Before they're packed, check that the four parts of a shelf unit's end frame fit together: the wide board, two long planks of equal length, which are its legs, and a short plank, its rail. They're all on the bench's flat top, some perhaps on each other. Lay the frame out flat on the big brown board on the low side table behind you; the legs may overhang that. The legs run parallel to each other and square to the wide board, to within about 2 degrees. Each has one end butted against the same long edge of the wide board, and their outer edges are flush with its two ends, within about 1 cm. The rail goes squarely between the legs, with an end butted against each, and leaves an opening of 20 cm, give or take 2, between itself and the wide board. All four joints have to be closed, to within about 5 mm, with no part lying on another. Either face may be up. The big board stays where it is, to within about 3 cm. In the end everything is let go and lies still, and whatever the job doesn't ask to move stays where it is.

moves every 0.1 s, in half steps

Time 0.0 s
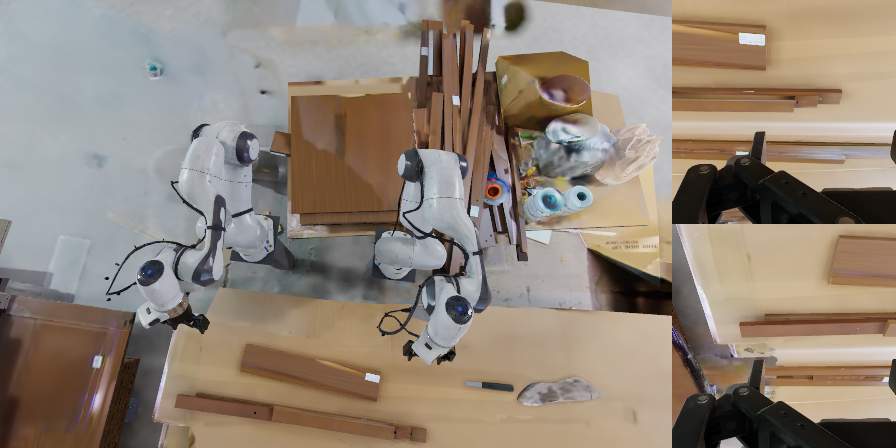C577 R384788225495588453599498486088e417743371 L574786201492587452599502487089e583744351

L482518483504510499495
L464536467506522499495
L463536462506522499495
L453546449508528499500
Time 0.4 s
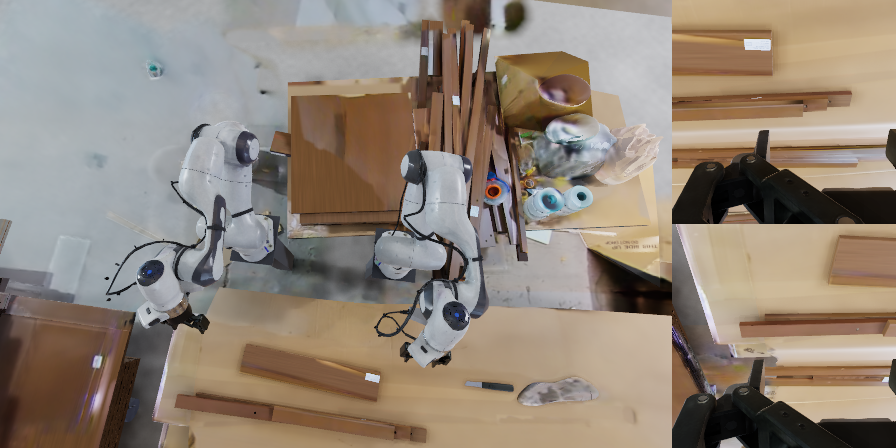C577 R384788225495588453599498486088e417743371 L571789198490589455598500480083e585740347

L448550442510532499500
L444550438510534499500
L441550433510536499500
L437548429510538499500
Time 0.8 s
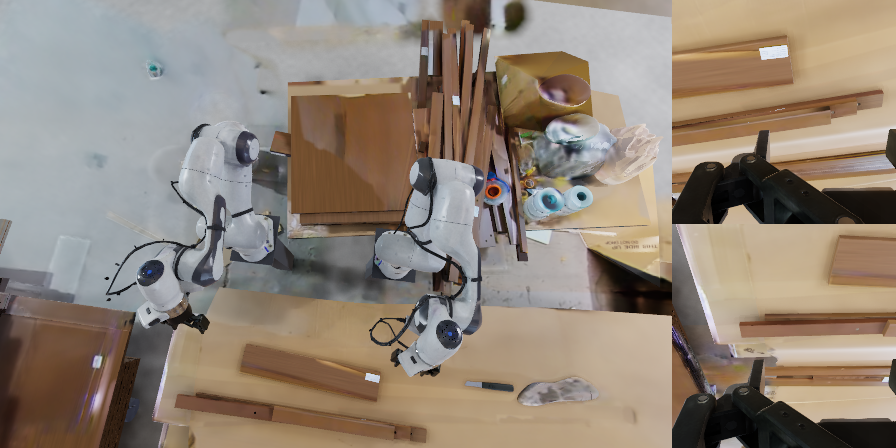C577 R384788225495588453599498486088e417743371 L564798192485591461593500464083e589732335

L439548429510538497500
L440548427510536497500
L440548427510536497500
L440548427510536497500
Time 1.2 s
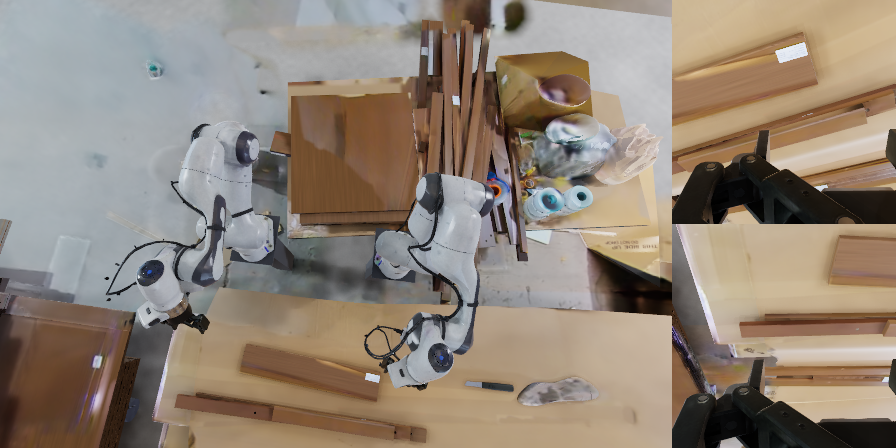C577 R384788225495588453599498486088e417743371 L555807184481593469585500448083e590724319

L440548427511536495500
L440550425509536495500
L440550425509536495500
L440552425507536495500
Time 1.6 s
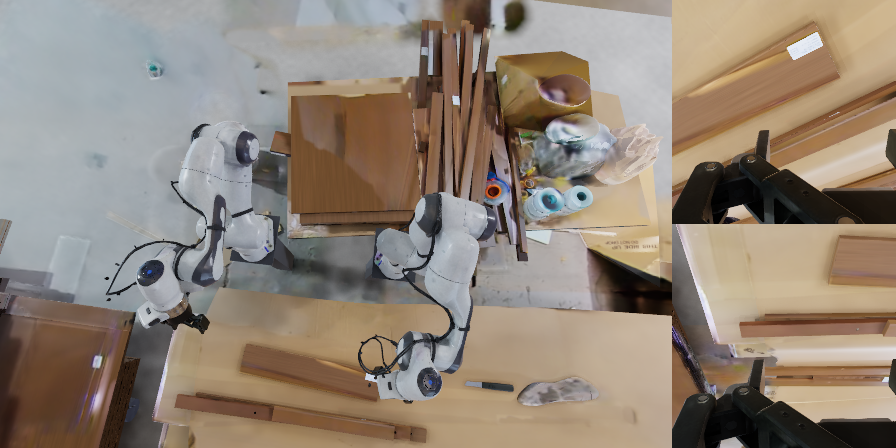C577 R384788225495588453599498486088e417743371 L546815176479595478574501433083e586719301

L440552423507536493500
L442550425507534493500
L442552423505536493500
L440552423505536493500
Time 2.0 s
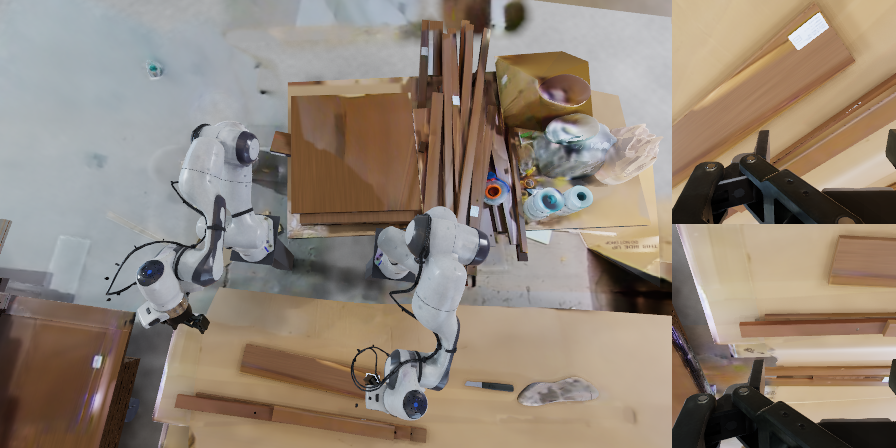C577 R384788225495588453599498486088e417743371 L539822169480597485563501422083e579717287

L442552425505536493500
L442554427505536491500
L442554427505536491500
L441552431507536491500
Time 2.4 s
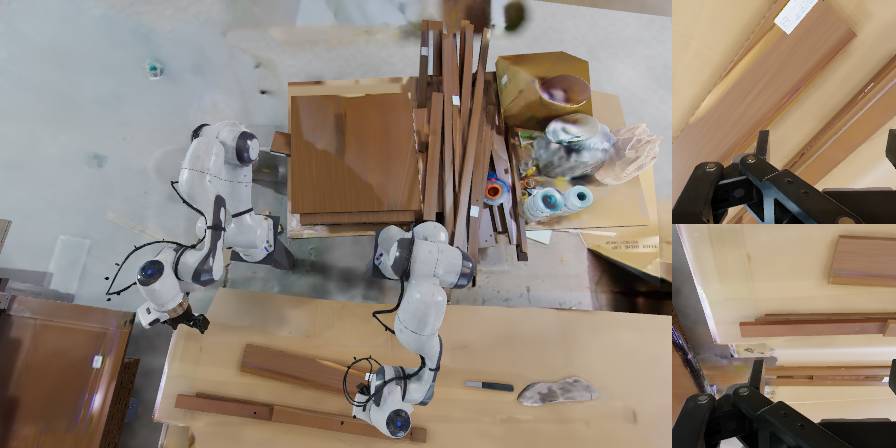C577 R384788225495588453599498486088e417743371 L530832158483598490546499411083e567720271

L439552431507536491500
L437552430507536491500
L437552432505536491500
L437554432505536491500
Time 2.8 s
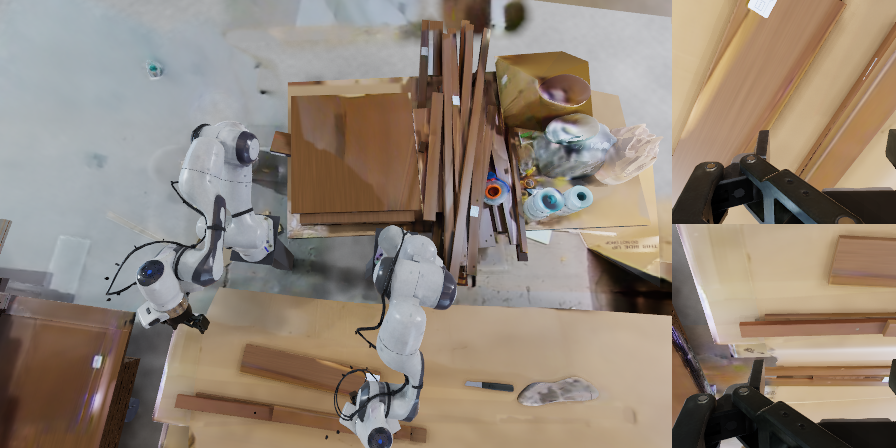C577 R384788225495588453599498486088e417743371 L522840150488599495529499404083e557725259

L437554432505536493500
L439552433505536493500
L439552431505536493500
L441552431503536492500
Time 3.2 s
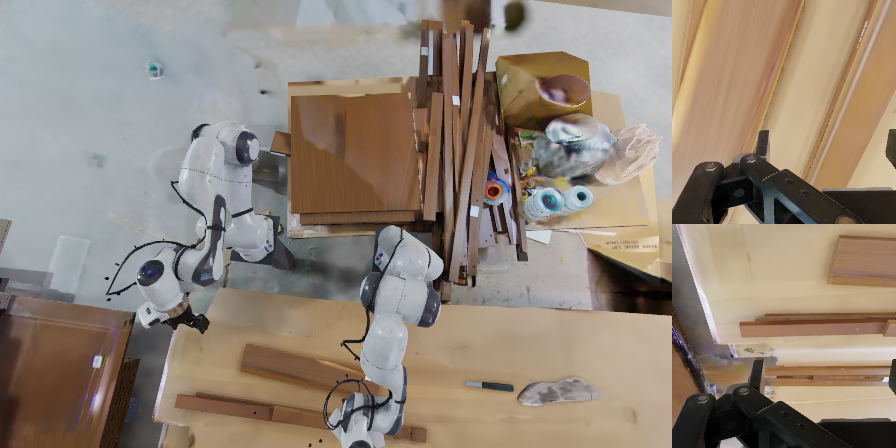C577 R384788225495588453599498486088e417743371 L513848142493600498511499401083e548733248

L447550434503534492500
L461536448503526494500
L470530453503522494500
L478522458503520494500
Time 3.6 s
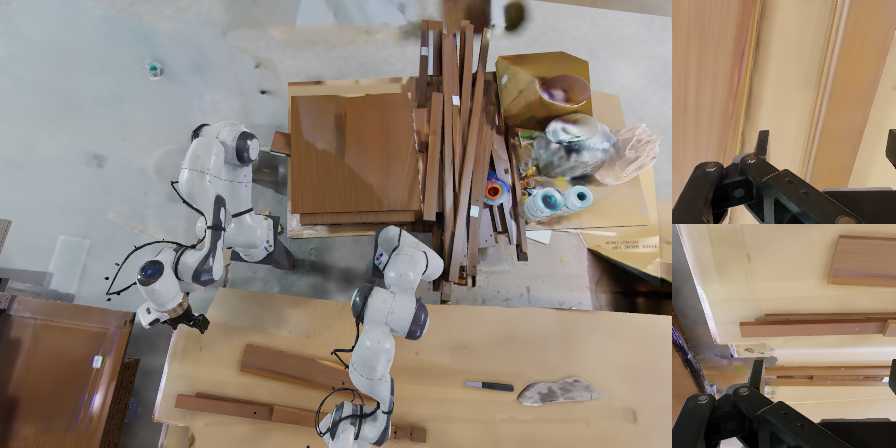C577 R384788225495588453599498486088e417743371 L506855135495600499499499400083e542741241

L481516463501518494500
L484514467501518494500
L488512472501516494500
L491510477501514494500
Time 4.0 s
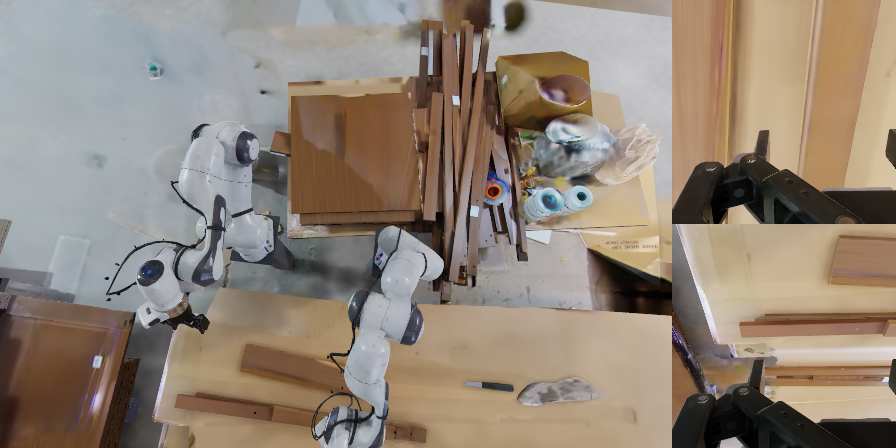C577 R384788225495588453599498486088e417743371 L503858132496600500492499400083e540746237

L493508477501512494500
L495506479501512494500
L497506481501512494500
L497506481501510494500
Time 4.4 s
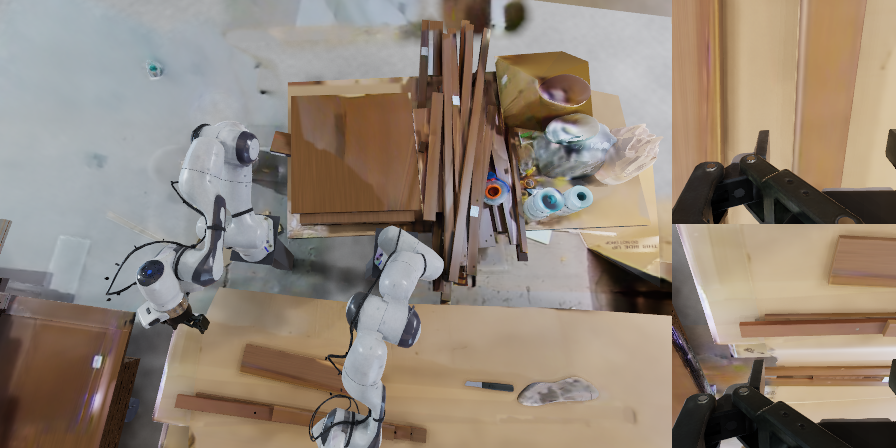C577 R384788225495588453599498486088e417743371 L501860130498600499488499401083e539749236

L500502484503508494500
L504500488503506496500
L506498489501506496500
L507496491501506496500
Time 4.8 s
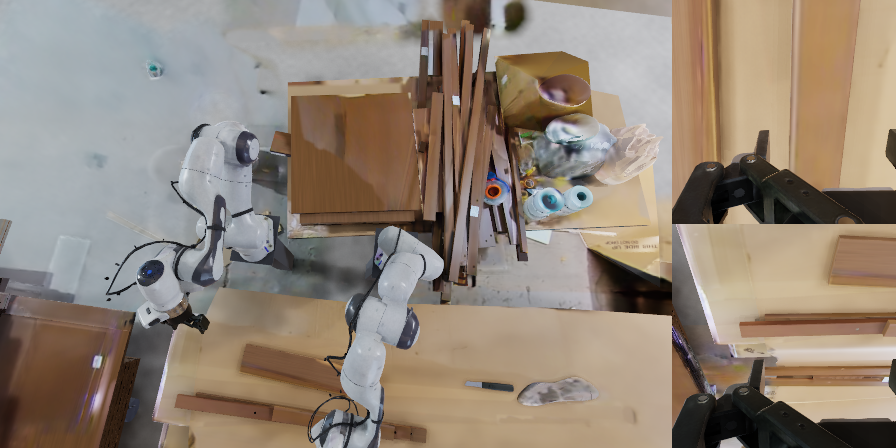C577 R384788225495588453599498486088e417743371 L501861129499600500487500401083e538750235

L507494493
L505494495
L505496495
L503498496
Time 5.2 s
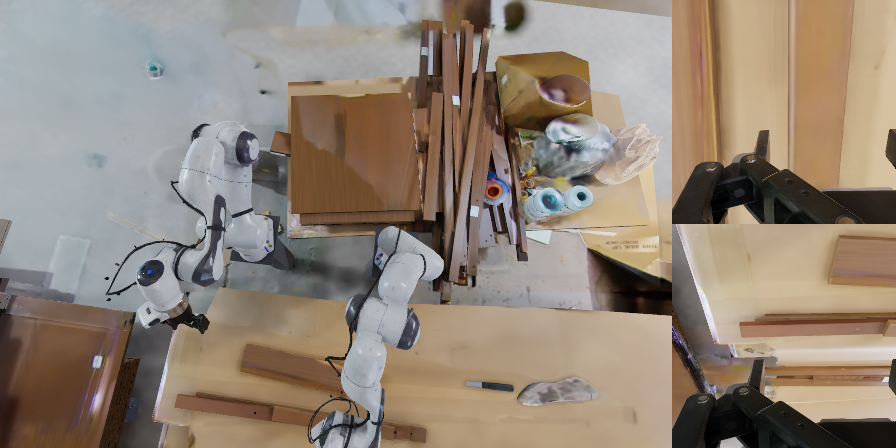C577 R384788225495588453599498486088e417743371 L501860128500600500485500401083e539750234

hold
hold
hold
hold
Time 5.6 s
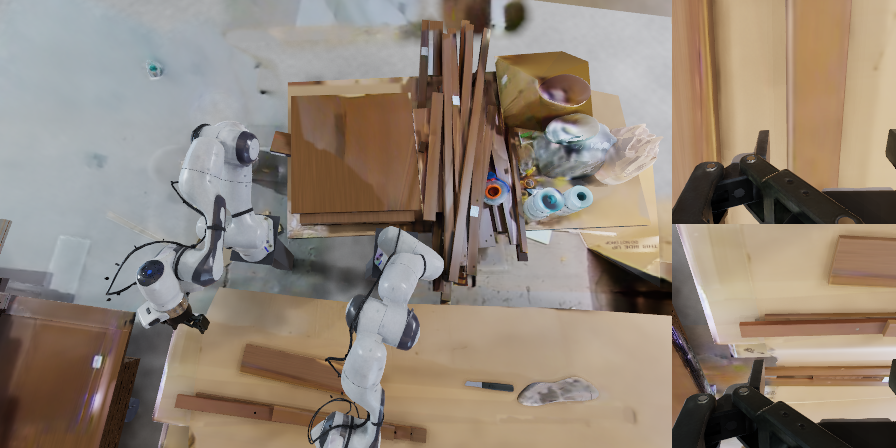C577 R384788225495588453599498486088e417743371 L501860128500600500484500401083e539751234

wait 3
L502514502
L502530502
L502560502
L502584502
L500572498
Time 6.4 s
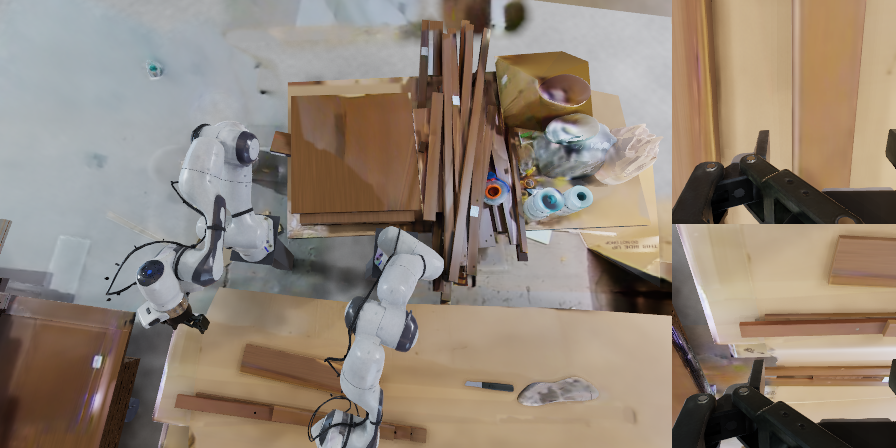C577 R384788225495588453599498486088e417743371 L502866129501600502484502401083e538753233

L498558498
L499538496
L497516495
L497504495495498503500
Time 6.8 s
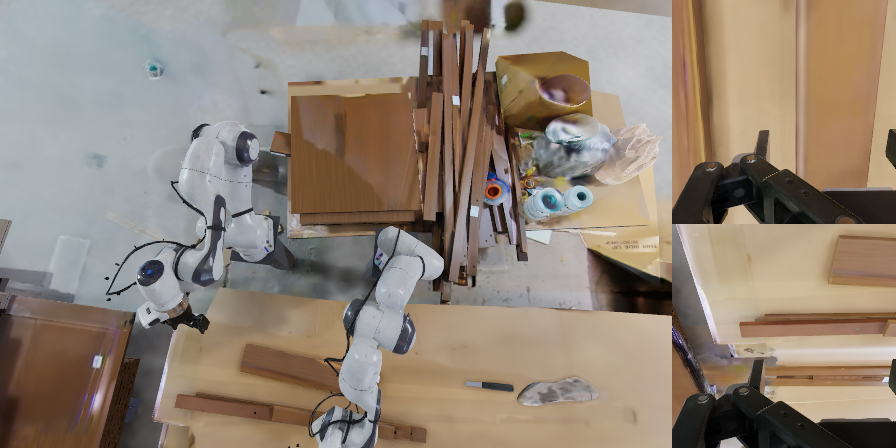C577 R384788225495588453599498486088e417743371 L502874129502600502484502401083e537757230

L497500493495498503500
L497500495497498504500
L497500495
L497500495
L497500495
hold
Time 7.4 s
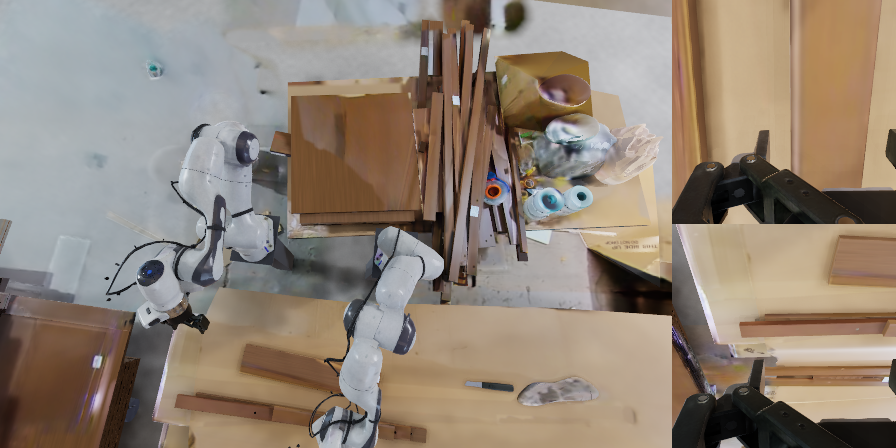C577 R384788225495588453599498486088e417743371 L502874128501600501484501401083e537757230

L498502502499498504460
L497502504500498502460
L499502504500498502460
L499502506500498502460
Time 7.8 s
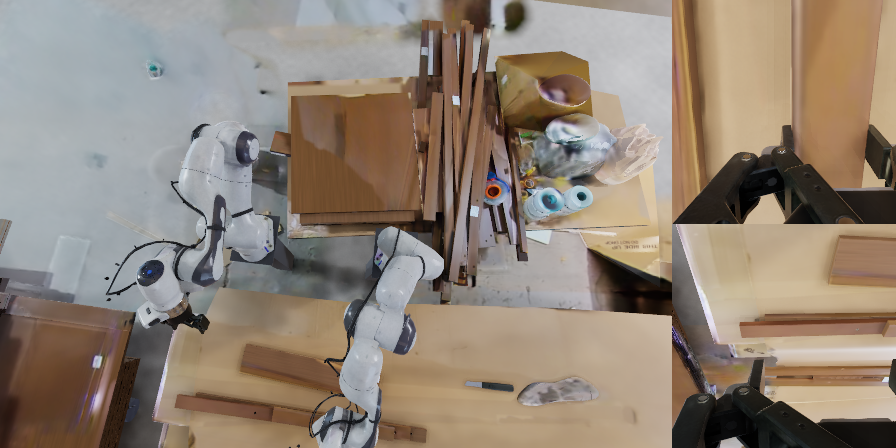C577 R384788225495588453599498486088e417743371 L502874128501600500484500401053e537757230

L499496506500498502460
L499490506500498502460
L499468506500498502460
L499446506
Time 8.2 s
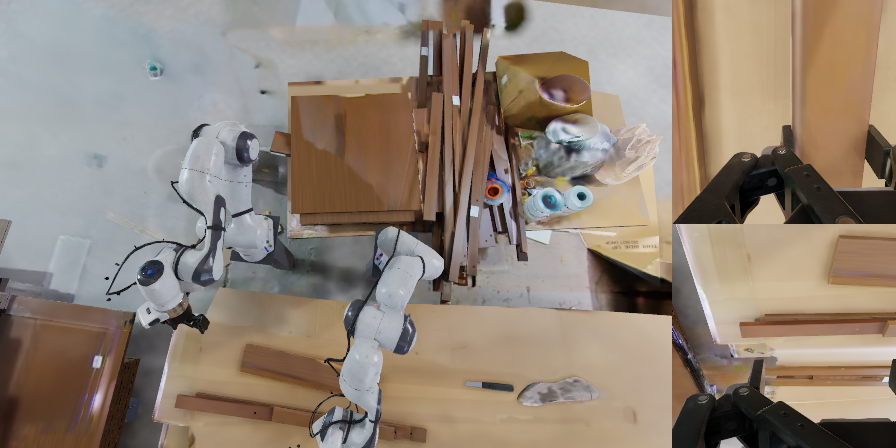C577 R384788225495588453599498486088e417743371 L502874128501600500485500401053e537757230

L499426506
L499406508
L503412510
L506424515
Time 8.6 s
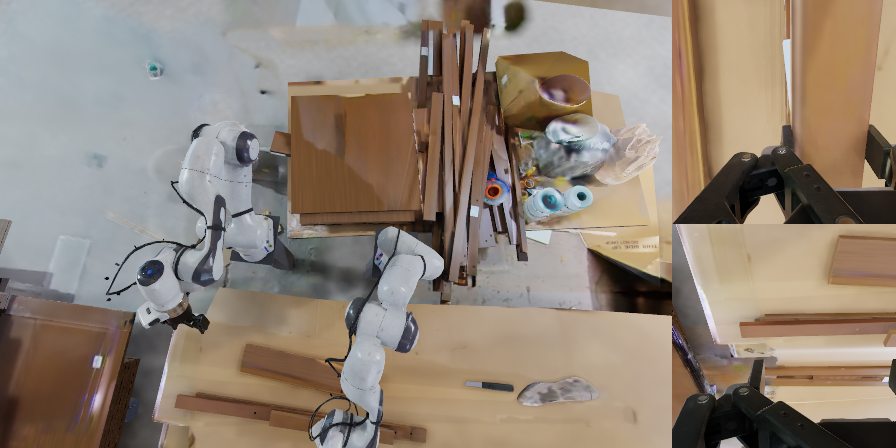C577 R384788225495588453599498486088e417743371 L500866127499600499485498401053e538754232

L510448516
L512466516
L512476514
L512478514
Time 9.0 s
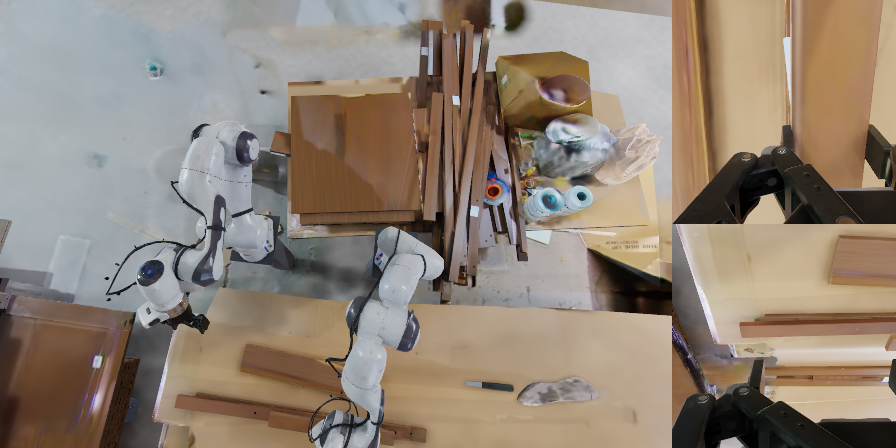C577 R384788225495588453599498486088e417743371 L500863127498600499485499401053e539752233

L510476514
L510476512
L509478507
L507486505
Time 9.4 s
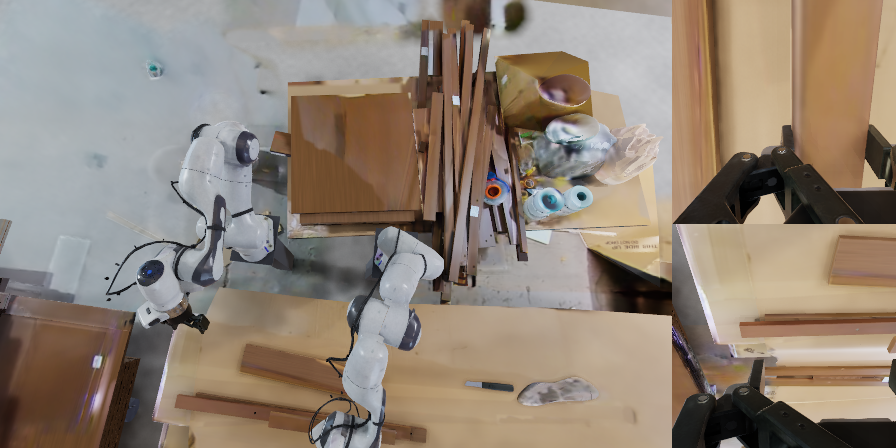C577 R384788225495588453599498486088e417743371 L501860128498600500486500401053e540750234

L506496503
L502504502
L500506500
L498506498
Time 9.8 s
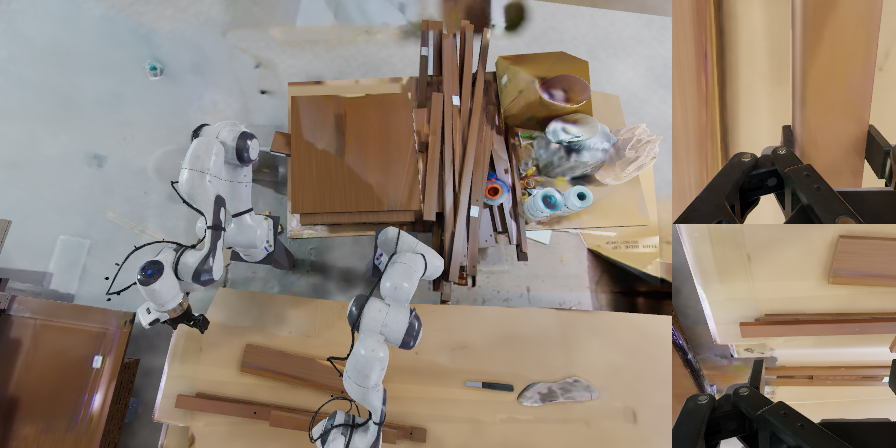C577 R384788225495588453599498486088e417743371 L502860129500600501486501401053e540750234

L497502495
L499502494
L499502494
L499502494
L499502494
L499502494
L499502494
L495504523500506500490
L492504553500512500490
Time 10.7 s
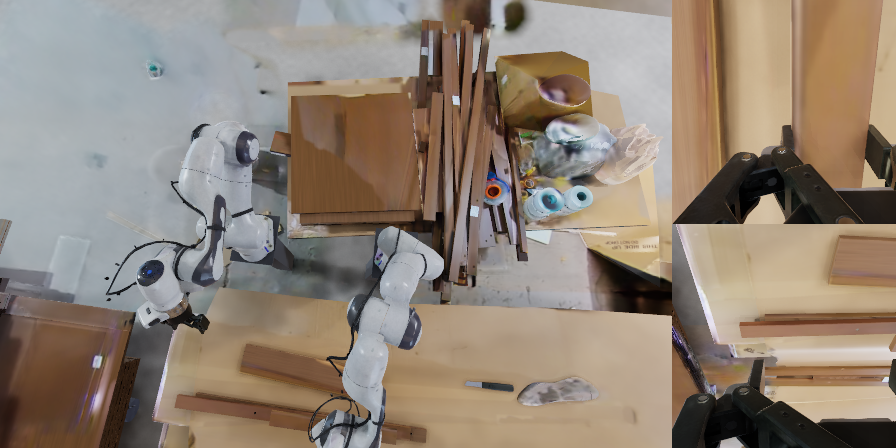C577 R384788225495588453599498486088e417743371 L502860130500600500485500401053e540749235

L493504562500512500490
L494500586500516502490
L496494600502518502490
L498490611502520502490
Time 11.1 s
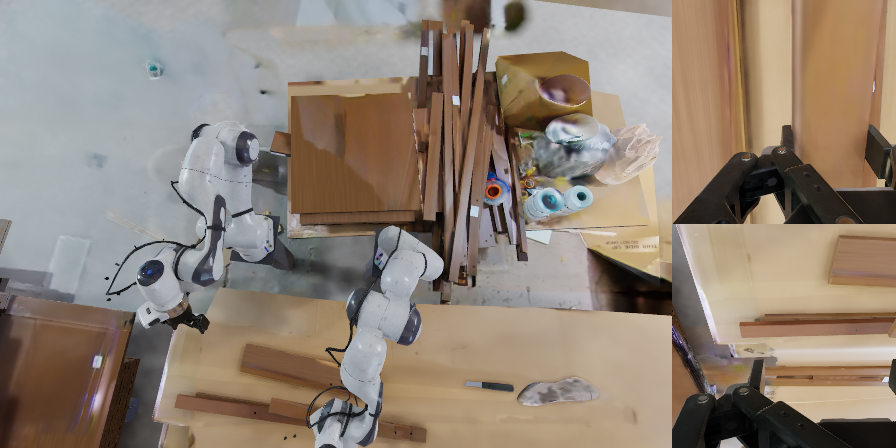C577 R384788225495588453599498486088e417743371 L500863139502600500479500402053e539745239

L499490619501522504490
L499490621501524504490
L501490621501524504490
L501490621502524502490
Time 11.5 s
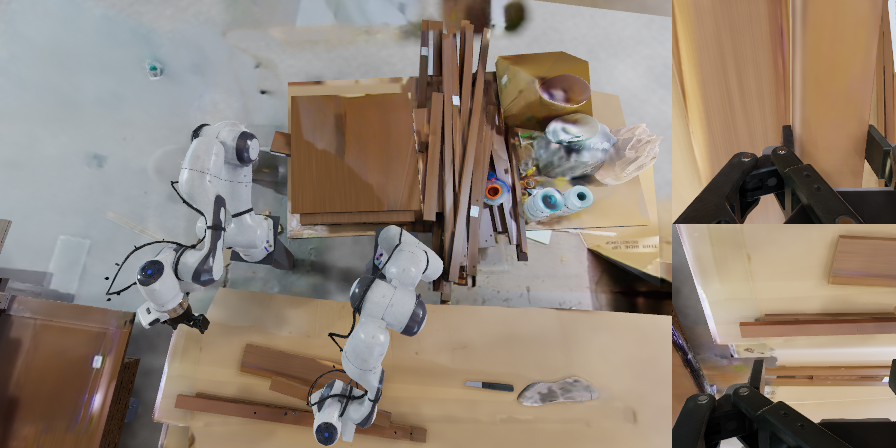C577 R384788225495588453599498486088e417743371 L498863154501600500470500405053e542737247

L501490619502522502490
L500490617499522504490
L500490615499522504490
L500490615499522504490
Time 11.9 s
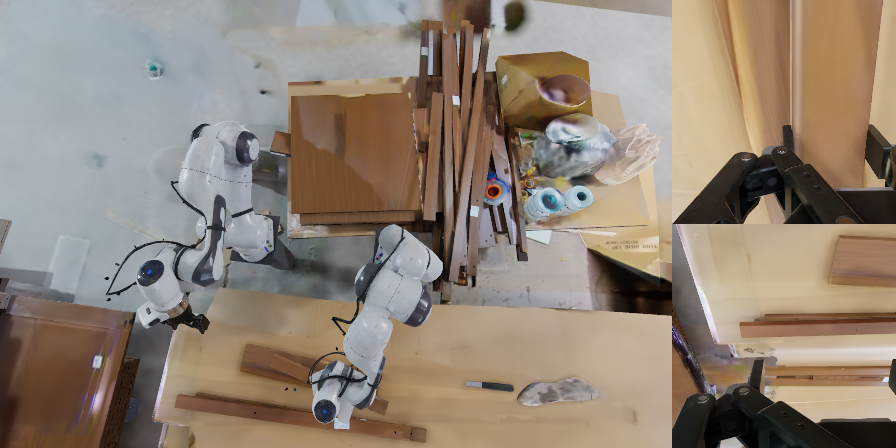C577 R384788225495588453599498486088e417743371 L497864167501600500463501407053e544732253

L500488613499522504490
L500486611499522504490
L500486611499522504490
L501486609500522502490
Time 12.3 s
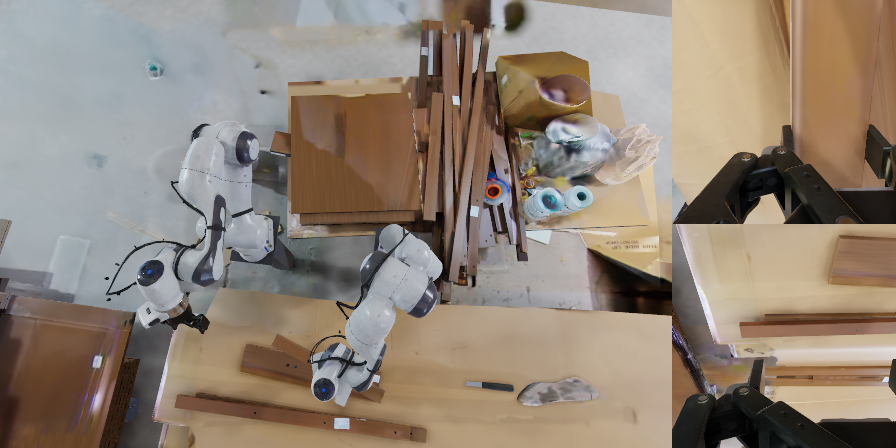C577 R384788225495588453599498486088e417743371 L496865184501600501453501412053e548727261

L501486609500522502490
L501486609499522504490
L501484607497522504490
L501484605497522504490
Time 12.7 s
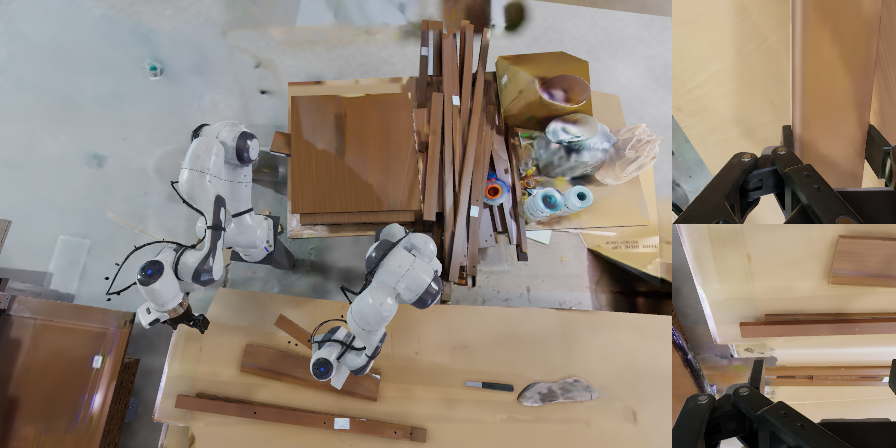C577 R384788225495588453599498486088e417743371 L495866199501600501445502417053e551723267

L501484605497520504490
L501484605497520504490
L502484603497518504490
L502486603497518504490
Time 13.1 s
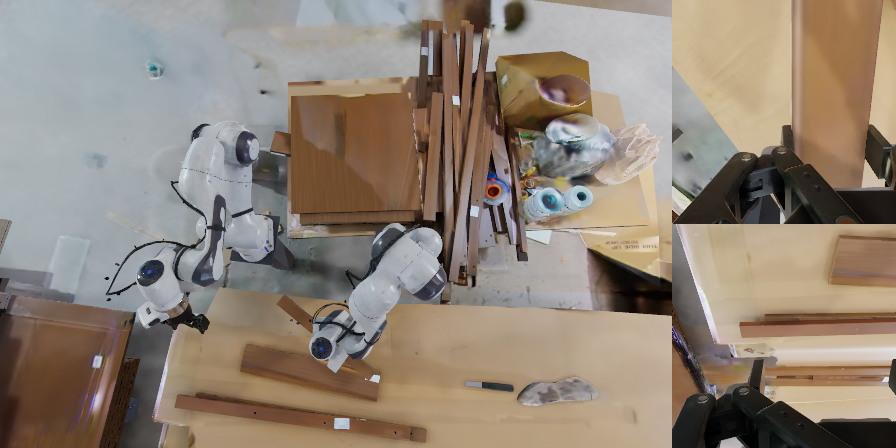C577 R384788225495588453599498486088e417743371 L494866213501600501438502422053e554721272

L500486601497516504490
L500486601497516504490
L500486601497514504490
L498486601497514504490
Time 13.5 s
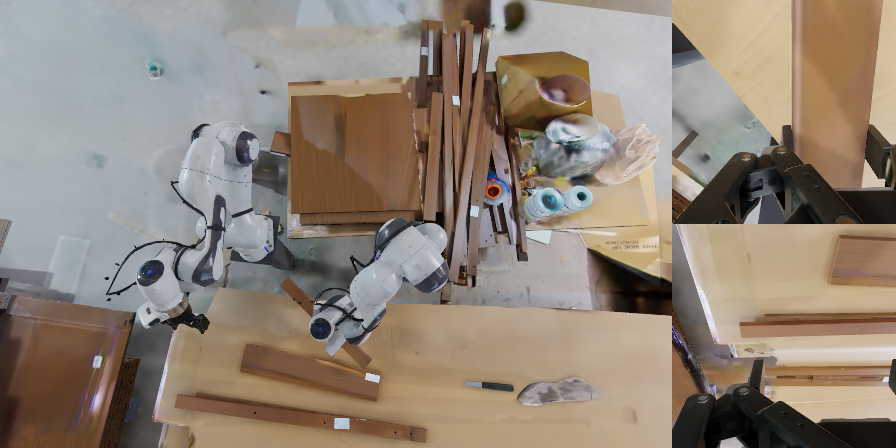C577 R384788225495588453599498486088e417743371 L493867229501600501430502429053e557719279

L498488601497512504490
L498490601497512504490
L498490599497512504490
L496492598497510504490
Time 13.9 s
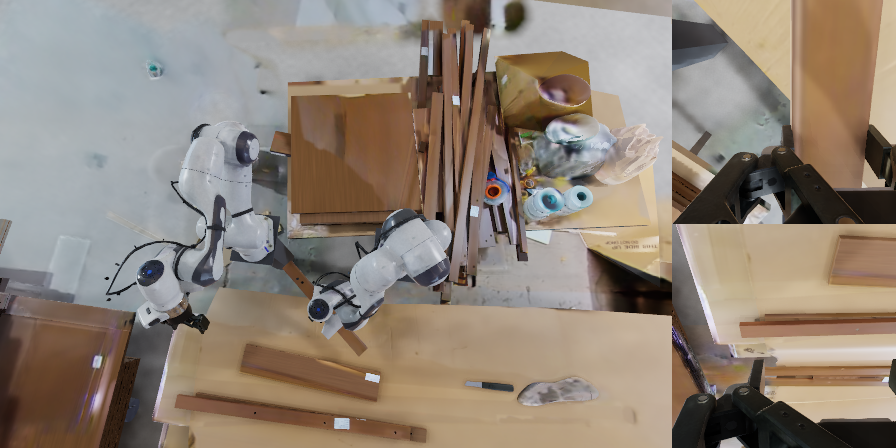C577 R384788225495588453599498486088e417743371 L492868244502600501425502434053e559718284

L496494598497510504490
L494494596499508506490
L494496596499508506490
L496498596499506506490
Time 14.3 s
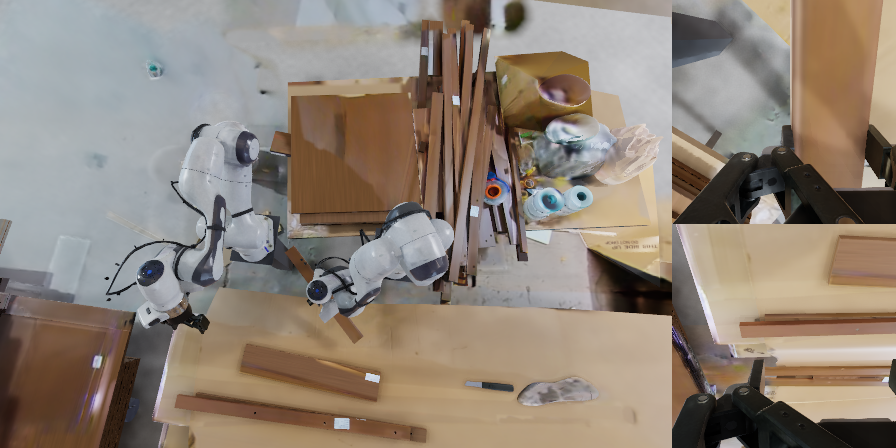C577 R384788225495588453599498486088e417743371 L491870259502600500420502440053e560718288

L496498596499506506490
L494500598501504506490
L494500596501504504490
L495500594
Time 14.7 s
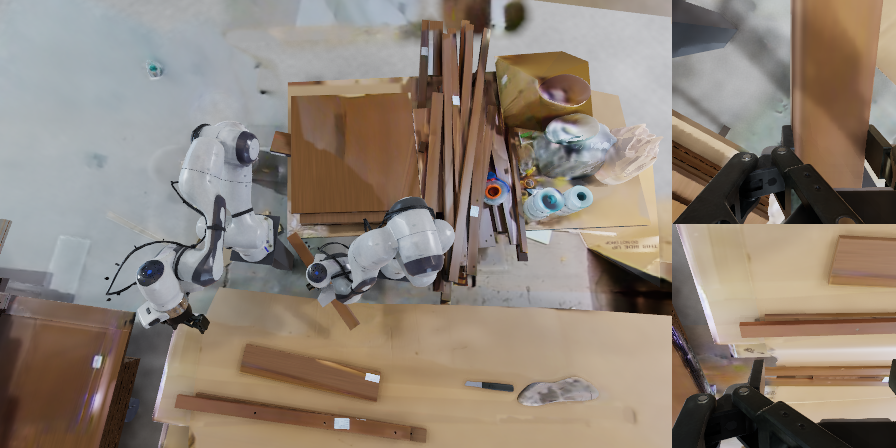C577 R384788225495588453599498486088e417743371 L490872272502600500418502443053e560718290

L495504594499502504490
L492506596
L492510596501502504490
L492516596
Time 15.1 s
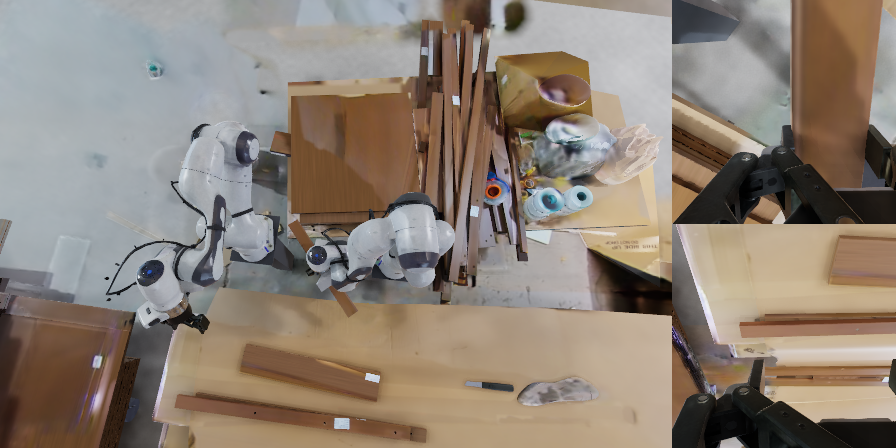C577 R384788225495588453599498486088e417743371 L490873288501600499416500446053e559718294

L492520596
L492526598
L492528600
L490528600
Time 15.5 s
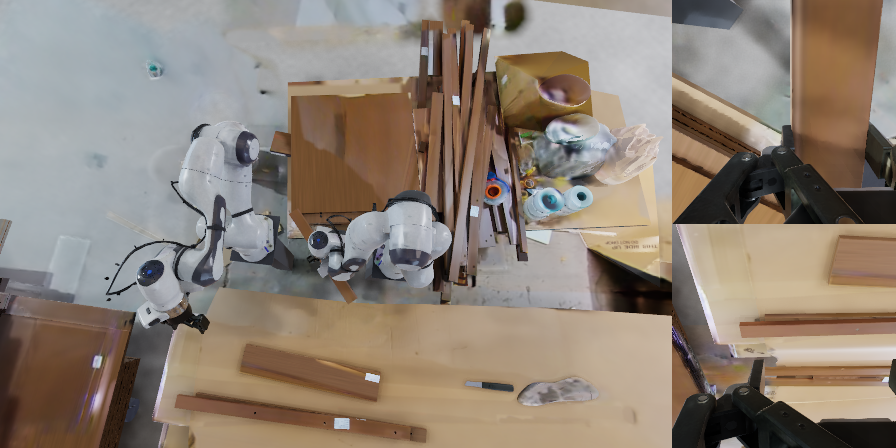C577 R384788225495588453599498486088e417743371 L490876302500600499416500445053e556719295

L486528601
L481528602
L479528604
L481528606504496501490
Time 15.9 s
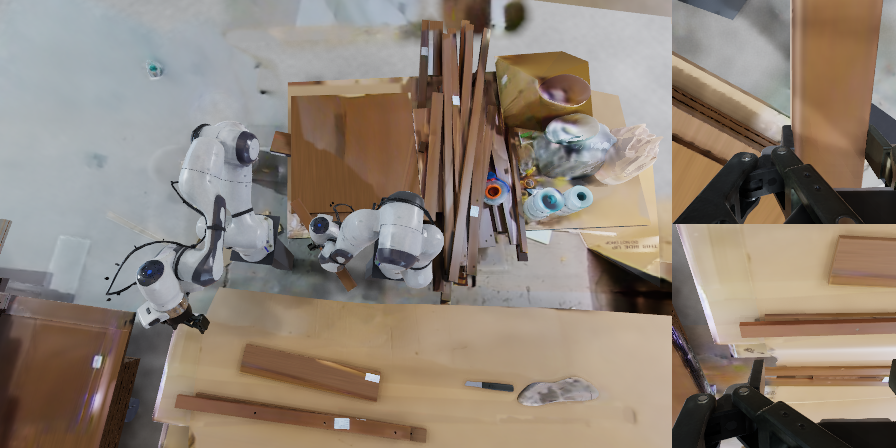C577 R384788225495588453599498486088e417743371 L490880315500600498416499445053e549720295

R512512486502492500492 L481530606504494501490
R525524469502486500492 L483530605504492499490
R536536457504478501492 L483532603504492499490
R547546440506472499500 L486532601504492499490
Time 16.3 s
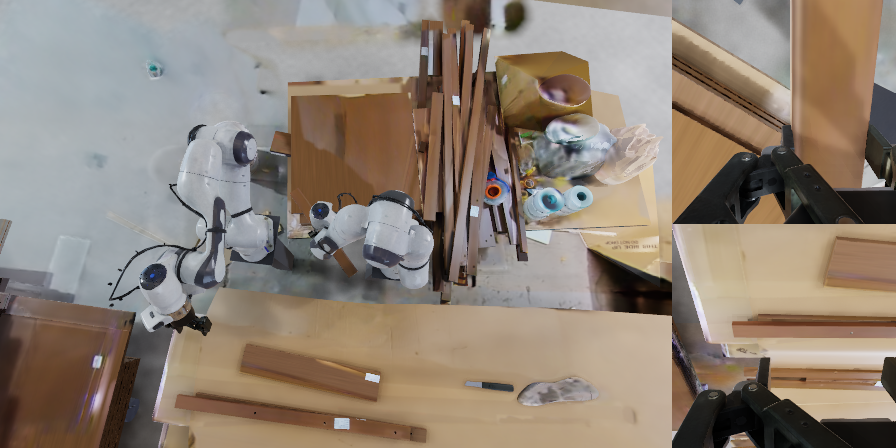C577 R386790223497588453599498490080e415742370 L490883329500600499418499443053e542723297

R552552433506468499500 L486532599504490499490
R555554427507466497500 L488532599502490500490
R555554425508466497500 L490532600502488500490
R555552423508466497500 L492532602502488500490
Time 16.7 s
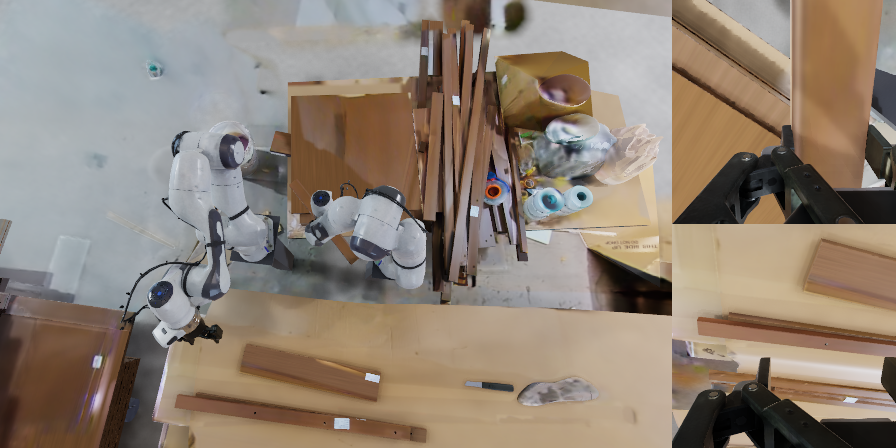C577 R395799213504590457600499507080e407733360 L491887345500600500421499439053e535727303

R553548423508466499500 L492532600502488498490
R554546421508466499500 L494534598500486498490
R554546419508466499500 L496534596500484500490
R554546419508466499500 L499534595498484500490
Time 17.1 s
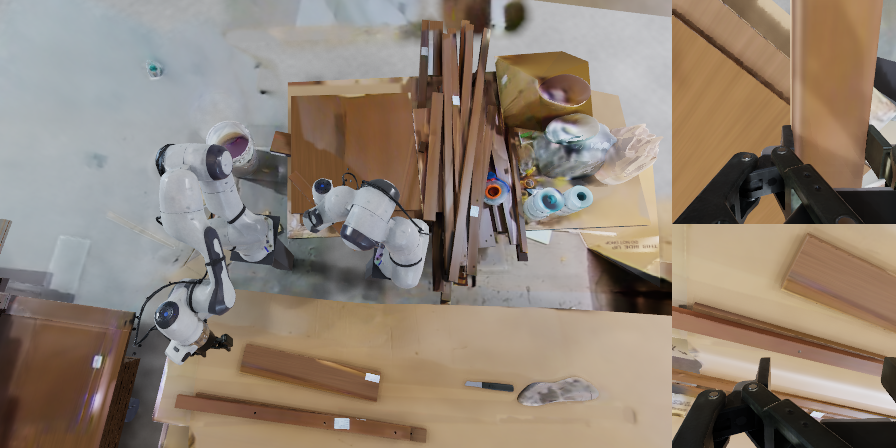C577 R402806205509591461598499521080e402726348 L492890357500600501424500435053e530731309

R554548419506466499500 L503534595498482500490
R552550416506466501500 L505534596498482500490
R552550418506466501500 L505532594498480500490
R552550418506466501500 L505532594498480500490
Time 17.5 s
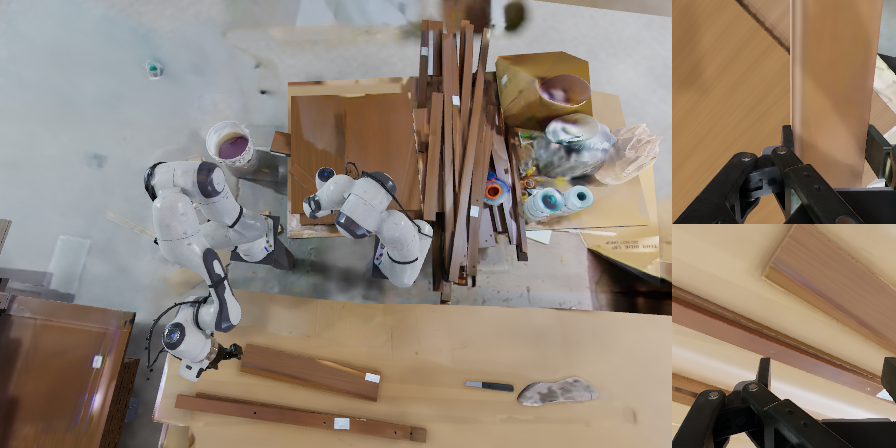C577 R411815195516593466592499539080e399719329 L495895373499600501431501427053e528736319

R552550416506466503500 L507534594498478498490
R552548416506468503500 L509534594498478498490
R552550416506468503500 L511534594498476498490
R553550415506468503500 L515534595496474497490
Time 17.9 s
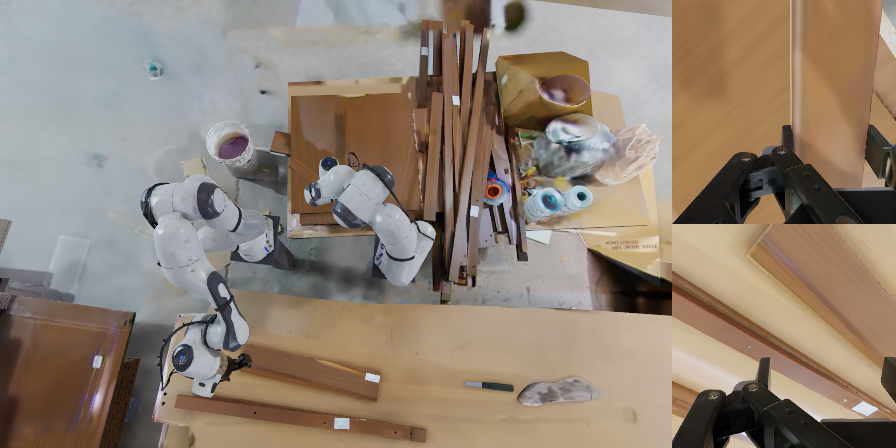C577 R418822186519594472585498552080e401717314 L498898385499600501438501422053e527741326

R553552415505468505500 L517534595496474497490
R553552415505466505500 L519534598498472498490
R553554415505466505500 L520534598498472498490
R552552418505466505500 L523536596499472496490
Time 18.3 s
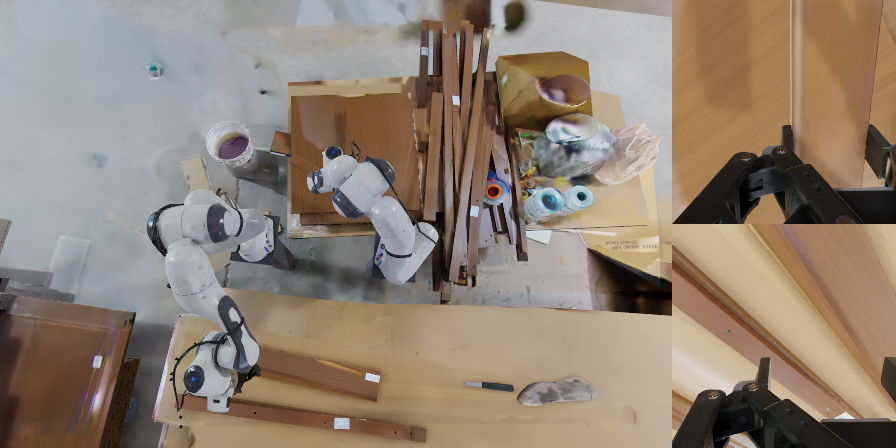C577 R426831175521595478574499567080e408718296 L502903400498600501448500414053e528747336

R552552418505466505500 L523536594499470496490
R554552419505466505500 L523538594499470496490
R556552421506466503500 L523538594499470496490
R560552420506466503500 L525538594497470495490
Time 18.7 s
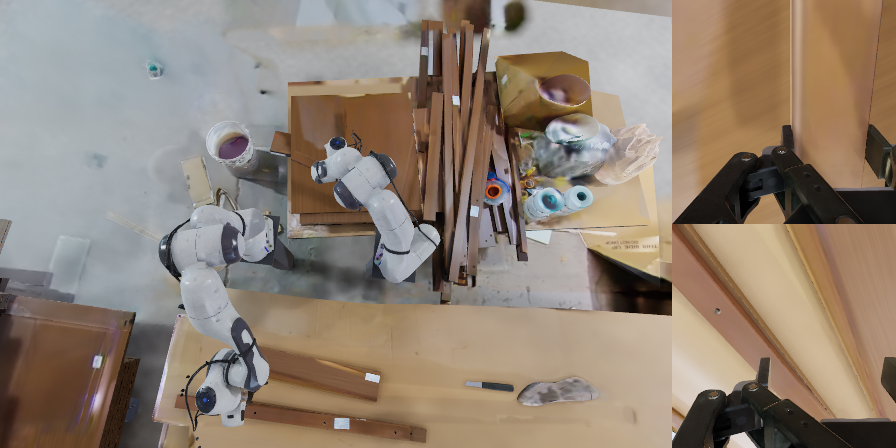C577 R433838165521596483562500578080e416723282 L507907413499600501459501409053e530754344

R562554420504466503500 L525538594497470495490
R560554420504468503500 L525540594498470498490
R560554420504466503500 L527542597498470498490
R558554419504466503500 L527544595499470496490
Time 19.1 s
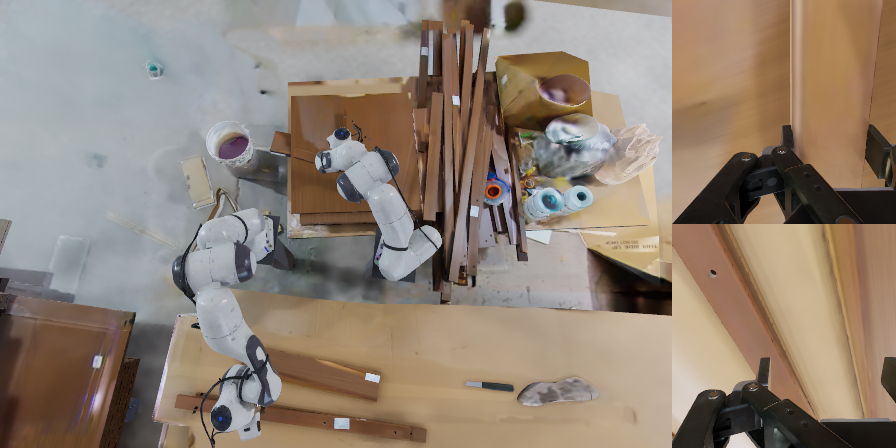C577 R442847156520597488548501588080e422730269 L511912426498600501471500404053e533761352

R556552419504466503500 L529544595499472496490
R556552419504466503500 L527546593499472496490
R556554419504466503500 L527550593499470496490
R554554419504466503500 L527550593497470495490
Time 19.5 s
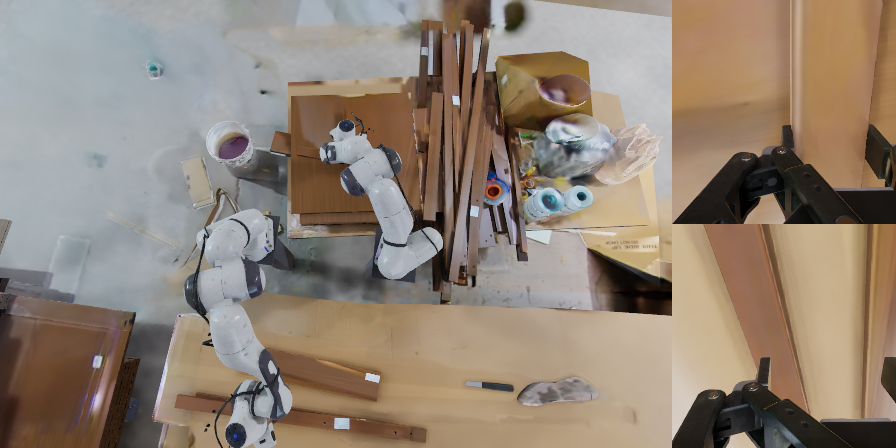C577 R449853148519598492535501594080e427738259 L516917437498600501482501402053e536769358

R547550424504470503500 L526552587497472493490
R538542433503472505500 L521548578499476494490
R528534441501476504500 L517544567499478494490
R523524451501480504500 L513538552499480494490
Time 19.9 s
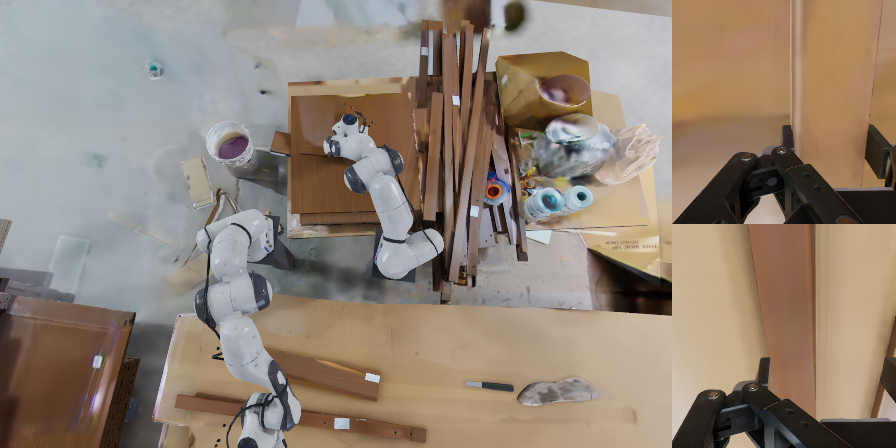C577 R456861138518598496522500598080e430749250 L520923449498600501493501400053e540780363

R518518460502484502500 L510530544499482496490
R513512467502486502500 L509524536499486496490
R507508477502488502500 L507516525497488493490e493540503
R505504482502490502500 L507514519497490493490e490536501
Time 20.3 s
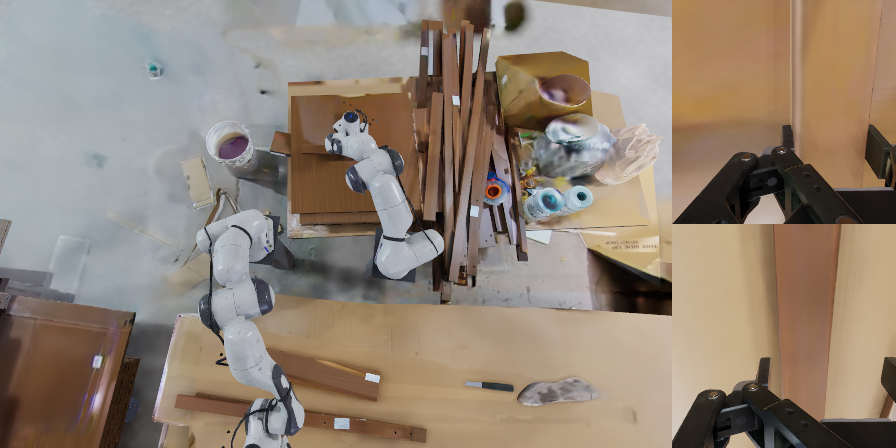C577 R458863135518598497517500598080e431754246 L521926453497600501497501400053e542785365

R502502486502492500500 L506514517497490493490
R502502488502494500500 L503514519499490494490
R502502488502494500500 L503516519499492494490
R502502488502494500500 L503518519499492496490
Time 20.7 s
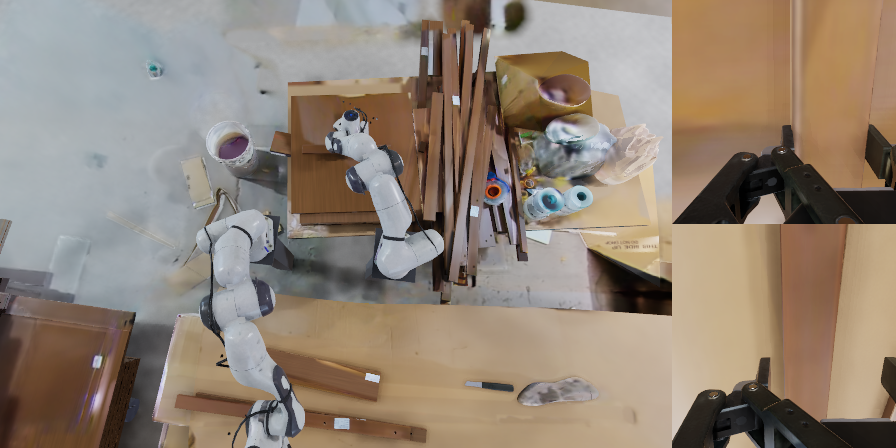C577 R459864134517598497516500599080e431755245 L522927456498600501500501400053e542789366

R501502490502494500500 L504514515499492496490
R501500492500494500500 L503512510499494496490
R499500494 L503508507497496495490
R499500494 L504506503497496495490
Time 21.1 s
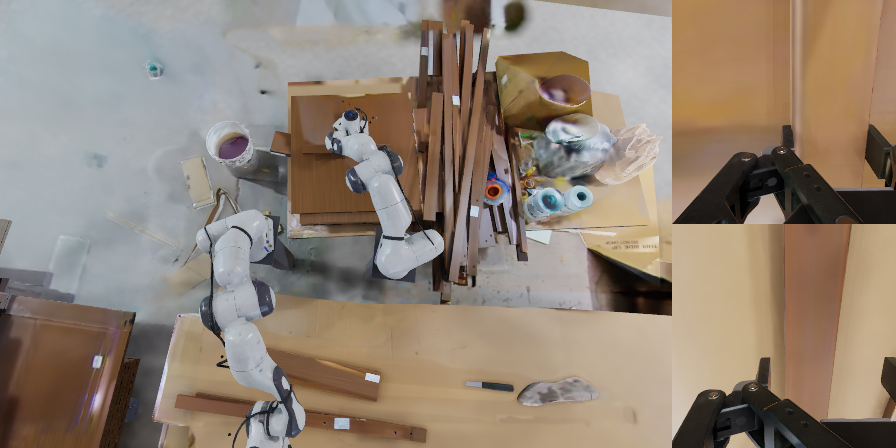C577 R459864133518598497515500599080e431756245 L522928457498600501501501400053e542791366

R499500494 L504504503497496495490
R499500496 L504504503499496496490
L502504502
L500504502
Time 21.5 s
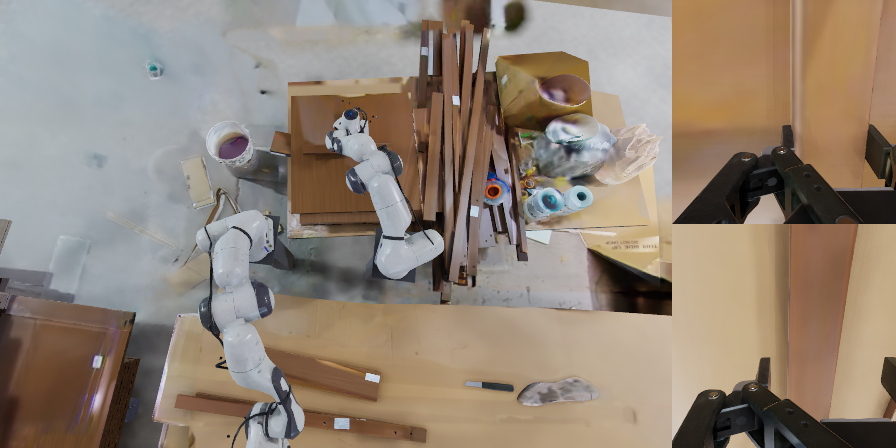C577 R459864133518598498513500599080e430757244 L523929457499600500502500400053e542792366

hold
hold
hold
hold
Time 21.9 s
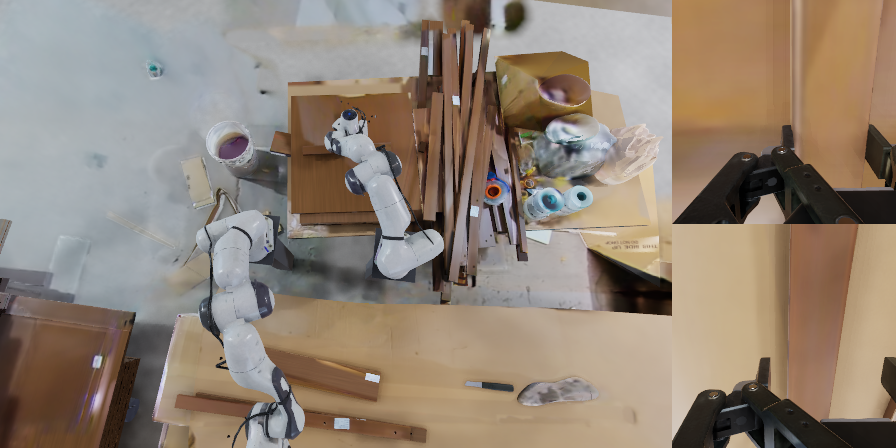C577 R459864133518598498513500599080e430757244 L522929457500600500504500400053e541793366

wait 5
R500516500 L502514498
R500532500 L506528499
R500560498 L506544499
R501584496 L506554501
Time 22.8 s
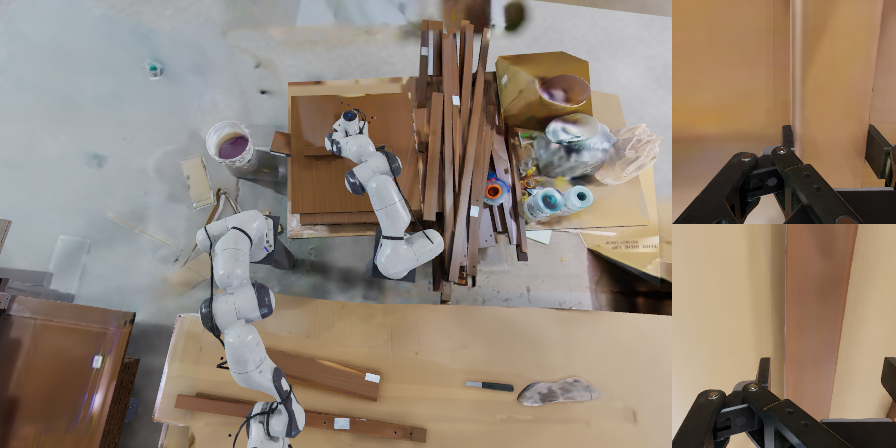C577 R459868133517599499513499599080e431758243 L523932456501600499504499400053e541794366

R501572492 L503544507
R501558490 L501530510
R502538488 L498516512
R502518486 L496506514e494516497
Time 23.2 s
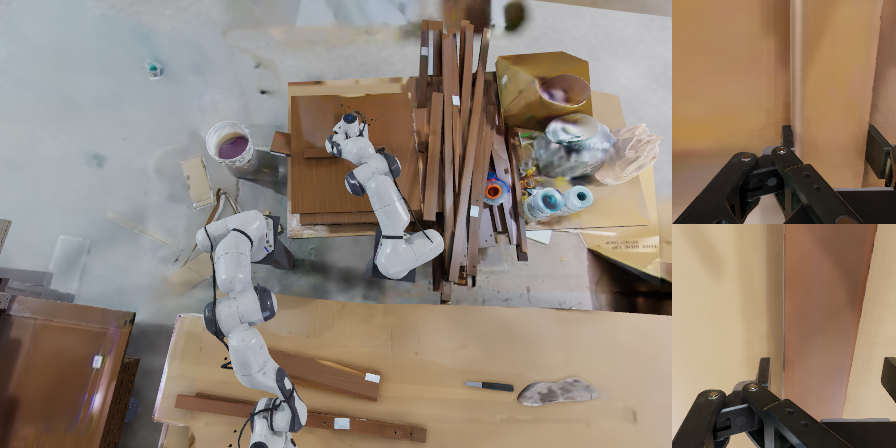C577 R459878134516599499513498599080e431763241 L523936456501600499503499400053e541798366

R502506486 L496502512e494512497
R502500488 L499504508502500500522
R504500488 L500506502500498500522
R503500490 L498506498500498500522
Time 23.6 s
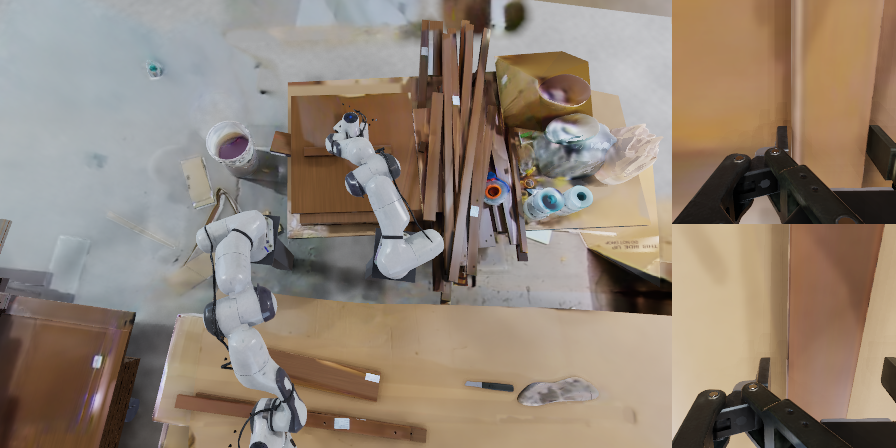C577 R459878133516599499513499599080e431763241 L523936458500600500502500400060e541799366

R503502492 L501504496500498500514
R503502494 L503498494
R503502496 L503492492
R502502498500500500460 L503464492
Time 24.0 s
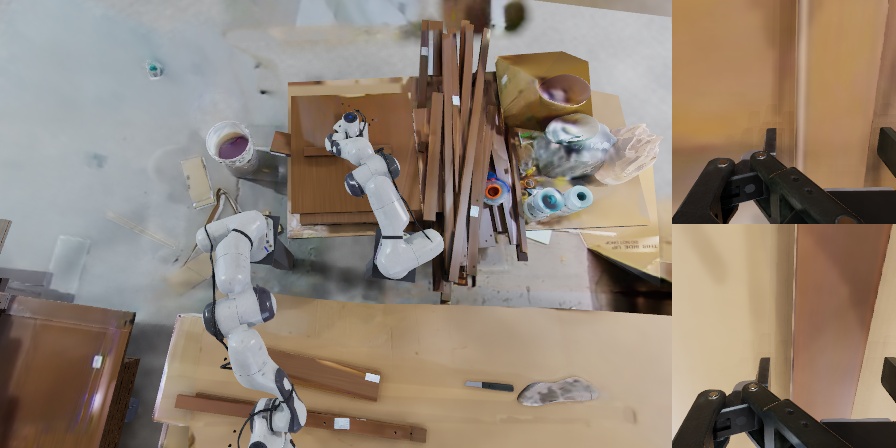C577 R459878132517599498513500599080e431764241 L523936458500600501503501400074e541799366

R502502498500500500460 L503438492
R502500500500500500460 L508412483e482408485
R502500500500500500460 L515394466e482382481
R502500500500500500460 L519404454494502499500
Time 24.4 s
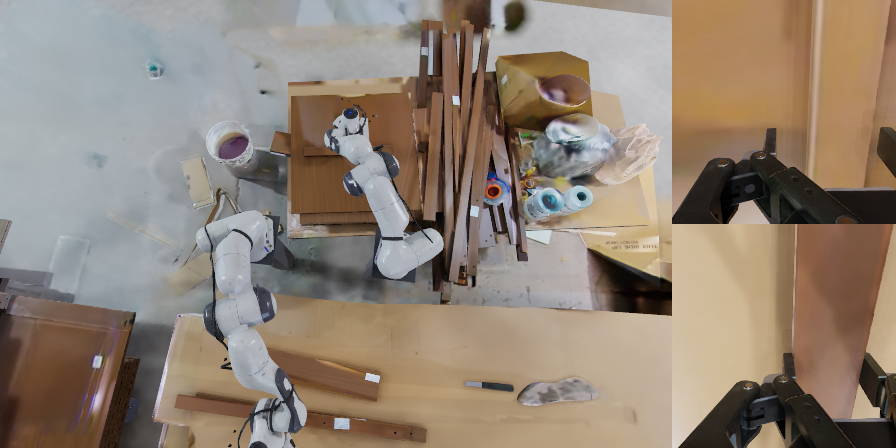C577 R459878132517599498513500599049e431764240 L523926461499600503503503400074e539793365

R502494500500500500460 L530412430492504499500
R502488500500500500460 L539422413492506499500
R502464500 L551434396492508499500
R502440500 L558442387494508499500
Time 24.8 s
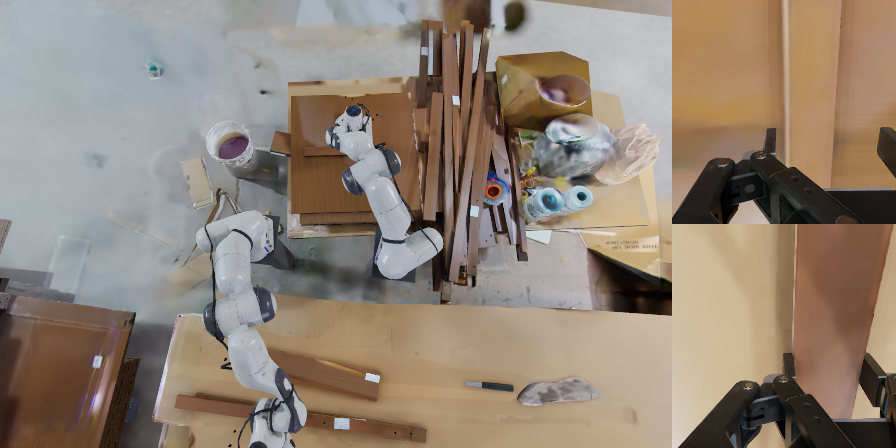C577 R459878132517599498513500599049e431764240 L526918456500600501501501400074e538781363

R502420500 L557448383496508499500
R502412502 L558450379498508500500
R499412506 L556448379498508500500
R495418509 L553448380498508502500
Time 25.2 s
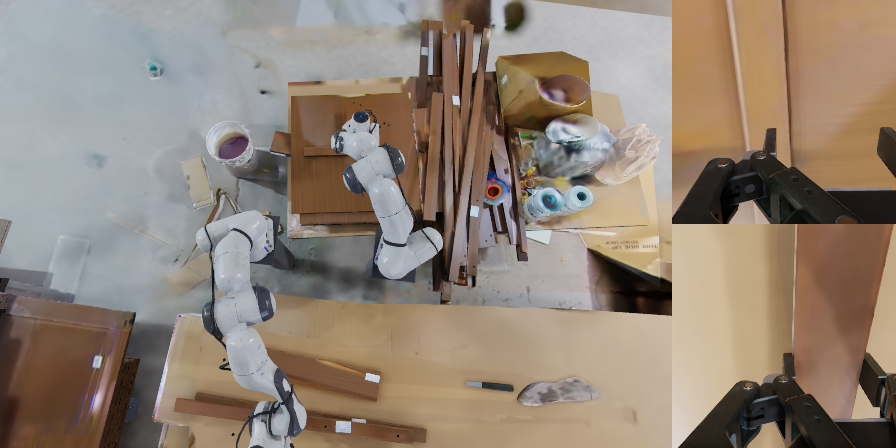C577 R460872131518598497512501599049e431762241 L535913443501600500496500400074e539768359

R492436511 L553446382500506502500
R488450512 L551444382500506502500
R488462512 L549444384500506502500
R486466512503504505490 L549444382500506502500
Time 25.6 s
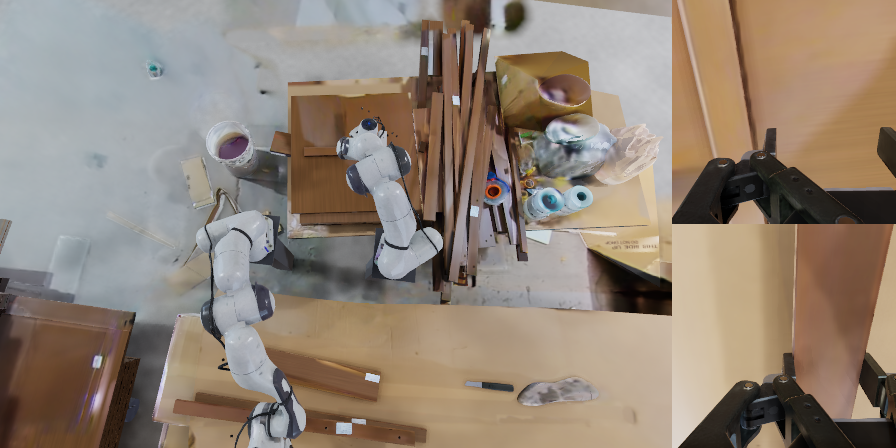C577 R461869131519598497512501599049e430760242 L543908431500600500492500400074e542757354

R486466512 L549444384500506502500
R486466512 L547446385500506502500
R489468508 L547446385500506502500
R493474509 L546444387500506502500
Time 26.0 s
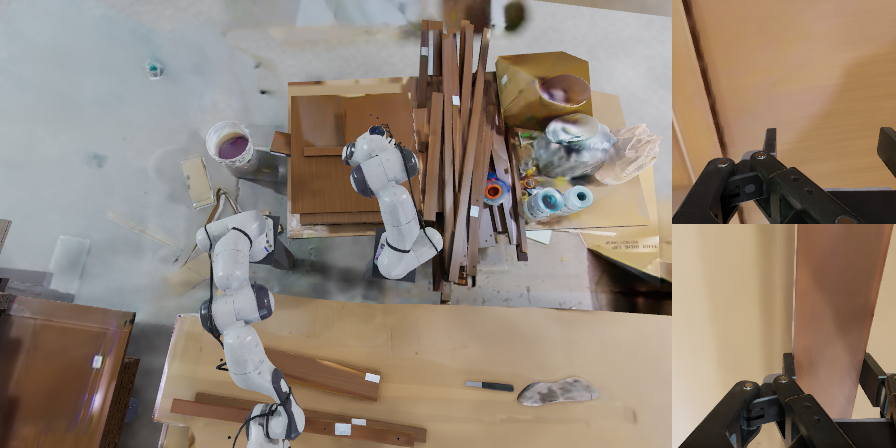C577 R459865131518598498513500599049e430759243 L551903419501600500488500401074e545748349

R497486510 L544444389
R499498508 L544444389500504502500
R499506506 L542444389502504502500
R500508502 L539446394502506502500
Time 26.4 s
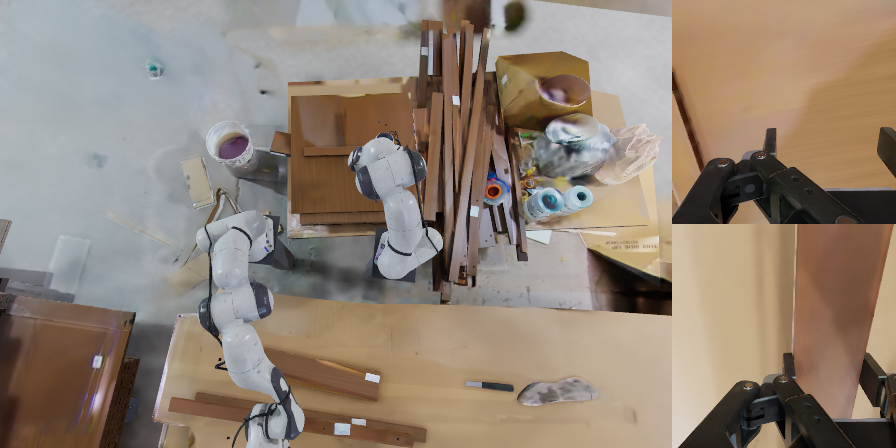C577 R459864132517598499514499599049e430757244 L558899409501600499485499401074e548741344

R500506498 L526454413
R501502496 L521458422
R501500492 L516462432
R501500492 L513466437502500502500
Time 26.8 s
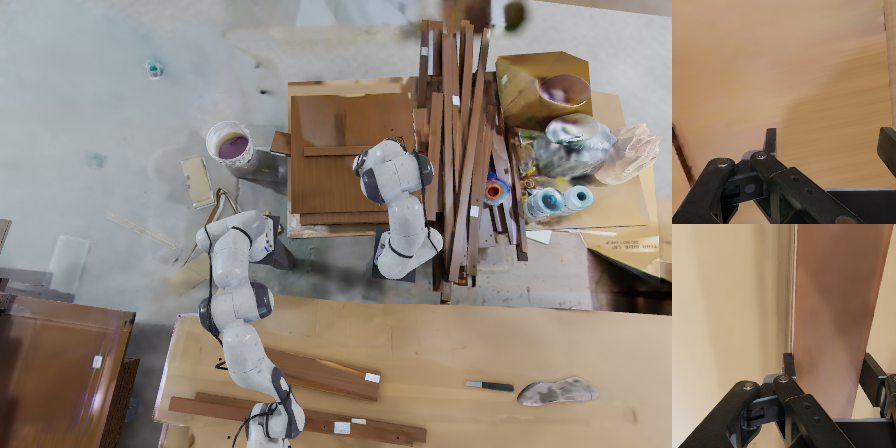C577 R459864133517599499514499599049e430757244 L563894400501600499482499402074e552735339

R501500494 L512468441
R501500494 L508470447
R501502496 L505472452
L502474456504498503500
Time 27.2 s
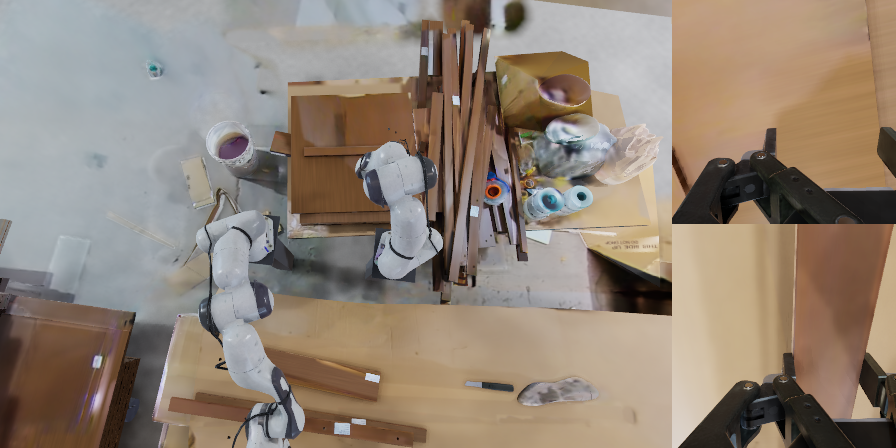C577 R459864133517599498514499599049e430757244 L566893396501600499480499402074e554733336

L500474458
L500476458
L502476460
L499478465
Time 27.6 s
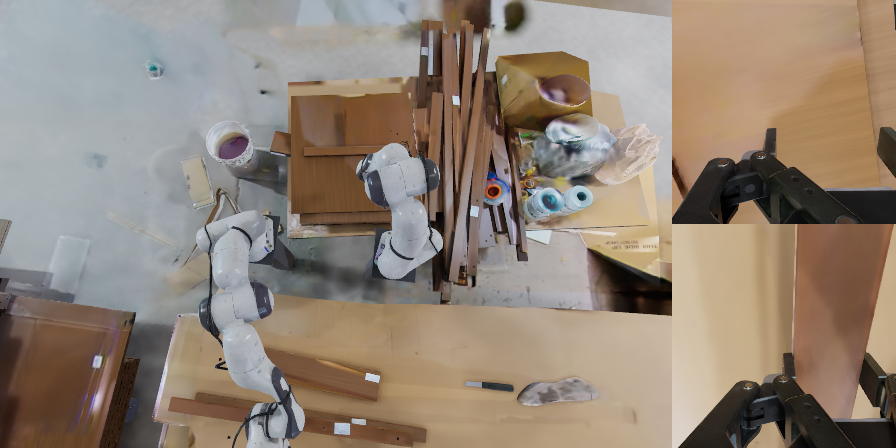C577 R459864133517599498514499599049e430757244 L567892393501600499480499402074e555732335

L496478469
L494480473
L491480475
L493482475
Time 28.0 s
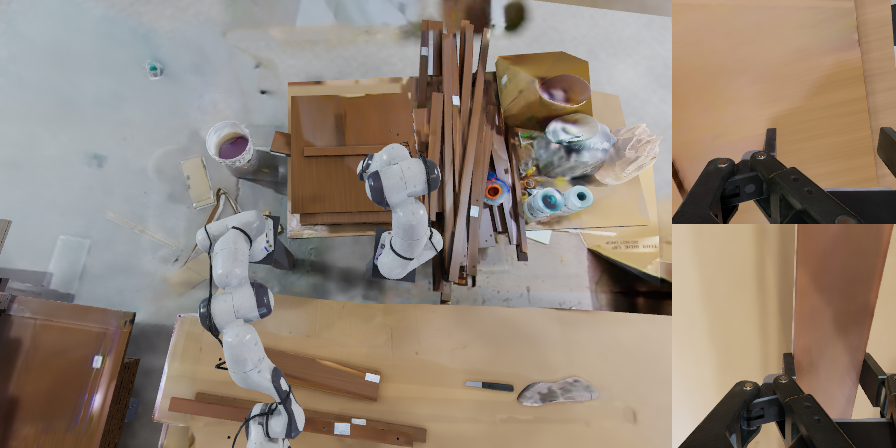C577 R459864133517599498514499599049e430757244 L567891393501600499480499402074e555731334

L493482477
L491484477
L490486482
L492490489
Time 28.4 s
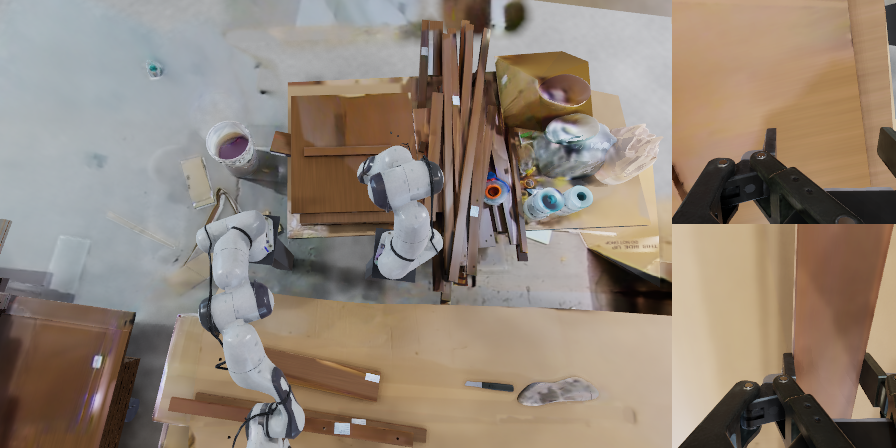C577 R459865133517599498514499599049e430757244 L567889390500600500481500402074e557729332

L494496497
hold
L503506505
L503508505
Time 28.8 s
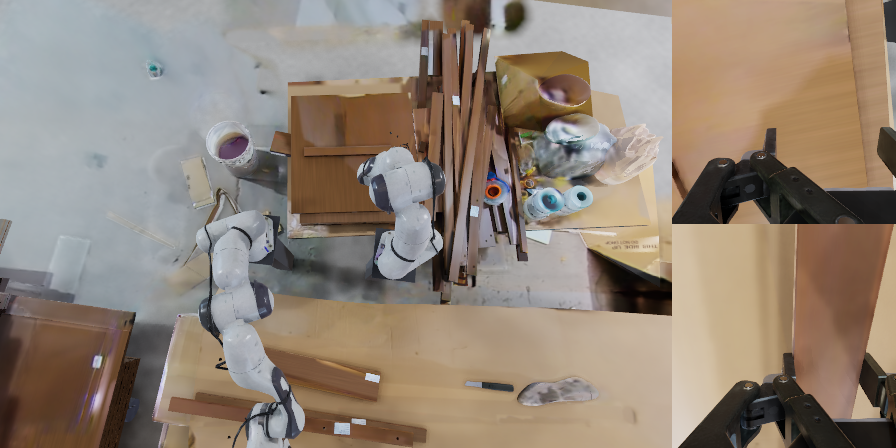C577 R459865132517599498514500599049e430757244 L566888389499600501481500402074e558728330

L505506505
L505506505
L505506505
L505506505
L505506505
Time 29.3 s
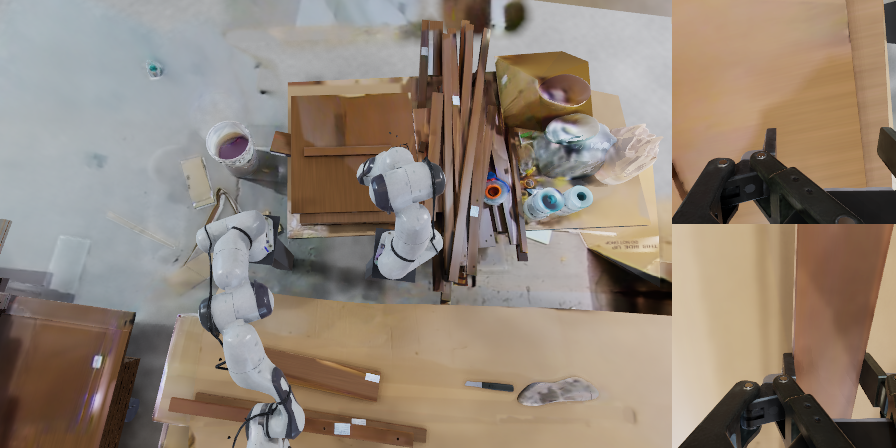C577 R459864132517599498514500599049e430757244 L566888389499600500482500402074e558728330

L505506505
L505506505
L503506505
L501504506
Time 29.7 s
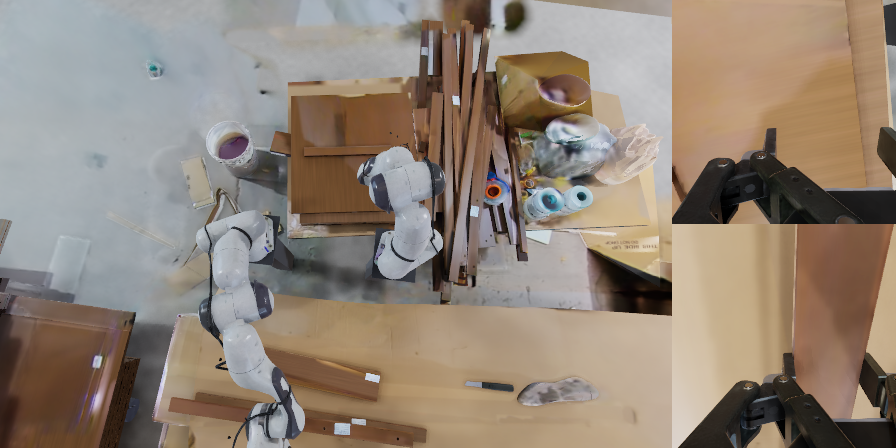C577 R459865132517599498514500599049e430757244 L566889389500600500482500402074e557729331

L499502504
hold
hold
hold
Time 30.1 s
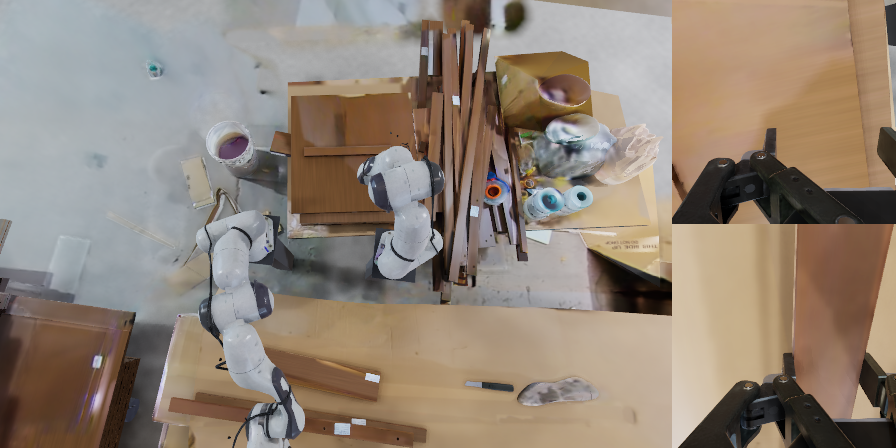C577 R459865132517599498514500599049e430757244 L567889390500600500481500402074e557729331

hold
R490498529500488500490
R478498557500476500490
R477498559500476500490
R468492582500470498490
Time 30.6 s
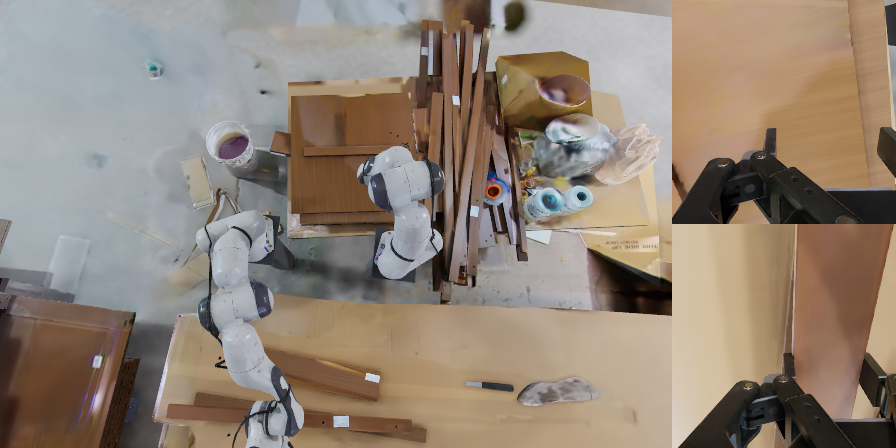C577 R457866135516599500505500600049e429755245 L567889390500600500481500402074e557729331

R464486596500466498490
R463482606500464498490
R459482615500462498490
R459482621500460498490
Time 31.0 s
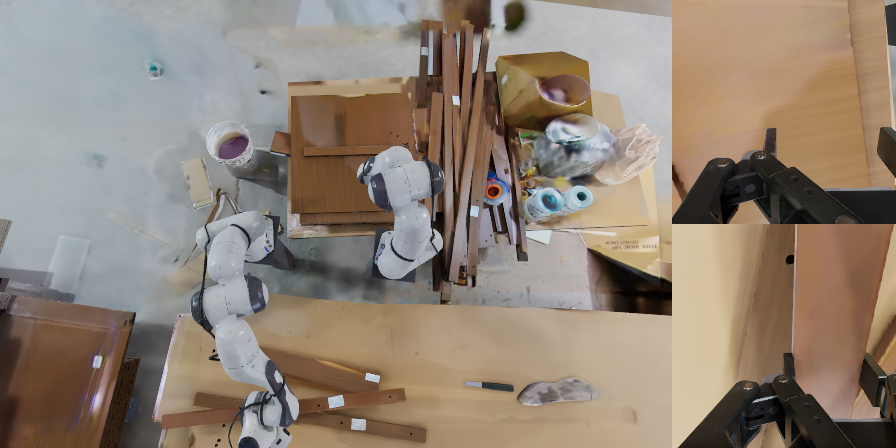C577 R452866146516599503488499599049e427748249 L567889390500600500481500402074e557729331

R461482618498462498490
R463484622498460498490
R464484624498460498490
R467484621498460500490
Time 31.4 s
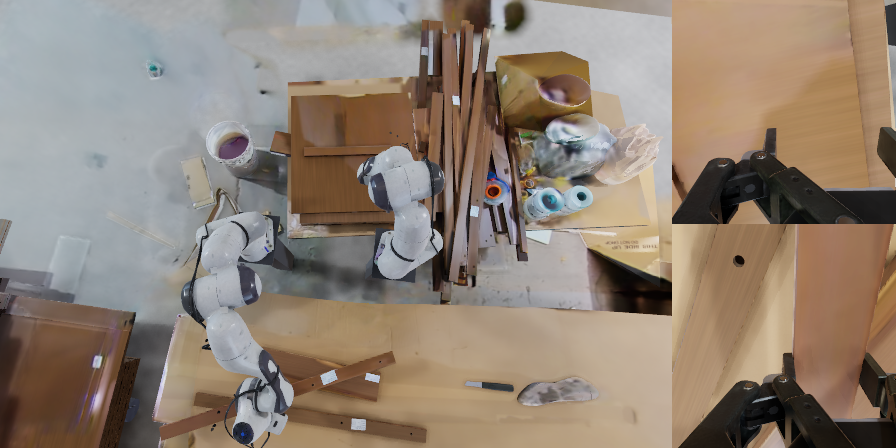C577 R448866159516598506469499595049e423740256 L566889390500600500481500402074e557729331

R470484623498460500490
R474484626498460500490
R476484624498462498490
R482484627498462498490
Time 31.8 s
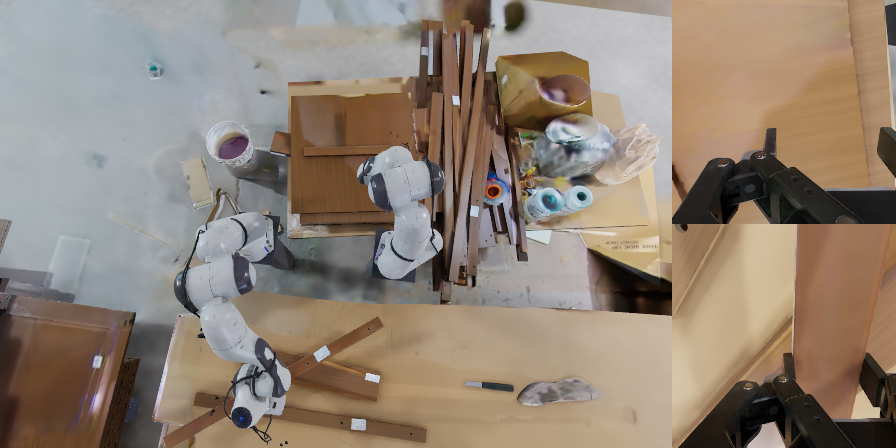C577 R445866172515598510451499587049e421734263 L566889390500600500481500402074e557729331

R486484627498462500490
R488484628498462500490
R498484629498462500490
R504484630496464499490
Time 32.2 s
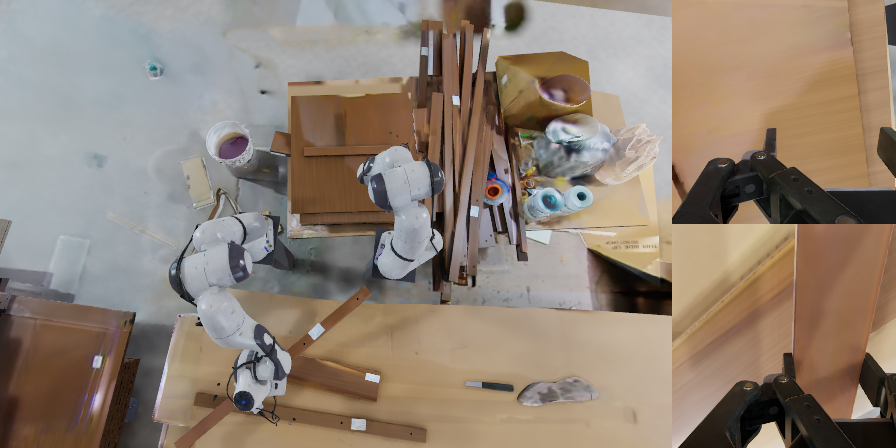C577 R445866187513598513436498577049e419728270 L566889390500600500481500402074e557729331

R506484628496466499490
R512484629496468499490
R516484628496468499490
R519486624496468499490
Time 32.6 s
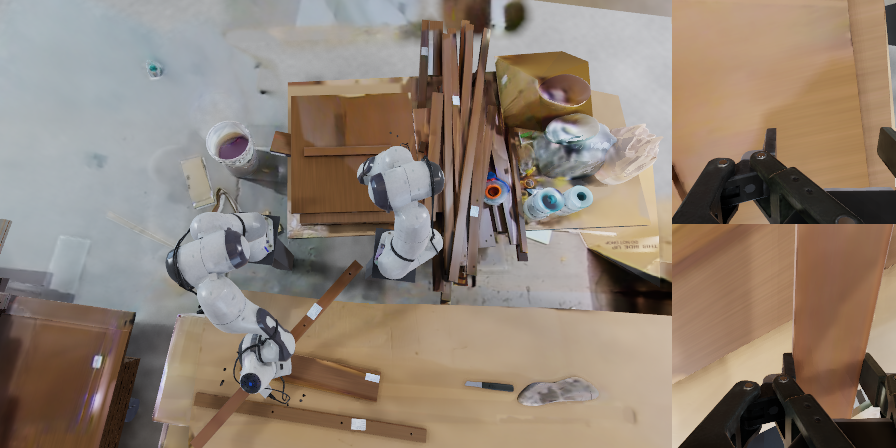C577 R449866201512598515425499566049e418724278 L566889390500600500481500402074e557729331

R523486620496470499490
R526486619496472501490
R528486617496472501490
R530486615496474501490
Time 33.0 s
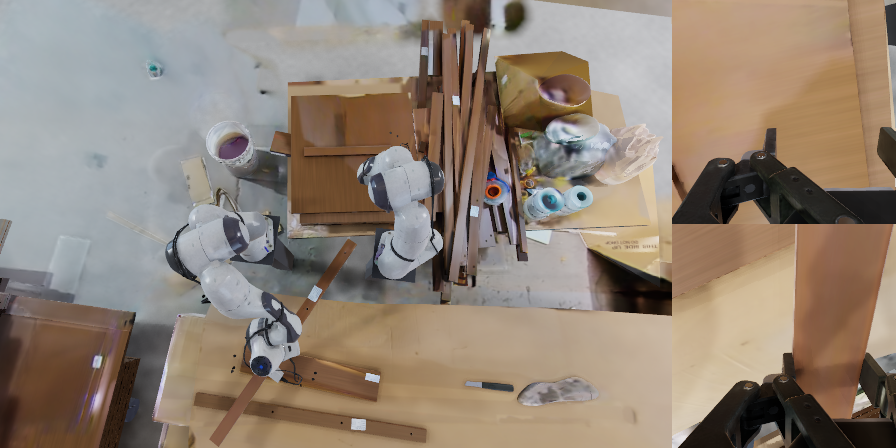C577 R454865214510598517418499557049e419722285 L566889390500600500481500402074e557729331

R530486615496474499490
R529486611494476499490
R529488611494476499490
R531488609494478497490
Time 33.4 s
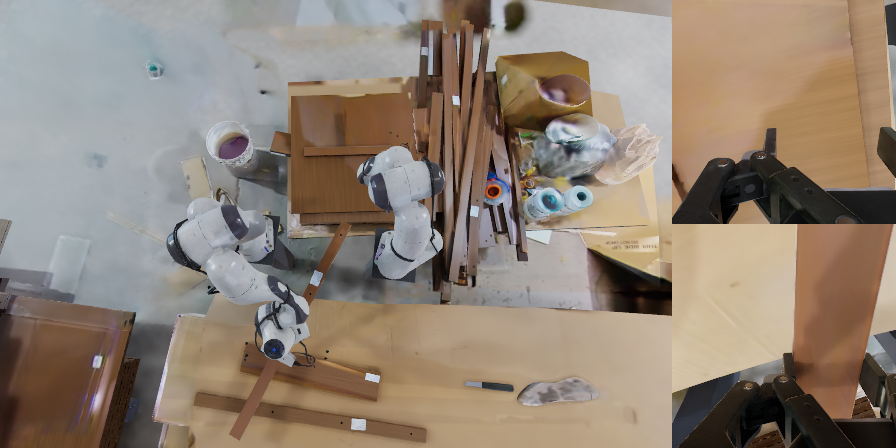C577 R462865228507598517411498545049e419719293 L566889390500600500481500402074e557729331

R533488610496480497490
R535486608496480497490
R535486608496482497490
R534488606497484495490
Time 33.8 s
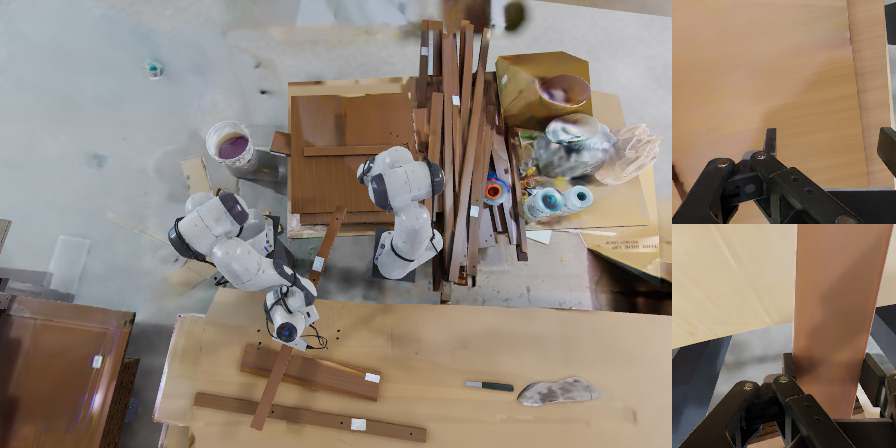C577 R468865240505598518407498536049e419718299 L566889390500600500481500402074e557729331

R534488606497484495490
R530488605496486497490
R528490601496486497490
R528490601494486497490
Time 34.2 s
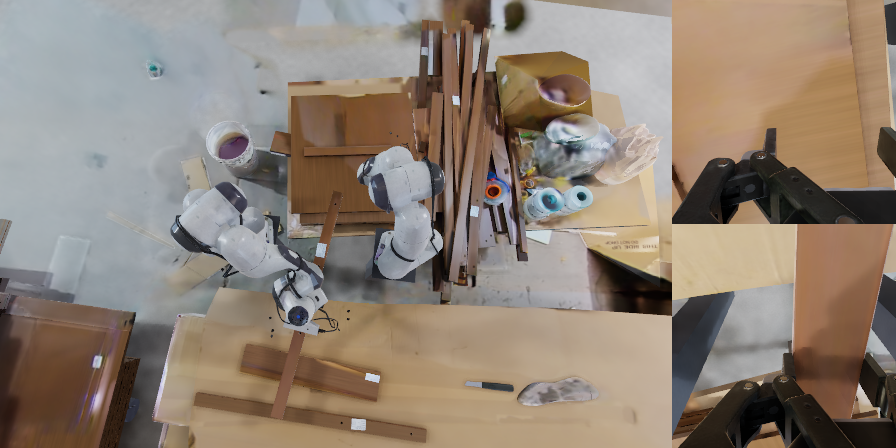C577 R476864253503598519403498526049e420718304 L566889390500600500481500402074e557729331

R526490601494488497490
R524490600494488497490
R520490602494490499490
R518492600494490499490
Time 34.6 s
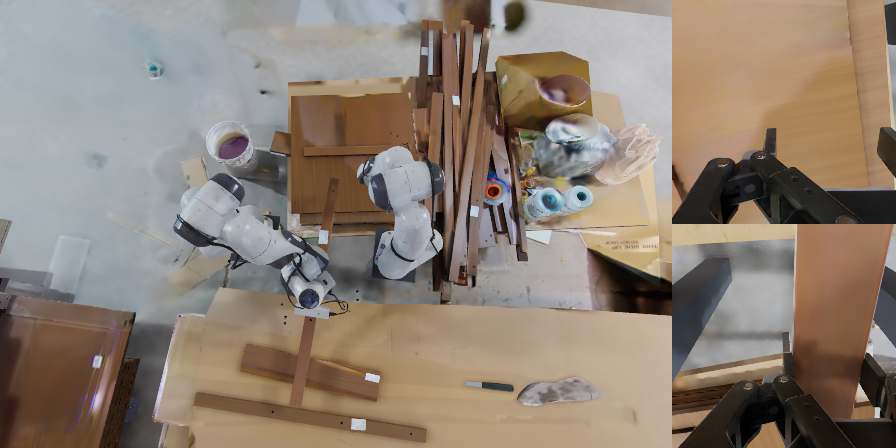C577 R485864269502598519401499516049e419717310 L566889390500600500481500402074e557729331

R515492597494490499490
R513494597496490497490
R509494596496492497490
R507496594494492497490
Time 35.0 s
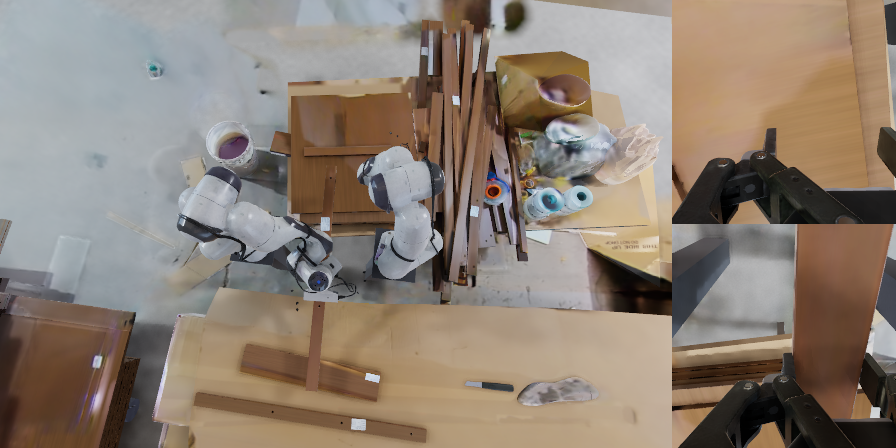C577 R491864283500598520400499508049e419717313 L566889390500600500481500402074e557729331

R501496595494492497490
R497498594494492497490
R493498594494492497490
R489498591494492497490
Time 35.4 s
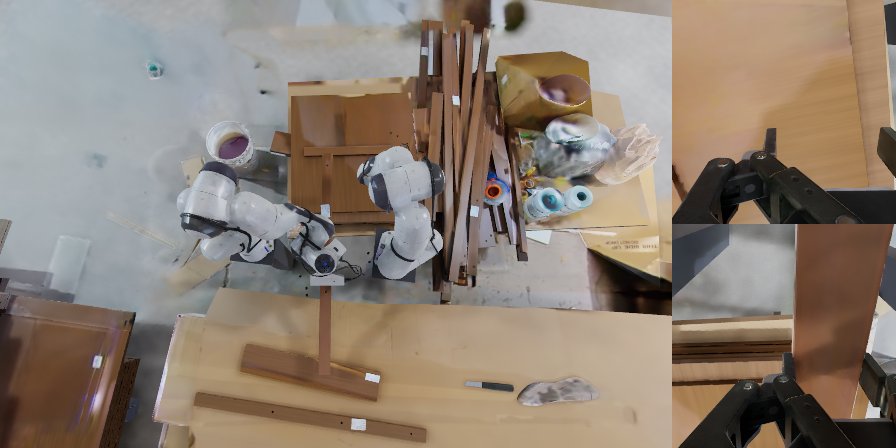C577 R494864298499598520400499500049e419717316 L566889390500600500481500402074e557729331

R485500591494494497490
R481500588492494497490
R478502586492494497490
R474504585492496497490
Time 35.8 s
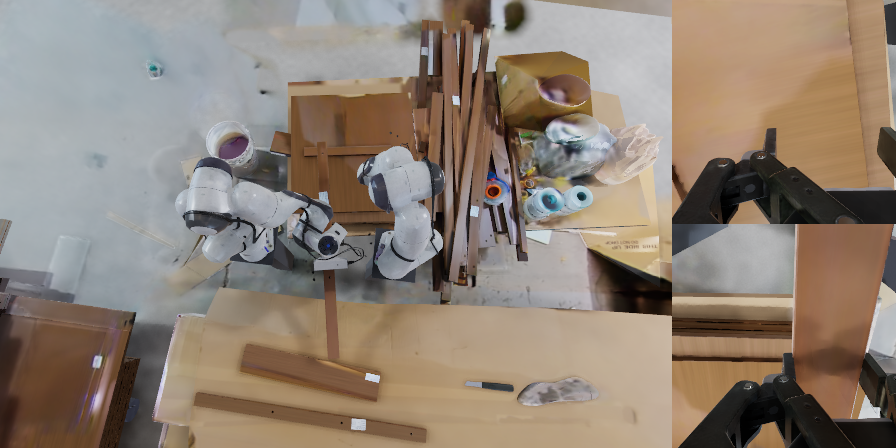C577 R496865314498598520400499493049e418717319 L566889390500600500481500402074e557729331

R470506583494496497490
R468508580494496497490
R467510578492496497490
R467512576492498497490
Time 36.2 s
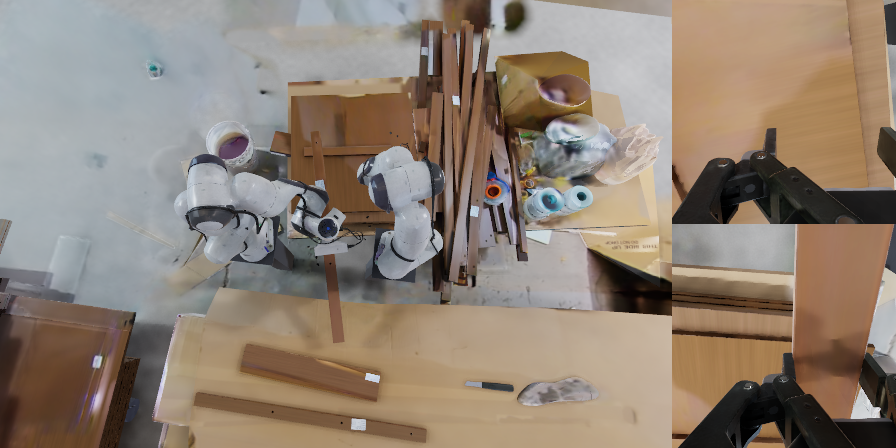C577 R494866329496598520401499488049e417718322 L566889390500600500481500402074e557729331

R465516576494498497490
R463520578
R463524576496500497490
R463530576
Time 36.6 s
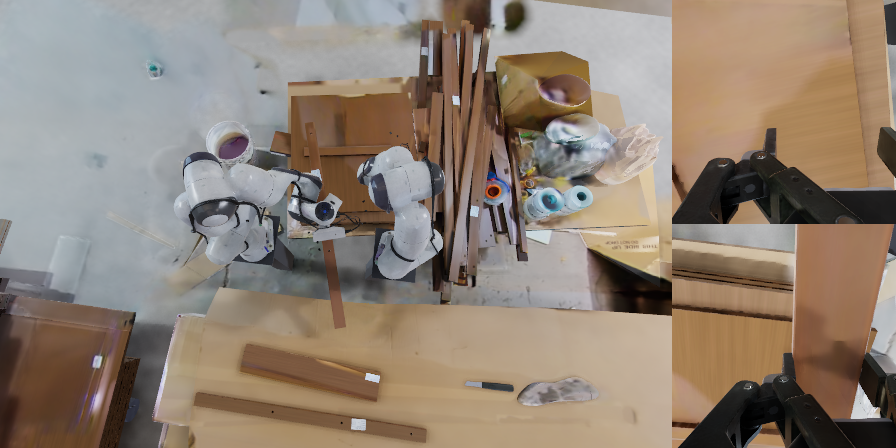C577 R491868343497598518401500485049e416718324 L566889390500600500481500402074e557729331

R461534575496500499490
R463538576
R463540576498502500490
R465540578
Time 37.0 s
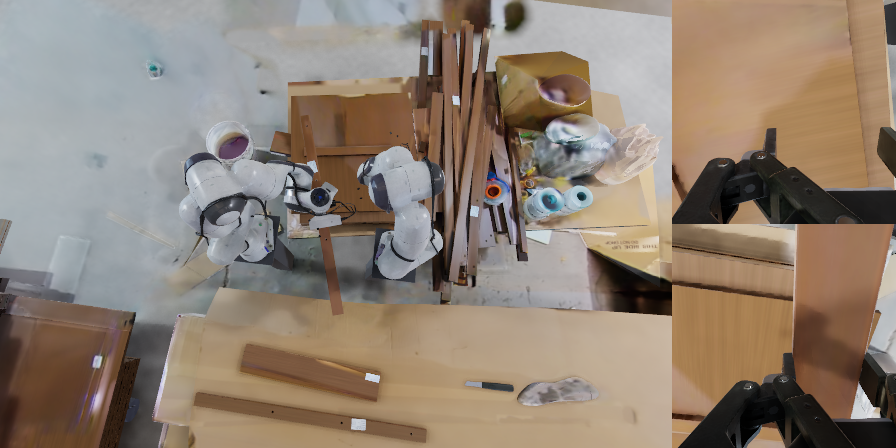C577 R487872356497598517401500483049e421719324 L566889390500600500481500402074e557729331

R467540578500500500490
R469542578
R468546580
R466546580
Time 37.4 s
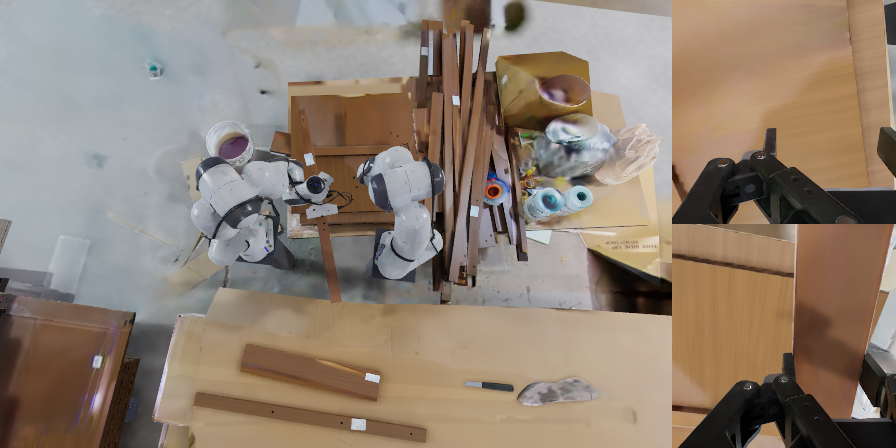C577 R483876369497599516402500482049e431721322 L566889390500600500481500402074e557729331

R464550582
R462552582
R464550580
R464550580
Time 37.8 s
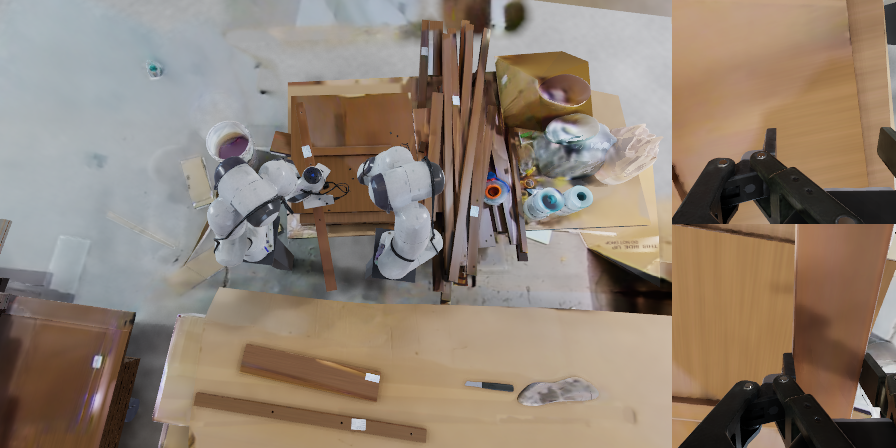C577 R479883382496598517402499483049e443725325 L566889390500600500481500402074e557729331

R465548578
R465548576
R465548576498504498490
R465548574
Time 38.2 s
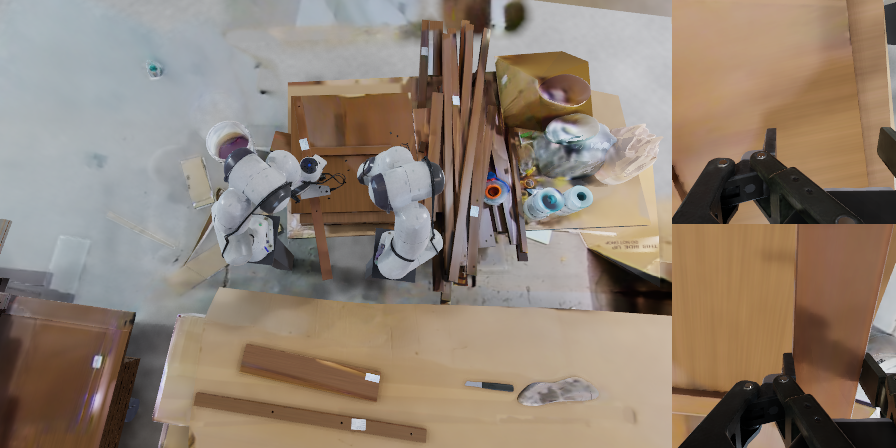C577 R475890395496598517401499483049e448731336 L566889390500600500481500402074e557729331

R465548574
R467548574500504498490
R468548572
R470548570
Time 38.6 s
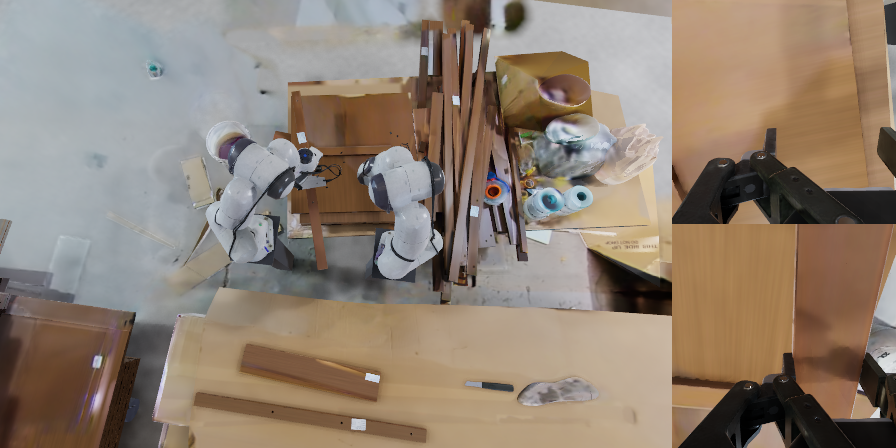C577 R470896407496598517401499484049e449737348 L566889390500600500481500402074e557729331

R470548570500506498490
R470548572500506498490
R470546572500508498490
R469544574500508498490
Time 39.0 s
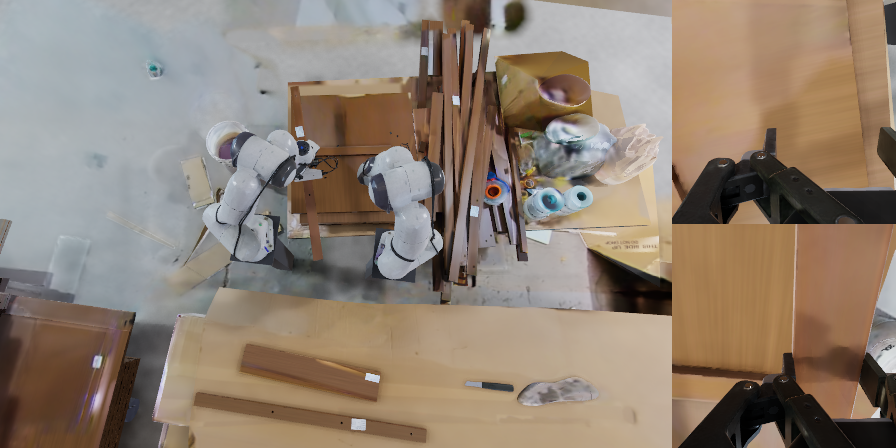C577 R466903420497598517401499486049e448744358 L566889390500600500481500402074e557729331

R469544574500508498490
R472544573500508498490
R472544573500508498490
R472544571498508500490
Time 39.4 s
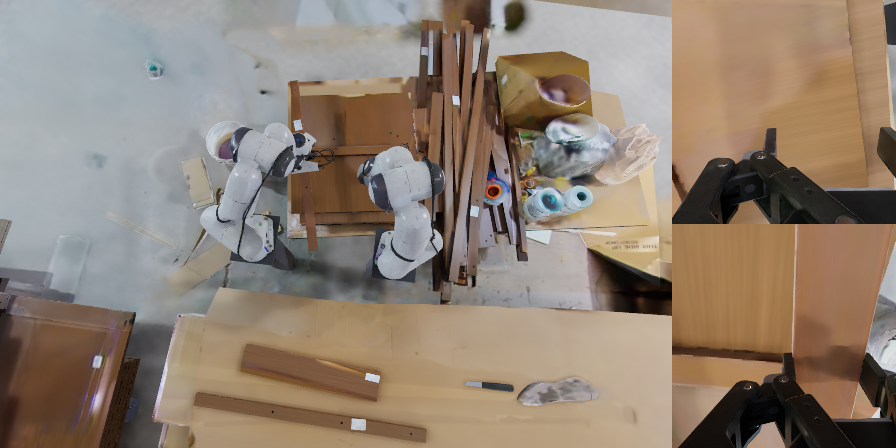C577 R462909433498598518401500488049e445752368 L566889390500600500481500402074e557729331

R470544570498508500490
R470542570498510500490
R472542573498510500490
R472542573498510500490e478554543
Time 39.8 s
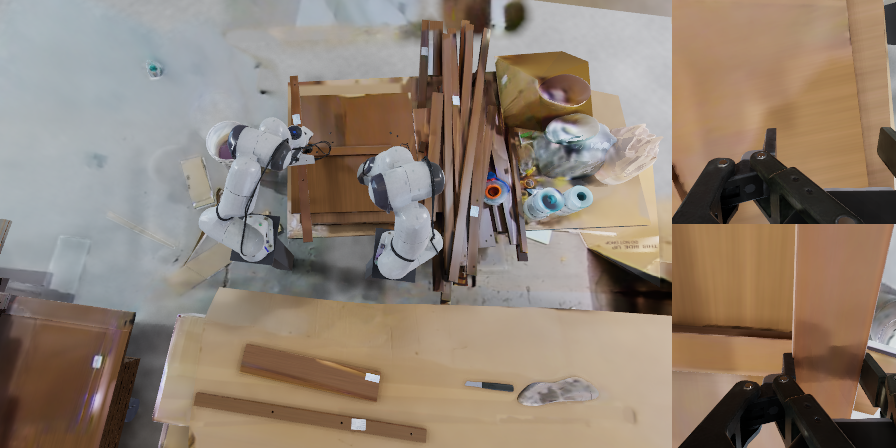C577 R458915443498598518401500490049e441759375 L566889390500600500481500402074e557729331

R472544573498508500490e480558540
R474546573498508500490
R479544566498506500490
R485534548
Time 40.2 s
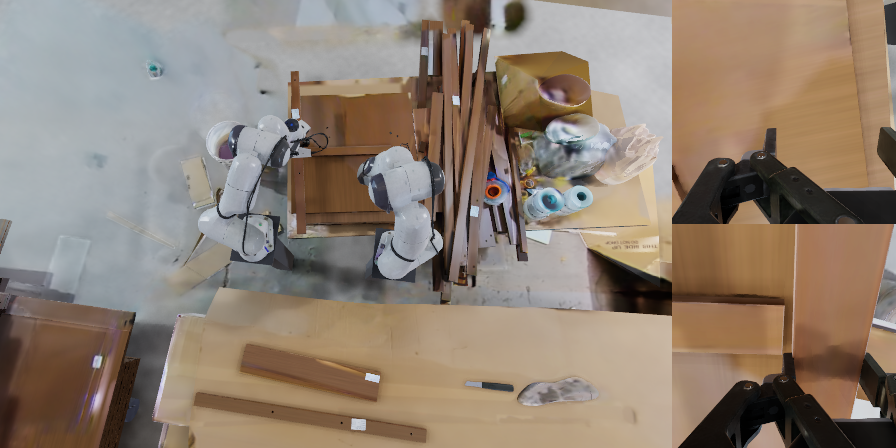C577 R454921457498598518400499494049e438768381 L566889390500600500481500402074e557729331

R486530540498504498490
R487524533
R488520527e505528509
R489518523498504498490e509524505
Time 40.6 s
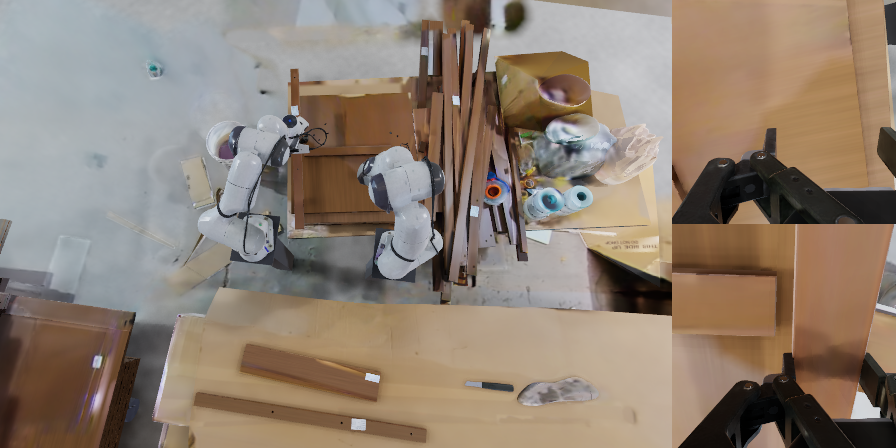C577 R452925464499598517400500495049e437774384 L566889390500600500481500402074e557729331

R490516517
R490514513
R488510510
R486508510
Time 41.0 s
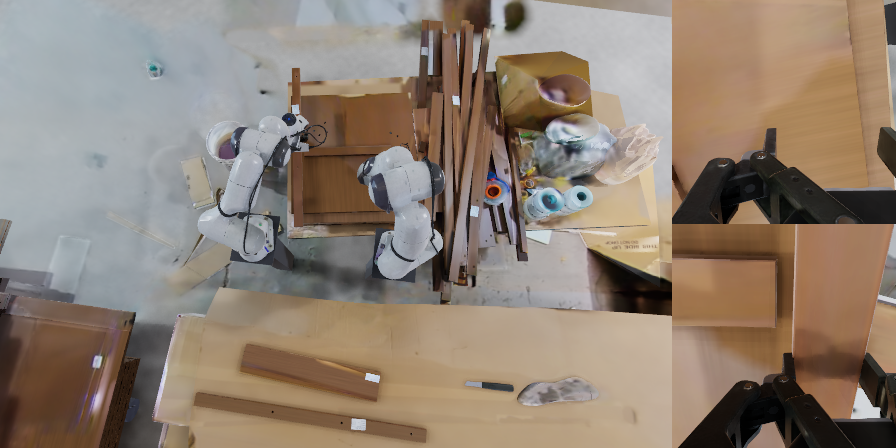C577 R452927467500598517400501496049e438777385 L566889390500600500481500402074e557729331

R482508510e519512497
R480508509e521514495
R483506504
R488504498
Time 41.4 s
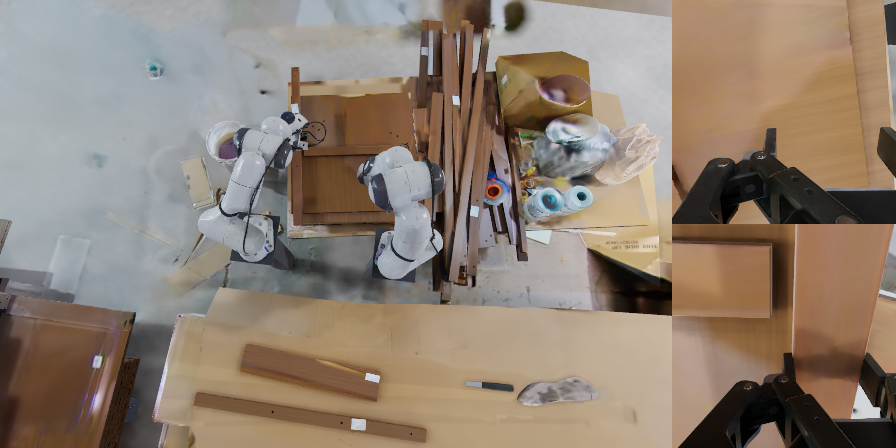C577 R451928469501599517400501496049e439779385 L566889390500600500481500402074e557729331

R491502495
R487500492
R485498492
R485498492
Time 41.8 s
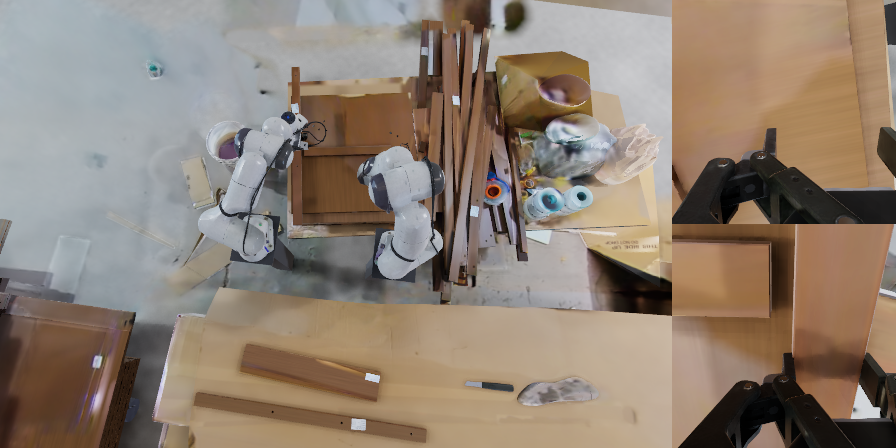C577 R451928469500598517400501496049e440780385 L566889390500600500481500402074e557729331

R489498490
R495498491
R497500490
R499498492
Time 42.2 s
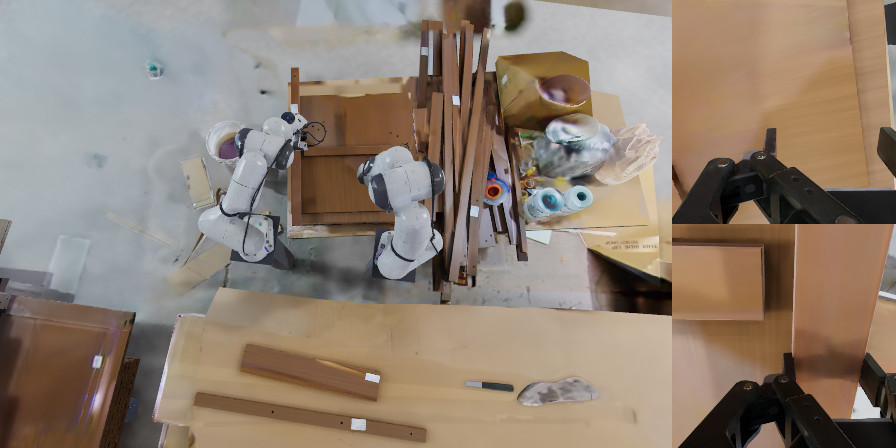C577 R450928468499599517400500496049e440780384 L566889390500600500481500402074e557729331

R499496496
R500494498
R500494500
R500494500
R500494500
R500494500
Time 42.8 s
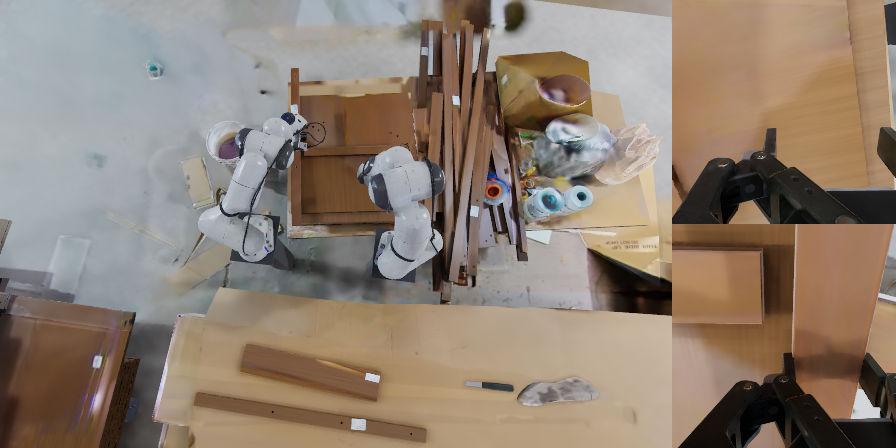C577 R450928468499599517400500496049e440779384 L566889390500600500481500402074e557729331

R500494500
R500496500
hold
hold
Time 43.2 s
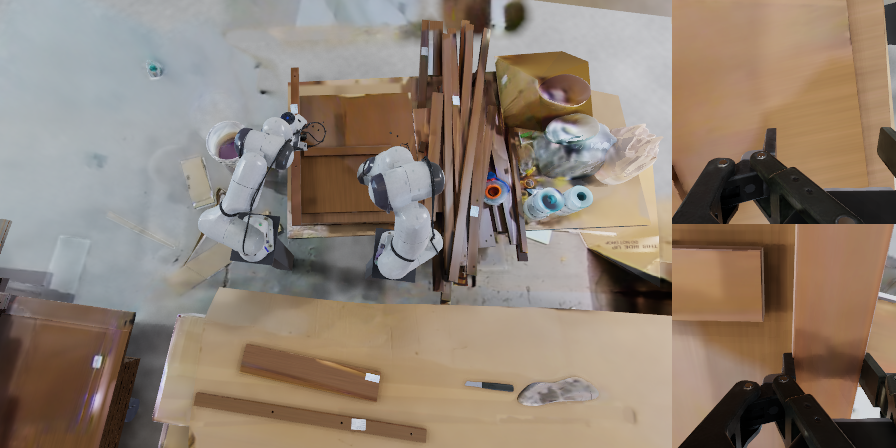C577 R449928468499599517400500496049e440779384 L566889390500600500481500402074e557729331

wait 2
R506512517 L474498484500498500506
R511522534 L450494469500494502506
R513524538 L446494466500494502506
R513538536e520558503 L434490452500494502500
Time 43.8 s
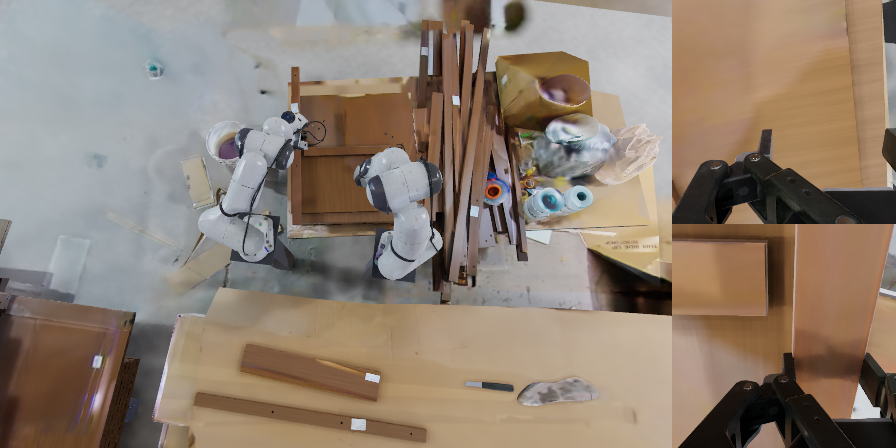C577 R450928470500599517400500496049e440780384 L561889388500600499485499401080e555729330

R508550529e524568503 L425484443501496504500
R505560523 L418478438503494505500
R507556519 L414474435505494507500
R508546517 L414470435505494507500
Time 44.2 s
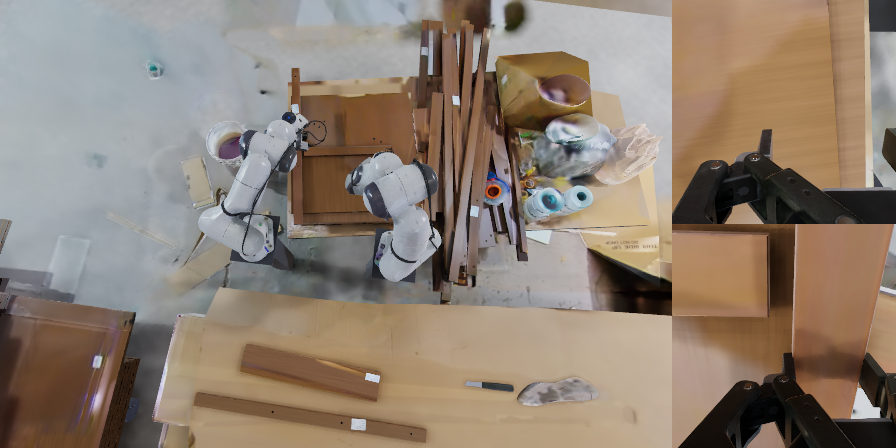C577 R451932471500599517400500496049e443785384 L549889381499600498490498401080e552727326

R505536519e523550497 L418470436507494507500
R503526519e525542493 L418470436507494507500
R504520517 L420470434507494507500
R506520515 L422472434505494507500
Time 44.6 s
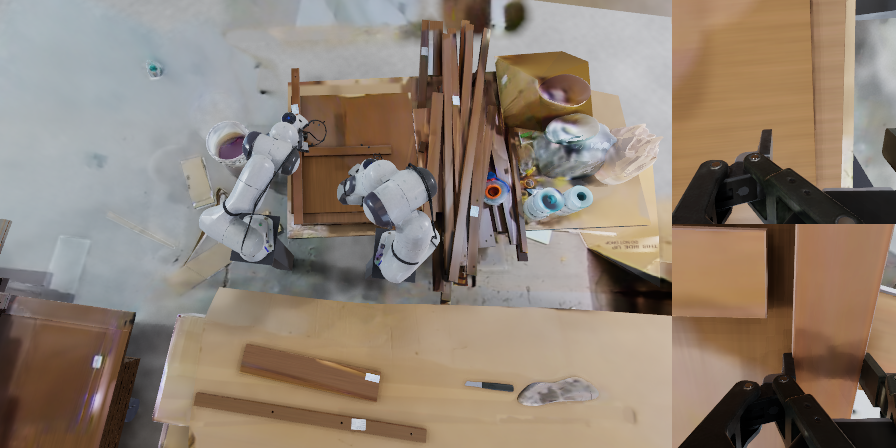C577 R451933471500598517400500496049e445787384 L536887373497600498496497400080e551725320

R506520513500504502533 L422472434505496507500
R502522512500504502533 L422472434507496507500
R500520512500502500533e519534493 L424472435507496507500
R503504508500502500526e524518489 L427472431507496507500
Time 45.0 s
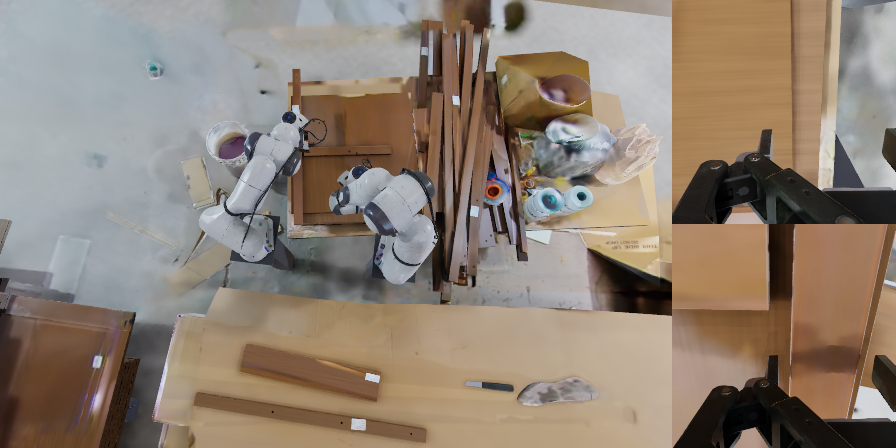C577 R451934473500598518400501496076e447789383 L524885365495600498501498400080e550724315

R504492499500502502512 L429472429505496507500
R505480493 L431472430505498507500
R501468468496500501500 L433472430505498507500
R496458441494498499500 L435472428505498507500
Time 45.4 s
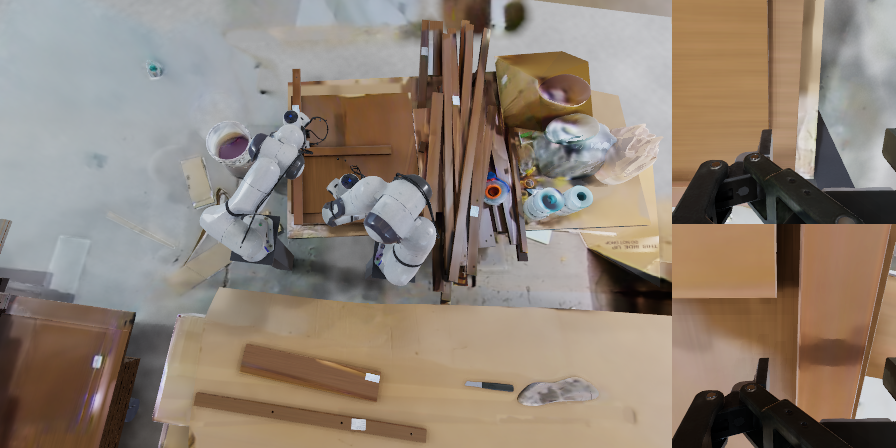C577 R452932475499598519400499498082e450789381 L514884356494600497505497400080e549723311

R493450418490498499500e520416471 L440472427505498505500
R493456392488498498500e523410465 L442472423505498505500
R494464374488498500500 L444472421505496505500
R495476364488498502500 L447472420507496505500
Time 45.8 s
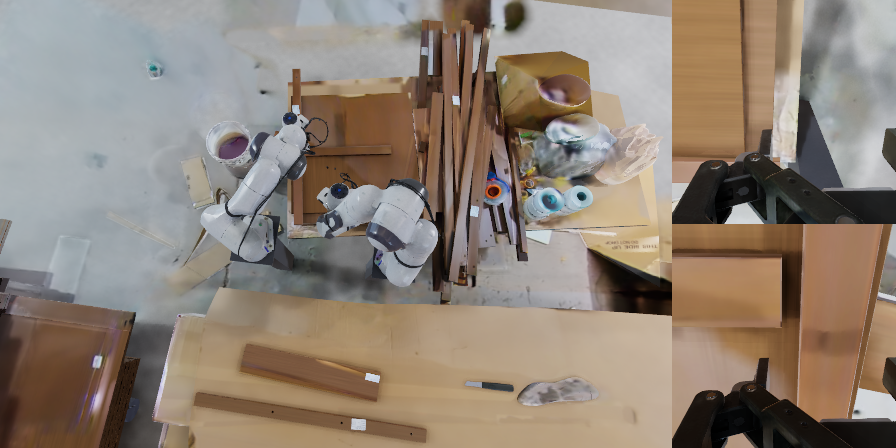C577 R453928465500599516400501497082e453782378 L502882344493600496508497400080e549722306

R491482361488500502500 L453472419507496505500
R489484363490500501500 L455472417506498503500
R491484365490500499500 L459472415505498505500
R493484366490500499500e498430473 L464472414505498505500
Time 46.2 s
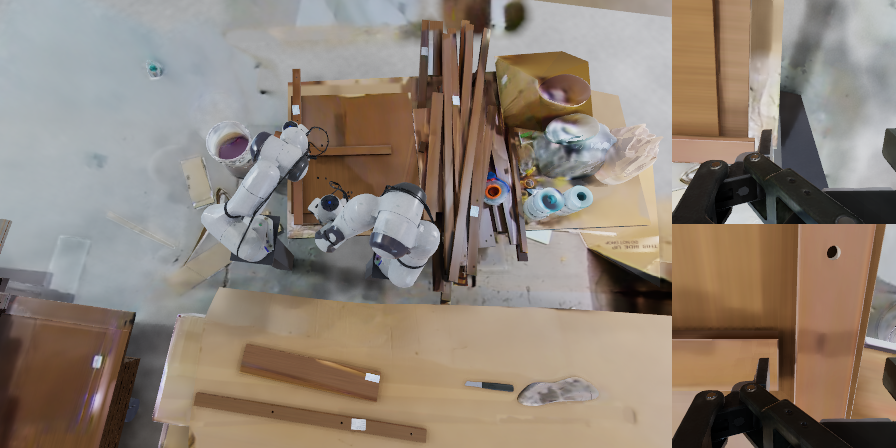C577 R453928450499599511400500497082e455775374 L493880332493600497510498401080e549721302

R497482366490500499500e498432471 L466472410505498505500
R498480368490500499500 L470472409503500505500
R501478367492500501500 L475472406503500505500
R499478366492500501500 L481472404503500505500
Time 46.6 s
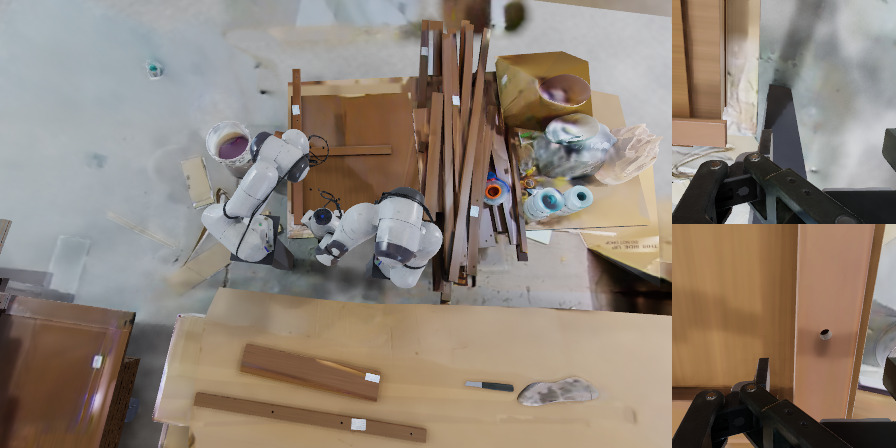C577 R453929435499600507400500496082e456770372 L487878319493600498512498401080e549720298

R498476368492502501500 L485472405
R496476368490502499500 L489472404
R496474370490502499500 L491472404
R498474372490502499500e482446481 L495472404
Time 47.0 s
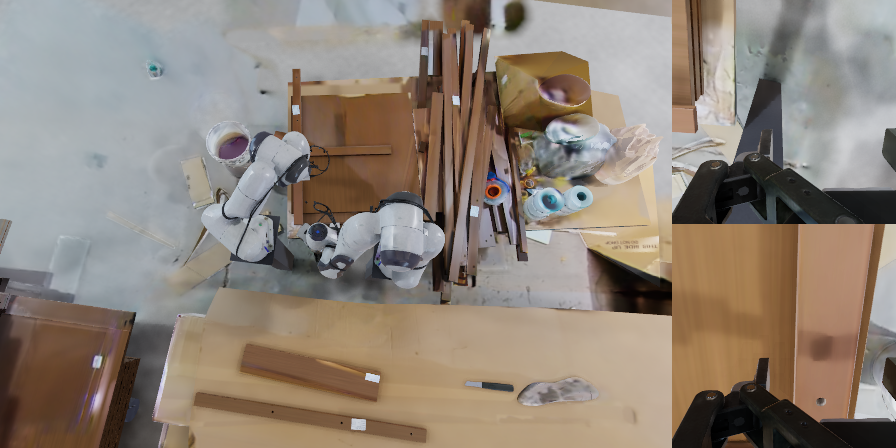C577 R454929420499600504400499496082e456766370 L483877304493600498512499401080e551720294

R497476378492502499500e480452487 L500472403
R496480382494502499500 L502472403
R498482387 L503472406
R496486398 L503472406501504504500
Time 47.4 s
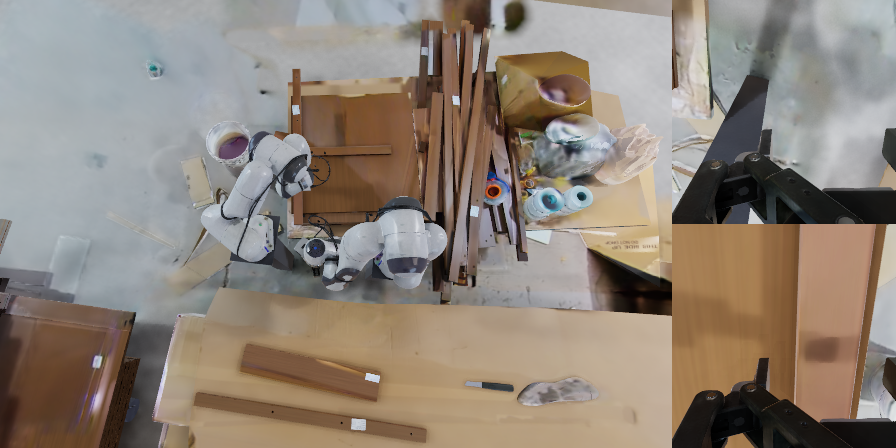C577 R454930405499600501400499496082e454764370 L481875289493600498512499401080e552719290

R494486412e441484532 L503472408503504505500
R493488424e412498554 L503472408504504503500
R495488447 L503474408504504503500
R495490465 L499472407502506502500
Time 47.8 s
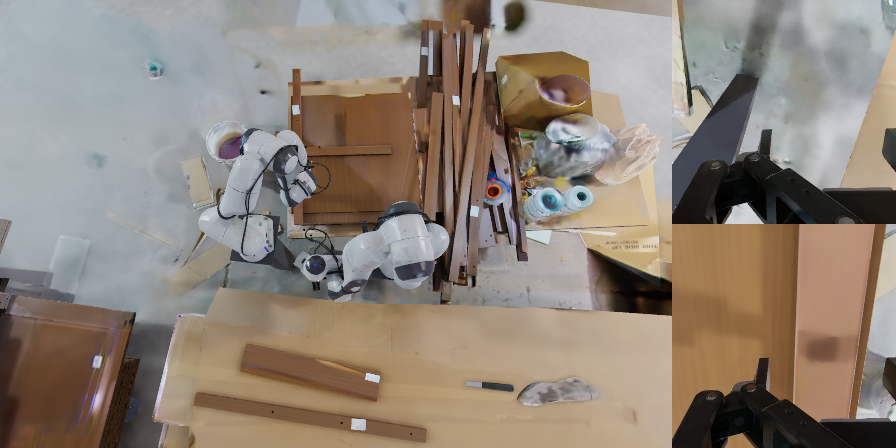C577 R454930396499600501400499495082e447765375 L481873275493600498511499401080e554719287

R493492477 L495472408502506502500
R496490483 L495472408502506502500
R501488482498506500500 L495474406504504503500
R503488480498508500500 L495474406504504503500
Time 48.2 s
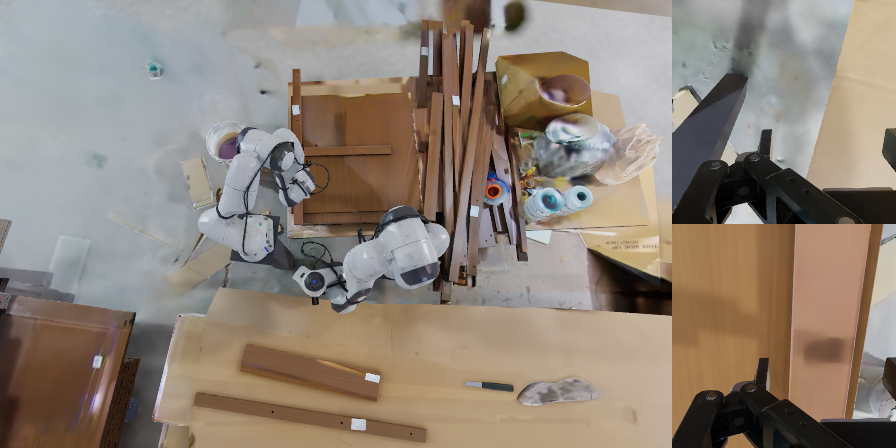C577 R453930396500600500400500495082e444765377 L481871261493600498509499400080e555719284

R503488482 L495476404502506502500
R502486488 L495478404502506502500
R501486494 L493482404502506502500
R500486500 L494484402
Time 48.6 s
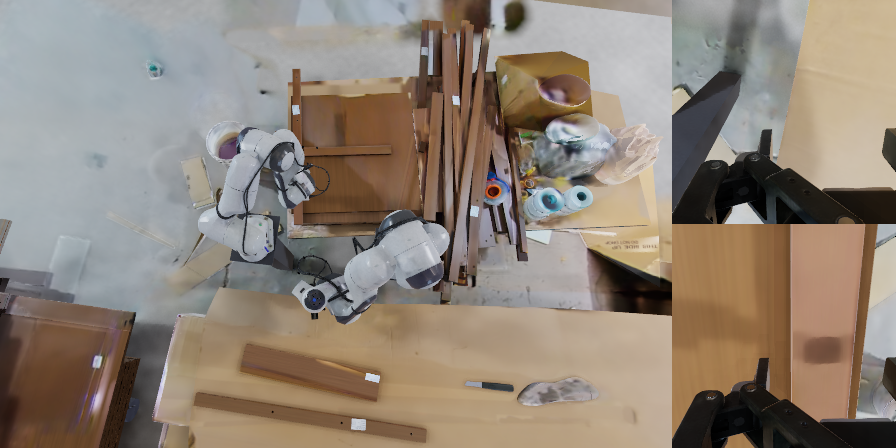C577 R453930393499600499400499498082e444765377 L481867247492600500507500400080e556719282

R499488504 L494488398500506502500
R501492504 L495492394498506500500
L495496392498506500500
L493498390498506498500
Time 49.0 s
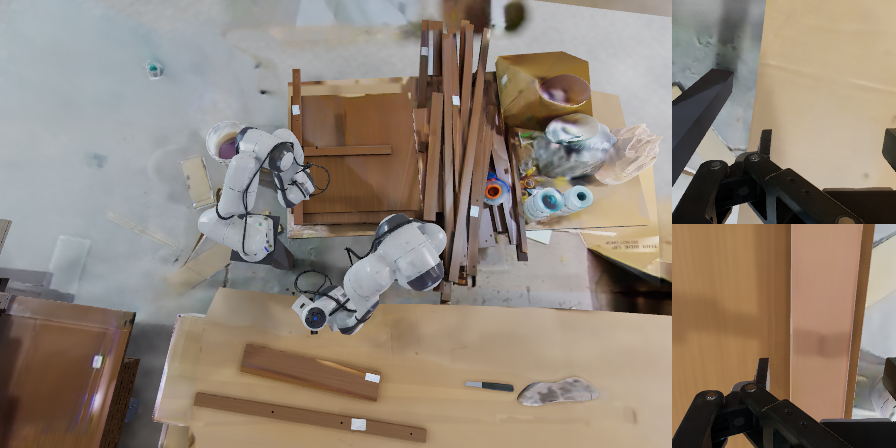C577 R453928394500600500400500498082e444763376 L480865235491600500506501400080e555719280

R500504498 L493498392498506500500
R500506498 L493498390498506500500e458516470
R500504500 L494498388498508500500e460518466
R500504500 L493498390498506500500
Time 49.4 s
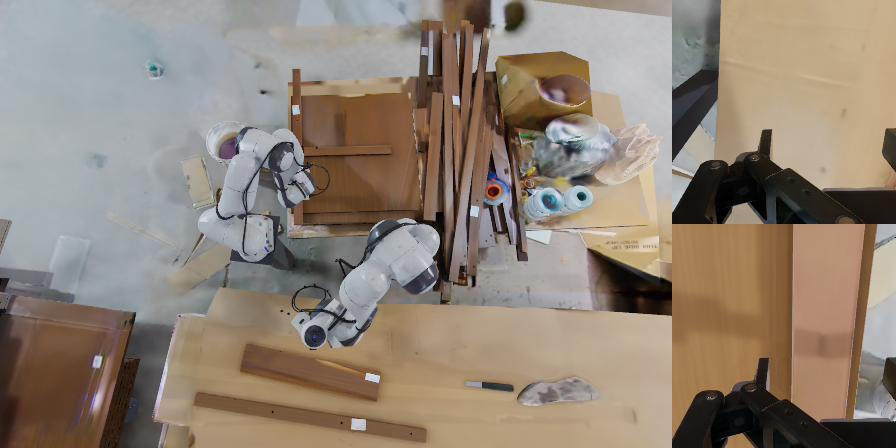C577 R454928394500600500400500497082e444763376 L480864221490600500503500400080e550721278

R498504502 L494498388500506500500
R498504502 L491500390500506500500
R500504502 L487500395500508502500
L485502395500508502500
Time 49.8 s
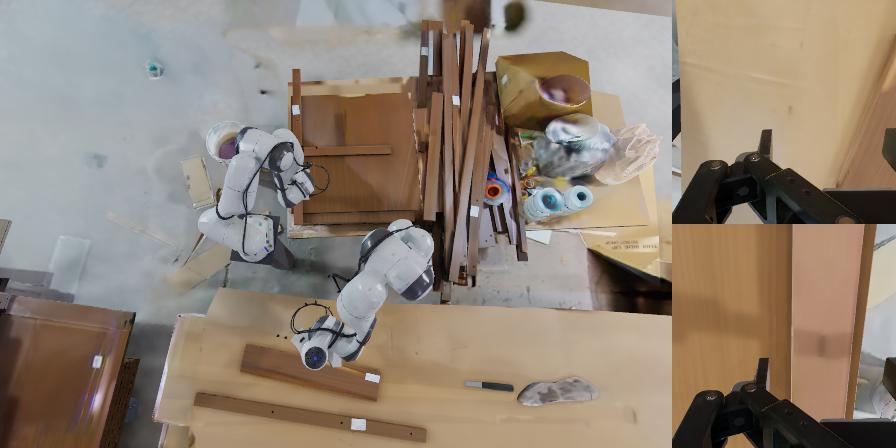C577 R454928394500600499400500497082e444763376 L480862203490599500501501400080e546724272

L487504393500508502500
L489504393498508502500
L489504391498508502500
L489504389500508502500
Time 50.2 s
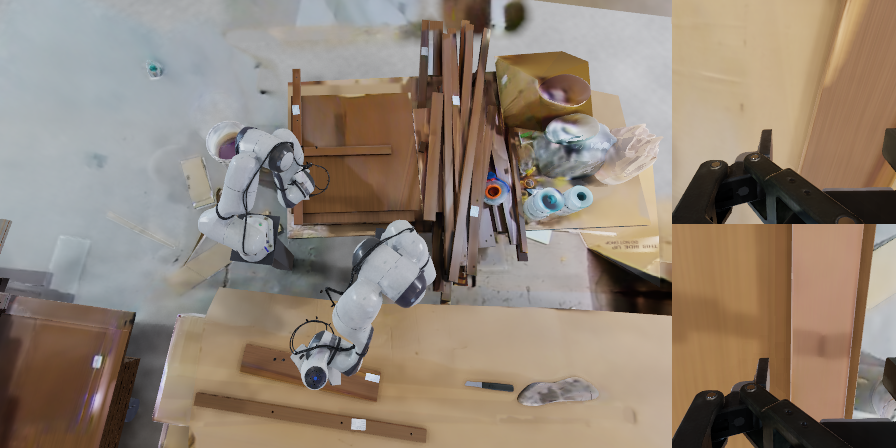C577 R453928394500600499400500497082e444763376 L479861189489599500498500400080e541727267

L489504391500508502500
L488506387500508502500
L488508387499508504500
L487508389499508504500
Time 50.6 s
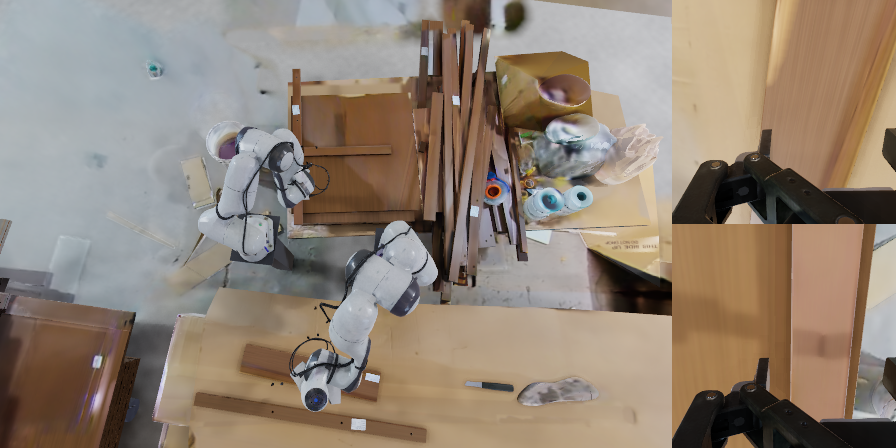C577 R453928394500600499400500497082e444763376 L479861177488599501495501400080e537731261

L488510387499508504500
L488512387499508504500e477554432
L488512387499508504500e480556428
L488516387499508504500
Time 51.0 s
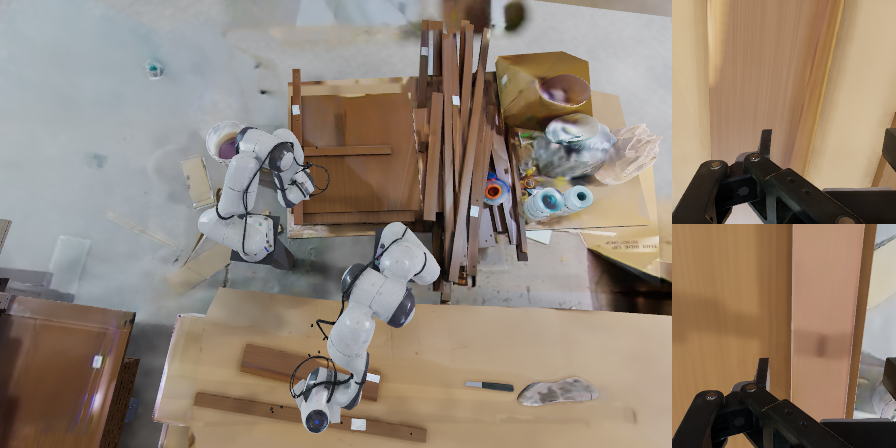C577 R454928394500600499400500497082e444763376 L478861160485599502492501400080e534738252

L492520386497508504500
L490522385498508502500
L489526393497508504500
L485526405499508504500
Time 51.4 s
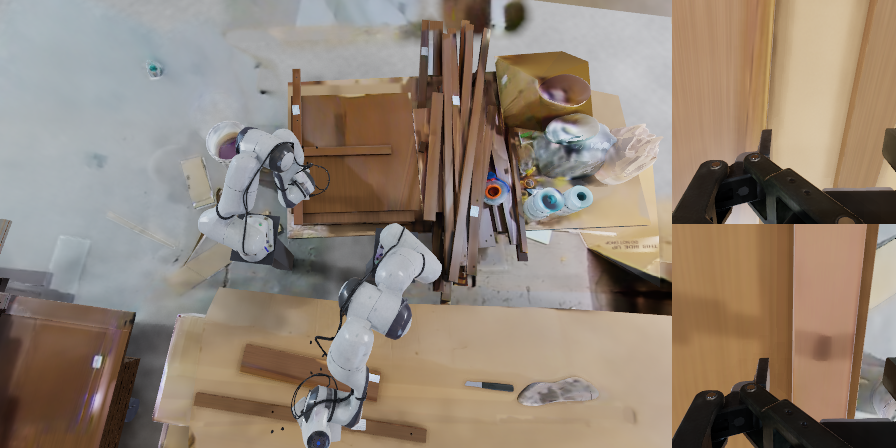C577 R454929394500600499400500497082e444764376 L478863146485599502490501401080e533746243

L487526417499508504500
L487522432500508502500
L488518442498506502500
L489514452498506502500
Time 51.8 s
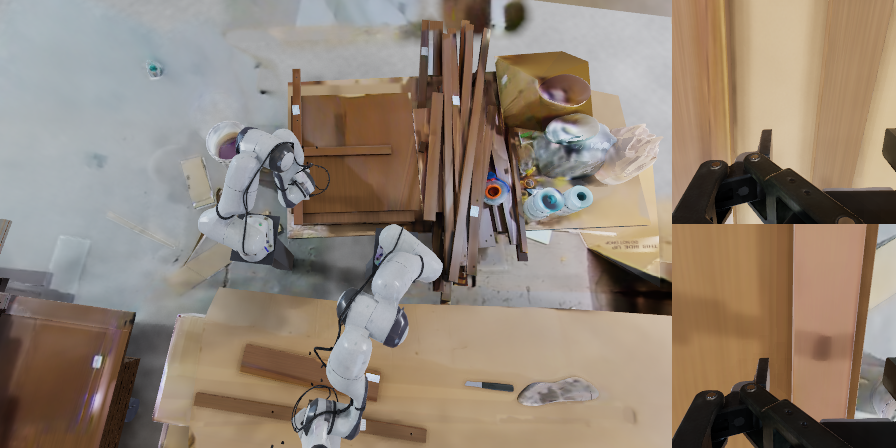C577 R454929394500600499400500497082e444764376 L477866138484599503488501401080e532753237

L491510464
L494508469
L496508471
L496510471
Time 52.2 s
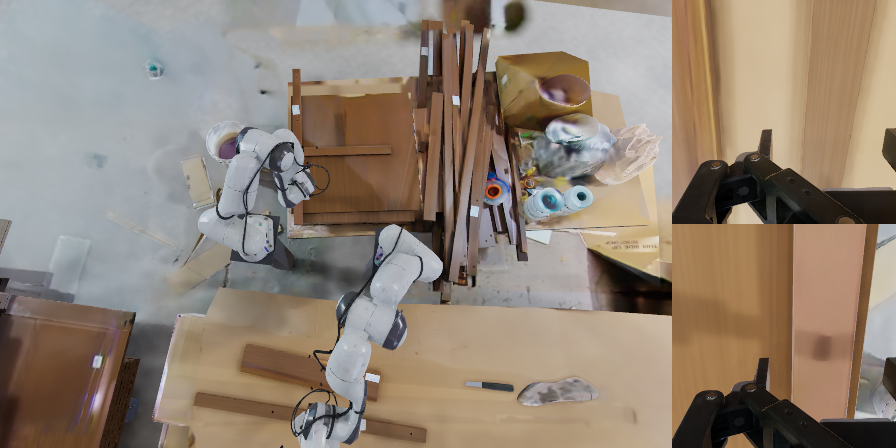C577 R454929394500600499400500497082e444764376 L477867135484599503487501401080e531756235

L496512469
L494512469
L496512473
L495510479
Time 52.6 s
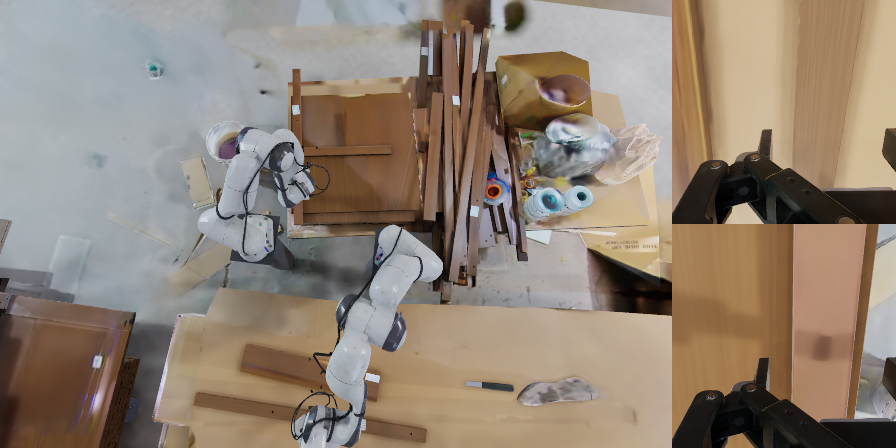C577 R454929394500600499400500497082e444764376 L477867132484599503487501401080e531758233

L496508483
L496504487
L497504490
L499504490
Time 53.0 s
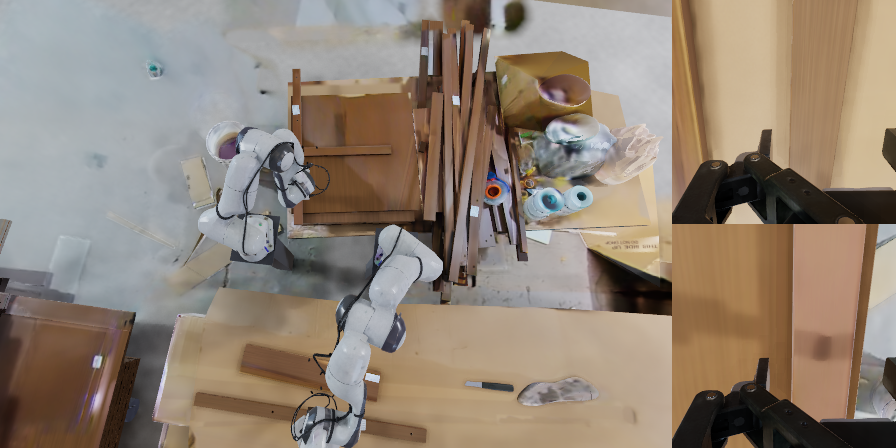C577 R454929394500600499400500497082e444764376 L476868131483599503487501401080e531759233

L501504492
L503502494
hold
hold
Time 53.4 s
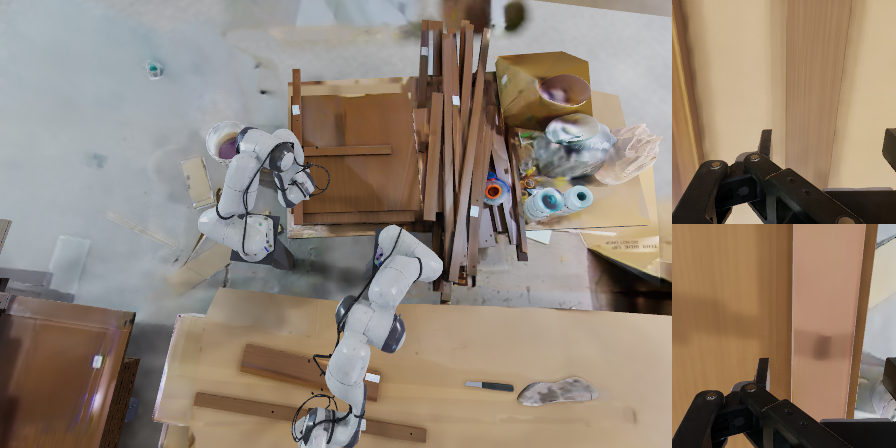C577 R454929394500600499400500497082e444764376 L476868130483599503486500401080e531761232

hold
hold
hold
hold
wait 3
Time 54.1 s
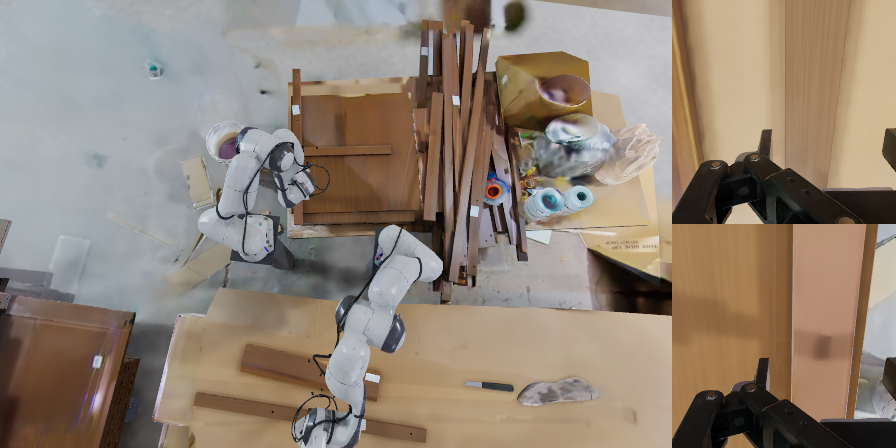C577 R454929394500600499400500497082e444764376 L476868130483599502486500401080e531761232

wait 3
R498512500 L501516504
R498526500 L501534506
R498536498 L501562508
R500546498 L499586508
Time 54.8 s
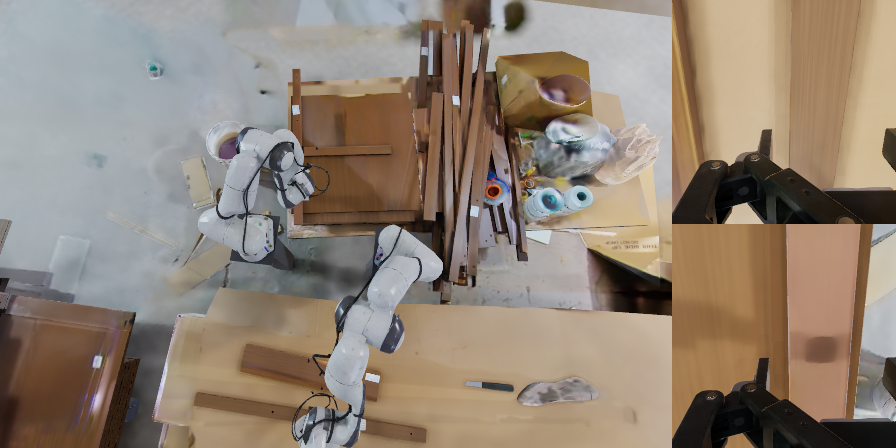C577 R453930394499600500400499500082e444765377 L476872131484599504486502401080e530762232

R502542500500494498500 L497574504
R506532501500492498500 L496560501
R506520501500492498500 L494542497
R504512501500492498500 L493520495
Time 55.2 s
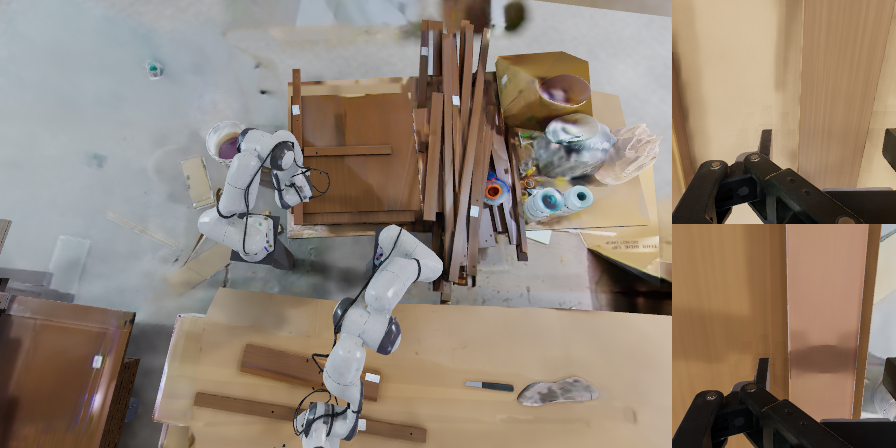C577 R453934394499600500400499500082e443769379 L477882132485599504486502401080e528766230

R504506503500492498500 L493508495495502505500
R502506502500494498500 L491502493495502505500
R500506500 L493502495
R500506498500496498460 L495502495
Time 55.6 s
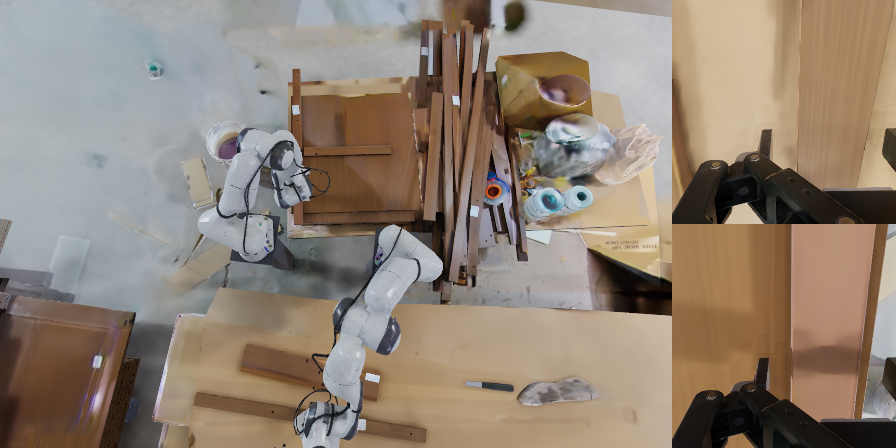C577 R453935394499600500400499498082e443769380 L477882132484599504485501401080e528767230

R501504496500498498460 L494502497
R499500494500498500460 L496504497
R495496493500500500460
R495494495498500500460 L504502501500500500460
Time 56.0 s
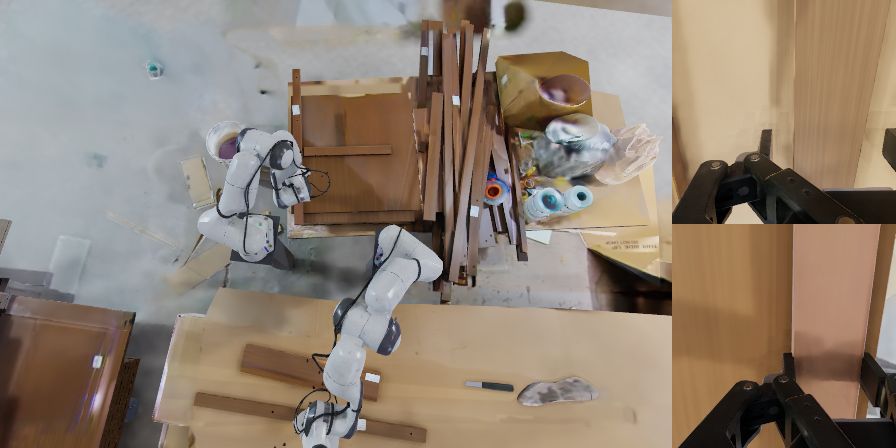C577 R454935394500600501400500497049e442770380 L476883131483598502485500401079e529767230

R497494495498500500460 L504500501502500500460
R496486499498500500460 L502498502500500500460
R495476503 L500498502500500500460
R495476534 L500482502500500500460
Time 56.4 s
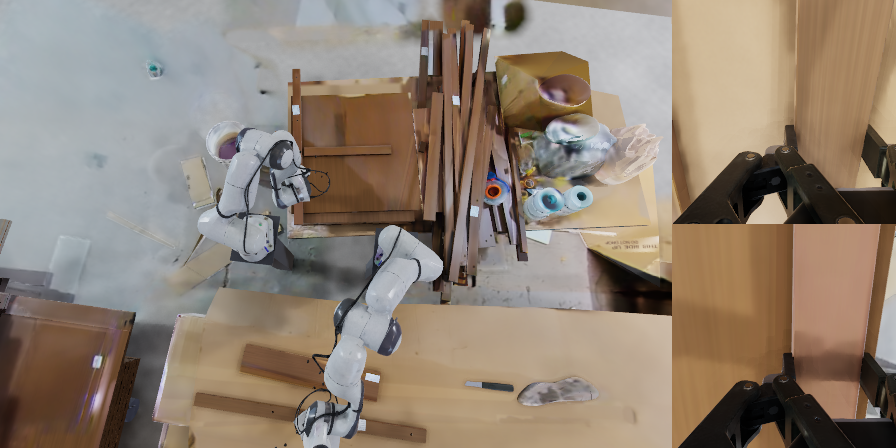C577 R453935394500600500400500497049e443770380 L476883131482598502485500401049e529767230

R497474564 L500468502500500500460
R502474569 L500466502500500500460
R511476590504502501490 L500438502
R520480600 L500408502
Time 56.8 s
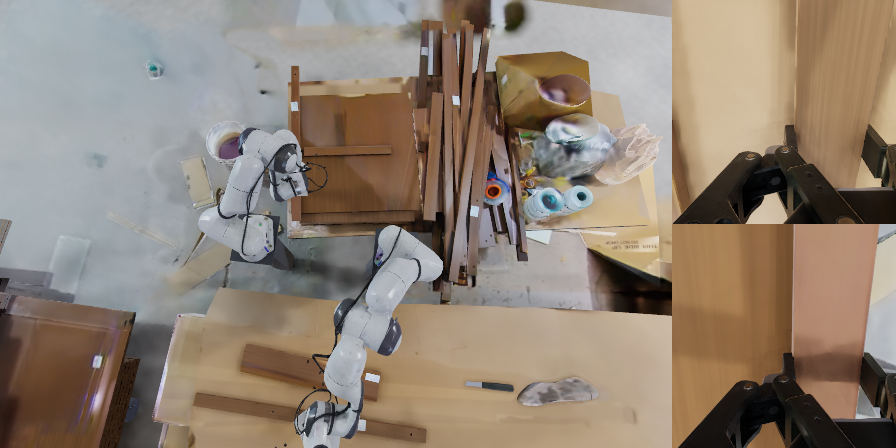C577 R451934400499600498400499497049e446767377 L476883131482598502485500401049e529767230

R522484602e540496473 L500388502
R522486612506504499490e538502477 L503386507
R522486618504504499490 L509398509
R521488612504504499490 L513420510503500494490
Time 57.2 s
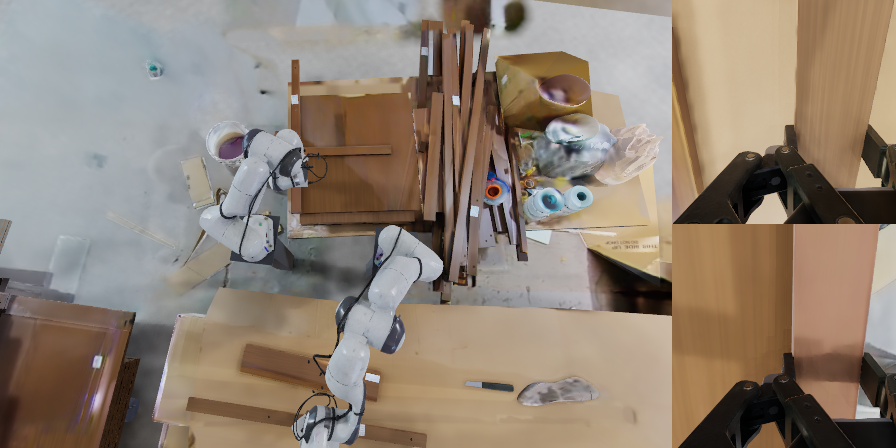C577 R451933413499600497400499497049e450767375 L474871130480598502485499401049e531762231

R520492616504504499490 L513444510503498492490
R520498618506504499490 L513460508501498492490
R521502612506506501490 L513468508501498492490
R519506606506506501490e535544495 L511470506499498492490
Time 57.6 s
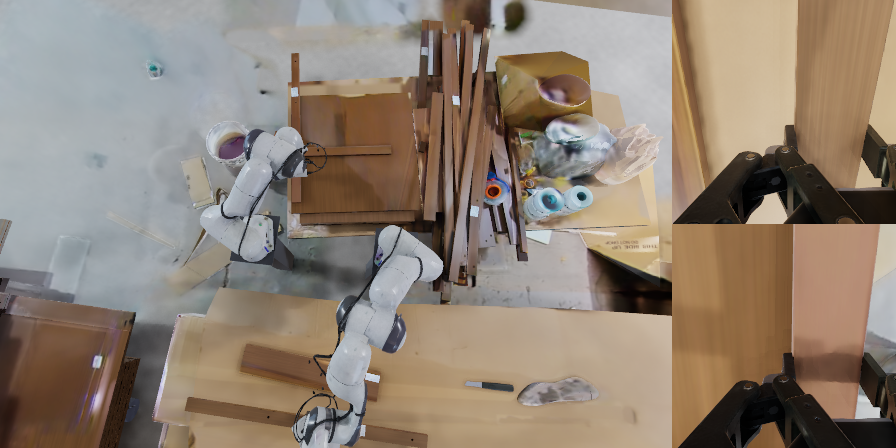C577 R450932425500600497400500497049e451769375 L475869131479598503485500401049e531760232

R521508596506506501490e537546495 L511468506499498492490
R523508582506506501490 L510466503499498492490
R526508572506504501490 L507468505499498494490
R527508566506504499490 L505474505
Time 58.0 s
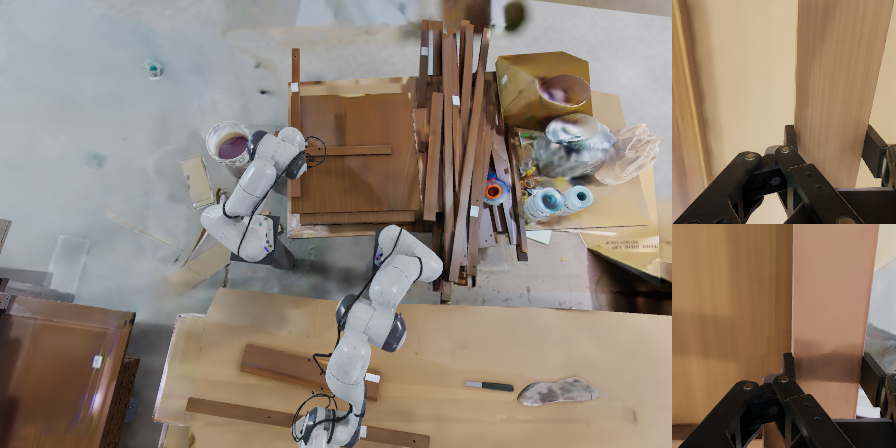C577 R450933433499600497400499498049e453773375 L475866131482598502485500401049e531759233

R528506562506504499490 L505486505
R526504558506504499490 L504498503
R525500552504504499490 L504506501
R523500552504504499490e528528490 L500510498
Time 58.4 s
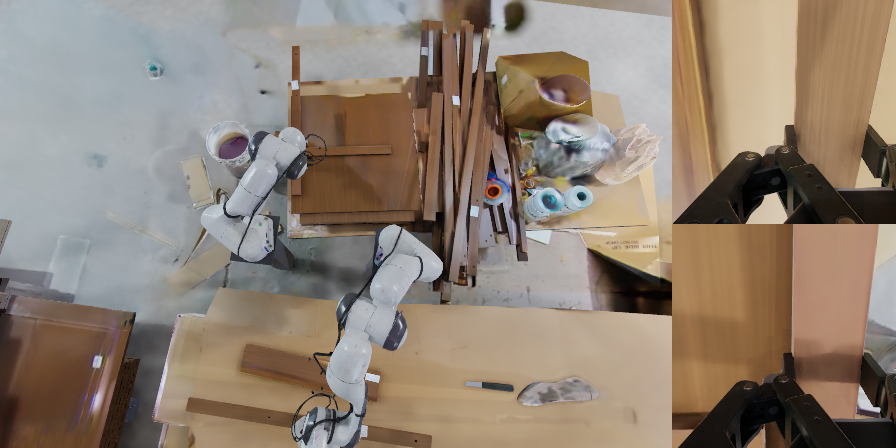C577 R450934436500600498400500498049e454775376 L476864132483598503486500401049e531757234

R523498552504504499490e528528490 L499506496
R525500554506504499490 L497504493
R525500550506504499490 L495502493
R526500544506504499490 L495502493
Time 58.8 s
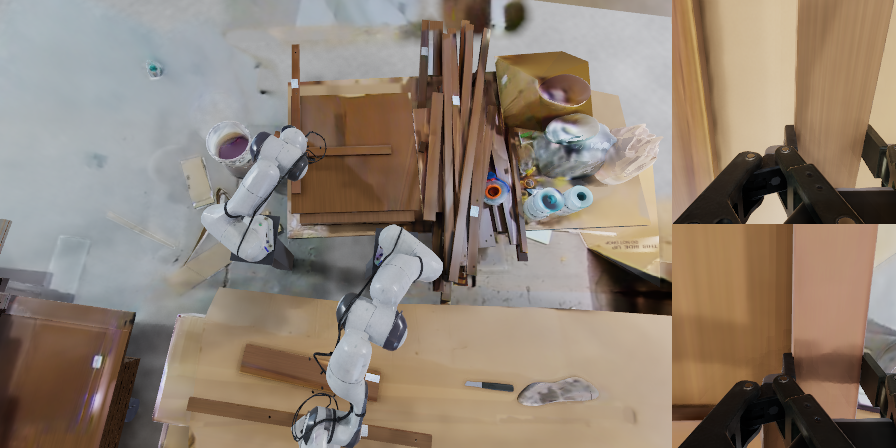C577 R450935439499600497400499498049e455777375 L477864132483598503486500401049e531757234

R527498540506504499490 L495502493
R527496536506504499490 L495502493
R527494534506504499490 L495502493
R527494534507504497490 L495502493
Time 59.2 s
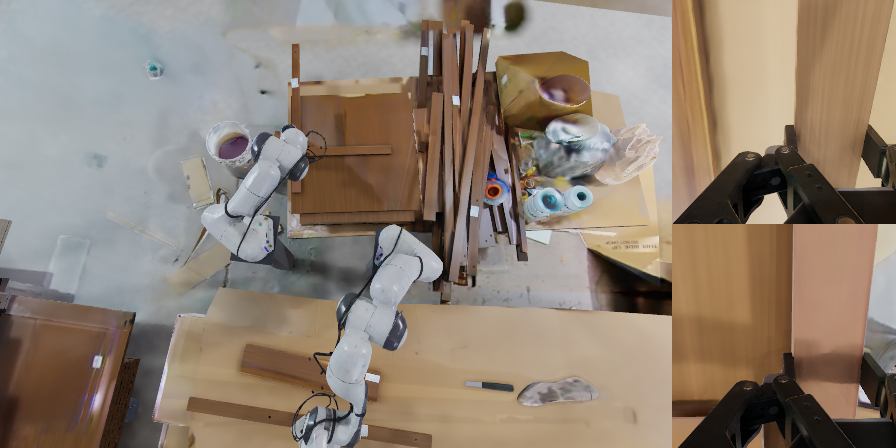C577 R450935440499600498400499497049e455778375 L477864132483598503486500401049e531757234

R526496530506504499490 L495502493
R519498523504506499490 L495502493
R510500512502506500490 L495502493
R504502503 L497504495
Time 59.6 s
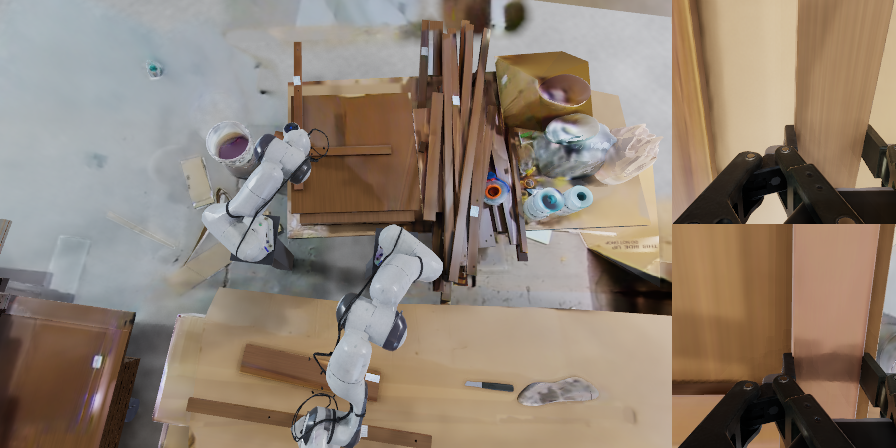C577 R453934444499600500400499498049e458779374 L476864132483598502486500401049e531757234

L498504498
R497500493
R499498494
R501498494
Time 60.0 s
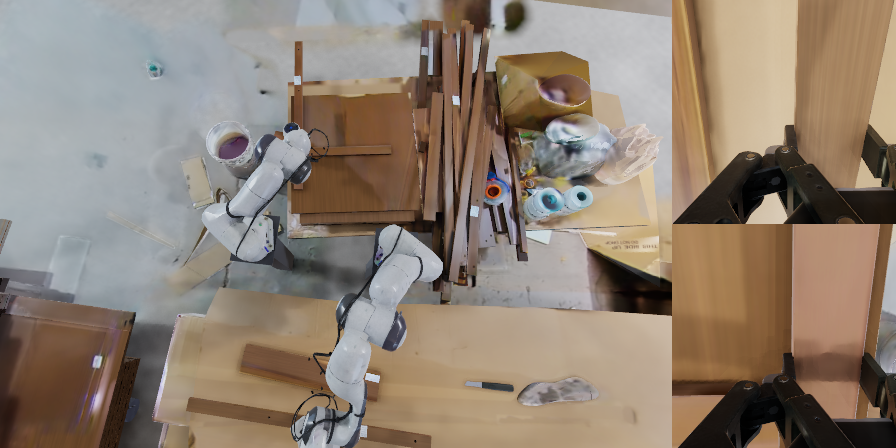C577 R453935444499600500400499499049e458780374 L476865132483599502486500401049e531758234

R501498494
R501498494
R501498494
R501498494
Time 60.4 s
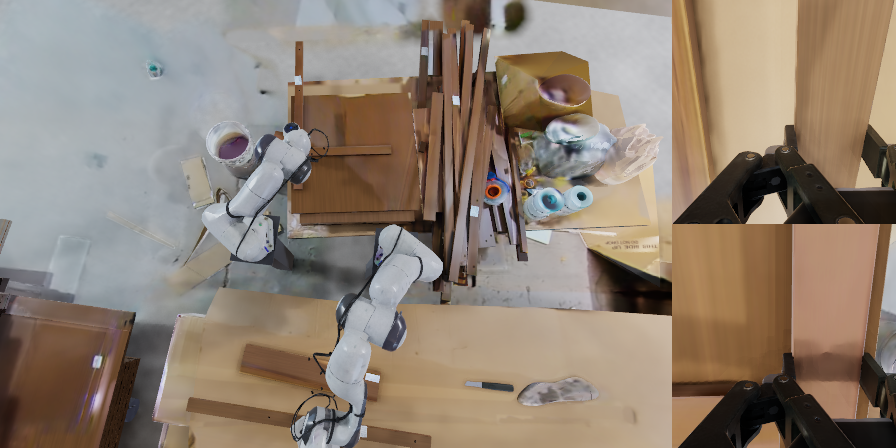C577 R453935444499600500400499500049e458780374 L476865132483599502485500401049e531758234

R501498494
R501498494
R507500495 L519498523502512500490
R513502494498498498490 L540498548502526500490
R513502496 L540498548502524500490
R517502496 L555494568502528500490
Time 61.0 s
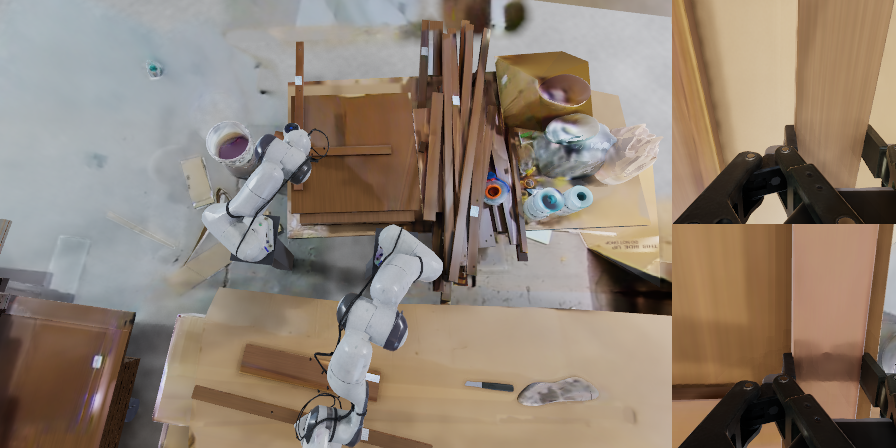C577 R453935444499600500400499500049e458780374 L479866134483599504476500403049e532756234

R518504499 L561488581502532500490
R520504499500496498490 L566484590502534500490
R520504501 L571482601502538500490
R518504501 L574482605502538500490
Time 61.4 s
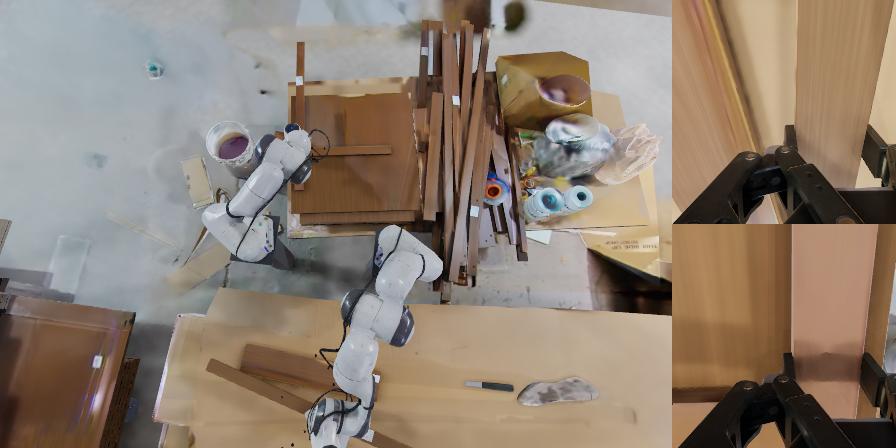C577 R455935443500600499400500500049e458780374 L486866142484599507460500408049e536749238

R516504502 L570484603502538500490
R514502504 L570484607502538500490
R514502504e513508492 L569486609500540500490
R512502504e513508492 L566486604500538502490
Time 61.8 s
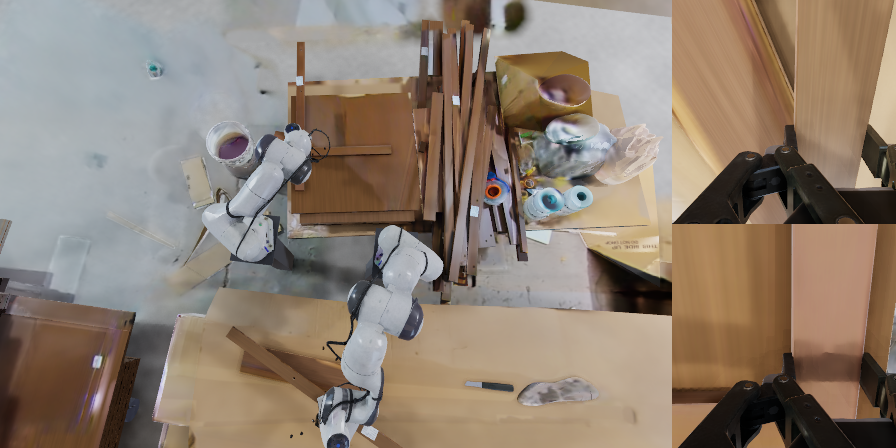C577 R456935443501600499400501500049e458780374 L494866153486599510443500418049e540741243

R510502503 L563484608500538502490
R503504505 L563484612502538502490
R499504504 L559484611500536500490
R499504504500498502525 L554482615500536500490
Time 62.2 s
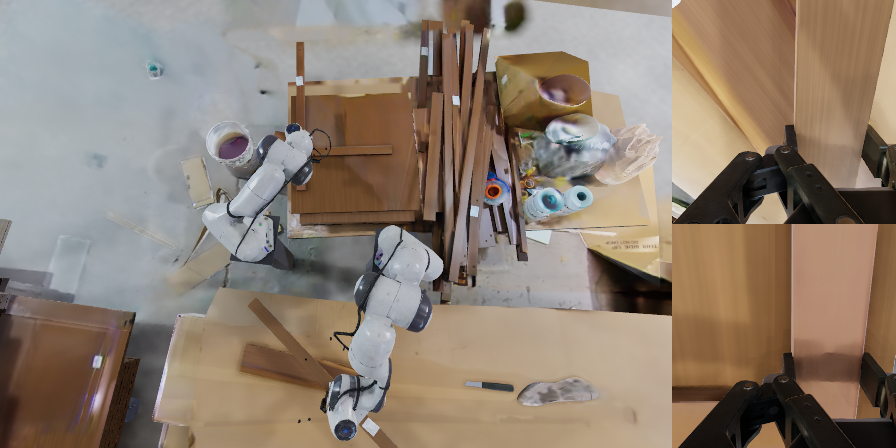C577 R457935443501600500400501499049e459780373 L501866164488598513430501429049e544735248

R499504504500498502525 L548482618500536500490
R497504504500498502525 L543482621500538502490
R495490503502498502518 L535484624500536502490
R488480502502496502506 L529484625500534502490
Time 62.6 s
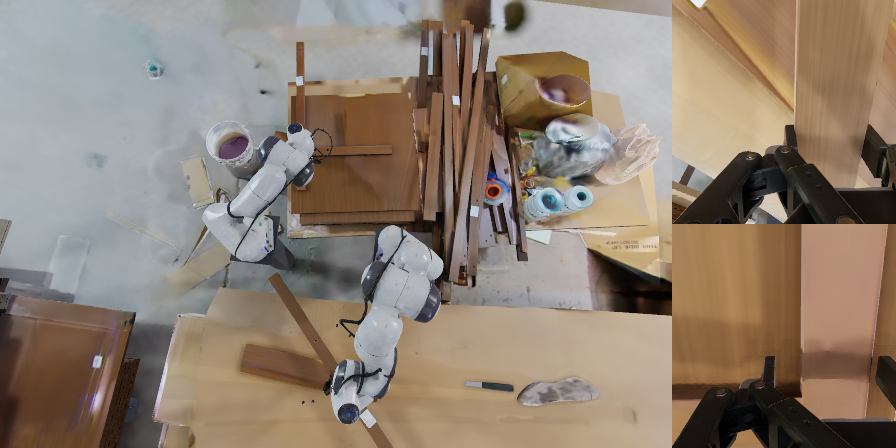C577 R458935444500600500400500500074e460781372 L506866179491598515417501444049e549729256

R484468498 L523484624500532502490
R485442494 L517484622498530502490
R488414488 L512484617498528502490
R487416480496494499500 L511484594498522500490
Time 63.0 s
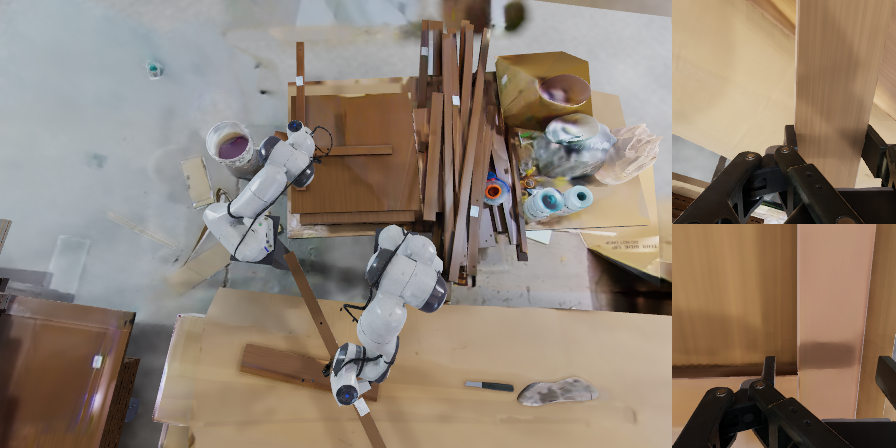C577 R458930446500600502400500500074e461778371 L506866194493598517410501457049e553724262

R481406461496494499500 L507484592498520500490
R473402446496496499500 L505486592498520502490
R470418443 L505486577498516502490
R462422428 L504486587498518502490
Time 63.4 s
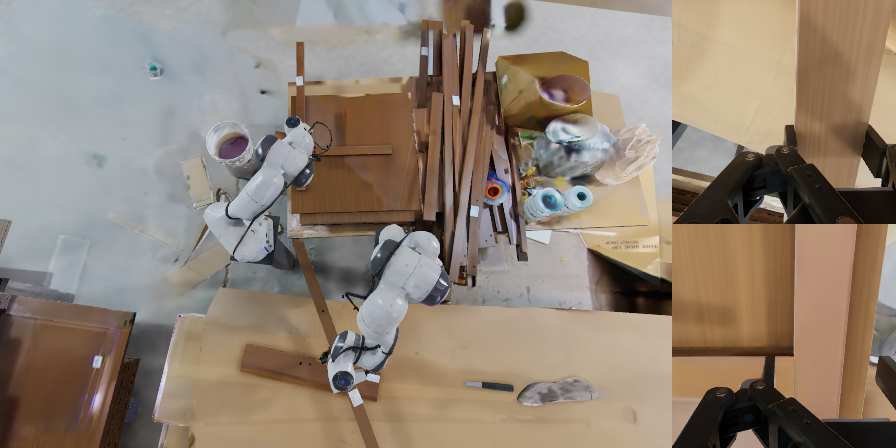C577 R458919444501600502400501498074e461768367 L504866204495598517406501465049e555722268

R457424417 L500486597498520502490
R452424408 L497486607498522502490
R449424402 L494486614498522502490
R448422400 L494484616498522502490
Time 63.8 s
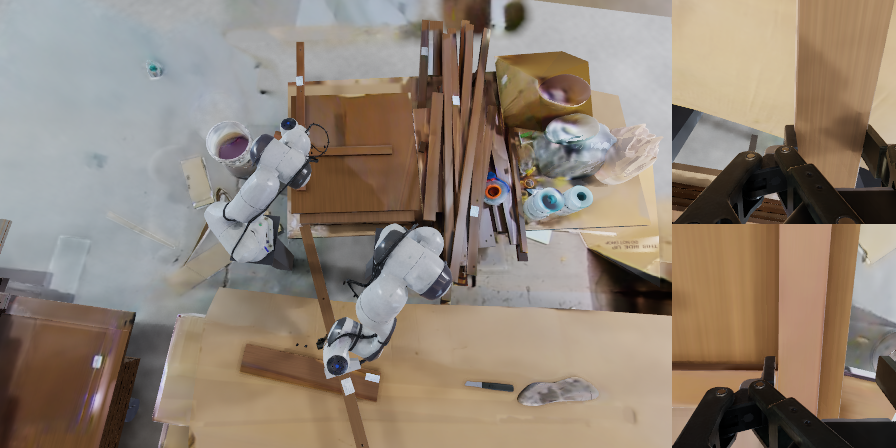C577 R453911435500600500400500496074e459759362 L501866217496598518403501475049e557720273

R450424398 L494484612498522502490
R450424398 L494484612498520502490
R450424398 L492484610498518502490
R452426398 L493486608498516502490
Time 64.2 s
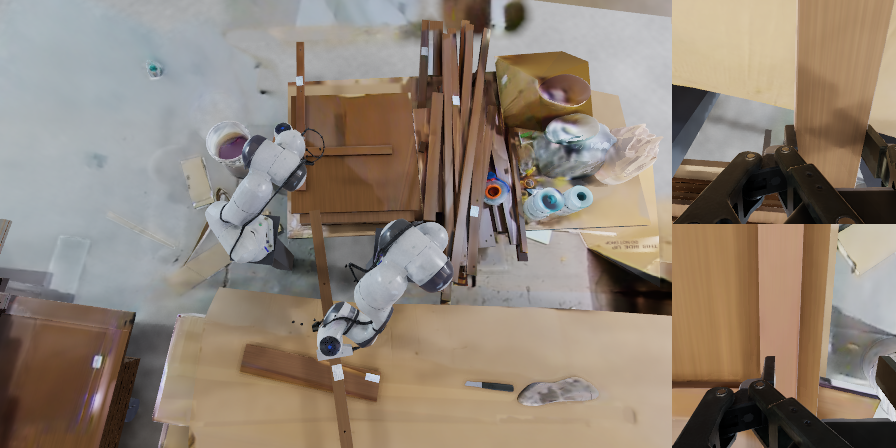C577 R448903425499600500400499496074e455748356 L497866231499598518401501487049e559719278

R454426399 L493486608498514502490
R456426399 L491486610498512502490
R455428401 L491486610500512502490
R464438414 L492484610499512504490
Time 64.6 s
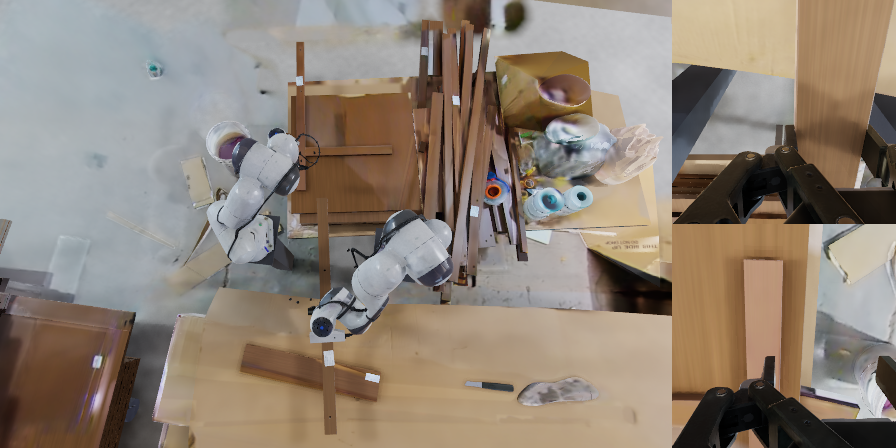C577 R443896414499600500400499495074e451739349 L494865245502598518400502497049e560718283

R470448429500506498500 L492484610499510504490
R476456442 L495484608499510504490e540492558
R480468457 L496484611501510504490e540494558
R484476467 L499486609501510504490
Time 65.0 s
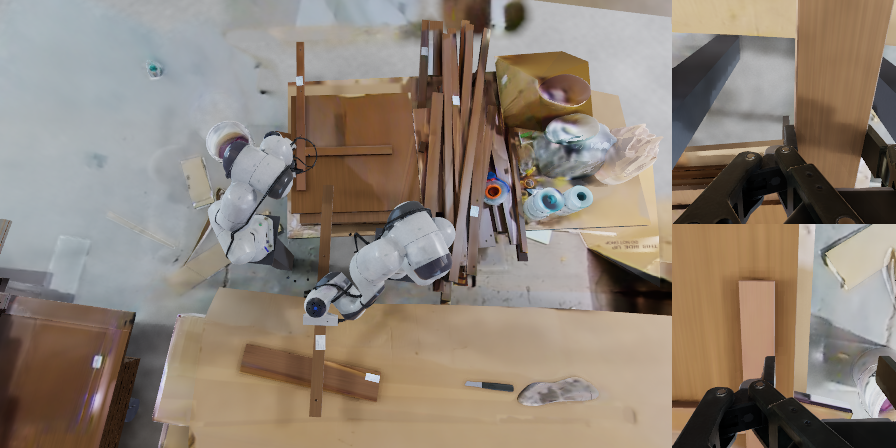C577 R441892408500600500400500496074e447734344 L490865261503598518400502507049e562717288

R488482474 L504486602499508504490
R489484480 L506486598499508504490
R489484480 L508488600499508504490
R492484483 L508488602499508504490
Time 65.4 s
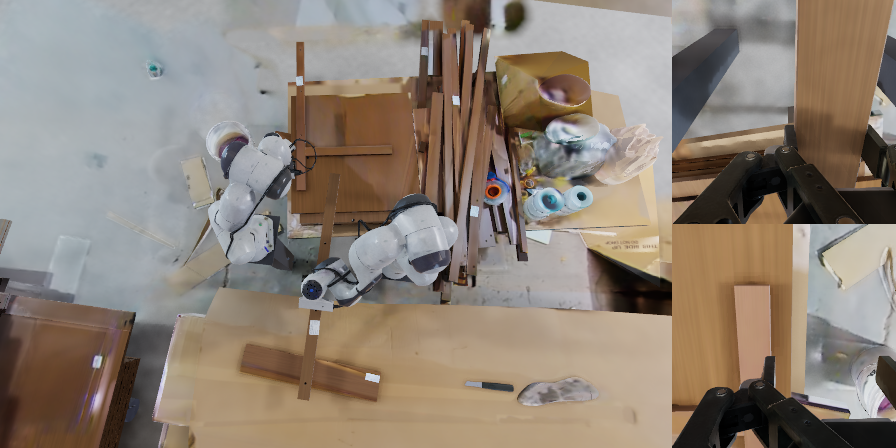C577 R439891407499600500400499498074e445733344 L488865276504598518401501514049e563717293

R498486488 L512488603499508504490
R501490492 L514488601499508504490
R500496498 L516490599499508504490
L520490598497508504490
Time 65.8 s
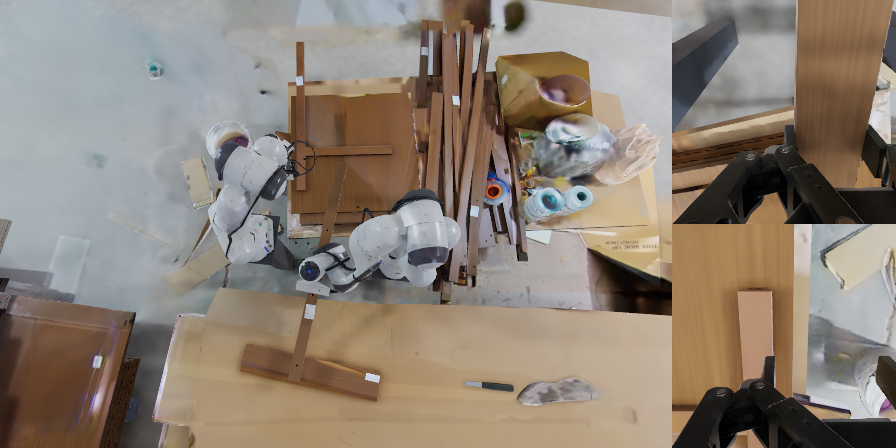C577 R440889405501600500400501498074e442730342 L487865291505598518403501522049e565717296

R497504506 L523492596497508504490
R497506506 L525492594499508504490
R497506506 L529494593499506504490
R499506506 L532496591499506504490
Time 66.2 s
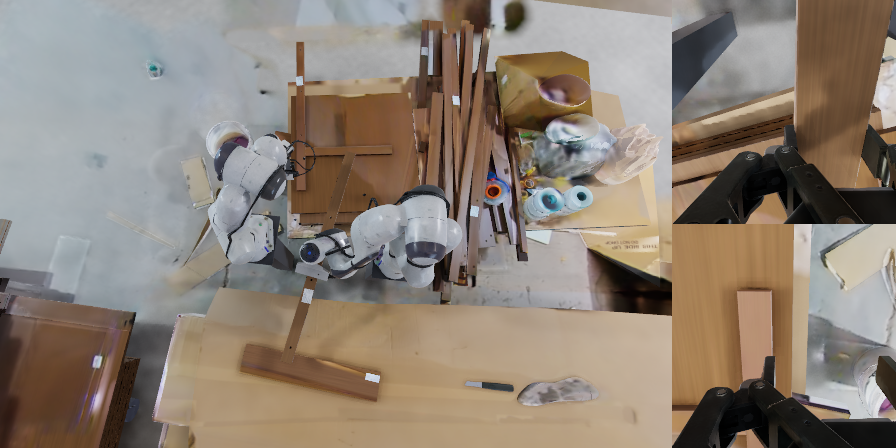C577 R439889405501600500400501498074e442730342 L489865306507598517404501530049e567717299

R499506506 L534498588499506504490
R501506506 L538500586499506504490
R501506504 L542500587499506504490
R501506504 L545502583498504502490
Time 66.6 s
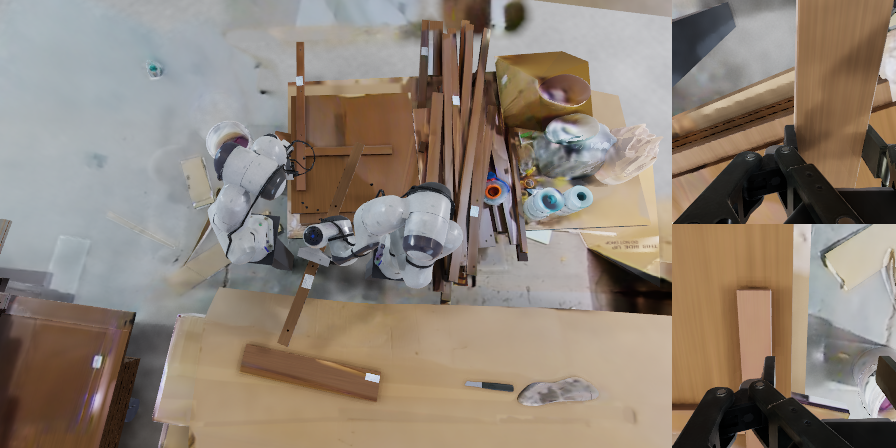C577 R439889405501600500400501498074e442730342 L492866321508598517407501536049e568717301

R501506504 L547504581498504502490
R499506504 L549508582500502502490
R500504502 L547510579499502504490
R498504502 L552514578500502502490
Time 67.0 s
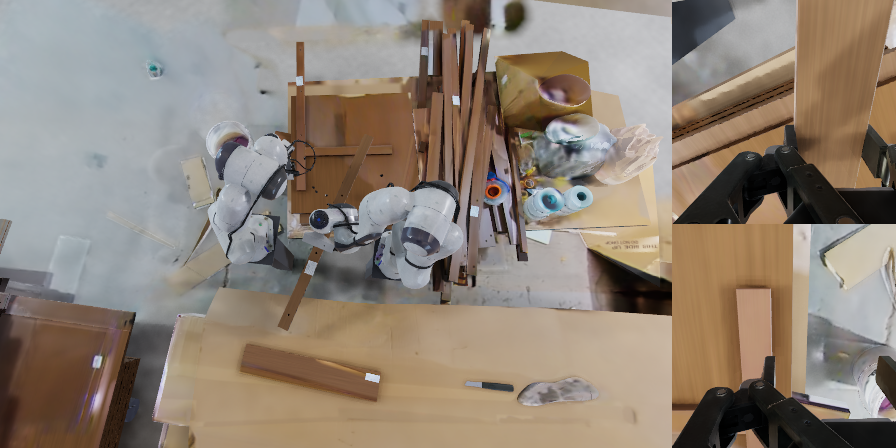C577 R439889406500600500400500498074e443731342 L498867334508598516409501541049e570718303

L554518578500502502490
L554520578502502500490
L556524579502502500490
L556526579
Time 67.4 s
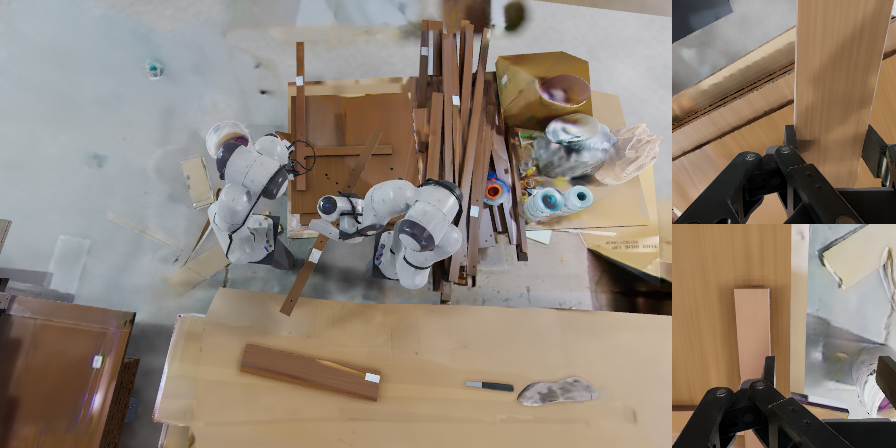C577 R439890406500600500400500498074e443731343 L505869346507599515411500545049e570718305

L556528579502500498490
L555528581
L555528585503500496490
L552526586
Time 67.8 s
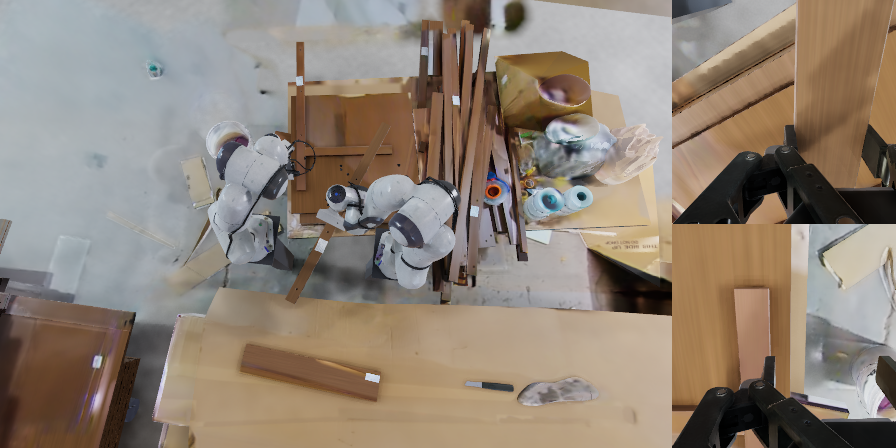C577 R439890406500600500400500498074e443731343 L513872358507599515412499547049e566719307

L552526588503500496490
L550528586502502498490
L550530586
L554532586
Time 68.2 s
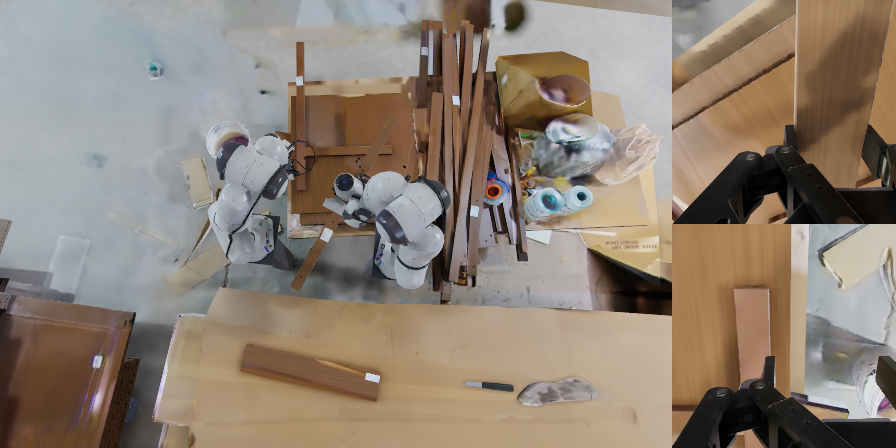C577 R439890406500600500400500498074e443731343 L520875370507599514413499549049e558720309

L554534586503500494490
L553534584
L551534584
L551534584
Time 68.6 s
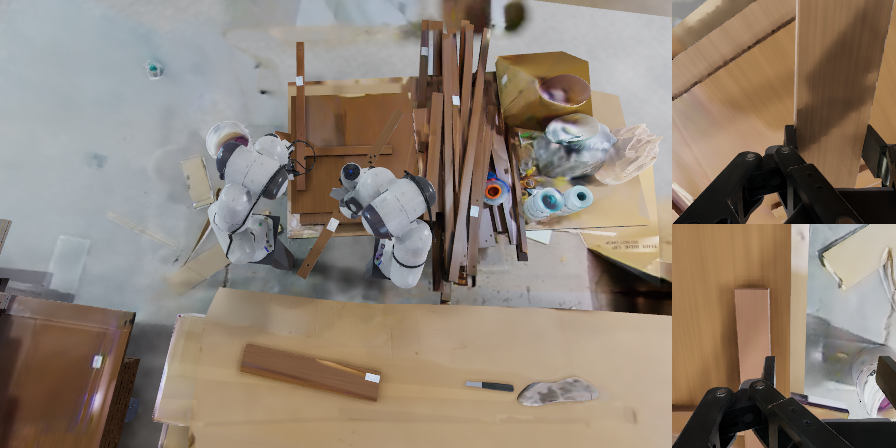C577 R439890406500600500400500498074e443731343 L528879383508598515414500550049e549724314

L549534582500498498490
L549536582
L549536582
L547536579
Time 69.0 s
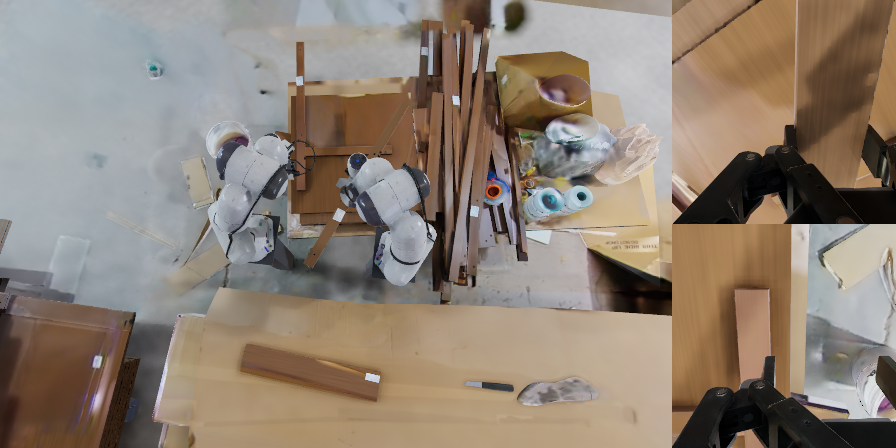C577 R439890406500600500400500498074e443731343 L535883395509598515414500551049e547728323

L547536579
L545538579
L543538579
L541538579
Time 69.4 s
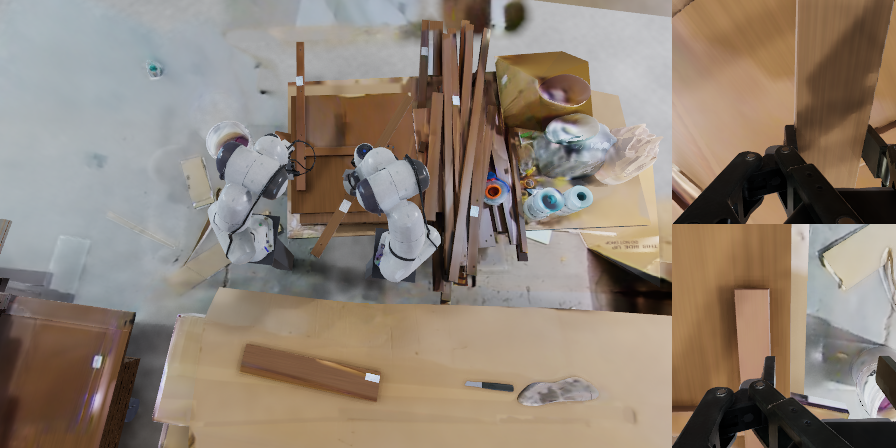C577 R439890406500600500400500498074e443731343 L543887407509598516414500551049e548733333

L543538579500494502490
L542538577498494502490
L544540577498492502490e513546562
L544540577498492502490e512548560
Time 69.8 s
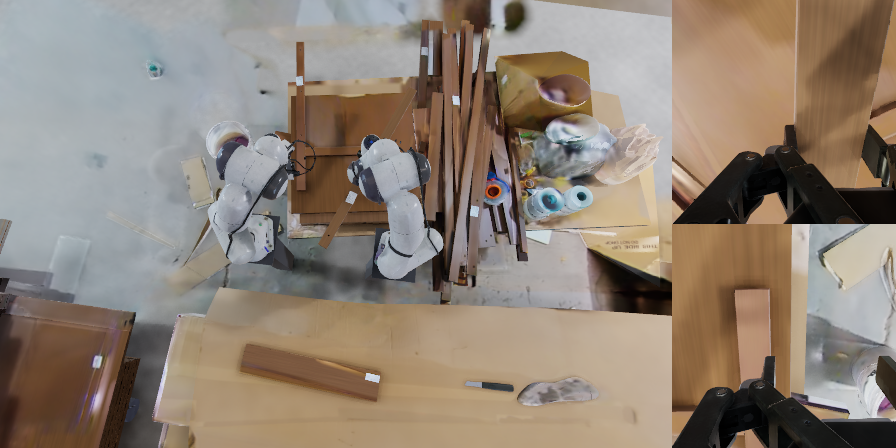C577 R439890406500600500400500498074e443731343 L550891420509598517413500549049e551739342

L542540575498492500490
L538542572496492499490
L541542570496490501490
L543540571496490501490
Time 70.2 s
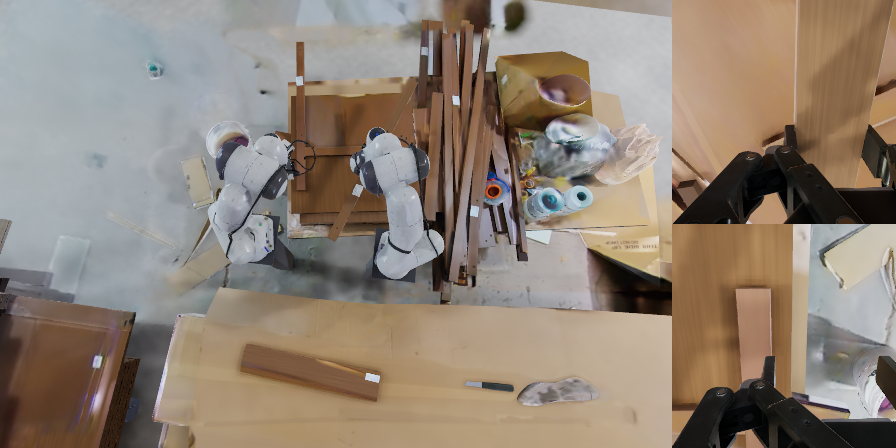C577 R439890406500600500400500498074e443731343 L556895431509598518411500546049e552745349

L546540571496490501490
L548540572496488501490
L546540571494486501490e522558547
L546542571494484501490e518560545
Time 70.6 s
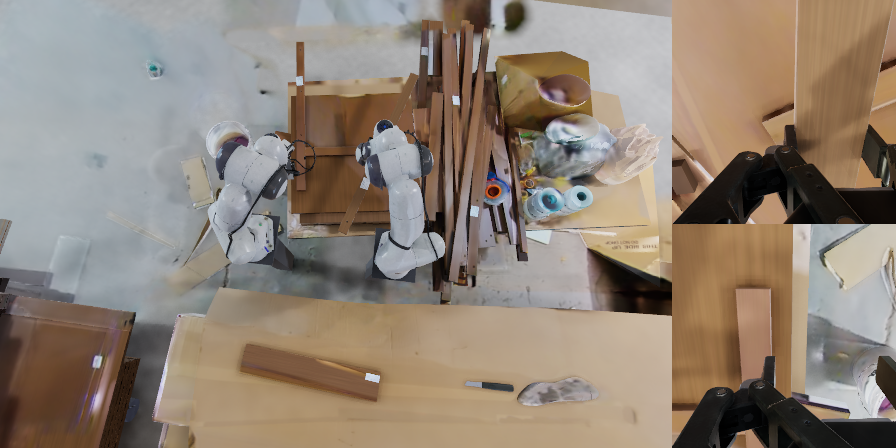C577 R439890406500600500400500498074e443731343 L565900443508598518409500541049e558753357

L546544571496484501490
L544544571496484501490
L551548568496482501490
L556550564495482503490e527572540
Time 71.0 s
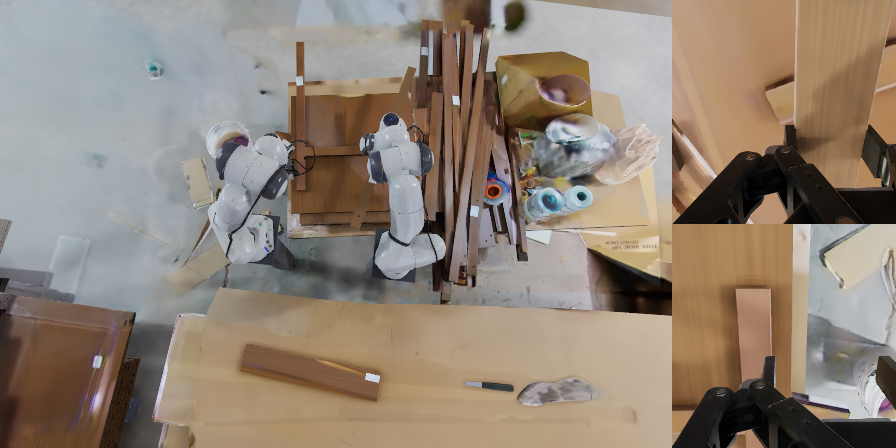C577 R439890406500600500400500498074e443731343 L573905454508598518406501534049e561761363

L556552562495480503490e525576538
L558554561495476503490
L559558557496474501490
L561560553498474502490e522588531
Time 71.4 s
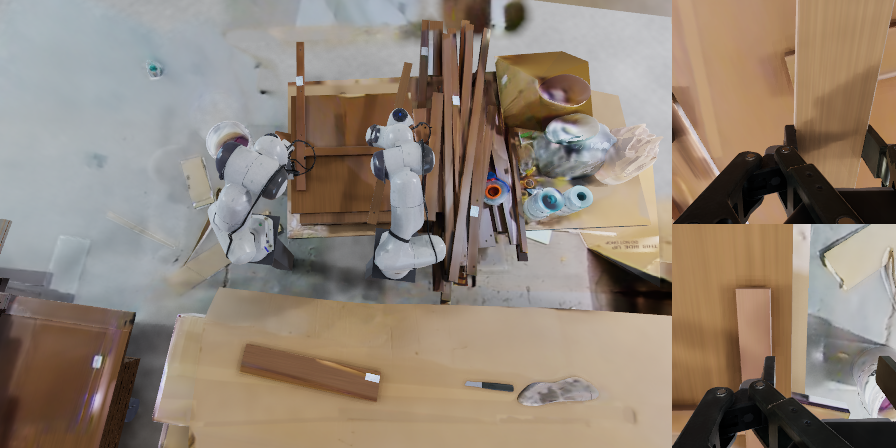C577 R439890406500600500400500498074e443731343 L582911463505598518403501523049e565771367

L564566545497474504490
L561566537498474502490
L555562528498474502490
L547554523498478502490
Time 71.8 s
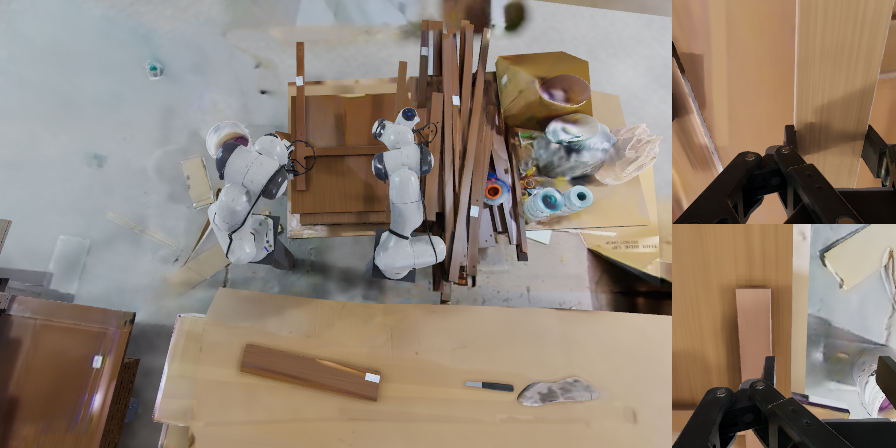C577 R439890406500600500400500498074e443731343 L591919469503598519401500511049e567782371

L532540515496484501490
L525532508496486501490
L522528503498488502490e495538505
L522526499498488502490e493534503
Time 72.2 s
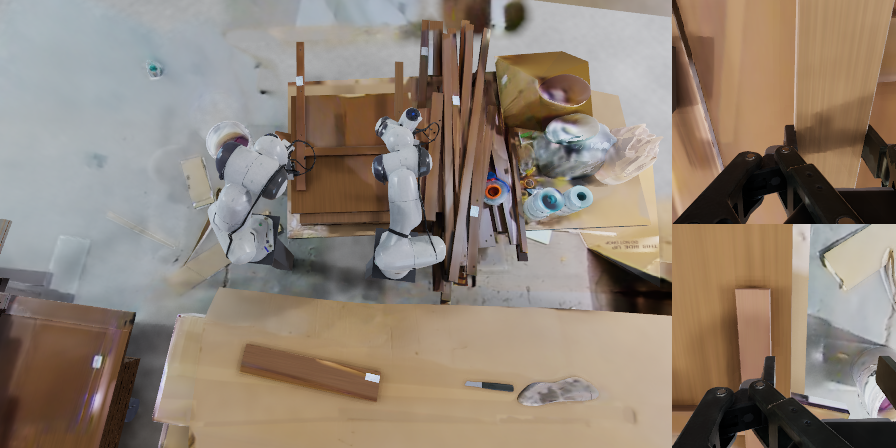C577 R439890405500600500400500498074e443731343 L594923471501598519400500505049e567788372

L523526495498490502490
L521526495496492499490
L517524492496492499490e490532503
L513520492496494501490e482528501
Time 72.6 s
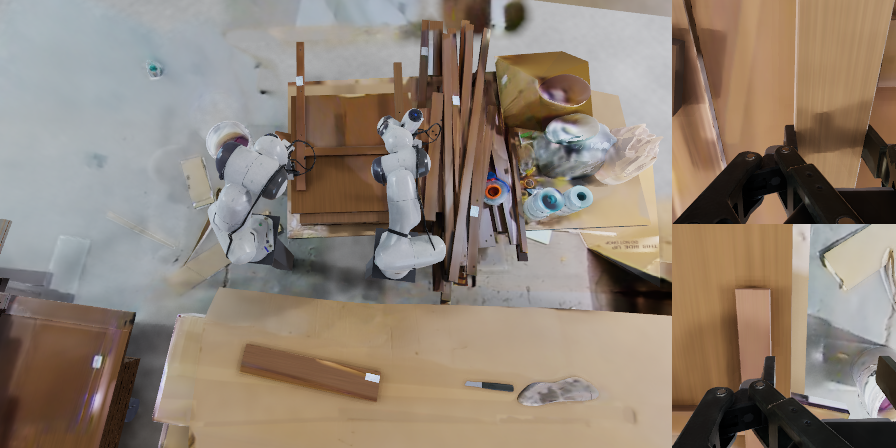C577 R439890405500600500400500498074e443731343 L597925472500598519400500500049e567792372

L515518492496494499490
L515520492496492499490
L511518492498494500490
L512516490e492518501
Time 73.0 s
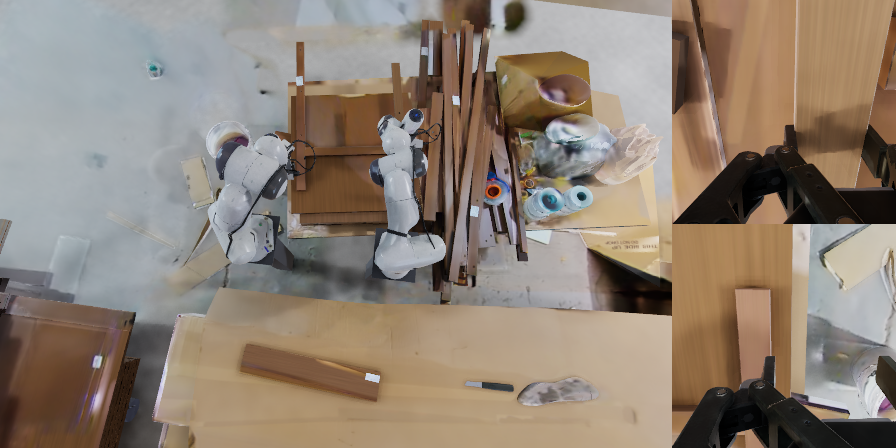C577 R439890405500600500400500498074e443731343 L598926472500598519400501498049e565794372

L512512490e492514499
L512510490
L508508489
L506510489
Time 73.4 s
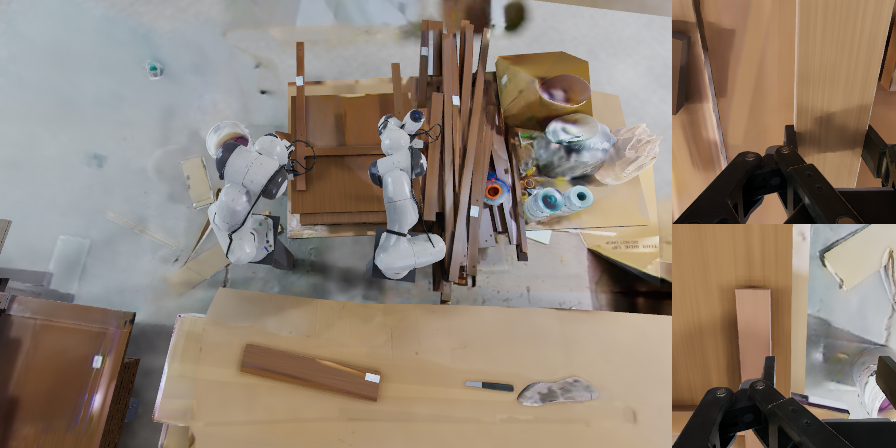C577 R439890405500600500400500498074e443731343 L598927472500598519400500497049e564795372

L508508489
L507506491
L505502497
hold
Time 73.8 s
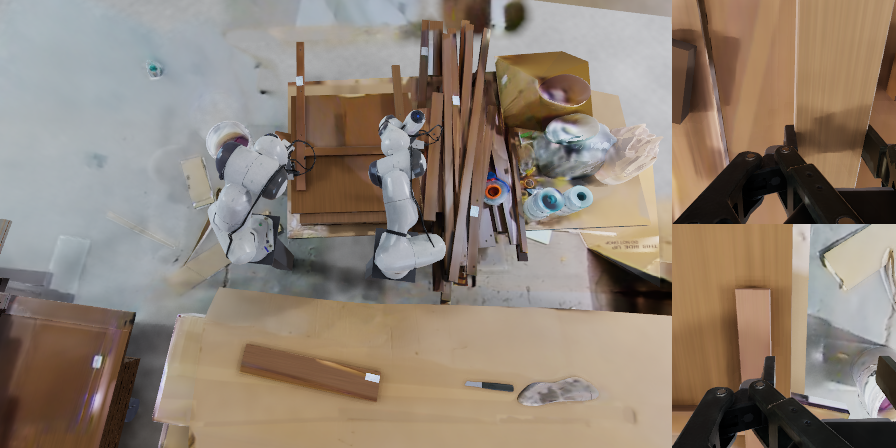C577 R439890405500600500400500498074e443731343 L599928470500598518400500497049e564796372

hold
hold
hold
hold
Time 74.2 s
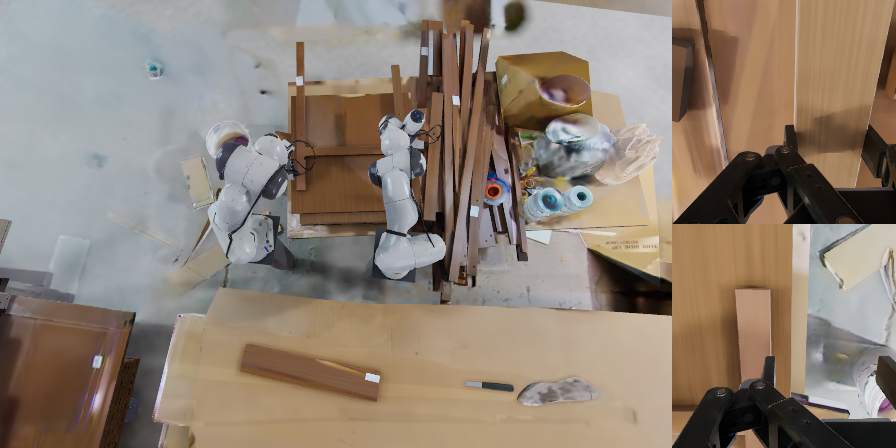C577 R439890405500600500400500498074e443731343 L599928471500598518400500497049e564796372

hold
hold
R521496477500510500514 L488508512
R541492455500522500514 L476516527
R543492452500522500514 L474516529
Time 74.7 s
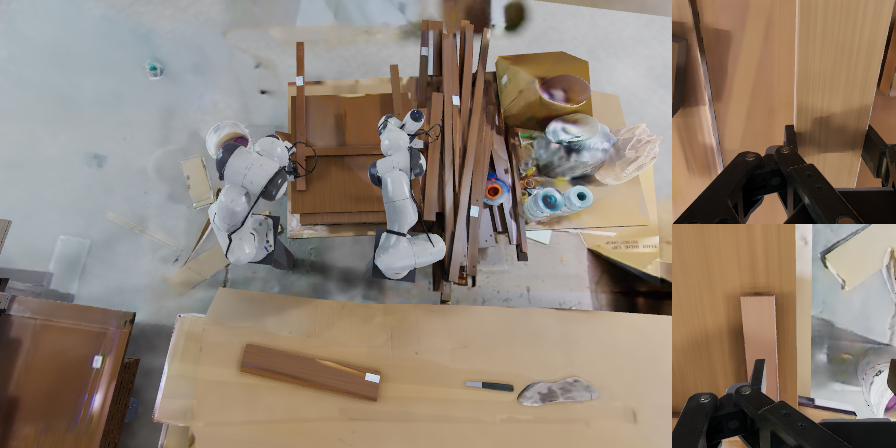C577 R442889403500600500400500502087e443730341 L597928472499598518400499496049e564797372

R551488441500528502500 L480526527e484558496
R553486437502530502500 L489536519e484564496
R556484433502534502500 L496542516
R559484428502534500500 L501540510
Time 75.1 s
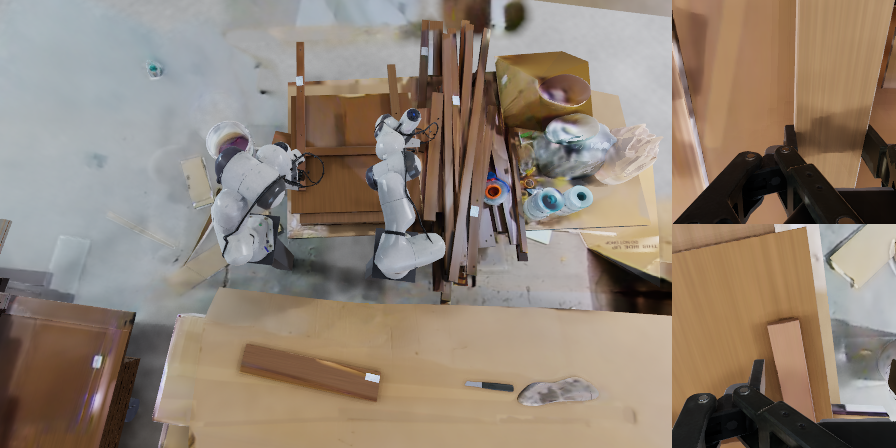C577 R451888393500600499402500518088e443728335 L594932475499598518400500496049e562804372

R559482426502534500500 L503536508
R559482428502534500500 L507526507
R561482426502532500500 L507516505
R561482426502532500500 L507506505e497524495
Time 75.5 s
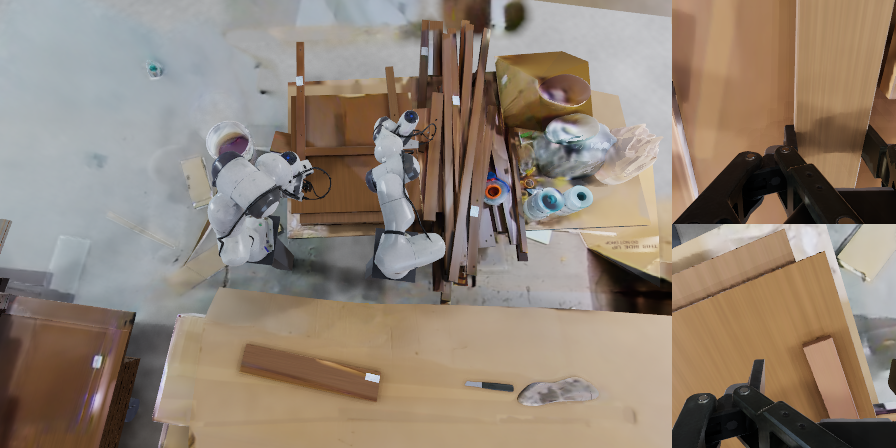C577 R460886382500600499407500536088e440725329 L594936475499598517400500495049e562809371

R559484428502532500500 L509502505e494520497
R557484427502532500500 L510502503500504500533
R557484427502532500500 L506504501498500498533
R556482429502532500500 L504506499498500498533
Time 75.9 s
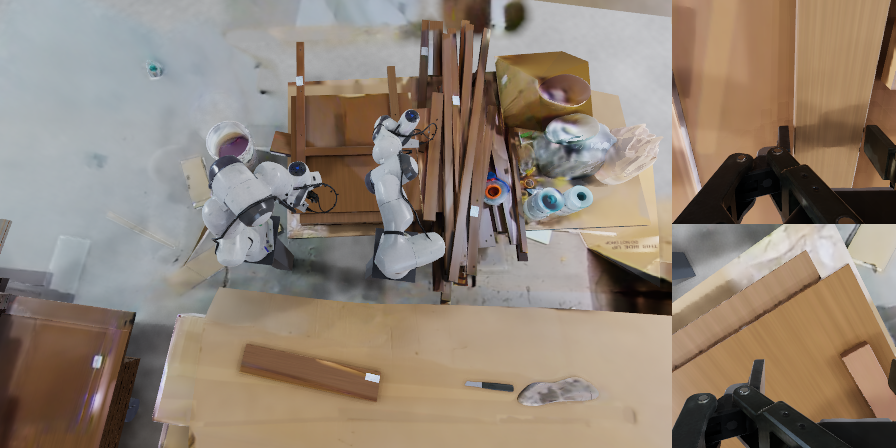C577 R469884370500600499415500553088e438723324 L594935476499598518400500496064e561810371

R555482427502532500500 L507504497498502500525
R555482425502532498500 L506506489498502500512
R553484425502530498500 L504504486
R551484422500530498500 L503482476
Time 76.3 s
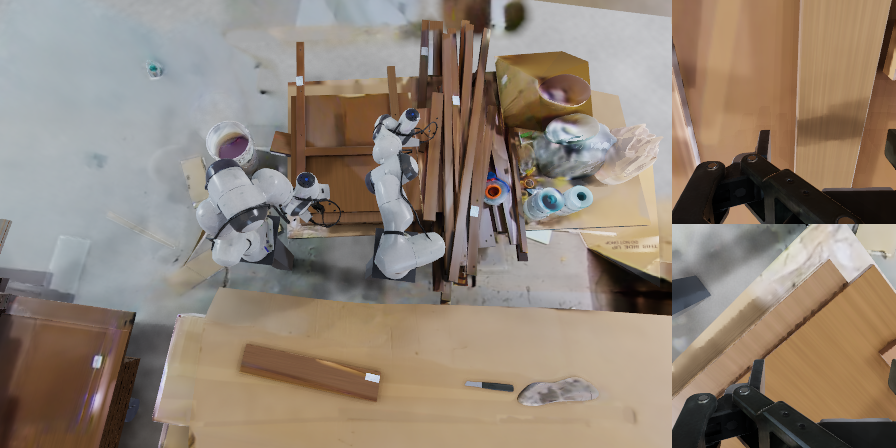C577 R477882358499600500426500567088e435721320 L595934477500598518400500496082e560809371

R549482422502532498500 L503458464496502499500e458446498
R547482424500532498500 L501440454e446424496
R544482419500530500500 L499446421492502501500
R540482417500532500500 L497460395490502503500
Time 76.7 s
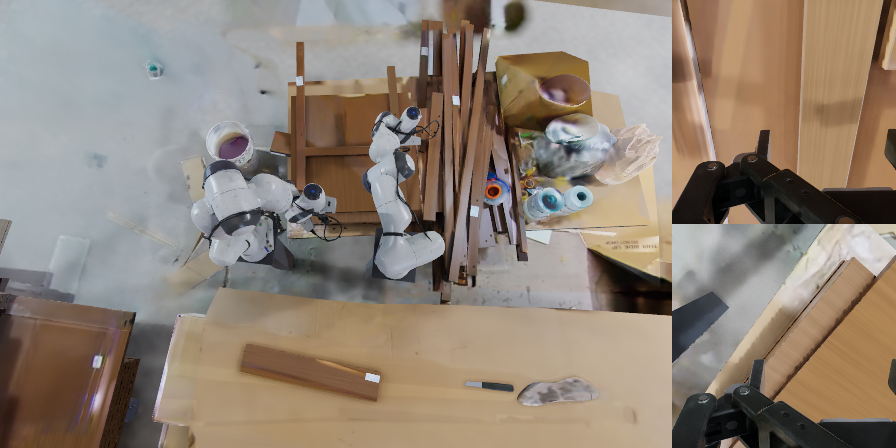C577 R485880346500600500439500580088e432720318 L596927476501598519400501496082e556804371

R536484414500532500500 L496478372488502502500
R533484410500532500500 L498490360486502502500
R527484407500532502500 L496496356488502502500
R525484407500532502500 L494498360490502501500e450422479
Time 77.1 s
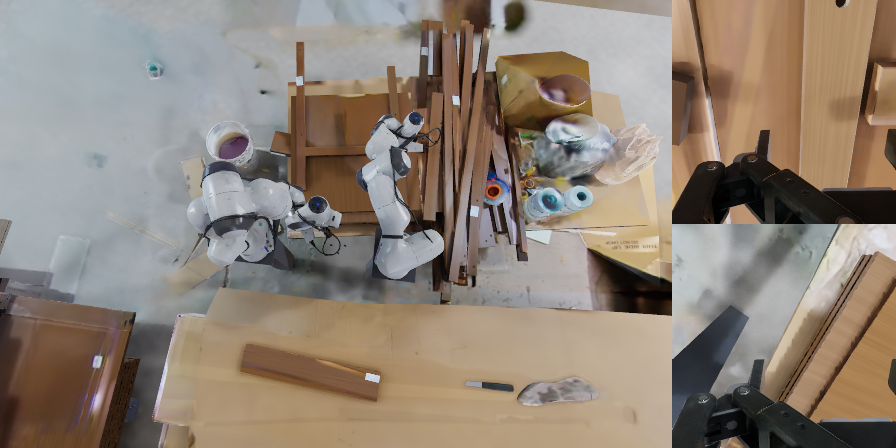C577 R489879333500600500455500589088e429719316 L597926462500599514400500497082e550795369

R521484406500532502500 L491496361490500501500e453424477
R517484406502532500500 L491494361490500501500
R513484407502532502500 L493492364490500499500
R507484406502532502500 L495490364490500499500
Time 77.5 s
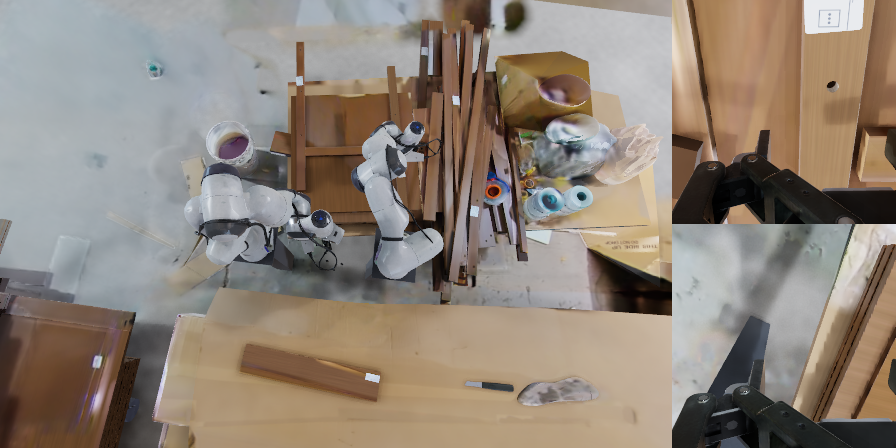C577 R492877318501600499472501596088e427719315 L597927447500599510400500497082e545789367

R503482406502532502500 L493490366490500499500
R501482407502532500500 L491490367492500501500
R497482407502530500500 L489490367492500501500
R495484406504532501500 L487490365492498501500
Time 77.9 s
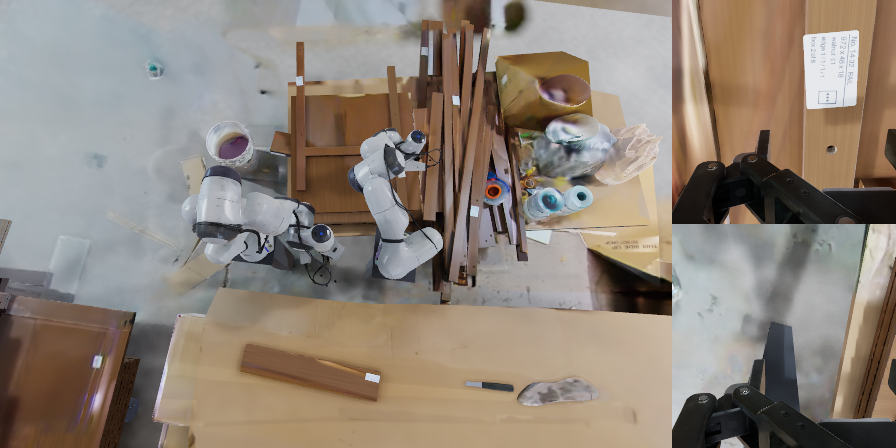C577 R493875304501600499490501599088e425718313 L598927433501600506400501498082e542783365

R493484406504532503500 L487488367492498501500
R491484406504532503500 L487488367492498501500
R493484406504532503500e495498493 L484488368492498501500
R497484409504530501500e497500492 L484488370492498501500
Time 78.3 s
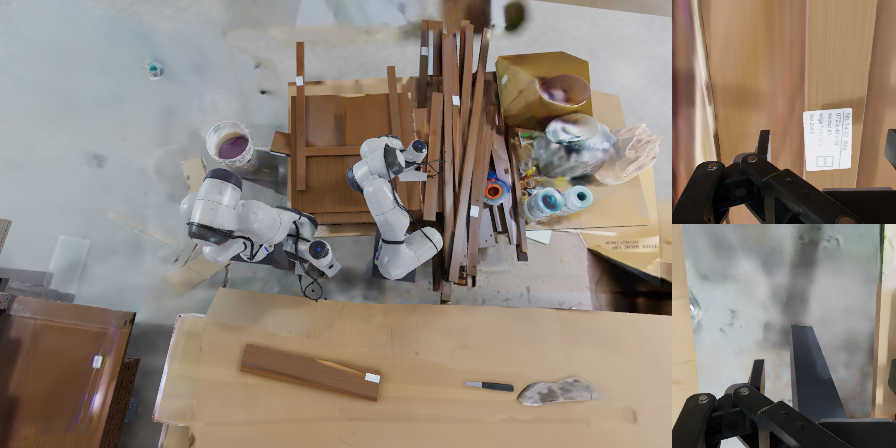C577 R490873291500600499505501600088e423718311 L599927420500600504400500498082e541779364

R497484407504532501500 L485492377492498501500
R499484409504532501500 L485496381494498501500
R500484413506532501500 L486498387
R500484411506532501500 L485498403
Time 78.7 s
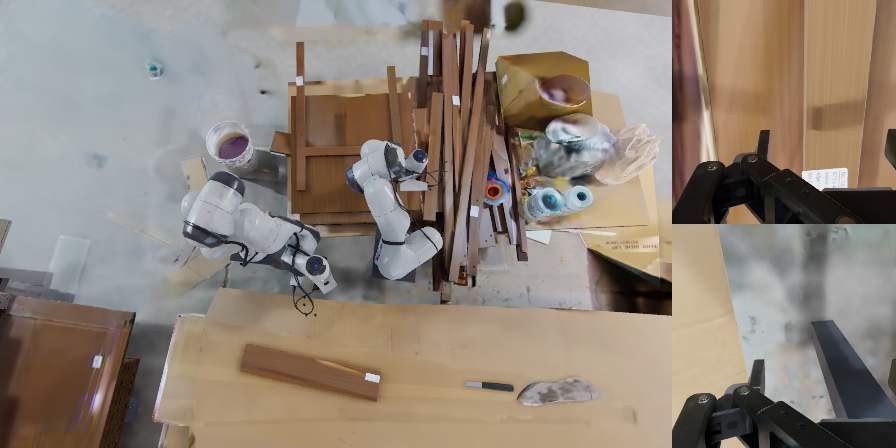C577 R488871274501600498524502597088e422718309 L599929405500600501400500498082e540775362

R501484409506534501500 L485496419
R499486409504534501500 L485494433
R499490407504536503500 L485490449
R497492405504536503500 L486488460
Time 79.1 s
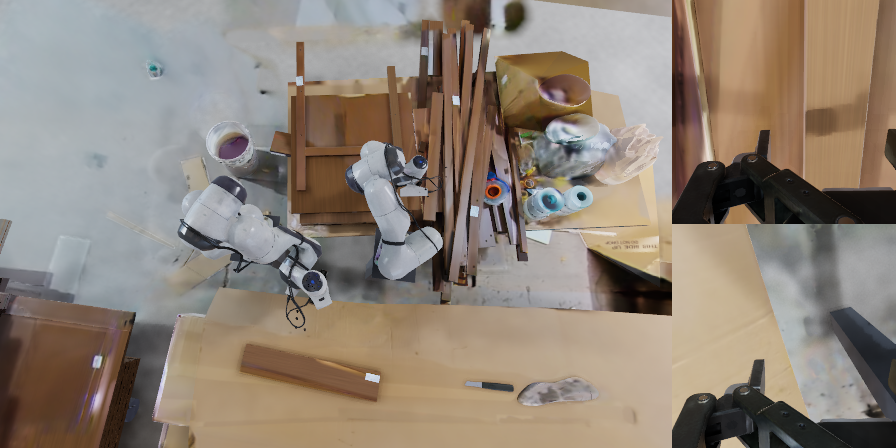C577 R486868261501600498541502591088e422718307 L599930399500600501400500498082e540775362

R497496405506534503500 L485486466
R500498403506534503500 L484486469
R500502401508534503500 L486486472
R502506401508534501500 L491488480
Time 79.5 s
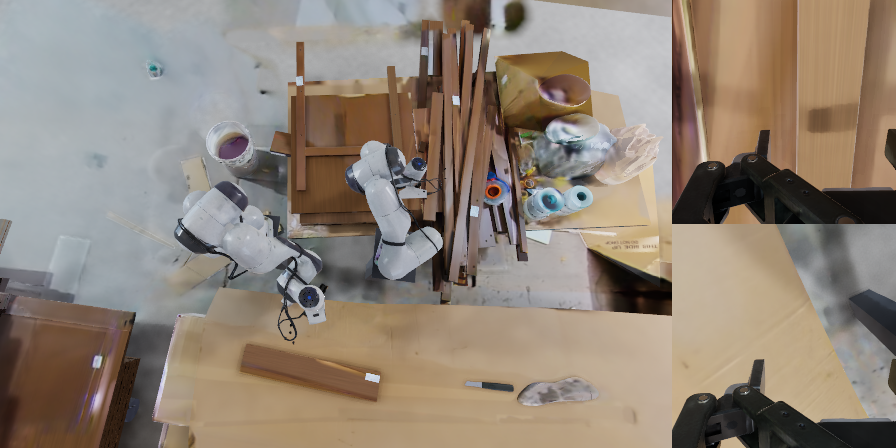C577 R484864247501600497557502582088e421718303 L597929396501600500400501497082e540773361

R500508399508534501500 L495492491
R500510399508534503500
R500510399508534503500 L504502503
R500510397508534503500 L504506503
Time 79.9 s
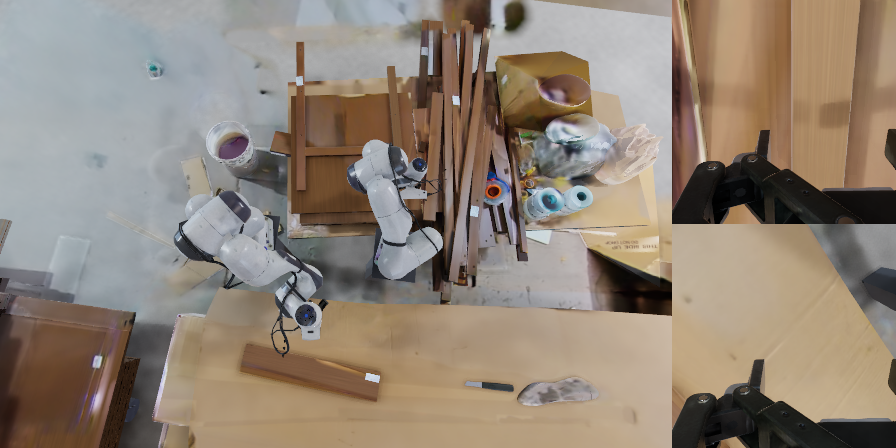C577 R482862233501600497571501571088e422719298 L597927395499600500400499497082e542770361

R499510395508534503500 L504508503
R499510395508534503500 L502508502
R497512395508534503500 L501506504
R497514393508534501500 L503506505
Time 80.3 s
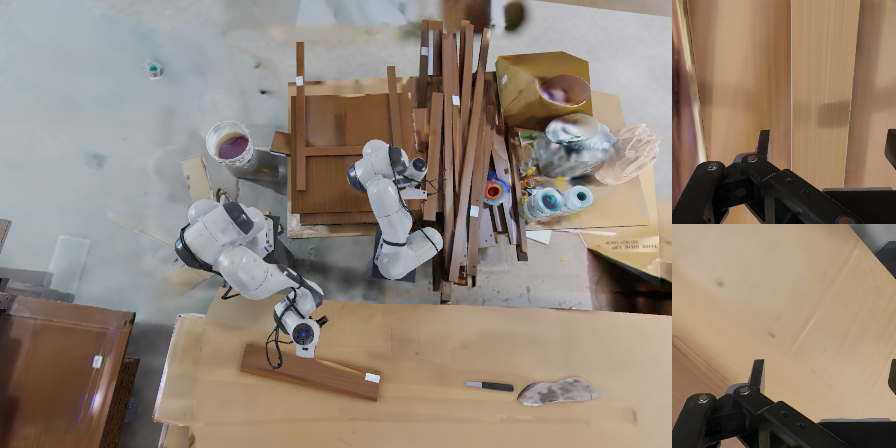C577 R480860219501600497582501557088e423720291 L597927395499600500400499497082e542770361

R497516393506534501500 L503506505
R497520391506534503500 L503506505
R495522390508536503500 L503506505
R495524392508534503500 L504506503
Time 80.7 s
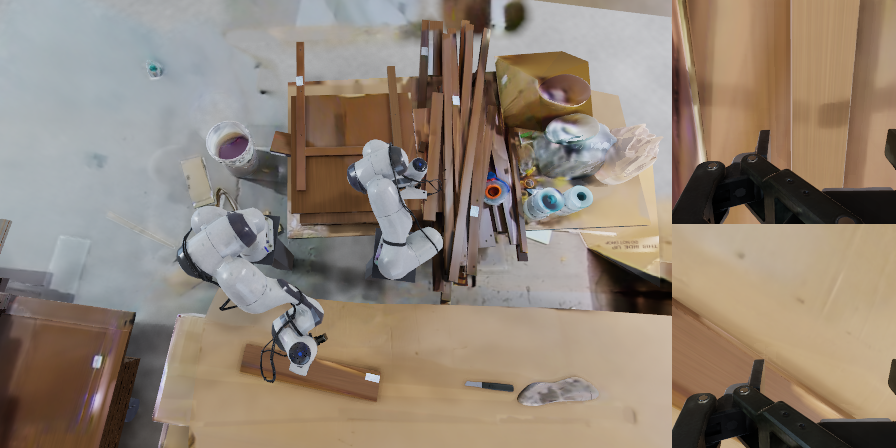C577 R478859205501600497591500541088e425723285 L597927395499600501400499497082e542770361

R495526390508534503500 L504506503
R494530388508534503500 L504506501
R496532388506534503500 L504506499
R496536388506534503500 L502502498
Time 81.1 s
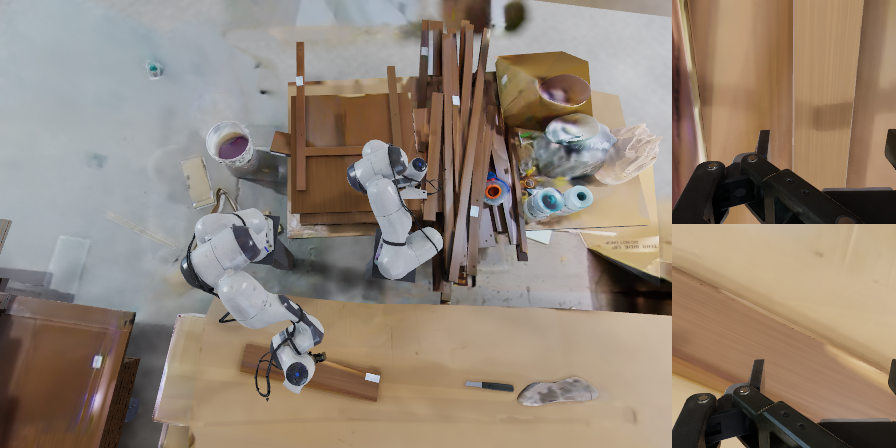C577 R476858190501600497597500524088e427726277 L597928395500600500400500497082e542771361

R496540388506536501500
R493544390508534501500
R493550390508536501500
R495554392508536501500
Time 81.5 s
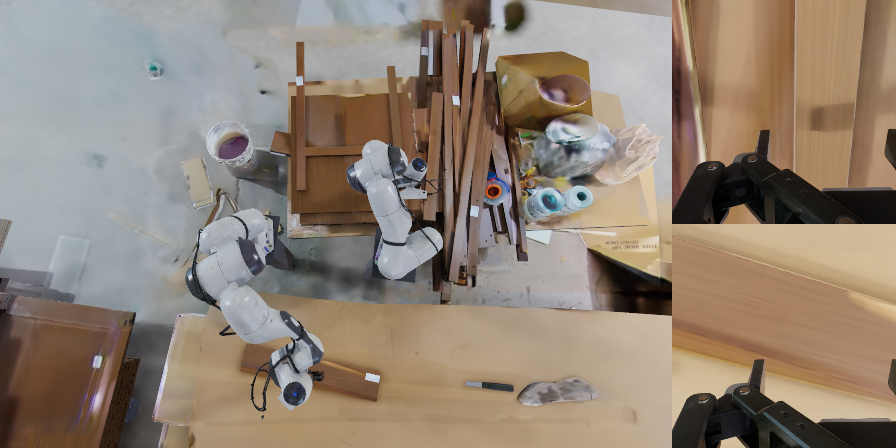C577 R473860176500600497600500506088e429732269 L597928395500600500400500497082e542771361

R500556399508534499500
R505552422508524499500
R508552432508520499500
R508550443506518499500
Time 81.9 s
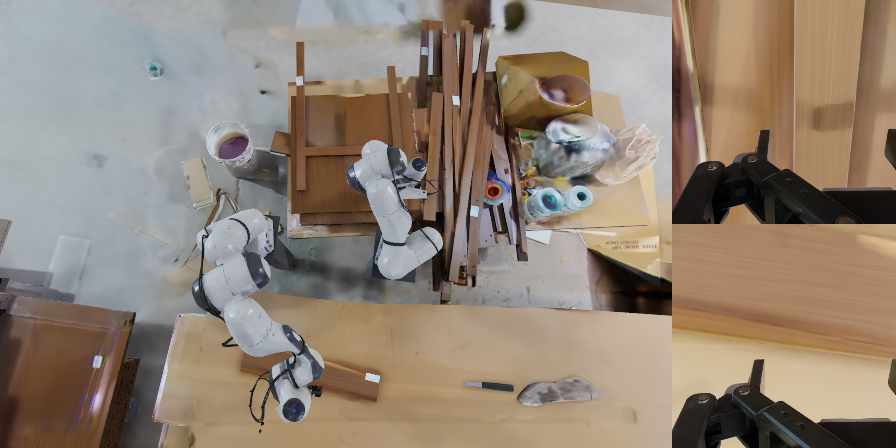C577 R472863165499600497600501493088e431738261 L597928395500600500400500497082e541771361

R507546449507518497500e512554445
R506546456507516497500e509552451
R505544462508514497500
R506542469508510497500
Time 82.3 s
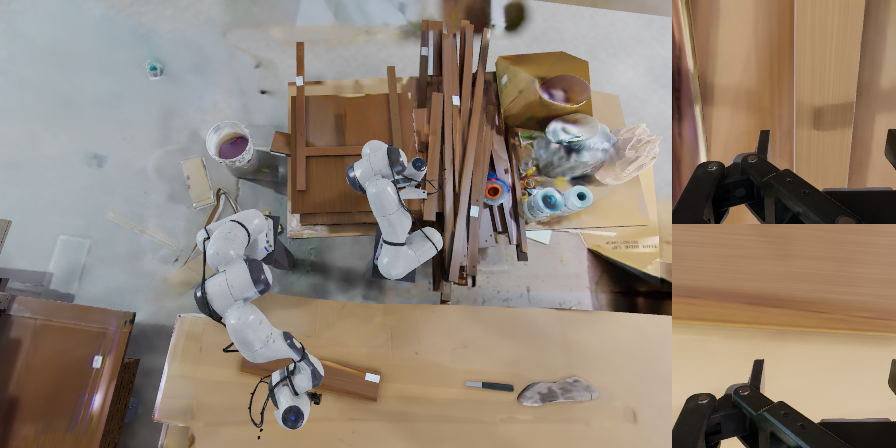C577 R471865159499600497599500486088e432741257 L597928396500600500400500497082e541771361

R508542471508508499500
R510540473507508497500
R510542475507508497500
R509542477507508497500
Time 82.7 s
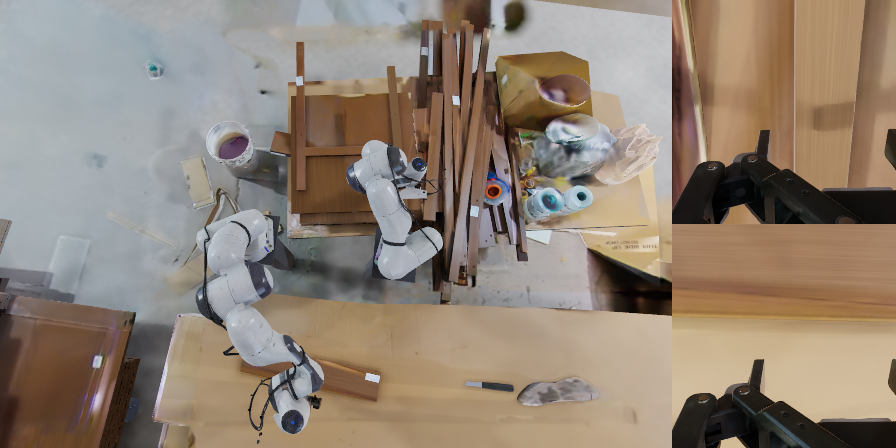C577 R471866156499600497598500482088e432743255 L597928396500600500400500497082e541771361

R508540483508506497500
R510538487508504499500
R511536492508502497500
R511534492507502497500
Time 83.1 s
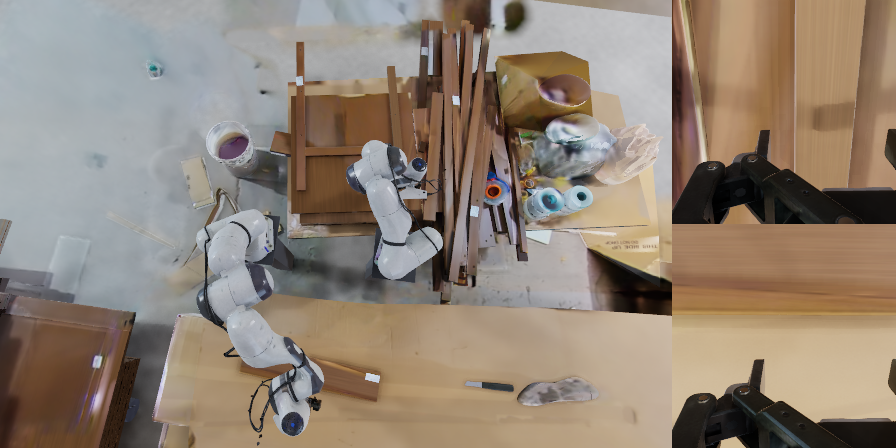C577 R471866155499600497598501480088e432745254 L597928395500600500400500497082e541771361

R511534493507500497500
R511534495507500497500
R509532495506500499500
R507524495
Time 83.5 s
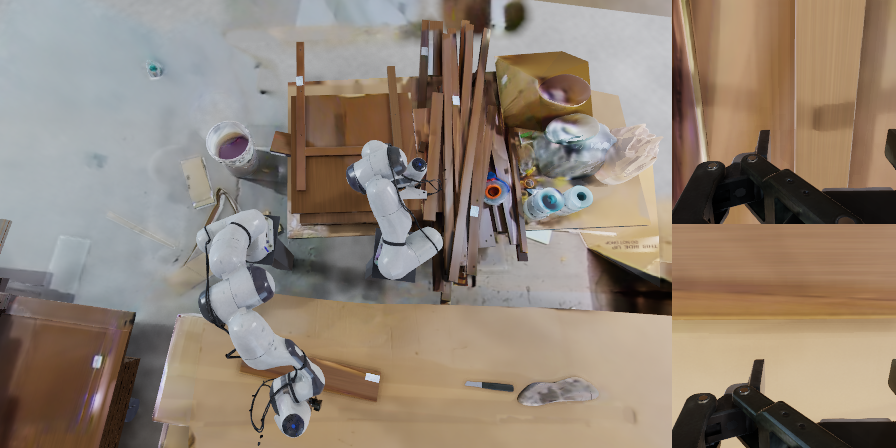C577 R471869155499600499598500479088e433746253 L597928395500600500400500497082e541771361

R505514495
R503502496
R502494500
R499492504
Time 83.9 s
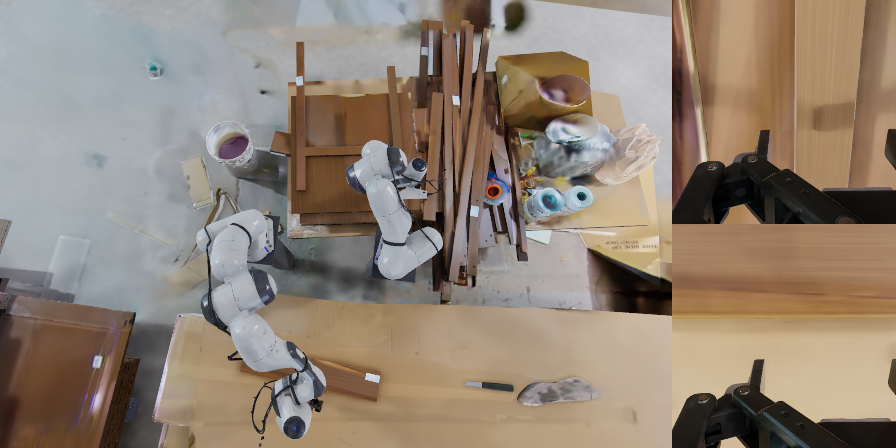C577 R472872154500600500598500480088e434749251 L597928395500600500400500497082e541771361

R497492506
R497494506
R497494508
R497494508
R497496508
R497496508
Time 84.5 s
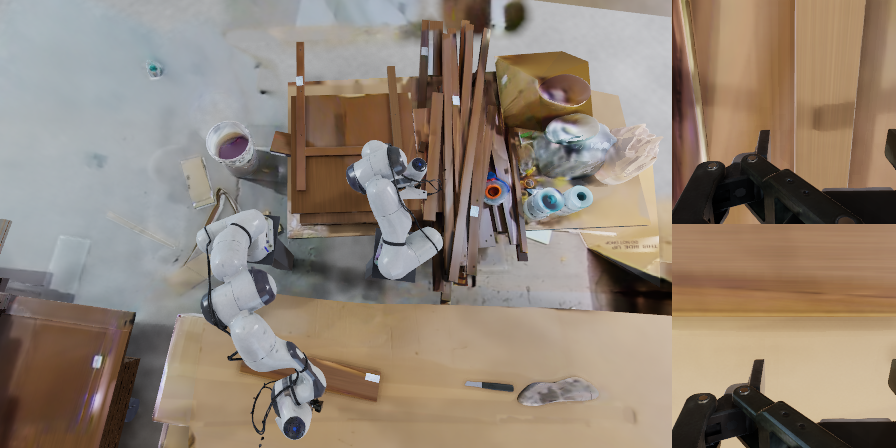C577 R472871153500600500598500480088e434749251 L597928395500600500400500497082e541771361

R497496508
R497498508
R497500506
hold
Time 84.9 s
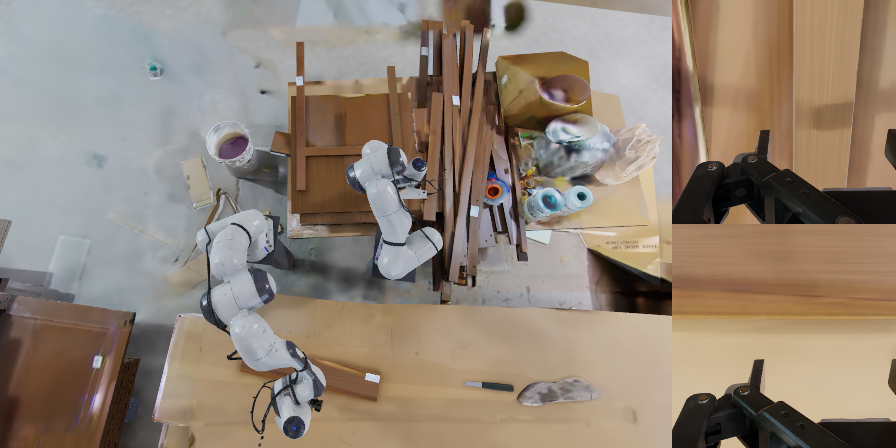C577 R472871154500600501598500480088e433748252 L597928395500600500400500497082e541771361

hold
hold
hold
R501500496
R501500496
R501500496
R501500496
R501500496
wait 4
R500532500 L500518500
R500562500 L500536500
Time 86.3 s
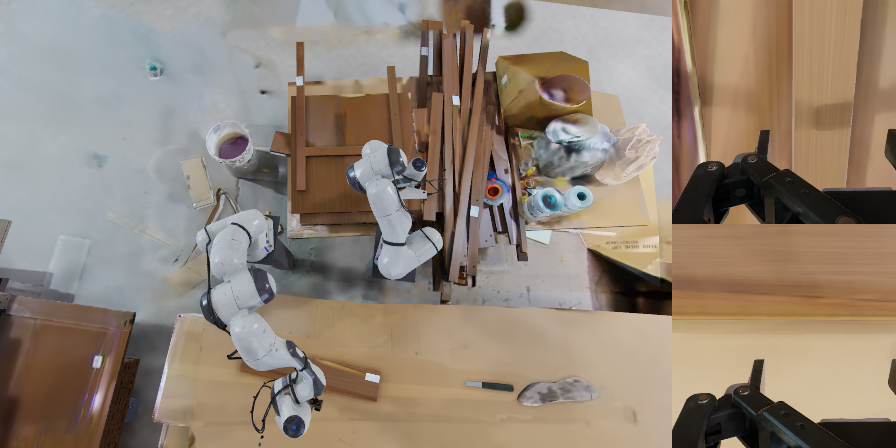C577 R472871155500600500598500480088e434748252 L597928395500600500400500497082e541771361

R500562500 L500536502
R500574498 L504546503
R503574496 L507552505
R503566494 L511548508
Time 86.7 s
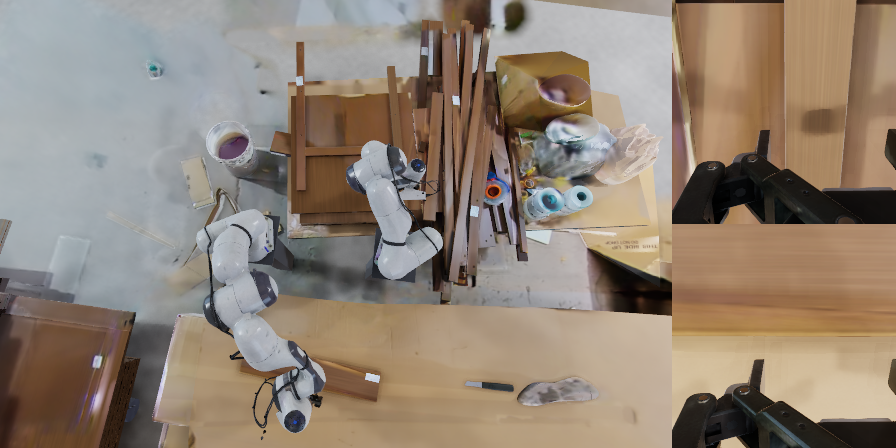C577 R472880155500600500598501480088e435752249 L595930394499600499400499497082e541772361

R505558495 L512544512
R505540493 L514538514
R505524491 L512532516
R506514489 L510530516
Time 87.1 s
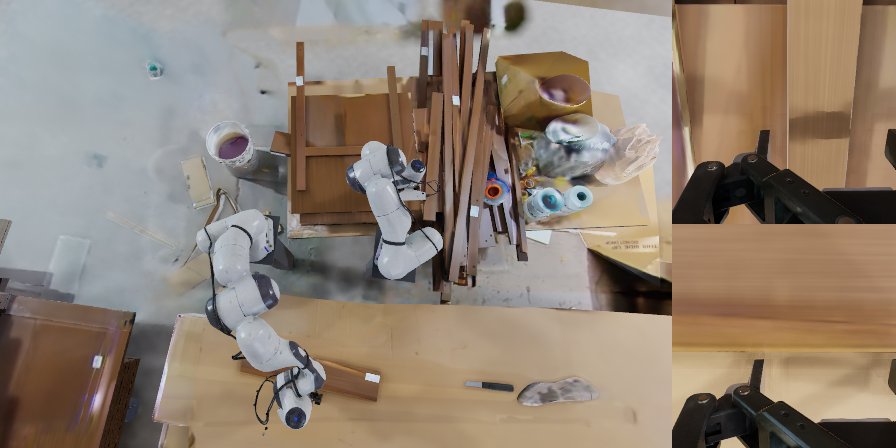C577 R471885156499600500598501480088e435754248 L596932393499600498400499496082e541774362

R506510489 L510528516
R508510499 L510526512
R509510509 L509522507
R509508523 L508514503501500496460
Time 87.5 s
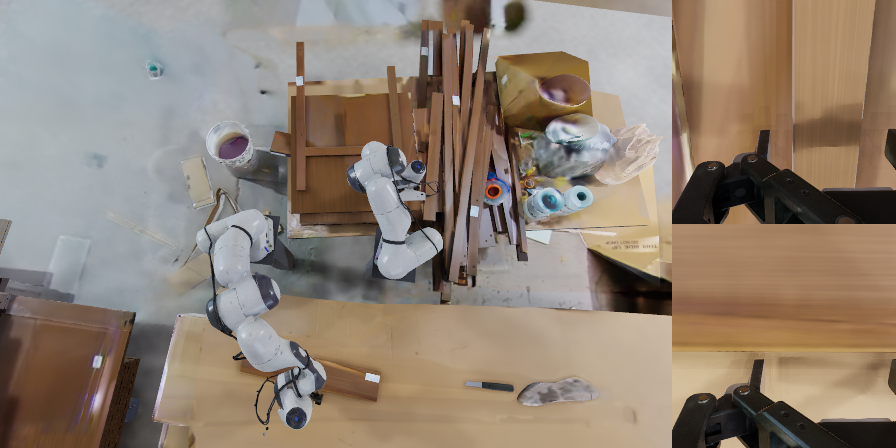C577 R472886156499600500598501480088e436755247 L597935395499600500400499497082e542777363

R509504536 L504504503500498498460
R507502564 L500496502500498498460
R505498590 L498492502500500498460
R500492589 L498490500500500498460
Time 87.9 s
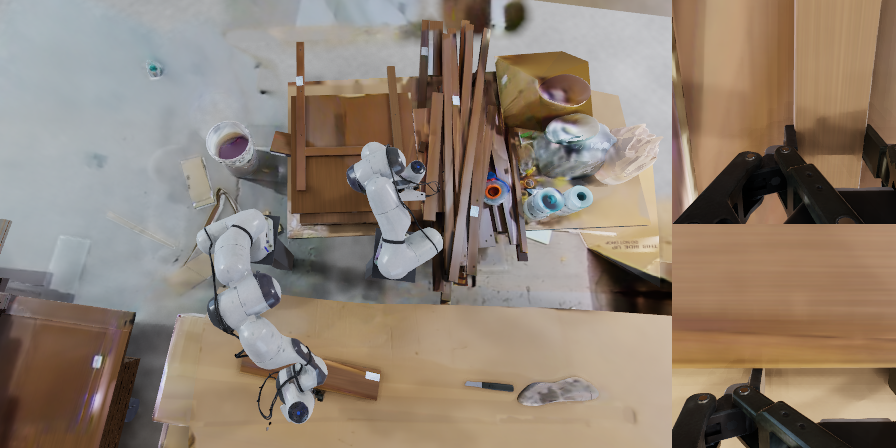C577 R474887159500600498598499481088e437754249 L597936395500600500400500497049e542779364

R499490605 L497482504500500498460
R498490611506504501500 L499472508500500498460
R499490609506504501500 L499470524
R499490607506504501500 L496470542
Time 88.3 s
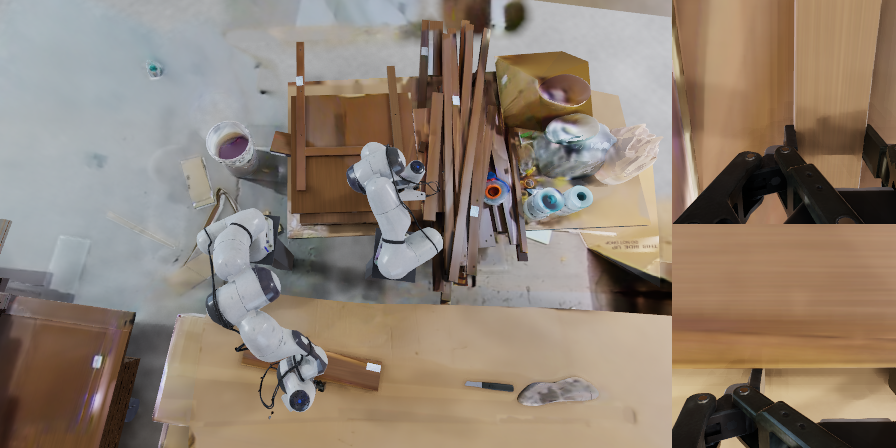C577 R475887167500600498598499481088e437749252 L598936396501600500400501496049e542779364

R500488603506504501500 L496470570
R500488597 L497474592500498502490
R500490587 L498478589
R500492583 L497486591
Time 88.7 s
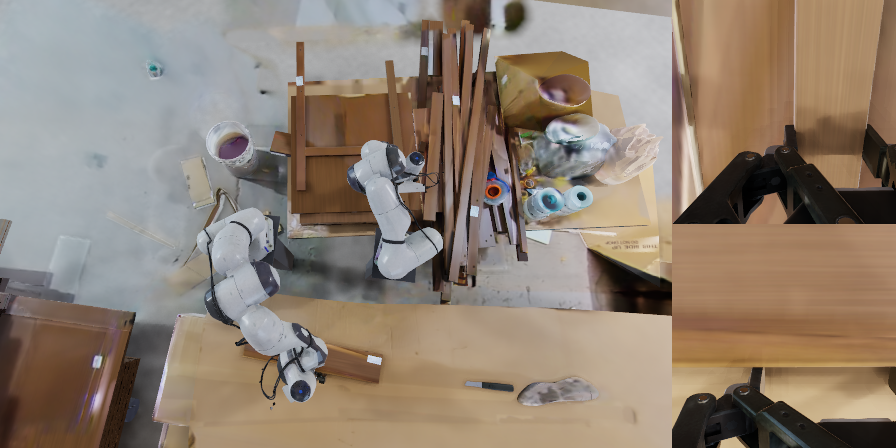C577 R476887175500600498598499481088e437745256 L597933408501600502400501496049e542779364

R503492579 L502494589
R502492573 L503500577
R501490565 L504504583
R500492557 L506504588
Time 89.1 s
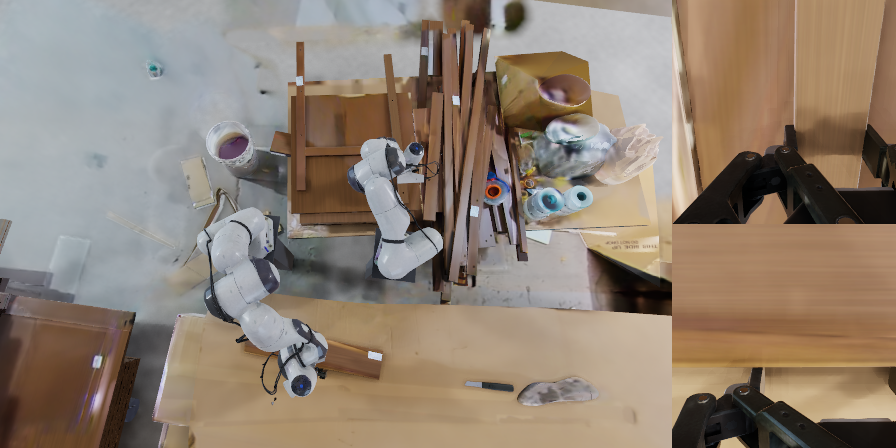C577 R476887178500600499598499481088e437744257 L596932418500600503400500495049e542781365

R499492550 L507504580494500499490
R498492546 L506506584
R498492546 L504510587494498499490
R498492546 L505508567494500499490
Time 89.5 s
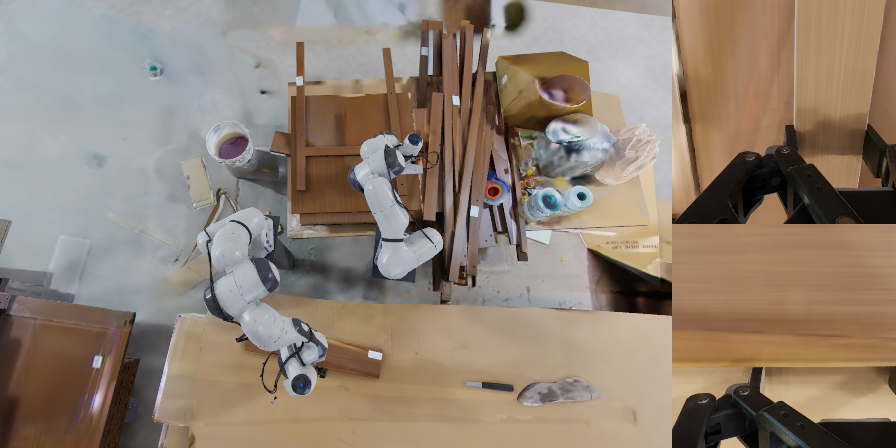C577 R476887180500600499598499480088e437743258 L595932432499600503400500495049e543787366

R497488538 L504510557494500499490
R497484524 L503512547492500499490
R495464507 L504512541492500499490
R493444495 L503510537492500499490
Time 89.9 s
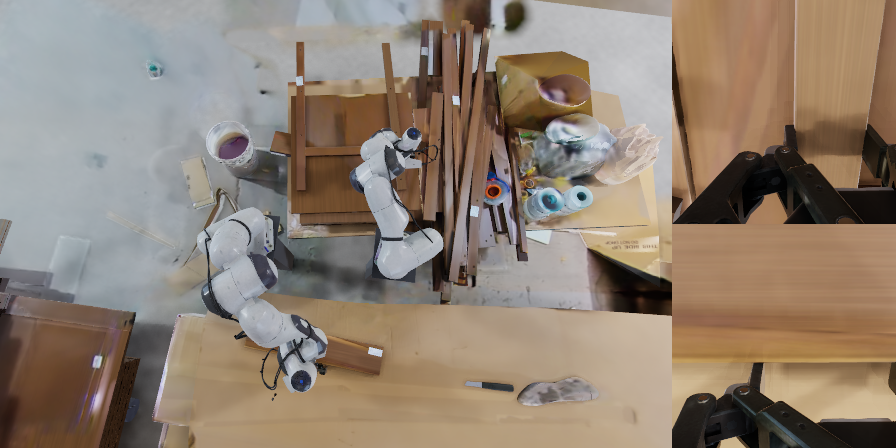C577 R476884183500600500598500480088e436740261 L594934440499600504400499495049e544791367

R495420495501496504500 L505508525492500499490
R494404497501492508500 L506504513492500497490
R494420497501492508500 L507502505492500497490
R492442503499482518500 L508500499490500499490
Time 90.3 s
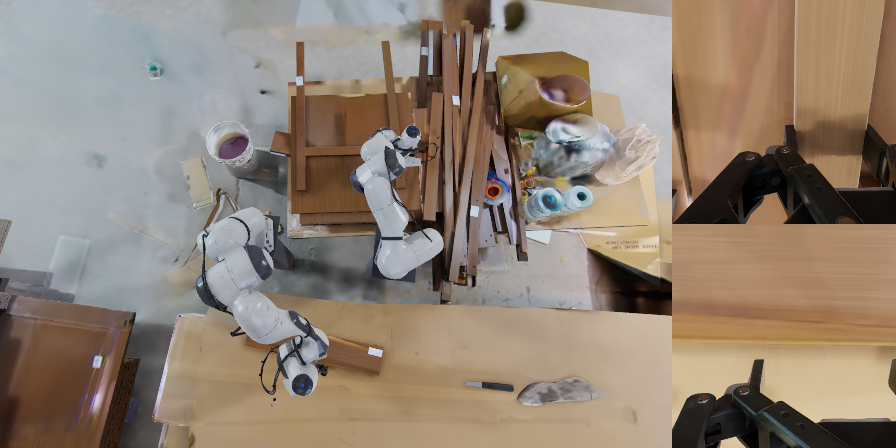C577 R478872185499600502598501482088e434735266 L594935442499600504400500495049e545793368

R487466506500472526500 L508498499490500499490
R486480510499466534500 L508498499492500499490
R489482508499462538500 L506498499494500499490
R491484505496462540460 L504502499e494512499
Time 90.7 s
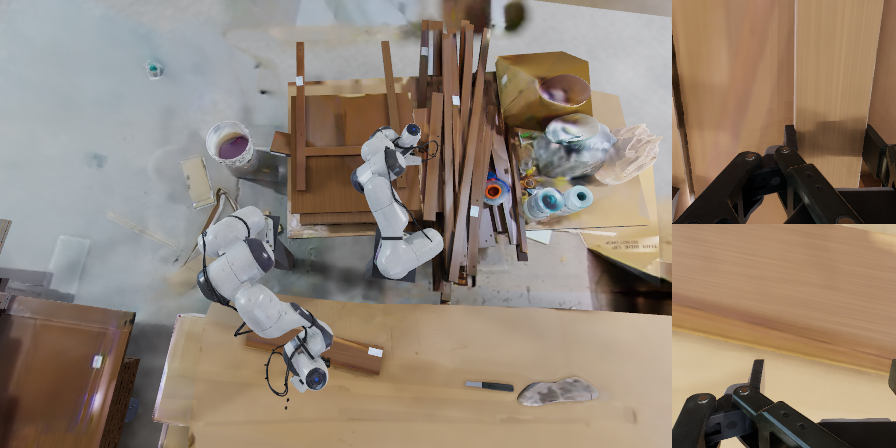C577 R477869191484599502599516499088e436733270 L595934442499600501400499494049e545794368

R494482501494462540460 L505502497e492510497
R494486501490462539460 L502502498
R496490501488462539471
R495494503486462538487
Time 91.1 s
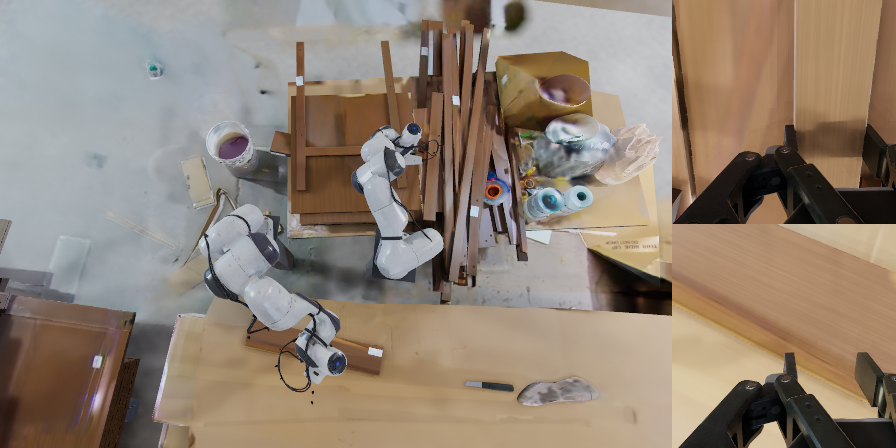C577 R478868197467594495593534518044e440733273 L595935442500600500400500494049e545795368

R495496505486460538494
R495498509484460538500
R495500509485460536500
R495500509481462536500
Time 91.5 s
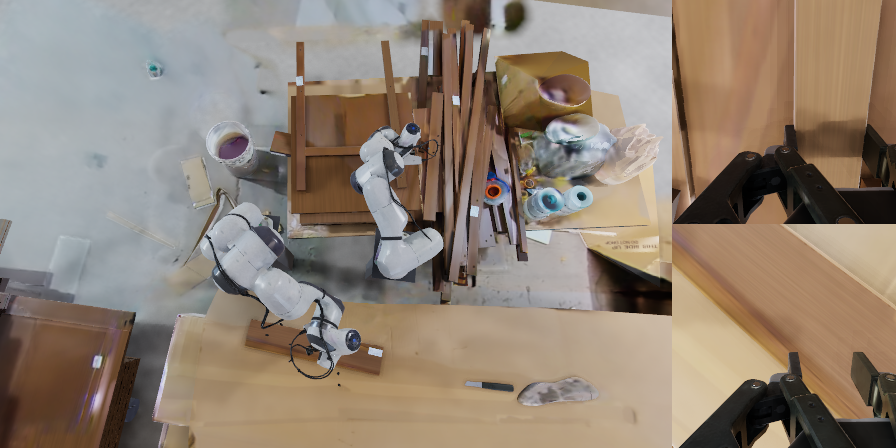C577 R479868202454588484582548532042e444733277 L595935442500600499400500494049e545795368

R495498507479462535500
R497496508477460535500
R501496508477460533500 L502498498
R503496508475460531500 L505498497
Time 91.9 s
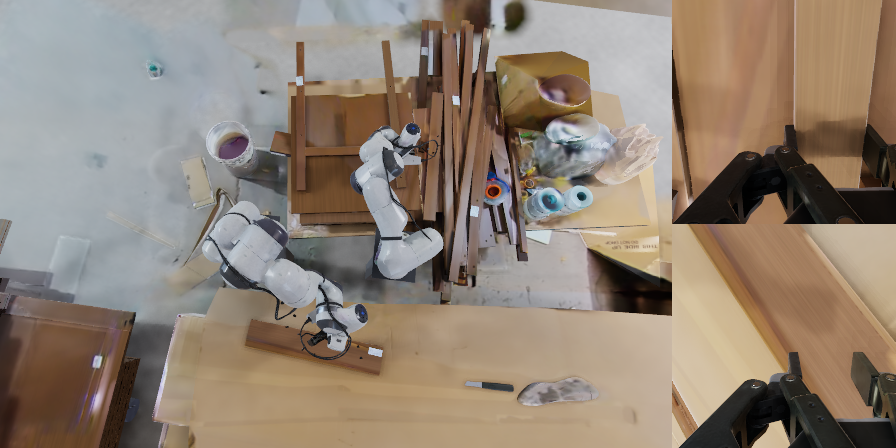C577 R480868209445575465563566542042e448733282 L595935442500600500400500495049e544796367

R505494507473460531500 L505498497
R505494507472460528500 L505498497
R507494507472460528500 L503498496
R511496510470460526500 L501498496
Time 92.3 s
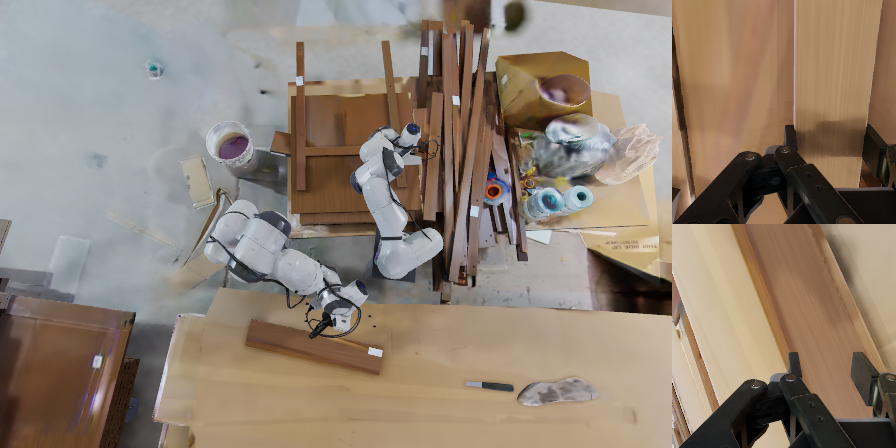C577 R480868215444562445544578544042e451733287 L595935443500600500400500495049e545796367

R513498510470460526500 L501500496
R517500510468460524500 L501500496
R519502511467460522500 L501500496
R521506511465460521500 L501500496
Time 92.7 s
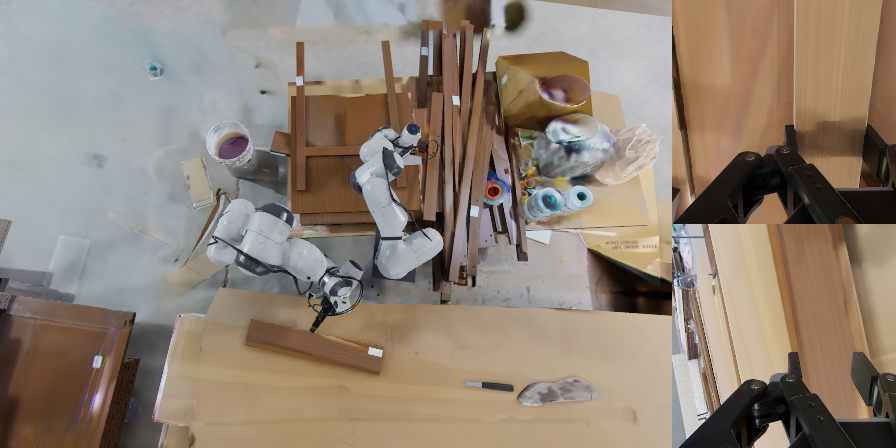C577 R480867220450547427526588539042e455734292 L595935443500600500400500495049e545796367

R525508512465458519500 L501500496
R525518508463460517500 L501500496
R526524504463462517500 L501500496
R525536495464466515500
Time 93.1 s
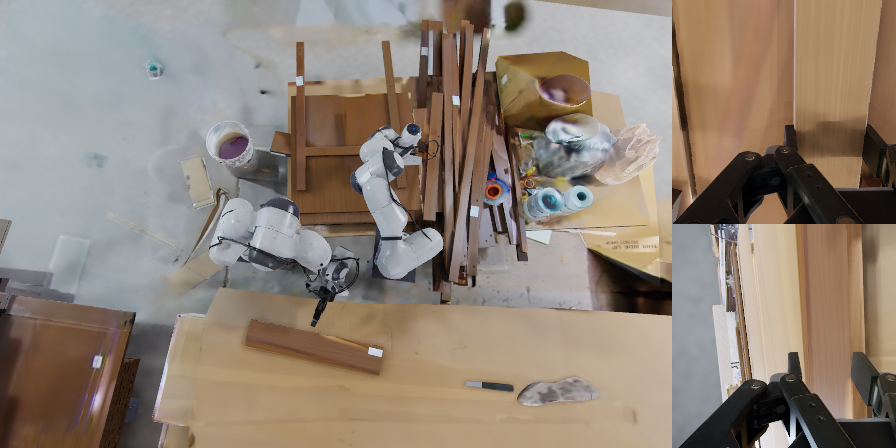C577 R480868224460532414513595529042e460737296 L595935442500600500400500495049e545796367

R525548491464468515500
R527554484466472511500
R527556480468476510500 L496498499
R532552476475480507500 L496498499
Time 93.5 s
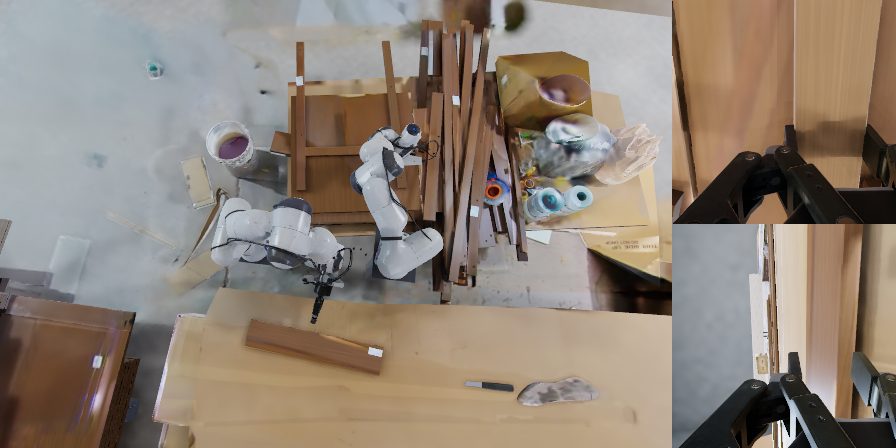C577 R480873226471514405504599514042e471747299 L596935442500600500400500495049e544796367

R534544475479484505500 L496498499
R534538473481486503500 L496498499
R532532472484488502500 L496498499
R530532472486488502500 L496498499
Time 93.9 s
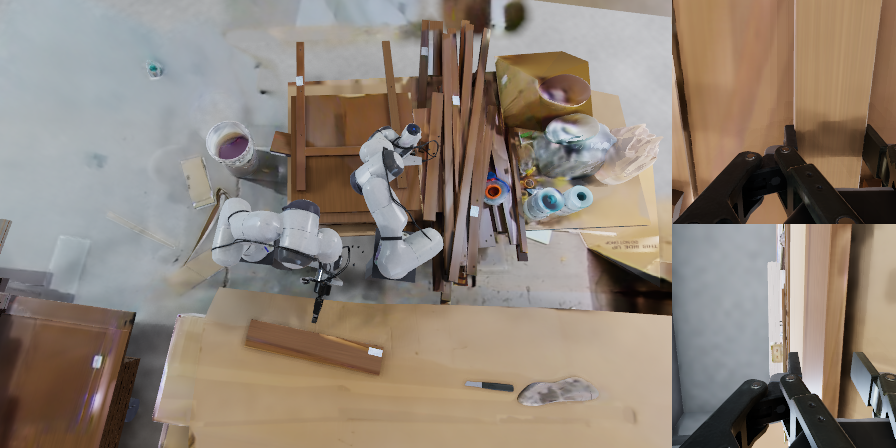C577 R480877226475507404501600507042e476754299 L596935442500600500400500495049e544795367

R528532472486488502500 L496498499e492504497
R528530474486488502500 L496498499e492504497
R528526476490490503500
R527522478492492501500
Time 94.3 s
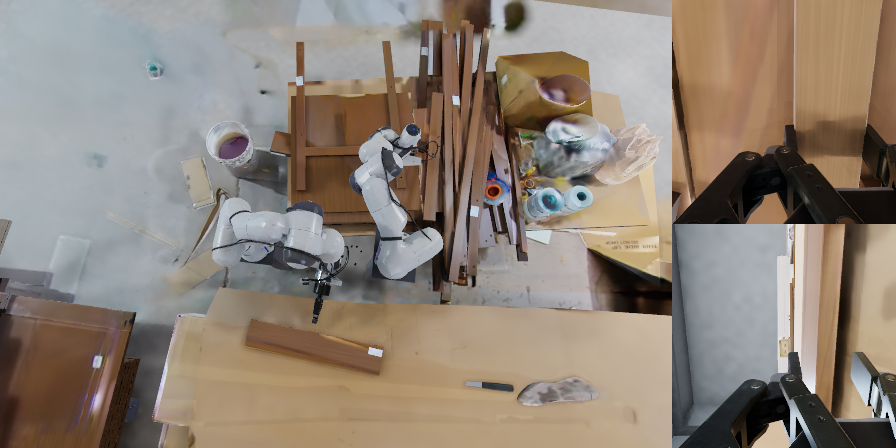C577 R480879225477503403500600503042e479758300 L595935442500600501400500496049e544795367

R527516478494492501500
R527512478494494501500
R525512477494494501500
R525512479494494501500
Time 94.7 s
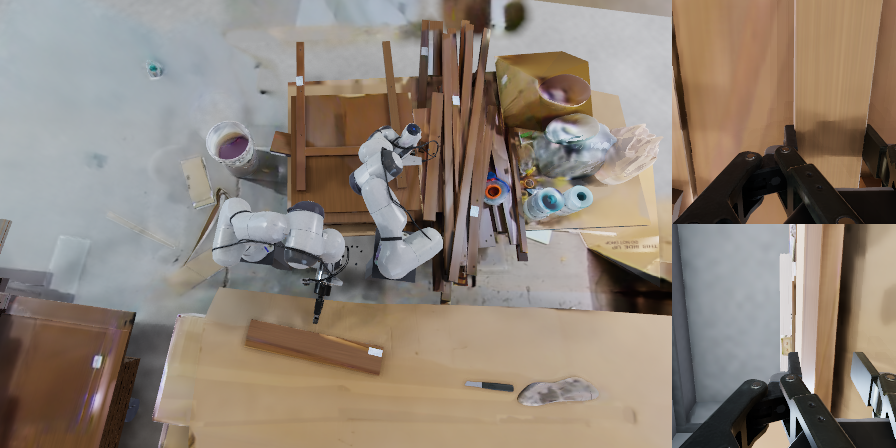C577 R482880224478502402500600502042e480760300 L595934442500600501400500495049e543795367

R521514483496494501500
R514512488 L500504502
R507508495 L500506502
L500506502
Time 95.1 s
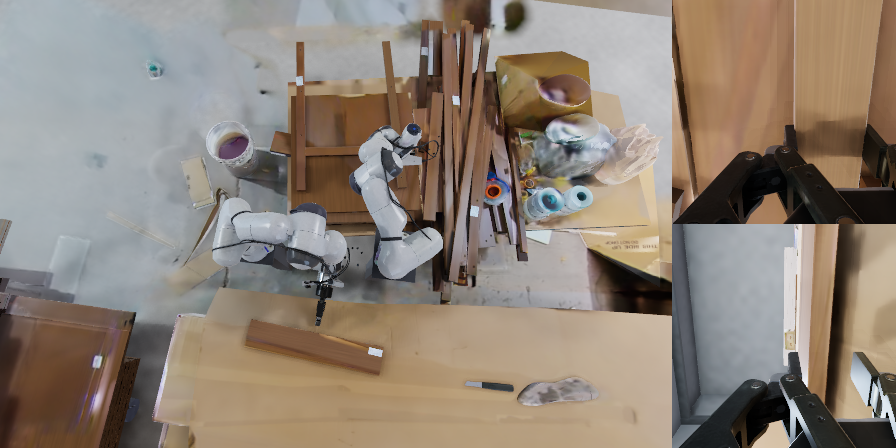C577 R484882222480500402499600500042e482763300 L595934442500600500400500495049e543795367

L500506502
R500494502 L500506502
R498494502 L500506502
R498494500 L500506502
R496494499 L500506502
R496494501 L500504502
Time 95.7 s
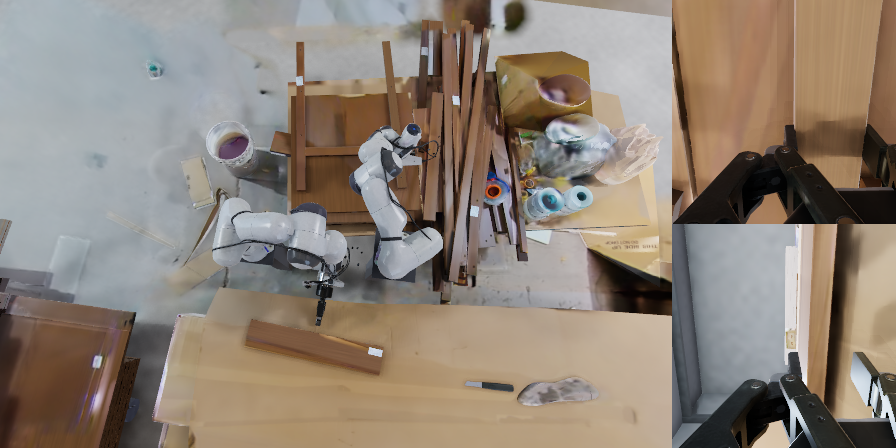C577 R484882222480499402499600500042e482763300 L595934442500600500400500495049e543795367

R498496502 L500504502
R498496502
R498496502
R498496502
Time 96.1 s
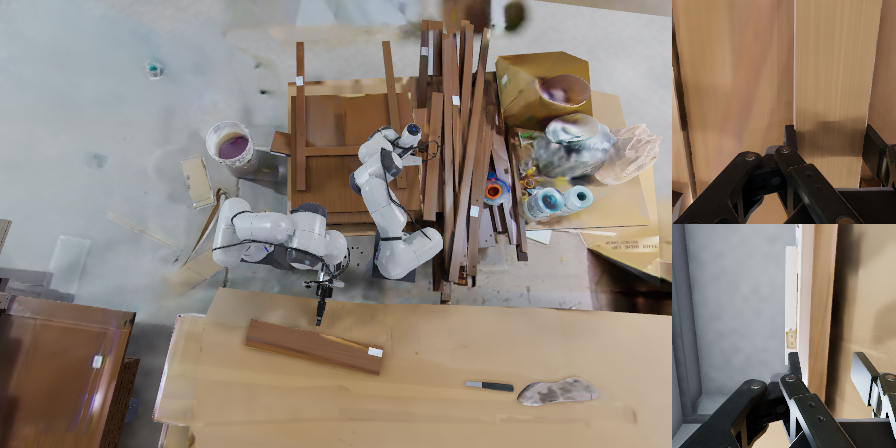C577 R484882222480499402499600499042e482763300 L595935442500600500400500495049e543796367

R496496501
R496498501
R496500501
hold
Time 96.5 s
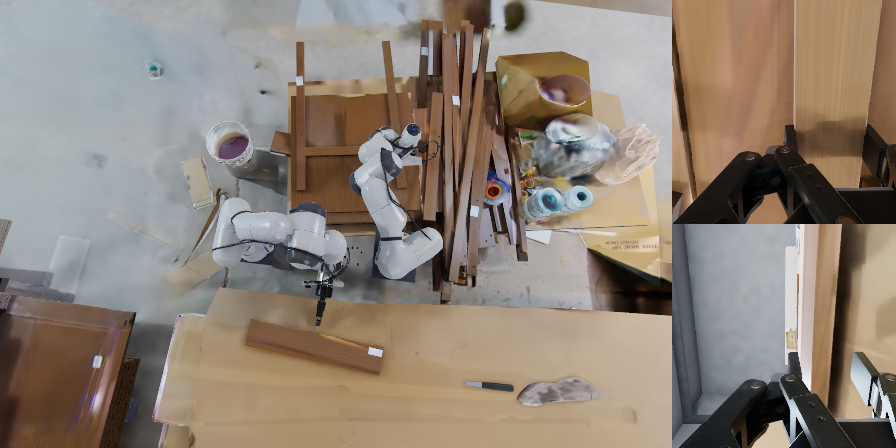C577 R484881222480499402499600500042e482762300 L595935442500600500400500495049e543796367

hold
hold
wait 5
R501502490 L493500503
R503502480 L490500503
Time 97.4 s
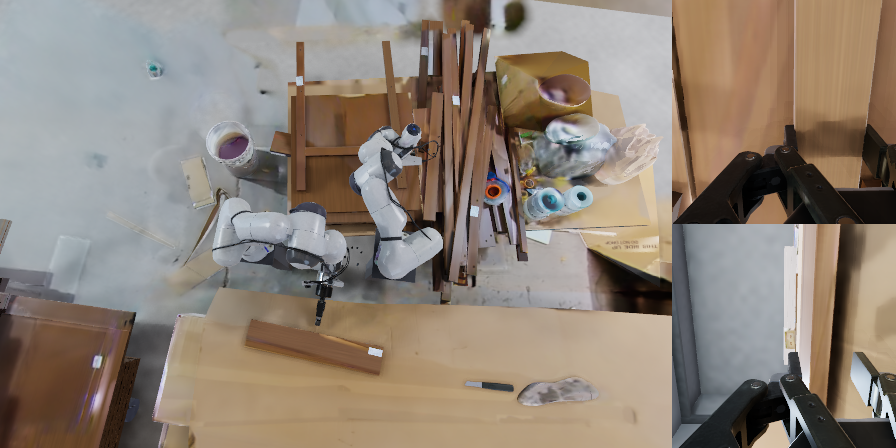C577 R484881222481500402499600500042e481762300 L595935442500600500400500495049e543796367

R500502470 L486502502500502500490
R497502461 L484504502
R496502457 L482504499500504498490
R496502457 L482506499
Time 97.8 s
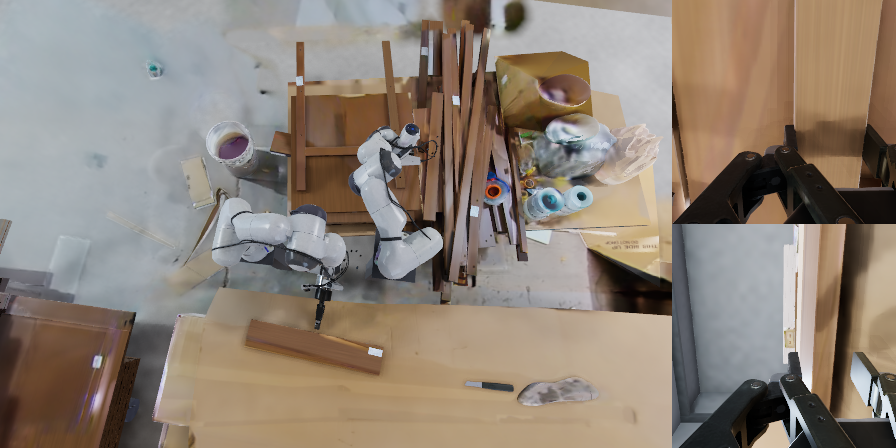C577 R483881218481500402499600500042e481762298 L593935442500600500400500496049e543796367

R496500459 L486506500
R498500459 L492506499
R499498464 L496504499
R501496466 L496504499
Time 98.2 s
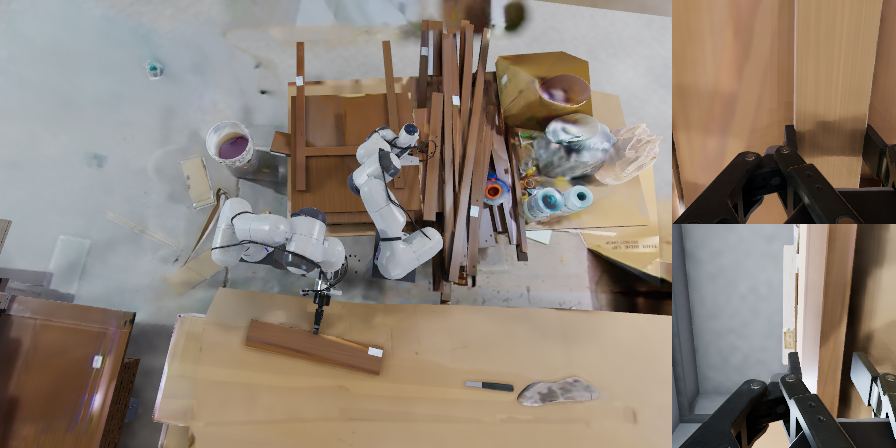C577 R482881213481500402499600501042e481762296 L592935442500600500400500496049e542796366

R503496476 L496504499
R506498483 L496504499
R506500489 L496504499
R505500491 L498504500
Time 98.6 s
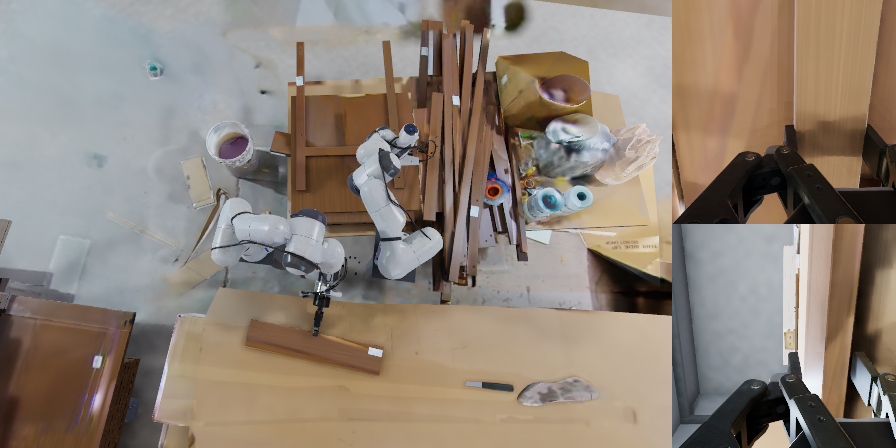C577 R481880212481500402499600500042e480762295 L592935442500600500400500496049e542796366

R505500491 L498504500500502500525
R505500491 L498504500500502500525
R505500491 L498502500500502500525
R505502493 L502500500500502500518
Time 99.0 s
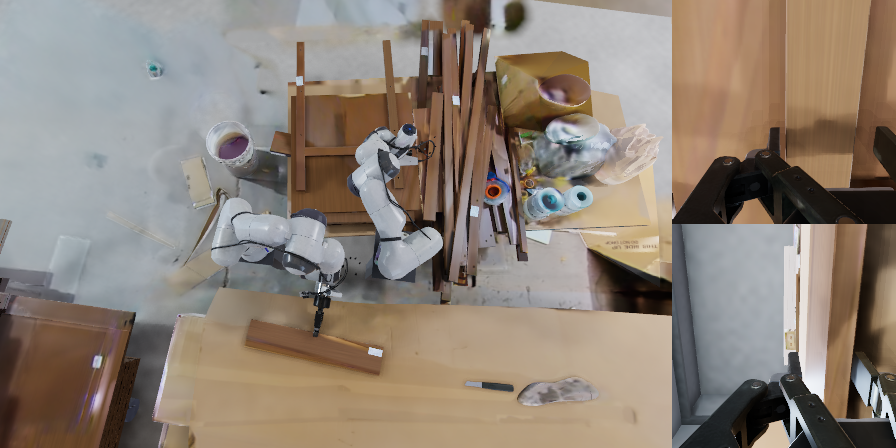C577 R482880211480500402500600500042e480762295 L590936442500600500400500496072e541797366

R503504496500502500460 L510480497
R502504498500502500460 L517460496
R500504498500502502460 L517432494
R501496496498502502475 L512406490
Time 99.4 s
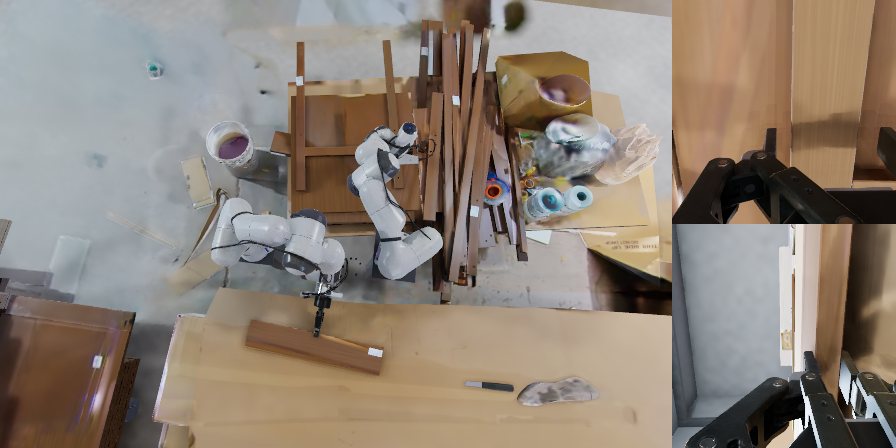C577 R482881211480502402501600502019e480762295 L592933444501600502400501496074e541795366

R499494496496502501481 L505406480
R498490498498502502481 L503398462495504503500
R498484498498500502481 L506396444493504505500
R498484500 L508410441493502505500
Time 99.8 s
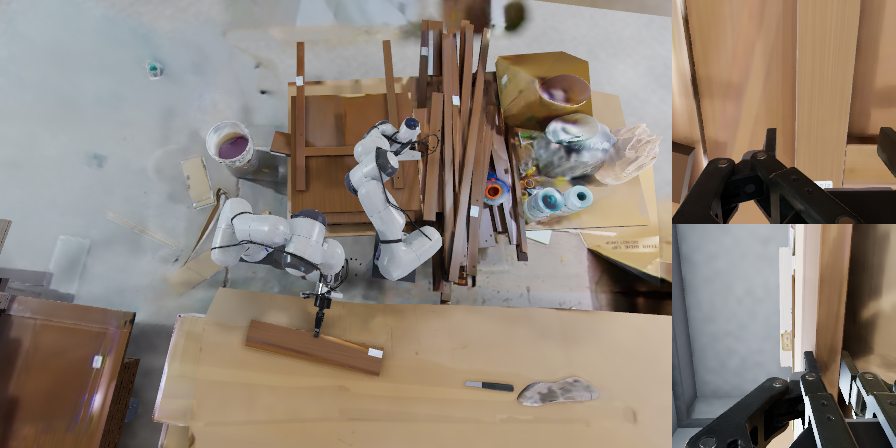C577 R482881210480502402501600502019e480762294 L593923445502600503400502497074e538789364

R498466500504500501490 L512412427493502505500
R498448500510500499490 L516412415493500505500
R497432493523502497490 L520412404493498505500
R495414491533502493490 L521410398493498505500e503384462
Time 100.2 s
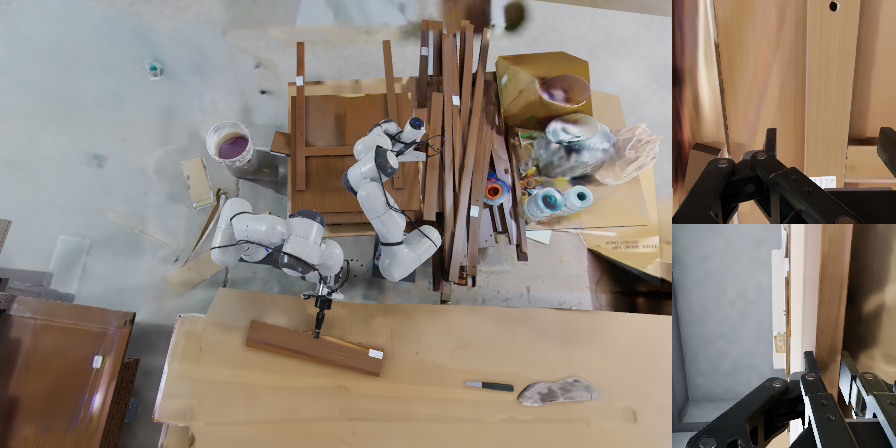C577 R483880210479505402501600505019e479759294 L596912439503600503400503498074e536779361

R492406487544502490490 L519410396493498507500e508382459
R486402486548504489490 L519410398495500507500
R482404487548504487490 L518410402497500506500
R479406491548504487490 L518412402497498506500
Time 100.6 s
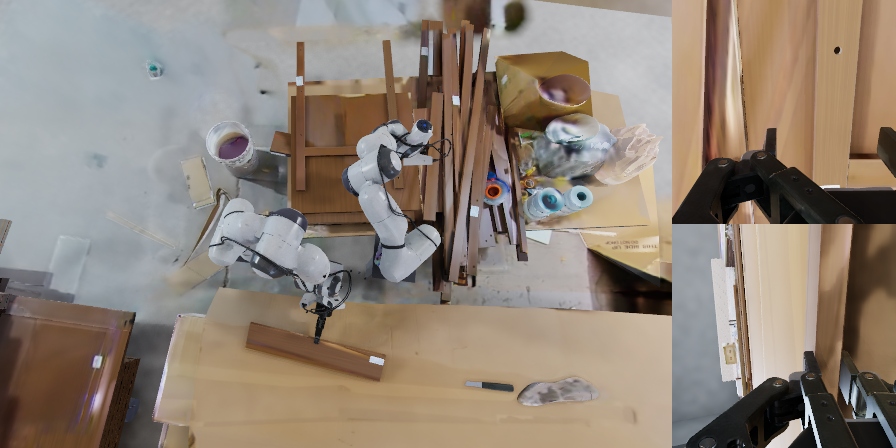C577 R483872205476534409508594533019e461740290 L601901427502600501400502498074e536766356

R481408491544502486490 L518414402497498506500
R485410494544502486490 L518414402497498506500
R488416496538502487490 L518416404
R492424501534504489490 L516416403499498506500
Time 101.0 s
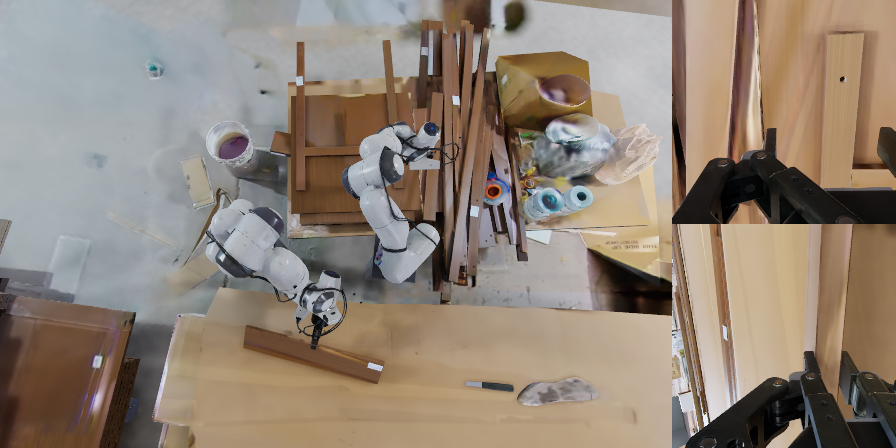C577 R481864202477556421513583555019e445728289 L606890417503600500400503498074e536756350

R497440508520502491490 L513418405499498506500
R502456512509502493490 L511418405499498506500
R504468517 L511420407499498506500e541394421
R508474517 L508426412501496508500e548398420
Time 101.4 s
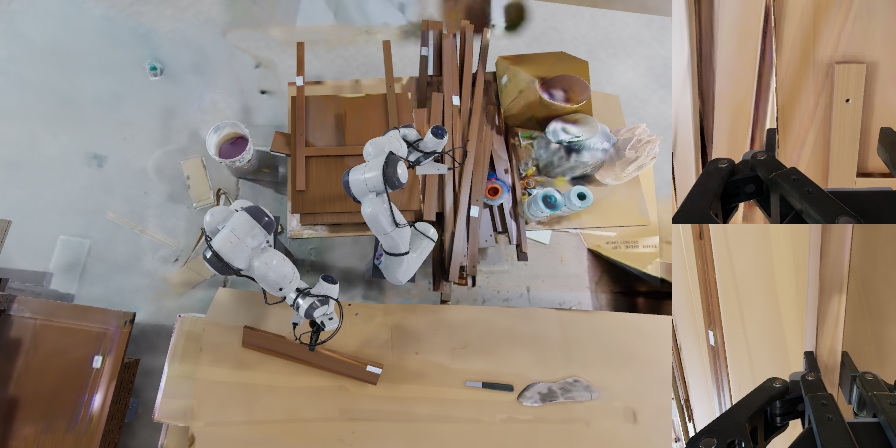C577 R479861201478562425516578560019e439725290 L610879407505600499400505498074e537747343

R508474515 L500444429501498510500
R510470512 L495454439503498510500
R510470512 L495460447503498508500
R509474509 L499464451501496506500
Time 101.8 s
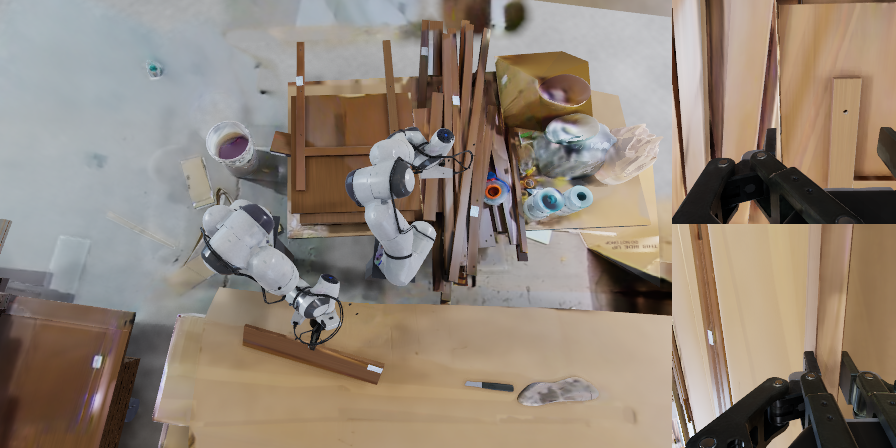C577 R481859203478563425517578560019e437725290 L612873400503600500400503499074e539739336

R503480507 L498468455501496506500
R496490501 L495476461501496506500
R494498499 L495480465501498508500
R496504497 L494482469501498508500
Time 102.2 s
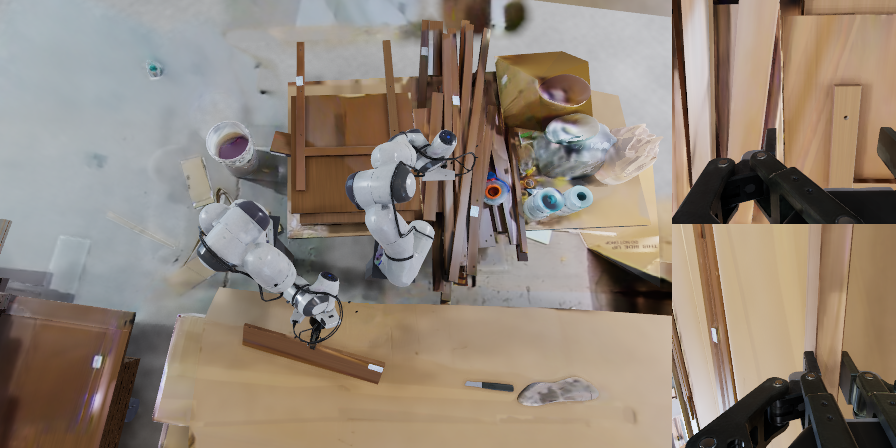C577 R480857204479562425517578560019e435723292 L613869396504600500400504498074e539737332

R501506496 L496482471501498508500
R503504496 L494482471501498508500
R505504497 L494484471501498508500
R505504497 L489488476501498508500
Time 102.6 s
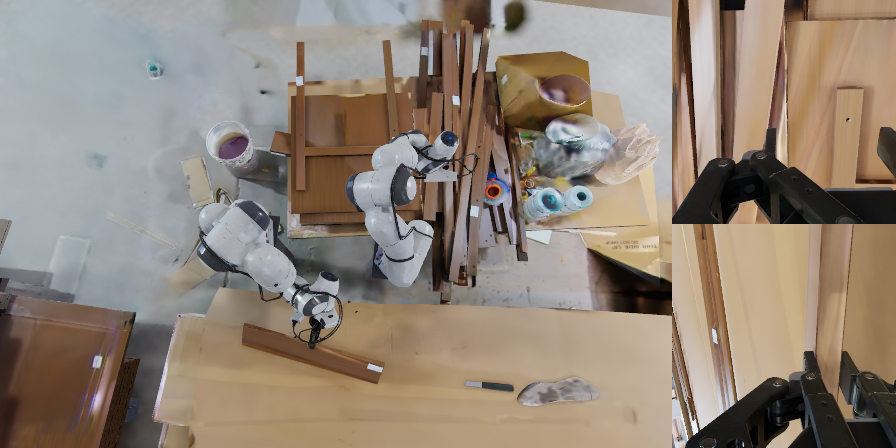C577 R480857204478562425517579560019e435723292 L614867394504600500400504499074e539735330

R505504497 L489492480501498510500
R505504497 L488496484501496510500
R505504497 L488498484501496510500
R503504496 L488498486501498510500
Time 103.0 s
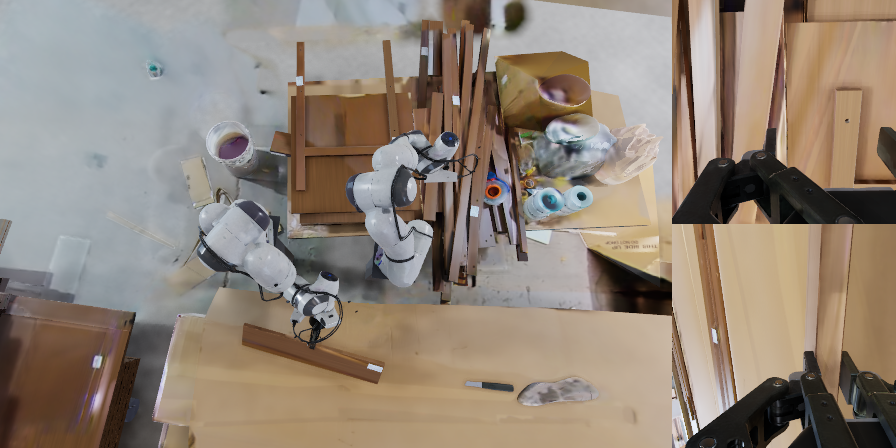C577 R480857204478562424517579560019e435723292 L614867393504600500400504498074e539735329

R503504494 L490498486501498508500
R503504494 L489498490501498508500
R503504496 L489498494503498508500
R503504496 L490498501503498507500
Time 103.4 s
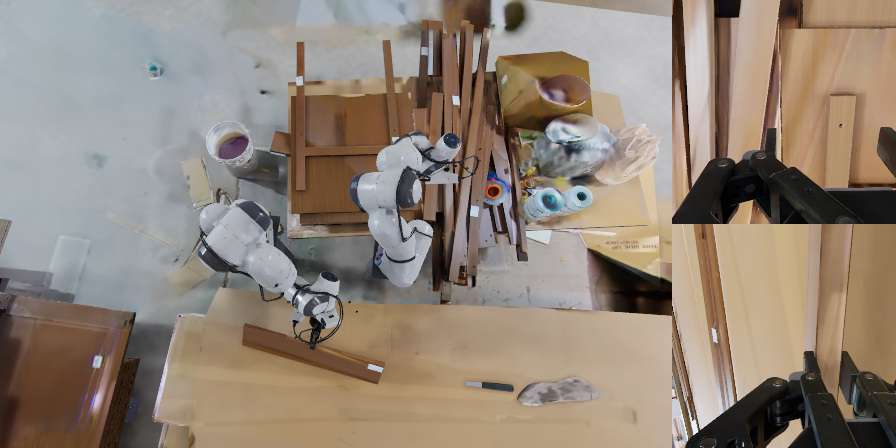C577 R480857203478562424517579559019e436724292 L614867391501600499400501498074e542733328

L493498503
L499498504
L504500503
L506500501
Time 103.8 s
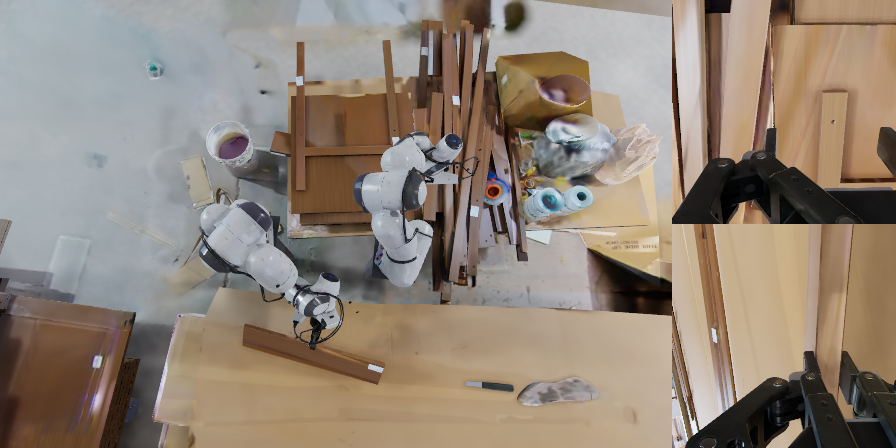C577 R481858203478562424516579559019e436724291 L612866392498600501400498497074e544731327

L506500501
L504502501
L504502499
L506502499
L506502499
L504502499
R508490511505508497490 L504502499
R517480523511516495490 L504502499
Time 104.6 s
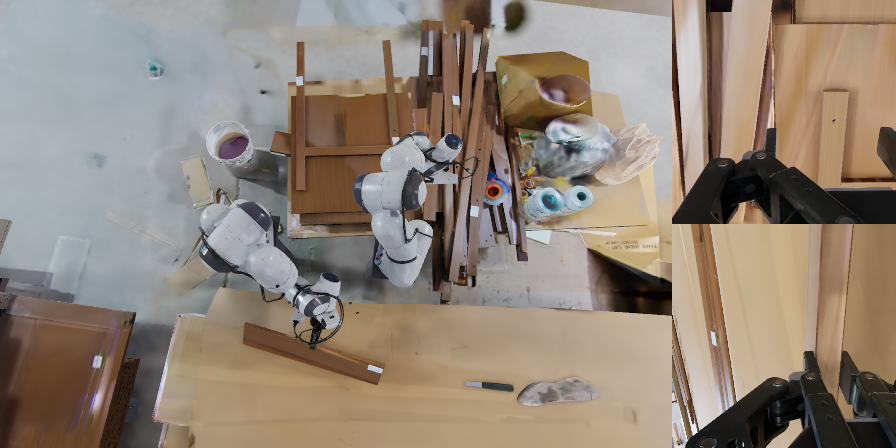C577 R481858204477563426520578560019e436724292 L612866392499600501400499497074e544731327

R533466535519526495490 L504502499
R544452543523530493490 L504502499
R550442547526530490490
R550440549526530486490
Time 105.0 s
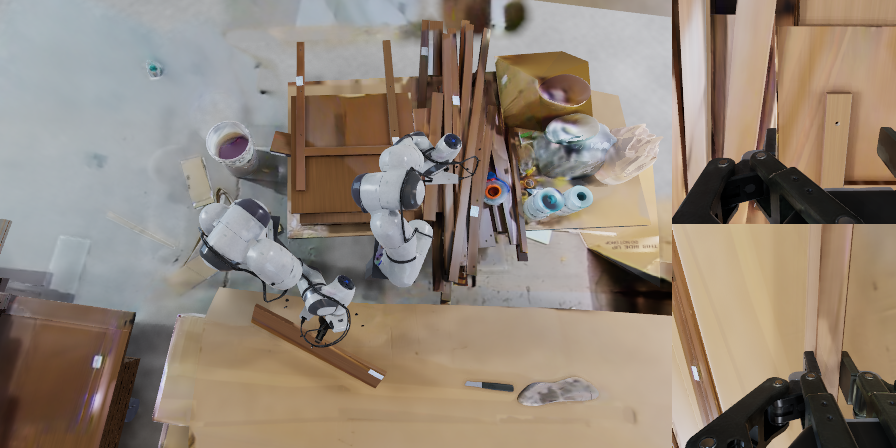C577 R487854211468574441535568565019e436723293 L613867391500600500400500497074e543731327

R545444553525532483490
R539448554525532483490
R536454560523534483490 L497498504
R533458563523534483490 L497498504
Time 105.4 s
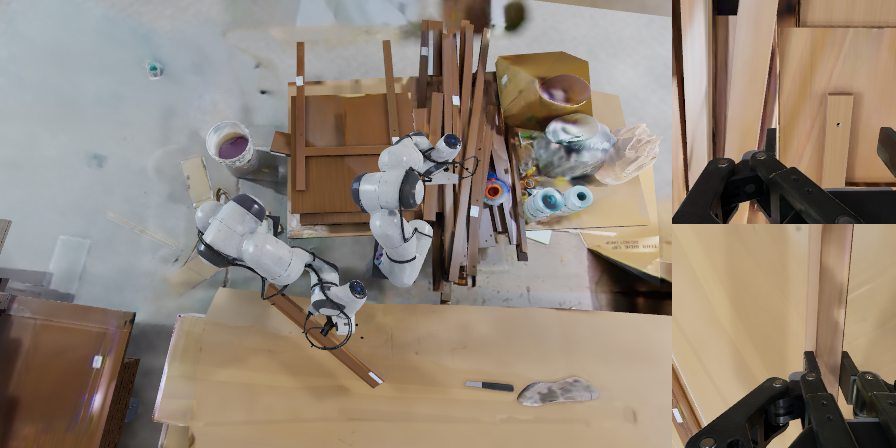C577 R493849220465584459554554564019e434722296 L613867391501600500400501496074e543732328

R528464573521536483490 L497498504
R521468578519536480490 L497498504
R512472585515538482490 L497498504
R505476590510540483490 L497498504
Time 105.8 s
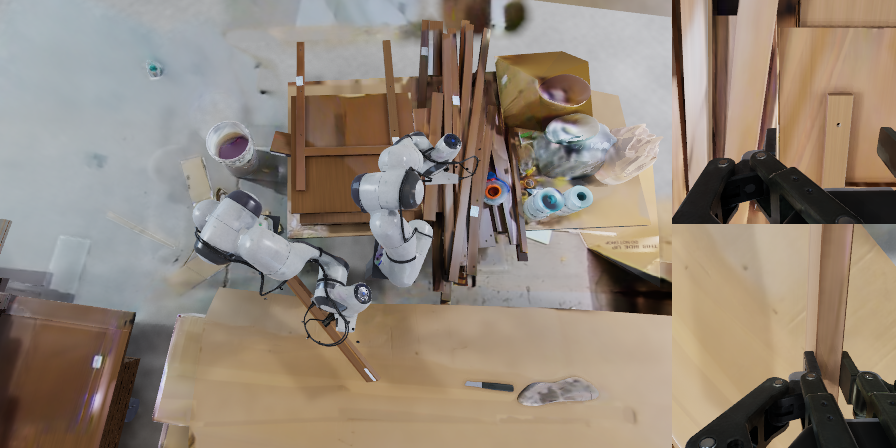C577 R497846232466591476571542557019e431721298 L613867391501600500400501496074e543732328

R499482595506540483490 L497498504
R492488598504540484490 L497498504
R486492601504538484490 L497498504
R480492600502538484490 L497498504
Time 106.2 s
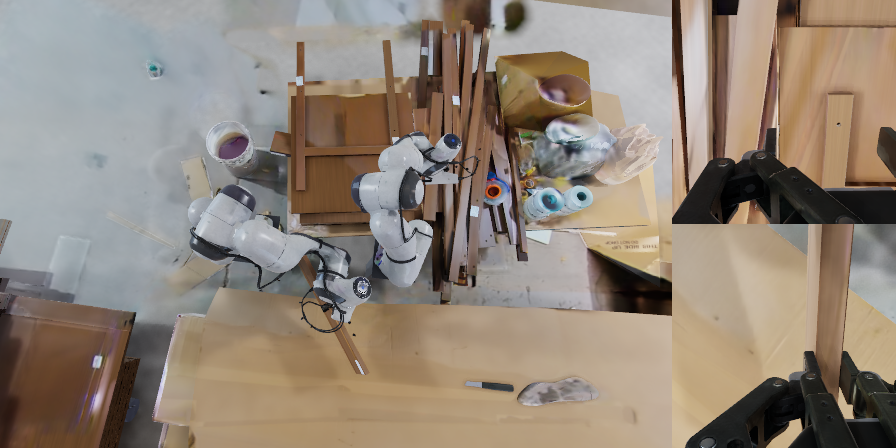C577 R498846247469594486583534543019e428719301 L613867391501600500400501497074e543732328

R480492600503538482490
R482492600501538482490
R484494599501536480490
R488496599501536478490
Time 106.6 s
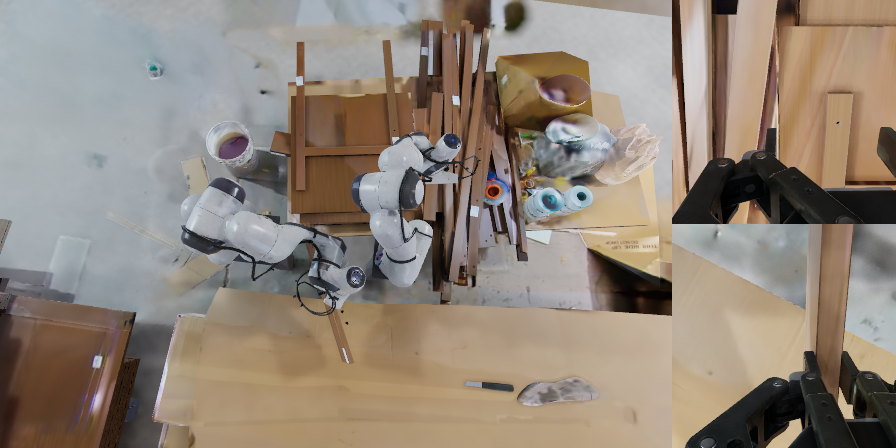C577 R496847260471596493591529530019e422718305 L613866392501600500400501497074e543732328

R490498598499536478490
R491498596499536478490
R492500596497538479490
R494502596497538479490
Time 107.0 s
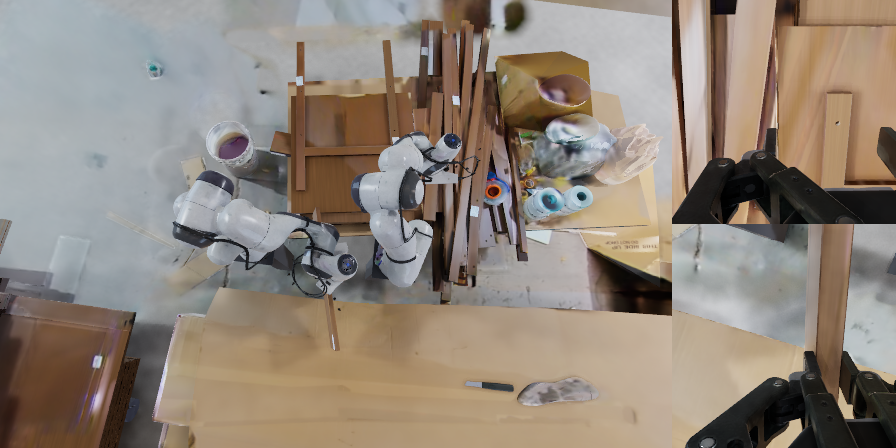C577 R495848276478598499597522512019e415717310 L613866392500600500400500497074e543732328

R497504594497538479490
R501508595497538481490
R503512593496538483490
R505514590496538485490
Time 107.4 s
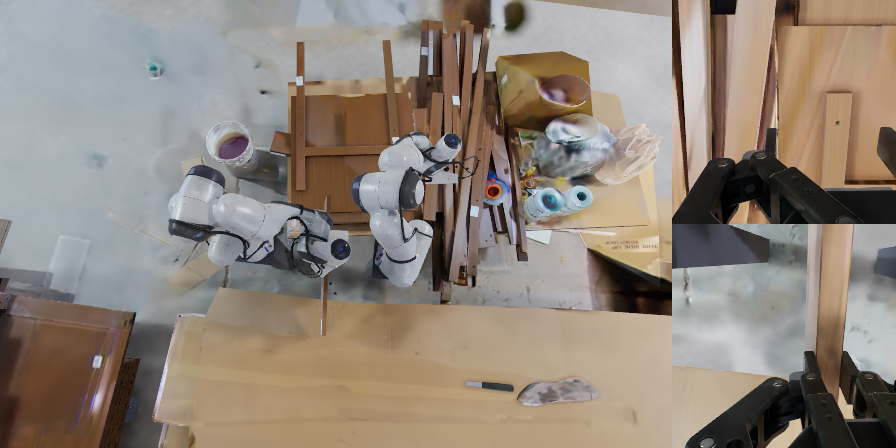C577 R494851291484599501598517494019e411717313 L613866392500600500400500497074e543732328

R510520588497538490490
R512524585499538494490
R517528583499538496490
R523538580500538498490
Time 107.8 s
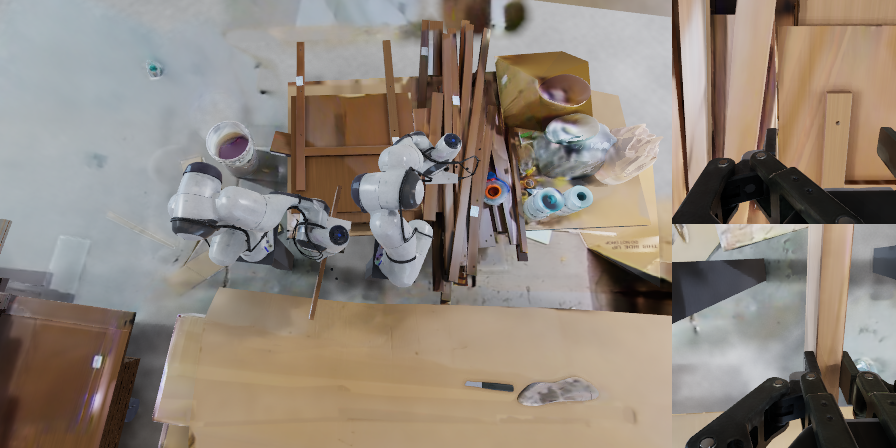C577 R495855304485599503596516477019e412717315 L613866392500600500400500497074e543732328

R529548581502540502490
R533554579503540505490
R539560578505540507490
R548560577507538509490
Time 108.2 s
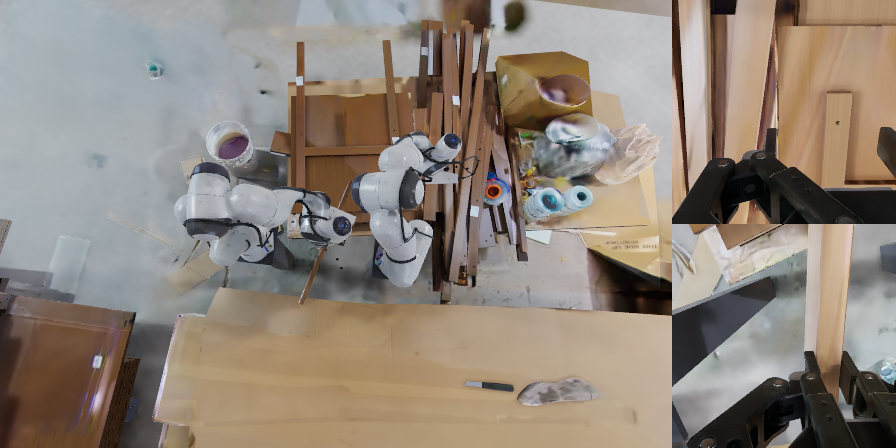C577 R496862316482598506590519461019e420717315 L613866392500600500400500497074e543732328

R554560576509538509490
R558562577511538510490
R562564575511540510490
R560564573510538512490
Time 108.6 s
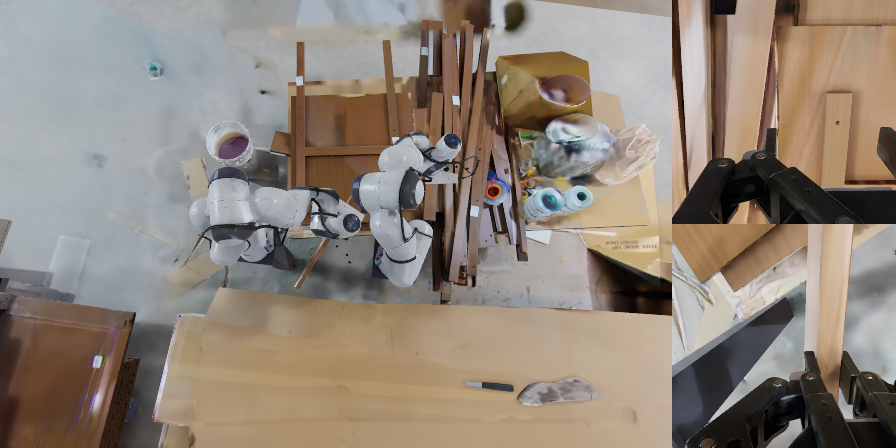C577 R501870327478597514581526447019e434721312 L613866392500600500400500497074e543732328

R562564573508538511490
R564564574509538509490
R567562572509540509490
R567562572511540510490
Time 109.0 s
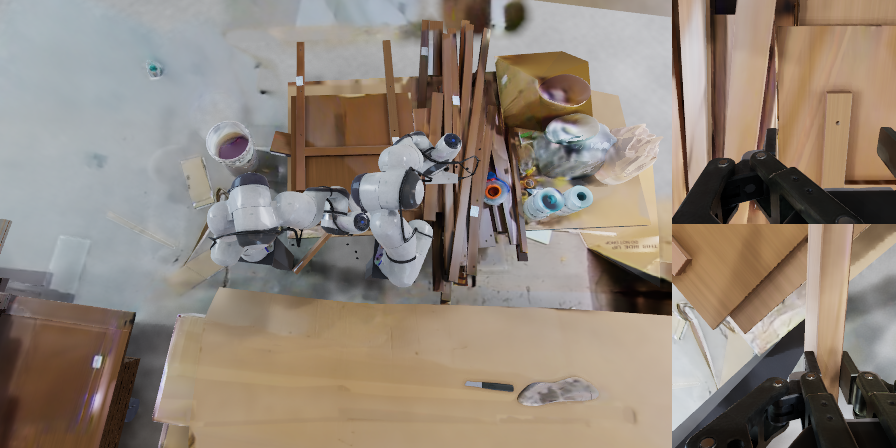C577 R509878337475594522570533436019e448727310 L613866392500600500400500497074e543732328

R567562570511540510490
R567562568511540510490
R565562568513540510490
R563562570513540510490
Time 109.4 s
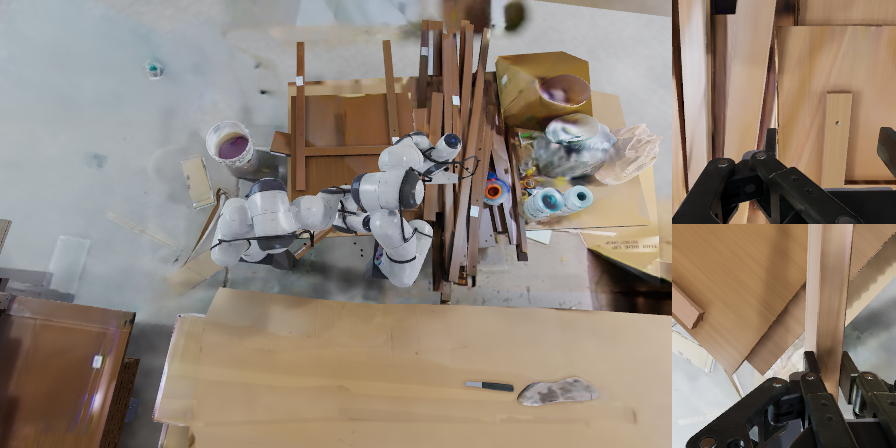C577 R517885347475591532556540428019e460734309 L613866392500600500400500497074e543732328

R559564571515542510490
R554566572516544512490e576576476
R546568575522546513490e573580470
R538568576526548516490
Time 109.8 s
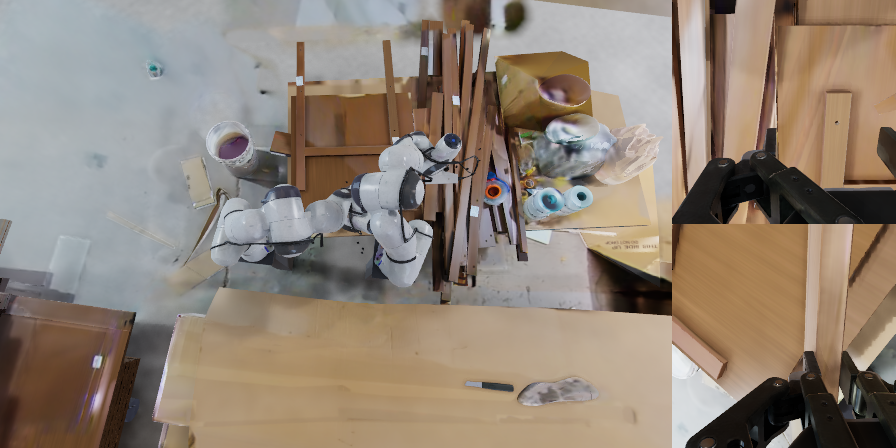C577 R524893358478587545540550423019e469744306 L613866392500600500400500497074e543732327

R528570575530548514490
R520570572530548514490
R511568564531544510490
R504564557527540508490
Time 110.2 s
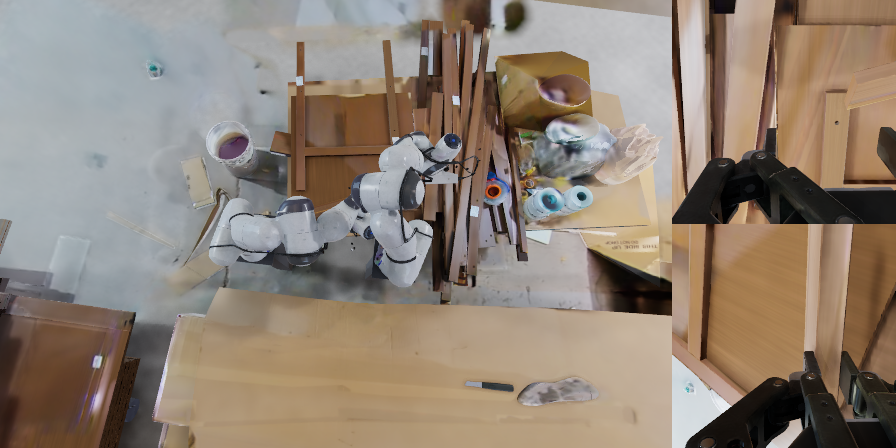C577 R526902369484578561520563425019e477755301 L613866392500600500400500497074e543732327

R499556546523534505490
R497540532518524505490
R496532526514520504490
R495526523512518504490
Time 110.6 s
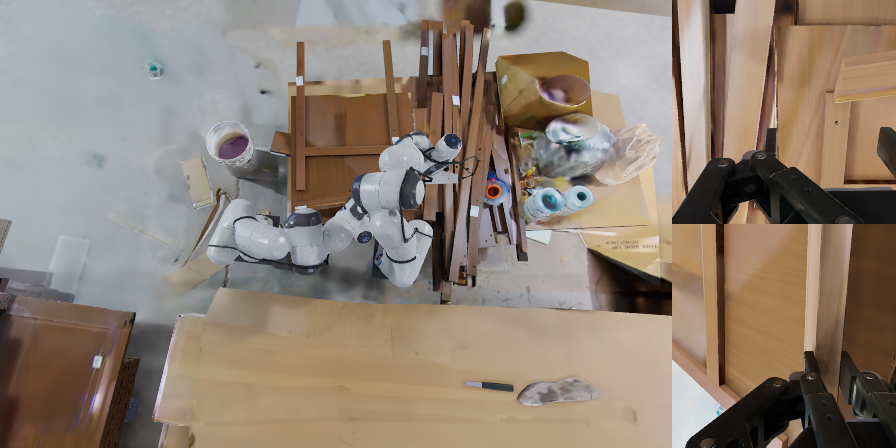C577 R527907373490572568511569429019e481764295 L613866392500600500400500497074e543732327

R493524523510516503490
R489524523510514503490
R487524522508512503490
R487524520508512503490
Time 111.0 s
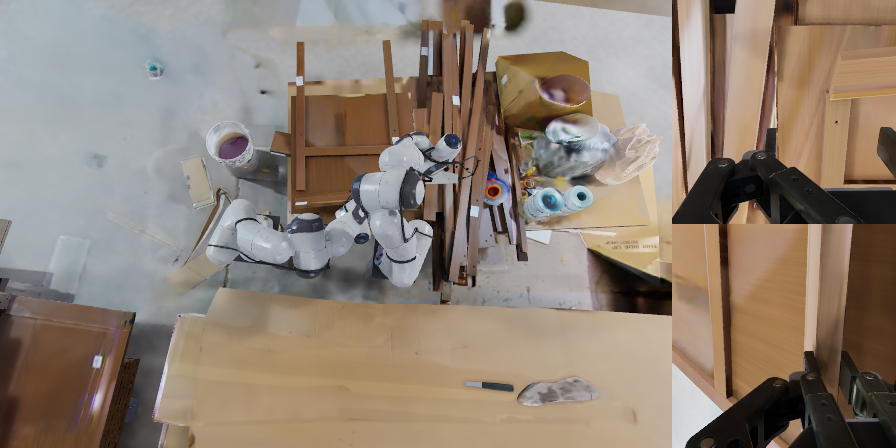C577 R527910376494570572506572431019e483769292 L613866392500600500400500497074e543732327

R488518516506510503490
R486518516506510503490
R486516516506510501490
R484514514506510503490
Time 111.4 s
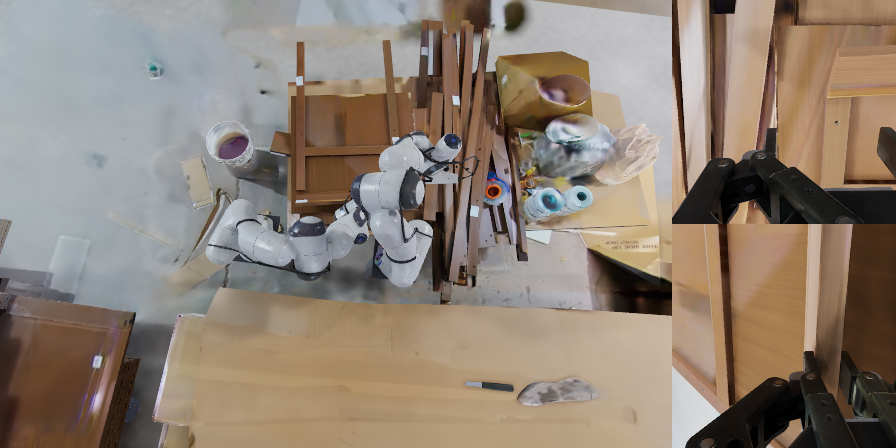C577 R527912377496569573505573432019e483772290 L613866392500600500400500497074e543732327

R484512512506508503490
R482508510504506503490
R485506508
R483504508
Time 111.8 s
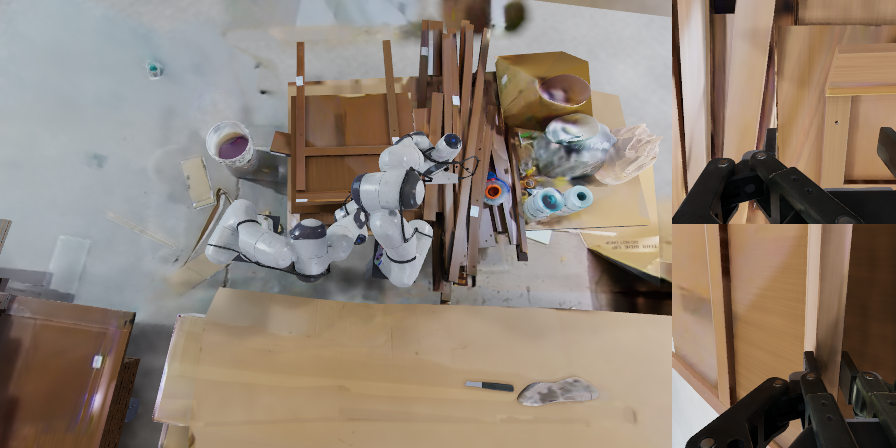C577 R528912377497568574504574432019e484774289 L613866392500600500400500497074e543732327

R483504508
R481506507
R481504503
R484502500
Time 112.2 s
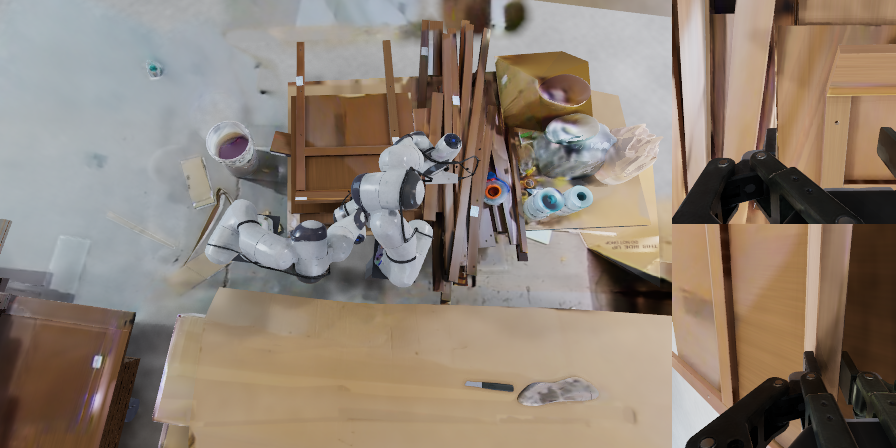C577 R527913379498567574502574433019e484775288 L613866392500600500400500497074e543732327

R490500499
R494496497
R498496498
hold
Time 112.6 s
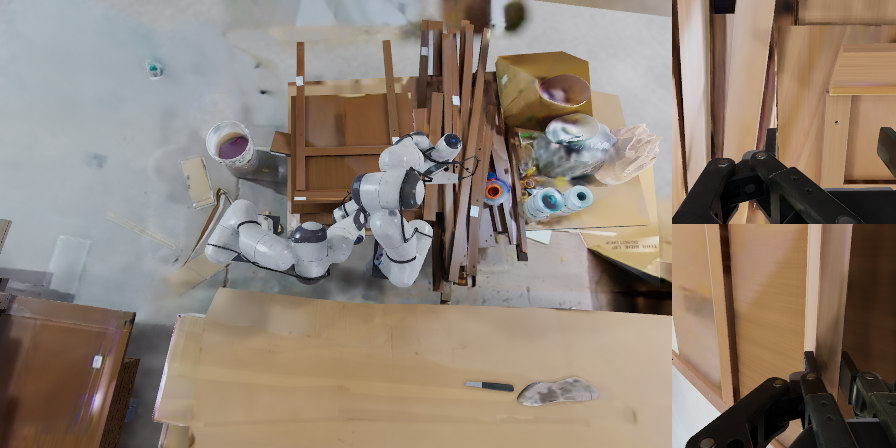C577 R525913379498567574501575433019e484776287 L613866392500600500400500497074e543732327

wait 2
R501510494
R503522492
R503532490
R503540492
R505540495
R508538499
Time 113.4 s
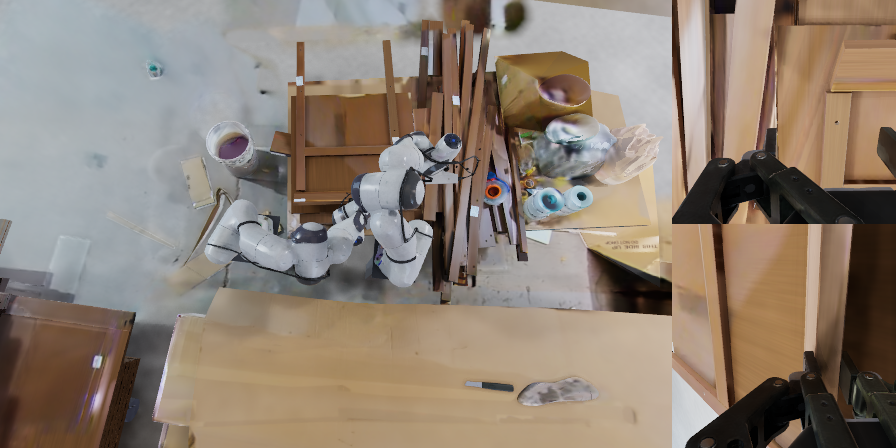C577 R524916377498567574501574433019e484777287 L613866392500600500400500497074e543732327

R510532501
R512526504
R512522504
R512520502
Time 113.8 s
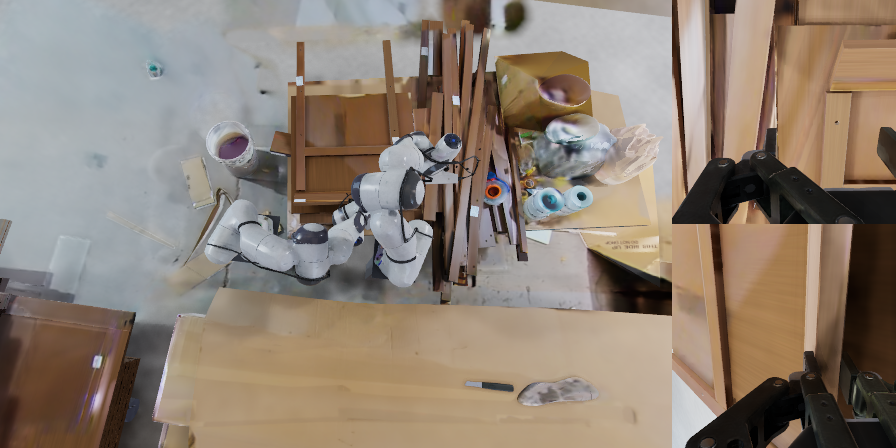C577 R525917377498567574502574433019e484778286 L613866392500600500400500497074e543732327

R510530499500500500527
R511540495500500500527
R509552491500500502527
R506562487500498502518
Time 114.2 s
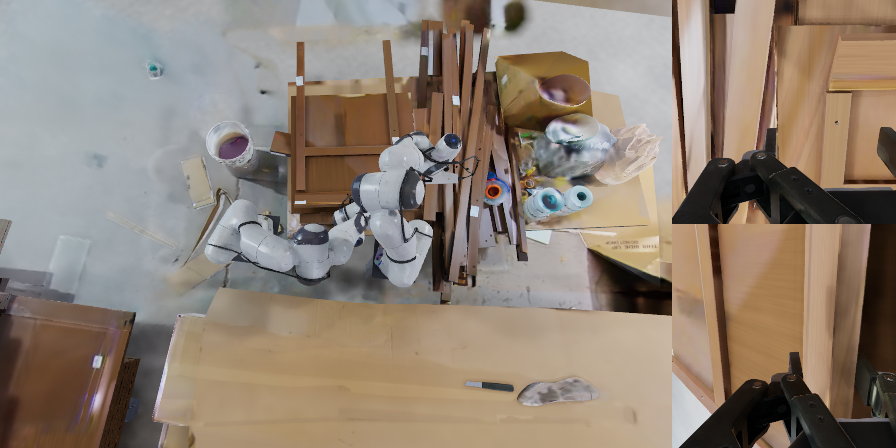C577 R526918377499566575501575434043e484780286 L613866392500600500400500497074e543732327

R504570484498498502505
R502574484
R500572484
R499568482
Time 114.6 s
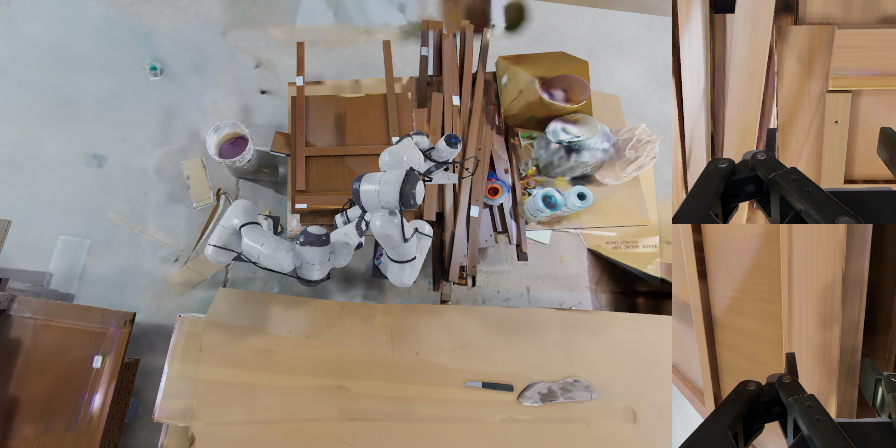C577 R526924374499566575500575434046e485784285 L613866392500600500400500497074e543732327

R499554478498494500500
R497544475498494500500
R497534477498494500500
R495528477498494500500
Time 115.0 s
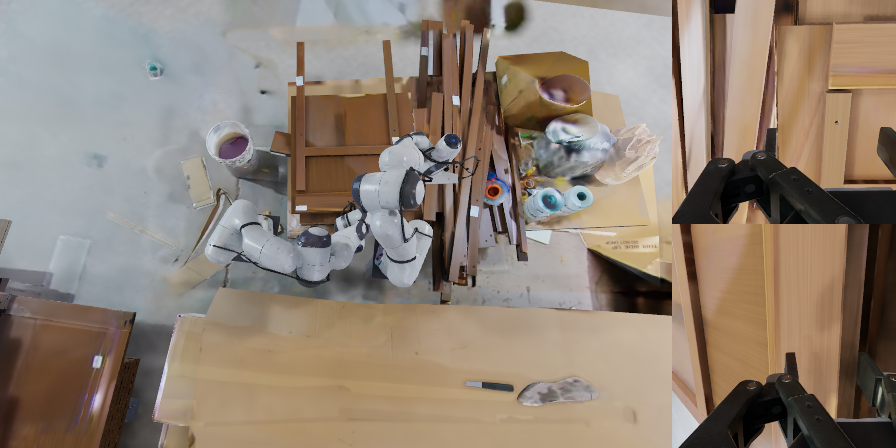C577 R527927371499566575500575434046e485786285 L613866392500600500400500497074e543732327

R495524477
R493522475
R493522477
R493520477
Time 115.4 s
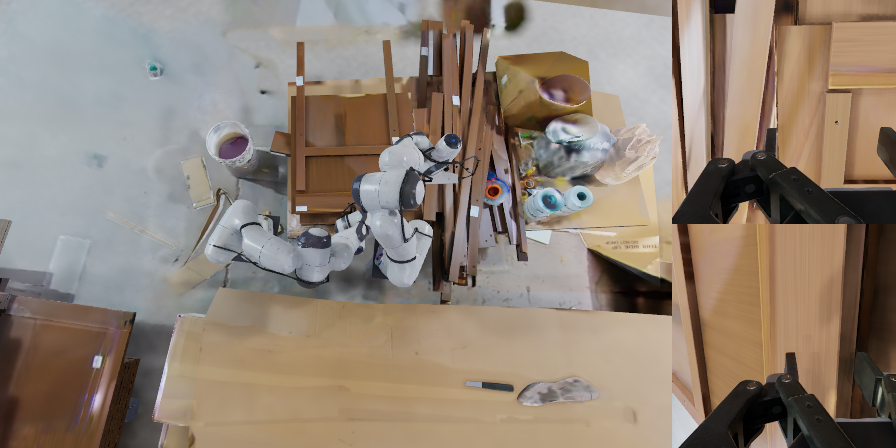C577 R527928370499566575500575434046e485786284 L613866392500600500400500497074e543732327

R493520477
R491520479496494499500
R489524478494494499500
R487524480494494501500
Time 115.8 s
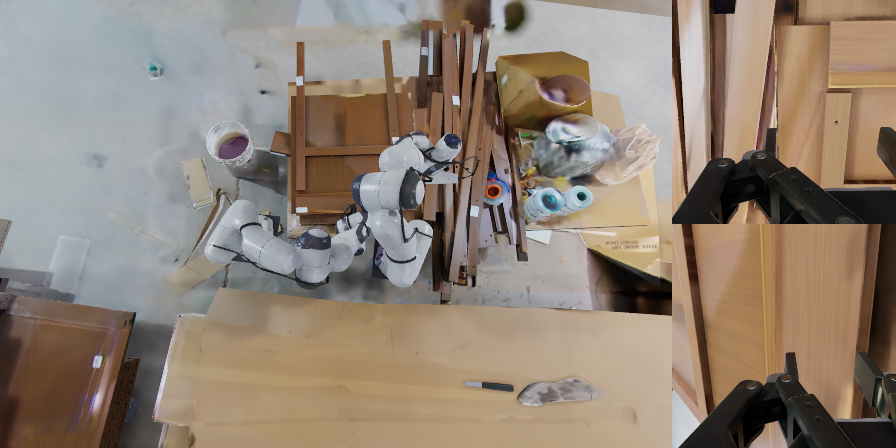C577 R528927369499565576501576435046e485786283 L613866392500600500400500497074e543732327

R486524482494494501500
R486524482494494501500
R487524480494494501500
R486524482494496501500
R490520488
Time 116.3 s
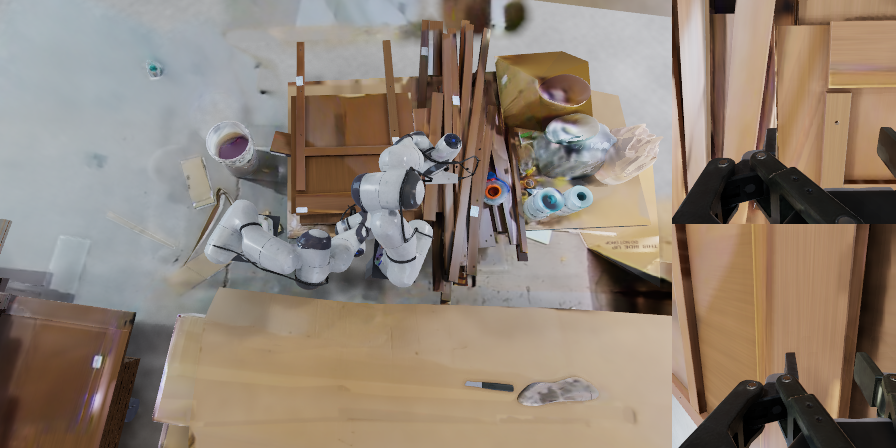C577 R527929367498566575503575434046e485786283 L613866392500600500400500497074e543732327

R490514497
R493508503
R495506505
R499504504
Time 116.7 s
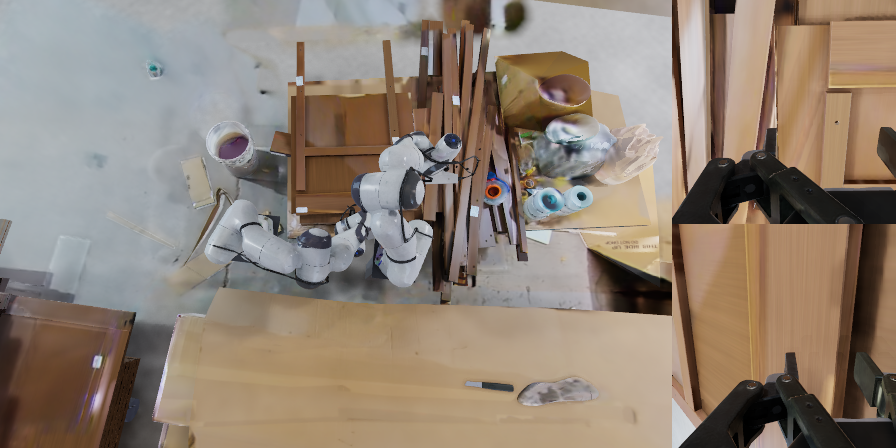C577 R526930367497567574503574433046e485787284 L613866392500600500400500497074e543732327

hold
hold
R504502499
R504502499
R504502499
R504502499
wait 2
R503500507
R502500512
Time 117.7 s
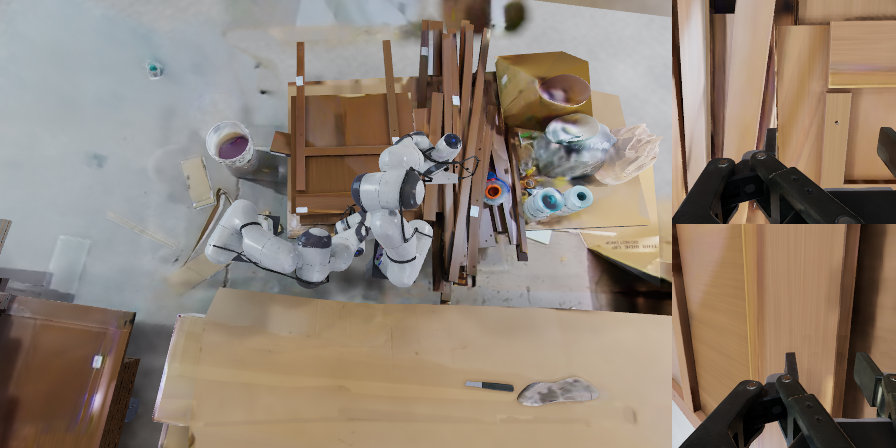C577 R526930367497567574502574433046e485787284 L613866392500600500400500497074e543732327

R501500518
R501498522
R504498529
R506498531
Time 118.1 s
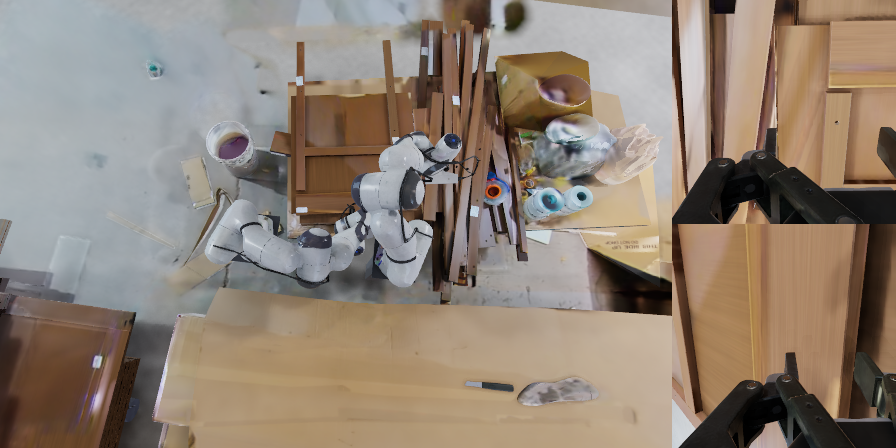C577 R526930369497567574502574433046e485788284 L613866392500600500400500497074e543732327

R505498533
R507498533
R505498537
R504496543
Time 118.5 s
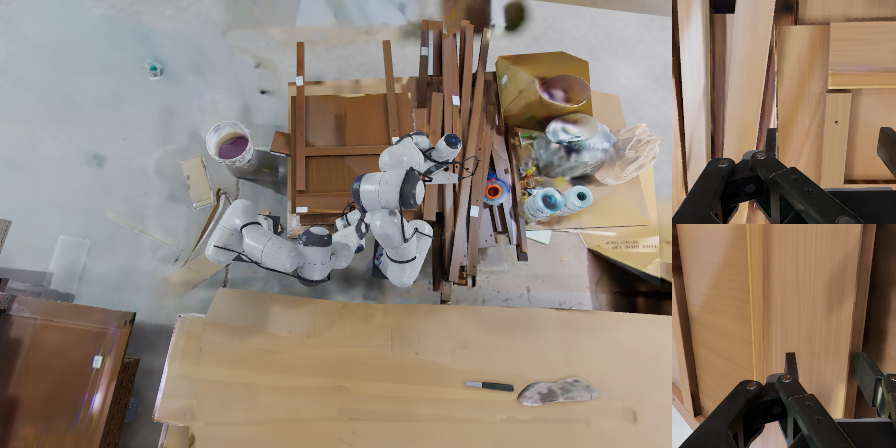C577 R526931370497568573502573432046e486788286 L613866392500600500400500497074e543732327

R503496549
R503496553
R501496551
R499496548
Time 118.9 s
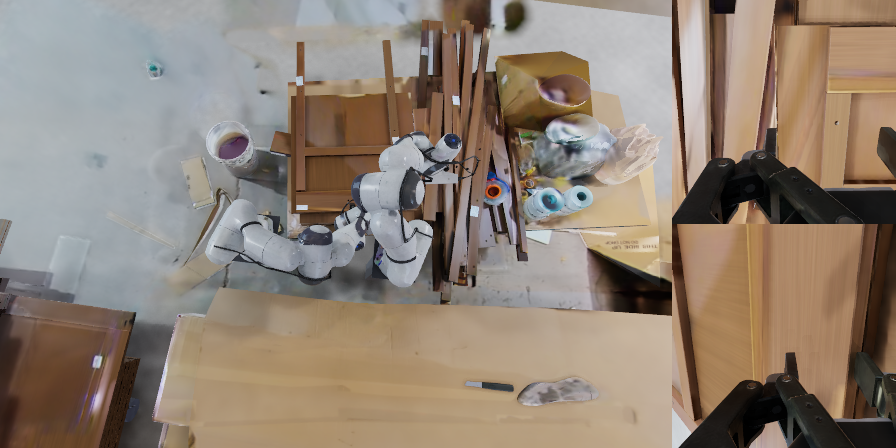C577 R527931373498569573503573432046e486789287 L613866392500600500400500497074e543732327

R500496542
R501494538
R501494536
R501494536
R499494536
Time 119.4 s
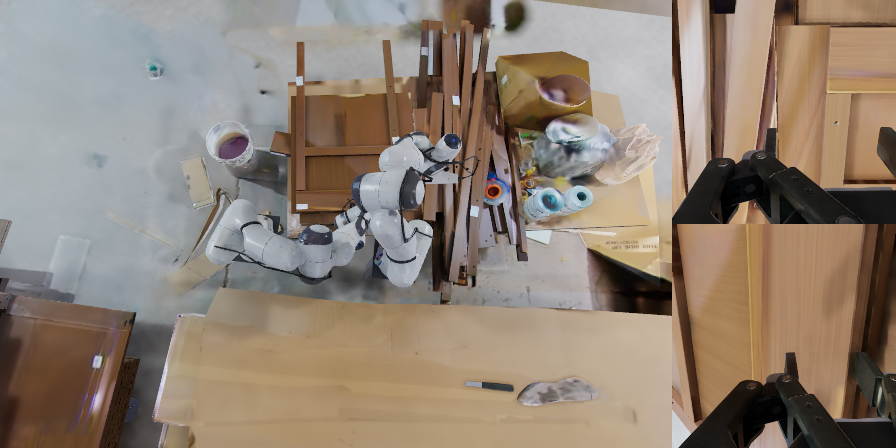C577 R527931373498569573502573431046e487789288 L613866392500600500400500497074e543732327

R499494536
R499494532
R499494532
R499494532
R499494532
R499482520504500501524
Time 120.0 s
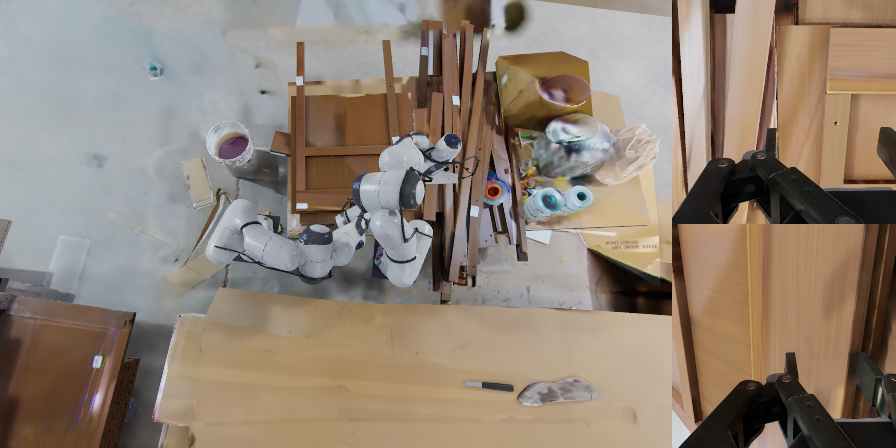C577 R527931374498569573503573431046e487789288 L613866392500600500400500497074e543732327

R497470510504500501524
R479448505500498502523
R461434492492494501510
R438422481486492502500
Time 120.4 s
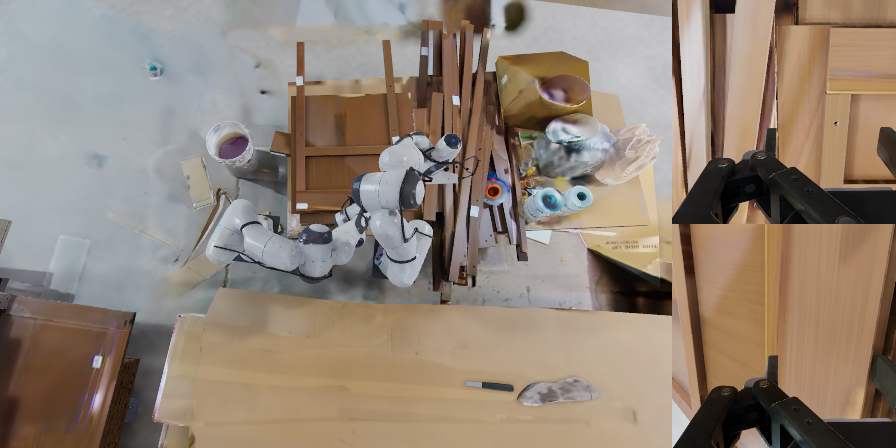C577 R526928377497568573504573432070e486787288 L613866392500600500400500497074e543732327

R422408479480488501500
R410400477478488501500
R407400473474488500500
R405404468472488500500
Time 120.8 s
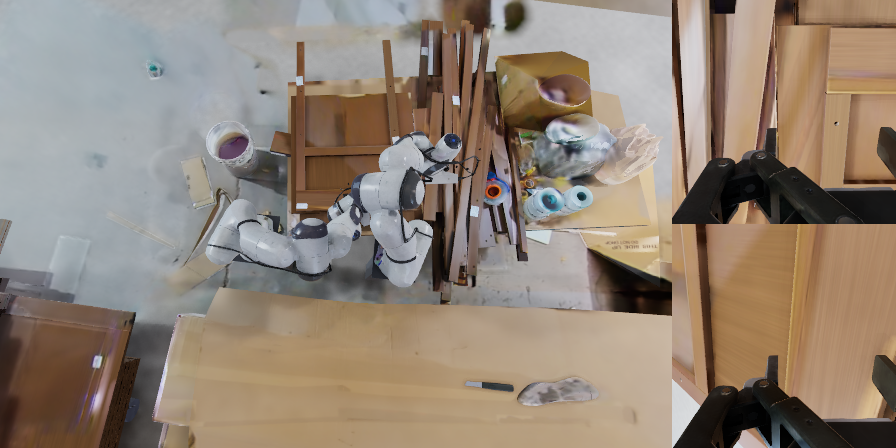C577 R518918378494573569507569428070e485776290 L613866392500600500400500497074e543732327

R406408466472486498500
R418420466474488498500
R430432466478490499500
R450452467482496499500
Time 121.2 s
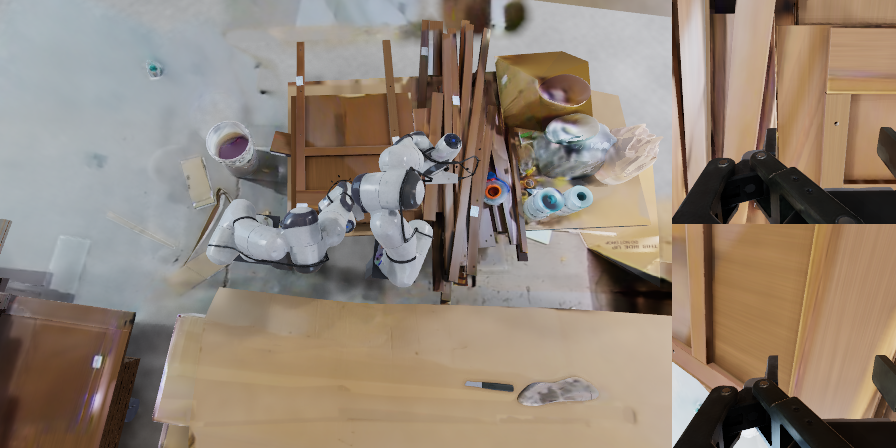C577 R507907378490579560513561422070e480761296 L613866392500600500400500497074e543732327

R466468467488498500500
R478480471490500499500
R484486473494502499500
R487488476494502501500
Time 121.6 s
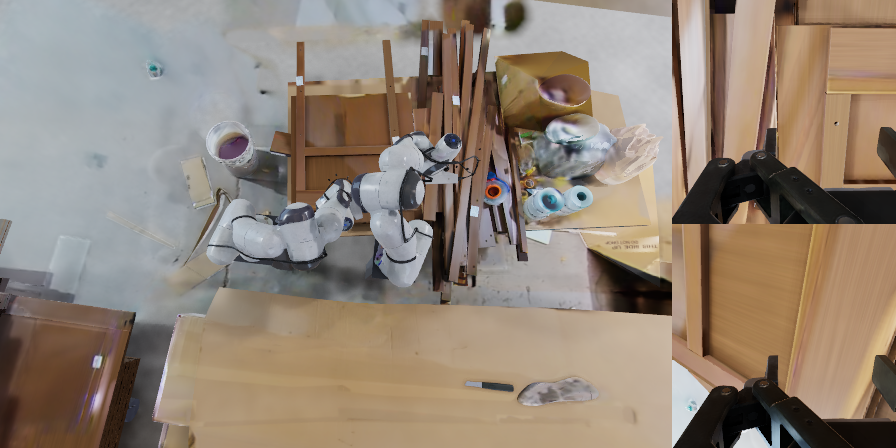C577 R505906376490581558514559421070e478757298 L613866392500600500400500497074e543732327

R487486478e482470512
R491486479
R492488483
R496492487
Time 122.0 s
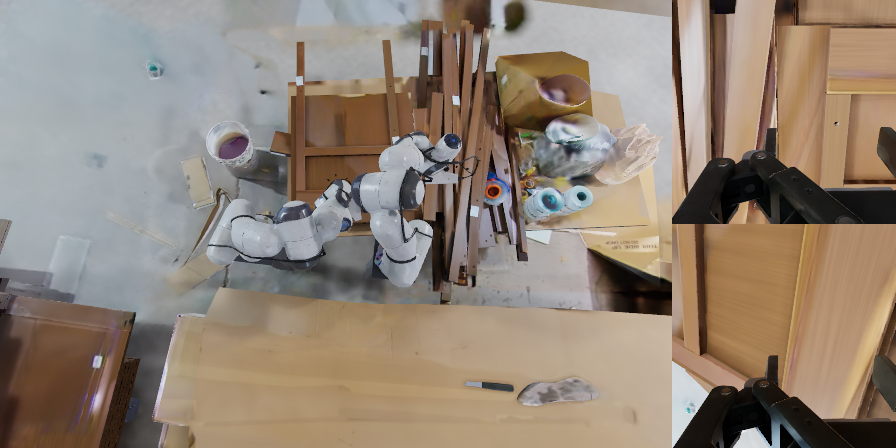C577 R504905374490582557513557419070e477754298 L613866392500600500400500497074e543732327

R497496495
hold
R499504504
R501504504
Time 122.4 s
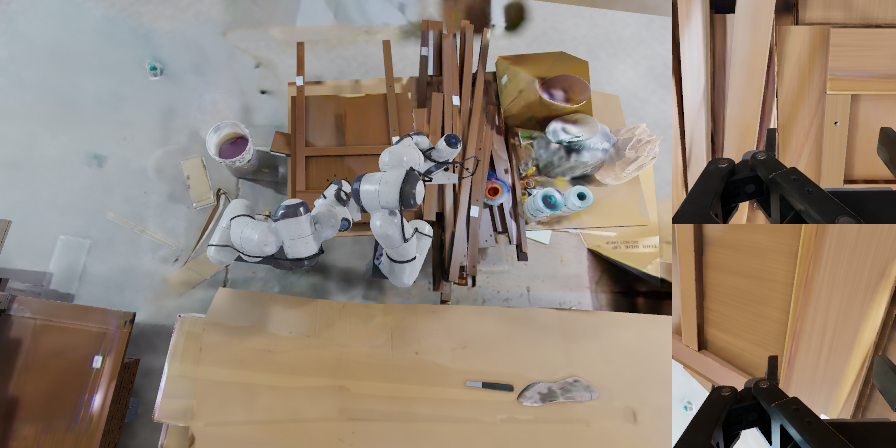C577 R504904373490582556514557419070e475752299 L613866392500600500400500497074e543732327

R503504505
R503504505
R505502505
R505502505
R505502505
R505502505
R503504505
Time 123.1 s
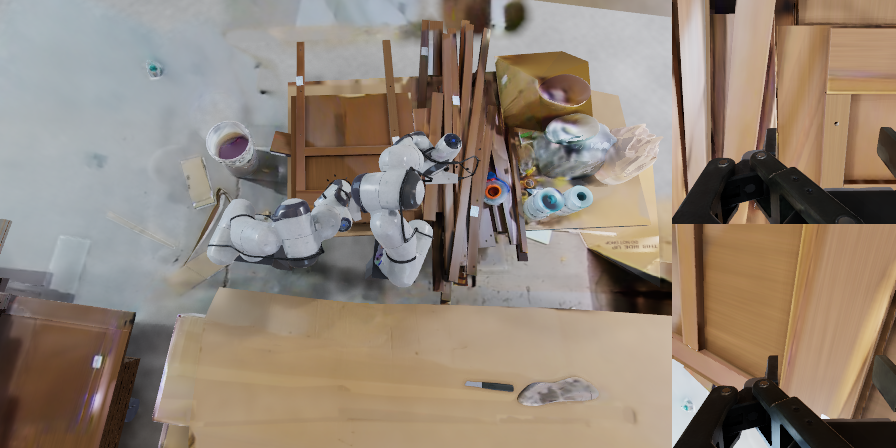C577 R504904373490582556514557419070e476752299 L613866392500600500400500497074e543732327

R502504502
R502504502
R500504502
R500504502
R500504502
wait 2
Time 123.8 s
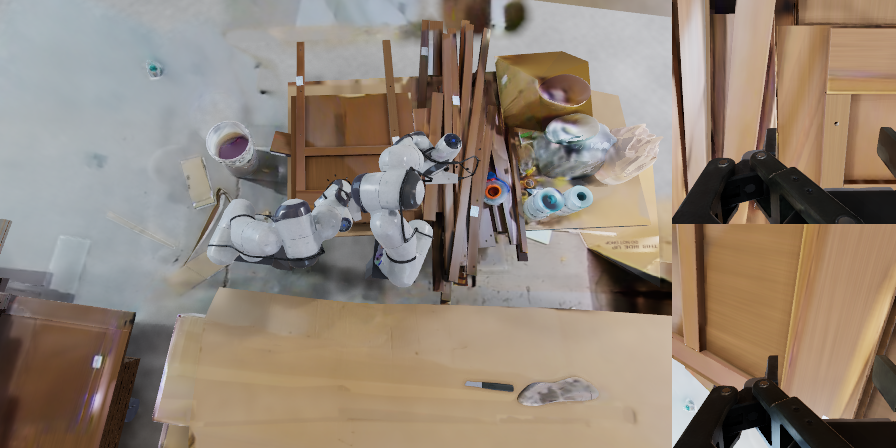C577 R504904374489582556513557419070e476753299 L613866392500600500400500497074e543732327

hold
hold
hold
hold
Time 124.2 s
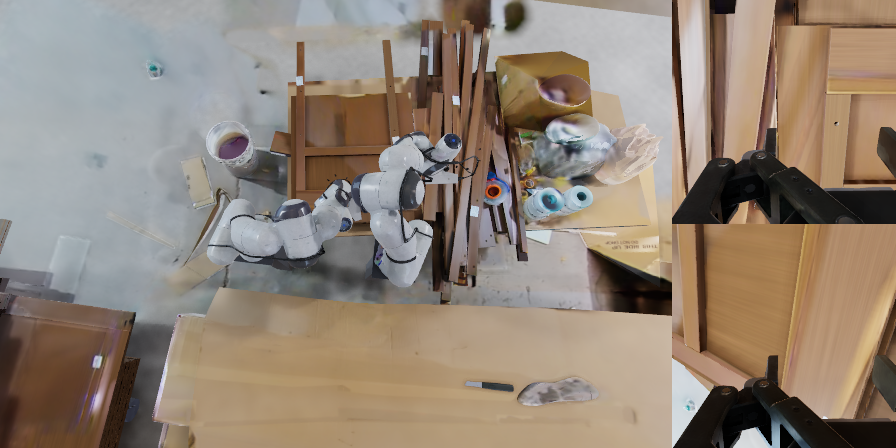C577 R504904374489582556513557419070e476753299 L613866392500600500400500497074e543732327

hold
hold
hold
hold
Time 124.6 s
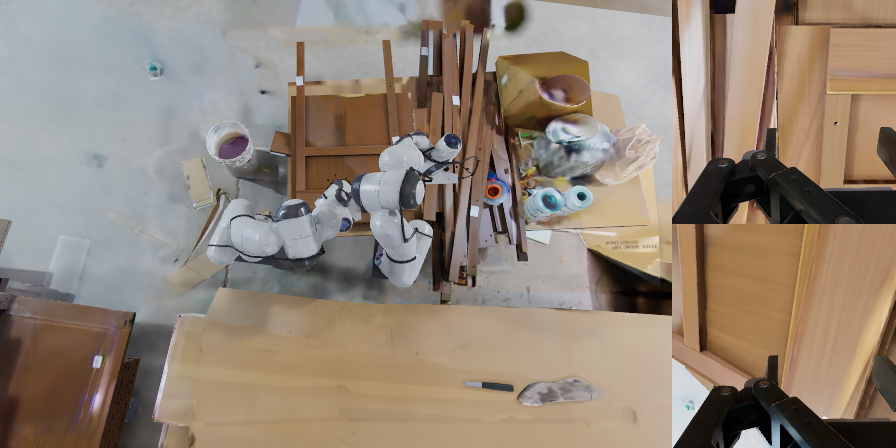C577 R504904374489582556514557419070e476753299 L613866392500600500400500497074e543732327

done
